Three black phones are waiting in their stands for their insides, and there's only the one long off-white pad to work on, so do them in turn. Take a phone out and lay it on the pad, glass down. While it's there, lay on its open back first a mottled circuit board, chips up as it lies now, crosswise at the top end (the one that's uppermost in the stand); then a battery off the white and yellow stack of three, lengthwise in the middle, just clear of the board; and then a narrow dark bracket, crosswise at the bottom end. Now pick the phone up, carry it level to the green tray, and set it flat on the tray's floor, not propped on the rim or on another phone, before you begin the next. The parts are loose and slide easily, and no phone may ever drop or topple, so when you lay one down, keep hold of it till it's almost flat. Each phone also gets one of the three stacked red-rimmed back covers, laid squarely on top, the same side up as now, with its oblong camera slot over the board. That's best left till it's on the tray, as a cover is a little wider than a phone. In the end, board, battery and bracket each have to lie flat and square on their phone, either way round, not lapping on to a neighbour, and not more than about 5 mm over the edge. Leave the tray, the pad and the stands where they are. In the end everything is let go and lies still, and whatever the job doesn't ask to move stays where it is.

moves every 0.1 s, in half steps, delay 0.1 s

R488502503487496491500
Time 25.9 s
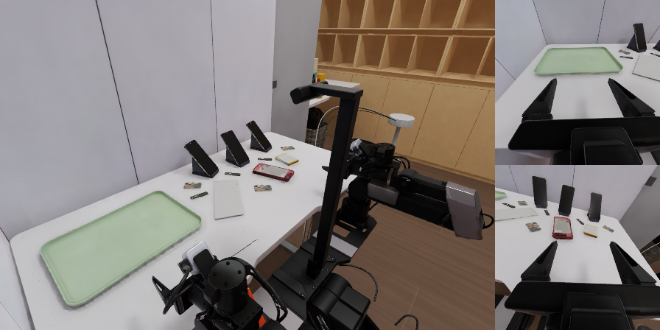C529 R570608463424507565563481575094 L456610346427513567567500574094

R474502506473490482500
R455502517467488476500
R440502524468488474500
R434510530470490474500
R430510532473492476500
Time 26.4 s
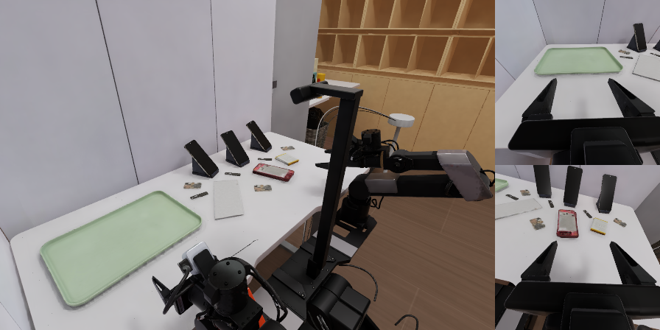C529 R562608466423529557556488582094 L456610346427513567567500574094

R426512528479492479500
R424510525483492483500
R424510523485492487500
R426508526487494487500
R426508524491494489500
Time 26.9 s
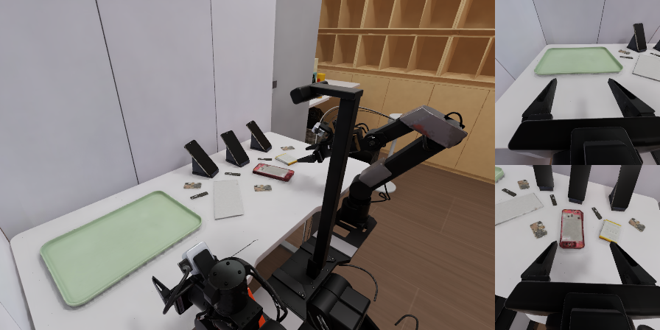C529 R546608474426546548551492586094 L456610346427513567567500574094

R424506523491494491500
R425508521490494493500
R423506519492496496500
R423506515494496496500
R421506515494494496500
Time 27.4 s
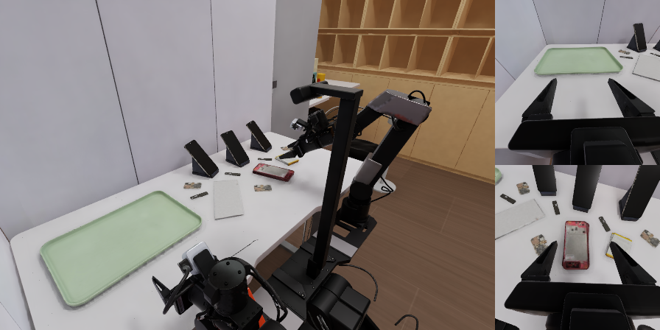C529 R529608479427552543548494588094 L456610346427513567567500574094

R421504515494494498500
R421504513496496498500
R421506511496496498500
R421506509496494498500
R423506509496496500500
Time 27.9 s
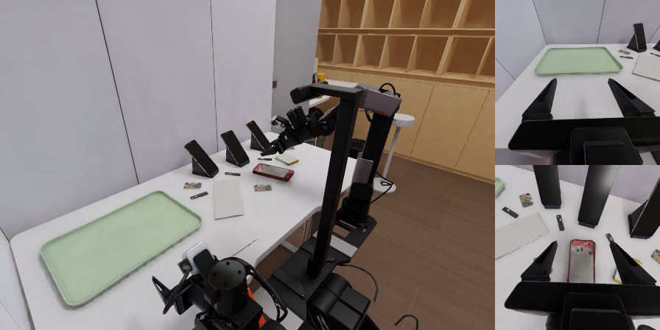C529 R511607484426554540545495589094 L456610346427513567567500574094

R421506507
R422508503496496500500
R420508501496494500500
R420508501498494502500
R420506499
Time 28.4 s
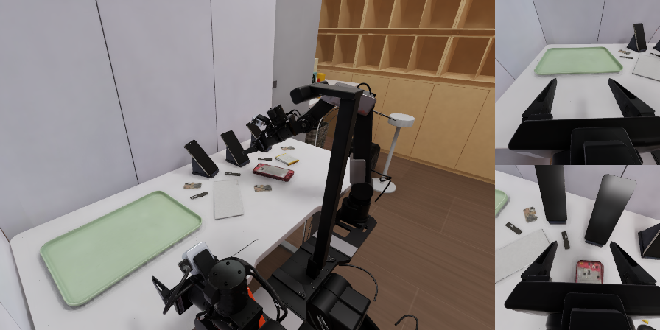C529 R493607486424554538543497590094 L456610346427513567567500574094

R420508497496496502500
R420506497496496502500
R420506495498496502500
R420508491498496504500
R421508487498494504500
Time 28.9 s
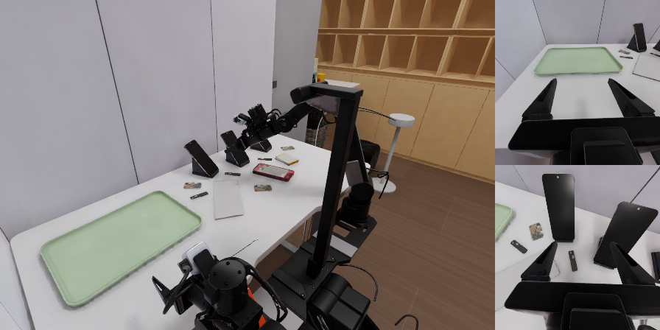C529 R475606487422552536541499591094 L456610346427513567567500574094

R423510487498494504500
R427508487
R437508486498496502500
R447508485498496504500
R469508488
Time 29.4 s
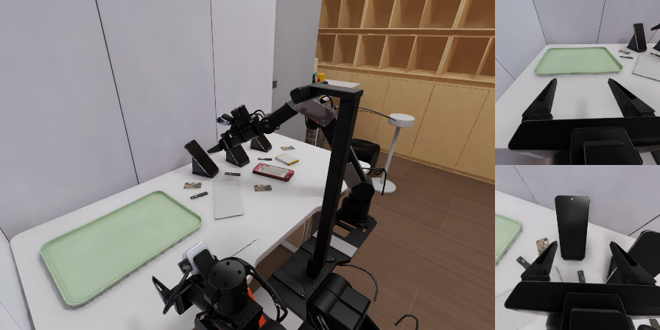C529 R459606486419549533538501592094 L456610346427513567567500574094

R475508488
R473504486
R471502484
R477506485
R481506489498498502500
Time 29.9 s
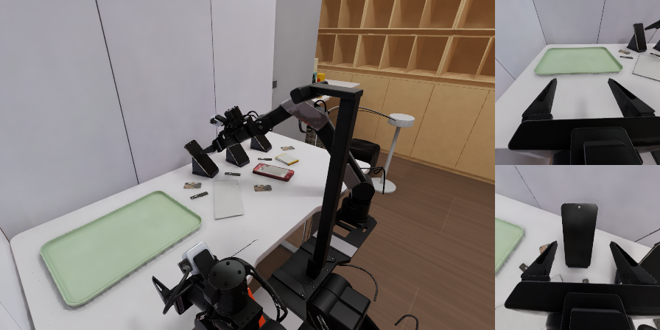C529 R453606485419548533538501593094 L456610346427513567567500574094

R481504489
R481504487
R479504485
R485504487
R493504492
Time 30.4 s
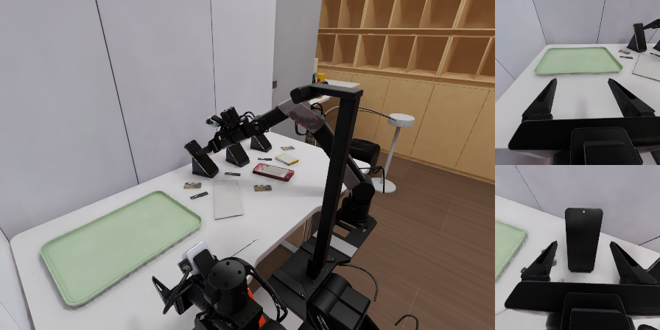C529 R450607484418548532537502593094 L456610346427513567567500574094

R496504492
R496502492
R496502492
R496502492
R496502494
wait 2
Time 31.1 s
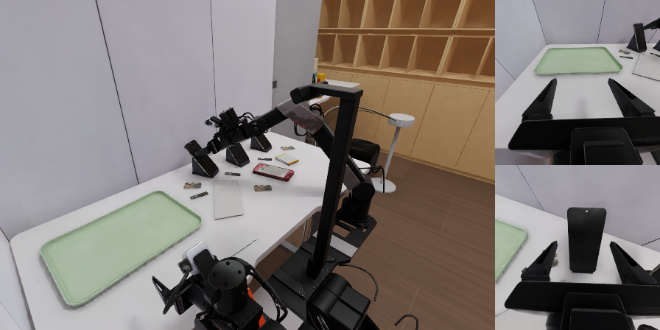C529 R449607483418548532537502593094 L456610346427513567567500574094

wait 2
R485506509500500502500
R475512516498502502500
R475518518
R479522517498502498500
R483518517
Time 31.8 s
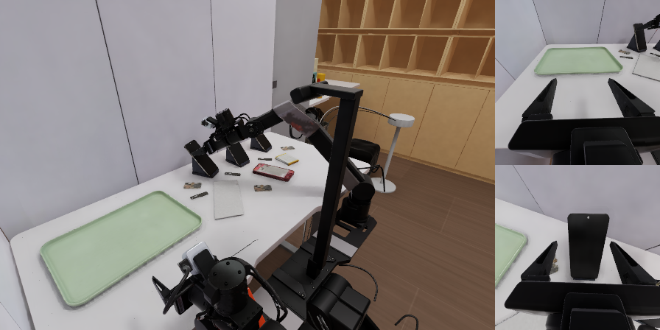C529 R445608484418547532538503593094 L456610346427513567567500574094

R487514515
R489512513
R491510513
R491510511
R491512513
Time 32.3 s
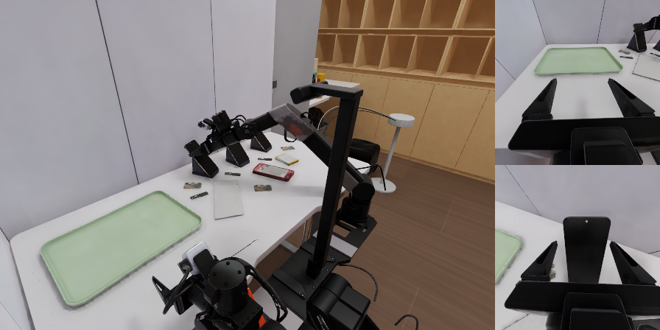C529 R441610486418547532538504592094 L456610346427513567567500574094

R493508510
R500506508
R502502504
R502502504
R502500504
R502500504
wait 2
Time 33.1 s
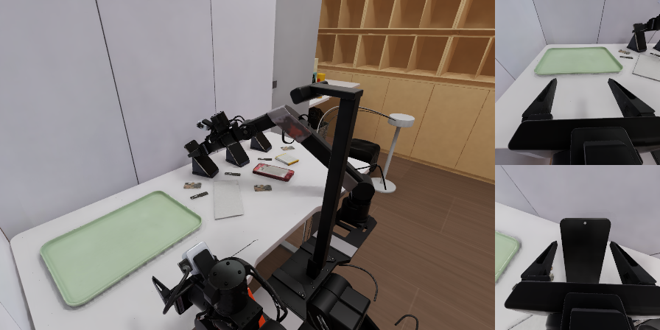C529 R440611488418548532538504592094 L456610346427513567567500574094

hold
hold
R500500500502500500460
R500500500502500500460
R500498500500500500460
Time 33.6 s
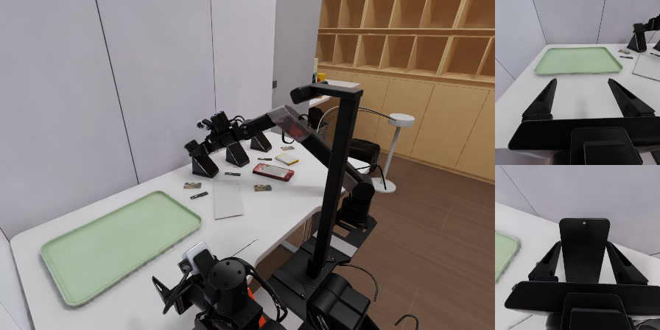C529 R440611488418548532538504592076 L456610346427513567567500574094

R500500500500500500460
R500500500500500500460
R500500500500500500460
R496470502 L507494516507510488500
R492444504 L514490533511518477500
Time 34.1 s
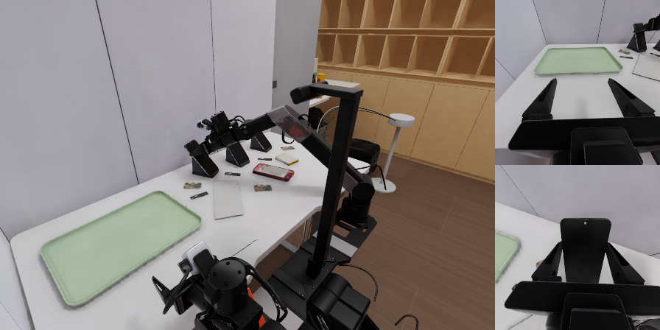C529 R440611488418548532538504592073 L456610346428513568568498573094

R494440502504492504490 L513488545512522471500
R496446498507482510490 L507488547510520469500
R506466494507480508490 L505490550508518466500
R511470491509482509490 L505492554508520464500
R515468485509480511490 L491494552506512464500
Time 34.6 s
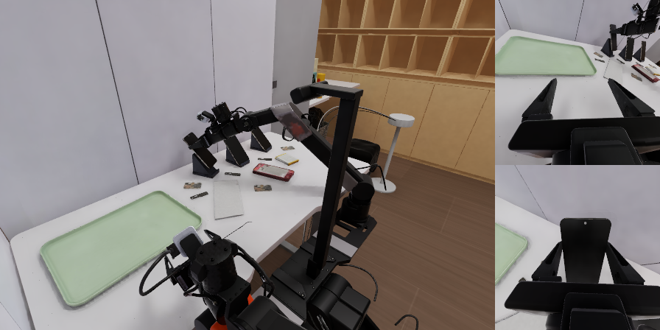C529 R440603487414545524527500596073 L460606358447519583577471556094

R517468481509480513490 L498496560504518464500
R521472485509482511490 L502500566502520464500
R521474483509482511490 L506500570500524464500
R519476481511482511490 L490500568500516462500
R519478481511482511490 L488500569500514462500
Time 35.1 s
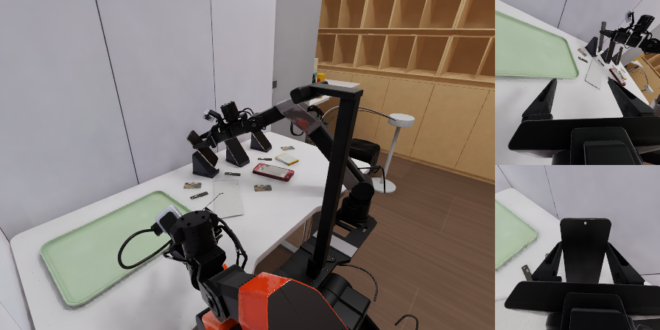C529 R444599482408537511510494599073 L460603372468526591573445541094

R519482481509482511490 L488502571498514464500
R521482483511482513490 L489502573496516464500
R521484481511482513490 L489500573496514464500
R521484481511482513490 L489500573496514464500
R519484481513482513490 L491498576496514466500
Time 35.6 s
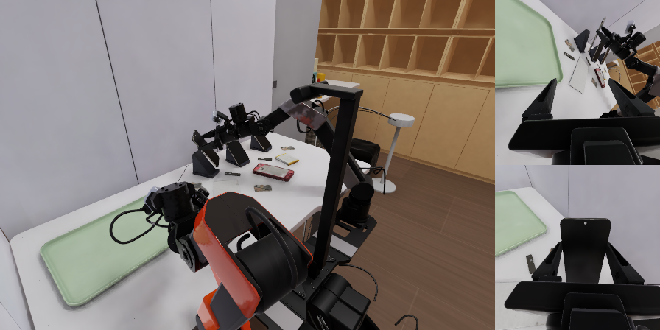C529 R448598477404529498494485599073 L458601389489532594556424532094

R519486483513484513490 L489500575496512466500
R519488483513484511490 L491500574494514466500
R519488483513484511490 L491502574494514466500
R519486483511484513490 L491498574494512468500
R519486483513484515490 L493500574492512467500
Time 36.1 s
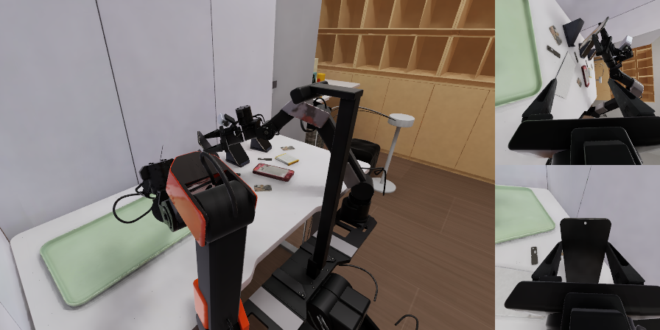C529 R452597472403521486480473594073 L457598407510533594535411528094

R519488483513484513490 L493498574490512465500
R519490481513484513490 L493500574490512465500
R519488483513486513490 L495500576490512465500
R519490483513486513490 L497502576488512465500
R519488483513486515490 L497502574488512465500
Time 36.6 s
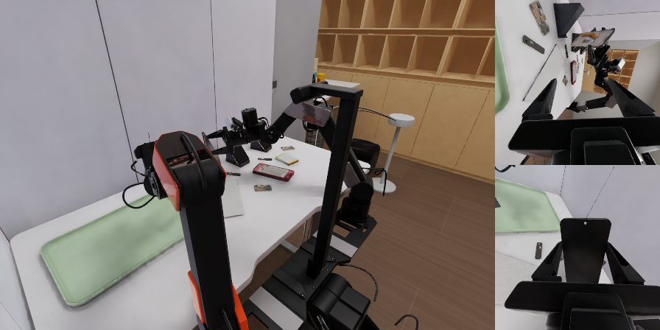C529 R457596468404514474471460587073 L456596424531533589510406532094

R519490483513486515490 L497502574488514465500
R519490483515486513490 L500506572486514465500
R519490483515486513490 L502508570484512465500
R519488483513486515490 L504510566482512467500
R517490485513486515490 L504510562484512469500
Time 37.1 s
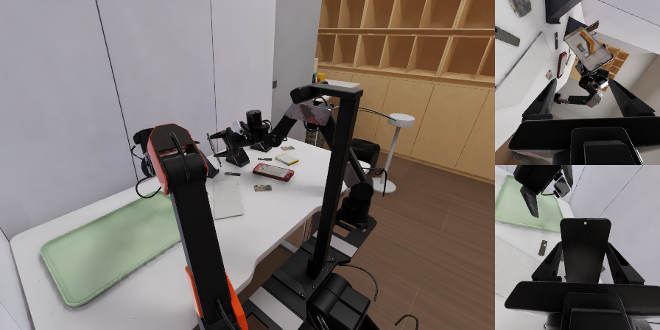C529 R461595463407508463465447577073 L457594441550530581485411543094

R511494491509492511490 L502510540489508479500
R508496493507494508490 L504512534489508481500
R511496489509492509490 L508508533487508479500
R511496491509492509490 L506506534491508481500
R506498494506494506490 L505510522493504488500
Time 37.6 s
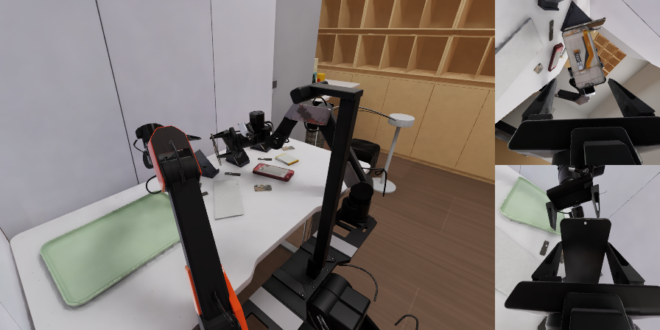C529 R464594460410503456464438569073 L458594450562526574472420553094

R506498496504496504490 L505510518493504490500
R506498494504496504490 L507506516493506490500
R506498494506496506490 L507504516493504490500
R506496494506496506490 L507508516493504488500
R506498496506496504490 L509506515493506490500
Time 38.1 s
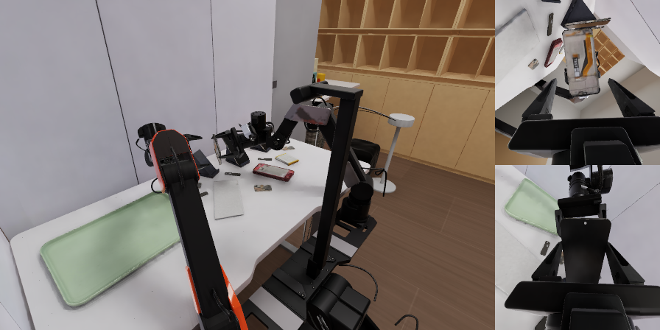C529 R465594458412502453464434565073 L459595455567524570466426558094

R506498496506496504490 L507506516493506490500
R504498496504496504490 L505506512496504492500
L504508506
L502504502
hold
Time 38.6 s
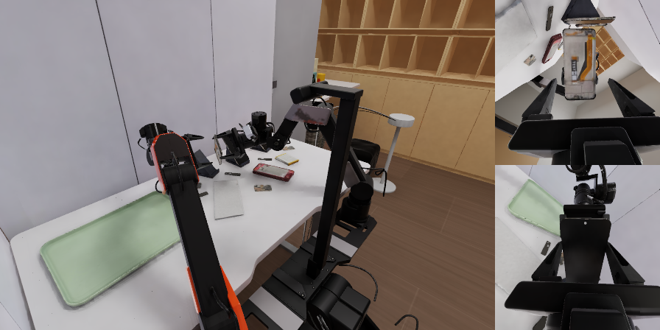C529 R466594458413501450463431563073 L460595457571522567464430561094

hold
hold
hold
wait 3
L513506515498498502500
L522512525
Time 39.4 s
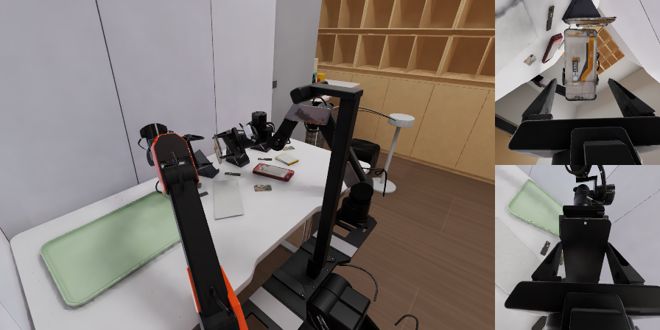C529 R466593458413501450464430562073 L461596457571523567463431562094

L526512528
L517512523500498502500
L511508519
L511506513
L509506513500498502500
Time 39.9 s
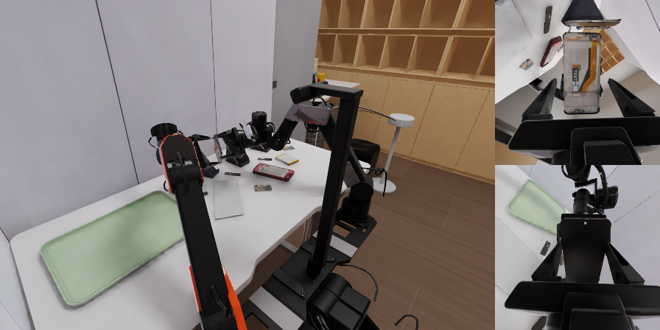C529 R466593458413501450464430562073 L466598463570524567463431562094

L507506512
L509506511
L507504512500498502500
L505502508
L502500504
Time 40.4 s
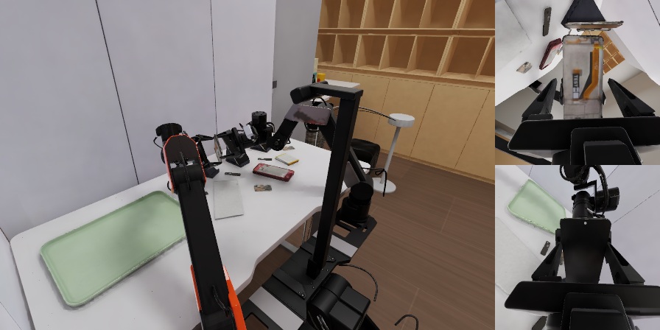C529 R466593458413501450464430562073 L468600465569525568463431562094

hold
hold
hold
L498500502500500502460
L498500500500500500460
L498500500500500500460
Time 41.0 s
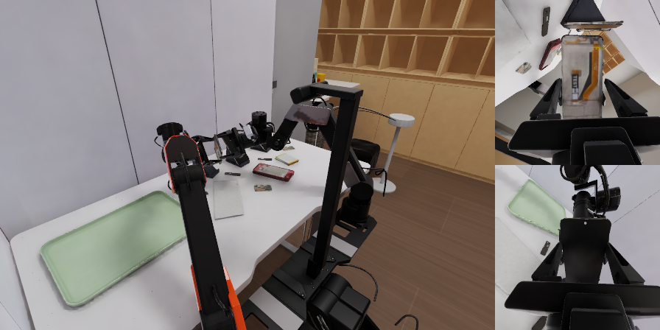C529 R466593458413501450464430562073 L468599466569525568464431562076

L498500500502500502460
L500500500500500500460
L500500500500500500460
hold
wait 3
R500500500498500500516
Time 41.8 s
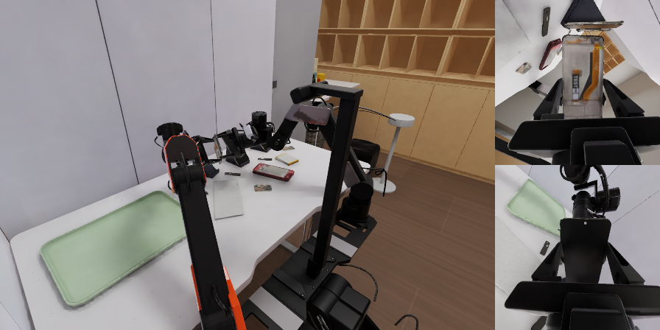C529 R466593458413501450464430562073 L468600466569525568464431562073

R500500500500500500516
R500500500500500500513
hold
hold
hold
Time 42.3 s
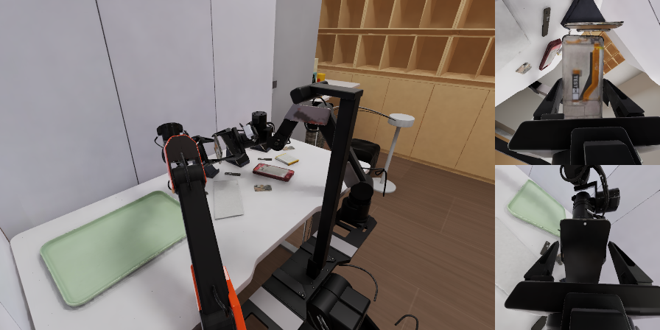C529 R467593458413500450464430562088 L468600466569525568464431562073

hold
R519500511 L493496492
R539500522 L483494483
R550502535493514492500 L475478478501498514490
R552500535485524485500 L475460478506494530490
R554502531481528483500 L487440485508494537490
R554504533483528483500 L497432488508496537490
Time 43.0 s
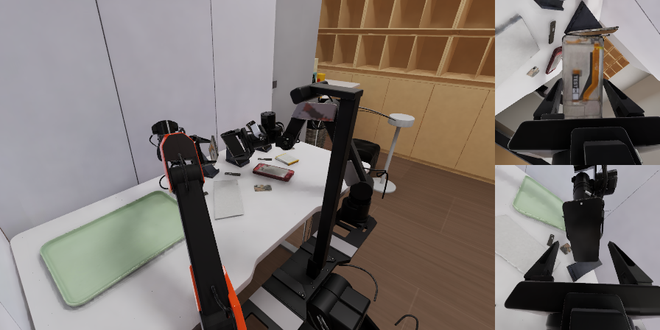C529 R476596464409504459465439571088 L464598462563535570472426562073

R552508533483528483500 L507448476508500537490
R552510533481530483500 L516468465506502536490
R552512533481530483500 L517488455502502534490
R550512535481530483500 L517494451502502534490
R550512535481530485500 L517500453502504536490
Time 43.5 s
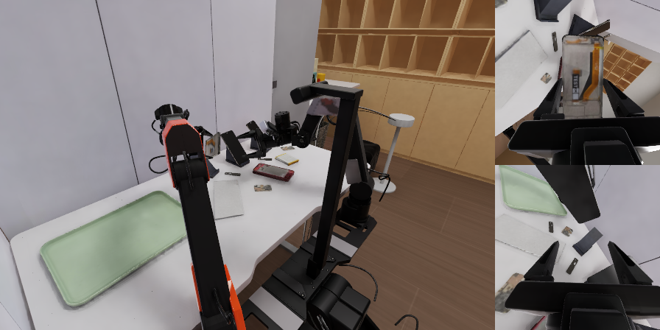C529 R488600473403515482477457587088 L465592455548551571498419559073

R550514535481530485500 L519500455504506536490
R552516535481530485500 L521504459502506534490
R552514535483530487500 L521510459500506534490
R552514535483532487500 L520512463500508536490
R550516535483532487500 L520514465500508536490
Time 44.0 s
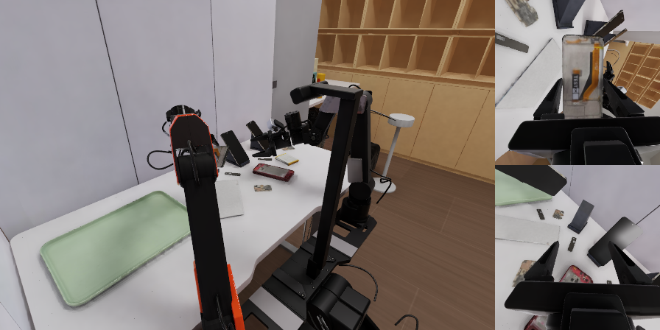C529 R500605482404527505498475597088 L468597445532565569527424559073

R550514533483532489500 L522516469500508534490
R552516535483532489500 L524520471498510534490
R552516535483534487500 L521524479496512534490
R552516535483534487500 L521526485496512534490
R550514535485532491500 L518530493496512532490
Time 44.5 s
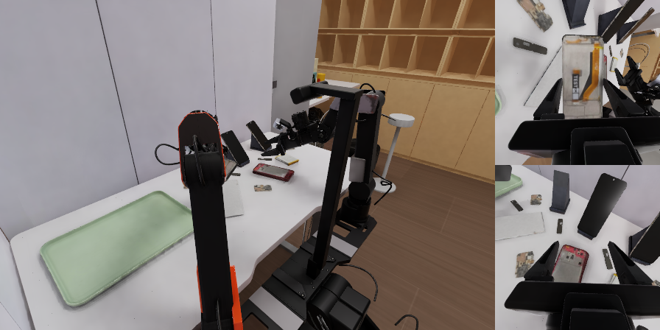C529 R512610491413541526524490596088 L472604439515575565555439558073

R550514537485534491500 L516534497496512532490
R552520537485536489500 L512536503494512534490
R552518535487534489500 L514538507492512534490
R552516537487534491500 L513540511492514532490
R552516539487536491500 L513540513492514532490
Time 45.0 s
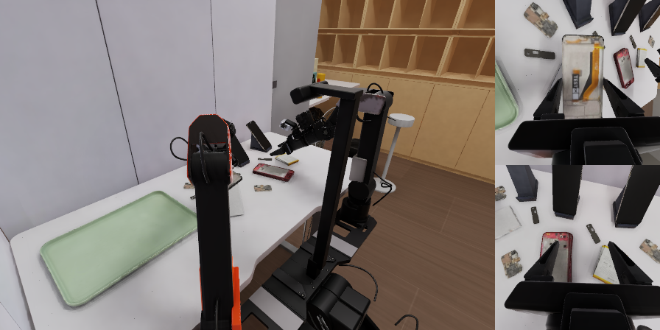C529 R525616500428554544552500586088 L474612439497580560576462553073

R548514537489534491500 L509540511490512529490
R540512531490528493500 L509534513491512523490
R531508524492522496500 L505528510493508520490
R527508520494518496500 L503520510495506516490
R521506517496516496500 L505514508495506512490
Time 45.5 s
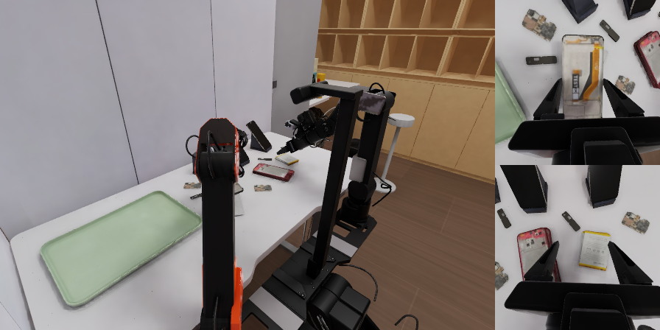C529 R535620507444563554571503570088 L476620441484582555587485547073

R517504515496514498500 L504508508497506510490
R513504513496510498500 L504508506497506510490
R513506513496510498500 L504508506500504508490
R513506513496510498500 L504506506500504508490
R513506511498510498500 L504508504498504508490
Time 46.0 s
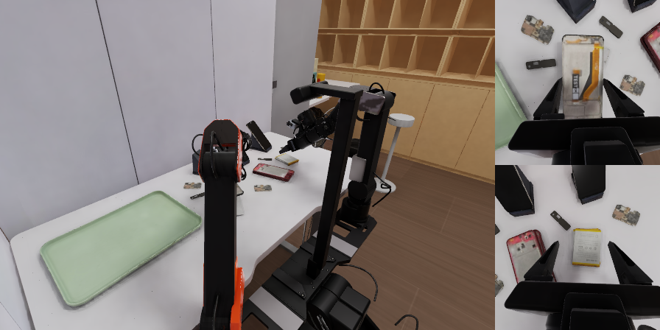C529 R539621510451566557578503563088 L476622442479582554590494544073

R511504511498510498500 L504508504498504506490
R508504506 L502504504
R504502504
hold
hold
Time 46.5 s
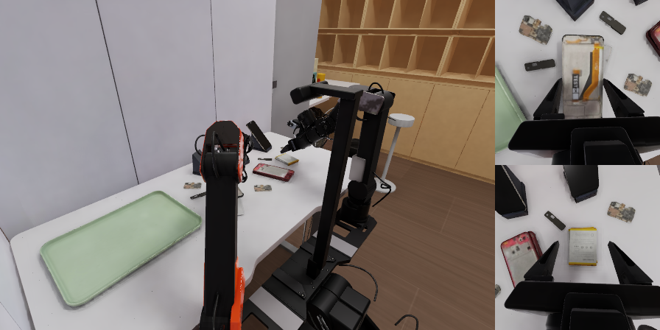C529 R541621511455567559581503559088 L476624443478582553591497542073

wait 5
L500514500
L498524500500498500490
L496530496
L498530496
L498524498498498498490
L498520498
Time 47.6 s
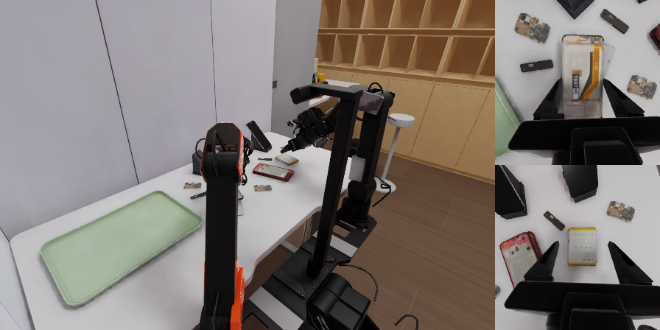C529 R541621511455567559581503559088 L476628444477581554591497542073

L496518498
L496518496
L496518496
L496514498
L496508498
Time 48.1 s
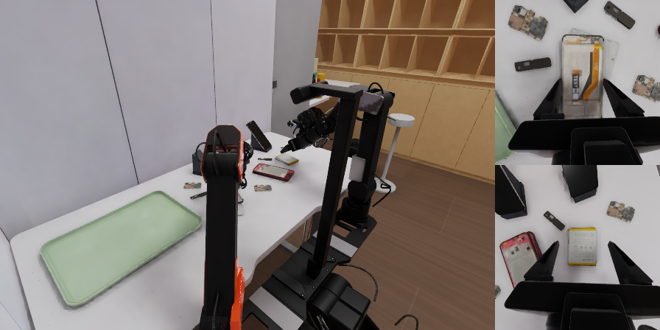C529 R541621511455567559581503559088 L476631444477581554591497542073

L498504498
L498502498
hold
L498504496
L498502498
L500502498
L500502498500498498516
L500500500500498498516
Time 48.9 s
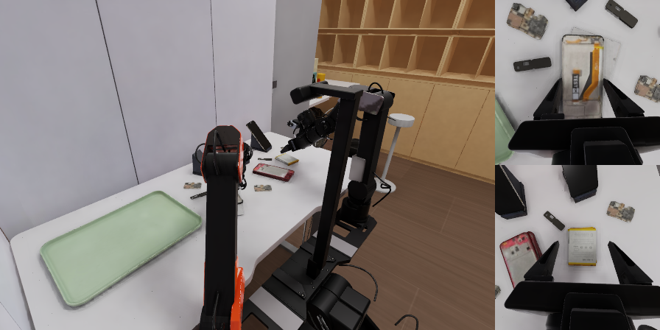C529 R541621511455567559581503559088 L476632444477581553590497543074

L500502498498500500513
hold
hold
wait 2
L500482500
L500462500
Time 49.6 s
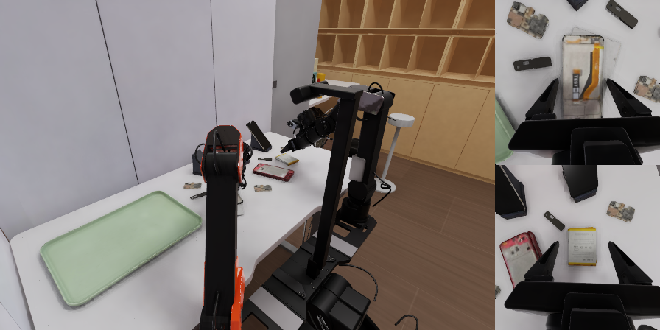C529 R541621511455567559581503559088 L476632443478582553590497543088

L517454509500506498500
L537452518500514498500
L555468521500518498500
L563482524498520498500
L563498522494520498500
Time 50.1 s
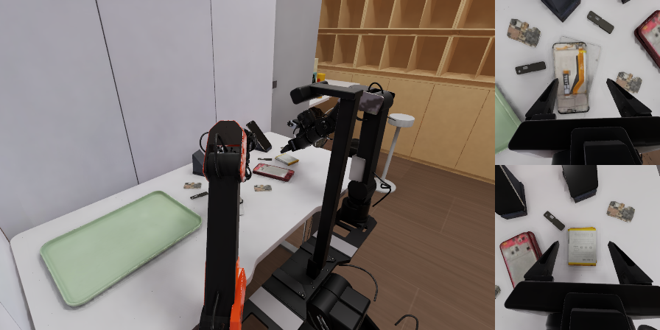C529 R541621511455567559581503559088 L482623445483583552593496536088

L563502524494520500500
L563504524496520500500
L565506522496520498500
L559506520494518500500
L553506519496516500500
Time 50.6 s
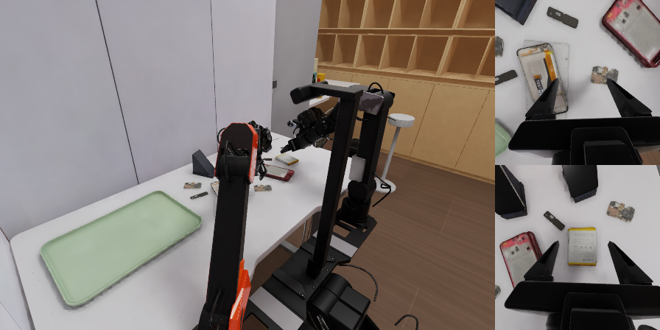C529 R541621511455567559581503559088 L497623450493586550598497520088

L543506519498512500500
L535504512498510500500
L529502510498510500500
L526500508498508500500
L522500505500506502500
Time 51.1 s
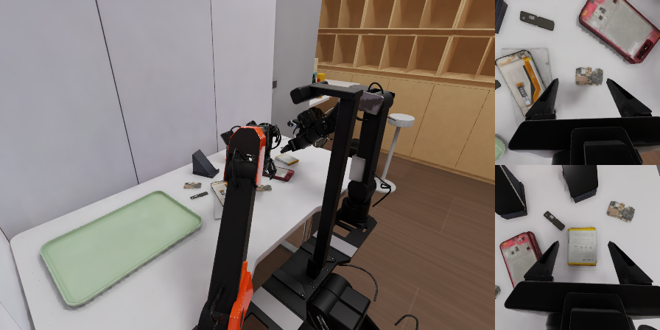C529 R541621511455567559581503559088 L506624453497588548599497511088

L522502505500506500500
L522502505500508500500
L518500507500506500500
L518500505498506500500
L514500503
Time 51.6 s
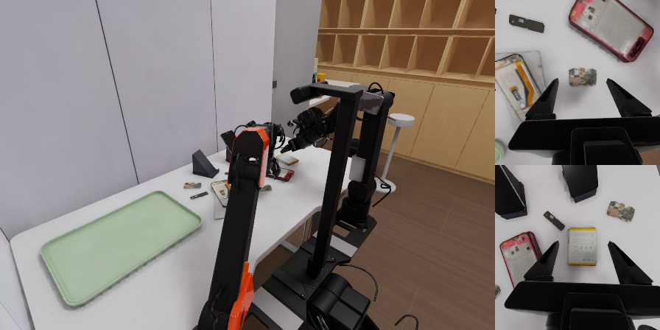C529 R541621511455567559581503559088 L510624453499588547600497507088

L508500502
L506500502
L506498502
L506500502
L504500500
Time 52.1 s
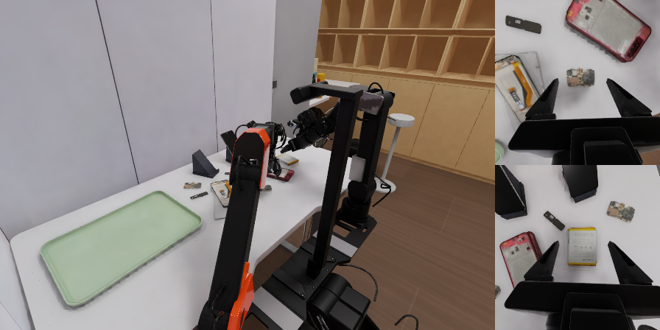C529 R541621511455567559581503559088 L510624454499588547600497506088

hold
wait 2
L498514502
L496526502502498500500
L494530500
L492524500500496500500
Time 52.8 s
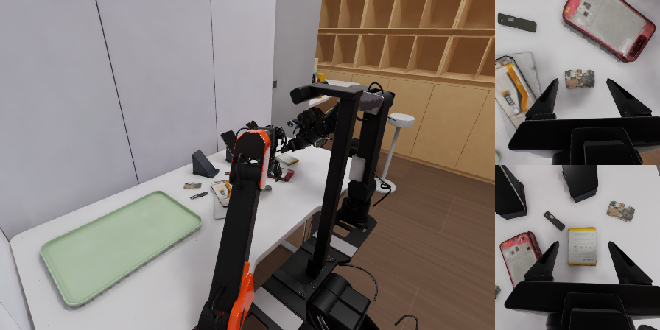C529 R541621511455567559581503559088 L511628454500588547600497505088

L492514502
L492512500
L492512502
L492512502502496500500
L492514502
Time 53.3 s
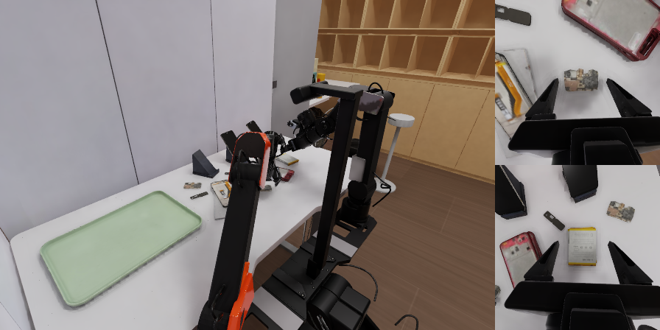C529 R541621511455567559581503559088 L511632454500588548600497506088

L492510500
L494502500
L494502500
L494502500
L494502500
L494500500
L494500500
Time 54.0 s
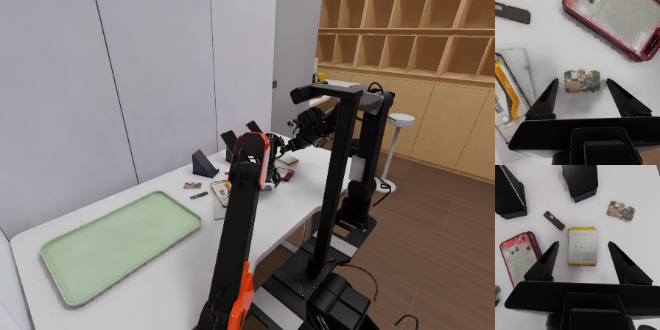C529 R541621511455567559581503559088 L510633454499588548600497507088

hold
hold
hold
hold
L500500500500498500460
L500500500500498500460
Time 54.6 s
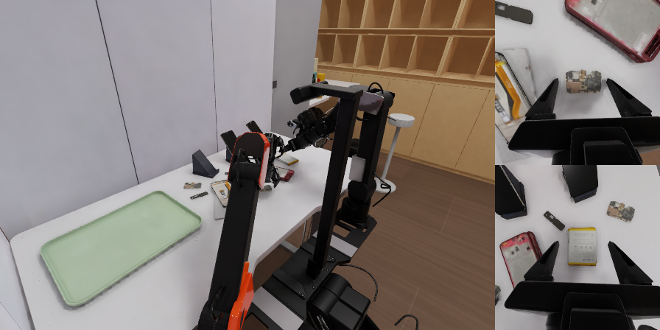C529 R541621511455567559581503559088 L510633455499587548600497508081

L500500500500500500460
L502500500500500500460
L502500500500500500460
L500500500500500500460
L500480500
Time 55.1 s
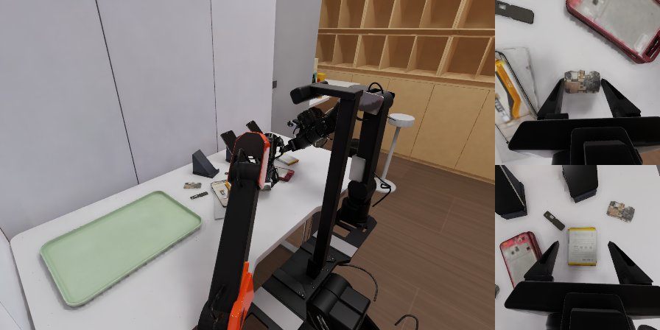C529 R541621511455567559581503559088 L510633455499587548600497508067

L500462500
L490446495502494500490
L481440487502486500490
L468452472502484498490
L456464463502484498490
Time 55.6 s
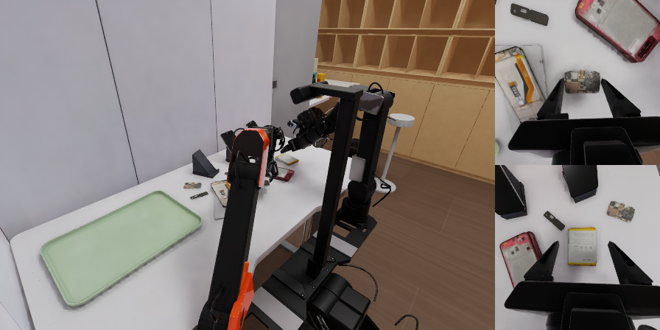C529 R541621511455567559581503559088 L507625452495588547599498514067

L445480455502482500490
L445484455502482500490
L447490453502482500490
L447492455502482500490
L468494470502490498490
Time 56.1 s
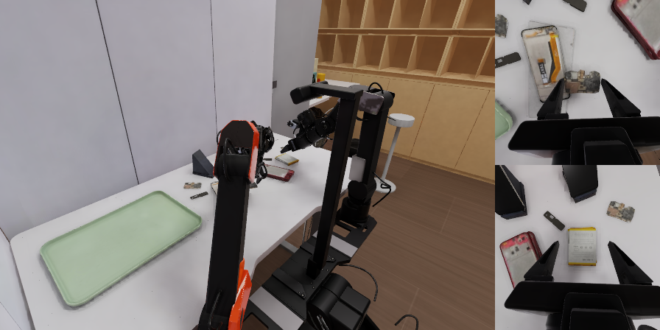C529 R541621511455567559581503559088 L494623441488588545596498529067

L472496474502490498490
L470500474502490500490
L468500472502490500490
L481496485502492500490
L485498487502494500490
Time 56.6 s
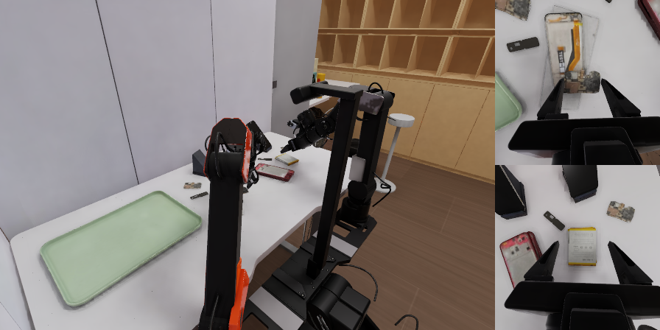C529 R541621511455567559581503559088 L487623434485588544593498537067

L485504487502494500490
L483506485
L487502489500496500490
L489502491500496500490
L488502493502496500490
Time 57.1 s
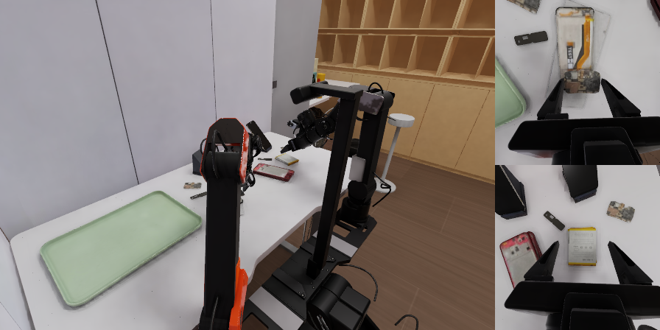C529 R541621511455567559581503559088 L484624431483588544591498541067

L487504491502496500490
L489502491502496498490
L494498496
hold
hold
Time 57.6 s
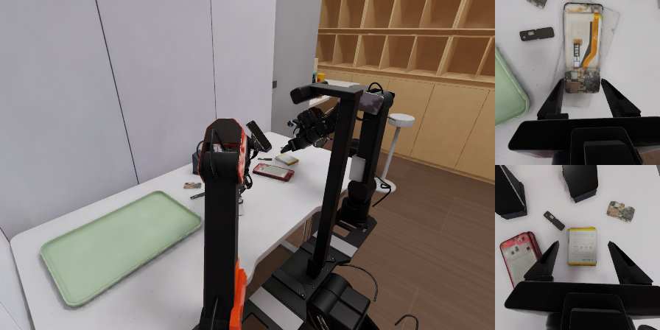C529 R541621511455567559581503559088 L481625430482588544590497543067

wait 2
L500508502
L500516504500498500490
L500522502
L500522502
L500522500
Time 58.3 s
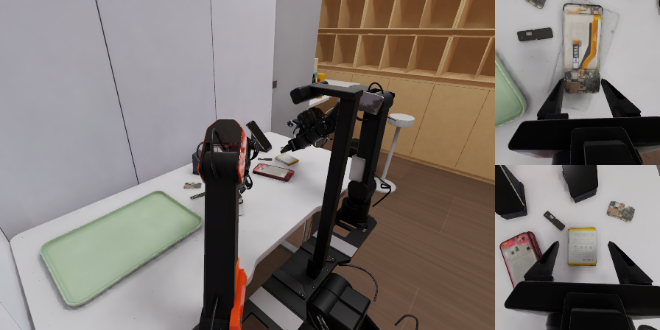C529 R541621511455567559581503559088 L481627431482587545590496544067

L498520500
L498520500
L498516500
L500510500
L500506500
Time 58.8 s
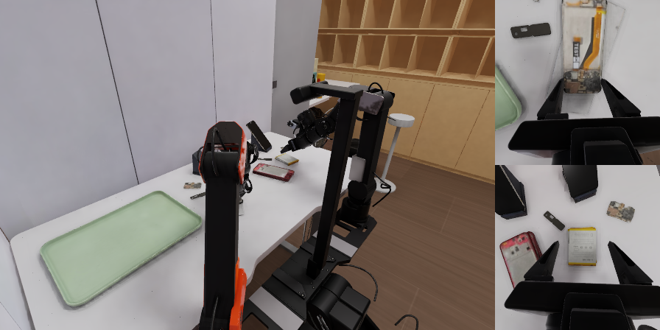C529 R541621511455567559581503559088 L481630431482588545590496544067

L500504500
L500504500
L500504500
hold
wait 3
R500520500 L500500500498500500514
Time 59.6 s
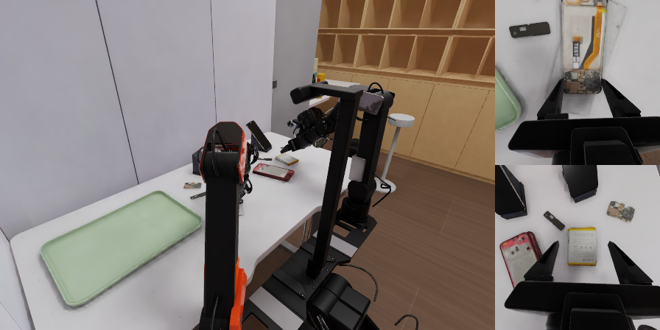C529 R541621511455567559581503559088 L481630431482588544590497544067

R500542500 L500500500498500500511
R502546494 L500486500500500500508
R502536492 L502470498
R500518496 L502464500
R498512498 L502464502
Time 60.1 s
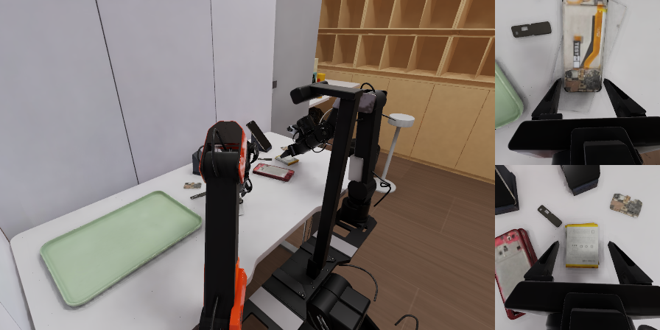C529 R541628512455567559581503558088 L481629430482588543590497544077

R498512496 L502470502
R498512496 L504476502
R498510496 L504478500
R498508496 L504478500
R498508496 L502478500
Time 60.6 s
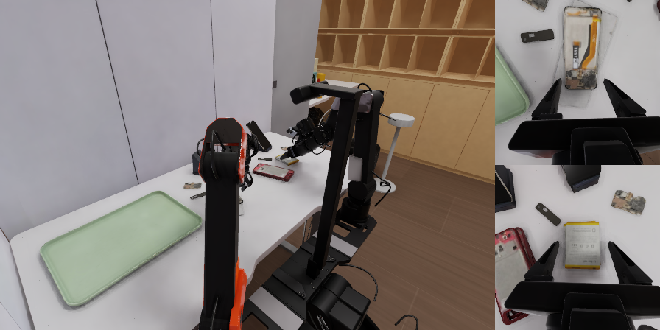C529 R541630512455567559581503558088 L481624431482588543590497544077

R498508496 L502480500
R498506498 L502488500
R498502498 L502492500
L502494500
L502494500
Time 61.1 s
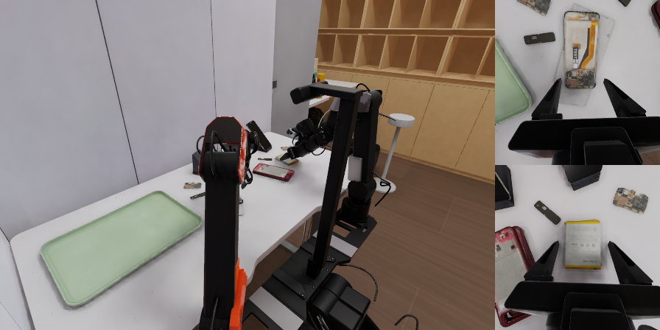C529 R541631512455567559581503558088 L481622431482588543590497544077

L502494500
L502496500
hold
hold
hold
R500500500500500500460 L500500500500502500511
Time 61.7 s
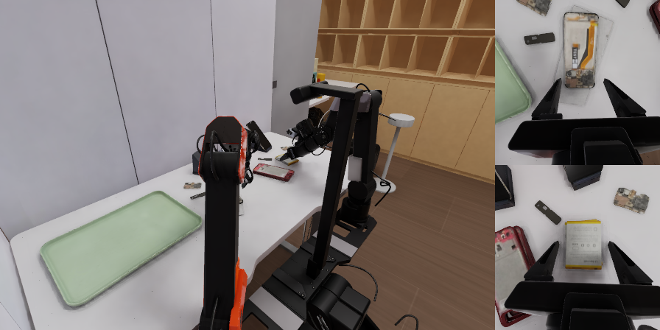C529 R541631511455567559581503558088 L482621431482588544590497544077

R500500500500500500460 L500500500500502500511
R500500500500500500460 L500500500500500500506
R500500500500500500460
R500500500500500500460
R500500500500500500460
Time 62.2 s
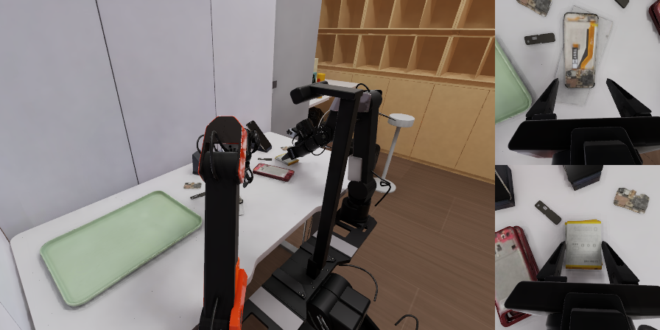C529 R541631511455567559581503558063 L482621431482588544590497544087

R500482500 L487498491
R500462500 L475496482
R489446489502502500490 L465494478498500500500
R475432484506504502490 L467494480
R460444467504502504490 L467494480
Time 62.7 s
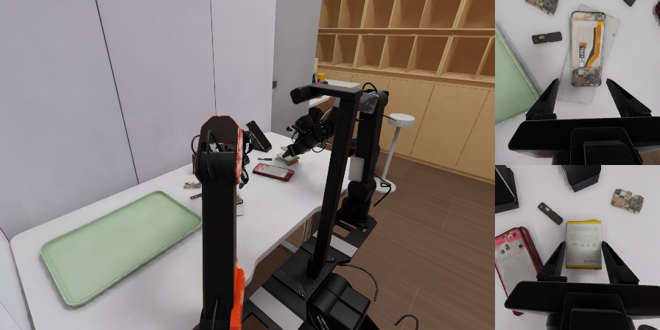C529 R540626509458569559583502556063 L478620428482588543590497543087

R452460459504502504490 L467494478
R447480453502502502490 L467492478498498500500
R447488453 L467492480
R445496451500500500490 L467494480
R447500451500502498490 L465494478
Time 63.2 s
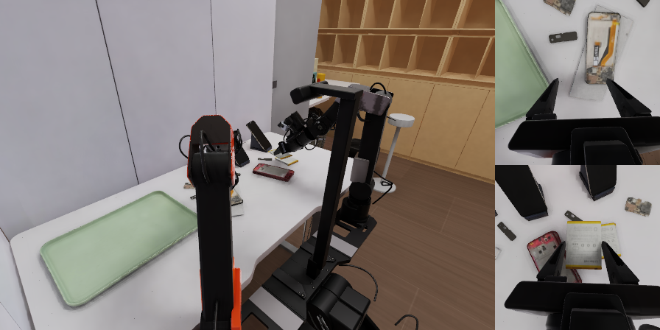C529 R529619499459567562585503553063 L470619423482589542590497544087

R445504451500502498490 L467494478
R445504453 L467492480
R445506453500500498490 L467494480
R447504453500502498490 L467494478
R445506451498502498490 L467494478
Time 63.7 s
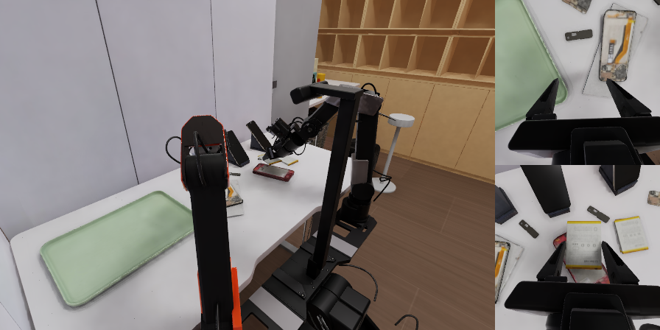C529 R517619487462567564587503550063 L462618418482589542590498544087

R445506451498502498490 L467494480
R445506451500502498490 L467494480
R445506451500502498490 L467494478
R445508451500502498490 L467494478
R447506453500504498490 L467494480
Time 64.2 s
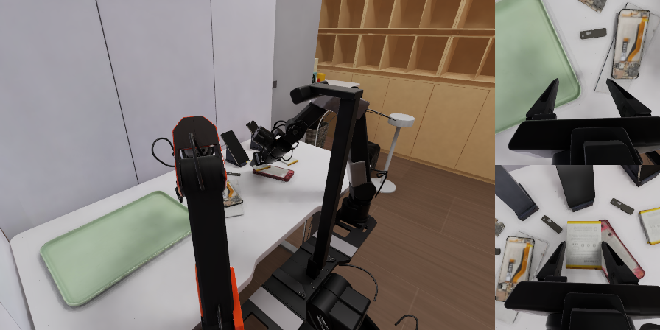C529 R504619475464567565589503546063 L454617413482589542590497544087

R447508453 L467494480
R445508453500502498490 L467494478
R445510451500504498490 L467494478
R445512451 L467494478
R445514451500502498490 L467496478502500500500
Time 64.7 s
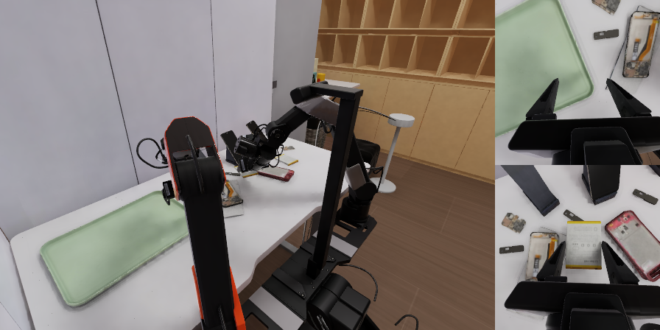C529 R492620464467567566591503542063 L446615409482589543590497544087

R447514453500504498490 L467496478
R466512470 L481498485
R470514474 L483496489
R472512474502504498490 L483498487500500502500
R466508472 L479496487
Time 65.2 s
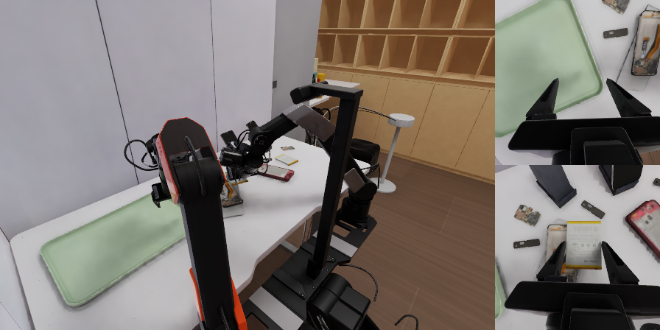C529 R483622455469568567592503540063 L441614405482588543590497543087

R477512479 L489498491
R483512485 L488498493
R485508487 L488498493
R483504485500502500490 L486498493502500500500
R487504487 L490500493
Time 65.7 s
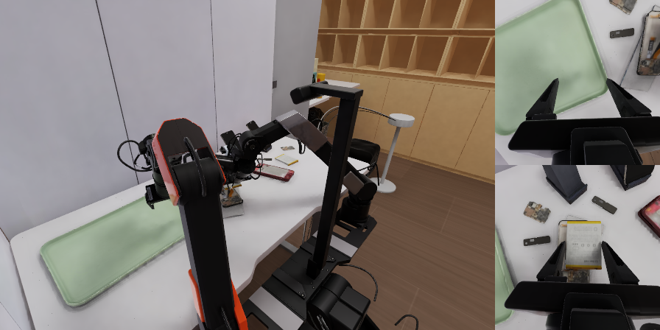C529 R478623450470567567592503539063 L437614403481588543590498544087

R487508489 L490498493
R489508489 L490500493
R489504491 L490500493
R491504491 L492500496
R494502496 L496500498
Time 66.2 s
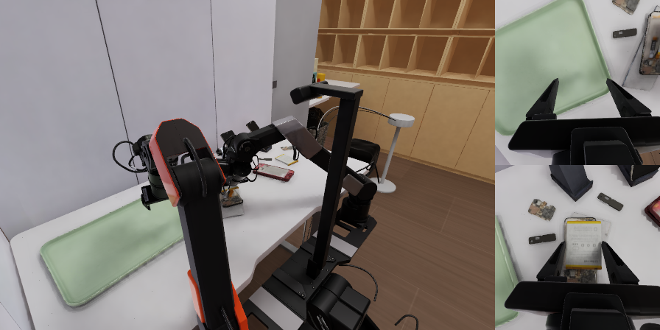C529 R475624447470567568592503538063 L435614401481588544590497544087

R496502498
hold
hold
hold
hold
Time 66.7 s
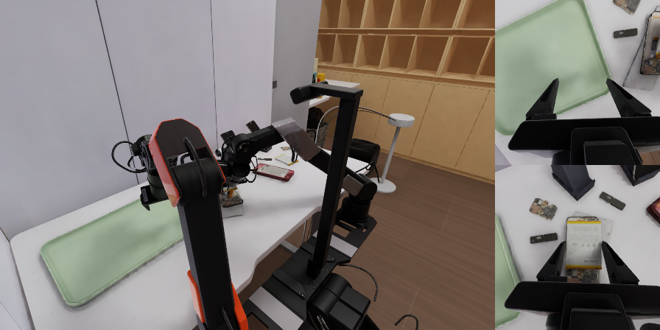C529 R474624447470567568592502538063 L435614401481588544590497544087

hold
R500510502
R498516504
R500518504
R500516504
R500516504
R498516506
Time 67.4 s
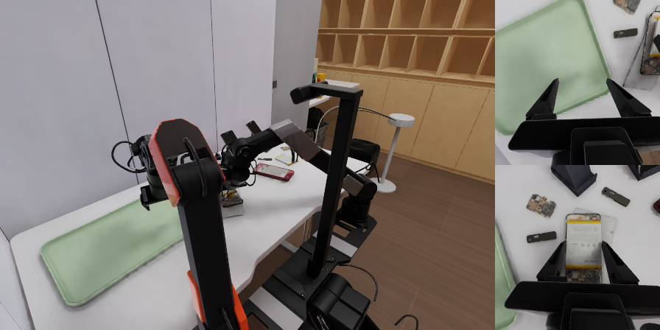C529 R474628447470567568592503538063 L435614401481588544590497544087

R498514506
R500508506
R500504504
hold
hold
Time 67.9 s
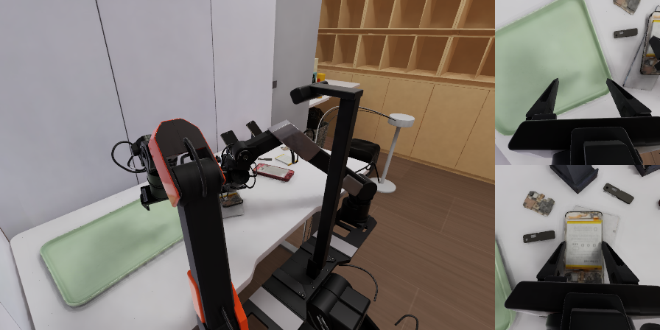C529 R474630447470567568592503538063 L435614401481588544590497544087

R500500502500500498531 L505504514502500502500
R500500502500500500531 L512508529502498502500
R500482502500500500525 L518510537500496502500
R502464502500500498506 L518514537
R515454513496490498500 L516512541502498500500
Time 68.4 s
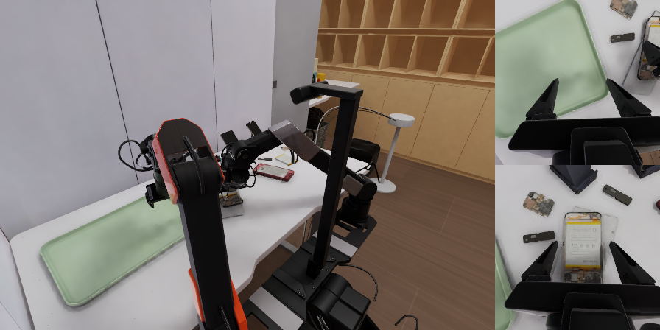C529 R474628447471567568592502538093 L437615406479587544589499545087

R531458524492482496500 L516512541502496500500
R554464537492482496500 L516512539502496502500
R558466540492482498500 L518512539502496502500
R564478540490482495500 L518512539
R564482542490482497500 L518512541502496500500
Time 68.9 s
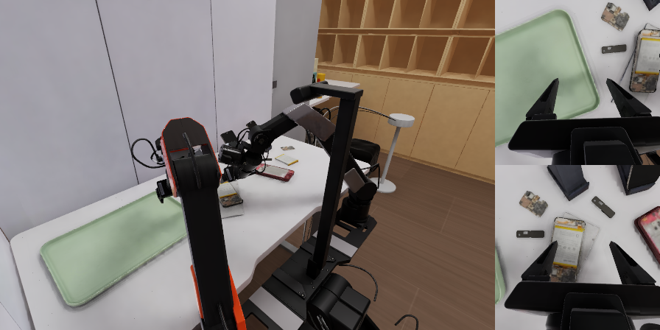C529 R482623454465573559585498553093 L441617415477586545588499548087

R564486542492482498500 L516514541
R562486540492482496500 L518514539502496502500
R562488540492482496500 L516514539
R560490540492482496500 L518512541504496500500
R560492540492482496500 L516512541504496500500
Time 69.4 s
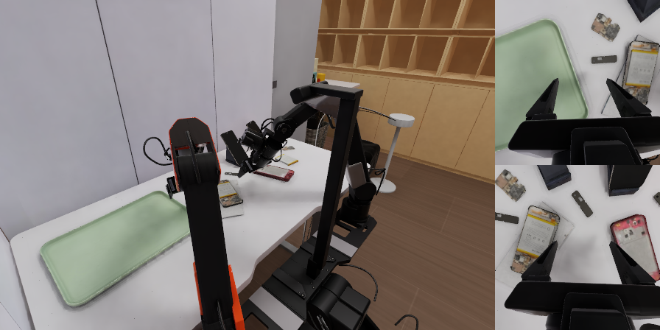C529 R497622464460579546573497568093 L444619424474585546586499551087

R560492540492482498500 L518514539502496500500
R560492540492482496500 L518514539504496500500
R560490540492482496500 L518514541504496502500
R537492524494490500500 L513510525
R533494522496494500500 L511510523
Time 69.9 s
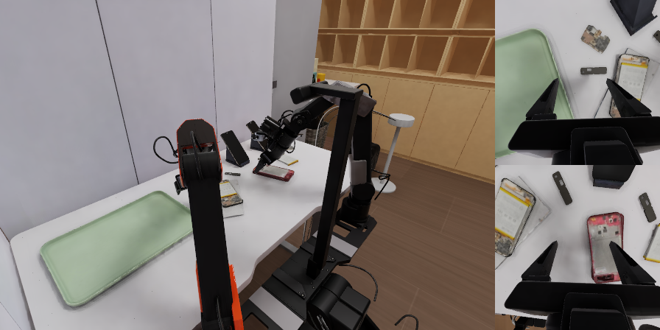C529 R510621473458584533560499580093 L448622433471583547584499554087

R533496518494488496500 L509508525502498500500
R536496526496490496500 L513508525504498500500
R521496513498494498500 L509508515
R519498509496496498500 L507504512
R520500507496494498500 L507504514502496500500
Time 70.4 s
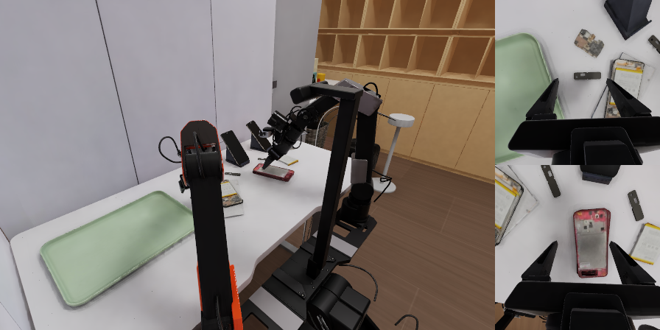C529 R517621477457586527553500585093 L449623437470582549584498554087

R521500511496496498500 L509504517
R518500507496494498500 L509506515
R518500507496496498500 L507504512
R516500507496496498500 L507504510
R516500507498496498500 L507504510502498500500
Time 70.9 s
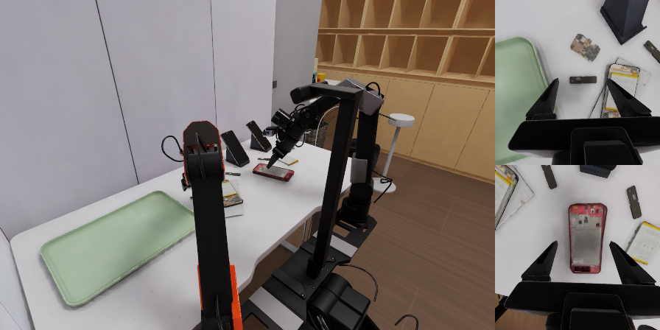C529 R521621480457588522549502587093 L450623440470581549583497555087

R514500505498496498500 L507506508
R508498500 L506504506
L504502502
L504502502
L504502502
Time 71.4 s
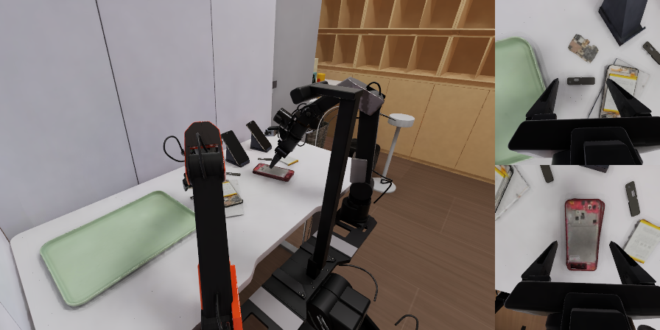C529 R523621481458589521547502588093 L451624441469581550583497556087

hold
hold
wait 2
L498516498
L498528498
L498536494
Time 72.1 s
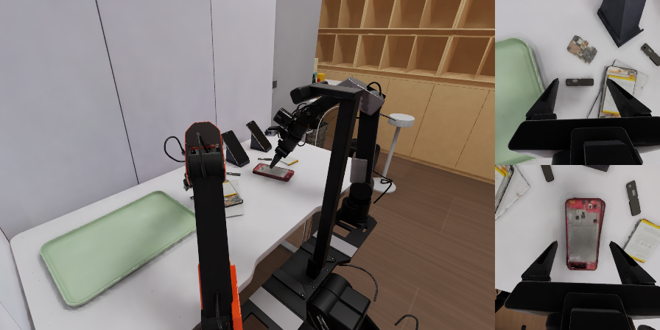C529 R523621480458589520547502588093 L451625442469581551583497556087

L496532494
L496524496
L496520496498498500500
L496518496
L496518498
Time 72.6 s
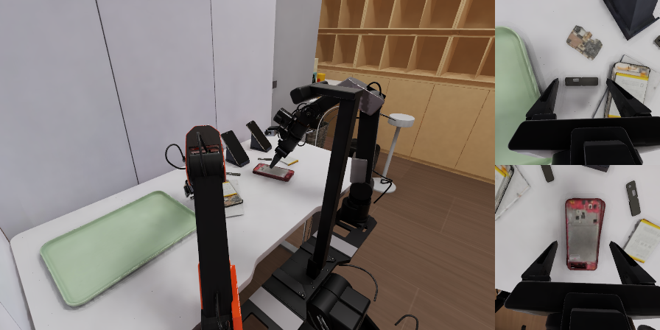C529 R523621480458589520547502588093 L451631442469581550583497556087

L496518496
L496514496
L496508496
L496504498
L496502498
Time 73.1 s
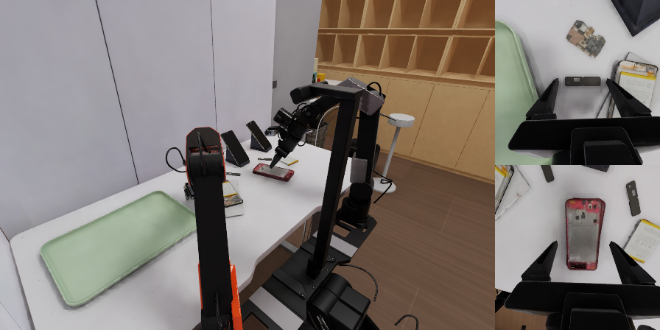C529 R523621480458589520547502588093 L451633441469581549582497557087

L498504498
L498502498
L498502498
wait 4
L500502500498500500460
L500502500498500500460
L502502500500500500460
L502500500500500500460
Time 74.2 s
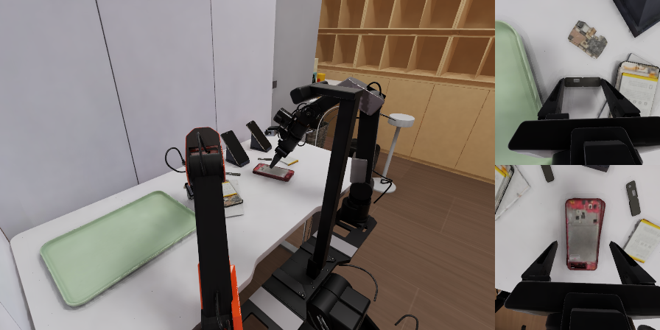C529 R523621480458589520547502588093 L450633441468581549582498557066

L502500500500500500460
L502500500500500500460
L500482500
L500462500
L505446508502504500490
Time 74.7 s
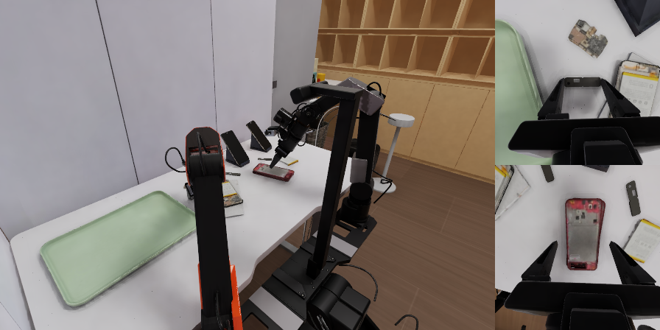C529 R523621480458589520547502588093 L451633441468582547582498557066

L511430521506508500490
L524442534506510500490
L533456542504510500490
L541478549502510500490
L543494551502510502490
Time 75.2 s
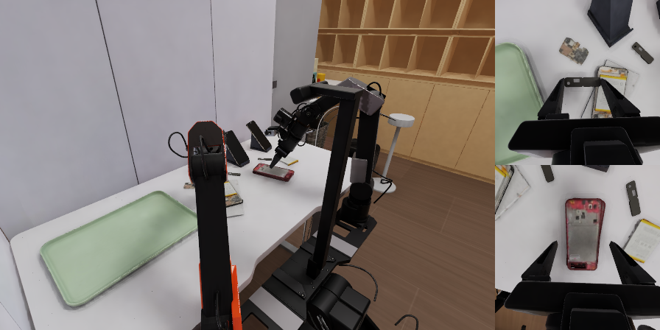C529 R523621480458589520547502588093 L456622446472582550585497552066

L541504549502510502490
L534506540500508500490
L524506532500506500490
L520506527
L521506521502504500490
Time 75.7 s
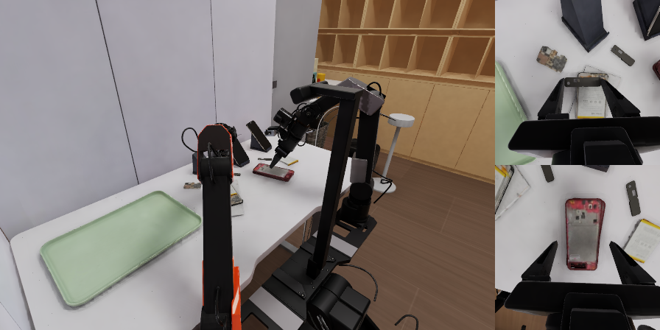C529 R523621480458589520547502588093 L464623455475582552589497546066

L517504517502506500490
L513502513
L513500513
L513500513502504500490
L513500513
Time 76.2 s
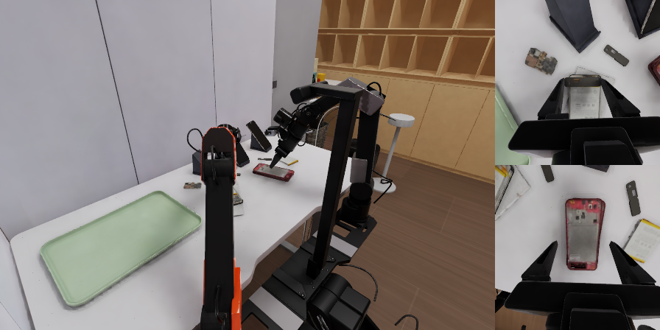C529 R523621480458589520547502588093 L467625458477582552590497544066

L509500511502504502490
L507498508
L504496506
L502494504
L502492504
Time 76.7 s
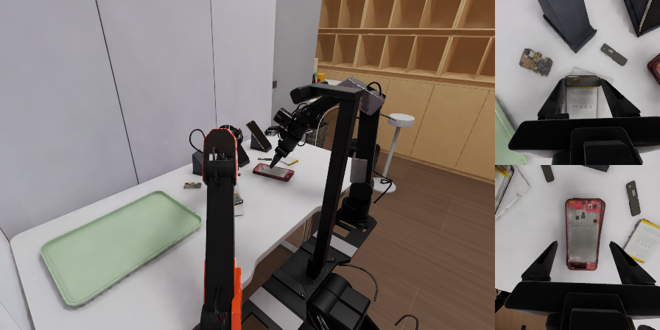C529 R523621480458589520547502588093 L469626459478582552590497543066

L502492504
L502492504
L502494502
L500496500
hold
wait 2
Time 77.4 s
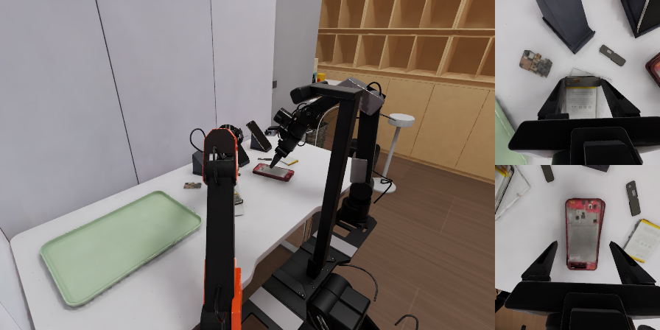C529 R523621480458589520547502588093 L469625460478582553591497542066

L498508502
L496516502
L496520500
L496520500
L496520502
L494522500
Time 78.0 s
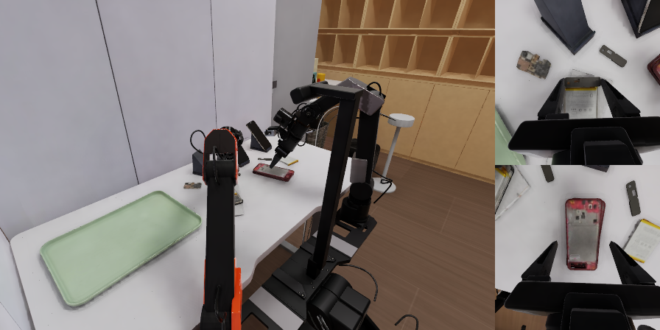C529 R523621480458589520547502588093 L469627461478581554591497542066

L494524500
L496518500
L498510500
L498506498
L498504498
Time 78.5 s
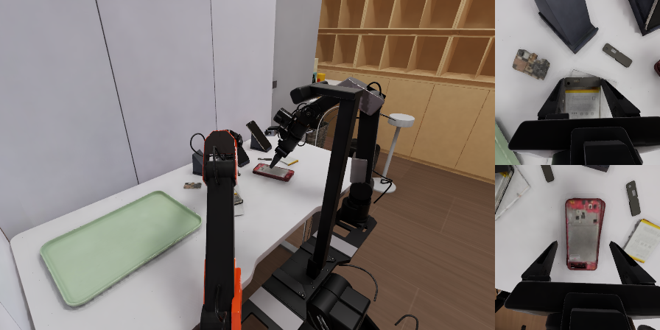C529 R523621480458589520547502588093 L468630461478581554591498542066

L498504498
L498504500
L498504500
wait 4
L500500500500500498530
L500500500500500498530
L498500500500500500524
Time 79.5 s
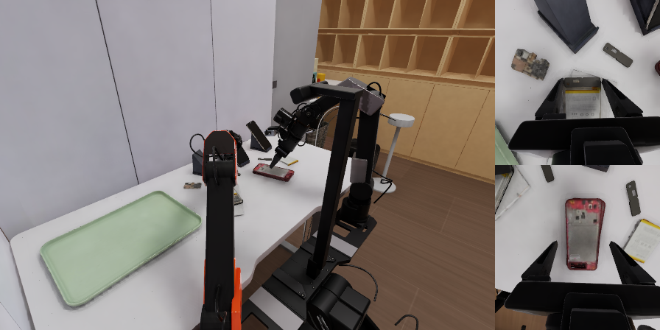C529 R523621480458589520547502588093 L468631461478582554591497542080

L500500500500500500505
hold
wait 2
L500480500
L500462500
L509454485498500498500
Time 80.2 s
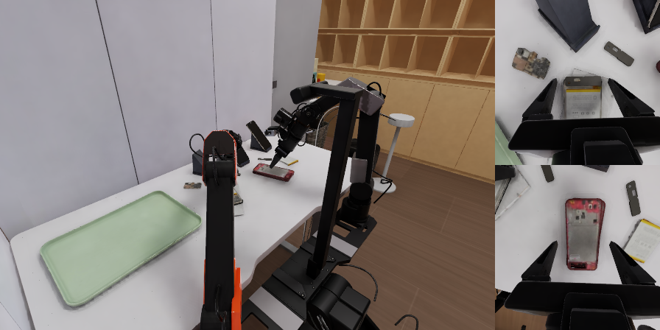C529 R523621480458589520547502588093 L468630460478582552591497542093

L516456465494500496500
L523466453494500496500
L525478455494500496500
L523488459494500498500
L518492467496498498500
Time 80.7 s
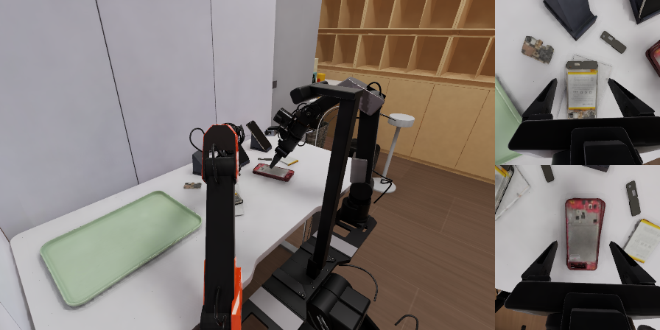C529 R523621480458589520547502588093 L472623452480586548591498542093

L516492473
L513492477498500498500
L511494483
L511494485498500498500
L511496485
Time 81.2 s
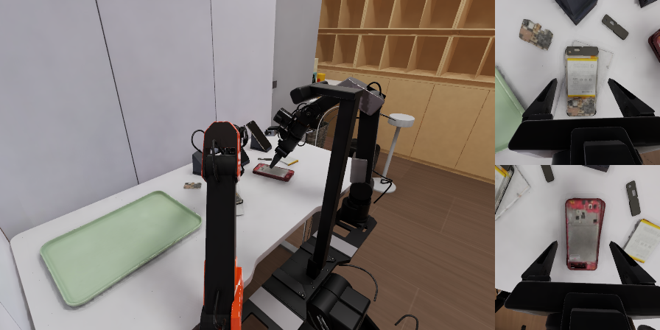C529 R523621480458589520547502588093 L474623446481587545590498543093

L509494487
L509494485498500498500
L507494490
L506496496
L504496500
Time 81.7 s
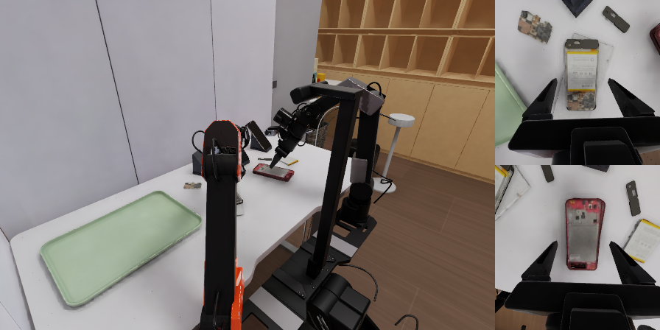C529 R523621480458589520547502588093 L475623443482588543590498543093

L504496500
L504498498
L504498498
L502496500
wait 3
L500516500
L498528502
L498534498
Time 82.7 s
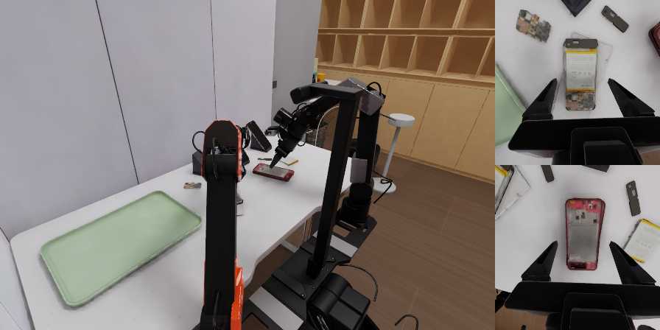C529 R523621480458589520547502588093 L476624443482588544590497543093

L496528500
L496526498
L496522500
L496522500
L496522500
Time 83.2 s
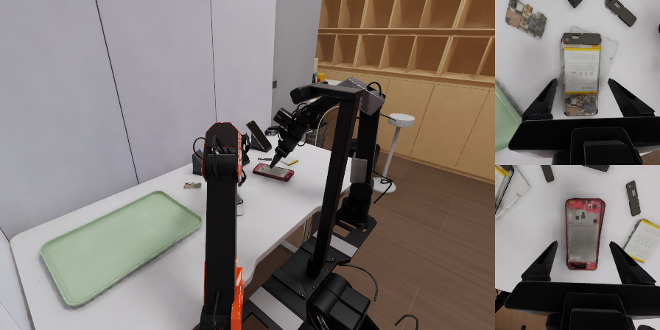C529 R523621480458589520547502588093 L476629443483588544590497543093

L496522500500502502500
L496518500
L496510498
L496506498
L496504500
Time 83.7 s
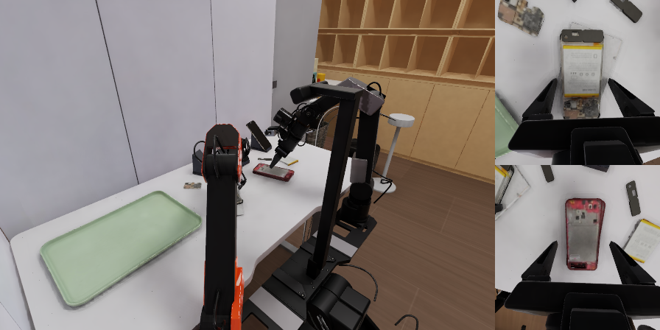C529 R523621480458589520547502588093 L476632443482588545591497542093

L496504500
L496502500
L496504500
hold
hold
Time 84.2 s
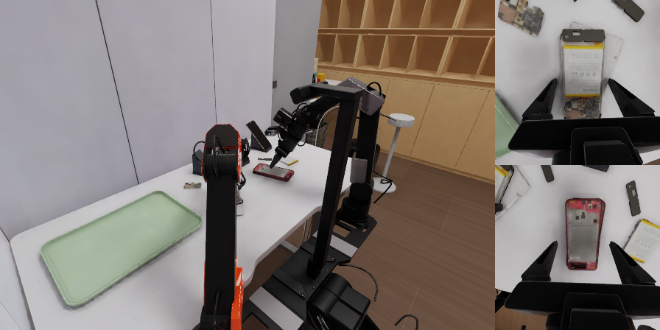C529 R523621480458589520547502588093 L476632443482588544591497542093

hold
hold
hold
L500500500500500500460
L500500500500500500460
L502500500500500498460
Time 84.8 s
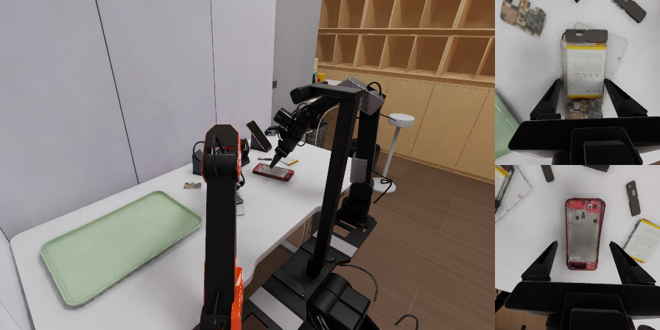C529 R523621480458589520547502588093 L475632444482588544591498542076

L502500498498500500460
L502500498498500500460
L500502498500500500460
L500494498
L500484498
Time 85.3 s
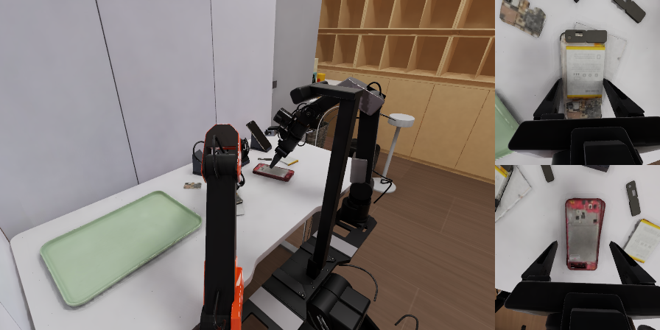C529 R523621480458589520547502588093 L475632444482588544591497542073

L500472500
L500464502
L488448495504496500490
L475434486504492500490
L458442471506490500490
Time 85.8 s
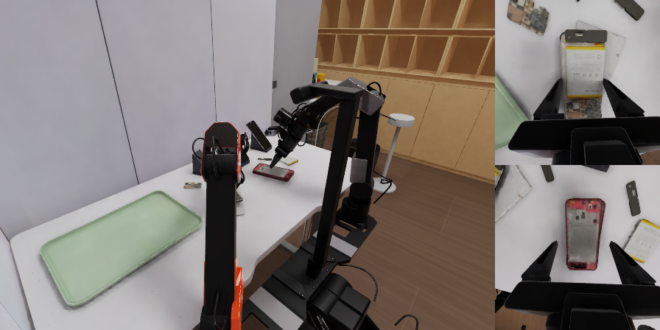C529 R523621480458589520547502588093 L475628441482590541591499542073

L446454465508490500490
L443472454504492500490
L445478455504492500490
L445482455506490502490
L443484454506492502490
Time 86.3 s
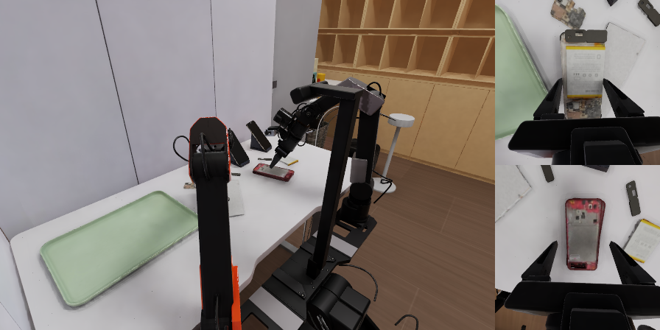C529 R523621480458589520547502588093 L462622431479589540587498549073

L443484452504492502490
L443484452504490502490
L445486455506492502490
L445488455506492502490
L443488452504490502490
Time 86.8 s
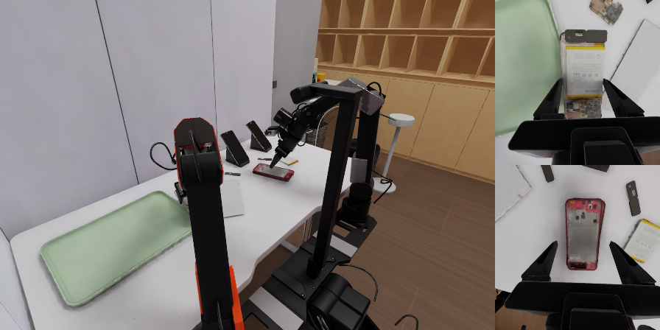C529 R523621480458589520547502588093 L449622419477589539584498555073

L443486454504490502490
L443486454504490502490
L443488454504492502490
L443488454504492502490
L443488454504490502490
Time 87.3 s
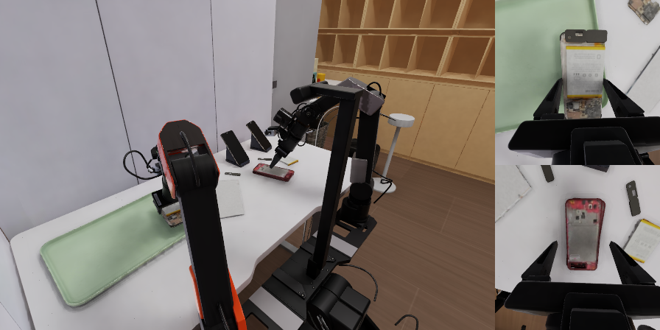C529 R523621480458589520547502588093 L436622407474589537580498561073

L443488454504490504490
L443490454504492504490
L443490454504492504490
L441490452504490504490
L443492452502490502490
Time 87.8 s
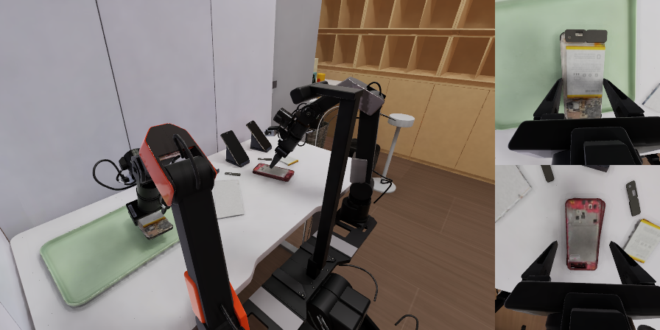C529 R523621480458589520547502588093 L422622395472589536575498566073

L441492452502490502490
L441494454502490504490
L441496454502490504490
L443498456502492502490
L441500454502492502490
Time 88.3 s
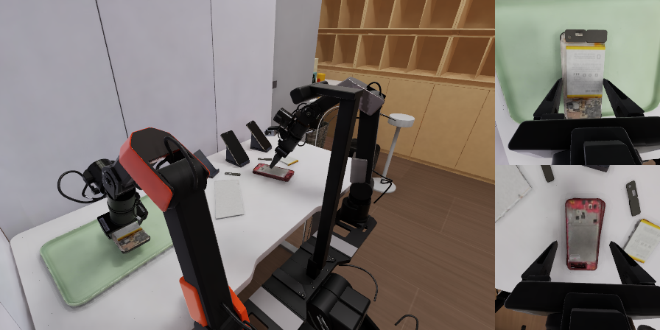C529 R523621480458589520547502588093 L409623383469589534570497571073

L445502457502492504490
L452502463500492504490
L460500473500494502490
L475496486
L479496489502498504490
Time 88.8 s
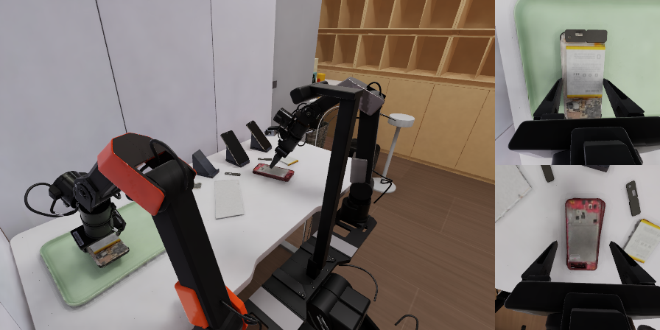C529 R523621480458589520547502588093 L399624374467589532566497575073

L479496489
L475496484502496504490
L479496489
L481494491
L483494491
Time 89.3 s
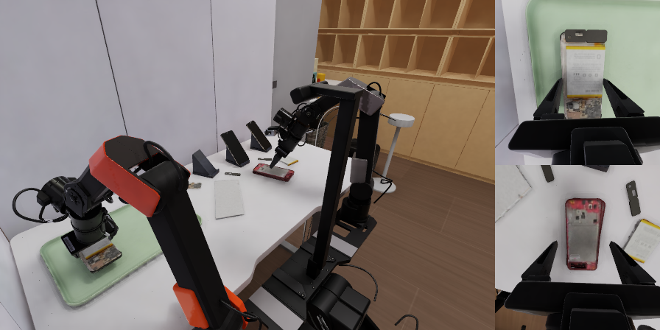C529 R523621480458589520547502588093 L395625371466588532565497576073

L483494491500498504490
L480496493
L486494495
L490494497
L494492500
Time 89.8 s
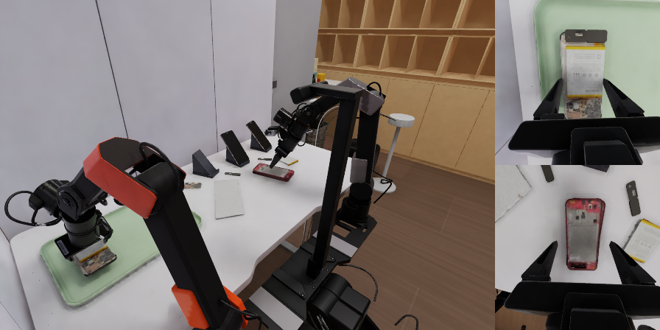C529 R523621480458589520547502588093 L393625369466588532564497577073

L494492500
L494492500
L494492500
L496492502
L498494500
L498496500
hold
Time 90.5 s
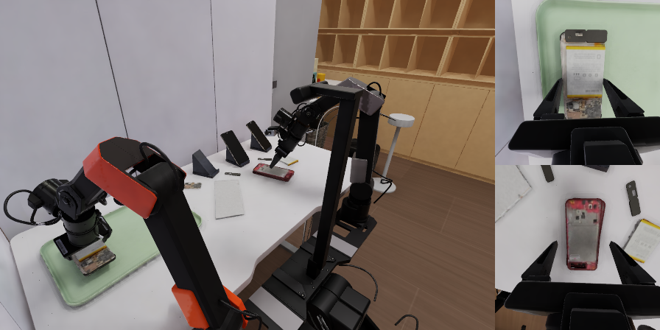C529 R523621480458589520547502588093 L392625369465588532564498576073

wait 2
L500512502
L500524502
L504532500
L506532500498498496490
L506528500
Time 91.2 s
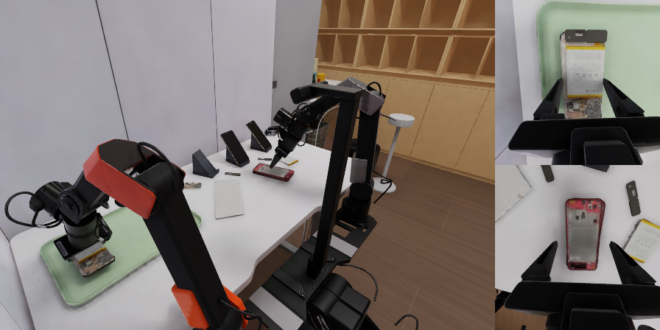C529 R523621480458589520547502588093 L391627369463587532564499577073

L506524502
L506522502
L504522502
L504520502
L504516502
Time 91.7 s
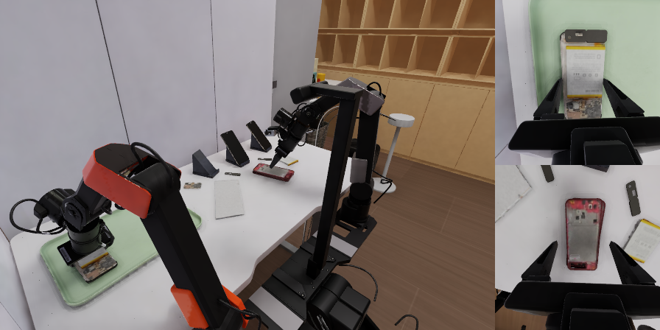C529 R523621480458589520547502588093 L392631369463587532564499577073

L506510500
L506508500
L504508502
L504506502
L504506502
L504506500
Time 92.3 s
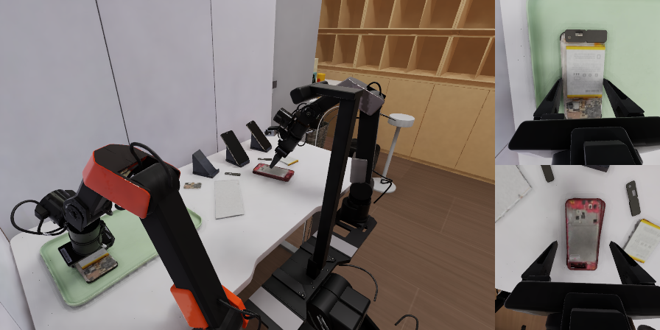C529 R523621480458589520547502588093 L392632369463587532564499577073

L502504500
hold
R500520502 L502502500500500498514
R498540502 L502502500500500498511
R500542500 L500486498500500498508
R502534498 L500472498
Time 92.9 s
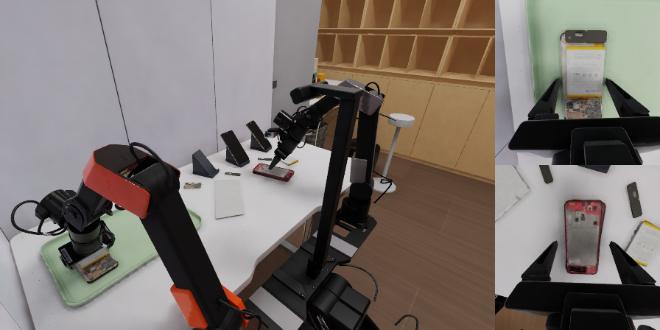C529 R522624481457588521547502588093 L392632369464588532564498577083

R500522500 L498466498
R500516500 L496468498
R500514500 L498472498
R500512500 L496476498
R500510500 L498478498
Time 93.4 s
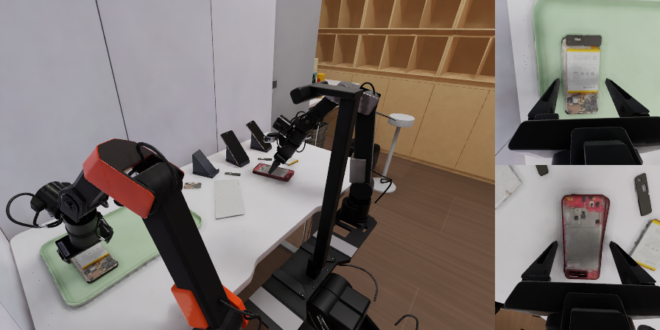C529 R522628481457588521547502588093 L392627370465588532564498577083

R500510500 L498480498
R500512500 L498480498
R500510500 L498484498
R502508500 L498490496
R500504500 L498494496
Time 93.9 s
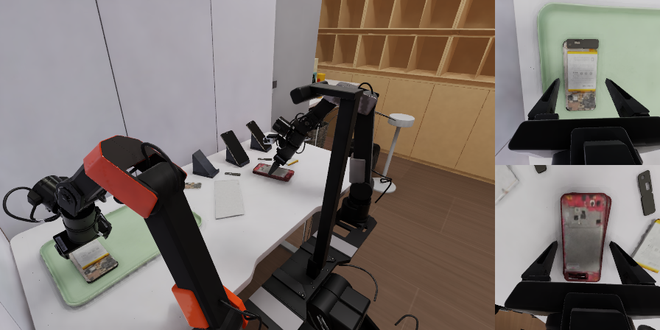C529 R522630481458588521547502588093 L392623370465588532564498577083

L498496496
L498496498
L498496498
L498496498
hold
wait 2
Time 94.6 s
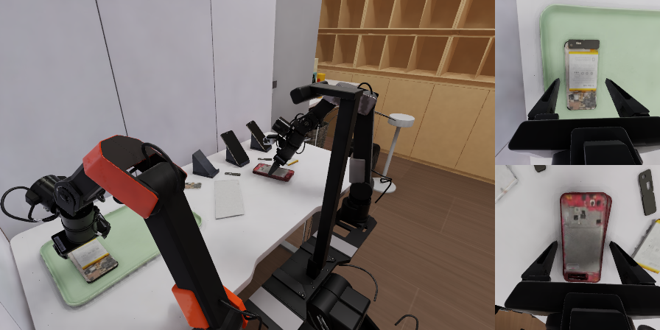C529 R522630481458588520547502588093 L392623369465588532564498577083

hold
R500500500500500500460
R500500500500500500460
R500500500500500500460
R500500500500500500460
R500500500500500500460
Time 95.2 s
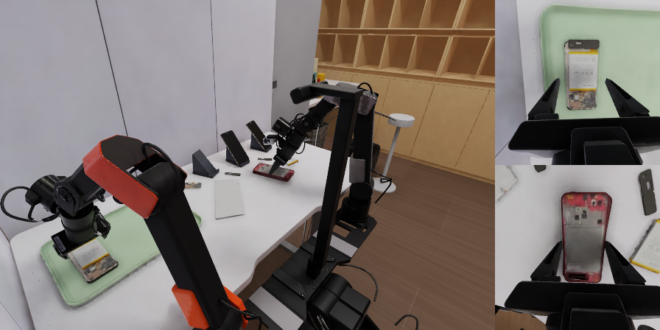C529 R522630481458588520547502588075 L392623369465588532564498577083

R500500500500500500460
R500482500
R500462500
R497456478500512502490
R490454459502522504490
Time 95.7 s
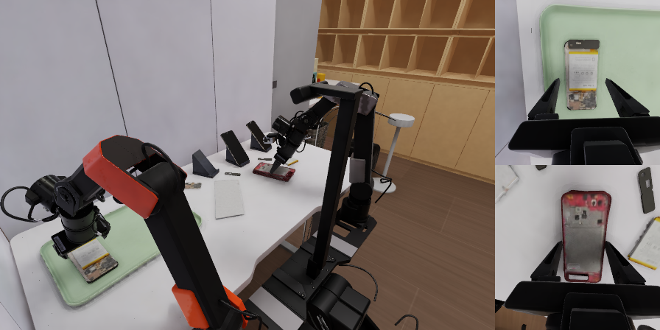C529 R523628480460589520549502587075 L392623369465588532564498577083

R488472437502522502490
R486484433502522502490
R488496429502520500490
R488500429500522500490
R486504429500522500490
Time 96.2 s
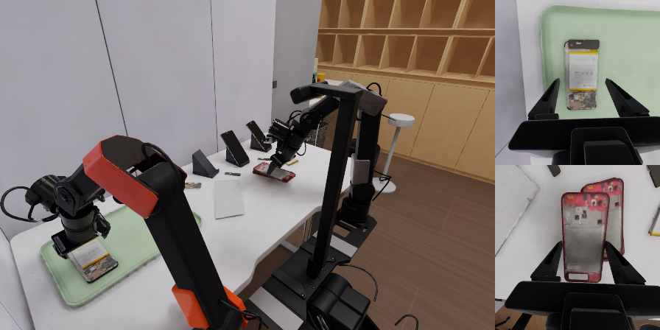C529 R520623466465589530568502573075 L392623369465588532564498577083

R488508431500522498490
R488508435500520496490
R489508443500516496490
R491506453502512498490
R495504476502506498490
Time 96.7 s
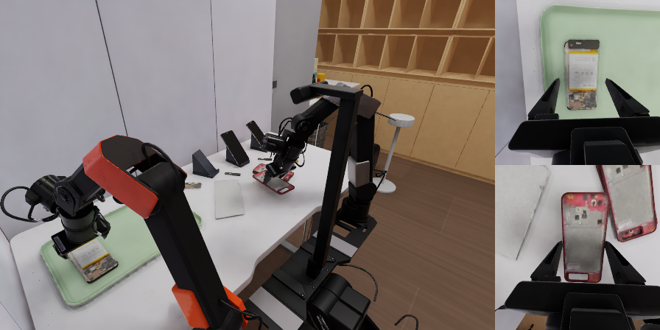C529 R518625451472589536581502558075 L392623369465588532564498577083

R495502482500506500490
R495498480500510500490
R495498478502506500490
R495500482502504500490
R497500484502506500490
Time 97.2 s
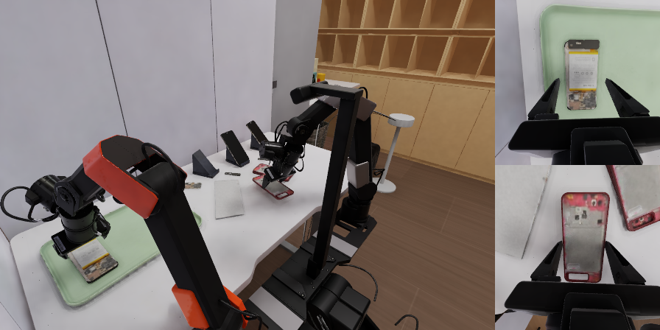C529 R517625446474589538585501553075 L392623369465588532564498577083

R497500484502506500490
R497500484500504500490
R497500486500506500490
R497498490
R498498496
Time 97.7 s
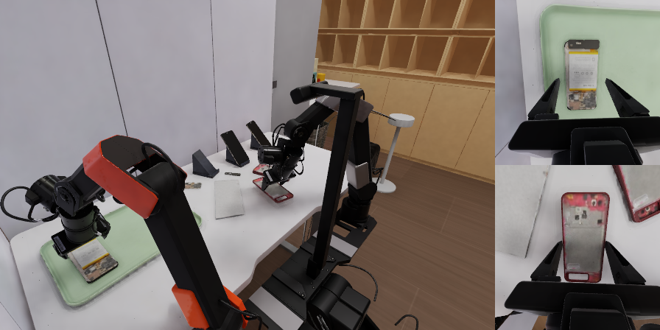C529 R517626442476589539587501549075 L392623369465588532564498577083

hold
hold
hold
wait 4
R498512500
R498524502
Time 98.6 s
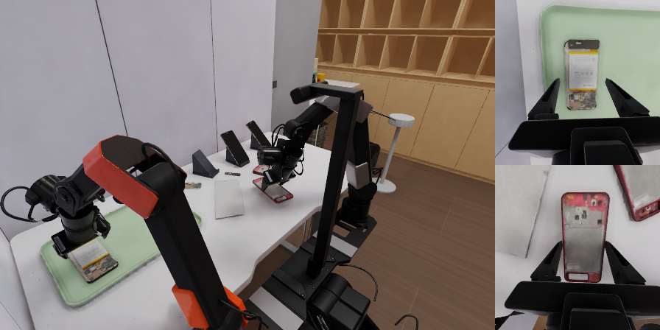C529 R516626442476589540587501549075 L392623369465588532564498577083

R500528502
R502526502
R502522502500498498490
R500520502
R500520502
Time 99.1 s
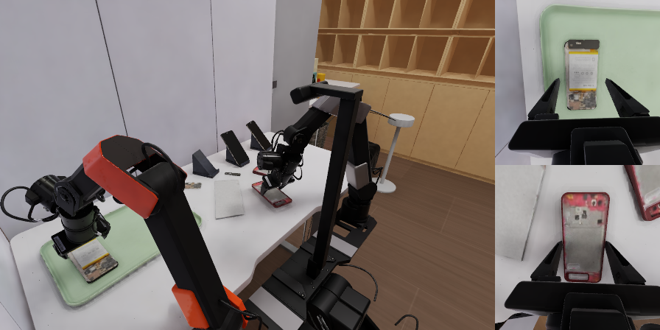C529 R516630442476588540587502549075 L392623369465588532564498577083

R500520502
R502516504
R502510504
R502506502
R500504502
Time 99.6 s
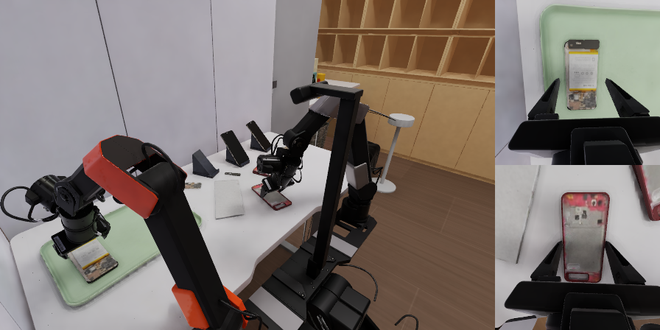C529 R516633442476588540587502549075 L392623369465588532564498577083

R500504502
R502504502
hold
R502504502
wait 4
R502502500500500498520 L525492514498502500511
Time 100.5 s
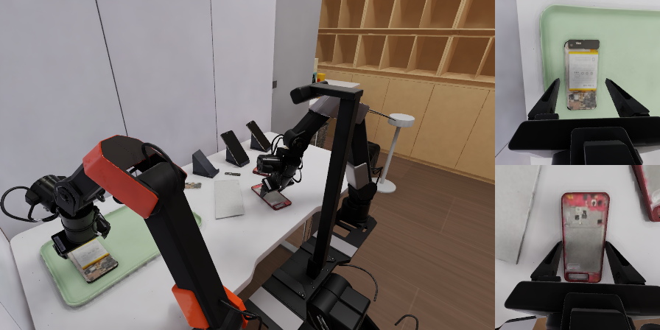C529 R516633442475588540587502549075 L392623369465588532564498577083

R502502500500500498520 L548482529498504498511
R500482500500500500516 L564476540498504498506
R500462498 L564478536498504498500
R490450507498498504500 L566482536
R481448515496496508500 L566484536498504498500
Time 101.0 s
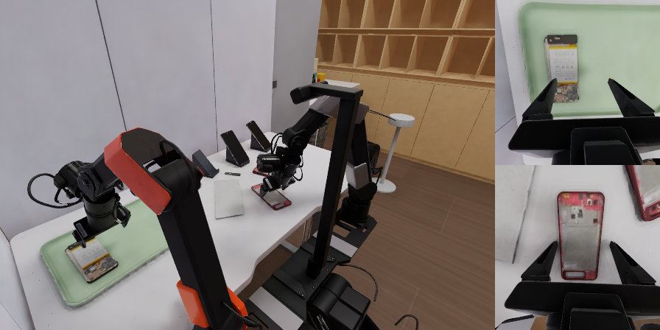C529 R517631443479589540587499550093 L403619376467589531566498575093

R478454525497496510500 L566488538498506498500
R478460531497496510500 L566490538498506498500
R478466535497496510500 L566494536
R474468536497496512500 L566496536498506500500
R474470534499496512500 L568498536498506500500
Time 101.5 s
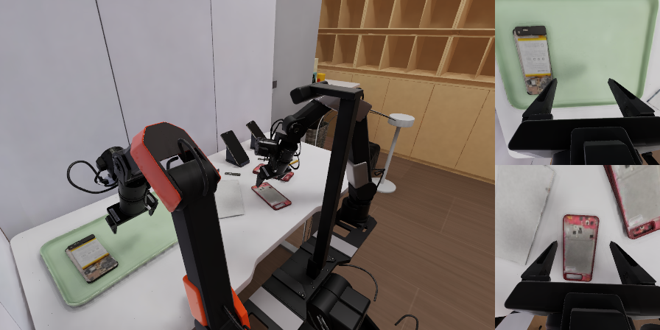C529 R513625450475590537584502554093 L419616385469590531568498573093

R474470536499496512500 L568500536
R474472536499496512500 L566502536498506500500
R474472538501496512500 L566502536498506500500
R476472539501496512500 L566502536500506500500
R476472539501496512500 L566502536500506500500
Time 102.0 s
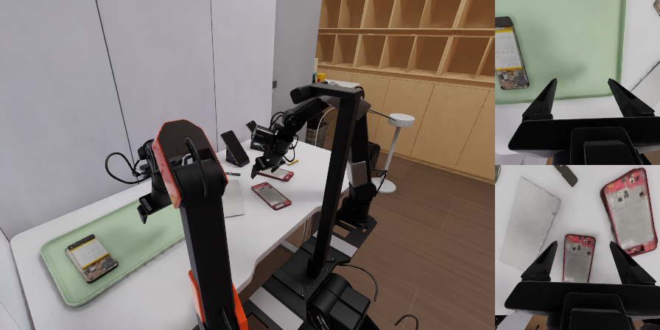C529 R508622459468588535582507557093 L435616395470590531570499571093

R476472539503496512500 L566502536498506500500
R474472538503496512500 L566502536498506500500
R474474538503496510500 L564502540500506502500
R473474540505496510500 L564504538
R476476539505496510500 L566504538500506502500
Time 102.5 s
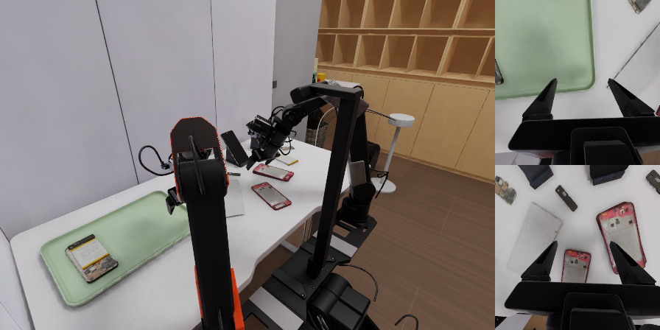C529 R503618469462586535578510561093 L451616403470590532573500568093

R476478539505496510500 L566506538500506502500
R476476539505496510500 L566506538
R476476539505496510500 L564506538500506502500
R476476539507496510500 L564504540500506502500
R473476540507496510500 L566506538500506502500
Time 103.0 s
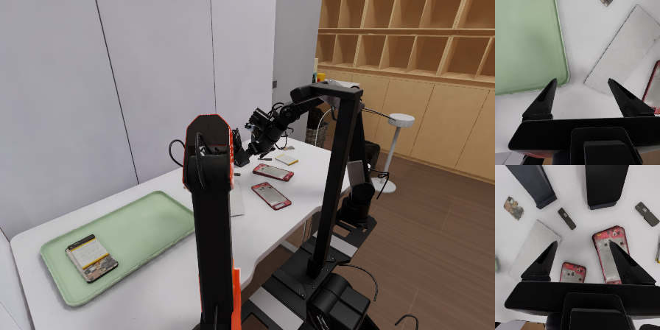C529 R499615478455582536575512565093 L466616412470589534575500566093

R473478540507494508500 L566506540502506502500
R475478541509496509500 L566508538502506502500
R476478539509496509500 L566506538502506502500
R476476539509496509500 L566508538502506502500
R475476541509496511500 L566508538502504502500
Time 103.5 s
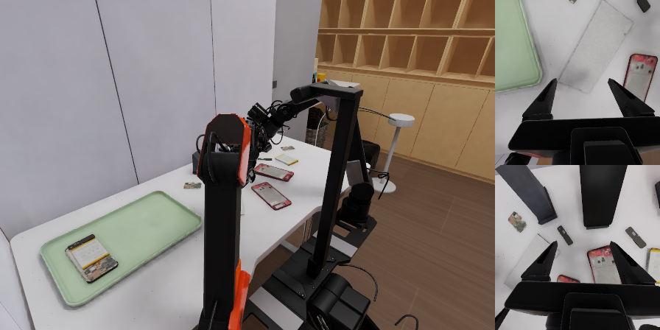C529 R494613488450577539571512569093 L482616422470588538578500562093

R475476541511496511500 L566510538502504504500
R477476541511496509500 L566514540504506504500
R476476539512496507500 L566518538504506502500
R475476541512496507500 L566520536504506502500
R476478539513496509500 L566522538504506502500
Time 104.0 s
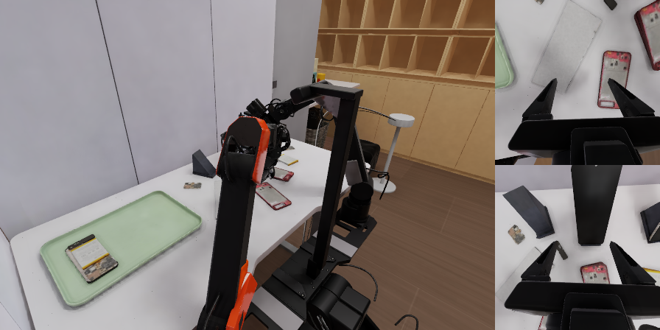C529 R489610497445571543568509573093 L497617431470585543581499559093

R478478537513498509500 L562524536504506500500
R482480531510498507500 L552524529502504500500
R484480525510498505500 L541520523502502502500
R485480521508498504500 L535516518502502502500
R487480515508498504500 L529516514502502500500
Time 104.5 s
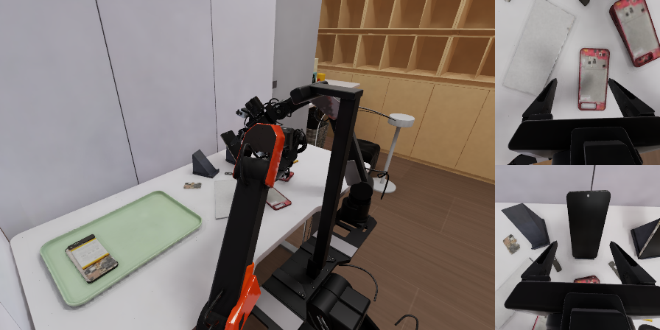C529 R485608505441566547566505575093 L510620438471583547583498556093

R489480513508500504500 L523514511
R489482511506500504500 L519512509502502500500
R491480509506500504500 L518510507
R493482510506500504500 L518510505
R491480509506500504500 L516510507502502502500
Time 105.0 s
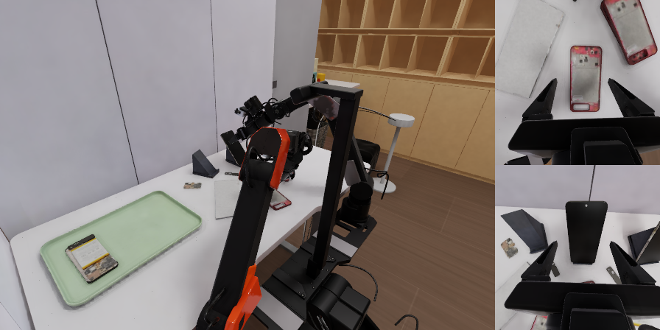C529 R483607508440564548565504576093 L514623440472583548584497554093

R491482509504500504500 L518510507
R494482508 L514508503
R496484504 L508506502
R496484502 L504502500
R498486500
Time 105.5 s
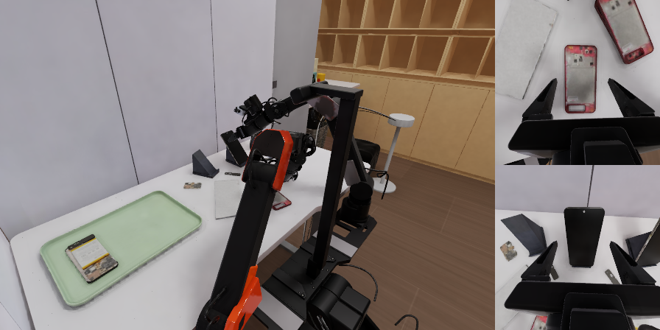C529 R482606509439563549565503576093 L517624442471582550584497553093

R498488500
R498486500 L502504500
R498488500
R498492498
R500496498
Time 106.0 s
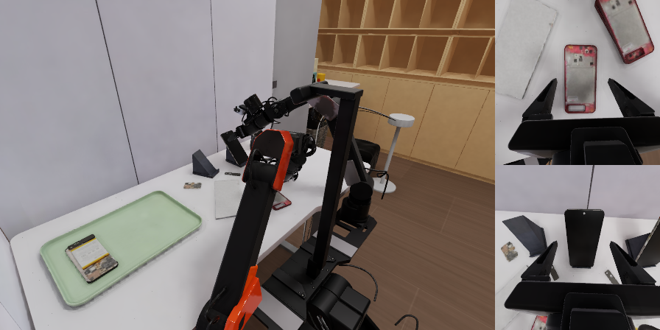C529 R482605509439562549565503576093 L517624442471582549584497554093

R500496500
hold
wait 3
L498514500
L498526500
L496530498
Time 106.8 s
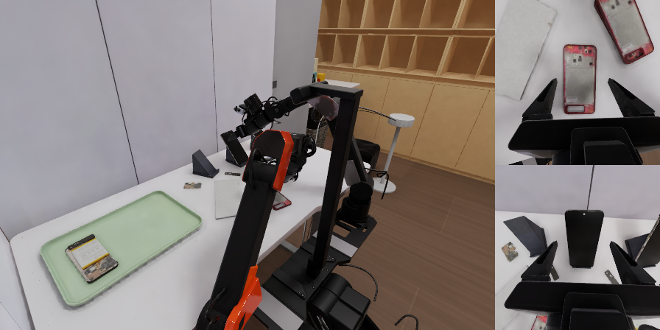C529 R482605509439562549565503576093 L517625442471582550584497554093

L496524498
L496520500
L496516500
L496514500500502498500
L496516500
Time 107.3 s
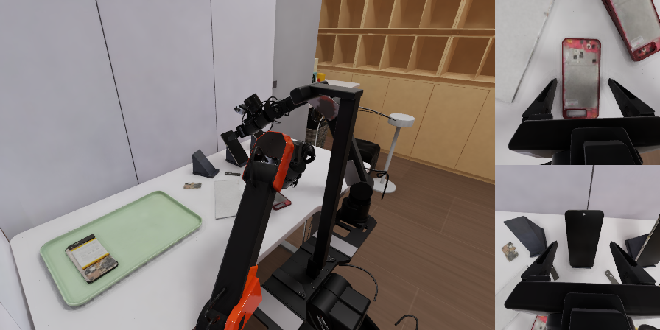C529 R482605509439562549565503576093 L517631442472582550584497554093

L494516500
L496506502
L496502500
L496500500
L496500500
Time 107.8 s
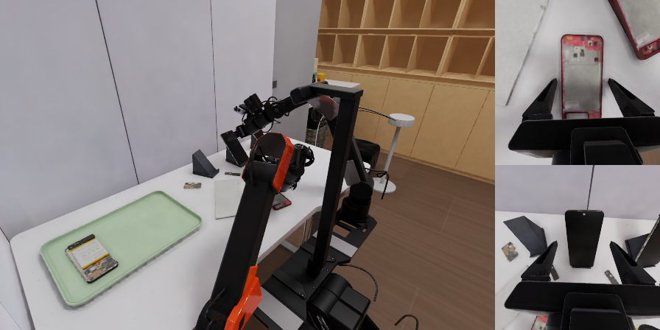C529 R482605509439562549565503576093 L517633442472582550585496553093

L496502500
hold
hold
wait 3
L500500500500500500460
L500500500500500500460
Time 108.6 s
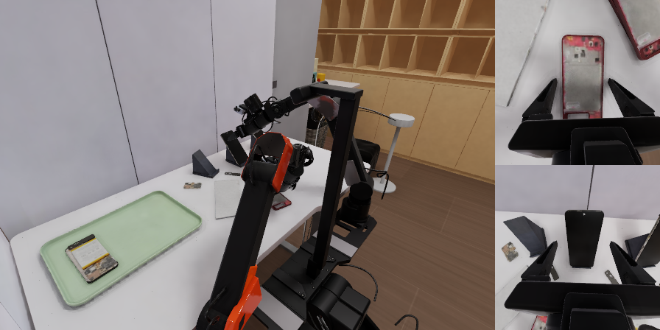C529 R482605509439562549565503576093 L516633442472582550585496553086

L500498500500500500460
L500498500500500500460
L500498502502500500460
L500500502502500500460
L500482500
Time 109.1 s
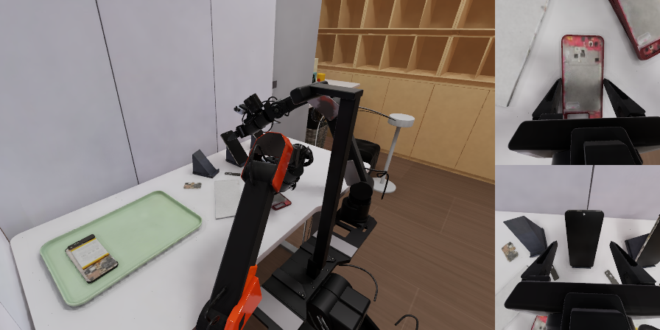C529 R482605509439562549565503576093 L516633442472582550585496553075

L500462500
L490446495500498500490
L477436489502496500490
L457446477504494498490
L446460471504494498490
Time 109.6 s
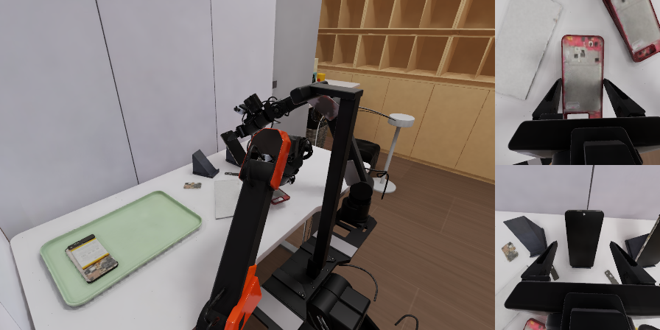C529 R482605509439562549565503576093 L513625439471583548584498554075

L438476464502494500490
L438482464502494500490
L438486462
L438488462502496498490
L438488460504494498490
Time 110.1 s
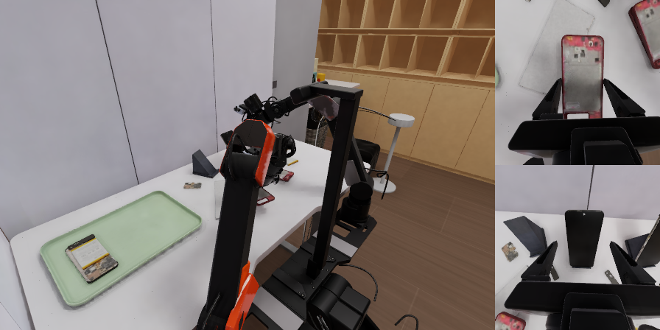C529 R482605509439562549565503576093 L498622431469583547582498558075

L436490462504494500490
L438490462502494500490
L438490462502494500490
L440490462502494500490
L438492462502494498490
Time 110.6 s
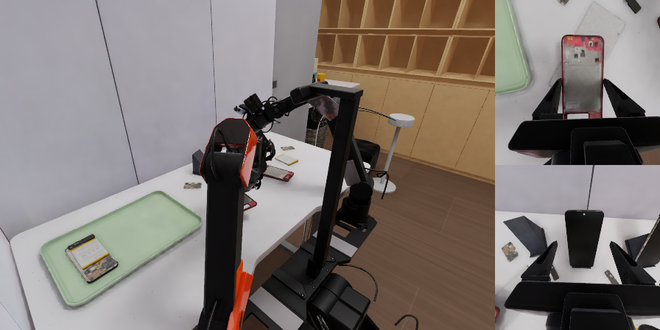C529 R482605509439562549565503576093 L483621422466582546579498561075

L438492462504494498490
L436492462504494500490
L438490462502494500490
L438492462502494500490
L440492464504494500490
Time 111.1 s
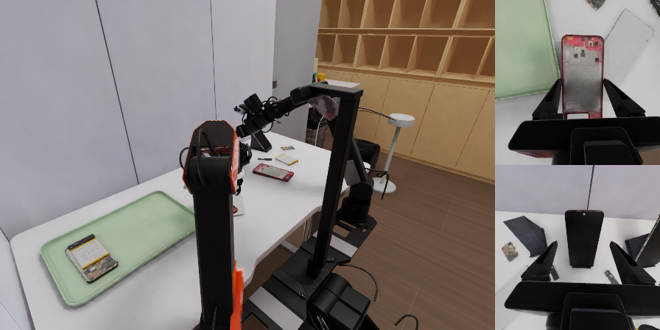C529 R482605509439562549565503576093 L467620413465582544576498565075

L440492462504494500490
L438492462502494500490
L438492464502492502490
L438494464502492502490
L438494464502494500490
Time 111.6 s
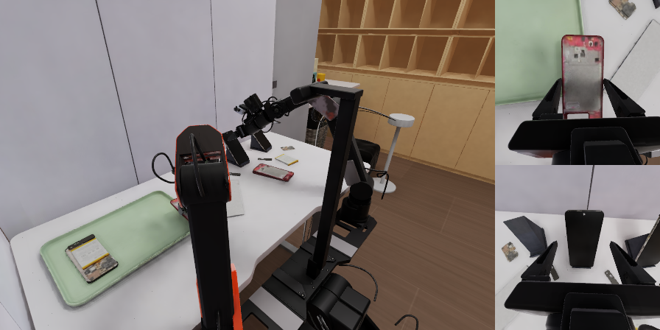C529 R482605509439562549565503576093 L452620404463582543573498568075

L438494462502494500490
L438494462504492502490
L438494462502492502490
L438496464502494500490
L438498464502494500490
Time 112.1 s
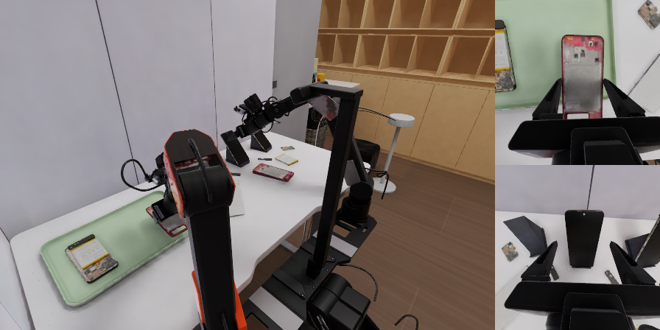C529 R482605509439562549565503576093 L437619395461582542570497571075

L438500462502494502490
L438500462500494502490
L438502464500492502490
L442504468500492500490
L450506473
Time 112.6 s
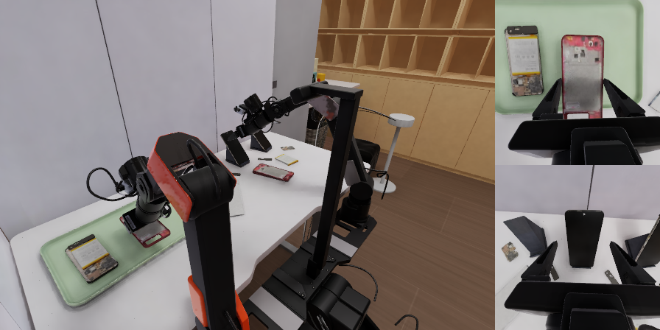C529 R482605509439562549565503576093 L422620386459582540567498574075

L459504479500496502490
L477502489
L480502493
L478502493502498500490
L477502491
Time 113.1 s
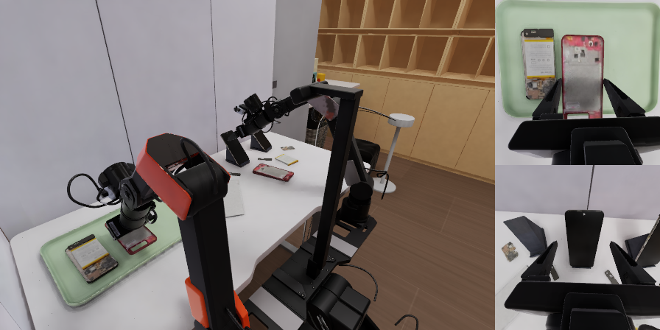C529 R482605509439562549565503576093 L414621381458582539565498576075

L480502493
L482500495
L484500495
L484500495
L484502495500498502490
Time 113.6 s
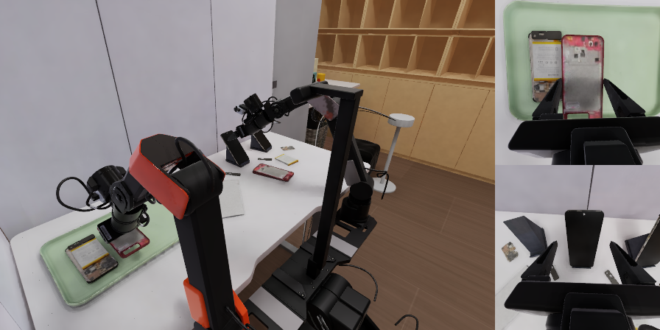C529 R482605509439562549565503576093 L410621379457582539565497576075

L490500497
L496500500
hold
hold
L475504488
L449506475
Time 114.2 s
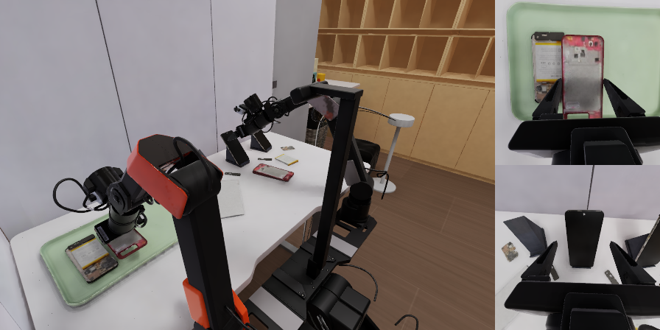C529 R482605509439562549565503576093 L409622379457581539565498576075

L436512466
L442514470
L463512482
L469512486
L471512486
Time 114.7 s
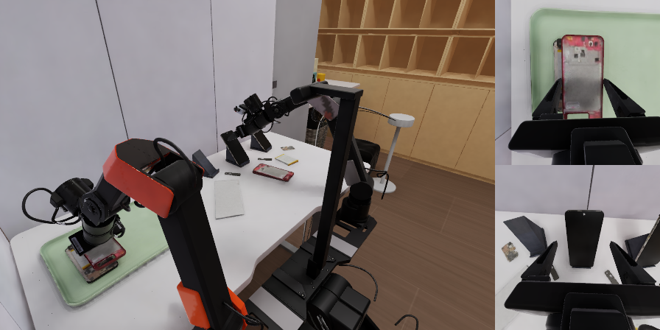C529 R482605509439562549565503576093 L397624372456581539564498577075

L471512484
L477512489
L482508493
L492510498
L498512502
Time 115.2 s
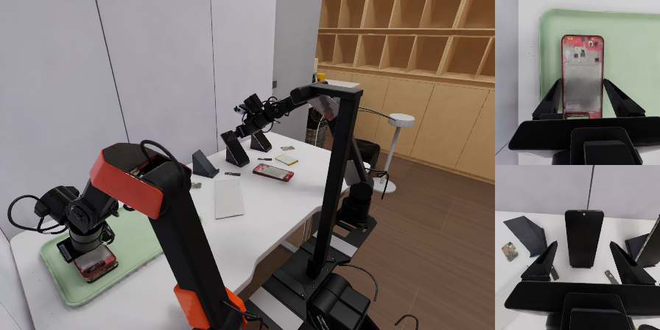C529 R482605509439562549565503576093 L392626369456581539564498577075

L500514502
L504518500
L504518500
L504514500
L502508502
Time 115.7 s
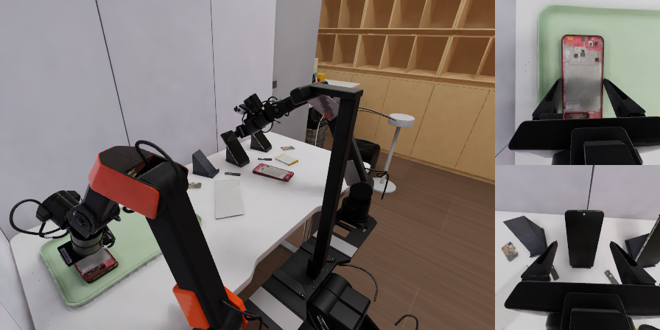C529 R482605509439562549565503576093 L391629369456581539564498577075

hold
hold
hold
R485516513 L502502502500500498514
R472528524500502500500 L502502502498500498510
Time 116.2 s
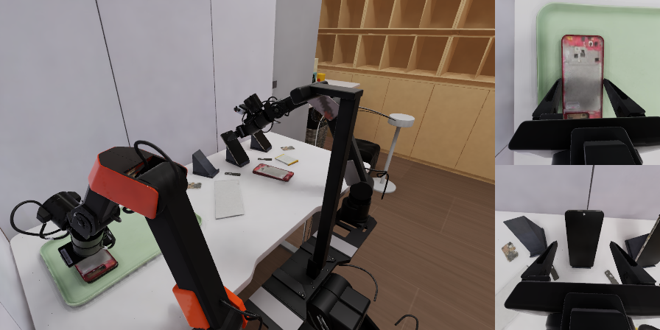C529 R482604510439561550565503576093 L391629369456581539564498577076

R475532522 L500502500500500500507
R485532517 L500482500
R489520513500502498500 L500468498
R489514513 L498462500
R491512511500504500500 L496464500
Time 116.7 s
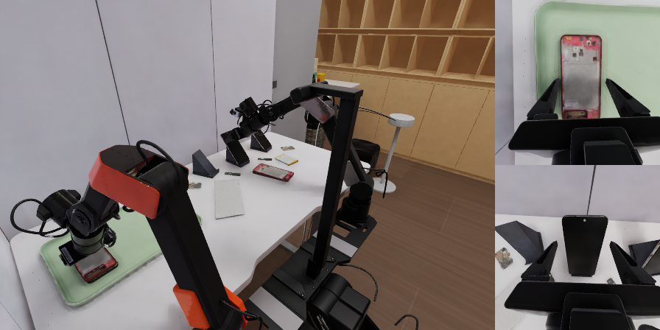C529 R478609513439562550566503575093 L392628370457582539564498577085

R493514510 L498472498
R494514508 L498478498
R496512508 L498478498
R496510508 L498478498
R496510508 L498478498
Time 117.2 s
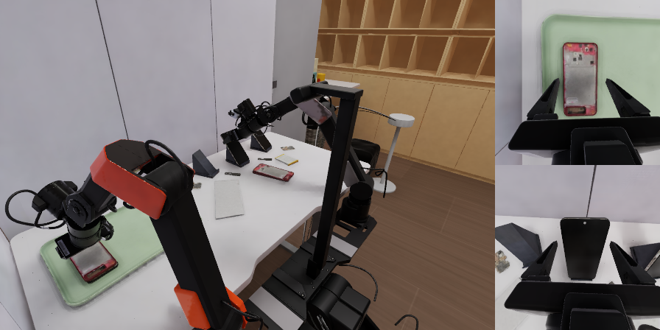C529 R476610514440562551566502575093 L392623370457581539564498577085

R496508508 L498482498
R498508506 L498488498
R500506504 L498494498
R500504504 L500496498
R500504504 L500496498
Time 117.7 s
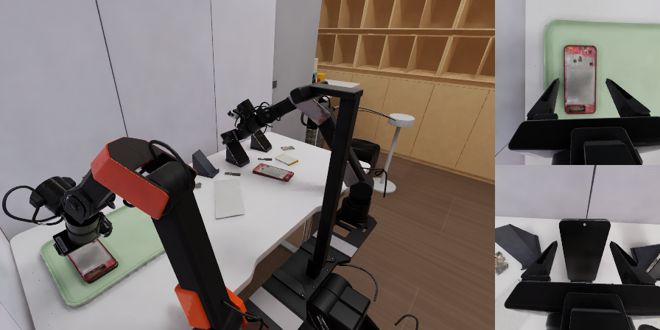C529 R476611515440562551566503575093 L392620370456581539564498577085

R500506504 L500496498
R500504502 L500496498
hold
hold
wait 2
R500500500498502500460 L500500500500500500510
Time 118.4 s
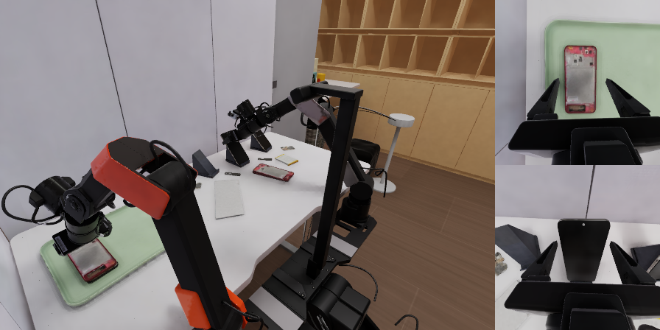C529 R476611515440562551566503575093 L392620369456581539564498577085

R500500500498502500460 L500500500500500500510
R500500500500500498460 L500500500500500500505
R500500500500500498460
R500500500500500500460
R500500500500500500460
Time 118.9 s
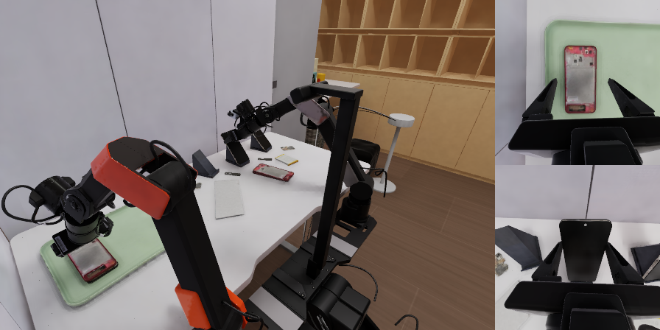C529 R476611516440562551567503574073 L392620369456581539564498577093

R496472504 L519494521510498493500
R492442507 L537488542523498485500
R488434505508490500490 L547484555525500482500
R488434501518480503490 L549484553525500482500
R495448488518474503490 L549484553523500479500
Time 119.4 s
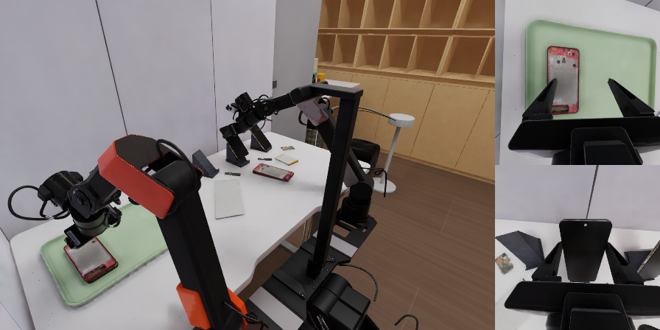C529 R474604516440562550564499577073 L398617377464579550562480576093

R497450478518474503490 L549486553521500477500
R500454468518476505490 L549484555521500477500
R498458460518474505490 L549484553522500475500
R499468454518472505490 L549484553520502475500
R499470450518472507490 L547486553518502475500
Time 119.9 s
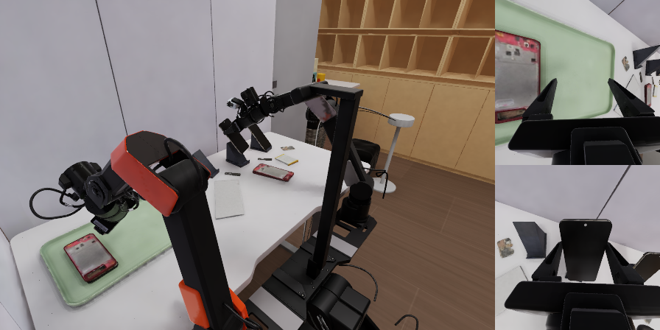C529 R474596511429555544545487588073 L411613391480573565553452570093

R501476450518474507490 L547484555518502473500
R501476450518474507490 L547486555516502471500
R501478448515474509490 L547486553514504471500
R503480450515474509490 L547488553512504471500
R503482450517472511490 L547490555510504469500
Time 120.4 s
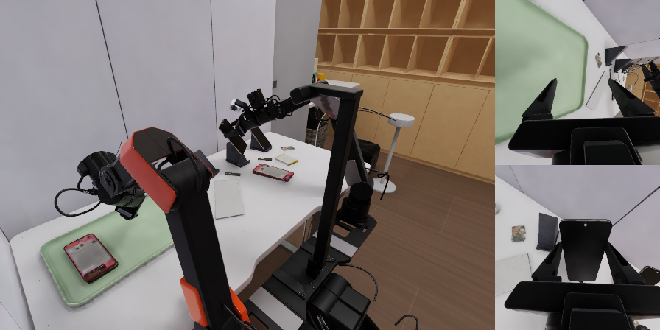C529 R473594500418546534525475594073 L423608404498565576539430560093

R501482450517472511490 L549490555510506469500
R503484448515474511490 L547490555508506466500
R503484448515474511490 L547490553506506466500
R503482448515472513490 L547490555504508466500
R503484450515472513490 L547490555502508466500
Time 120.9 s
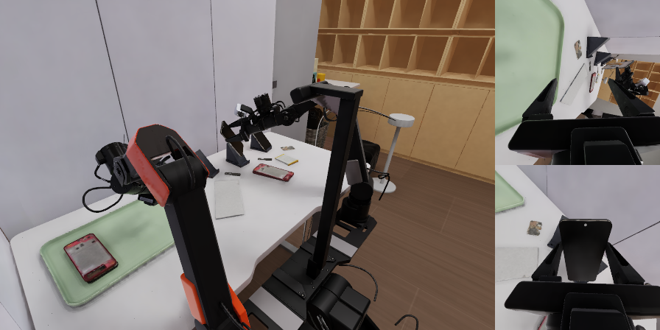C529 R473592488409536519505463593073 L435604417520555581519417552093

R503484450513474513490 L547492555500508466500
R503486450513474515490 L547492553500510466500
R501486448513474515490 L547492553498510466500
R503488448513474515490 L547494555496510466500
R503488448513472515490 L547494555494512466500
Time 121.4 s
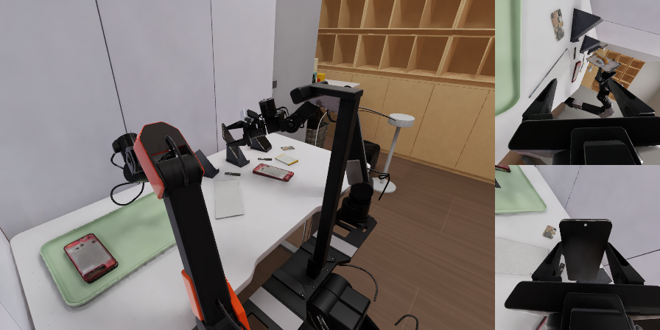C529 R474591476403525501488452587073 L446599430541545579497414550093

R503488450511472517490 L547494555492512465500
R503492450511474517490 L547496555492512467500
R501498450511474517490 L549496555490514467500
R501502452509474515490 L543496551488514469500
R502504462507478512490 L537500546489512475500
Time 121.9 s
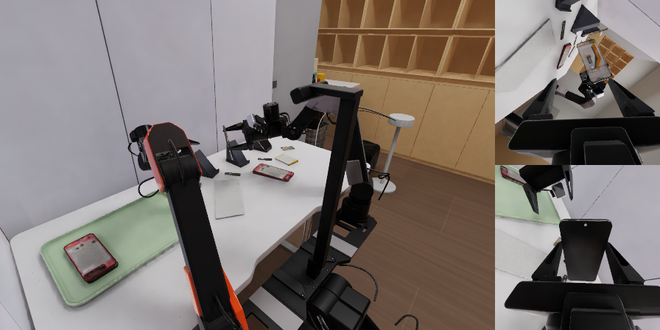C529 R474589464403513480476442578073 L458595442561534571477421557093

R502504468505484510490 L530502538491510479500
R502502472504486508490 L526504530491508483500
R502502472504486506490 L521506523491506487500
R501500478504488506490 L519506519493506490500
R501500480504490506490 L515506517495506490500
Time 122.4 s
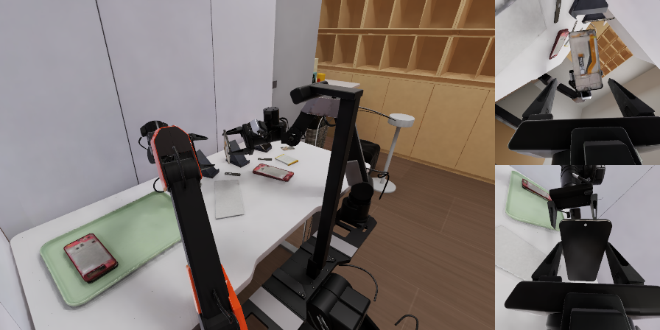C529 R475590458406507468471438572073 L465593449571528565471429563093

R501500482504492506490 L515506515495504492500
R501500482504492506490 L513508513495504492500
R501498482504492506490 L515506513495504492500
R501500482504492504490 L513506513494504494500
R501498486502494504490 L511506509496504496500
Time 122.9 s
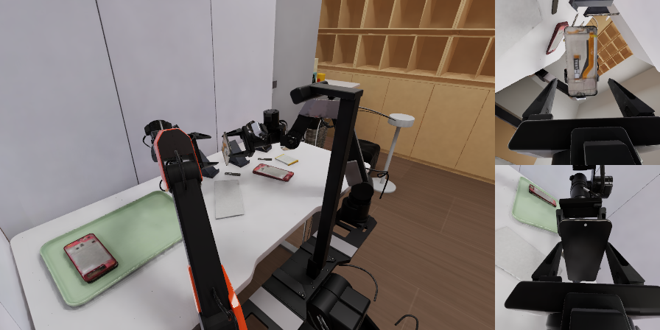C529 R475590455407504463469435569073 L467593452575525561468433567093

R500496492 L506506506
R500496494 L504506504
R500496494 L504506502
R500496494 L504506502
R500496496 L504506502
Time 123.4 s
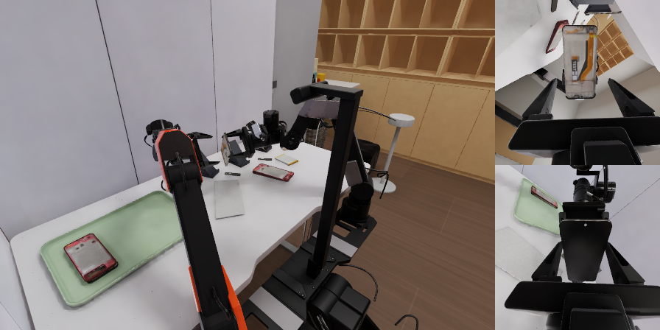C529 R475591454408503461469434568073 L468593453576525560468433567093

L502504500
hold
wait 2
L513508511498498500500
L523512521
L527512522498498502500
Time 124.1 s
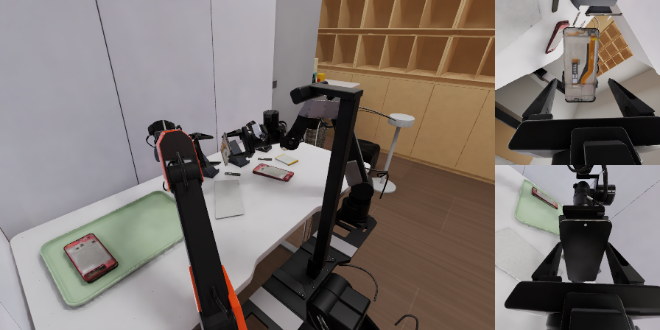C529 R475590453408503461469434568073 L470594455576525560467435568093

L517510517
L513510513
L511510511500498502500
L511510511
L509506509498500502500
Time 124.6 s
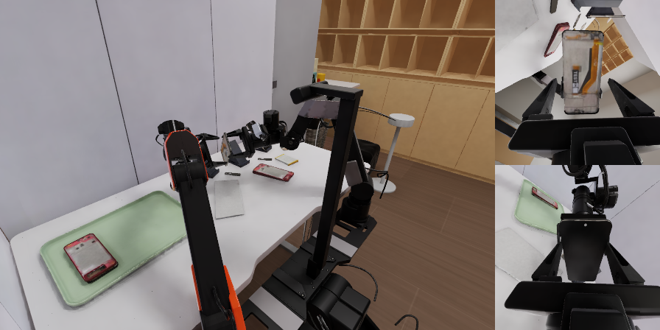C529 R475590453408503461469434568073 L474596458575526561467435568093

L509504509
L507506510
L506506506
L502502504
hold
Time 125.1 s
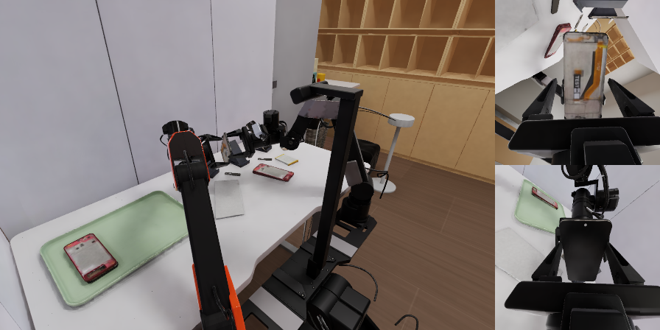C529 R475590453408503461469434568073 L476598460575527561468436569093

hold
L498500500500498502460
L498500500500498502460
L500498500500500500460
L500500500500500500460
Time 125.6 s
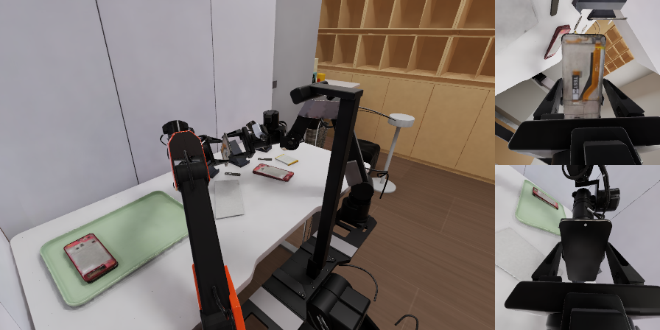C529 R475591453408503460468434568073 L476598460574528561468435569073

L500500500500500500460
L500500500500500500460
hold
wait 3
R502502500500500500516
R500502500500500500516
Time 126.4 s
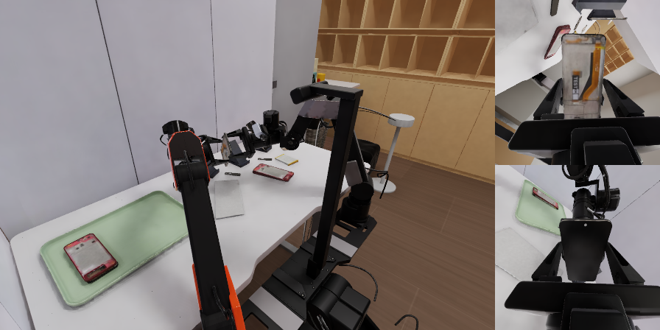C529 R475590453408503460468434568074 L476598460574528561468435569073

R500500502500500500513
hold
hold
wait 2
R521500509 L491496491
R541498517 L481492485
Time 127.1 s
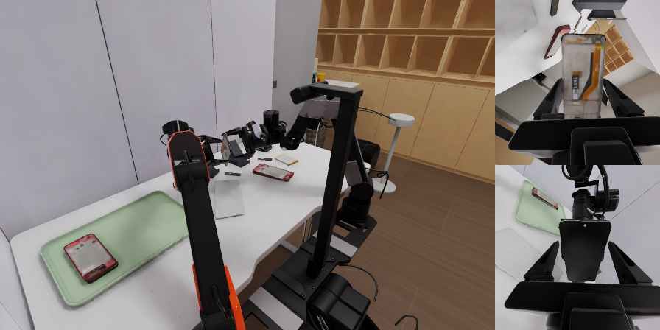C529 R475591453408503460468434568088 L476598460574528561467436569073

R554500529495512492500 L479500481503498516490
R556500535487524485500 L483504479508494533490
R556504537483528483500 L493504480508496539490
R554508537483528485500 L501506480508500539490
R550514541481528485500 L507510482506502536490
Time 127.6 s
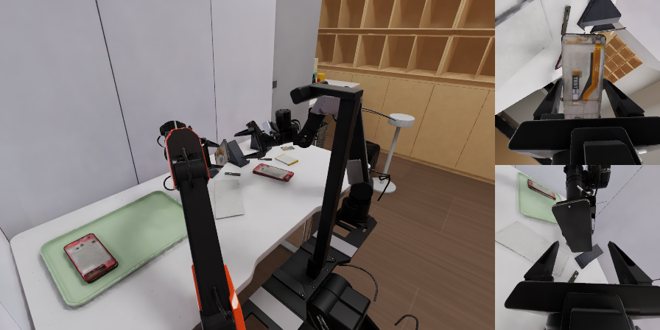C529 R487593461404510473472445578088 L472602456564542564480428567073

R550518541481528483500 L507512482506504536490
R547520543483528483500 L507512484504504538490
R547518543483528485500 L505512486504506538490
R545520543483530487500 L507512486504508536490
R545520543483530487500 L507514486502508536490
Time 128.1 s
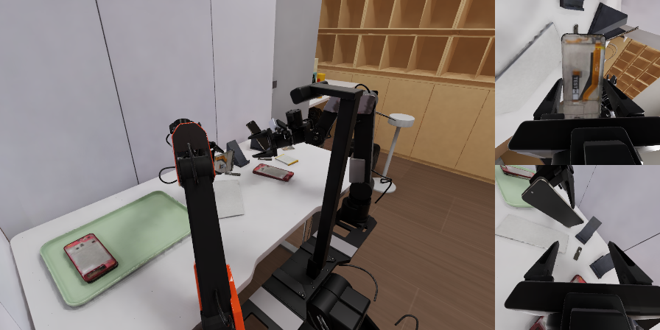C529 R498599471403522495487462592088 L473607453549560563508425565073

R547522543483530487500 L509514487500510538490
R547520543483530487500 L509514487500510536490
R545522543483530487500 L507514488500512536490
R545520543483532489500 L507514488500512536490
R545522543483532489500 L507514488498512536490
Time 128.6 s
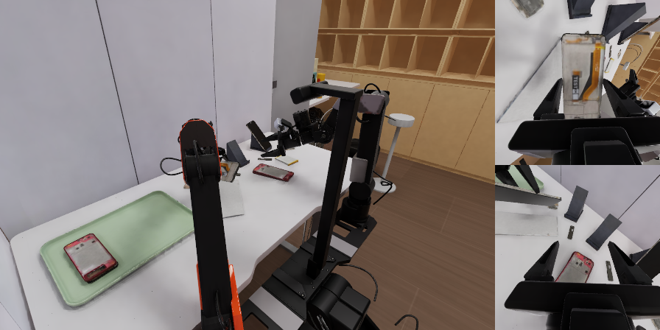C529 R509606482408535516509478597088 L474613450531575559538433564073

R547522543483532489500 L507512488498514536490
R547522545483532489500 L507514490496516534490
R545522545483532489500 L509514491496516534490
R545522545485532491500 L507516490496516536490
R543520545485532491500 L507518488494516536490
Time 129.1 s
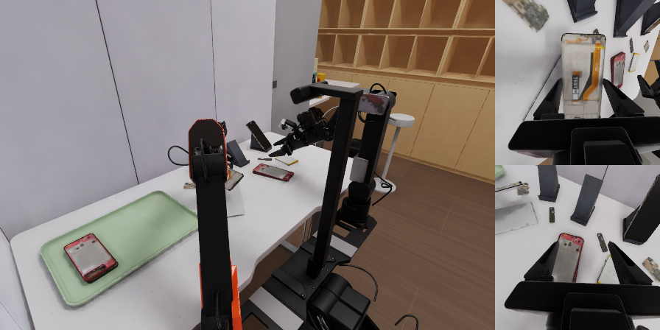C529 R521613493420549534535492593088 L475617447512584553565453560073

R545522545485534491500 L507514490494516534490
R545522547487534491500 L507514490492518532490
R543522543487532491500 L507516490492516530490
R536520538486528493500 L504516492492514528490
R526516530490520495500 L504514492493512522490
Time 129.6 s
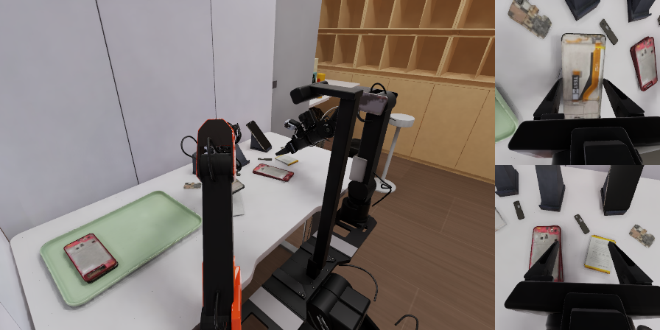C529 R532618504436560548559499580088 L476621445493588548583478552073

R522514525492516496500 L504512494495510516490
R521512521494516496500 L502510494495508512490
R517508519496514498500 L502506496495506510490
R513508515496510498500 L500504498495506510490
R513506515496508498500 L500504500498506508490
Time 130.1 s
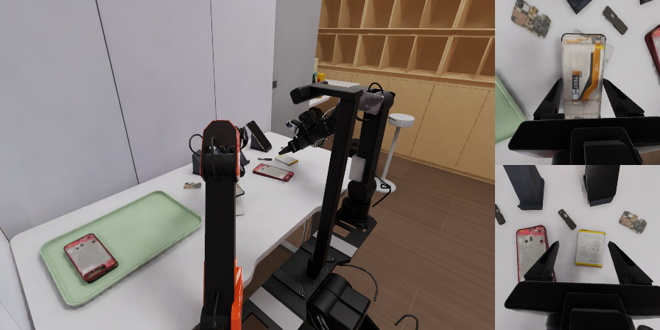C529 R537621509444564552569502572088 L476623443486588544588491547073

R511506513496508498500 L500504500498504508490
R511506513496510498500 L500504496498504508490
R511506513496508498500 L502504496498506506490
R509504511498506500500 L500504498498504506490
R506502506
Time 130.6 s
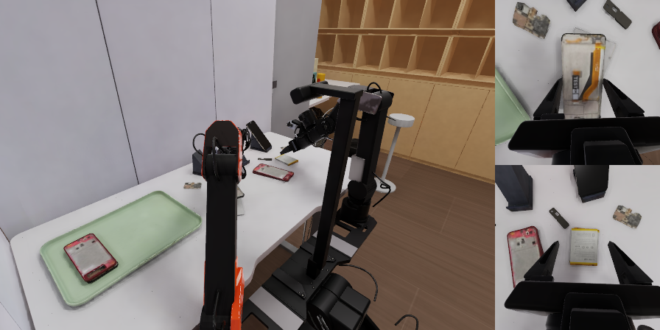C529 R540622511449567554574502567088 L476624442482589543590497544073

hold
hold
hold
hold
hold
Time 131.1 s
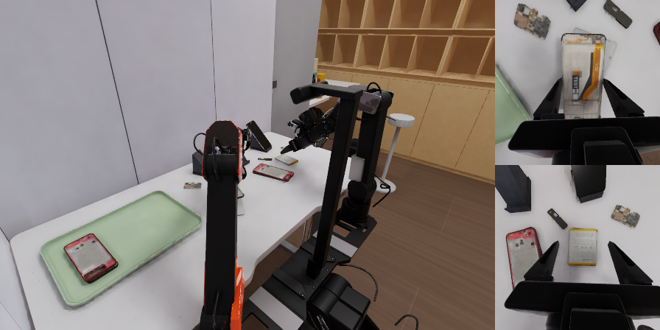C529 R540622512449567554574503567088 L476624442481588543590498543073

hold
L500512502
L500522504
L498526504
L498522502
L498518502
L498516504
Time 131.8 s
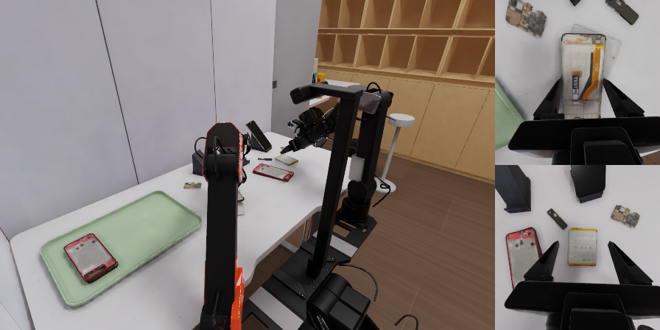C529 R540622512449567555575503567088 L477629443481588543590499543073

L498514504
L498516504502498502490
L496512502
L498506500
hold
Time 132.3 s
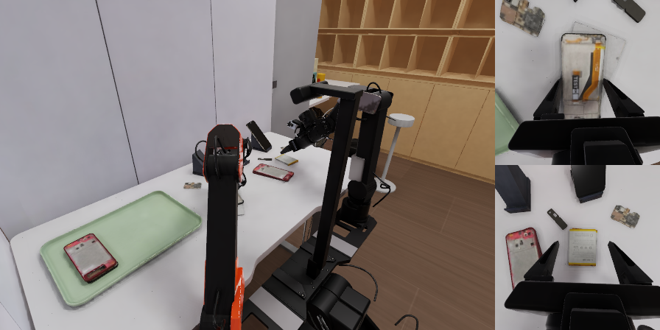C529 R540622512449567555575503567088 L476632444480588543590499543073

hold
hold
L498502500500500498516
L498502500500500498516
L500500500500500500513
hold
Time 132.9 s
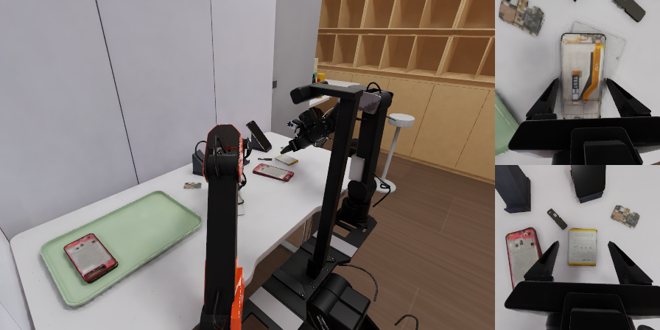C529 R540622512449567555575503567088 L476632444480588543590499543087

hold
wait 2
L500480500
L500462500
L481454511502508498500
L465456520502516496500
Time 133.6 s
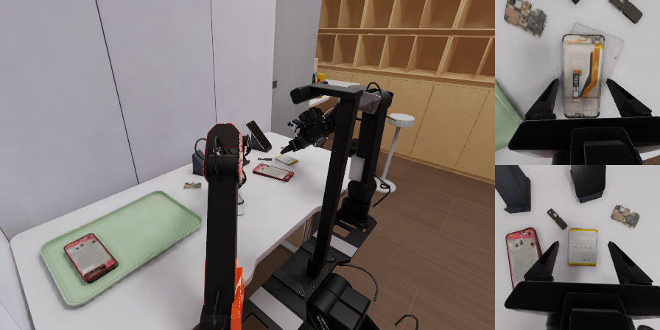C529 R540622512449567555575503567088 L476629444481588543591499542088

L444472525504516498500
L440486526504518498500
L440502524502518498500
L438506526504518500500
L438506526506518500500
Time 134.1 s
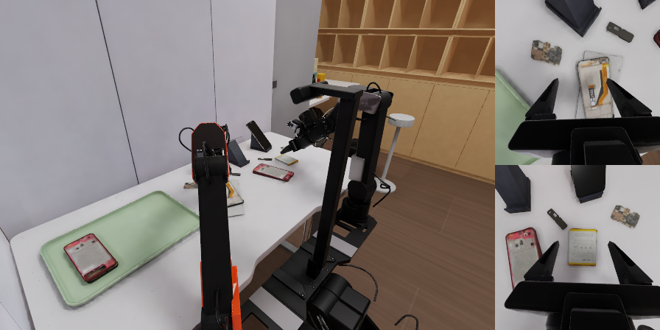C529 R540622512449567555575503567088 L463623449491587548597496525088

L438506526506518500500
L444508525506516502500
L453508521506514502500
L463508516504512500500
L477506509
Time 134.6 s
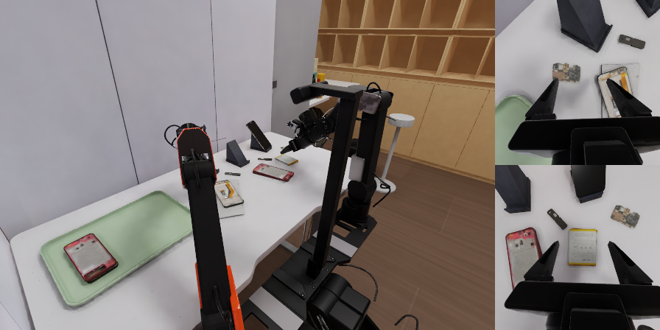C529 R540622512449567555575503567088 L450623455498584554599497509088

L482506507502504500500
L484504507504506502500
L480504507504506502500
L482502507
L484504507502504500500
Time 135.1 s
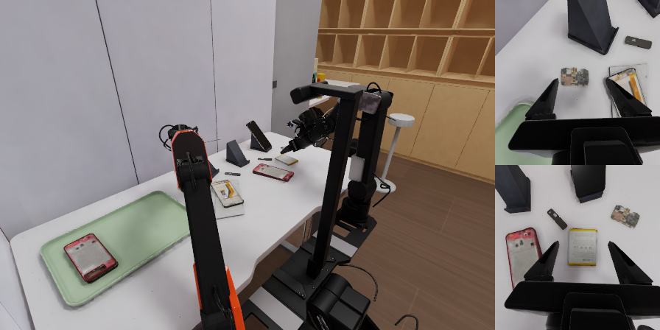C529 R540622512449567555575503567088 L446624457500582557600497505088

L486504507502506500500
L484504505502504502500
L488504503502504502500
L494504502
hold
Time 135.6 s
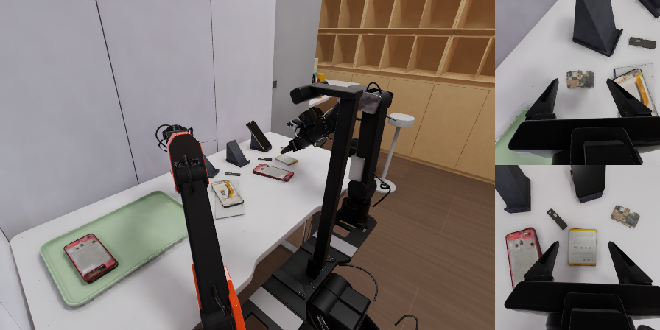C529 R540622512449567555575503567088 L443624458501581558600498501088

hold
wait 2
L500516502
L500526502
L502532498
L502528496498498498500
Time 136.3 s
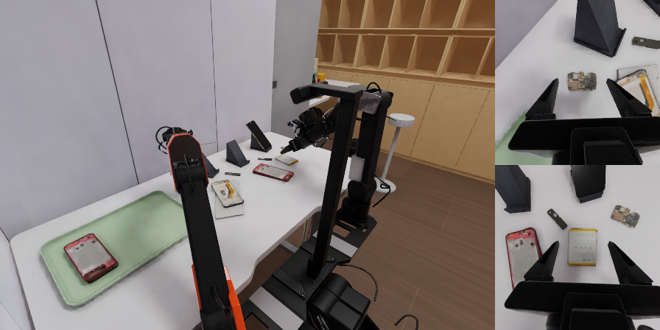C529 R540622512449567555575503567088 L442626459501581559600498501088

L502522498
L502518498
L500516500
L502518498
L502520498
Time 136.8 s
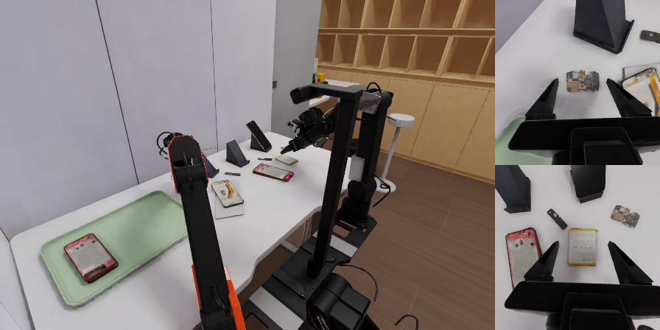C529 R540622512449567555575503567088 L442631459501581559600498501088

L502514498
L502506500
hold
hold
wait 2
L500502500500500500460
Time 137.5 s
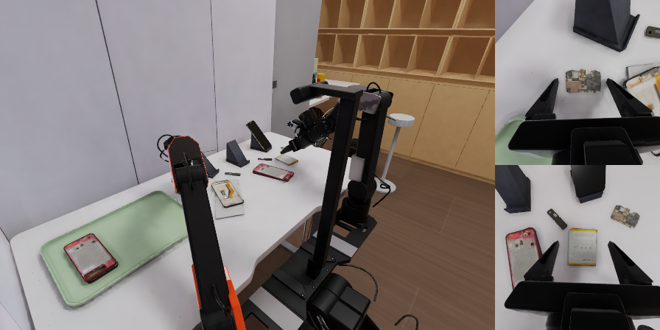C529 R540622512449567555575503567088 L442633459501581558600498501088

L500500500500500500460
L500500500500500500460
L500500500500500500460
L500500500500500500460
L500500500500500500460
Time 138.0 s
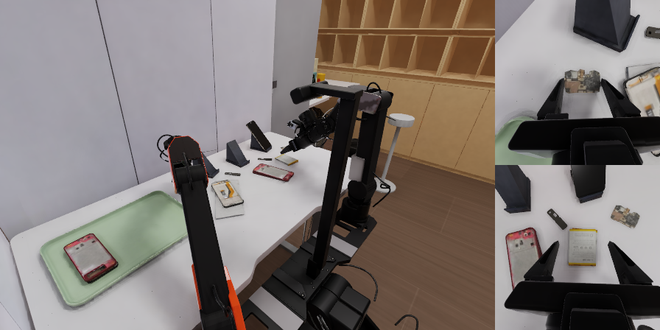C529 R540622512449567555575503567088 L442633459501581558600498501066

L500482500
L500462500
L510446495502494500490
L521438487502488500490
L540448474502486500490
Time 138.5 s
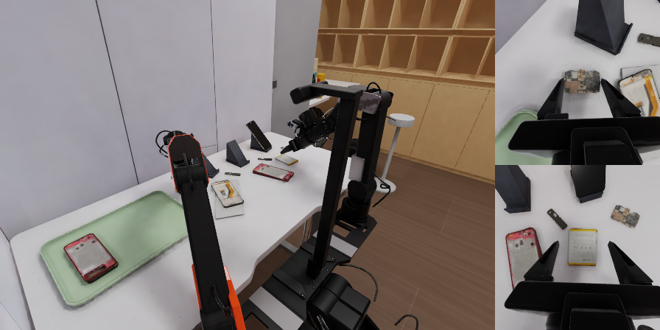C529 R540622512449567555575503567088 L443628458500582558600497505066

L552460467504486502490
L559474460502488502490
L559478460502488500490
L557482459502488500490
L557488459502488500490
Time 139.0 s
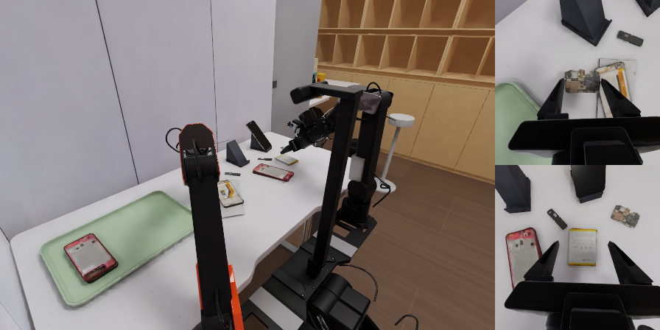C529 R540622512449567555575503567088 L455623449492582557598497519066

L557490459502488500490
L557492457502486500490
L557492459502486500490
L557494459502488500490
L552498463502490502490
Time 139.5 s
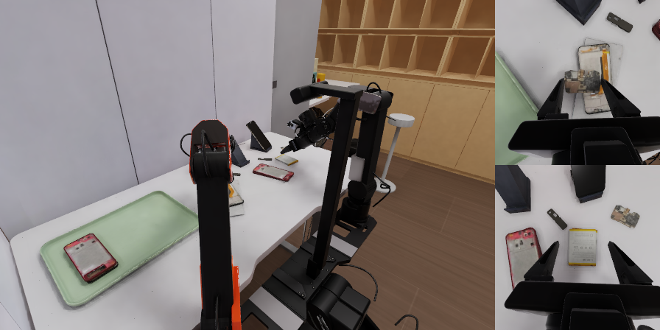C529 R540622512449567555575503567088 L469623439485582555595496532066

L544500469502492502490
L536500474500492500490
L519496485
L517498489
L517500487502496500490
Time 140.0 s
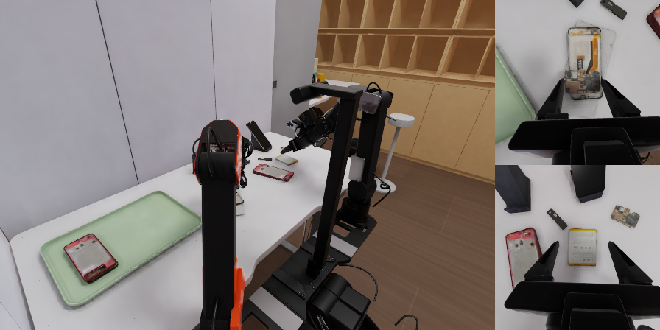C529 R540622512449567555575503567088 L477623434480582554592497539066

L519502487
L515500491502498500490
L513500491
L513500491502496502490
L513498491
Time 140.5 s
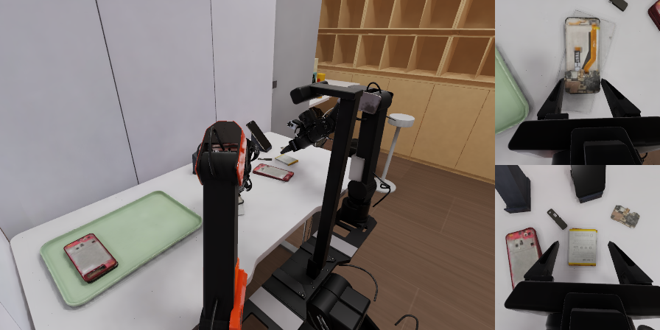C529 R540622512449567555575503567088 L481625431479582553591497541066

L514498493
L508498496
L502496500
L500496500
L500496500
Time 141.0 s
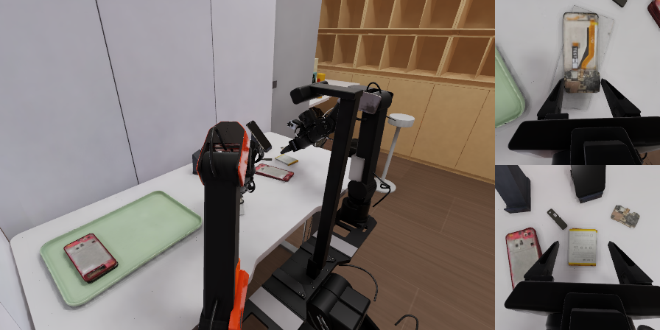C529 R540622512449567555575503567088 L482625430478582553591497542066

L500496500
L500496500
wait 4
L498510502500498500490
L498516502
L496520500
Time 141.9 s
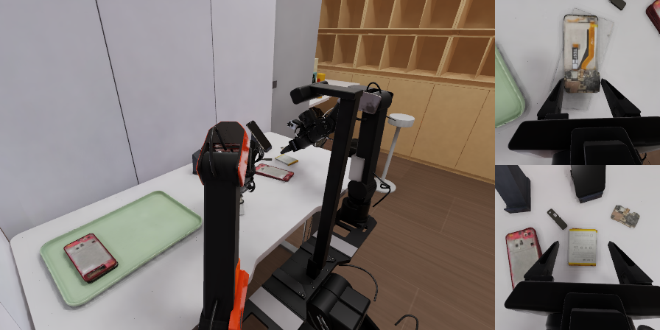C529 R540622512449567555575503567088 L482625430477581554590497543066

L496522500
L496522500496498500490
L496522500
L494520500
L494514500
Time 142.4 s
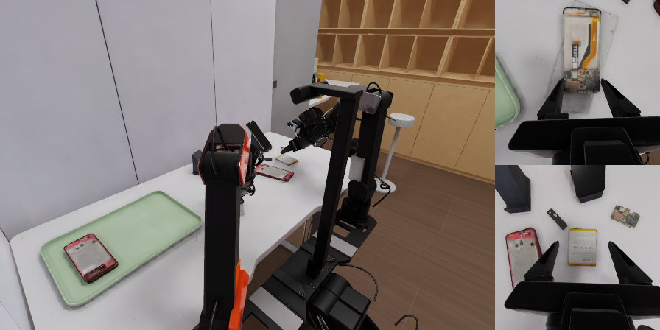C529 R540622512449567555575503567088 L482629430477581554590497543066

L496510500
L498506500
L498504500
L498504500
L498504500
hold
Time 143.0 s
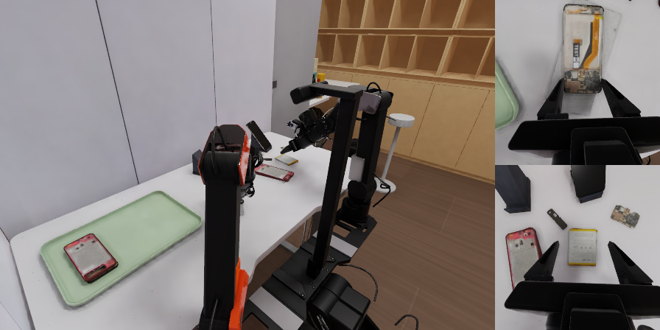C529 R540622512449567555575503567088 L482630430477581553590497544066

hold
hold
hold
R500522500 L500500500500500500514
R500542500 L500500500500500500511
R504542496 L500500500500500500509
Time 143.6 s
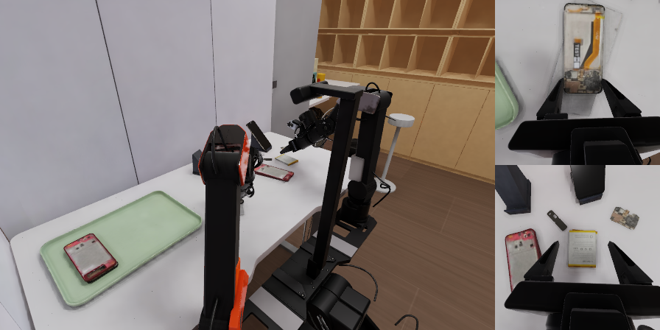C529 R540623512448565556575502567088 L482630430477582553590497544072

R502532494 L500484500
R500518496 L502470500
R498516496 L502464502
R498516496 L504464502
R498512496 L504472502
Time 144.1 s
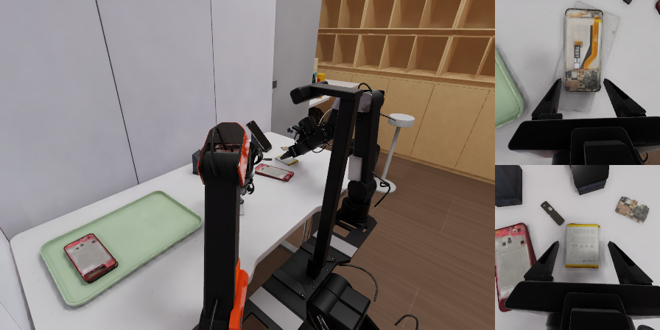C529 R540629512449566555575502566088 L482627430477582552590498544077

R498510496 L504478502
R498510496 L504480500
R498510496 L504478500
R498510496 L504478500
R498508498 L502480502
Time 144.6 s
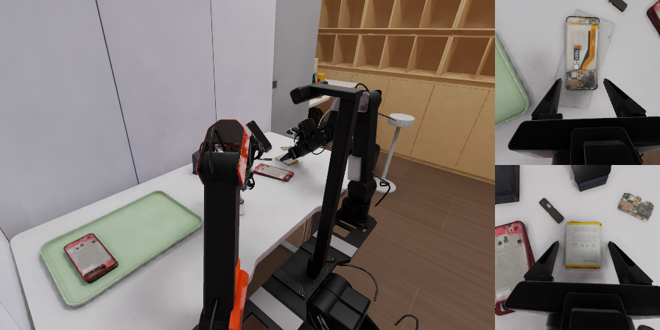C529 R540631512449566555575502566088 L482622430477582552590498544077

R498506498 L502488500
R500504498 L502492500
L502496500
L502496500
L502496500
L502496500
L502496500
hold
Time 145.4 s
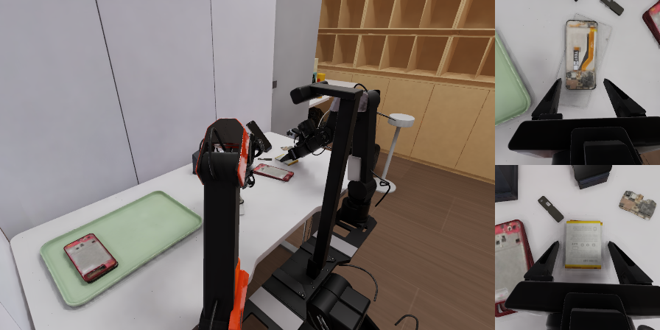C529 R540632512449567555575502566088 L482621430477582553590497544077

hold
hold
hold
R498500500500500500460 L500500500500502500511
R498500500500500500460 L500500500500502500511
R500500500500500498460 L500500500500500500506
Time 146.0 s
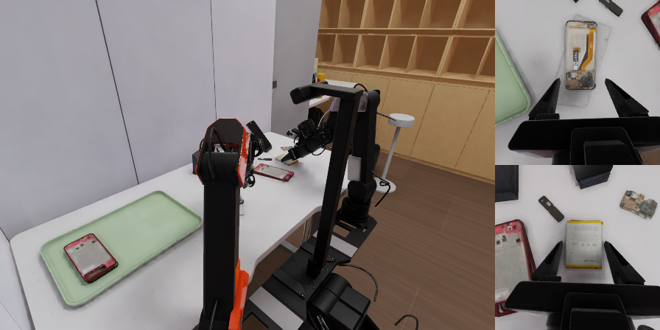C529 R540632511449567555575503566069 L482620430477582553590497544084

R500498500500500500460
R502500500500500500460
R502500500500500500460
R500480500 L486500493
R500460500 L475498484
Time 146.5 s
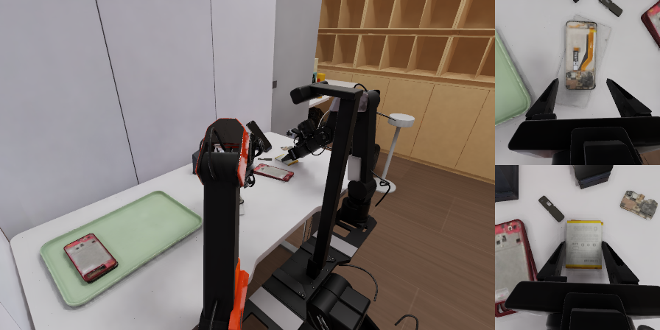C529 R540632511450567554575503566063 L482620430477582553590497544087

R491444491502502500490 L465494480498500500500
R475430484506506502490 L467492480
R458442469504504504490 L467492480
R450456459504504504490 L467494478498498500500
R449476453 L465492480
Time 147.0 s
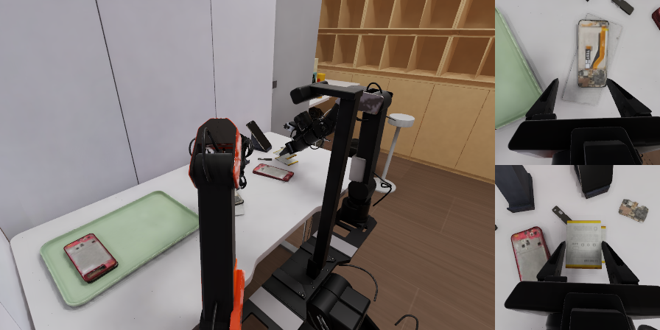C529 R536622507454568556578502562063 L475619425477582552590497543087

R447486451502502502490 L467494480
R447492451502504502490 L467494478
R445496451502504502490 L467494478498500498500
R445500449500504500490 L465492480
R447502449 L465492480
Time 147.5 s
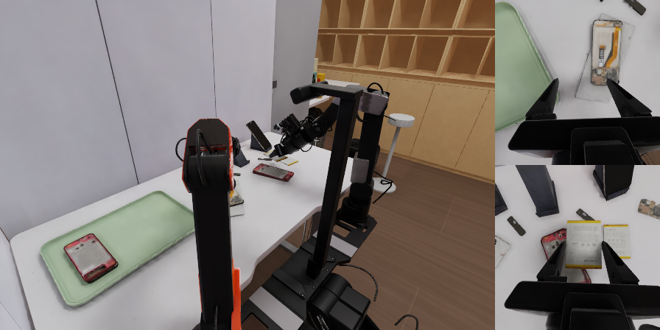C529 R524620495456567560582502557063 L467618421478583551590497543087

R445502451500502500490 L467494478
R447502453500504500490 L467494478
R445504451500504500490 L467494478
R445504451500504500490 L467494478
R445504449500504498490 L467494480
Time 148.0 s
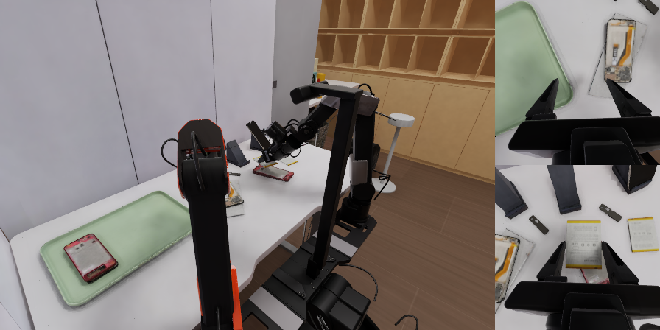C529 R512620483459567562585503553063 L459617416478584550590497543087

R445504451500504498490 L467494480
R445504451500504500490 L467494480
R447504451500506500490 L467494478
R445506449500504498490 L467494478
R445506451500504498490 L467494480502500500500
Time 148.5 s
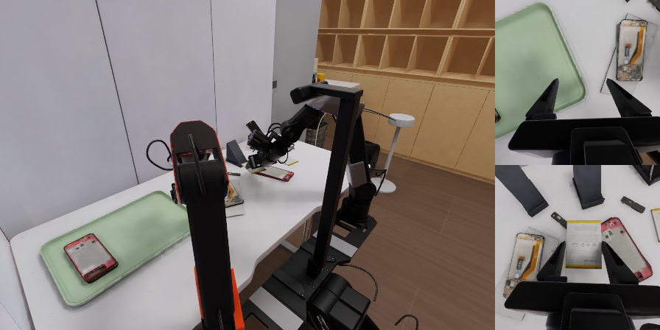C529 R500620471463567564588503548063 L451616411478583551590497543087

R445508451500506498490 L467494480
R445508451500506498490 L467496478
R445512449 L467494478502498502500
R447514451500504498490 L469494478
R466512470 L481496487
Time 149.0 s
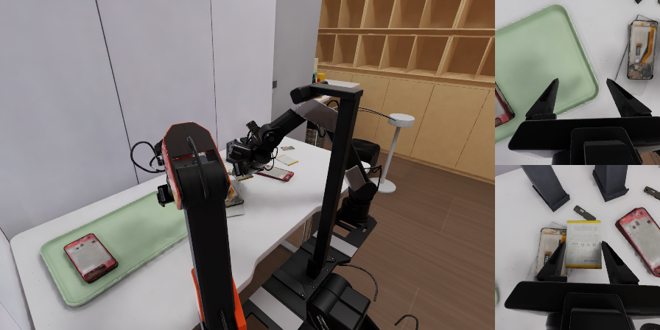C529 R487620458466567566590503543063 L443615406478583552590497543087

R468512474500502500490 L483496489
R472510474500504500490 L481498489502500502500
R466506470 L479496489
R479508479500502500490 L489498491
R483508485 L490498493
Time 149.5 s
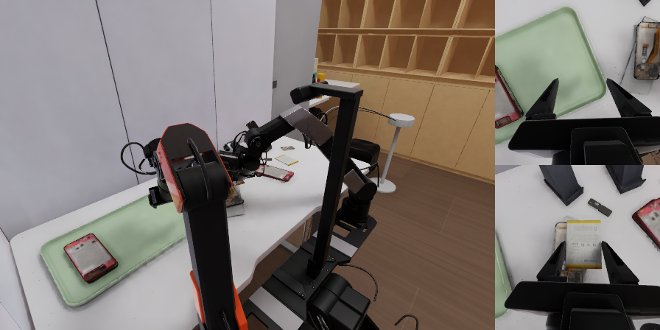C529 R480622452468567567591503541063 L439614404477582553590497544087

R483506487502502498490 L489500491
R483504485 L489500491
R485506485500502500490 L490500493
R487508489 L490500495
R487506489 L490498495502502500500
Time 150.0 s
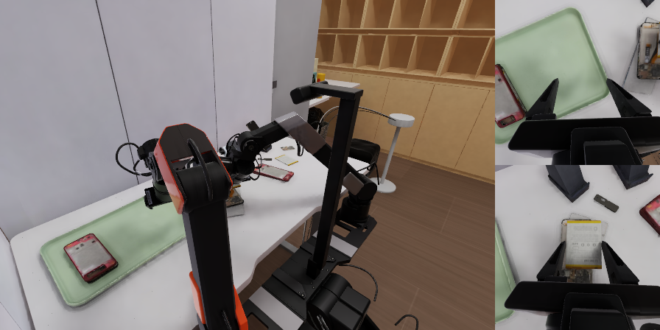C529 R477623448470567567592502539063 L437613402477582553590497544087

R487504489 L490500493
R489502489500502500490 L492500494
R492502494 L496500496
R496504498
hold
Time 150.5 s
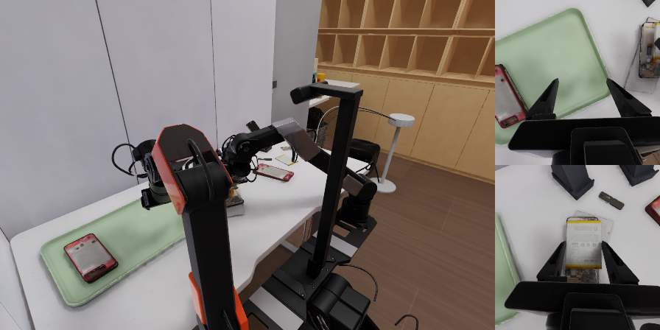C529 R475624446471568568592502539063 L435613401477581554590497543087

hold
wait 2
R500508502
R498516504
R500518506
R498512506
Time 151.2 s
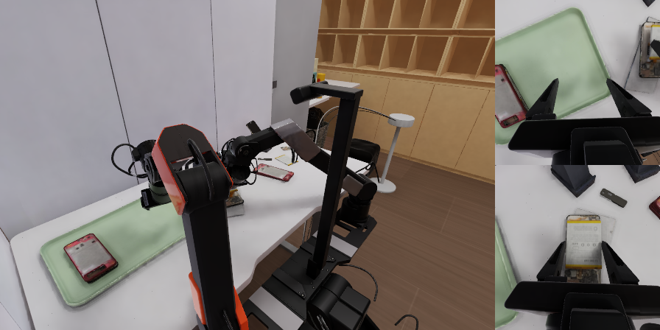C529 R474627446471567568592502538063 L435613401477581554590497543087

R500510504
R498512506
R500512506
R500506506
R500500504
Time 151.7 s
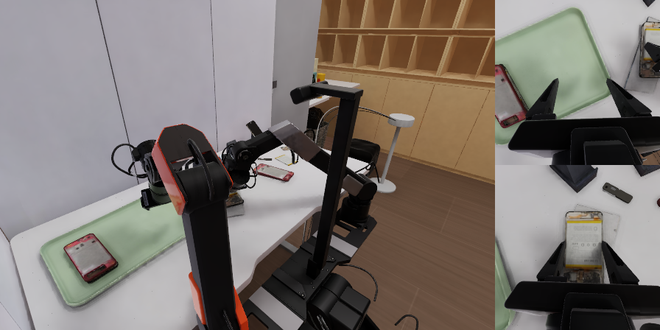C529 R474630447470567568592502538063 L435613401477581554590497543087

R500498504
R500498504
R500498504
R500498504
hold
hold
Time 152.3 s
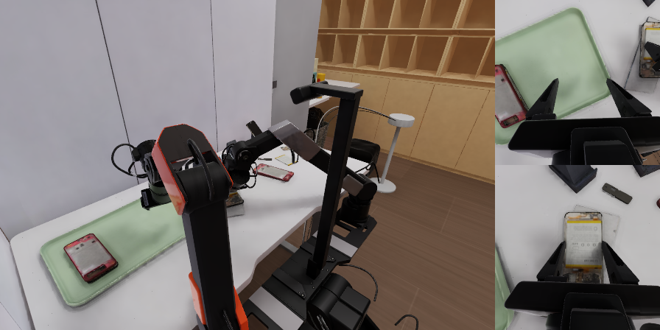C529 R474630447470567568592502538063 L435613401477581554590497543087

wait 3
R500500494
R503502488
R503504486
R503506490
R500504492
R500504496
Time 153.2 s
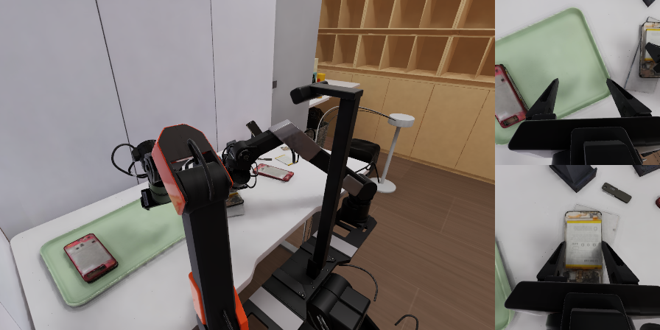C529 R475630446470567568592502538063 L435613401477581554590497543087

R500504496
R500504496
R500504496
R500504496
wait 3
R498500504
R496500508
R498500508
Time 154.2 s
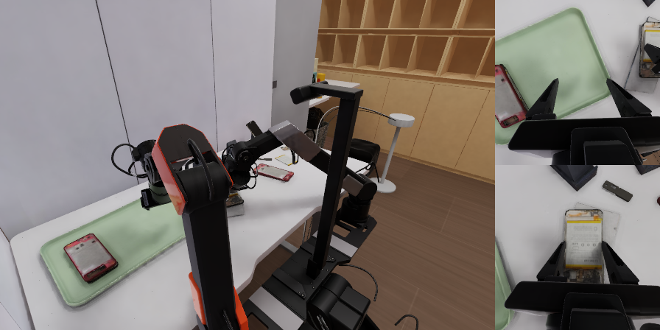C529 R474630446470567568592502538063 L435613401477581554590497543087

R498500504
R500500504
R500500504
R500500504
R500500504
R500500504
hold
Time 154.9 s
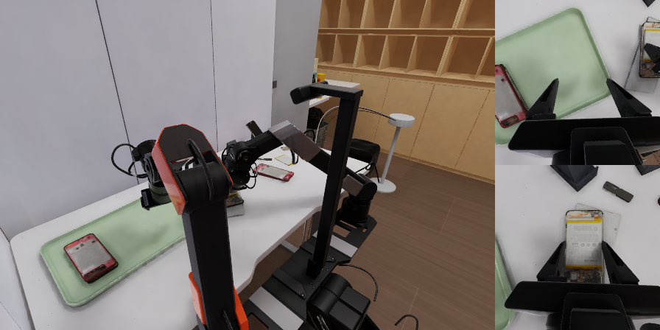C529 R474630446470567568592502538063 L435613401477581554590497543087

hold
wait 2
R500500500500500502532 L514504525502504502500
R500500500500500502532 L527506550504510502500
R502480500500500500525 L536510562504514500500
R500460500500500500506 L534514562502512498500
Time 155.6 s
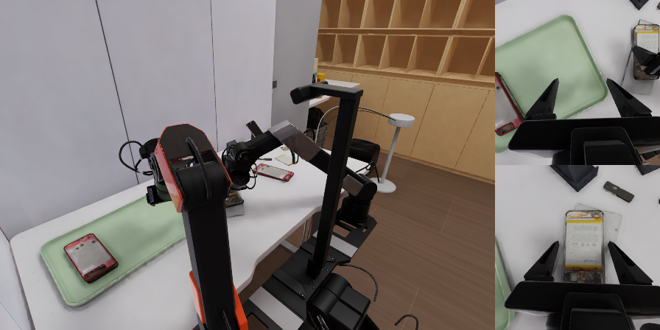C529 R474630447470567568592502538090 L439613407479580556592498538087

R509454509498494500500 L534512564504512498500
R523462517494488498500 L534512564504512500500
R540472531492486496500 L534514562504512500500
R546472535492486498500 L536514562504512500500
R550480535492488498500 L536514562504512498500
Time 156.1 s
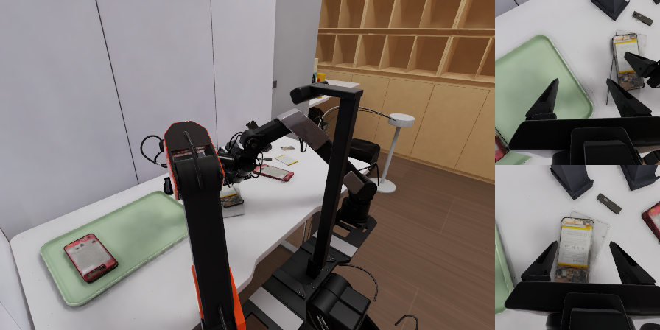C529 R479623450467571563588499547093 L447615422485577562596497528087

R550484535492488498500 L536514564504512498500
R550490535494486498500 L534514564504512500500
R550492535494486498500 L536514564502512500500
R550492533492488498500 L536514564502512500500
R550492535492488498500 L536514564504514500500
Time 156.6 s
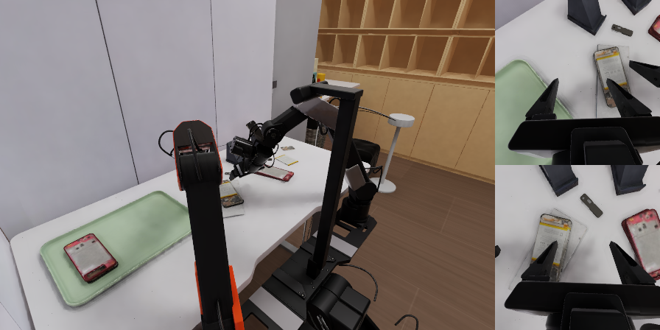C529 R490622459463576553581498558093 L455617437491574566598496517087

R548492535494486498500 L536516562504514500500
R550494535494488498500 L536516562504512500500
R548494533492488498500 L536516564504512500500
R548496533492486498500 L538516564504514500500
R548494535494488498500 L538518564502514500500
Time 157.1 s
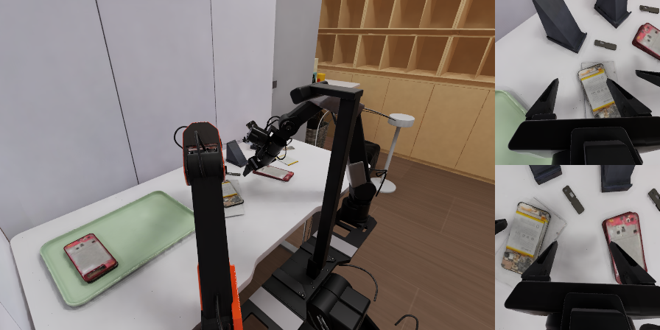C529 R501622467461581543572498569093 L464618452498571571600496507087

R550496535494488498500 L538518564502514500500
R548496535494488498500 L538518564502514500500
R548496535494488498500 L538520562502512500500
R544496533494488498500 L536520558504512500500
R538498528494492498500 L533520550502512500500
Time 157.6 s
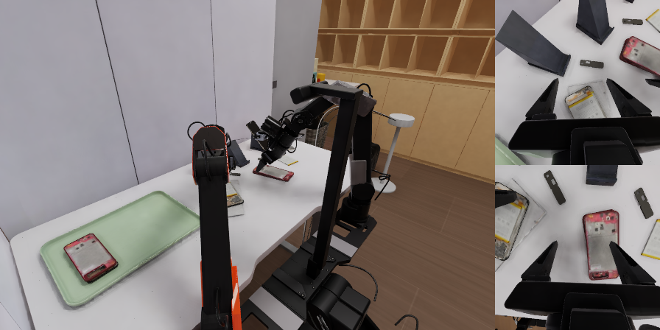C529 R512622475459585533562500578093 L472620467506568573600496495087

R531498522496494498500 L526518540500508500500
R527500514496494496500 L522516531500506502500
R523500509496496498500 L520514525500506502500
R520502507498496498500 L519512521500506500500
R518502505498496498500 L515512517
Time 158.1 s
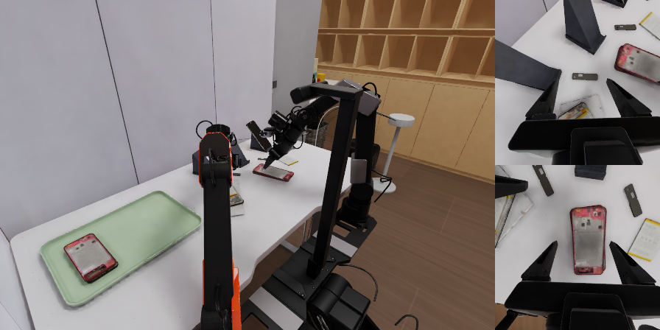C529 R518622480459587527557501582093 L477621476510566574599497489087

R516502503 L513510513498504500500
R514500505498498500500 L513510513
R514502503498496498500 L513510513500504500500
R514502503 L515510513
R510502501498498500500 L511508509
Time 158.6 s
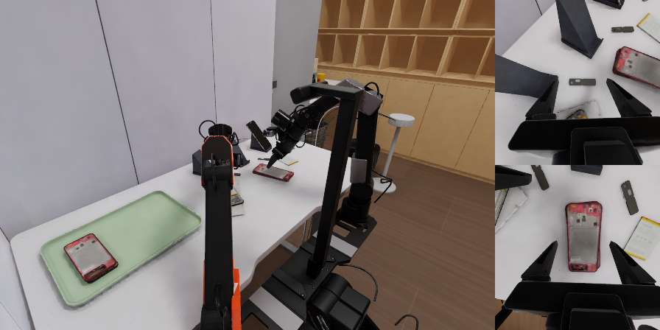C529 R521622481460588525555501584093 L479623479512566574599497487087

R506500500 L508506504
R502500500 L504506500
L504504500
L504502500
L504502500
L504504500
hold
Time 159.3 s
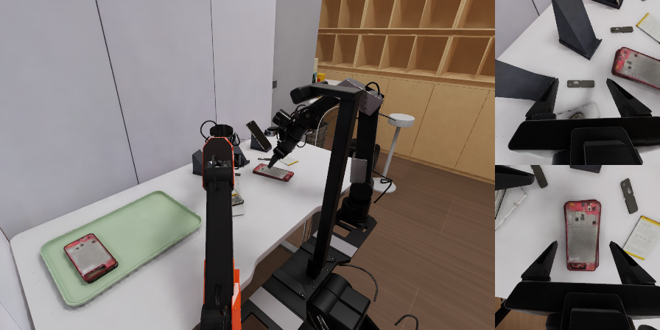C529 R522622481459588524554502584093 L480623480513566574599497486087

hold
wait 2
L500516500
L498528500
L496534498
L496530498
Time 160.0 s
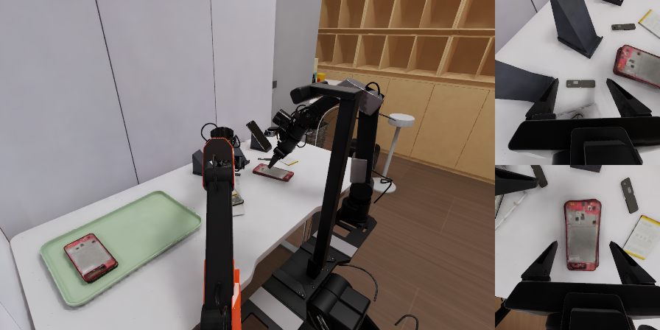C529 R522622481460588524554502584093 L481626480513566574599497486087

L496524500
L496518500
L496516500
L494516500
L494518500
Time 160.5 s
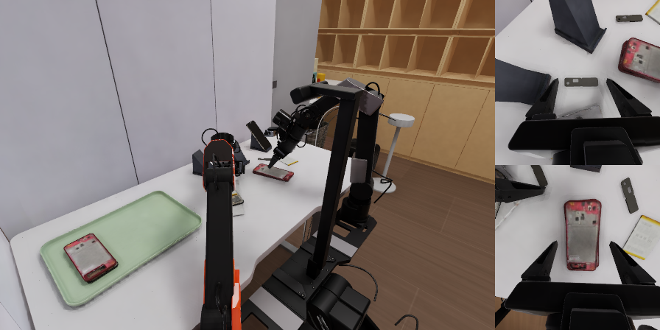C529 R522622481460588524554502584093 L481631480513566574599497486087

L494514500
L494508498
L494502500
L494502500
L494500500
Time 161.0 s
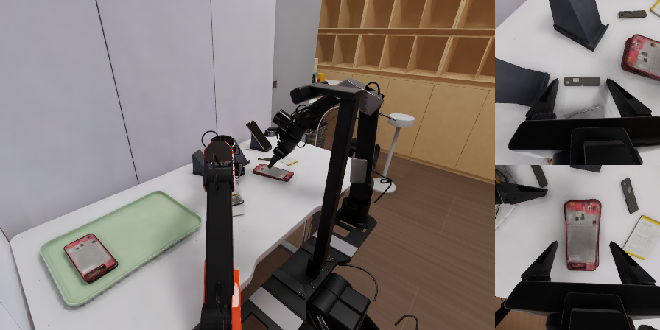C529 R522622481460588524554502584093 L480633480513566574599497486087

L496502500
hold
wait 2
L500500500502500500460
L498500500500500500460
L500500498500500500460
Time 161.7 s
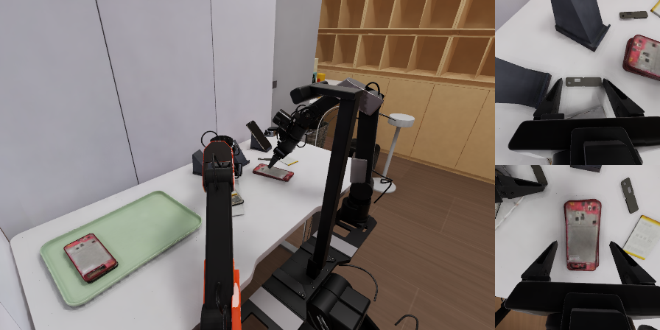C529 R522622481460588524554502584093 L480633480513566574599497486069

L500500498500500500460
L500500500500500500460
L500500500500500500460
L500480500
L500462500
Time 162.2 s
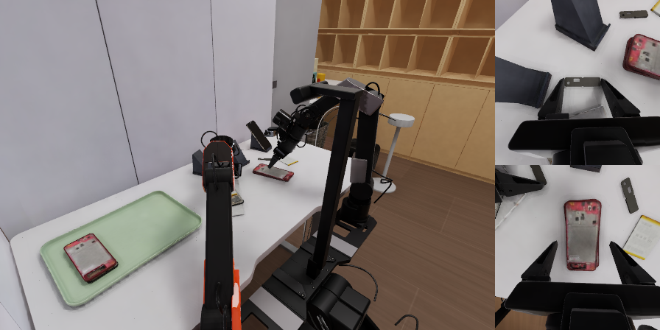C529 R522622481460588524554502584093 L480633480513566574599497486065

L495444492502484500490
L489428485504466500490
L486436465504462500490
L483456451504464500490
L488478463502478500490
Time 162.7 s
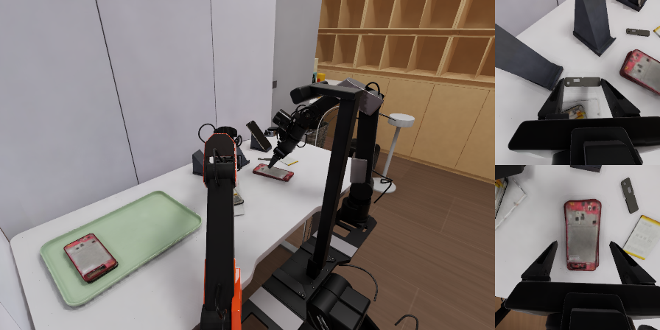C529 R522622481460588524554502584093 L476624475495567574600498508065

L488486467502482498490
L484490467504478498490
L486496463502478500490
L495492478502486500490
L497492482502488498490
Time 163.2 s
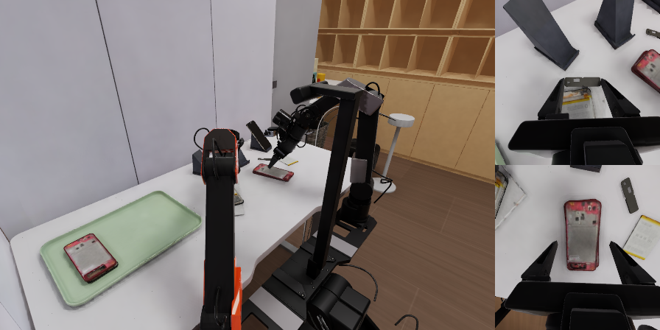C529 R522622481460588524554502584093 L472623466481567571596498527065

L495496482504486498490
L497500484502488500490
L499500486502490500490
L499498488504490500490
L497498488502490500490
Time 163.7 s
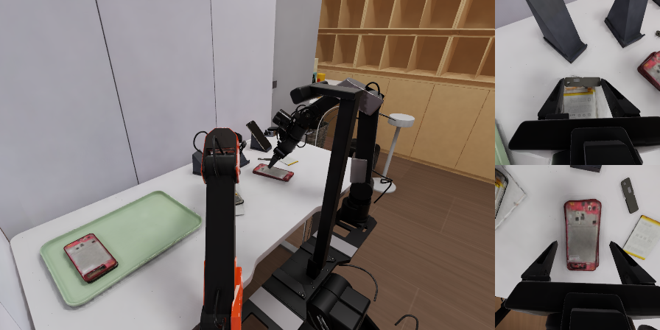C529 R522622481460588524554502584093 L470624461474567569593498537065

L499498488502492498490
L500496492502494498490
L500496498
L504494502
L504494502
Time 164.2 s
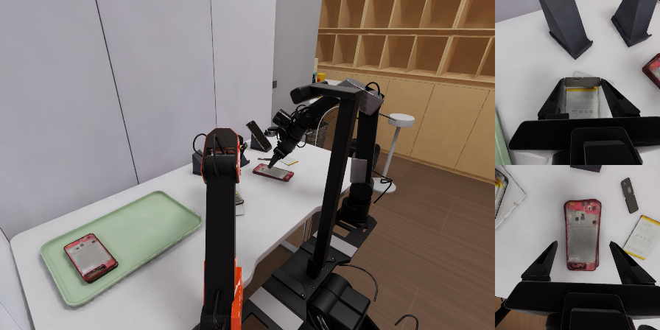C529 R522622481460588524554502584093 L469625459471567568591497542065

L502494502
L502494502
L502496502
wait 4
L498510500
L498518500
L498524500
L496524500
L496524500
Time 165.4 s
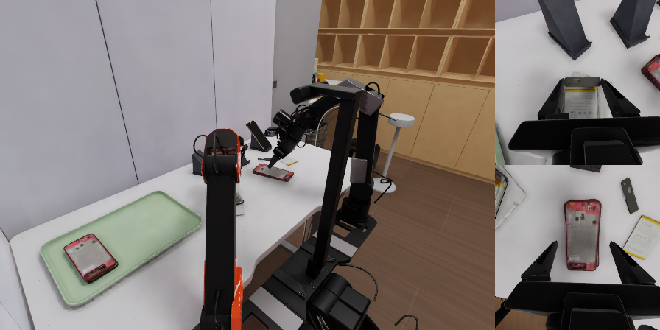C529 R522622481460588524554502584093 L469626460470566569591496542065

L496524498
L496524500
L496522500
L496516498
L496510498
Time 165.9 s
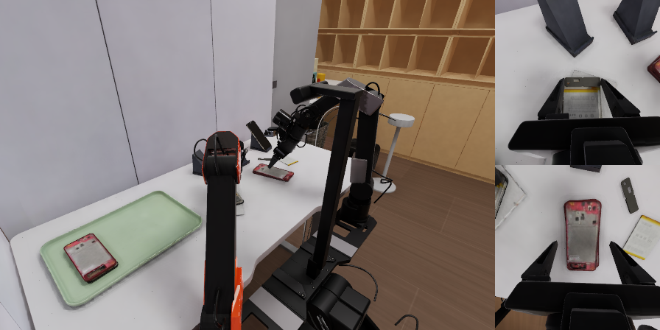C529 R522622481460588524554502584093 L469629460470566569591496542065

L496506500
L496504500
L496506500
L498506500
L498504500
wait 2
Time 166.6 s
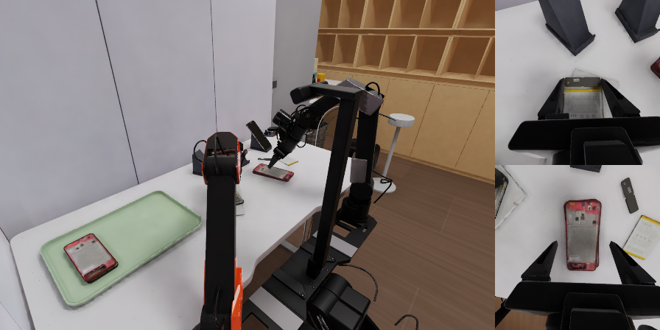C529 R522622481460588524554502584093 L469630460470566569590496542065

hold
L500500500500500500530
L500500500500500500530
L500500500500500500524
L500500500500500500506
hold
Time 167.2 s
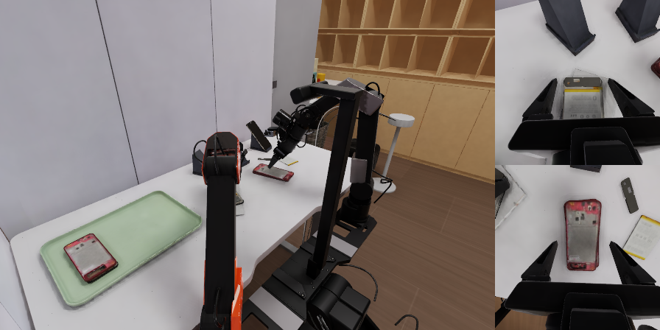C529 R522622481460588524554502584093 L469630460470566569590496542093

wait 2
L500482500
L500462500
L509454483488502495500
L516450467479502489500
L521462459477500487500
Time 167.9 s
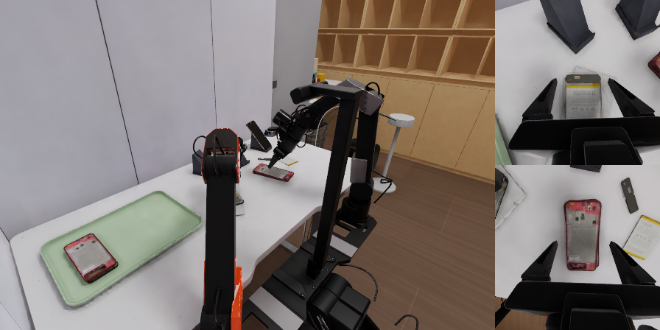C529 R522622481460588524554502584093 L470627457473573563591498542093

L520476461483500491500
L520488465484500493500
L520492471486500493500
L517490479490500493500
L515490483494500496500
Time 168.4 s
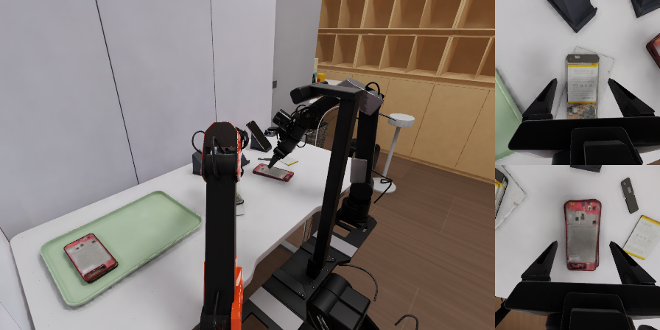C529 R522622481460588524554502584093 L473624448478584550590498543093

L513492487494500496500
L511492487494500496500
L511492489496500498500
L511494487494500498500
L511494489
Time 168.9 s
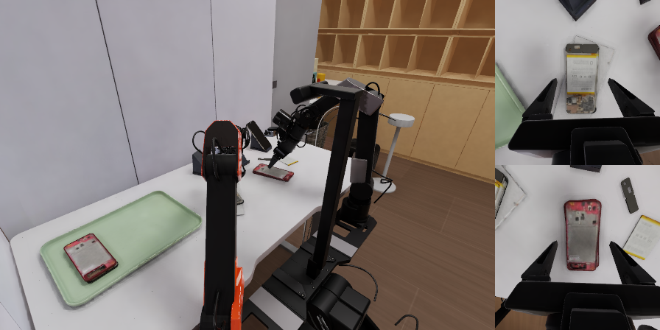C529 R522622481460588524554502584093 L476623444481587545590498543093

L506494496
L506496498
L504496500
L504496500
L504496500
L504496498
L504498498
L502498500
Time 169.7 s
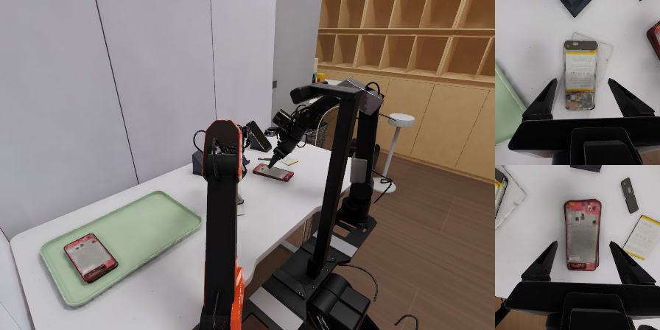C529 R522622481460588524554502584093 L477622443481588544590497543093

hold
hold
L500516500
L498530500
L496536498
L496530498
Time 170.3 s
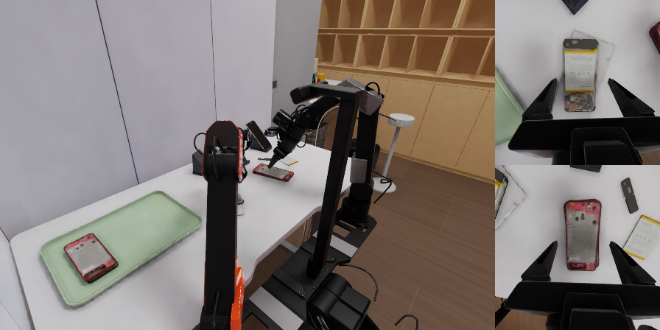C529 R522622481460588524554502584093 L477625443482588545590497543093

L496524498
L496522498
L496520498496502500500
L496520500
L494520500
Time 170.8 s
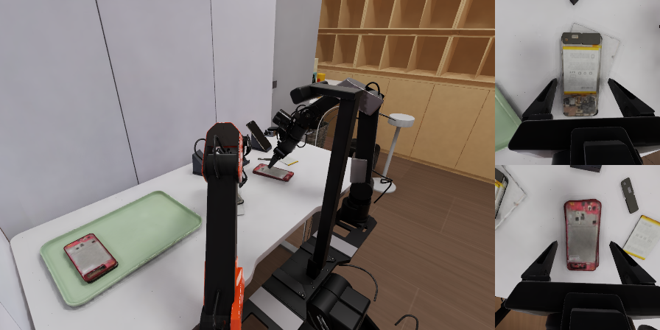C529 R522622481460588524554502584093 L477629443482588544590497543093

L496518500
L496512500
L496508500
L496506500
L496504500
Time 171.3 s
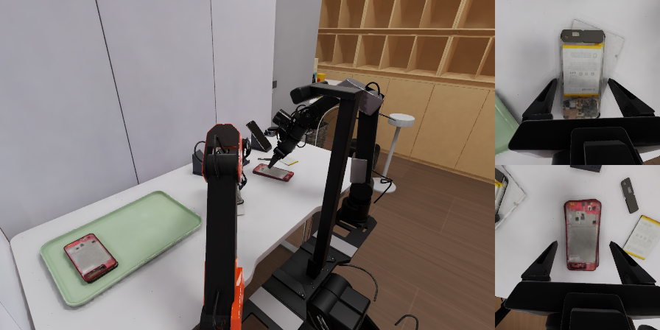C529 R522622481460588524554502584093 L477632443482588544590497543093

L496504500
L498504500
hold
hold
hold
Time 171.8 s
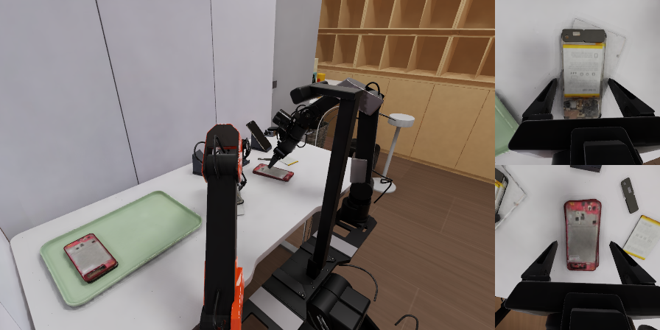C529 R522622481460588524554502584093 L476632443482588544590497542093

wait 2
L500500500500500500460
L500500500500500500460
L502500500500500500460
L502500500500500500460
L502500500500500500460
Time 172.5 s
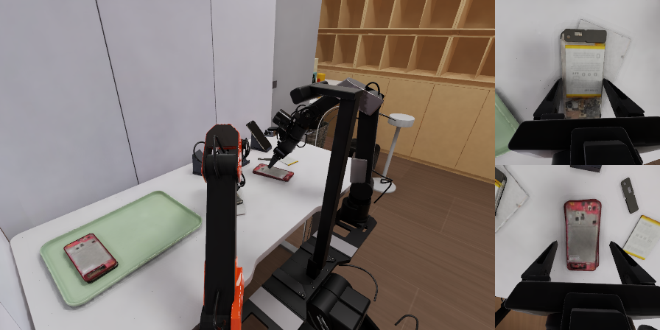C529 R522622481460588524554502584093 L476632443482588544590498543073

L502500500500500500460
L502492500
L502484500
L502474500
L498464504
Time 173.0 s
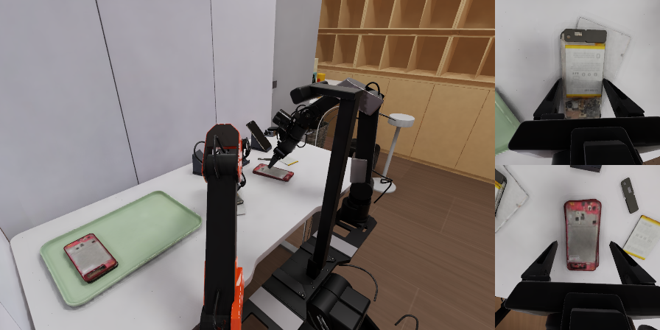C529 R522622481460588524554502584093 L476632442482589542591498542073

L488450497504496500490
L479440491506492500490
L465444480506490500490
L451454475506488500490
L448470467504488500490
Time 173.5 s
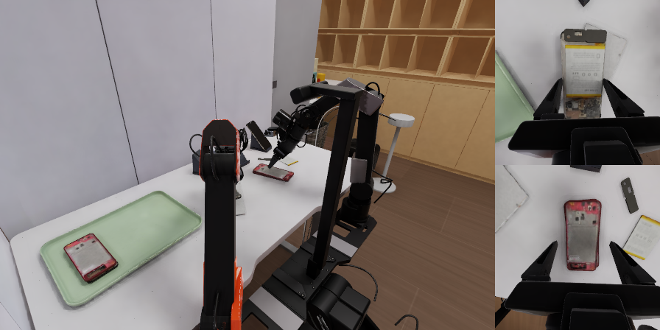C529 R522622481460588524554502584093 L473624439481589541589498545073

L448478463504490500490
L448484463504490502490
L446484463504490502490
L448484463506492500490
L448484463506490502490
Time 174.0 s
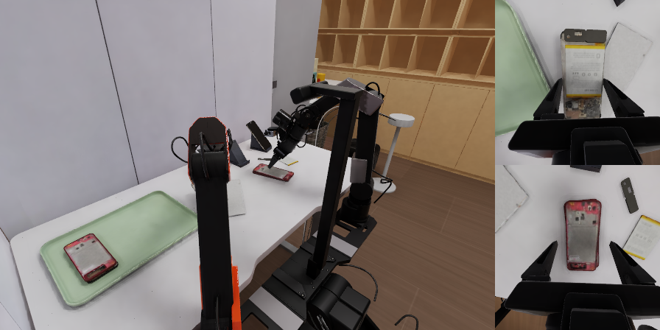C529 R522622481460588524554502584093 L461622430478589539585498552073

L448486463504490502490
L450486463504492502490
L448488463504490502490
L448488463504490502490
L448488465504490502490
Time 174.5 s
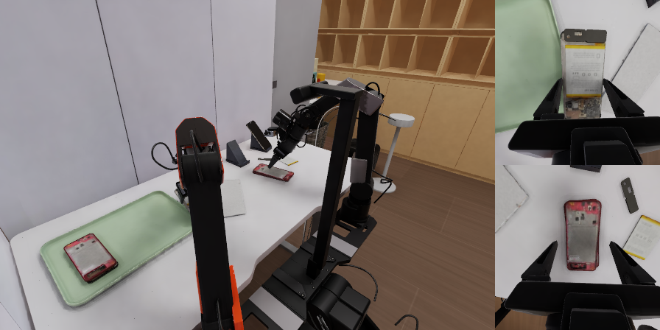C529 R522622481460588524554502584093 L450622420475589537581498558073

L448488463504490502490
L448488463504490502490
L448488463504490502490
L448488463504490502490
L448488463504490502490
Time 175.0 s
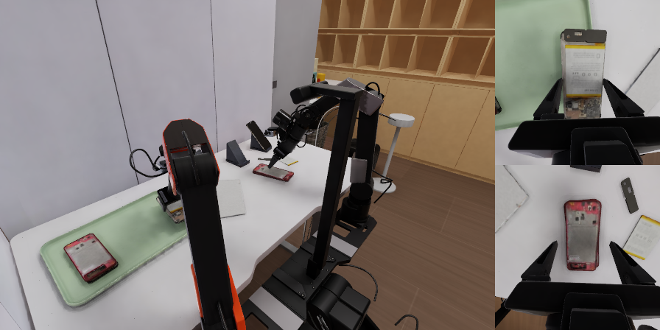C529 R522622481460588524554502584093 L438623411473589536577498564073

L448490463504490502490
L448490463504490504490
L448492461504490504490
L448492463504490502490
L448494463502490502490
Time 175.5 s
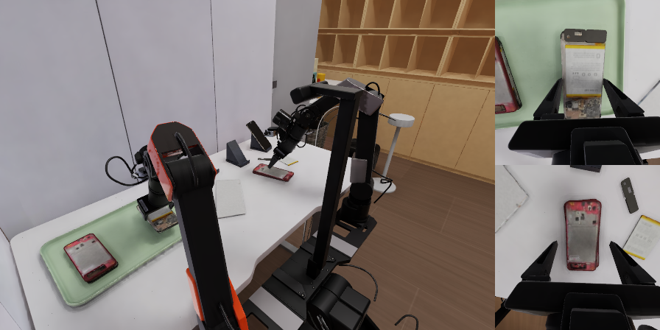C529 R522622481460588524554502584093 L427623401470589534572498569073

L448496463502490504490
L467496476502494504490
L471496480502494502490
L469496480504494502490
L463496476502492504490
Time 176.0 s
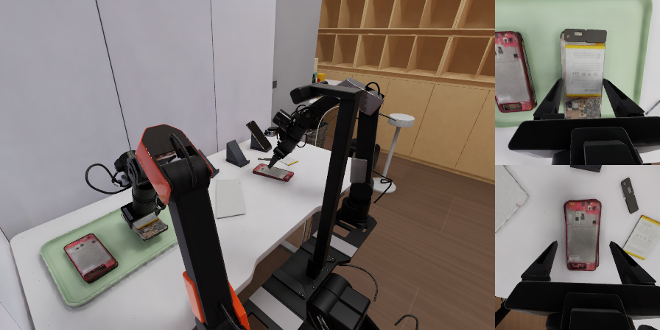C529 R522622481460588524554502584093 L418624394468589533568497573073

L477496485
L481498489
L481498489
L479498489502496502490
L483498489
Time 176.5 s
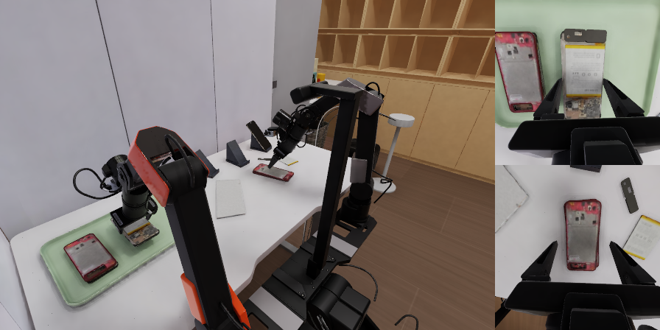C529 R522622481460588524554502584093 L414625391467589532566498575073

L483498491502496502490
L483498489
L483498491
L486496493
L490496497
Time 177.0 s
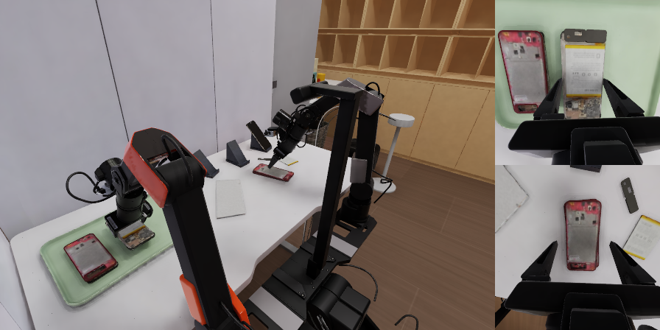C529 R522622481460588524554502584093 L411625388467589532565497576073

L494494500
L494494500
L494494500
L494492500
L494494498
L496494500
L498494500
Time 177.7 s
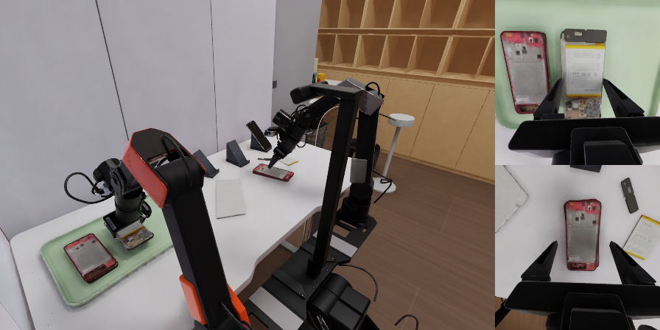C529 R522622481460588524554502584093 L410625388466589532565497576073

L498496500
hold
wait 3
L500512502500498500490
L500524502
L504530500
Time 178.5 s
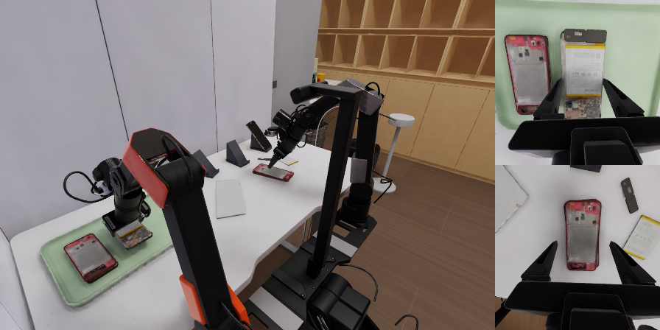C529 R522622481460588524554502584093 L409625389464587533565498576073

L506530498
L506526498
L504522500
L504522500
L504522500
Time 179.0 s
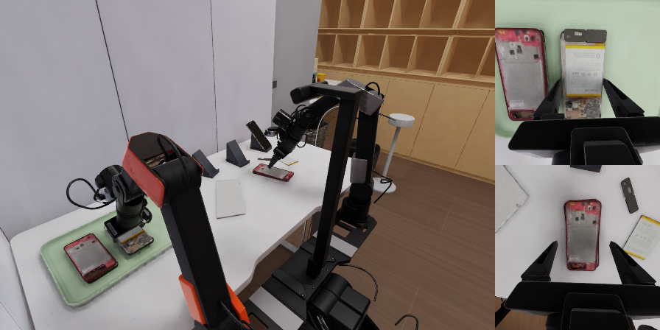C529 R522622481460588524554502584093 L409630388465588532564498577073

L506520500
L506514500
L504508500
L504508500
L504508498
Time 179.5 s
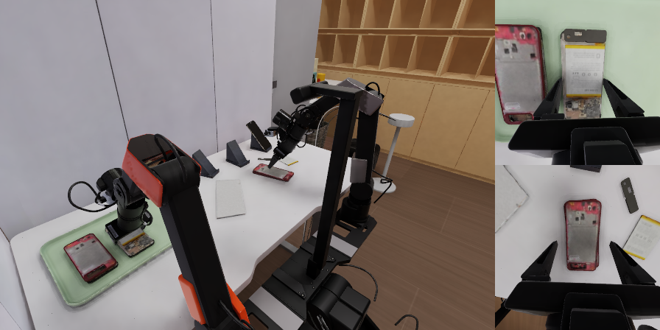C529 R522622481460588524554502584093 L409632388465588532564498577073

L504508498
L504504500
hold
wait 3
R500522500 L500502498500500500514
R500542500 L500502498500500500511
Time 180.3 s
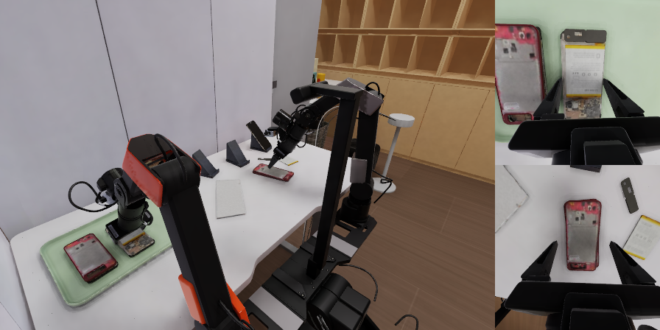C529 R522623481459588524554502584093 L410632389465588532564498577074

R502536498 L500502500500500500508
R502528498 L500484500
R498518502498502498500 L500472500
R500518502 L498466500
R500518500 L498466502
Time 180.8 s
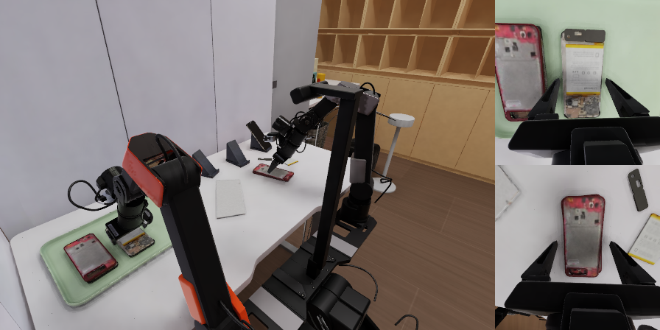C529 R522628482459588524554502584093 L410630388465588531564498577083

R500514500 L498474500
R500512500 L498478500
R500512500 L498480500
R500512500 L498478500
R500510500 L498480500
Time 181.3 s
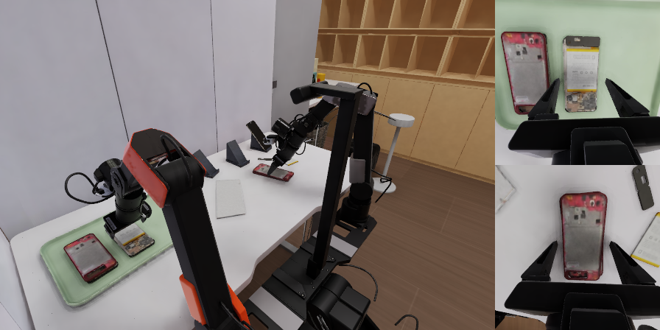C529 R522631482460588524554502584093 L410625388465588532564498577083

R500508500 L498484500
R500506500 L498490500
R500506500 L500494500
R500504500 L500496500
L498496498
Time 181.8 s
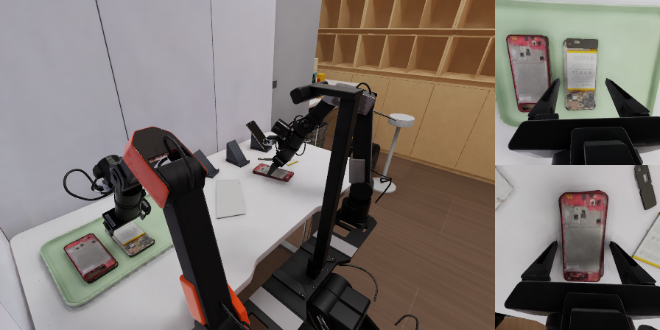C529 R522632482460588524554502584093 L410623389465588532564498577083

L498496498
hold
hold
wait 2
R500500500500502502460
R500500500500502502460
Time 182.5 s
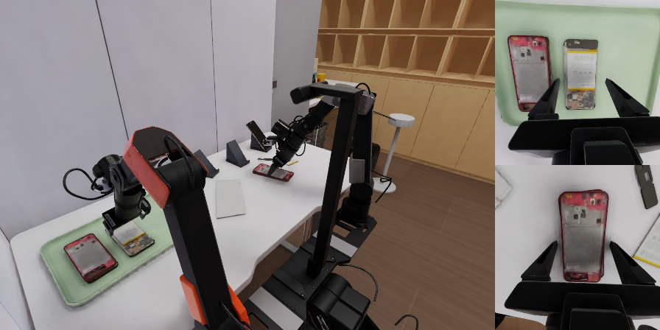C529 R522632482460588524555502584086 L410623389465588532564498577083

R500500500500500500460
R500500500500500500460
R500500500500500500460
R500500500500500500460
R500480500
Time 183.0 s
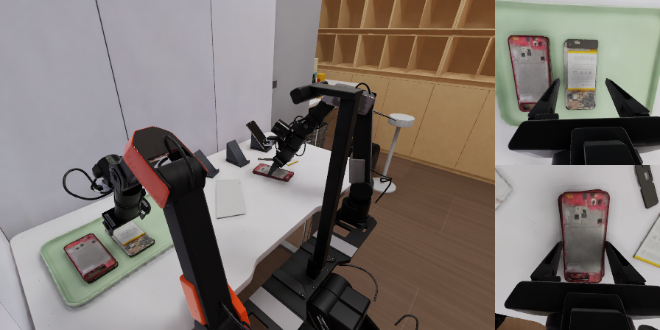C529 R522632482460588524555502583075 L410623388465588532564498577083

R500462500
R495454480500508502490
R488452461502518504490
R486470439502518502490
R486484433502518502490
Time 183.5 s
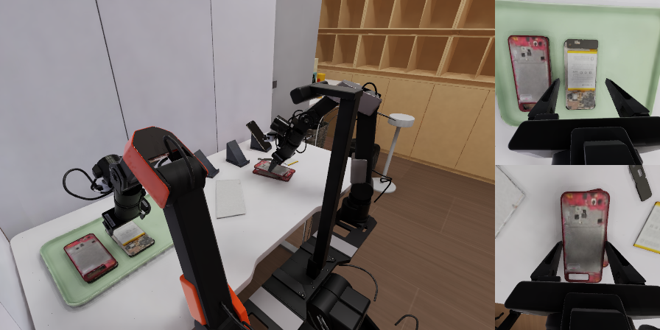C529 R522626477463589527563503577075 L410623388465588532564498577083

R488496427500518500490
R488498427500518498490
R486502429500516498490
R486506429500516498490
R488508435500516498490
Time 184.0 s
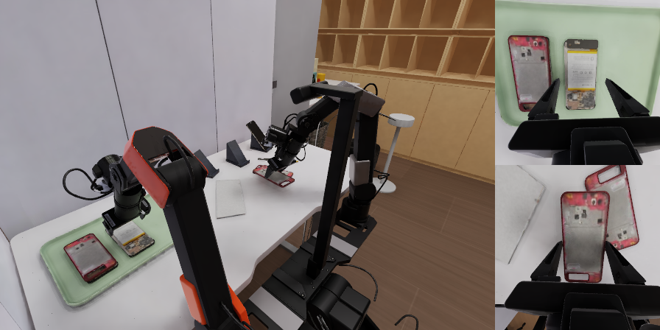C529 R519624460469589534577503563075 L410623388465588532564498577083

R489508443500514498490
R491506455500510498490
R492504463502508498490
R494502472502506498490
R495502476502504498490
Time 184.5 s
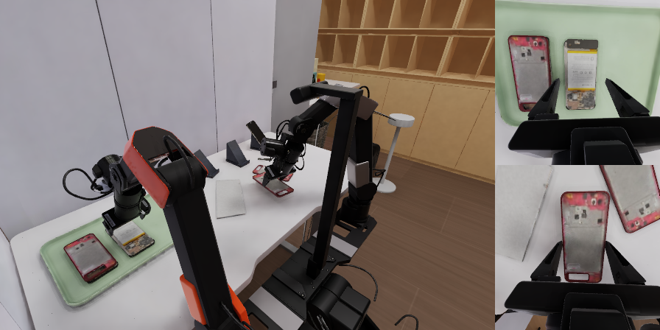C529 R517625448474589538585502553075 L410623388465588532564498577083

R495502482
R495502482500502498490
R497500484500504498490
R497500484502504500490
R497500484502504500490
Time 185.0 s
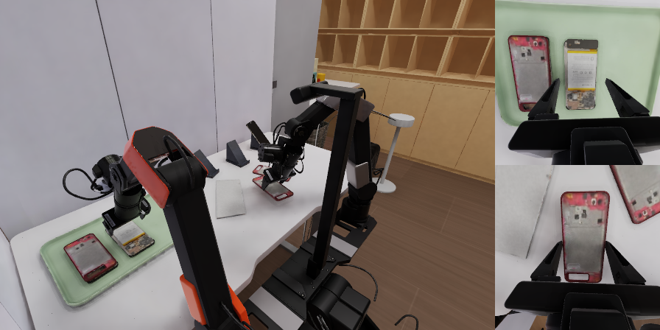C529 R517625443476589539586501550075 L410623388465588532564498577083

R497500490
R496500496
hold
hold
hold
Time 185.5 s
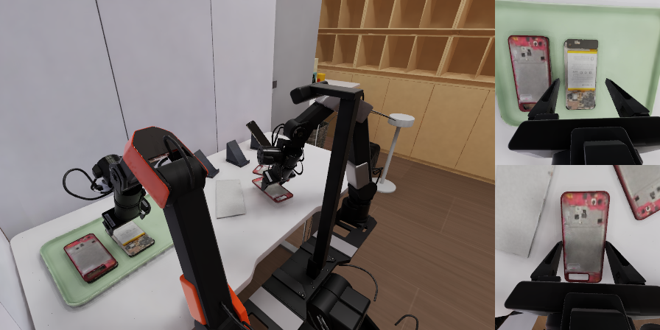C529 R516625442476589540587501549075 L410623388465588532564498577083

R500514500
R500524502
R502530504
R502526504
R500520504
R500518502
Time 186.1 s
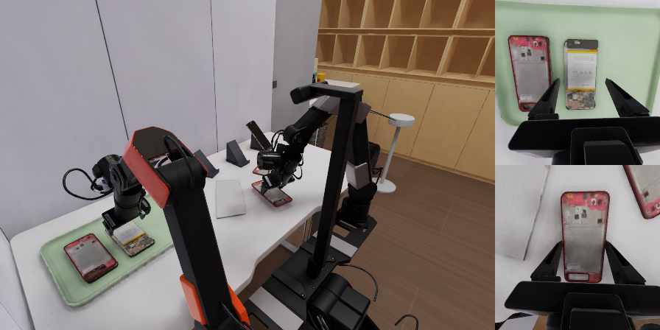C529 R516630442476588540587502549075 L410623388465588532564498577083

R500516504
R502518504
R500516504
R500510502
R500504502
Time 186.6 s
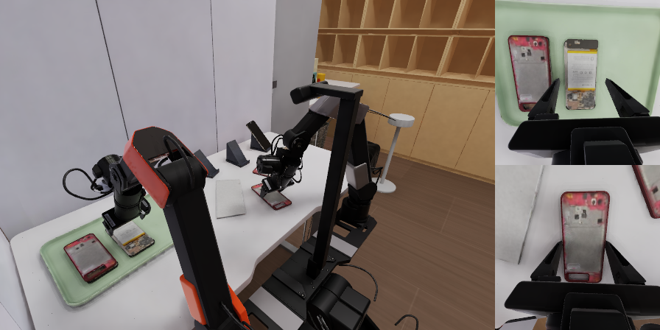C529 R516633442476588540587502549075 L410623388465588532564498577083

R502502502
R502504502
R502502502
R502502502
R502502502
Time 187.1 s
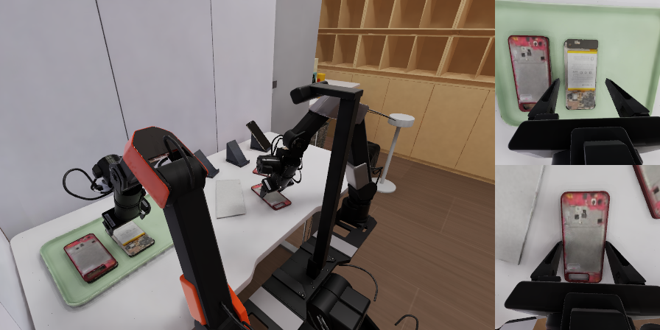C529 R515633442475588540587502549075 L410623388465588532564498577083

hold
R502502502500500500520 L525496514498502500511
R502502502500500498520 L551490525498502500511
R502482500500502498516 L566488534500506498506
R502464498 L564486532500506498500
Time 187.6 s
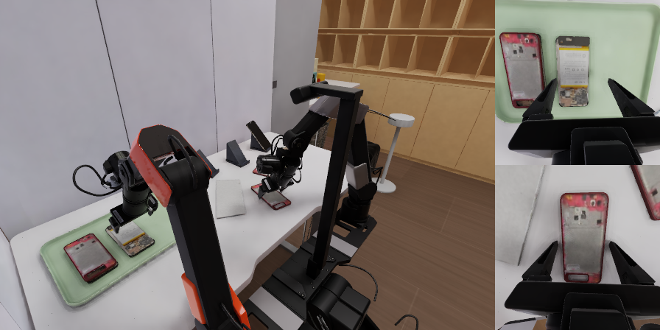C529 R516633443476588541587501549092 L415621392465588532565498576093

R493448518494498504500 L566492530498506498500
R490444535490496503500 L566494532498506500500
R490448558490498505500 L566496532
R490460564490496507500 L566496532500506500500
R494468570489496509500 L566498532500508500500
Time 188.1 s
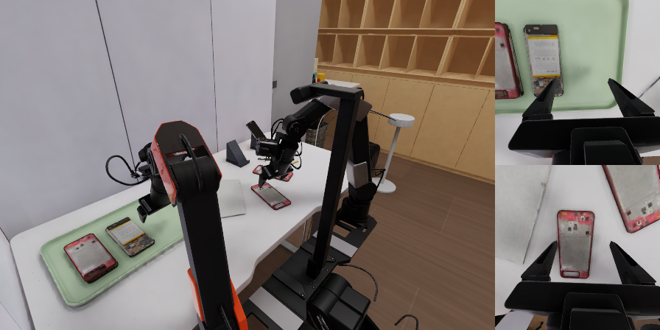C529 R516625451478591534585500552093 L431620399467589532567498574093

R492470570491496509500 L564500530500506500500
R494472570493496512500 L564502530498506500500
R492476570493496512500 L564502532498506500500
R492474572495496512500 L564502534500506500500
R494476572497494512500 L564506532500506500500
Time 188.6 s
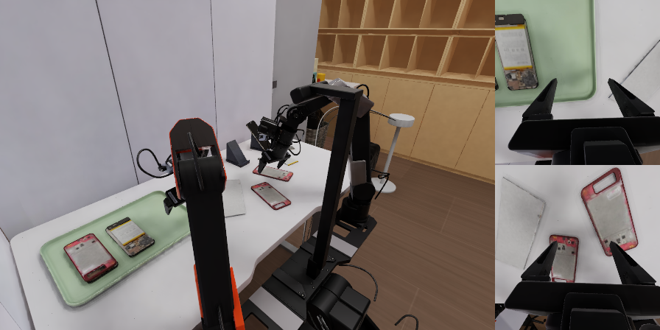C529 R516621468473593525581508557093 L447619407468589533570499571093

R491474574499494514500 L566506532500506502500
R491474574499494514500 L566504534498506502500
R491476574501492514500 L566506534498506500500
R491478574503494514500 L564506534500506500500
R494480572503494514500 L564506532500506502500
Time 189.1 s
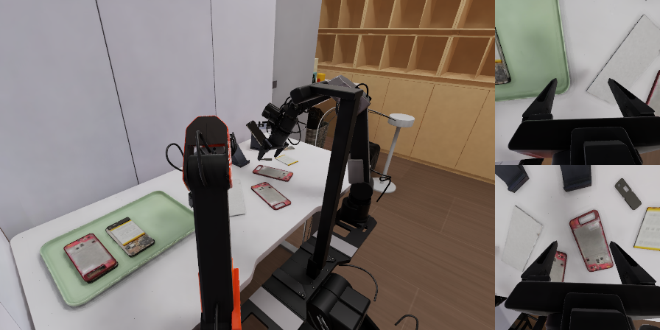C529 R515617485462590521575517564093 L463619415469588535573499568093

R491480574505492514500 L564506532500506502500
R491480576507492512500 L566506534500508502500
R491480576509492513500 L566508532500506502500
R493482574511492515500 L566508532502506502500
R493482574511494515500 L564508532502506502500
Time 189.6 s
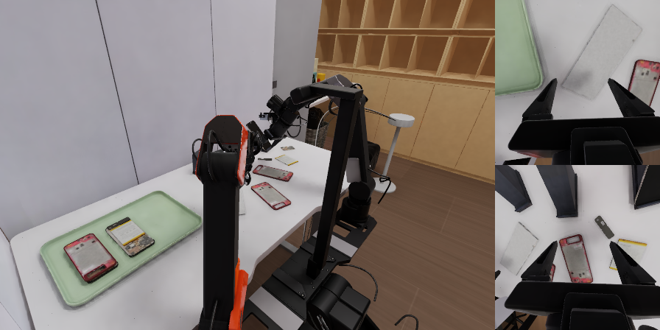C529 R514614502451585521567521571093 L479619423469587538576499565093

R493482574513494513500 L564508532502506502500
R493480576515492513500 L566508534502506502500
R493482574515492513500 L566510534502506502500
R493482576517492511500 L566512534502506502500
R493482576519492511500 L566514532502508502500
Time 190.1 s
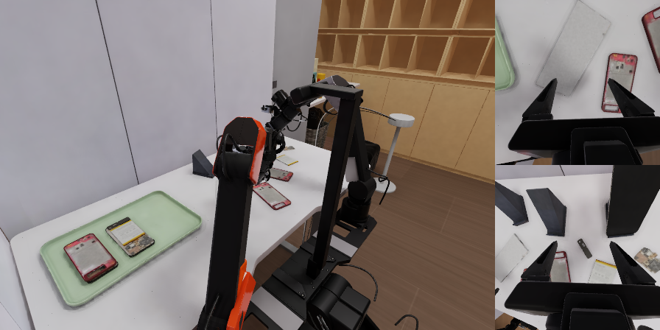C529 R513610520441577526559519578093 L494619430469585543579498561093

R493480576519492511500 L566516532502508502500
R496482570519494509500 L562516530502506502500
R494484560518496507500 L553516525502504502500
R495488548516496507500 L543516521502504502500
R494490528510496505500 L525512512
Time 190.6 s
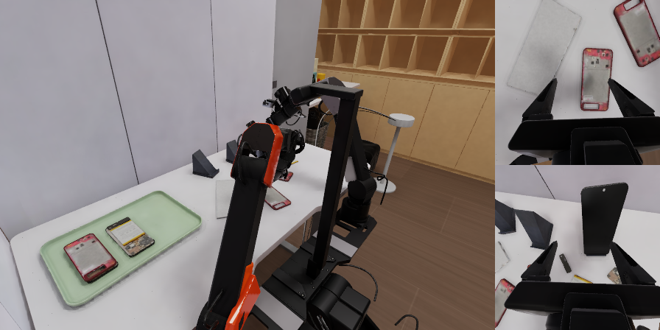C529 R512607536434568533553511584093 L508621438470583547582498557093

R497490522508498502500 L521512509
R493486522510496503500 L519510509502500500500
R495486524510498505500 L523510509
R495486522508498504500 L520510507500502500500
R497488518508498502500 L518508507
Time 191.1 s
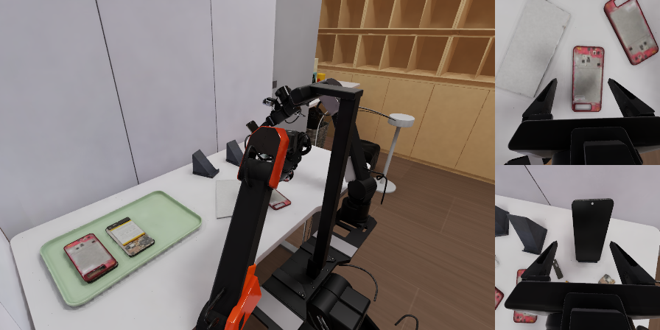C529 R512606541432564535551506586093 L513622440471583548583497556093

R497486518508498502500 L516510505500502502500
R495488516508498504500 L518510505
R495488518508498504500 L518510505502502500500
R497490510506498502500 L512506505
R498492506 L506504502
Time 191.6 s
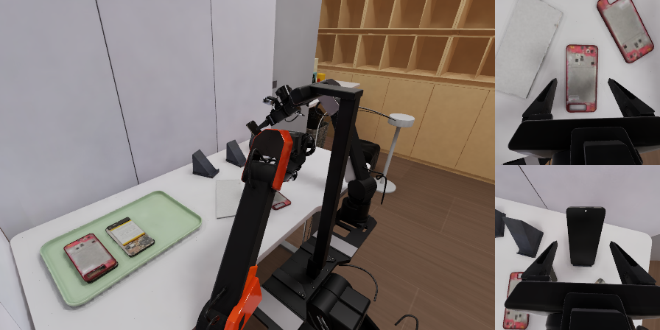C529 R512605545431562537549503587093 L516623441471582549584497554093

R496490502 L502504500
R496490502 L502504498
R496490502 L502504498
R496490502 L502504500
R498492502
R498494500
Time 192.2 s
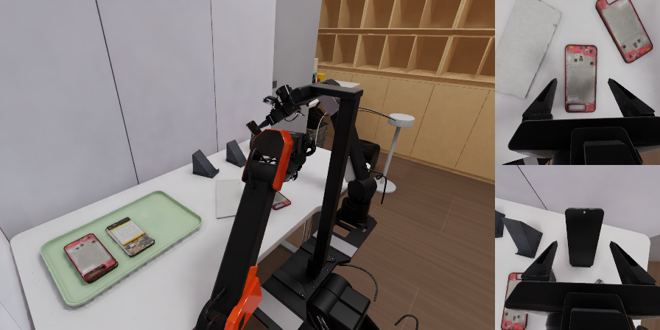C529 R511605545430561538549503587093 L516623442471582550584497554093

R498496500
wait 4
L500516500
L498528500
L496530498
L496524500
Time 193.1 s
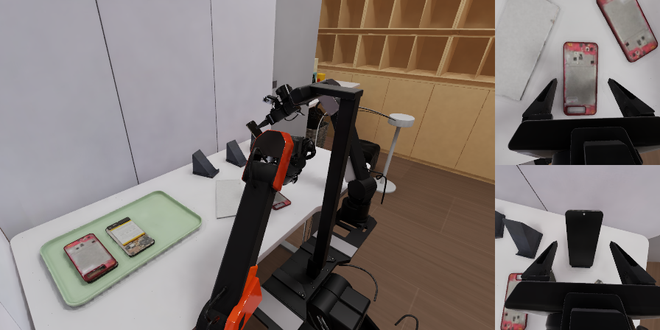C529 R511604545430561538549502587093 L517627442471582550584497554093

L496518502
L496518500
L494516500
L494516500498502500500
L494516502
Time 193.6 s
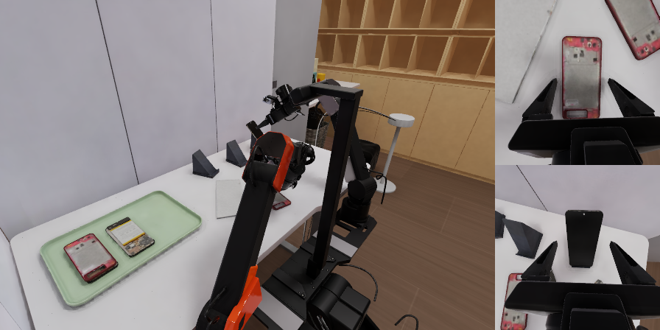C529 R511604546430561538549502587093 L517632442471582550584497554093

L496512502
L496506502
hold
hold
hold
hold
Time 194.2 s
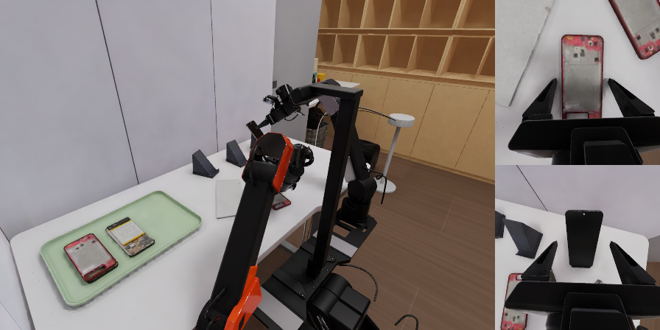C529 R511604546430561538549502587093 L516633442472582550584496554093

hold
hold
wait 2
L500502498500500500460
L500502500500500500460
L504500498500500500460
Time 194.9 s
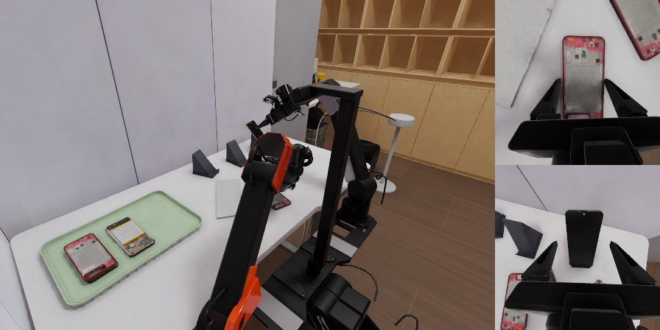C529 R511604546430561538549502587093 L516633442471582550584497554077

L504500498500500500460
L504500500500500498460
L502500500500500500460
L502482500
L502462500
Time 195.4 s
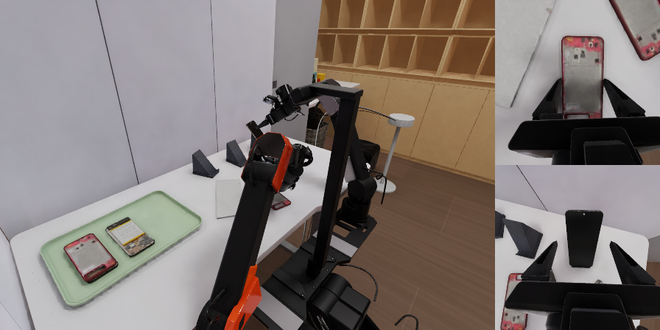C529 R511604546430561538549502587093 L516633442471582549584497554075

L488444495500498498490
L476434493502494498490
L455440483504492498490
L441452478504492498490
L434466470502492498490
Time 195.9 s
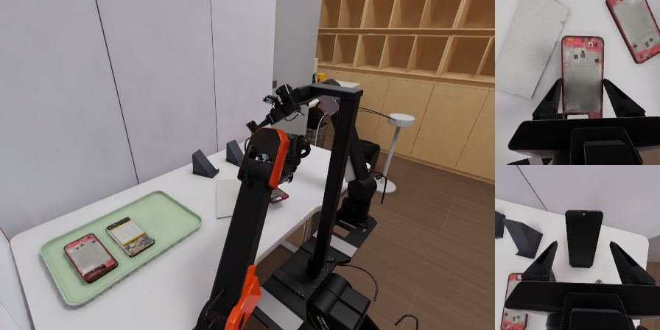C529 R511604546430561538549502587093 L511625439471584546583498556075

L434474470502492498490
L434478468502492500490
L434480468502492500490
L434482468502494498490
L432482468504494498490
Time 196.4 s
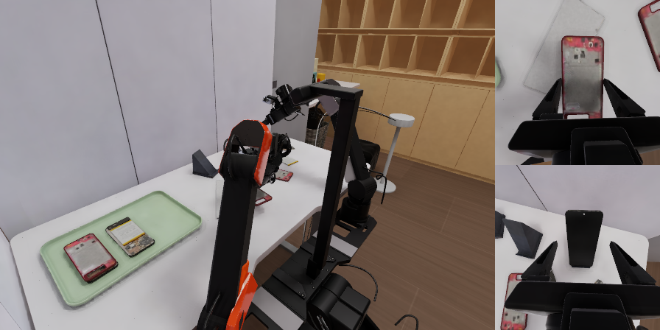C529 R511604546430561538549502587093 L495623431469585543579498561075

L432482468504492500490
L434482468504492500490
L436484470504494500490
L434484468504492500490
L434484468504492500490
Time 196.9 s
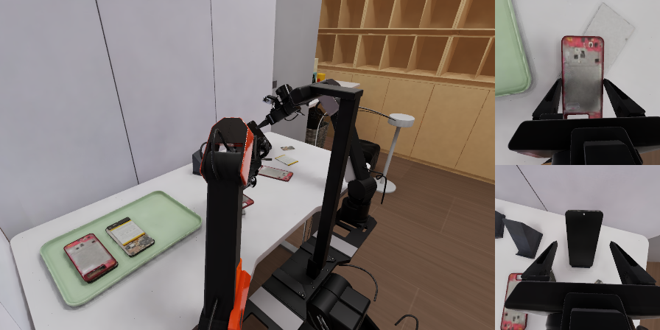C529 R511604546430561538549502587093 L480622424468585542576497565075

L434484468504494502490
L434484468504494502490
L436486468504492500490
L434486468504492502490
L434486468504492502490
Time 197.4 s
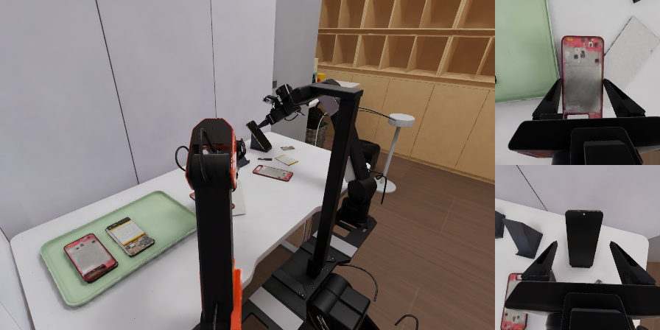C529 R511604546430561538549502587093 L464621417466585540573497568075

L434486468504492502490
L434486468504492502490
L436488466504492502490
L436490466504494504490
L434492468504494504490
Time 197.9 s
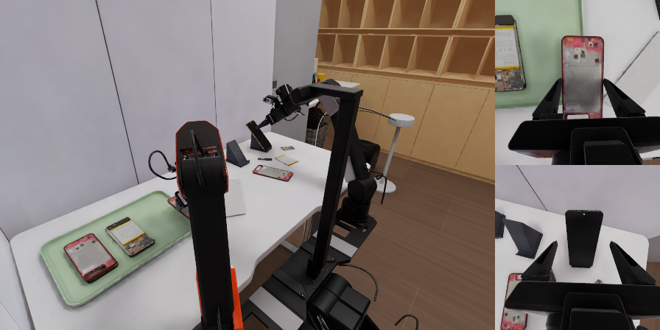C529 R511604546430561538549502587093 L449621409463584539570497572075

L434494468504492504490
L440496468504492504490
L450496473504494504490
L459496477502496504490
L477494487
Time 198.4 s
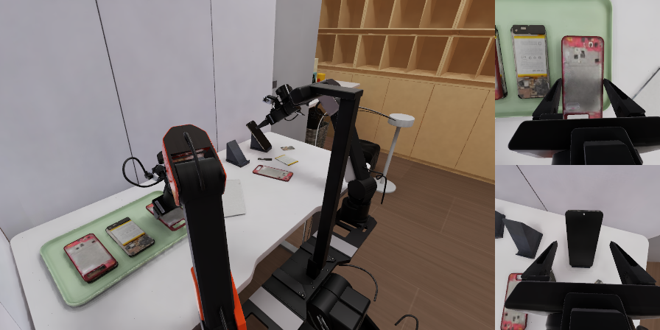C529 R511604546430561538549502587093 L435622402460583539567497575075

L481494491502496502490
L479496491
L477496489
L481496489
L483496491502498504490
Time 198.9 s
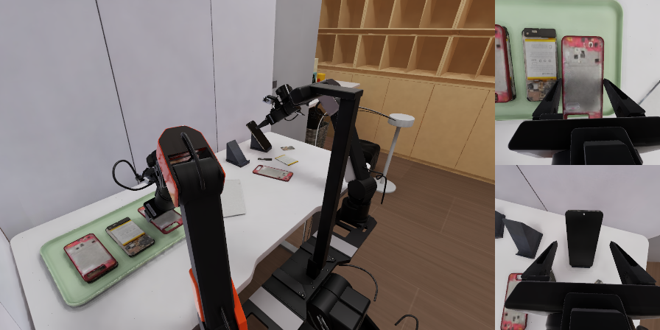C529 R511604546430561538549502587093 L430622400459583539565497575075

L483498491
L485498491
L485496491502496502490
L490494495
L496494498
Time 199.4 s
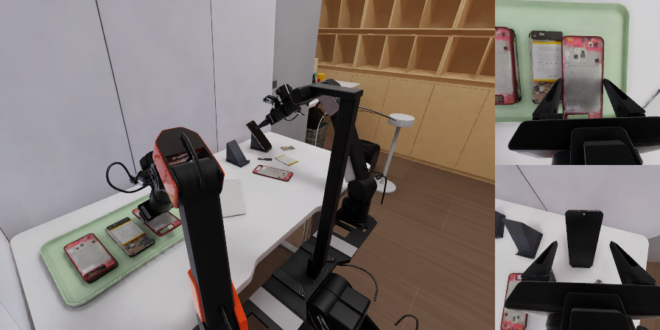C529 R511604546430561538549502587093 L427622399458582539565497576075

L498494498
L498494498
L496494498
L496494500
L498496500
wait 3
L475502486
L452506473
L440510466
L446514471
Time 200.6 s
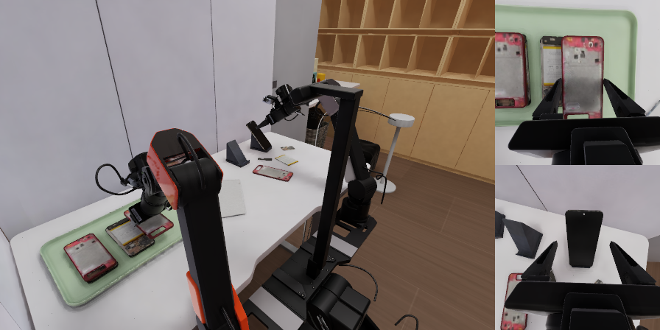C529 R511604546430561538549502587093 L420622395457581540564497576075

L463514480
L471514484
L473514486
L473516484
L479514489
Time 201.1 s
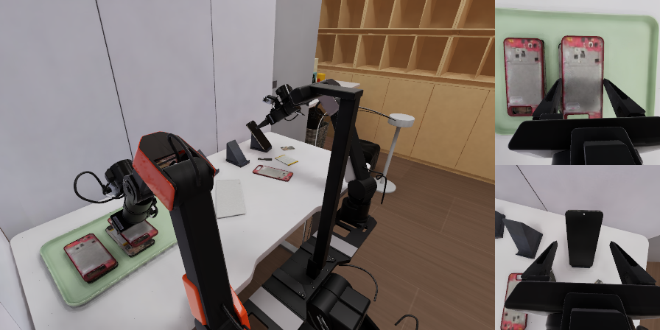C529 R511604546430561538549502587093 L411624390457581539564497577075

L485512491
L492514496
L498518498
L502522500
L502522500
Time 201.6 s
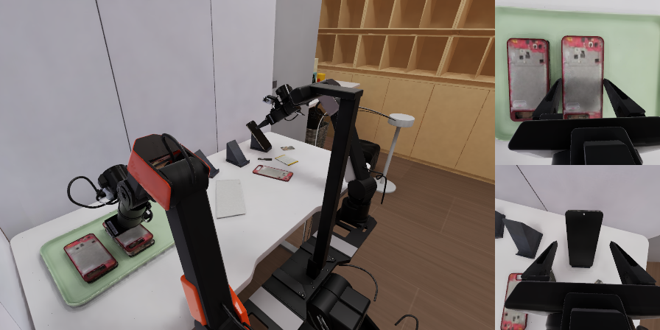C529 R511604546430561538549502587093 L409627389456581539564497577075

L502518500
L502512500
L502508500
L502504500
L502504500
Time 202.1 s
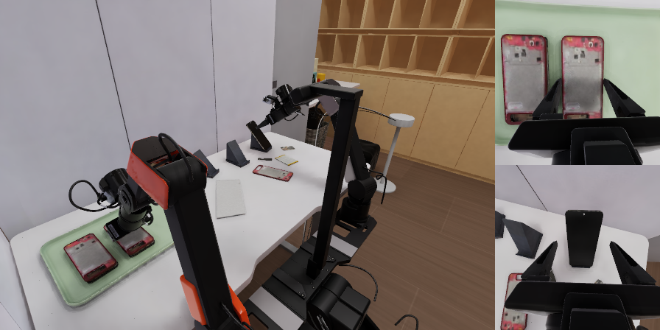C529 R511604546430561538549502587093 L409629389457581539564497577075

L502504500
L502504500
hold
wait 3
R481516511 L500500500500500502514
R467530518498502500500 L500500500500500502510
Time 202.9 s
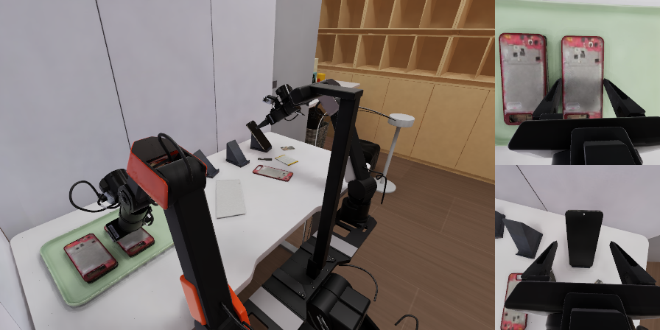C529 R511604546430560538549502587093 L409629389457581539564497577076

R471534516 L500500500500500500508
R477532509 L500482500
R483520509498502498500 L498470500
R482512507 L498464502
R484512503 L498466502
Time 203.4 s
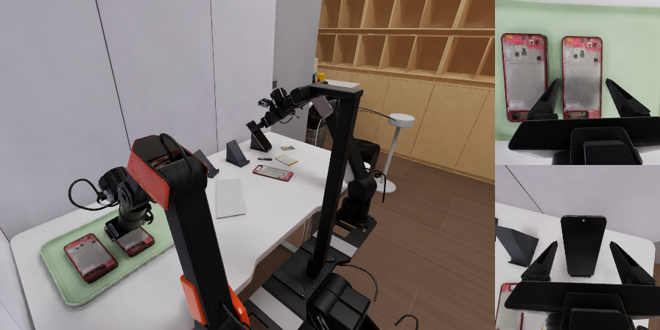C529 R506608549431561538550502587093 L409627389458582538564497577085

R490514501 L498474502
R492512504 L498478502
R492510504 L500480500
R490510503500502500500 L500480500
R490510501 L498478500
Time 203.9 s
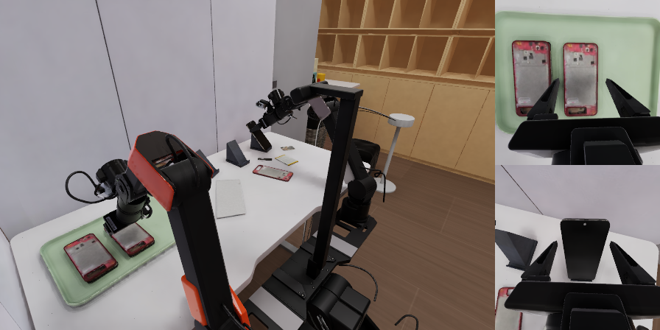C529 R504610550431561538550502586093 L409622389458582539564497577085

R492508502 L498482500
R496504502 L498490502
L498496500
hold
hold
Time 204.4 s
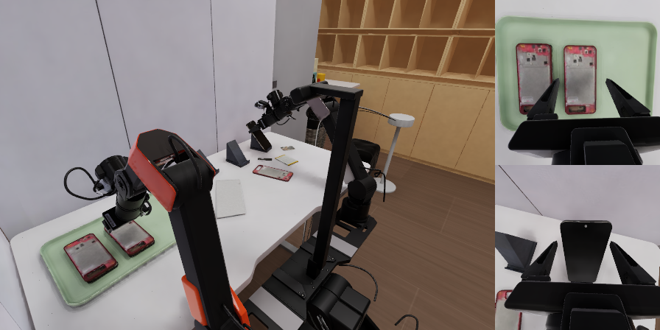C529 R502611550431561539550502586093 L409620389457582539564497577085

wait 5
R500500500500500500460 L500498500500500500509
R500500500500500500460 L500500500500500500509
R500500500500500500460 L500500500500500500505
R500500498500500500460
R500500500500500500460
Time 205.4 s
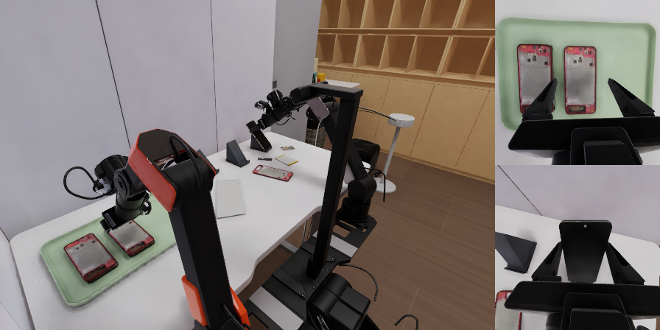C529 R502611550431561539551502586073 L409620389457582539564497577093

R500500500500500500460
R494472502 L519492523510506497500
R488444505 L535484546521512491500
R486430499493496510490 L544476559525514487500
R489430491487492517490 L545478557525514487500
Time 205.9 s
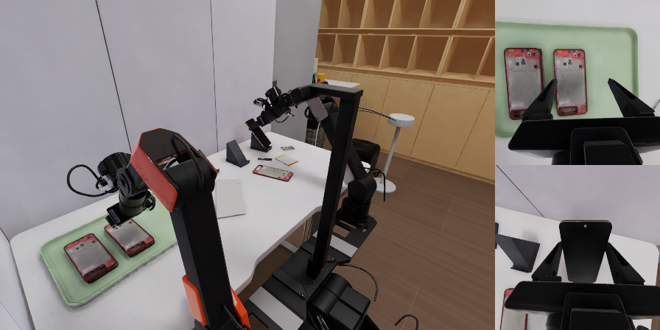C529 R501606550431562537550505586073 L413618394463579548568488573093

R500454474483492517490 L545478557525516487500
R508468466481494517490 L543478557525516487500
R511478453479492517490 L543478557523514485500
R511472451483490519490 L544480559523514485500
R511472449483490517490 L544480559523516483500
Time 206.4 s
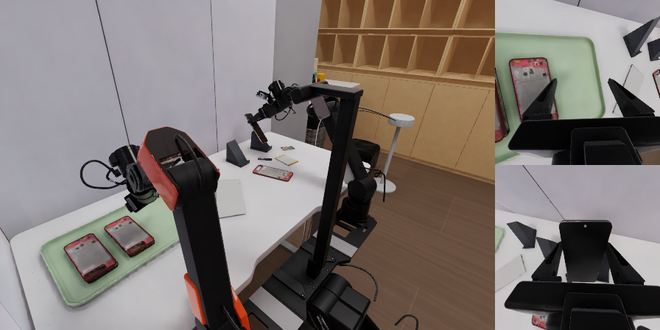C529 R499598541420556520541527587073 L424612408479570568574465558093

R511478447481492517490 L545482557523516483500
R505478444481492517490 L543484557521516483500
R503478444481492515490 L544484559521516481500
R499478444481490515490 L542484559519516481500
R495478446481490517490 L544484559519516481500
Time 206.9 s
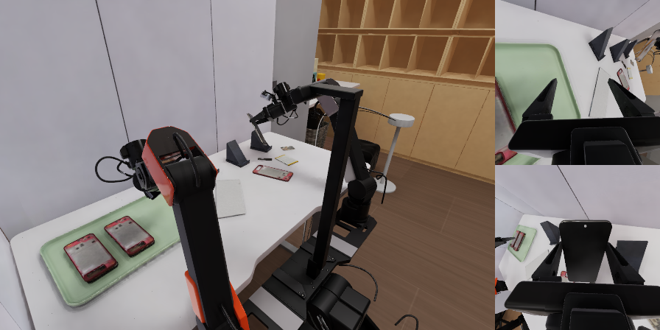C529 R500595528412546504529549582073 L435606423499556583574444538093

R489480443481490515490 L544484559519516479500
R487480443481490515490 L545486557517516479500
R485480443481490515490 L543486557517516479500
R483480445481490515490 L544484559517516479500
R481480447479490513490 L542486559515516479500
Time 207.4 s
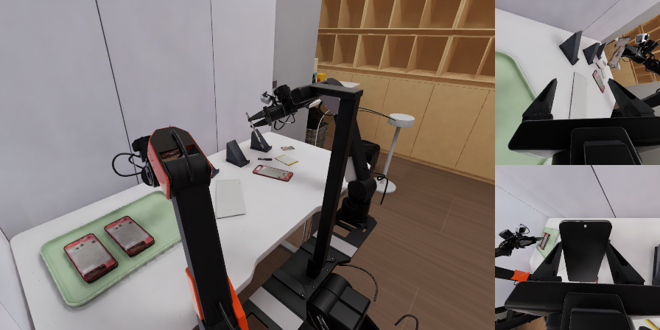C529 R497591515406534489516567572073 L446600436520538590566427517093

R479480447479488513490 L544488559515516477500
R477482449479488513490 L545488557515516477500
R473484450479490513490 L545490557515516477500
R471484452479490513490 L544490559513516477500
R469484452479488513490 L544490559513518477500
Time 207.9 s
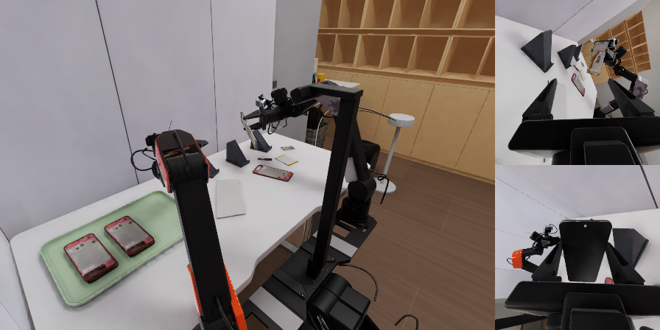C529 R490587503405520476503582557073 L456593450537519591551414497093

R467488458479488513490 L544490559511518477500
R462492462479490511490 L544492559511516477500
R462498468479490509490 L543494555511516479500
R466498474482490507490 L537498546509514481500
R473500482486494505490 L528502540505510484500
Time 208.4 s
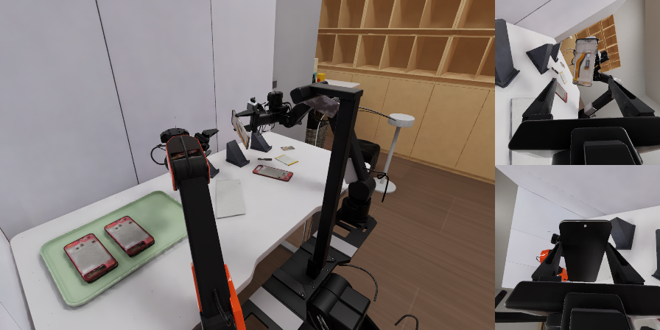C529 R481583493406504466490592539073 L467588463551499586531407480093

R479500487490496503490 L526502532503510488500
R483498489492496504490 L524502526503508490500
R484496493494496504490 L521502519503506490500
R486496495 L517502515502506492500
R488496495496498502490 L513502515500504494500
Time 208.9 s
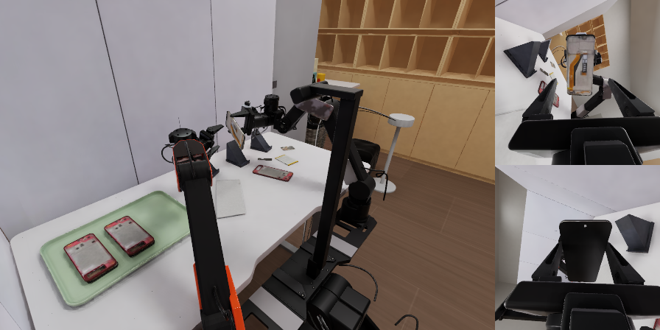C529 R476583490408499462486594530073 L472586469556491582521405475093

R490496495494498502490 L513502515500504494500
R490496495496498504490 L515502513500506494500
R490496497 L513504513500506494500
R494498498 L511504509500504494500
L508504504
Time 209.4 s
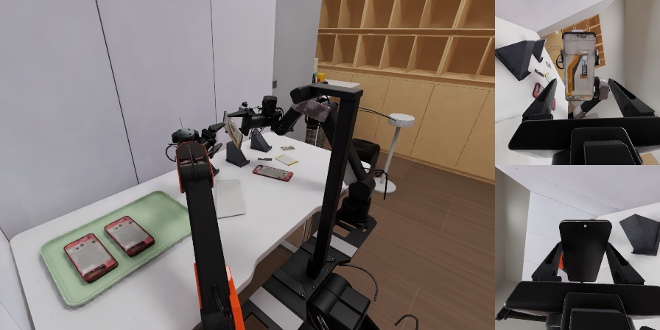C529 R474582489408496460484595526073 L474585472558487580516405473093

L506506502
L504504502
L504504502
L504504502
L504502500
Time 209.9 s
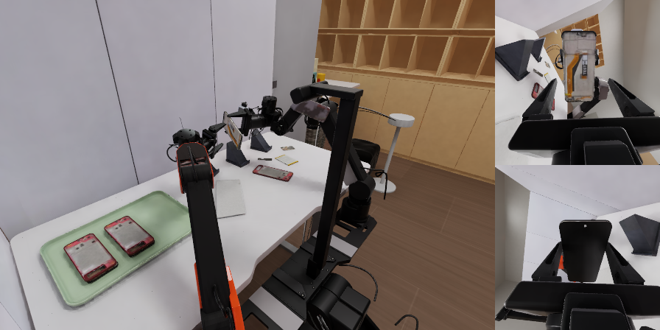C529 R474583489408496460484595526073 L474586473558486580515405473093

hold
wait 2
L511500515
L518500527500498498500
L522502529
L517504523
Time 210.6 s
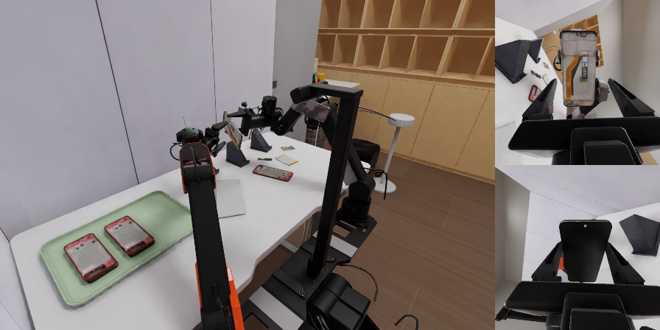C529 R474583489408496460484595526073 L477585476558485580514405472093

L511504519500498498500
L509502517
L509504515
L507502514
L507502514498498498500
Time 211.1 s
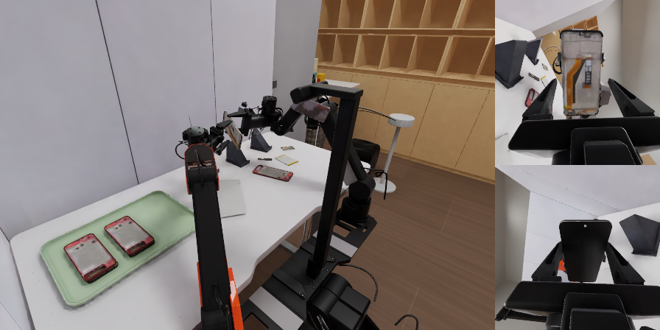C529 R474583489408496460484595526073 L480585480557484581513405472093

L507502512
L506504506
hold
hold
hold
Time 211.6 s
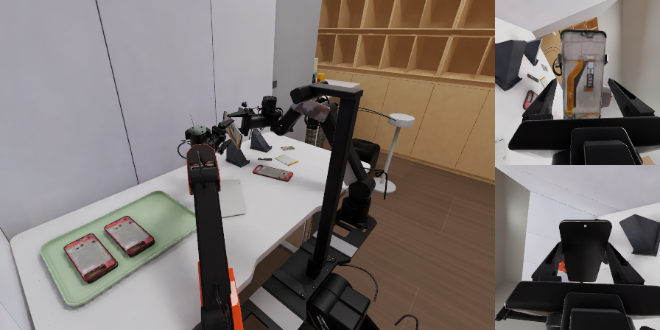C529 R474583489408496460484595526073 L481585482557484581512405473093

hold
L498500502500500500460
L498500502500500500460
L498500500500500500460
L500502500500500500460
L500502500500500500460
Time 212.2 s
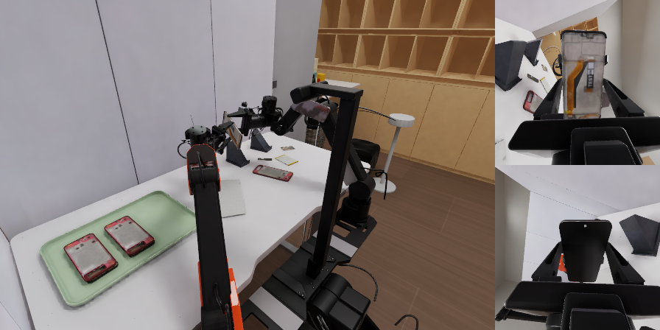C529 R474583489408496460484595526073 L481585482557484581512405473073

L500500500500500500460
hold
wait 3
R500500500498500500516
R500500500498500500516
R500500500500500500513
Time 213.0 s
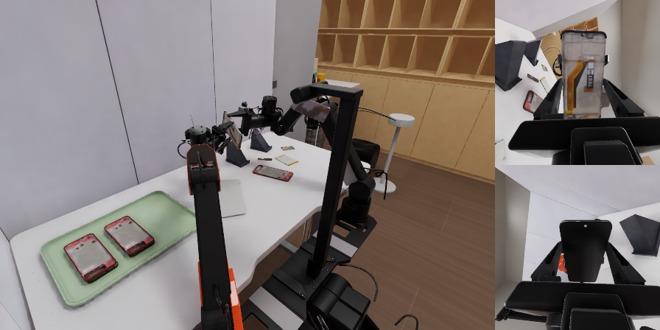C529 R474582489408495460484595526081 L481586482557485581512404473073

hold
hold
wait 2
R519504509 L493500490
R541504519 L485500479
R554508531504516498500 L484506473493498512490
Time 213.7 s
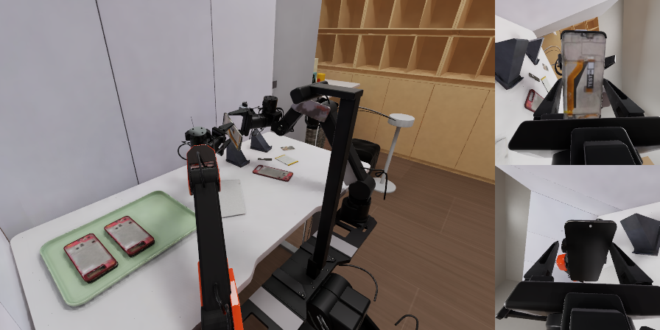C529 R476583489409495460484595525088 L481587481557485581512404474073

R558510540508530498500 L484510471489496523490
R558514536510534497500 L494506468486496525490
R558516538512534495500 L496504468488496525490
R556522537513534491500 L498508470488496527490
R554524539511534489500 L498512470486494527490
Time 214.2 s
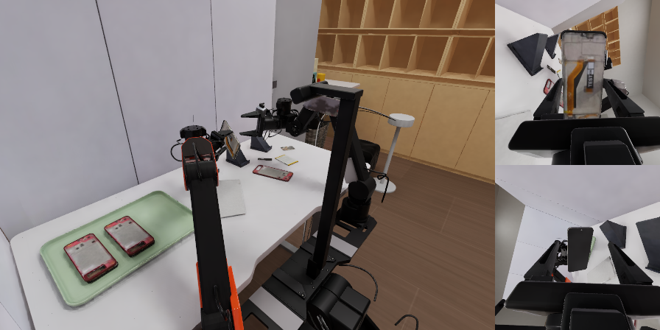C529 R489587499401501484495593536088 L478593475555505583532406485073

R552526537511532487500 L498512470484494525490
R552528539513532485500 L502512472484496525490
R552528539513530485500 L504512472484496525490
R552526539513530483500 L506512474486498525490
R550528539513530481500 L506512474486498525490
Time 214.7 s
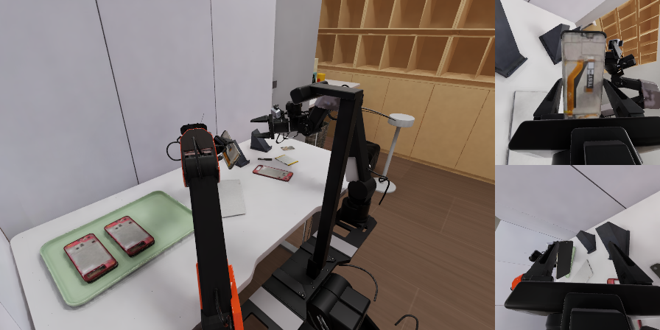C529 R501595509402514513519587545088 L477600468546531583553415502073

R550528537513528479500 L504514474484496525490
R550528539513526477500 L506514474484498525490
R550528539511526477500 L507512476486498525490
R550528539512526475500 L505512476486496525490
R550530537512524473500 L508516474484498525490
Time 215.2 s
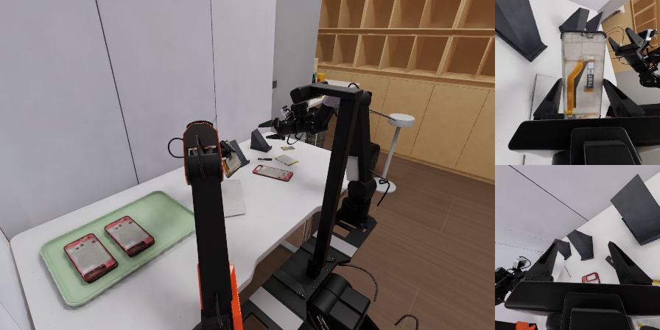C529 R513603520413530539547575547088 L477607461533553578570431517073

R548528537512522473500 L505516476482498525490
R548526537510522473500 L505516476482498525490
R548528537508520470500 L507516478484498525490
R546526539510518471500 L507516476484498525490
R546526539510518469500 L505518476483498523490
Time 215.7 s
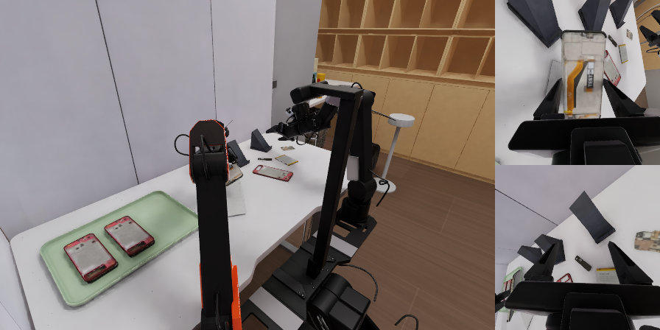C529 R525611529433547557573554541088 L478614455516571568583453530073

R546528539506518466500 L505518476483498523490
R544530539504516466500 L505520478483498523490
R544532539504516466500 L507524478481498523490
R542532537502514468500 L505524480481498523490
R536530532500510472500 L505522482483500519490
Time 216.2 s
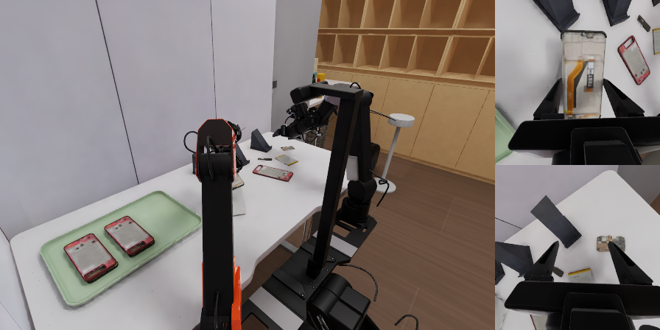C529 R537617538458559569591527532088 L478619449497583556589477539073

R528524526501508478500 L505518486487500513490
R523520519499506482500 L505514490491500511490
R521518515499504484500 L504510492493500510490
R519514515499504488500 L504508494494500508490
R517512511499504490500 L502506496494500506490
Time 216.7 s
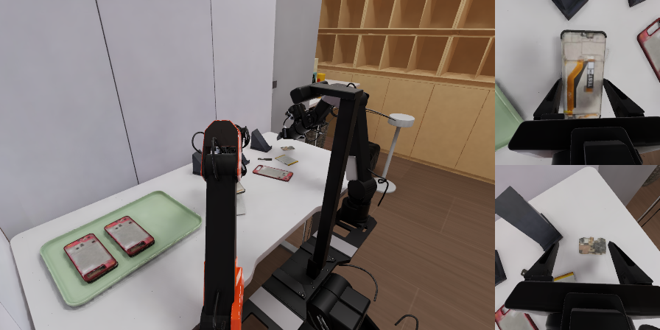C529 R543621543472564571596511527088 L478623445486587547590491542073

R515510511499504490500 L502506496496500504490
R513510511499504490500 L502506496496500504490
R513512511498504492500 L502506494496500506490
R513512509498502492500 L502506496496500506490
R510508507500502494500 L504504498
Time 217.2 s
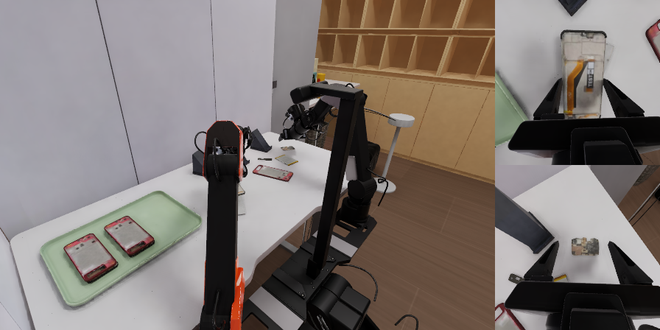C529 R546623545479567571597504525088 L478624444482588544590497543073

R504504504
R502504502
R502504502
hold
hold
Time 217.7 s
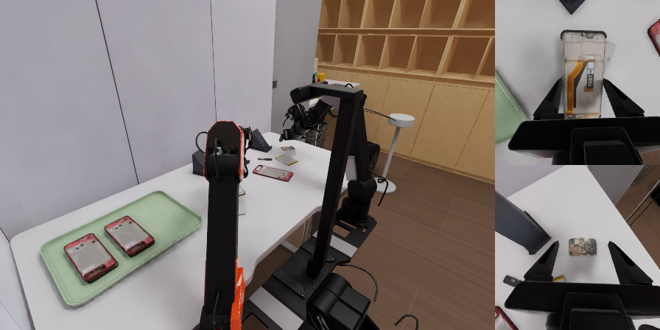C529 R547624545480567572597503524088 L478624444481588543590498543073

hold
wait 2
L500514500
L498524500
L498528498
L498524498
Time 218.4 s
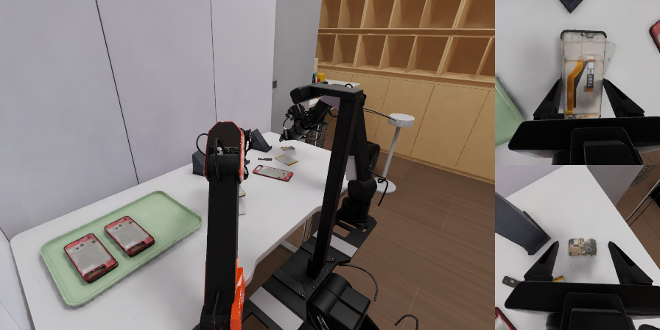C529 R547624546481567572597502524088 L478626444481588544590498543073

L498520500
L498518500500500498490
L498518500
L498518498
L496514498
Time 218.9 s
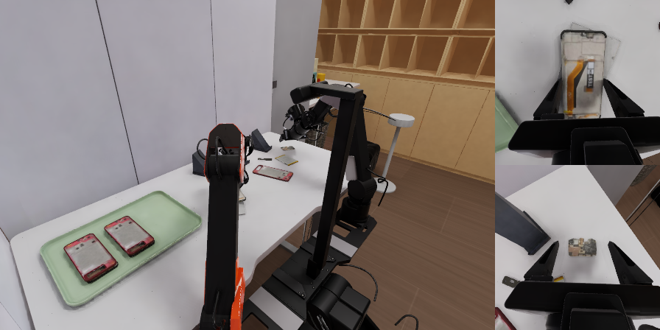C529 R547624546481567572597502524088 L479630444482588544590497543073

L496510498
L496504500
hold
hold
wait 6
R500520500 L500500500500500500514
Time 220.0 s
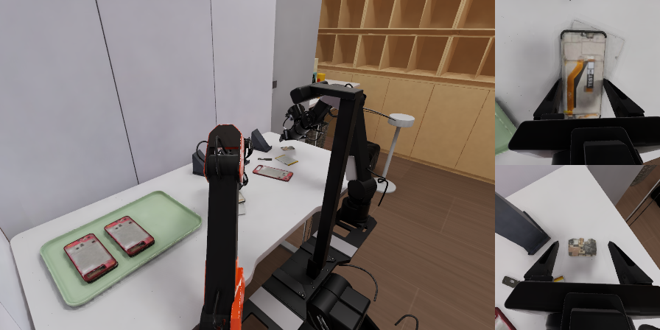C529 R547624546481567572597502524088 L478632444482588544590497543073

R500542500 L500500500500500500511
R504540496 L500500500500500500508
R504532494 L502484498
R500518498 L502472498
R498514498498498500500 L502466502
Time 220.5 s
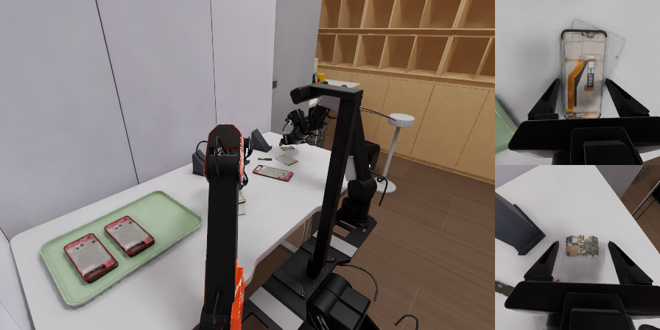C529 R547630546481567572597502524088 L478631444482588543590498543083

R500516496 L502466504
R500512498 L502474502
R500510498 L504478500
R498510498 L504480500
R498510498 L504480500
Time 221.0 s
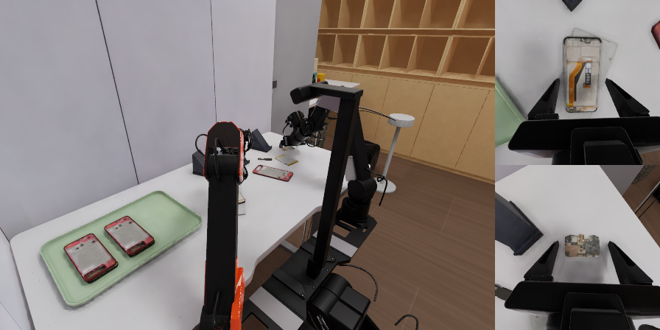C529 R547632546481567572597502524088 L478625444482588543590497543083

R498510498 L504480500
R498508496 L504484500
R498506496 L504490502
R498504498 L504494500
L502496500
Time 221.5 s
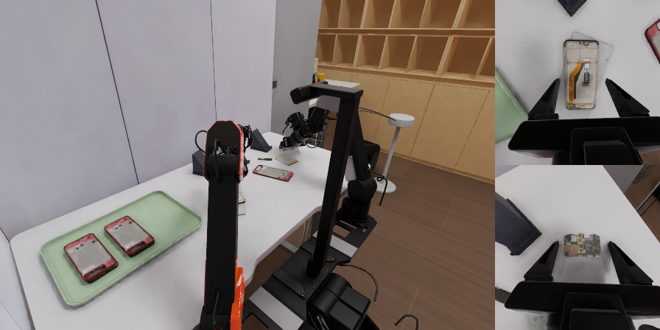C529 R547633546481567572597502524088 L478623444482588544590497543083

R498502498
L502496500
hold
hold
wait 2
R500502498500498500460 L500500500500500500511
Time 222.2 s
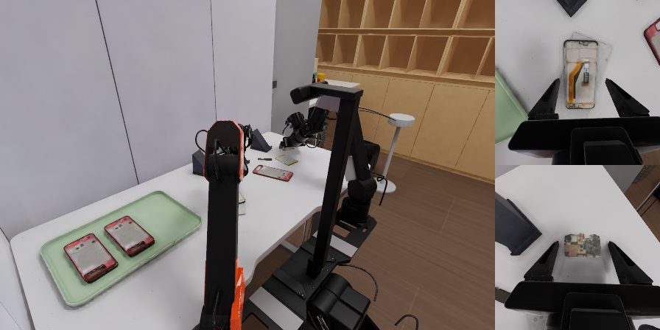C529 R547633546481567572597502524088 L478622444482588544590497543083

R500502498500498500460 L500500500500500500511
R502502498500500500460 L502500500500500500506
R502502498500500500460
R502502498500500500460
R502502498500500500460
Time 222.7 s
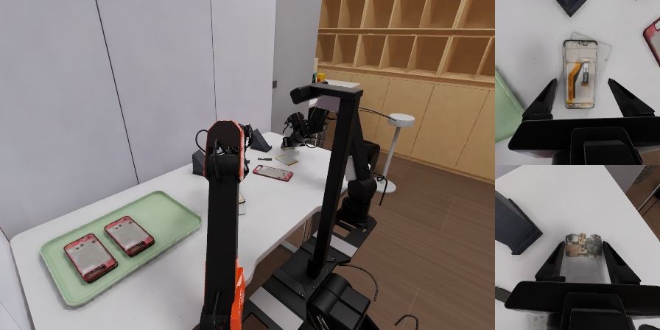C529 R547633546480567572597503525066 L478622444482588544590497543093

R502482500 L489500489
R502464500 L479498481
R496438498498500502490 L474494474
R492416500 L474492474
R480406495504500504490 L474492474
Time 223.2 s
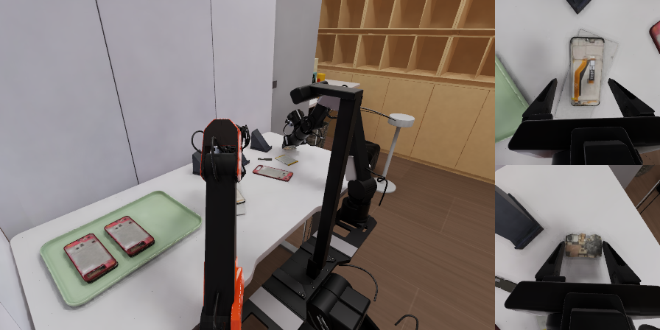C529 R548630543481571568597501525066 L475622441482588543590497543093

R471414482502500504490 L474494474498500500500
R460432467500498504490 L473494476
R454444461500498504490 L475494476
R451462455 L474494474
R449472451502498502490 L474494474
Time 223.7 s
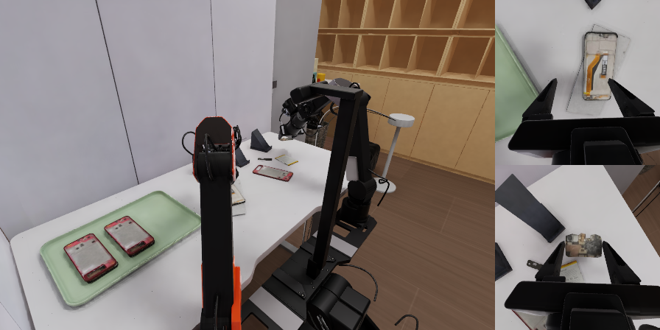C529 R540617536480573565597504525066 L469620435482589542590498543093

R449482449 L474494474
R449484451500498502490 L474494474
R449486449 L474494474
R449486449500498502490 L476494474
R449488449 L476494474
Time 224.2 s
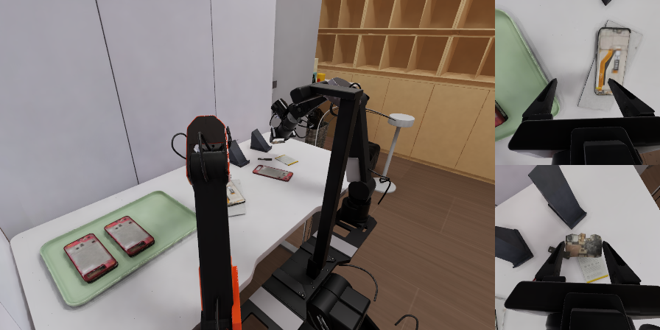C529 R529616523481575563597503526066 L463619429482589542590497543093

R449488451502498502490 L475494476
R447490449502496500490 L473494476
R447492449 L474494474
R447494451 L474494474
R447494451500498500490 L474494474
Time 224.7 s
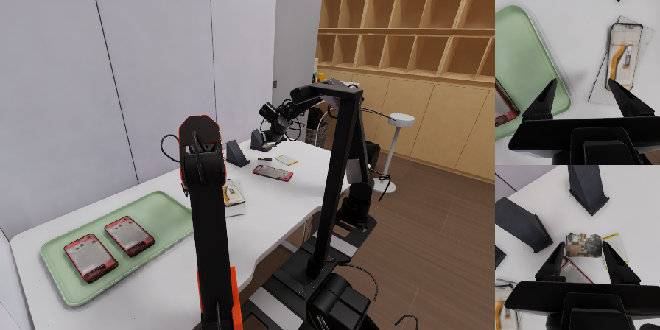C529 R518615509480576563596503527066 L457618423482589542590497543093

R447494449 L476494474
R445494449502496502490 L476494474
R447496449 L475494476
R447496449504496500490 L474494474
R447494449 L474494474
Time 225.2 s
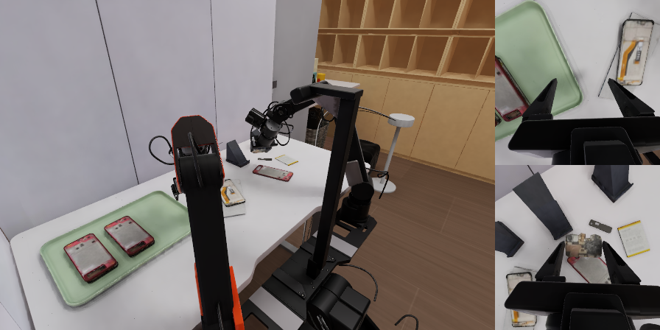C529 R506615496480576562596502528066 L451617417482589542590497543093

R445496447 L474494474
R445496449504496502490 L476494474
R445498447506494502490 L476496474
R447502447504496502490 L476496474
R447504447504496502490 L474496474
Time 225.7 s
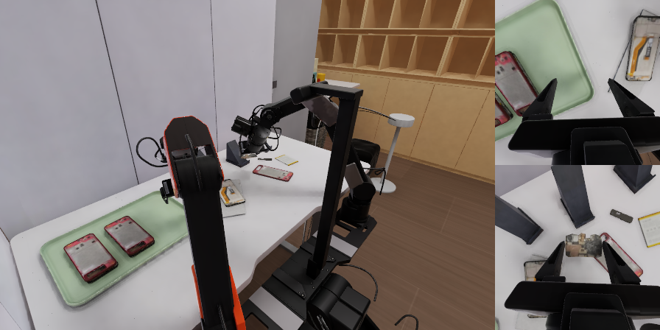C529 R495614483479574563595501531066 L445615411482589543590497543093

R445508449506496502490 L474494474
R447512447506496504490 L476496474502502502500
R447518447504496504490 L476496474
R449522449504496502490 L476496474
R453524455506496502490 L475496476
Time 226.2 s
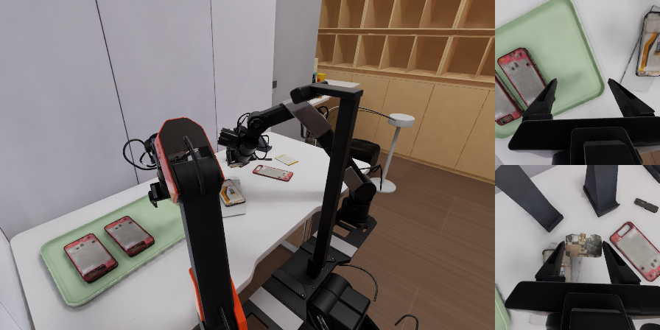C529 R483617470476572565594501534066 L439614405482588544591498542093

R458524459506496504490 L479498479
R468520468504496504490 L481498483502500500500
R474514474504496504490 L491500489
R479508479504498504490 L496500494
R481504481502500506490
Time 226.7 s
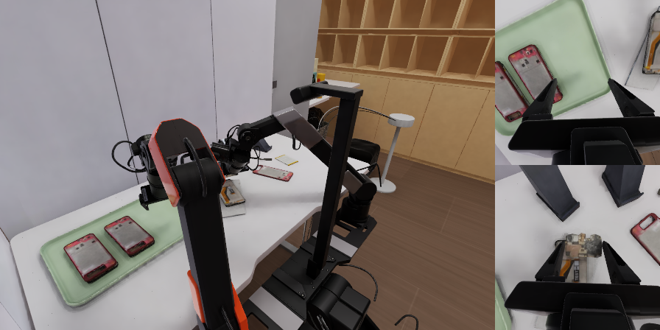C529 R476623462473570567593500537066 L435613401482588544590497543093

R483502485
R485502489502498504490
R487502487
R487500487504498504490
R487500487504498504490
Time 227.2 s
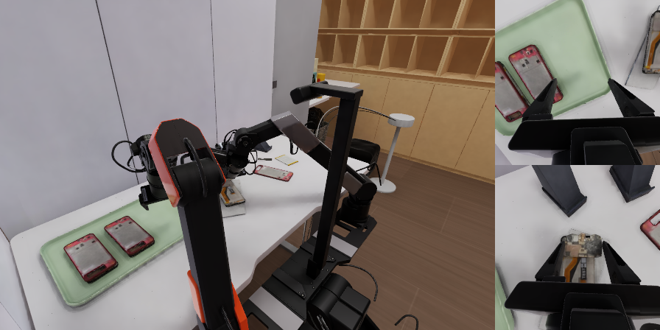C529 R474625459472569567592500538066 L435613401482588544590497543093

R489498491
R490494495
R494492498
R494492500
R494492498
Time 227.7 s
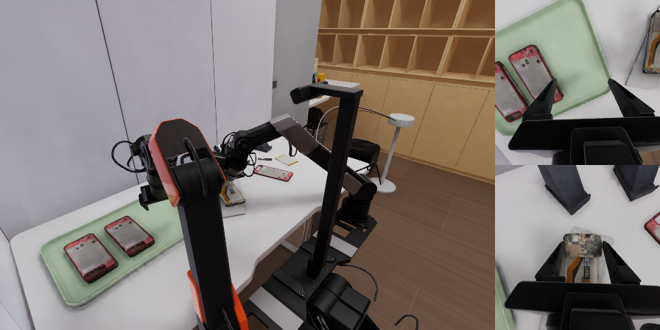C529 R473626458472568568592500539066 L435613401482588544590497543093

R496492498
R496494498
R498496500
hold
hold
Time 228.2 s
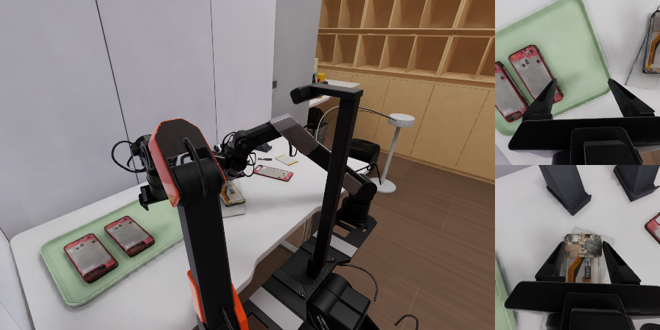C529 R472625458471567568592501539066 L435613401482588544590497543093

hold
hold
R498508502
R498516504
R498520506
R500520506
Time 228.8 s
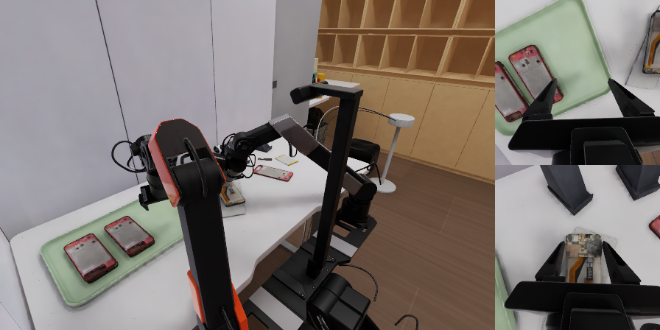C529 R471627458470567568592502539066 L435613401482588544590497543093

R500518506
R500518506
R500518506
R500516506
R502512506
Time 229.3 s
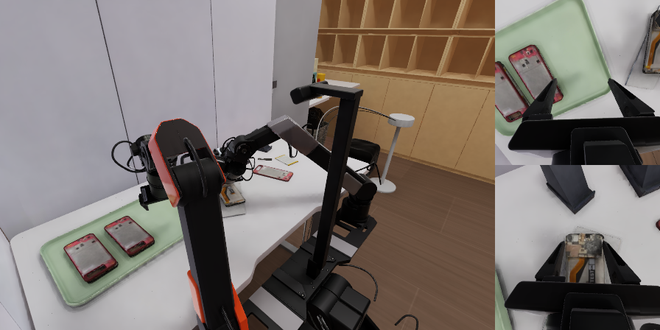C529 R471629458469567568592503539066 L435613401482588544590497542093

R502508504
R502506502
R502506502
R500504502
hold
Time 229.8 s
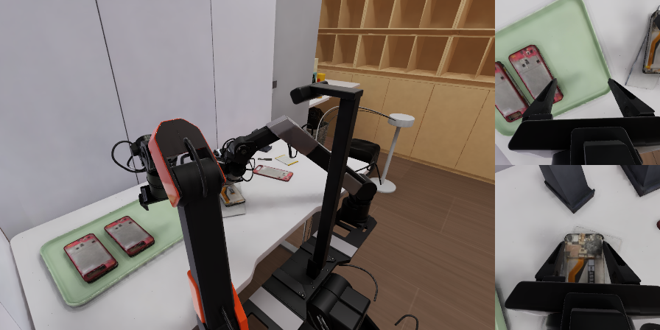C529 R471630459470567568592502539066 L435613401482588544590497542093

hold
hold
hold
R500502500498500500519
R500502500498500500519
R500500500498500500516
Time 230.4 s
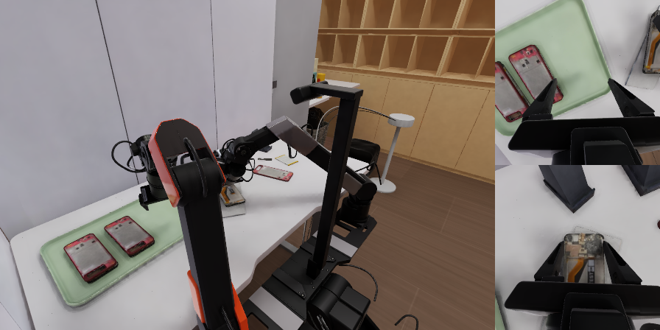C529 R471631459470567568592502539075 L435613401482588544590497542093

hold
hold
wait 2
R500480500
R500462500
R515454513500498502500
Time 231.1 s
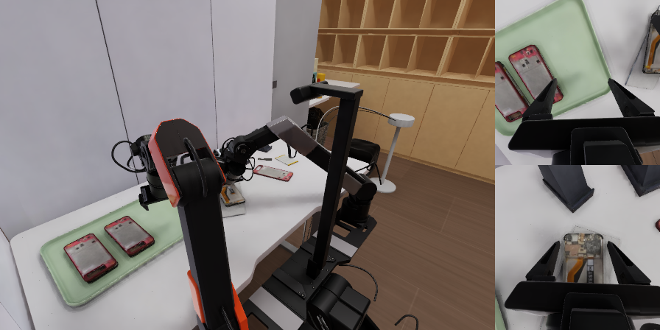C529 R471629459471568567592501539084 L435613401482588544590497542093

R530456526500496502500
R550466539500496502500
R555472543500496504500
R561482544500496504500
R559486544500496504500
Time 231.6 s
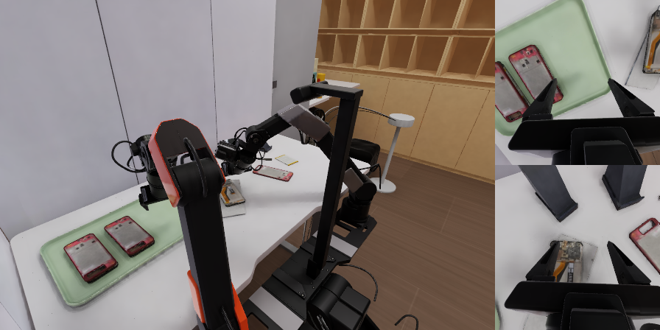C529 R480624466468568566590501543084 L435613401482588544590497542093

R560488542500496502500
R560490542500496502500
R559490544502496504500
R559492544502496504500
R560492542500496502500
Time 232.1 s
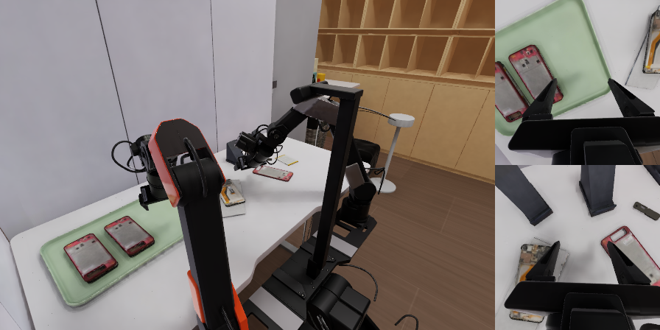C529 R493623477465568565588501547084 L435613401482588544590497542093

R560492542500496502500
R557492544
R559494544502496504500
R560494542
R562494542500498502500
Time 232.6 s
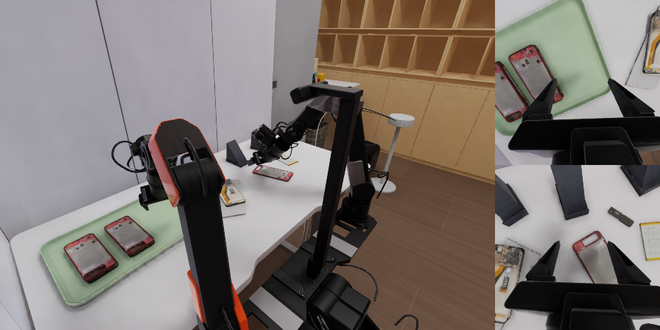C529 R507624487462568563586501551084 L435613401482588544590497542093

R558494542500496502500
R557494544502496504500
R558494542
R560496542502498502500
R557496544502496502500
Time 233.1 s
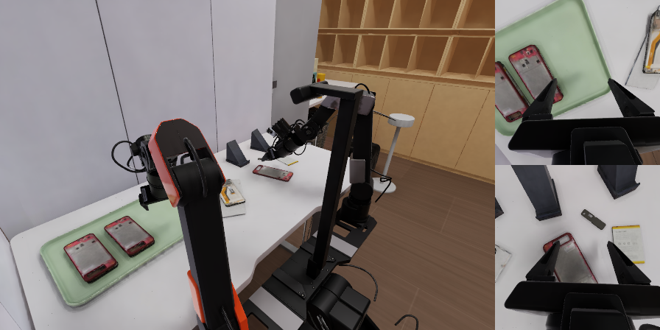C529 R521624498459568561584502555084 L435613401482588544590497542093

R559496544502498502500
R554496539502498502500
R546496533
R538496526500500502500
R521496515
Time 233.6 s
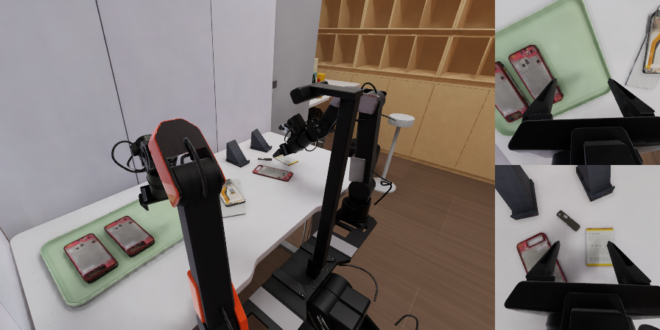C529 R533624507456568559582502558084 L435613401482588544590497542093

R517494513502500500500
R517496511
R519496513502498502500
R515496511
R515496511
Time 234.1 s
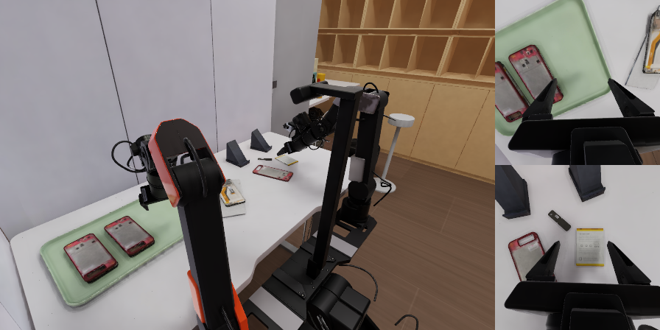C529 R537624510455567558581503559084 L435613401482588544590497542093

R511494509
R511494509
R511496509
R508498504
R502496502
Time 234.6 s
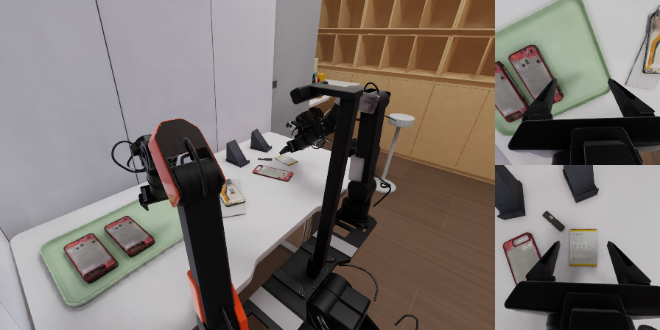C529 R540623513455567559581503559084 L435613401482588544590497542093

hold
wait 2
R502516498
R502528498
R504538498
R504536498
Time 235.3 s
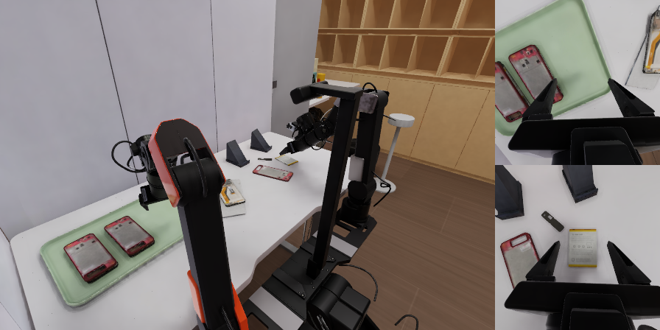C529 R540625513454566560581503559084 L435613401482588544590497542093

R504528500
R502524498
R502522500
R502522500
R502520500
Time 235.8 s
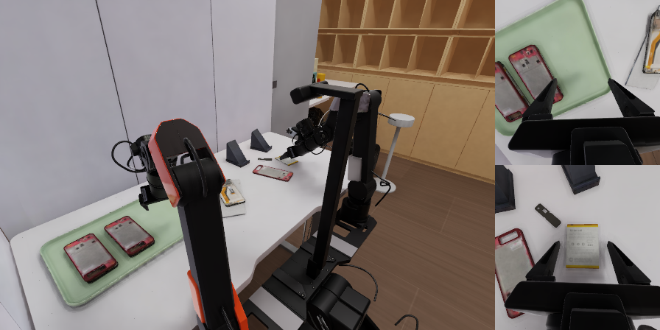C529 R540630513454566559581503559084 L435613401482588544590497542093

R502518498
R500512498
R500506500
hold
hold
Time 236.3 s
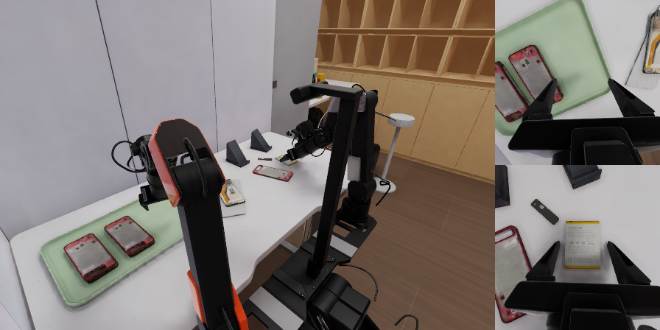C529 R541633513454567559581503559084 L435613401482588544590497542093

hold
R500502500500500498460
R500502500500500498460
R500502498500500498460
R500502500500500498460
R502502500500500500460
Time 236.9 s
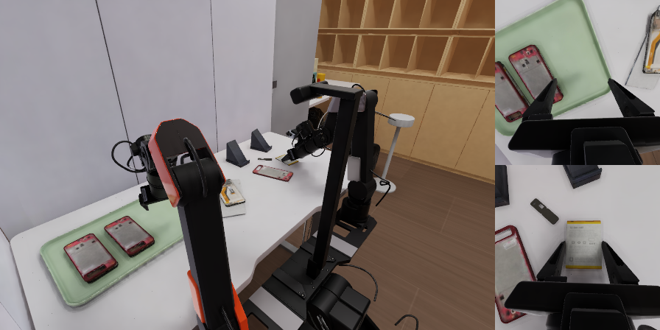C529 R541633513455567559581503559063 L435613401482588544590497542093

R502502500500500500460
R500482500
R498462500
R491446487500502500490
R477428483506504504490
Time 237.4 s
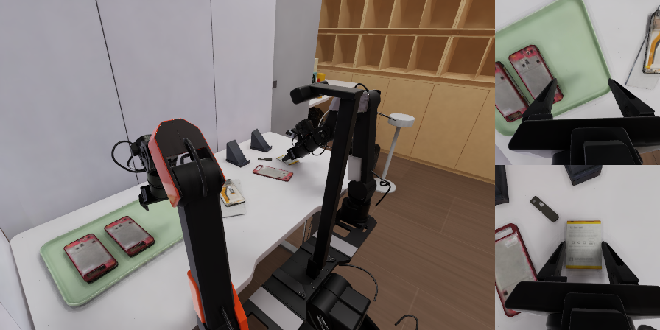C529 R542631512457570557581502559063 L435613401482588544590497542093

R458436465506502506490
R453452457506504504490
R449474449
R447482447502502504490
R449488445
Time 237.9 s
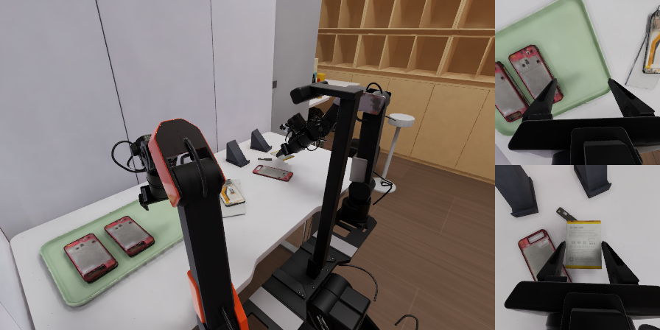C529 R533622503460568561584500555063 L435613401482588544590497542093

R447492447500502504490
R449496447
R447498447500502500490
R449498447
R447498447500502502490
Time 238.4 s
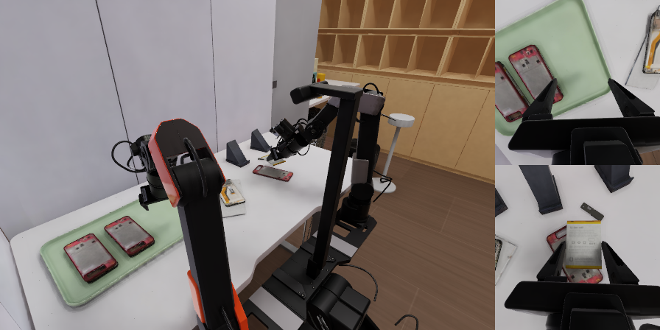C529 R521621490462568563586501551063 L435613401482588544590497542093

R447498447
R447500445500502500490
R447500447500504500490
R447500447500504500490
R447500447
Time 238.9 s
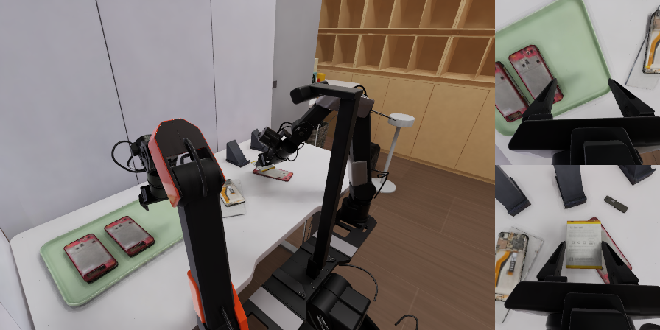C529 R509621477464567565588501548063 L435613401482588544590497542093

R447502445500502500490
R447502445500504502490
R447502445500504500490
R449504445500504500490
R447506447
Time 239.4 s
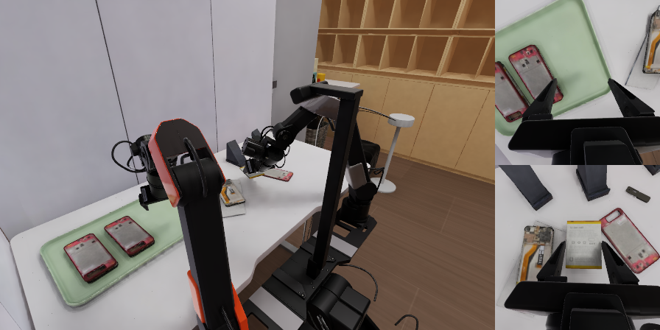C529 R498621464467567566590501544063 L435613401482588544590497542093

R447508447500504500490
R449508447
R451512447500504500490
R459512455
R464512466
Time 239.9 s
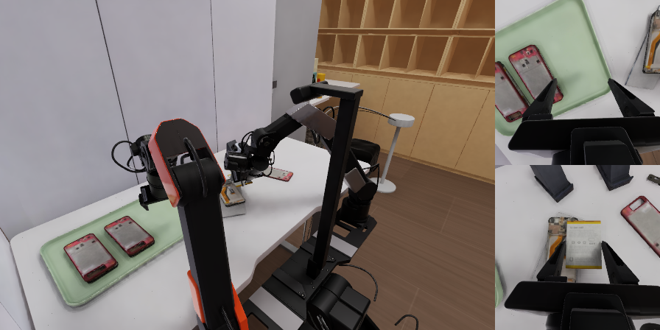C529 R487622451469567567591501541063 L435613401482588544590497542093

R472508472500502500490
R480506475
R483504477
R487504483
R487500485500502504490
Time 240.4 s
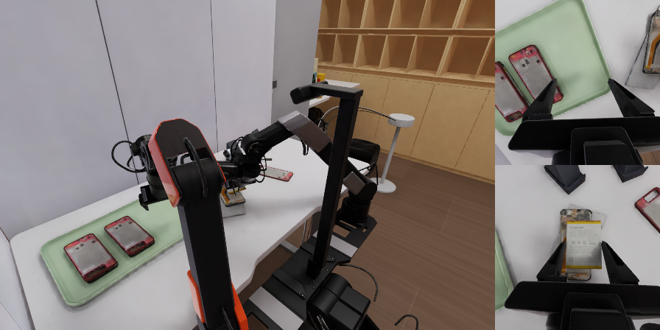C529 R481624445470567568592500540063 L435613401482588544590497542093

R489500487
R489500485
R489500485
R491498489
R494498496
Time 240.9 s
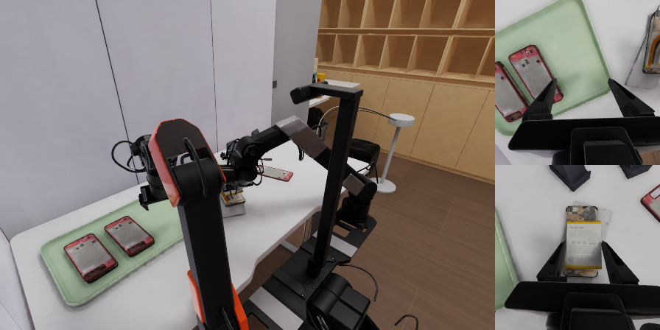C529 R479624442470567568592501539063 L435613401482588544590497542093

hold
R498496500
hold
R498496500
hold
R500508502
R500516504500502500490
R502520504
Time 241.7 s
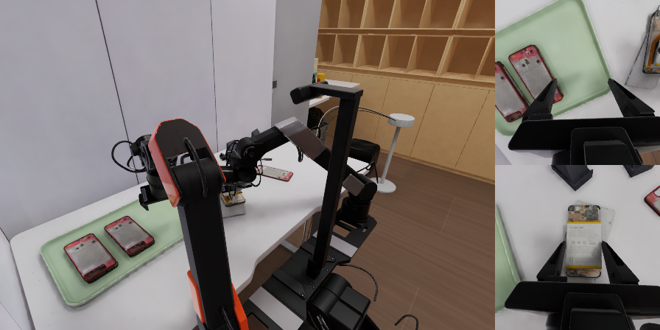C529 R478625442470567568592502539063 L435613401482588544590497542093

R498518504
R498518504500502500490
R500518504
R500518506
R502514506
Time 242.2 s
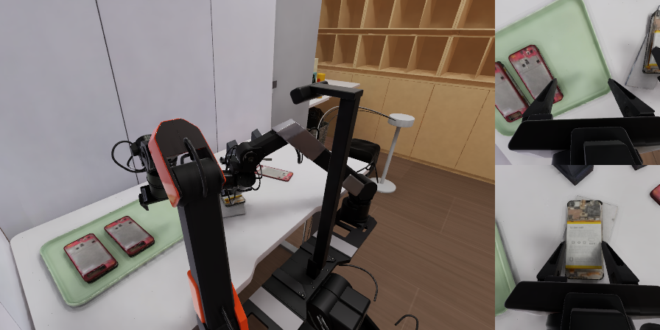C529 R478629441470567568592502539063 L435613401482588544590497542093

R502508506
R500504504
hold
hold
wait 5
R500500500498500500525
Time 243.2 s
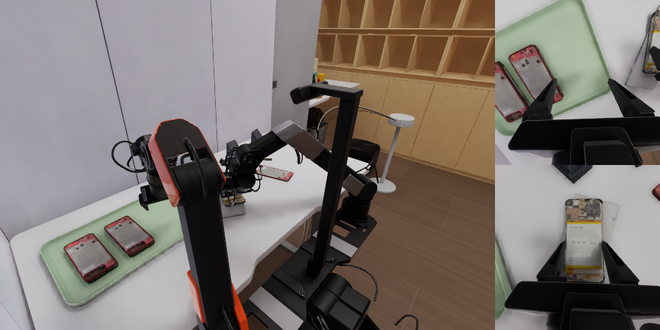C529 R478630442470567568592502538063 L435613401482588544590497542093

R500500500500500500525
R500500500500500500520
hold
hold
hold
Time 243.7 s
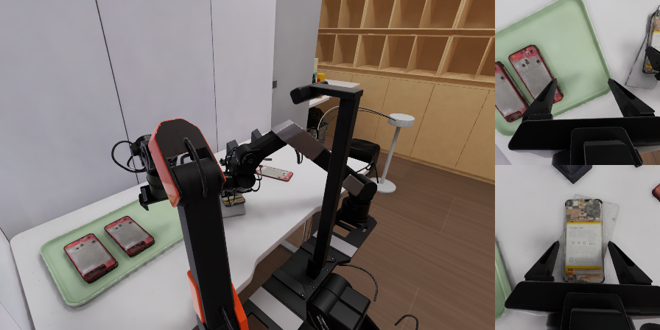C529 R478630442471567568593502538087 L435613401482588544590497542093

hold
R500480498
R500462498
R504446506500504502500
R507438514500510502500
R516446531500512502500
R519462547500510502500
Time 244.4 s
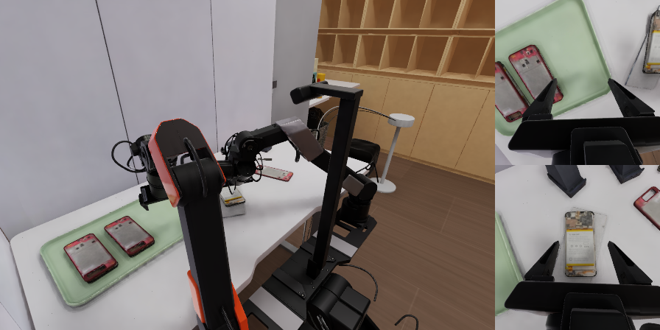C529 R480619444473567569594503535087 L435613401482588544590497542093

R530478560500512498500
R532478562500512500500
R534486562500510502500
R536492562500510502500
R538494562500510500500
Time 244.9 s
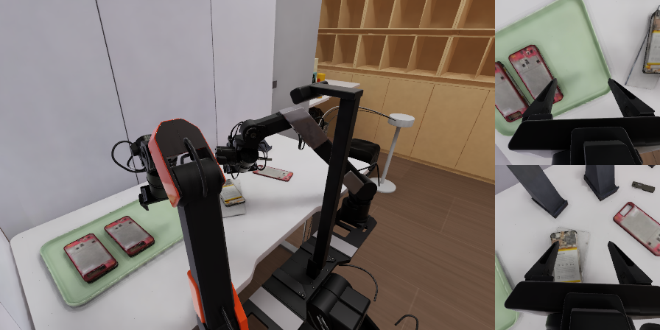C529 R486616458480566572597502525087 L435613401482588544590497542093

R536494560498510500500
R536496560498512500500
R534496562500512500500
R534498560500510500500
R534500560500510502500
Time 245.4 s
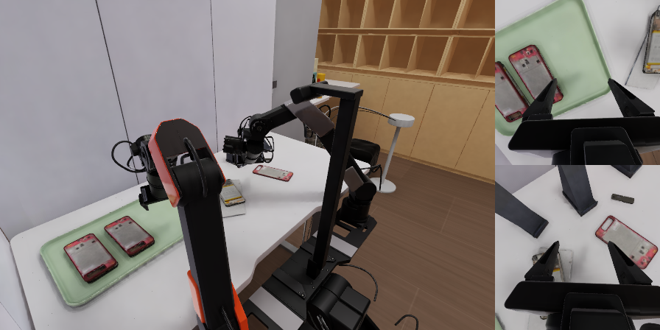C529 R494616473487567573599502516087 L435613401482588544590497542093

R536498560500512502500
R536498560500512500500
R534498560500510500500
R534500560500510500500
R534502560500512500500
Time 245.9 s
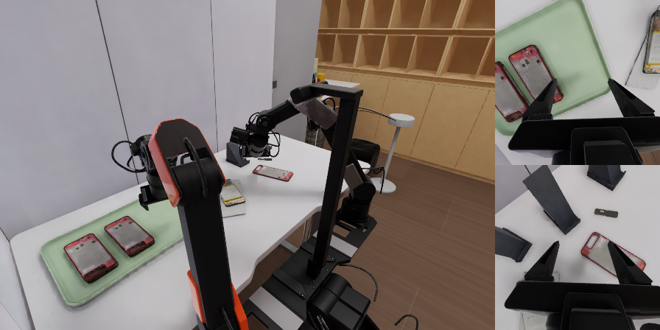C529 R502617488493566574600502507087 L435613401482588544590497542093

R534504560498512502500
R534508560498510502500
R534510560500510500500
R522506533500506500500
R518510529500506500500
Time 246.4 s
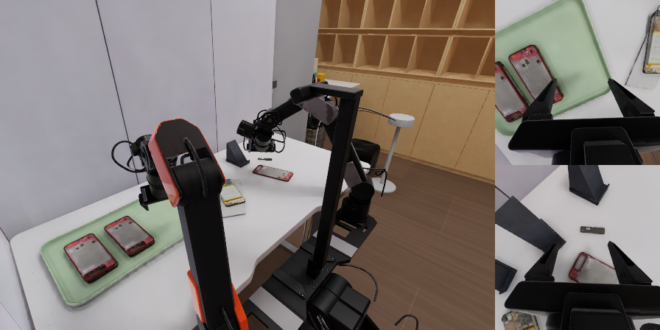C529 R510619503500567574600502498087 L435613401482588544590497542093

R518512531500506500500
R522514535500508500500
R515510521
R509510515
R507512514498502498500
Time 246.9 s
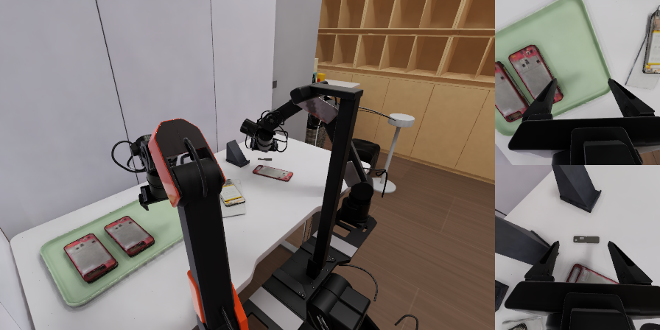C529 R513621509502566575600503494087 L435613401482588544590497542093

R511512517
R509512513
R507510512
R507510510498502500500
R507510512
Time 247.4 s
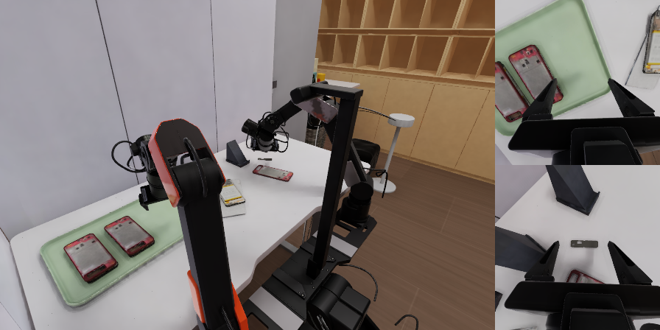C529 R515623513504567574600503493087 L435613401482588544590497542093

R507510510
R506508504
R502506500
R500504500
R500504500
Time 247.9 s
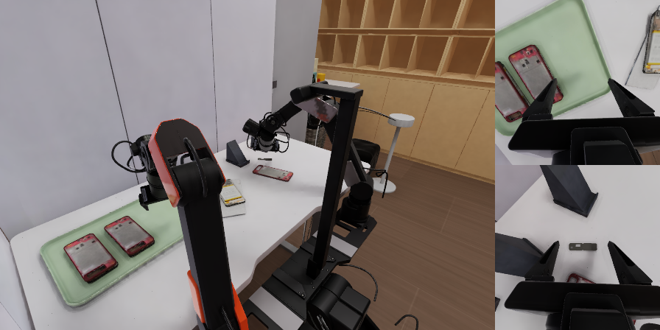C529 R516624514504567574600503492087 L435613401482588544590497542093

hold
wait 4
R500516498
R500528498
R500534496
R500528496
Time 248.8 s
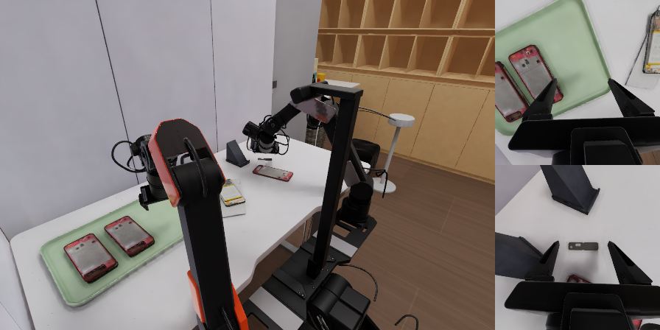C529 R516627514504567574600503492087 L435613401482588544590497542093

R500520498
R500516498
R498516498
R498516498
R498516498
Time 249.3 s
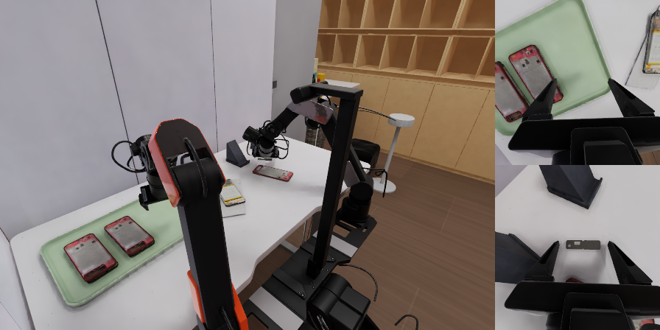C529 R516632514504567574600503492087 L435613401482588544590497542093

R500512498
R500506498
R498502498
R500504496
R500502498
hold
R500504498
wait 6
R500502498498500498460
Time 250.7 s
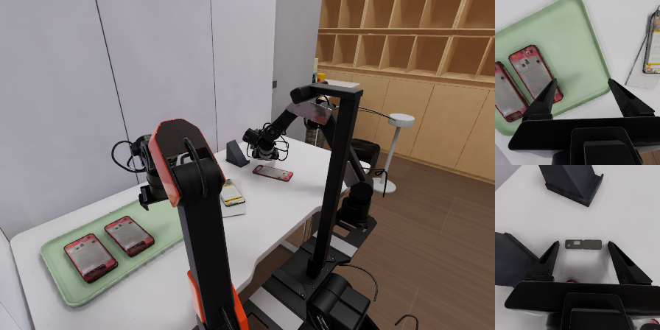C529 R516633514504567574600503492087 L435613401482588544590497542093

R500502498498500498460
R496500500500498500460
R496500500500498502460
R498500500500500500460
R500502500500500500460
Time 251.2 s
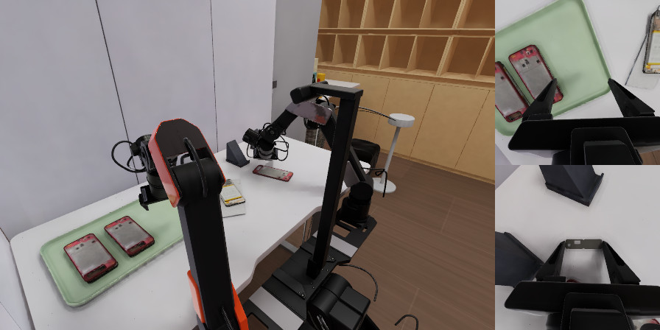C529 R516633514505567574600502492065 L435613401482588544590497542093

R500482500
R500462500
R496438492500496500490
R493418488504494502490
R484418471506492506490
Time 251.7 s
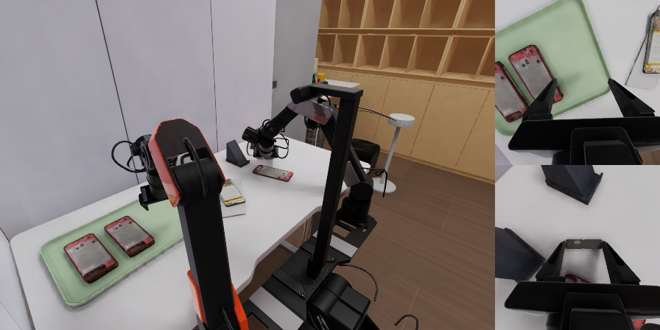C529 R516630512505570572600499494065 L435613401482588544590497542093

R480430459504490506490
R479450447504490504490
R477462443504492504490
R478474441504492502490
R478478441504492502490
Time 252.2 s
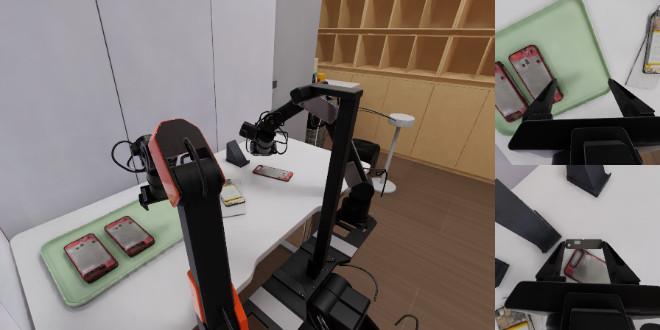C529 R510621499498571571600501502065 L435613401482588544590497542093

R478480441504492502490
R476482440506490502490
R475486442506490500490
R478486441504490500490
R478486441504492502490
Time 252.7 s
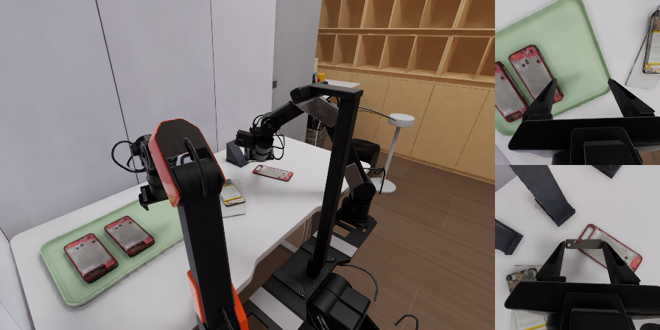C529 R505620482492571570599501511065 L435613401482588544590497542093

R476486440504492502490
R473486442504490502490
R473488442504490502490
R476488440506490502490
R474488440506490502490
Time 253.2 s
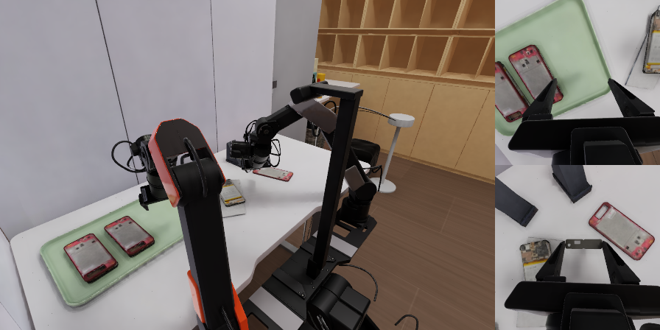C529 R499620466486571569598501519065 L435613401482588544590497542093

R474488440504490502490
R473488442504490502490
R474492440504490502490
R474494440506490504490
R471498442506490504490
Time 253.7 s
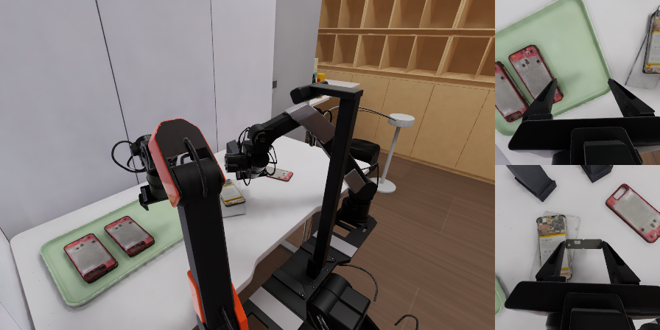C529 R493620450480570568596500527065 L435613401482588544590497542093

R473500442504490504490
R482496467504494502490
R484498473504496502490
R482498471504496504490
R482500469504494504490
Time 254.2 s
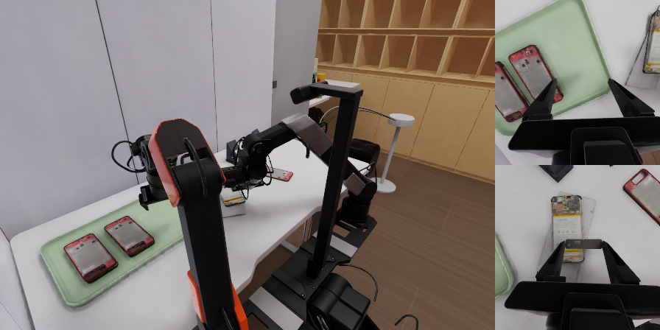C529 R489623438476570567594500533065 L435613401482588544590497542093

R487496479504496504490
R489492487504498504490
R489490489506498506490
R491492487506496506490
R493494488504496504490
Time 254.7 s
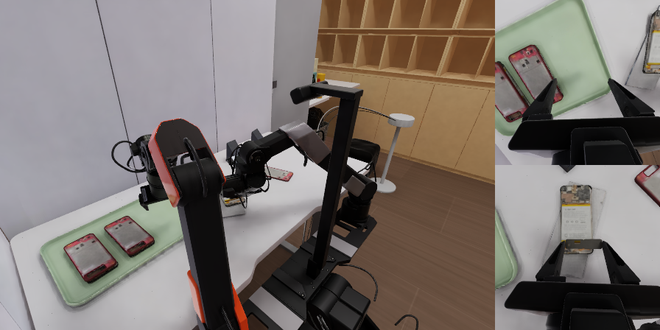C529 R486625432473569567593500537065 L435613401482588544590497542093

R491490491504498506490
R491490491504498506490
R491490491
R492488494
R494488500
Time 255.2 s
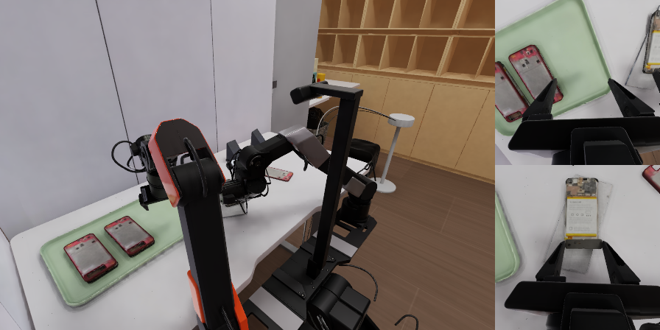C529 R485626428471569567592501539065 L435613401482588544590497542093

R496486504
R496484506
R496484506
R496484506
R496484506
R498486504
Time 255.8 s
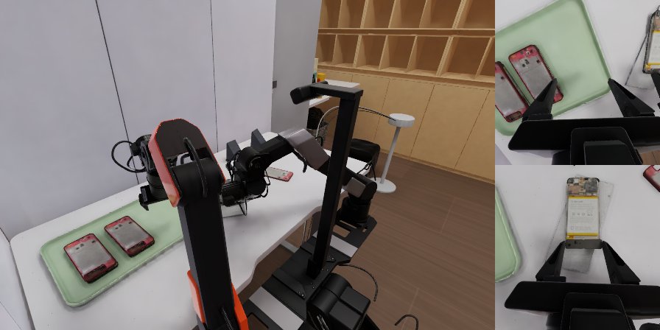C529 R485626428471568568592501539065 L435613401482588544590497542093

R498492504
R498492502
R500494502
R500498502
hold
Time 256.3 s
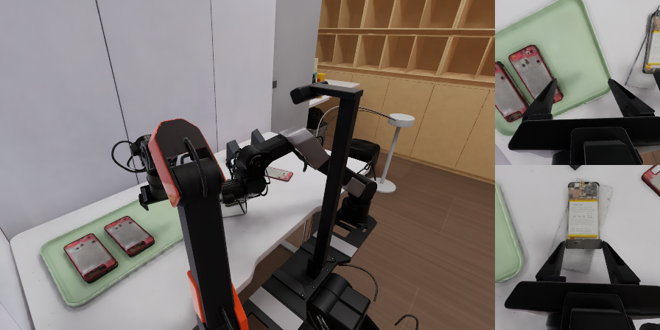C529 R485625428470567568592502539065 L435613401482588544590497542093

hold
hold
R498512502
R498520504
R502520504
R502516506500502498490
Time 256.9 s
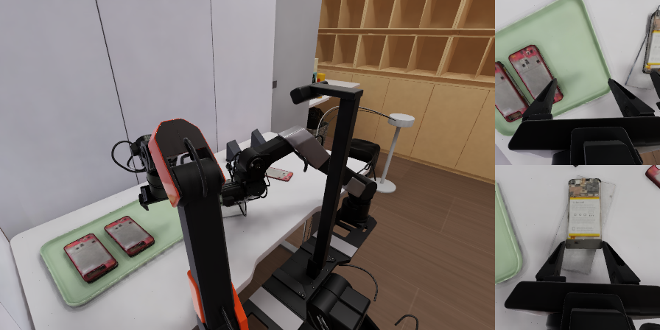C529 R484627428470567568592503539065 L435613401482588544590497542093

R500514506
R498516506
R500518504500502500490
R500516504
R500510504
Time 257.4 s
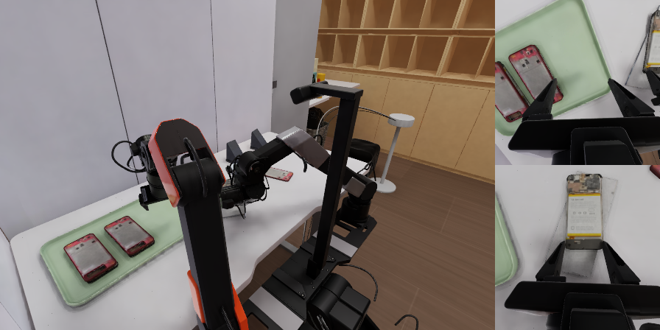C529 R484630429470567568592503538065 L435613401482588544590497542093

R502506504
R502504502
hold
hold
hold
R500502502500500498529 L513504515500500500494
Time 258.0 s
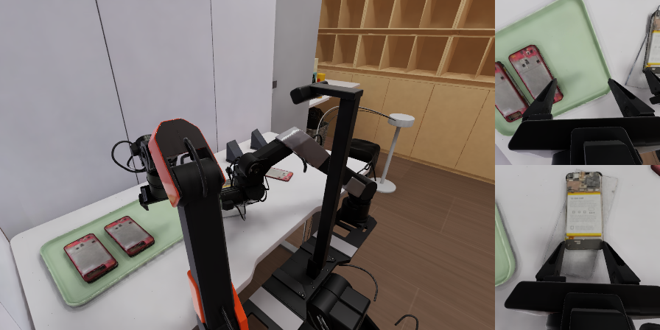C529 R484630429470567568593503538065 L435613401482588544590497542093

R500502502500500498529 L528506530498500500494
R500484502500502500524 L538508538
R500464500500500500506 L538510540
R505448510496492498500 L538510538498500498500
R515444521492484496500 L536510540
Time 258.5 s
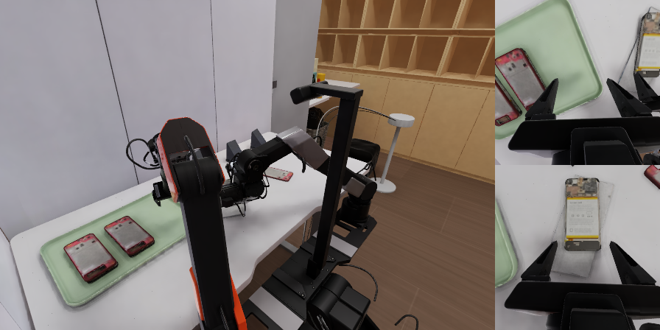C529 R484627429471567568592501539093 L442615408482588544590498543088

R529448542490482497500 L536510540
R537456554490482499500 L536510538
R544470561492484498500 L538510538496502500500
R546478559492484498500 L538510538
R546486559492482498500 L538512540
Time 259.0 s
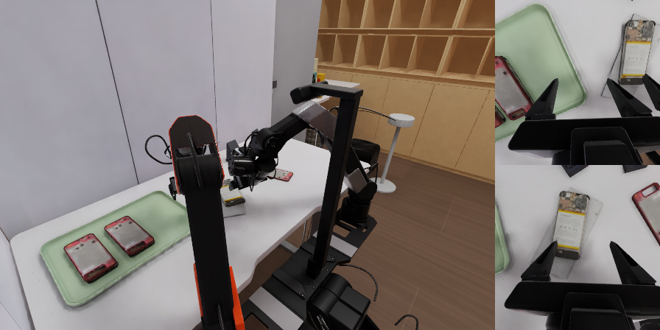C529 R491621440465573558584498553093 L451616417482588543590498543088

R546488559492482498500 L536514538
R546490559490484497500 L536514538
R544490559490484497500 L538512536
R544490561492484498500 L538512538
R544492559492484498500 L538512538
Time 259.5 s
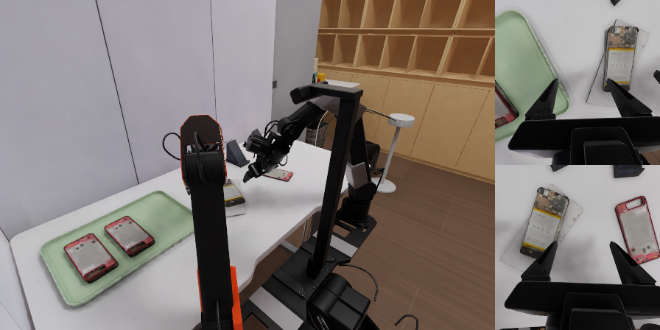C529 R501621454461580546574497568093 L460618426482589543590498543088

R542494559492484498500 L538512538
R542494559494482498500 L538514538
R542496559494484498500 L538514538500500502500
R543498557492484498500 L538514538
R526496536496492500500 L525510524
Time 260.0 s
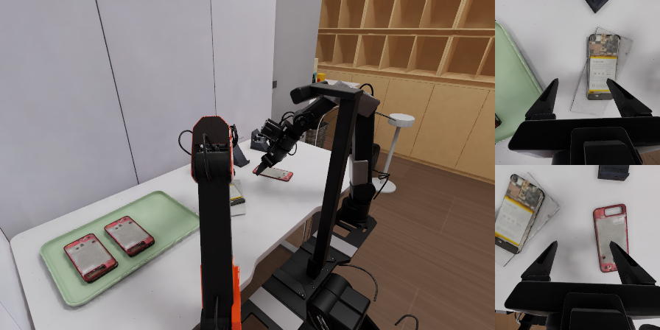C529 R512622468458585533560499580093 L468619435481588543590498543088

R522498531498494500500 L519510521
R522502529496486498500 L521508521
R526504538496492496500 L525508524
R515500523 L517508515
R513502515498494498500 L513508511
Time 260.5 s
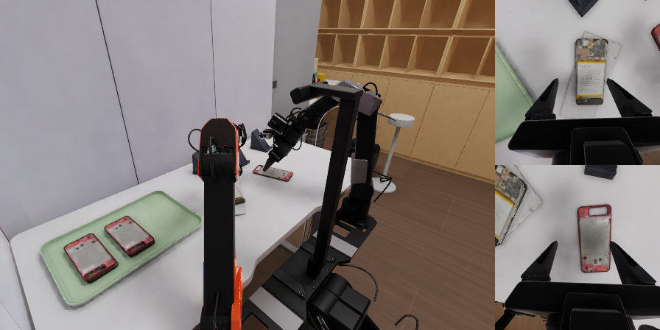C529 R517622477458587527554500584093 L473620441481588543590498543088

R513504513496490498500 L513508511
R515506517496494498500 L515506511
R513504513 L511506511
R511504511498496498500 L511506509
R509504509498494498500 L511506509
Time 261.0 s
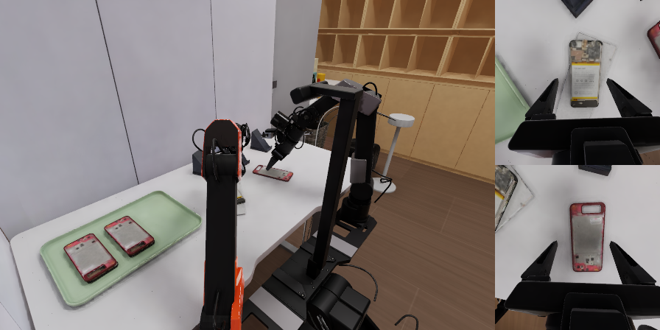C529 R520623480458588523550501587093 L476621443481588543590498543088

R509504511498494498500 L511506509500500502500
R507504508 L509506509
R506502504 L508504504
L504502502
hold
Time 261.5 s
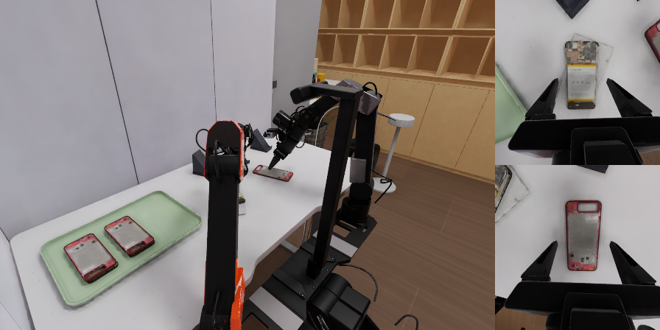C529 R522624482458588521547501588093 L478622444481588543590499543088

hold
hold
L502518500
L500530500
L498534498
L498528498
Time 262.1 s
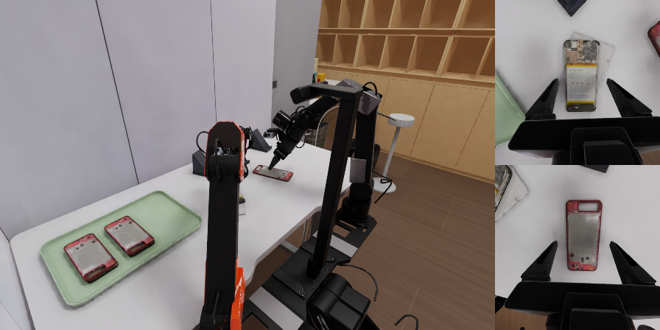C529 R522624482458588521547502588093 L478625445481588543590499543088

L498522500
L498518500
L498518500
L498518498
L498518498500502500500
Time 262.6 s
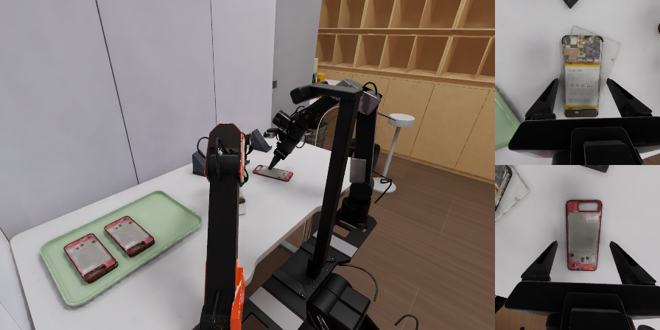C529 R522624482458588521547502588093 L478629445480588543590499543088

L498514498
L496506498
hold
hold
hold
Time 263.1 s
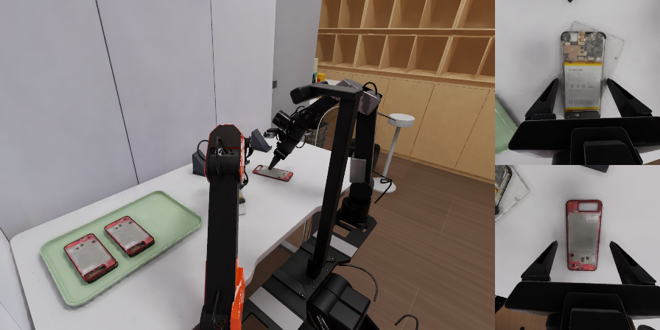C529 R522624482458588521547502588093 L478632445481588543590499543088

hold
hold
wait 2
L500500500500500500460
L500500500500500500460
L500500500500500500460
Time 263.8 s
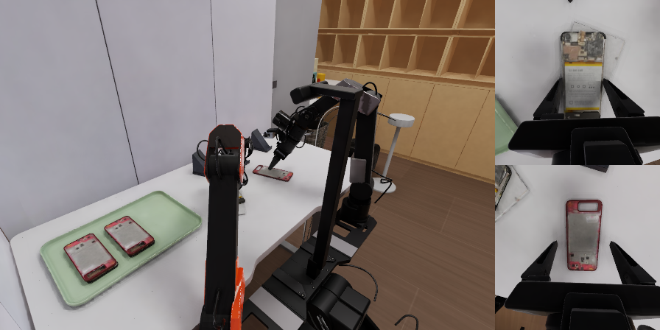C529 R522624482458588521547502588093 L478632445481588543591499542073

L500500500500500500460
L500500500500500500460
L500494500
L500486500
L500474500
L500464504
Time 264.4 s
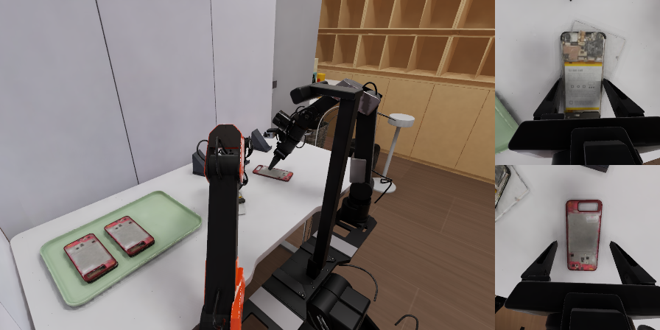C529 R522624482458588521547502588093 L478631444481589542591500542073

L492450502504496500490
L482442493504490500490
L467448482504488500490
L458460473506488498490
L452474467504486498490
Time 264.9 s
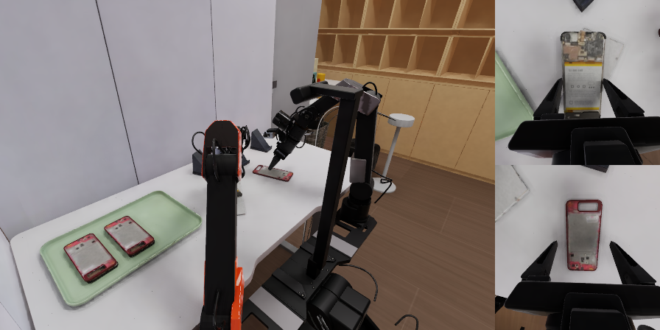C529 R522624482458588521547502588093 L473623441479589540588500547073

L452480465504486500490
L454486465504488500490
L454486465504488500490
L454488465504488500490
L454488467504488500490
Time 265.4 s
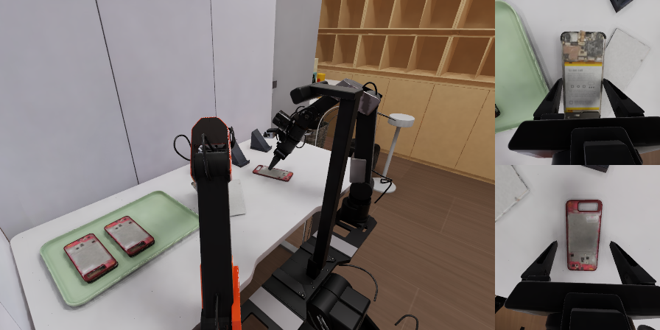C529 R522624482458588521547502588093 L461622431474589538583500556073

L454490465504488500490
L454490465504488500490
L454490465504488500490
L454490467504488500490
L452492467504490500490
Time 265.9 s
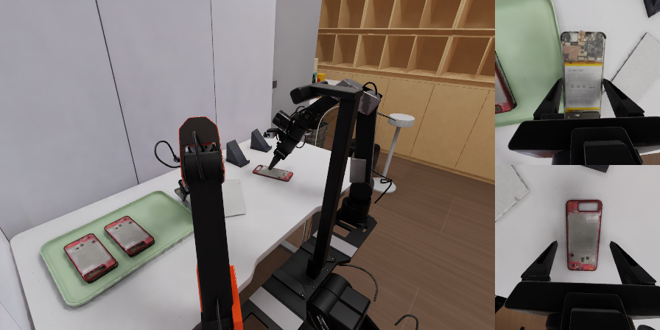C529 R522624482458588521547502588093 L450622422471589535576500564073

L452494467504490500490
L452496465504488502490
L454496465502488502490
L473494480502492500490
L477496485504494500490
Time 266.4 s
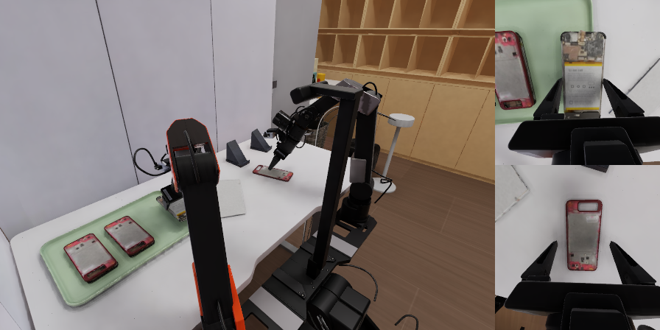C529 R522624482458588521547502588093 L439623413468589532570500571073

L475498482504494500490
L469498478502492502490
L483496489
L486494495504496502490
L484496493
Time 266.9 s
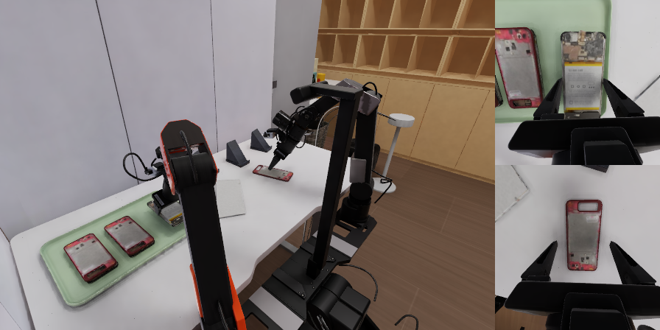C529 R522624482458588521547502588093 L434624409466589531567500574073

L485498491
L486496493502496500490
L486494495
L486496495504496502490
L486496495
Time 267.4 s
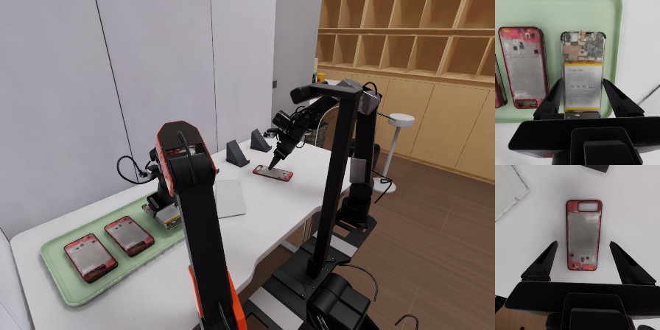C529 R522624482458588521547502588093 L431625407465589530565499576073

L492494498
L496494500
L500492504
L500492504
L500492504
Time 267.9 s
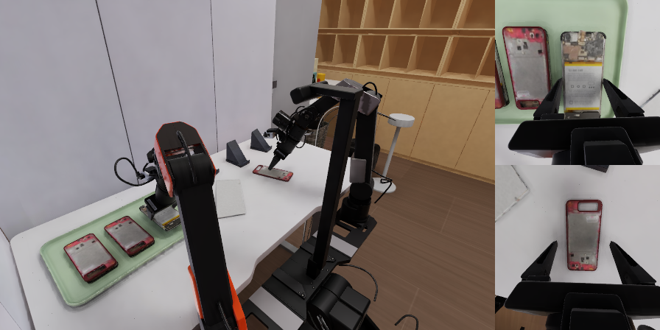C529 R522624482458588521547502588093 L429625406465589530564499577073

L498492504
L498494504
L500496504
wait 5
L500514500
L500524500
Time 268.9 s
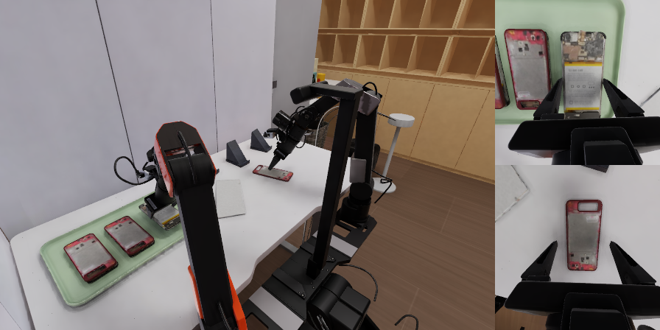C529 R522624482458588521547502588093 L429624407464588532564499577073

L500532498
L502532496
L502528496
L502524496
L502522498
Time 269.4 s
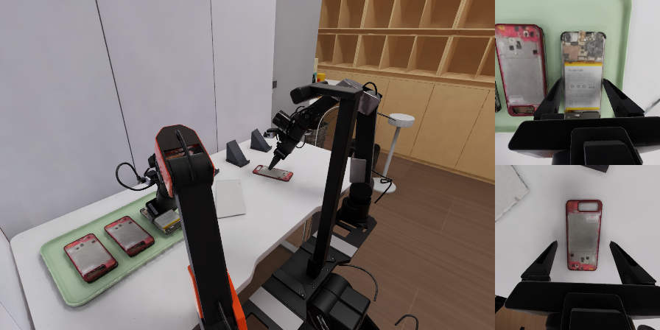C529 R522624482458588521547502588093 L429629407464588532564499577073

L502522496
L502520496
L502514498
L500510498
L500508498
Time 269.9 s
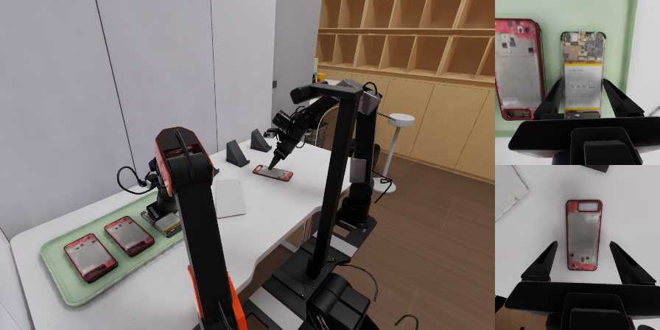C529 R522624482458588521547502588093 L429632407464588532564499577073

L502506498
L502506498
L500508498
L500506496
L502506498
L500502498
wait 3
R500522500 L500502500498498498514
R500542500 L500500500498498498511
R502536500 L500502500498500500508
R500524500 L500484500
R496514502 L502470500
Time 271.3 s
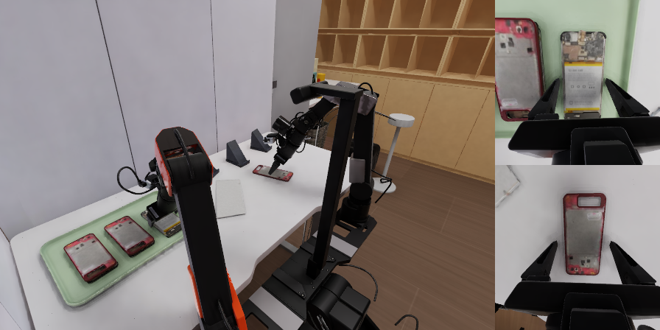C529 R522629482458589520547502588093 L429632407464588531564499577083

R498514502 L502466502
R500514500 L500466502
R498512500 L500474502
R498510500 L502478502
R498508500 L502480502
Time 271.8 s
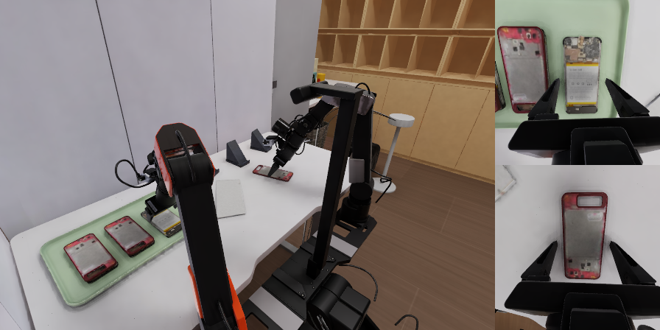C529 R522632482458588521547502588093 L429627407465588531564499577083

R498508500 L502478502
R498508500 L502478502
R498508500 L502482502
R498504500 L502490502
L502494500
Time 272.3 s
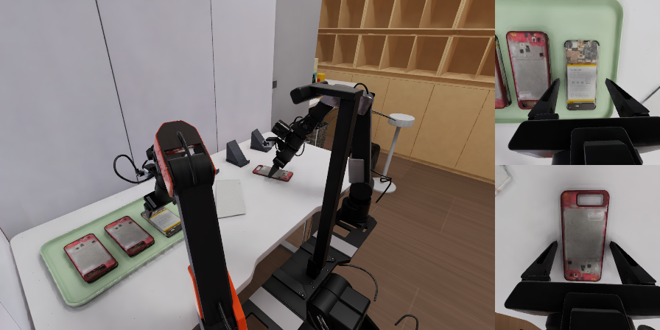C529 R522633482458589520547502588093 L429623407465588531564499577083

L502496500
L502496500
L502496500
L502496500
hold
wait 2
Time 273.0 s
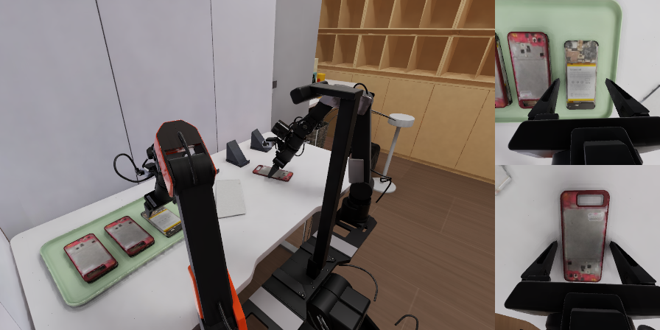C529 R522633482458589520547502588093 L429623407464588531564499577083

hold
R500500500500502502460
R500500500500502502460
R502500498500500500460
R502500498500500500460
R502500498500500500460
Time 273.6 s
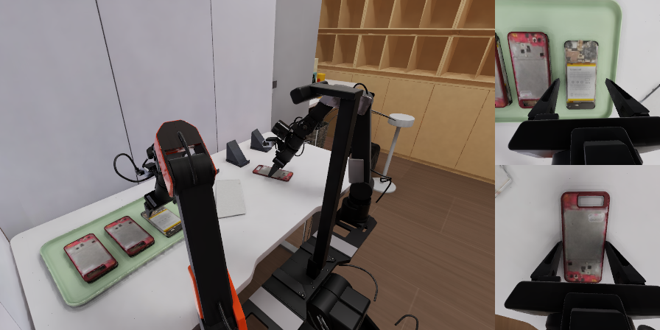C529 R521633482458588521547502588075 L429622407464588531564499577083

R502502500500500500460
R502482500
R500462498
R495454478500512500490
R486450461504522504490
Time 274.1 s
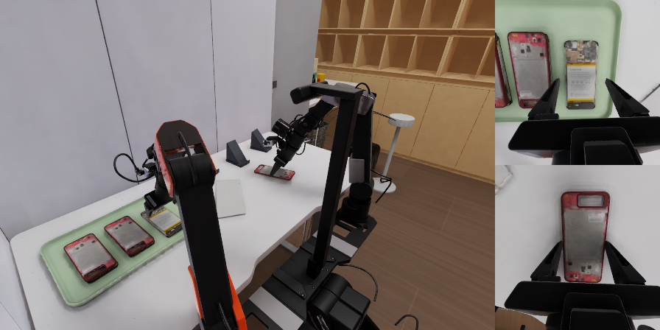C529 R523631481460590521549502587075 L429622407464588531564499577083

R484464439502520502490
R484478433502522502490
R484488429502522502490
R486494427502520502490
R486498427502520502490
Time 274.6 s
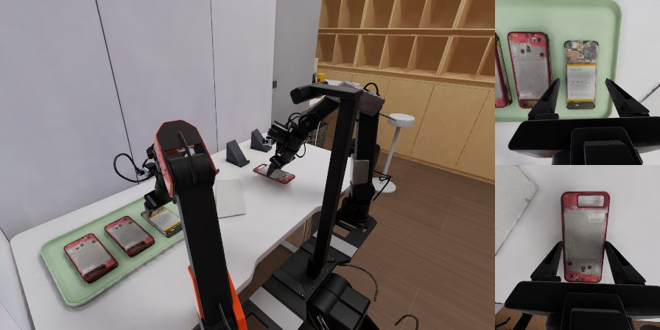C529 R520625467466589531569502573075 L429622407464588531564499577083

R486500427500520500490
R486502433500518498490
R485502445500516498490
R487504455500512498490
R492502473
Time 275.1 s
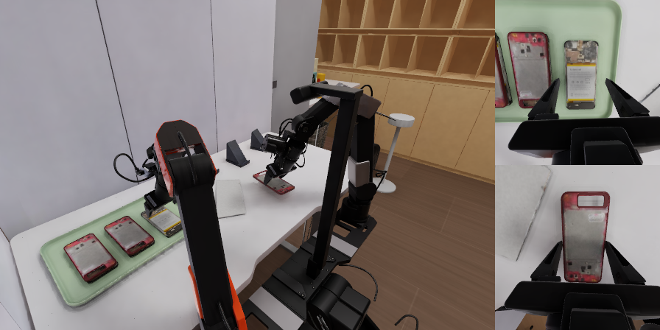C529 R518625451472589537581502558075 L429622407464588531564499577083

R493500478502504500490
R493498478502508500490
R491500475500506500490
R493500482
R495500484502504500490
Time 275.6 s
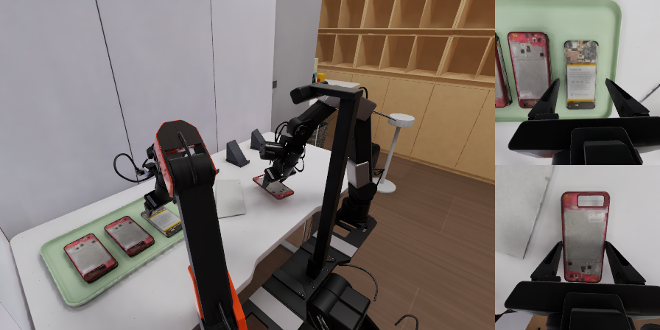C529 R517626445475589538585501553075 L429622407464588531564499577083

R493498484502506500490
R493500484500504500490
R493500486500504500490
R495498490
R494498496
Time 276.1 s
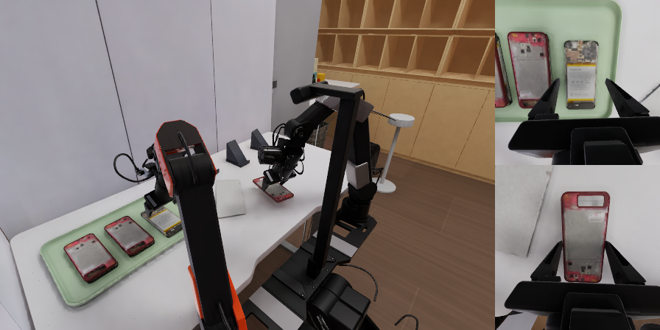C529 R517626442477589540587501549075 L429622407464588531564499577083

R496500498
R498498500
R498498500
R496512500
R496524502
R500530502
R502526502
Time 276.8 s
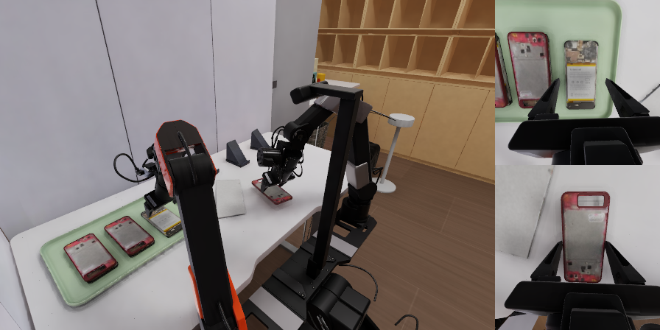C529 R516628442476589540587502549075 L429622407464588531564499577083

R500520502
R498516502
R500516502
R500518504
R500516504
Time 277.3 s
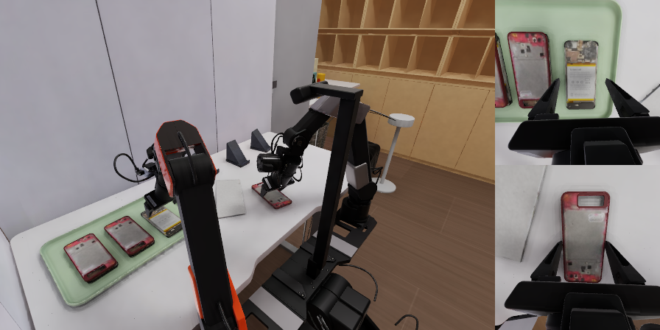C529 R516632442476588540587502549075 L429622407464588531564499577083

R500510502
R500504502
hold
hold
hold
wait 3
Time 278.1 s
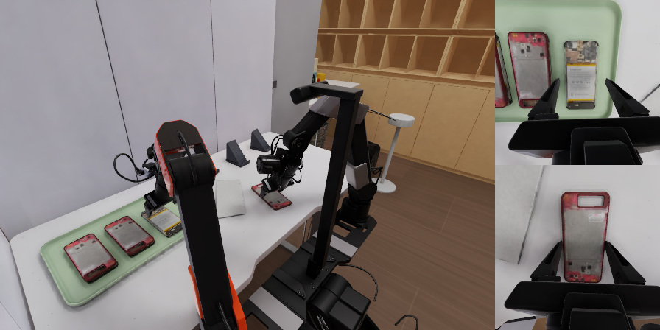C529 R516633442476588540587502549075 L429622407464588531564499577083

hold
hold
R502502500500500500514 L527496512500502500511
R502502500498500500510 L555490521500504500511
R502482500498500498507 L568486528502508500506
R504464498 L566486528502508500500
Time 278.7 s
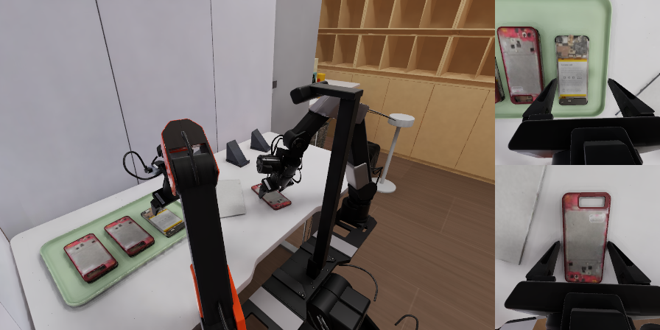C529 R516633442476588540587501549084 L436621409465588531565499576093

R506450506 L567490526500508500500
R511448515498500504500 L566494528500508502500
R524454526496502504500 L568500528500508502500
R530460530496502504500 L568502528500508500500
R536468532 L569506526500508500500
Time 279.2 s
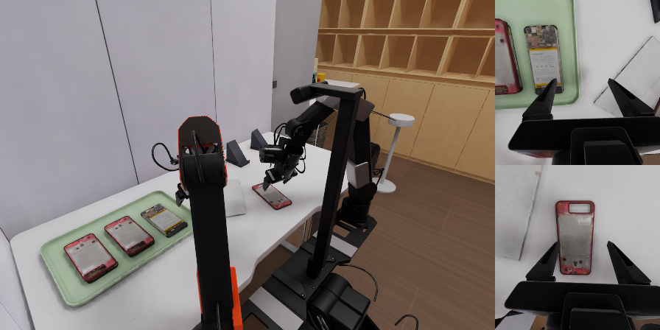C529 R520626446479590539587499549084 L453619416466587535569499572093

R538472534496500502500 L566506528500508502500
R538476534 L569506526500508502500
R538476536 L568506528500508502500
R540478535 L568506528500508502500
R538478534498502506500 L568506528500508502500
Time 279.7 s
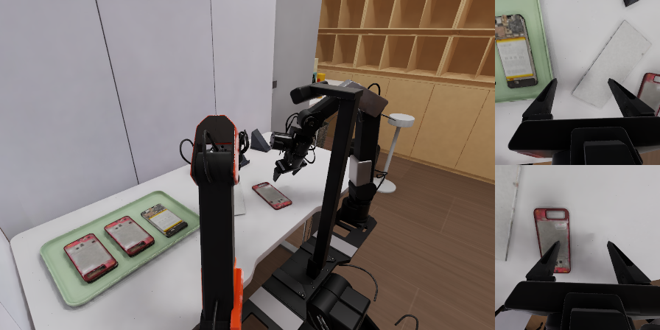C529 R530623455481591537587498549084 L470619423467586538573499568093

R538478534498502506500 L568508528500508502500
R536478534500500508500 L568508528500508500500
R536478534500500508500 L568508528500508500500
R538478534502502506500 L568508528502508502500
R538478536502502506500 L568510528502508502500
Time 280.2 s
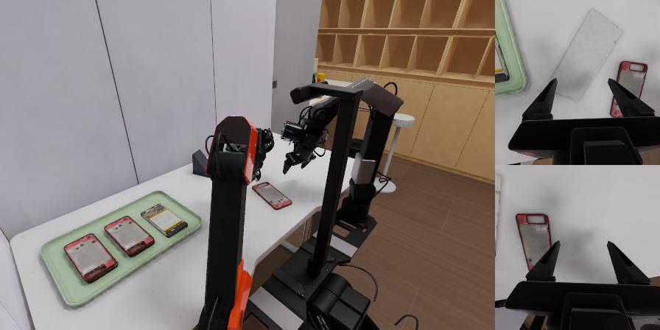C529 R540620464480591536587499549084 L486619429468585542577498563093

R536478534502500508500 L568512528502508502500
R538478536504502508500 L568512528502508502500
R538478536504502508500 L570514528502508502500
R534480534504502508500 L565516526500506502500
R528482528506502506500 L553518523500506502500
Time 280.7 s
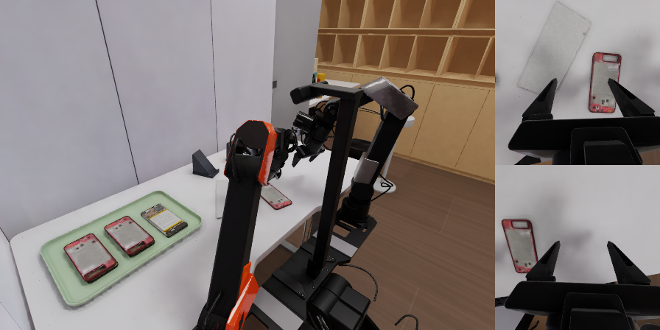C529 R549617473479591536587501550084 L503619436470583546581497558093

R523484521506500506500 L543518519
R511486513 L523514509
R509486511 L519512509500504502500
R509486511 L519510509
R511486511 L522512507
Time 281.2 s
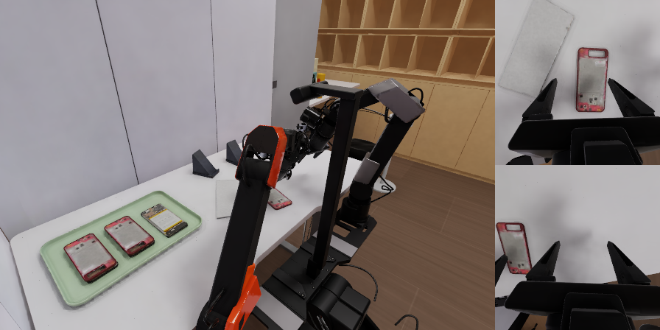C529 R554616477477590538587501550084 L511621439470583548583497556093

R507486508504500504500 L518512507500502500500
R507488508504500504500 L514512507
R508488506 L514510507500502502500
R507490508 L516508507
R505488508504500504500 L516510505500502500500
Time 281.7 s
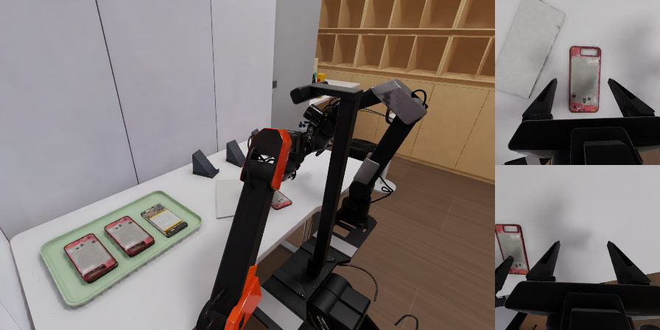C529 R557615479477589538587501550084 L515623441471582549584497555093

R502490504504500504500 L510508503
R500490500 L504506500
R498492500 L502504502
R498492500 L502504500
R498492500 L500506500
R498492500 L500504500
R498494500
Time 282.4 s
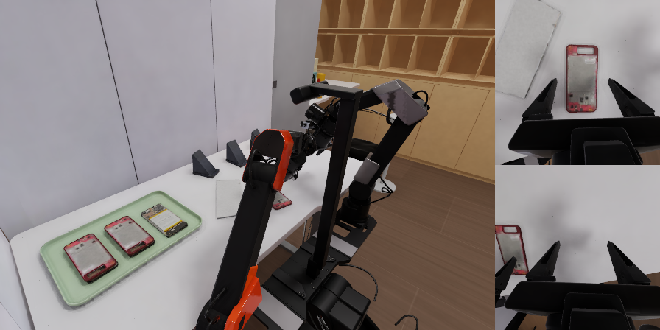C529 R557614480476589539587502549084 L517623442471582549584497554093

R498496500
hold
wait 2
L500516502
L500530502
L498534500
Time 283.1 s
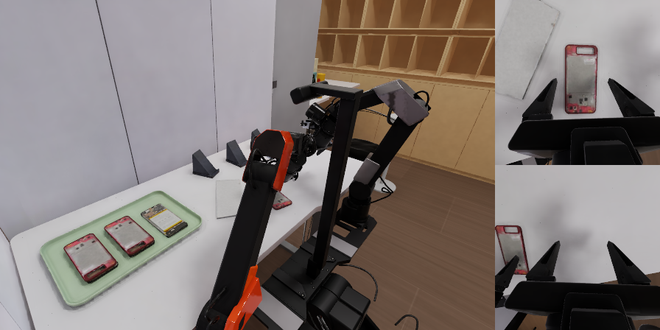C529 R557614480475588540587502549084 L517625442471582550584496554093

L498530498
L500522500
L498518500498502500500
L498516500
L496516500
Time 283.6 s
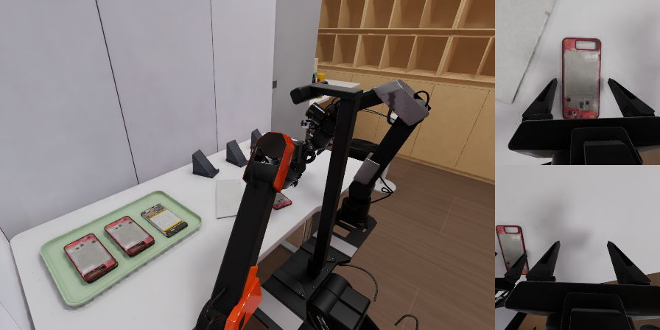C529 R557614480475588540587502549084 L517631442472582550584496554093

L498516500
L498514500
L498508500
L498504500
L498504500
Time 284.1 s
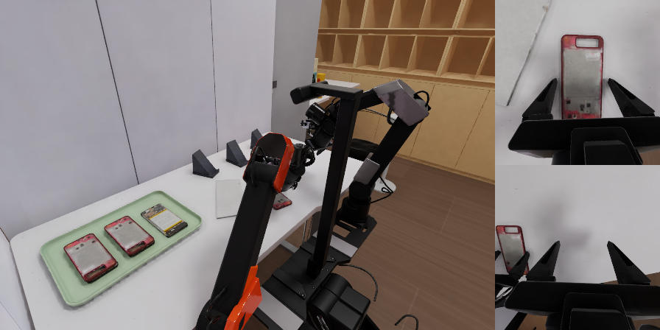C529 R557614480475588540587502549084 L517633442472582550584496554093

L498504500
L498504500
L498504500
L498504500
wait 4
L500502500500500500460
L500502500500500500460
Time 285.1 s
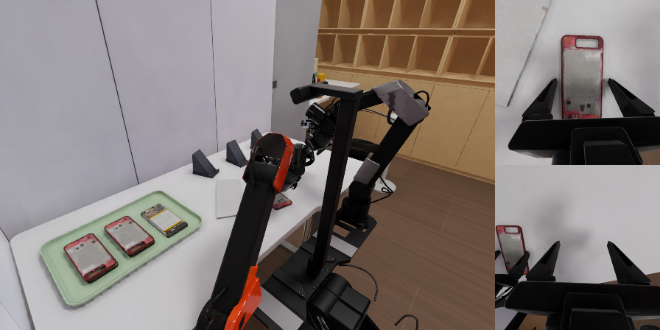C529 R557614480475588540587502549084 L517633442472582550584497554086

L502502498500502500460
L504502498500502500460
L504502498500500500460
L502502498500500500460
L502482500
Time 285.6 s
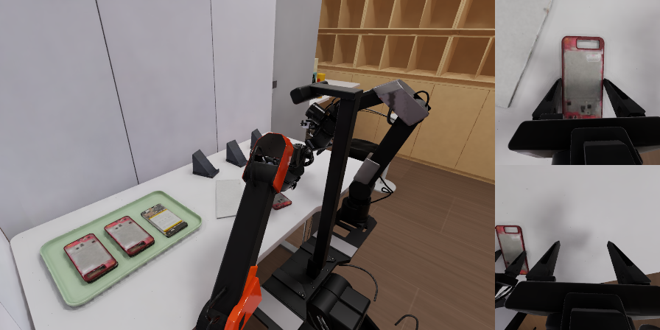C529 R557614480475588540587502549084 L517633443472582550584497553075

L502464498
L486444495500496500490
L472428496504492498490
L452434491506490498490
L437442486508490498490
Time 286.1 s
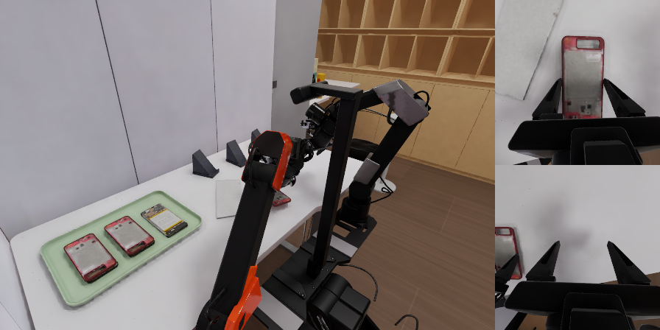C529 R557614480475588540587502549084 L514628440470584546584500555075

L429456480506490498490
L429464478506490498490
L427468478506490500490
L427472478506492500490
L427474478506492500490
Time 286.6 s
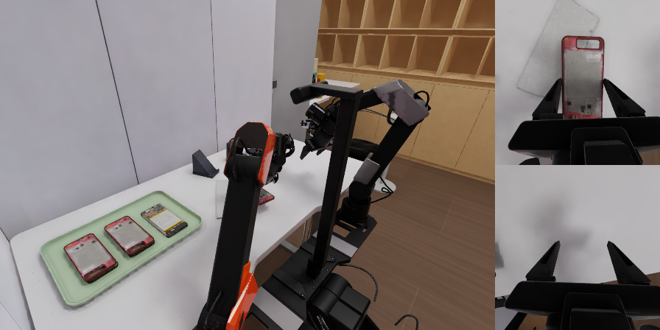C529 R557614480475588540587502549084 L498624435467584543579499561075

L427474476506490500490
L429472478508490500490
L429474478508490500490
L427474478506490500490
L427474478506492500490
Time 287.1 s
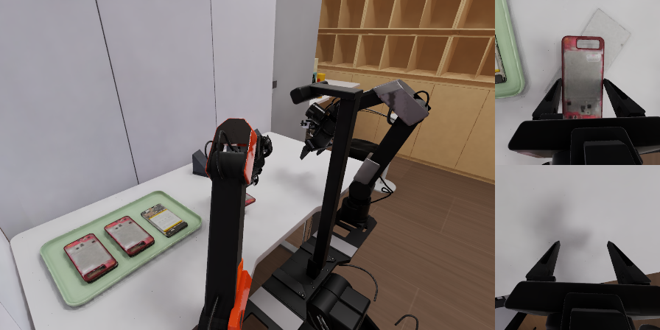C529 R557614480475588540587502549084 L481623429465584541575499567075

L427476478508492500490
L427478476508490502490
L427480476506490502490
L427480478506490502490
L453480487506492502490
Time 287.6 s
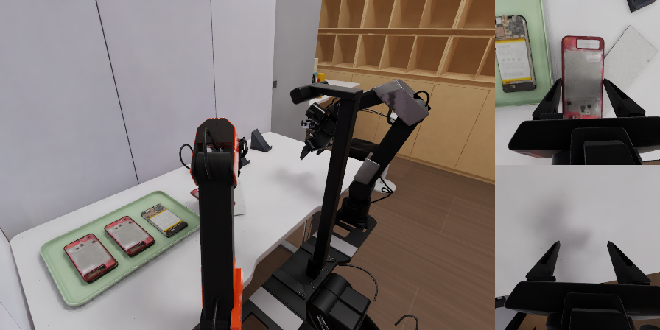C529 R557614480475588540587502549084 L464622423462584539570498571075

L461482488506494502490
L459486487506496502490
L451486485506494504490
L470484492506496502490
L476484495506496502490
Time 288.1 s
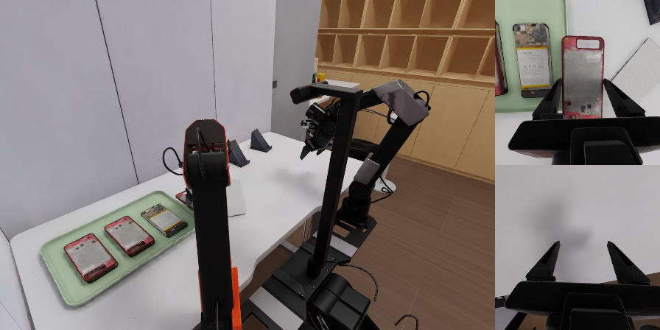C529 R557614480475588540587502549084 L454623419460584538567498574075

L474484494506496504490
L474484494506496504490
L478484497506496502490
L480484497506498502490
L480484497504498504490
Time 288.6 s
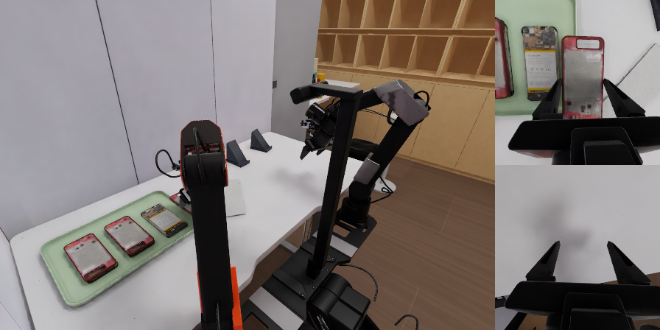C529 R557614480475588540587502549084 L450623417460583538566498575075

L480484497504496504490
L482486497506496502490
L486484499506498502490
L492484500
L494482502
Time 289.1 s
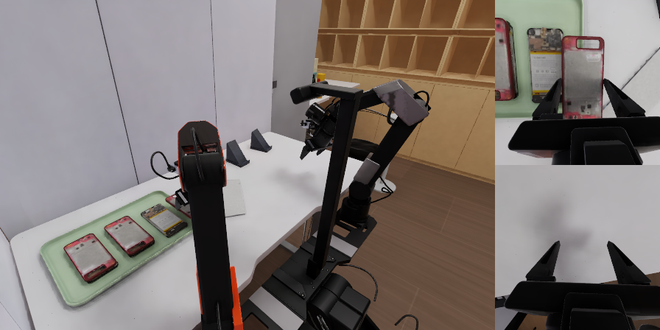C529 R557614480475588540587502549084 L447624416459583538565497576075

L494482502
L494482502
L494482502
L496486502
L498492502
L498496500
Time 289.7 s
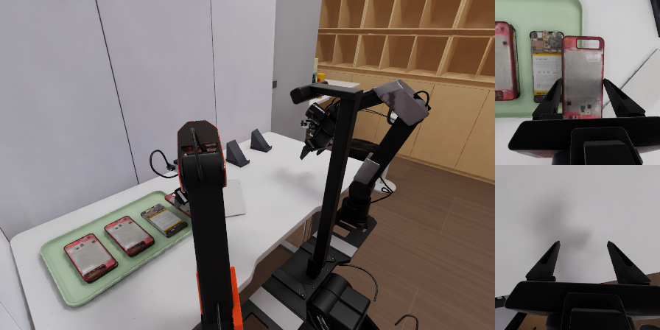C529 R557614480475588540587502549084 L446622416458582539565497576075

hold
hold
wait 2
L477504489
L451506477
L438510466
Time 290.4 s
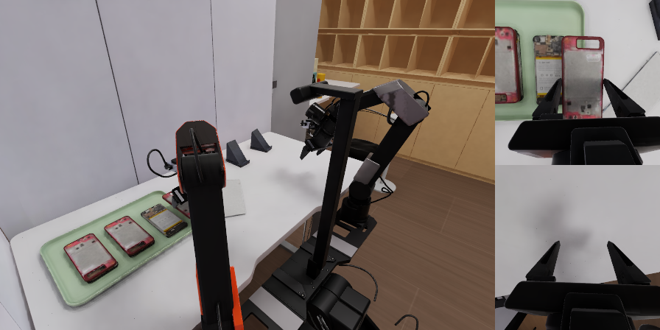C529 R557614480475588540587502549084 L443622415458582540565497576075

L444510468
L465508480
L473510484500498500490
L475512486
L473514484
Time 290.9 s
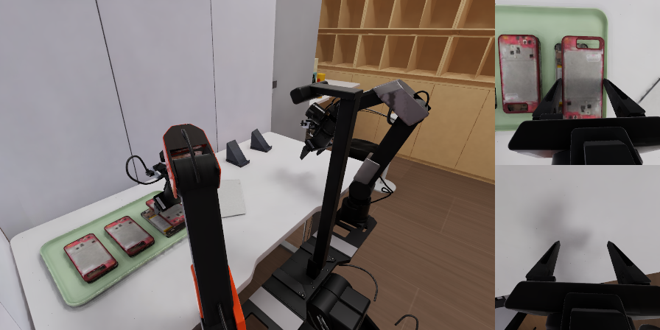C529 R557614480475588540587502549084 L432624410457581539564497576075

L481512487
L489510491
L496514496
L500516500
L502522498
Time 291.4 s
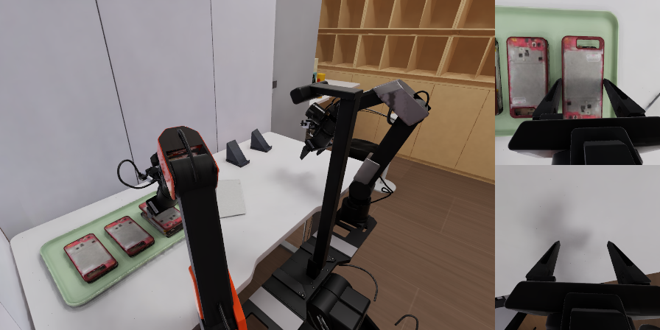C529 R557614480475588540587502549084 L428625408457581540564497577075

L502522498
L502522498
L502518498
L502512498
L502506498
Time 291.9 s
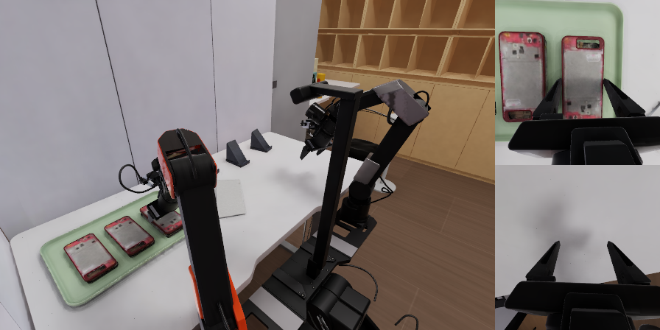C529 R557614480475588540587502549084 L428629408457581540564497577075

L500504500
L500504500
L502506500
L502504500
hold
hold
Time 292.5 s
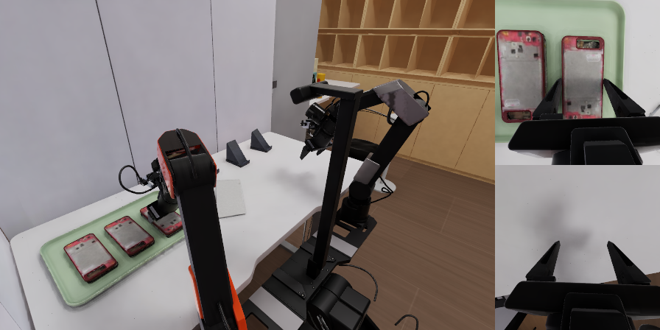C529 R557614480475588540587502549084 L428629408457581539564497577075

hold
L500500500498500500514
L500500500498500500510
L500500500500500500508
hold
hold
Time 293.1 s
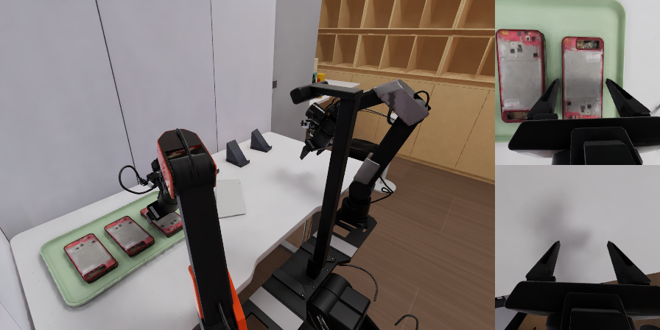C529 R557614480475588540587502549084 L428629408457582539564497577085

hold
L500480500
L500462500
L504442494
L511434485
L518434473
L522438467
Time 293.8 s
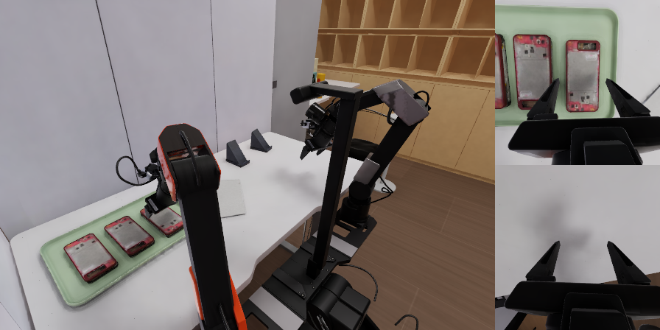C529 R557614480475588540587502549084 L430621405458583538564498577085

L526440462
L529440458
L520460475
L506480492
L502496500
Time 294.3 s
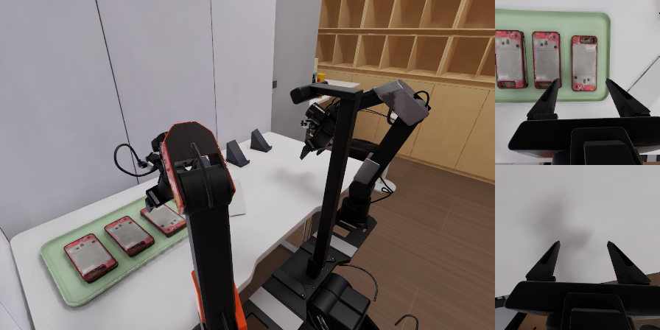C529 R557614480475588540587502549084 L435609397457582539565498576085

hold
hold
hold
hold
hold
hold
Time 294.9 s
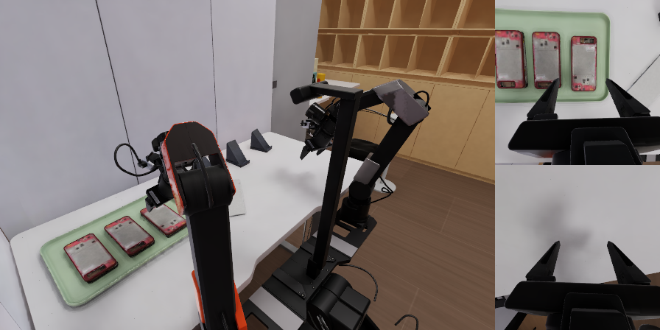C529 R557614480475588540587502549084 L435609397457582539564497576085

hold
hold
hold
hold
hold
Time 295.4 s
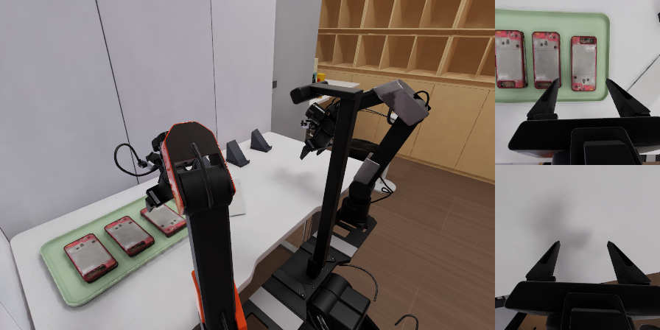C529 R557614480475588540587502549084 L435609397457582539564497576085

hold
hold
hold
hold
hold
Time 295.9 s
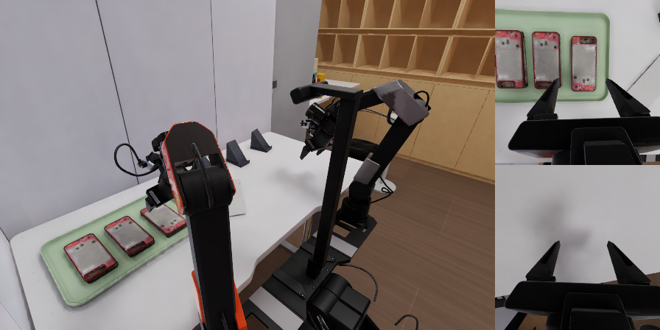C529 R557614480475588540587502549084 L435609397457582539564497577085

done
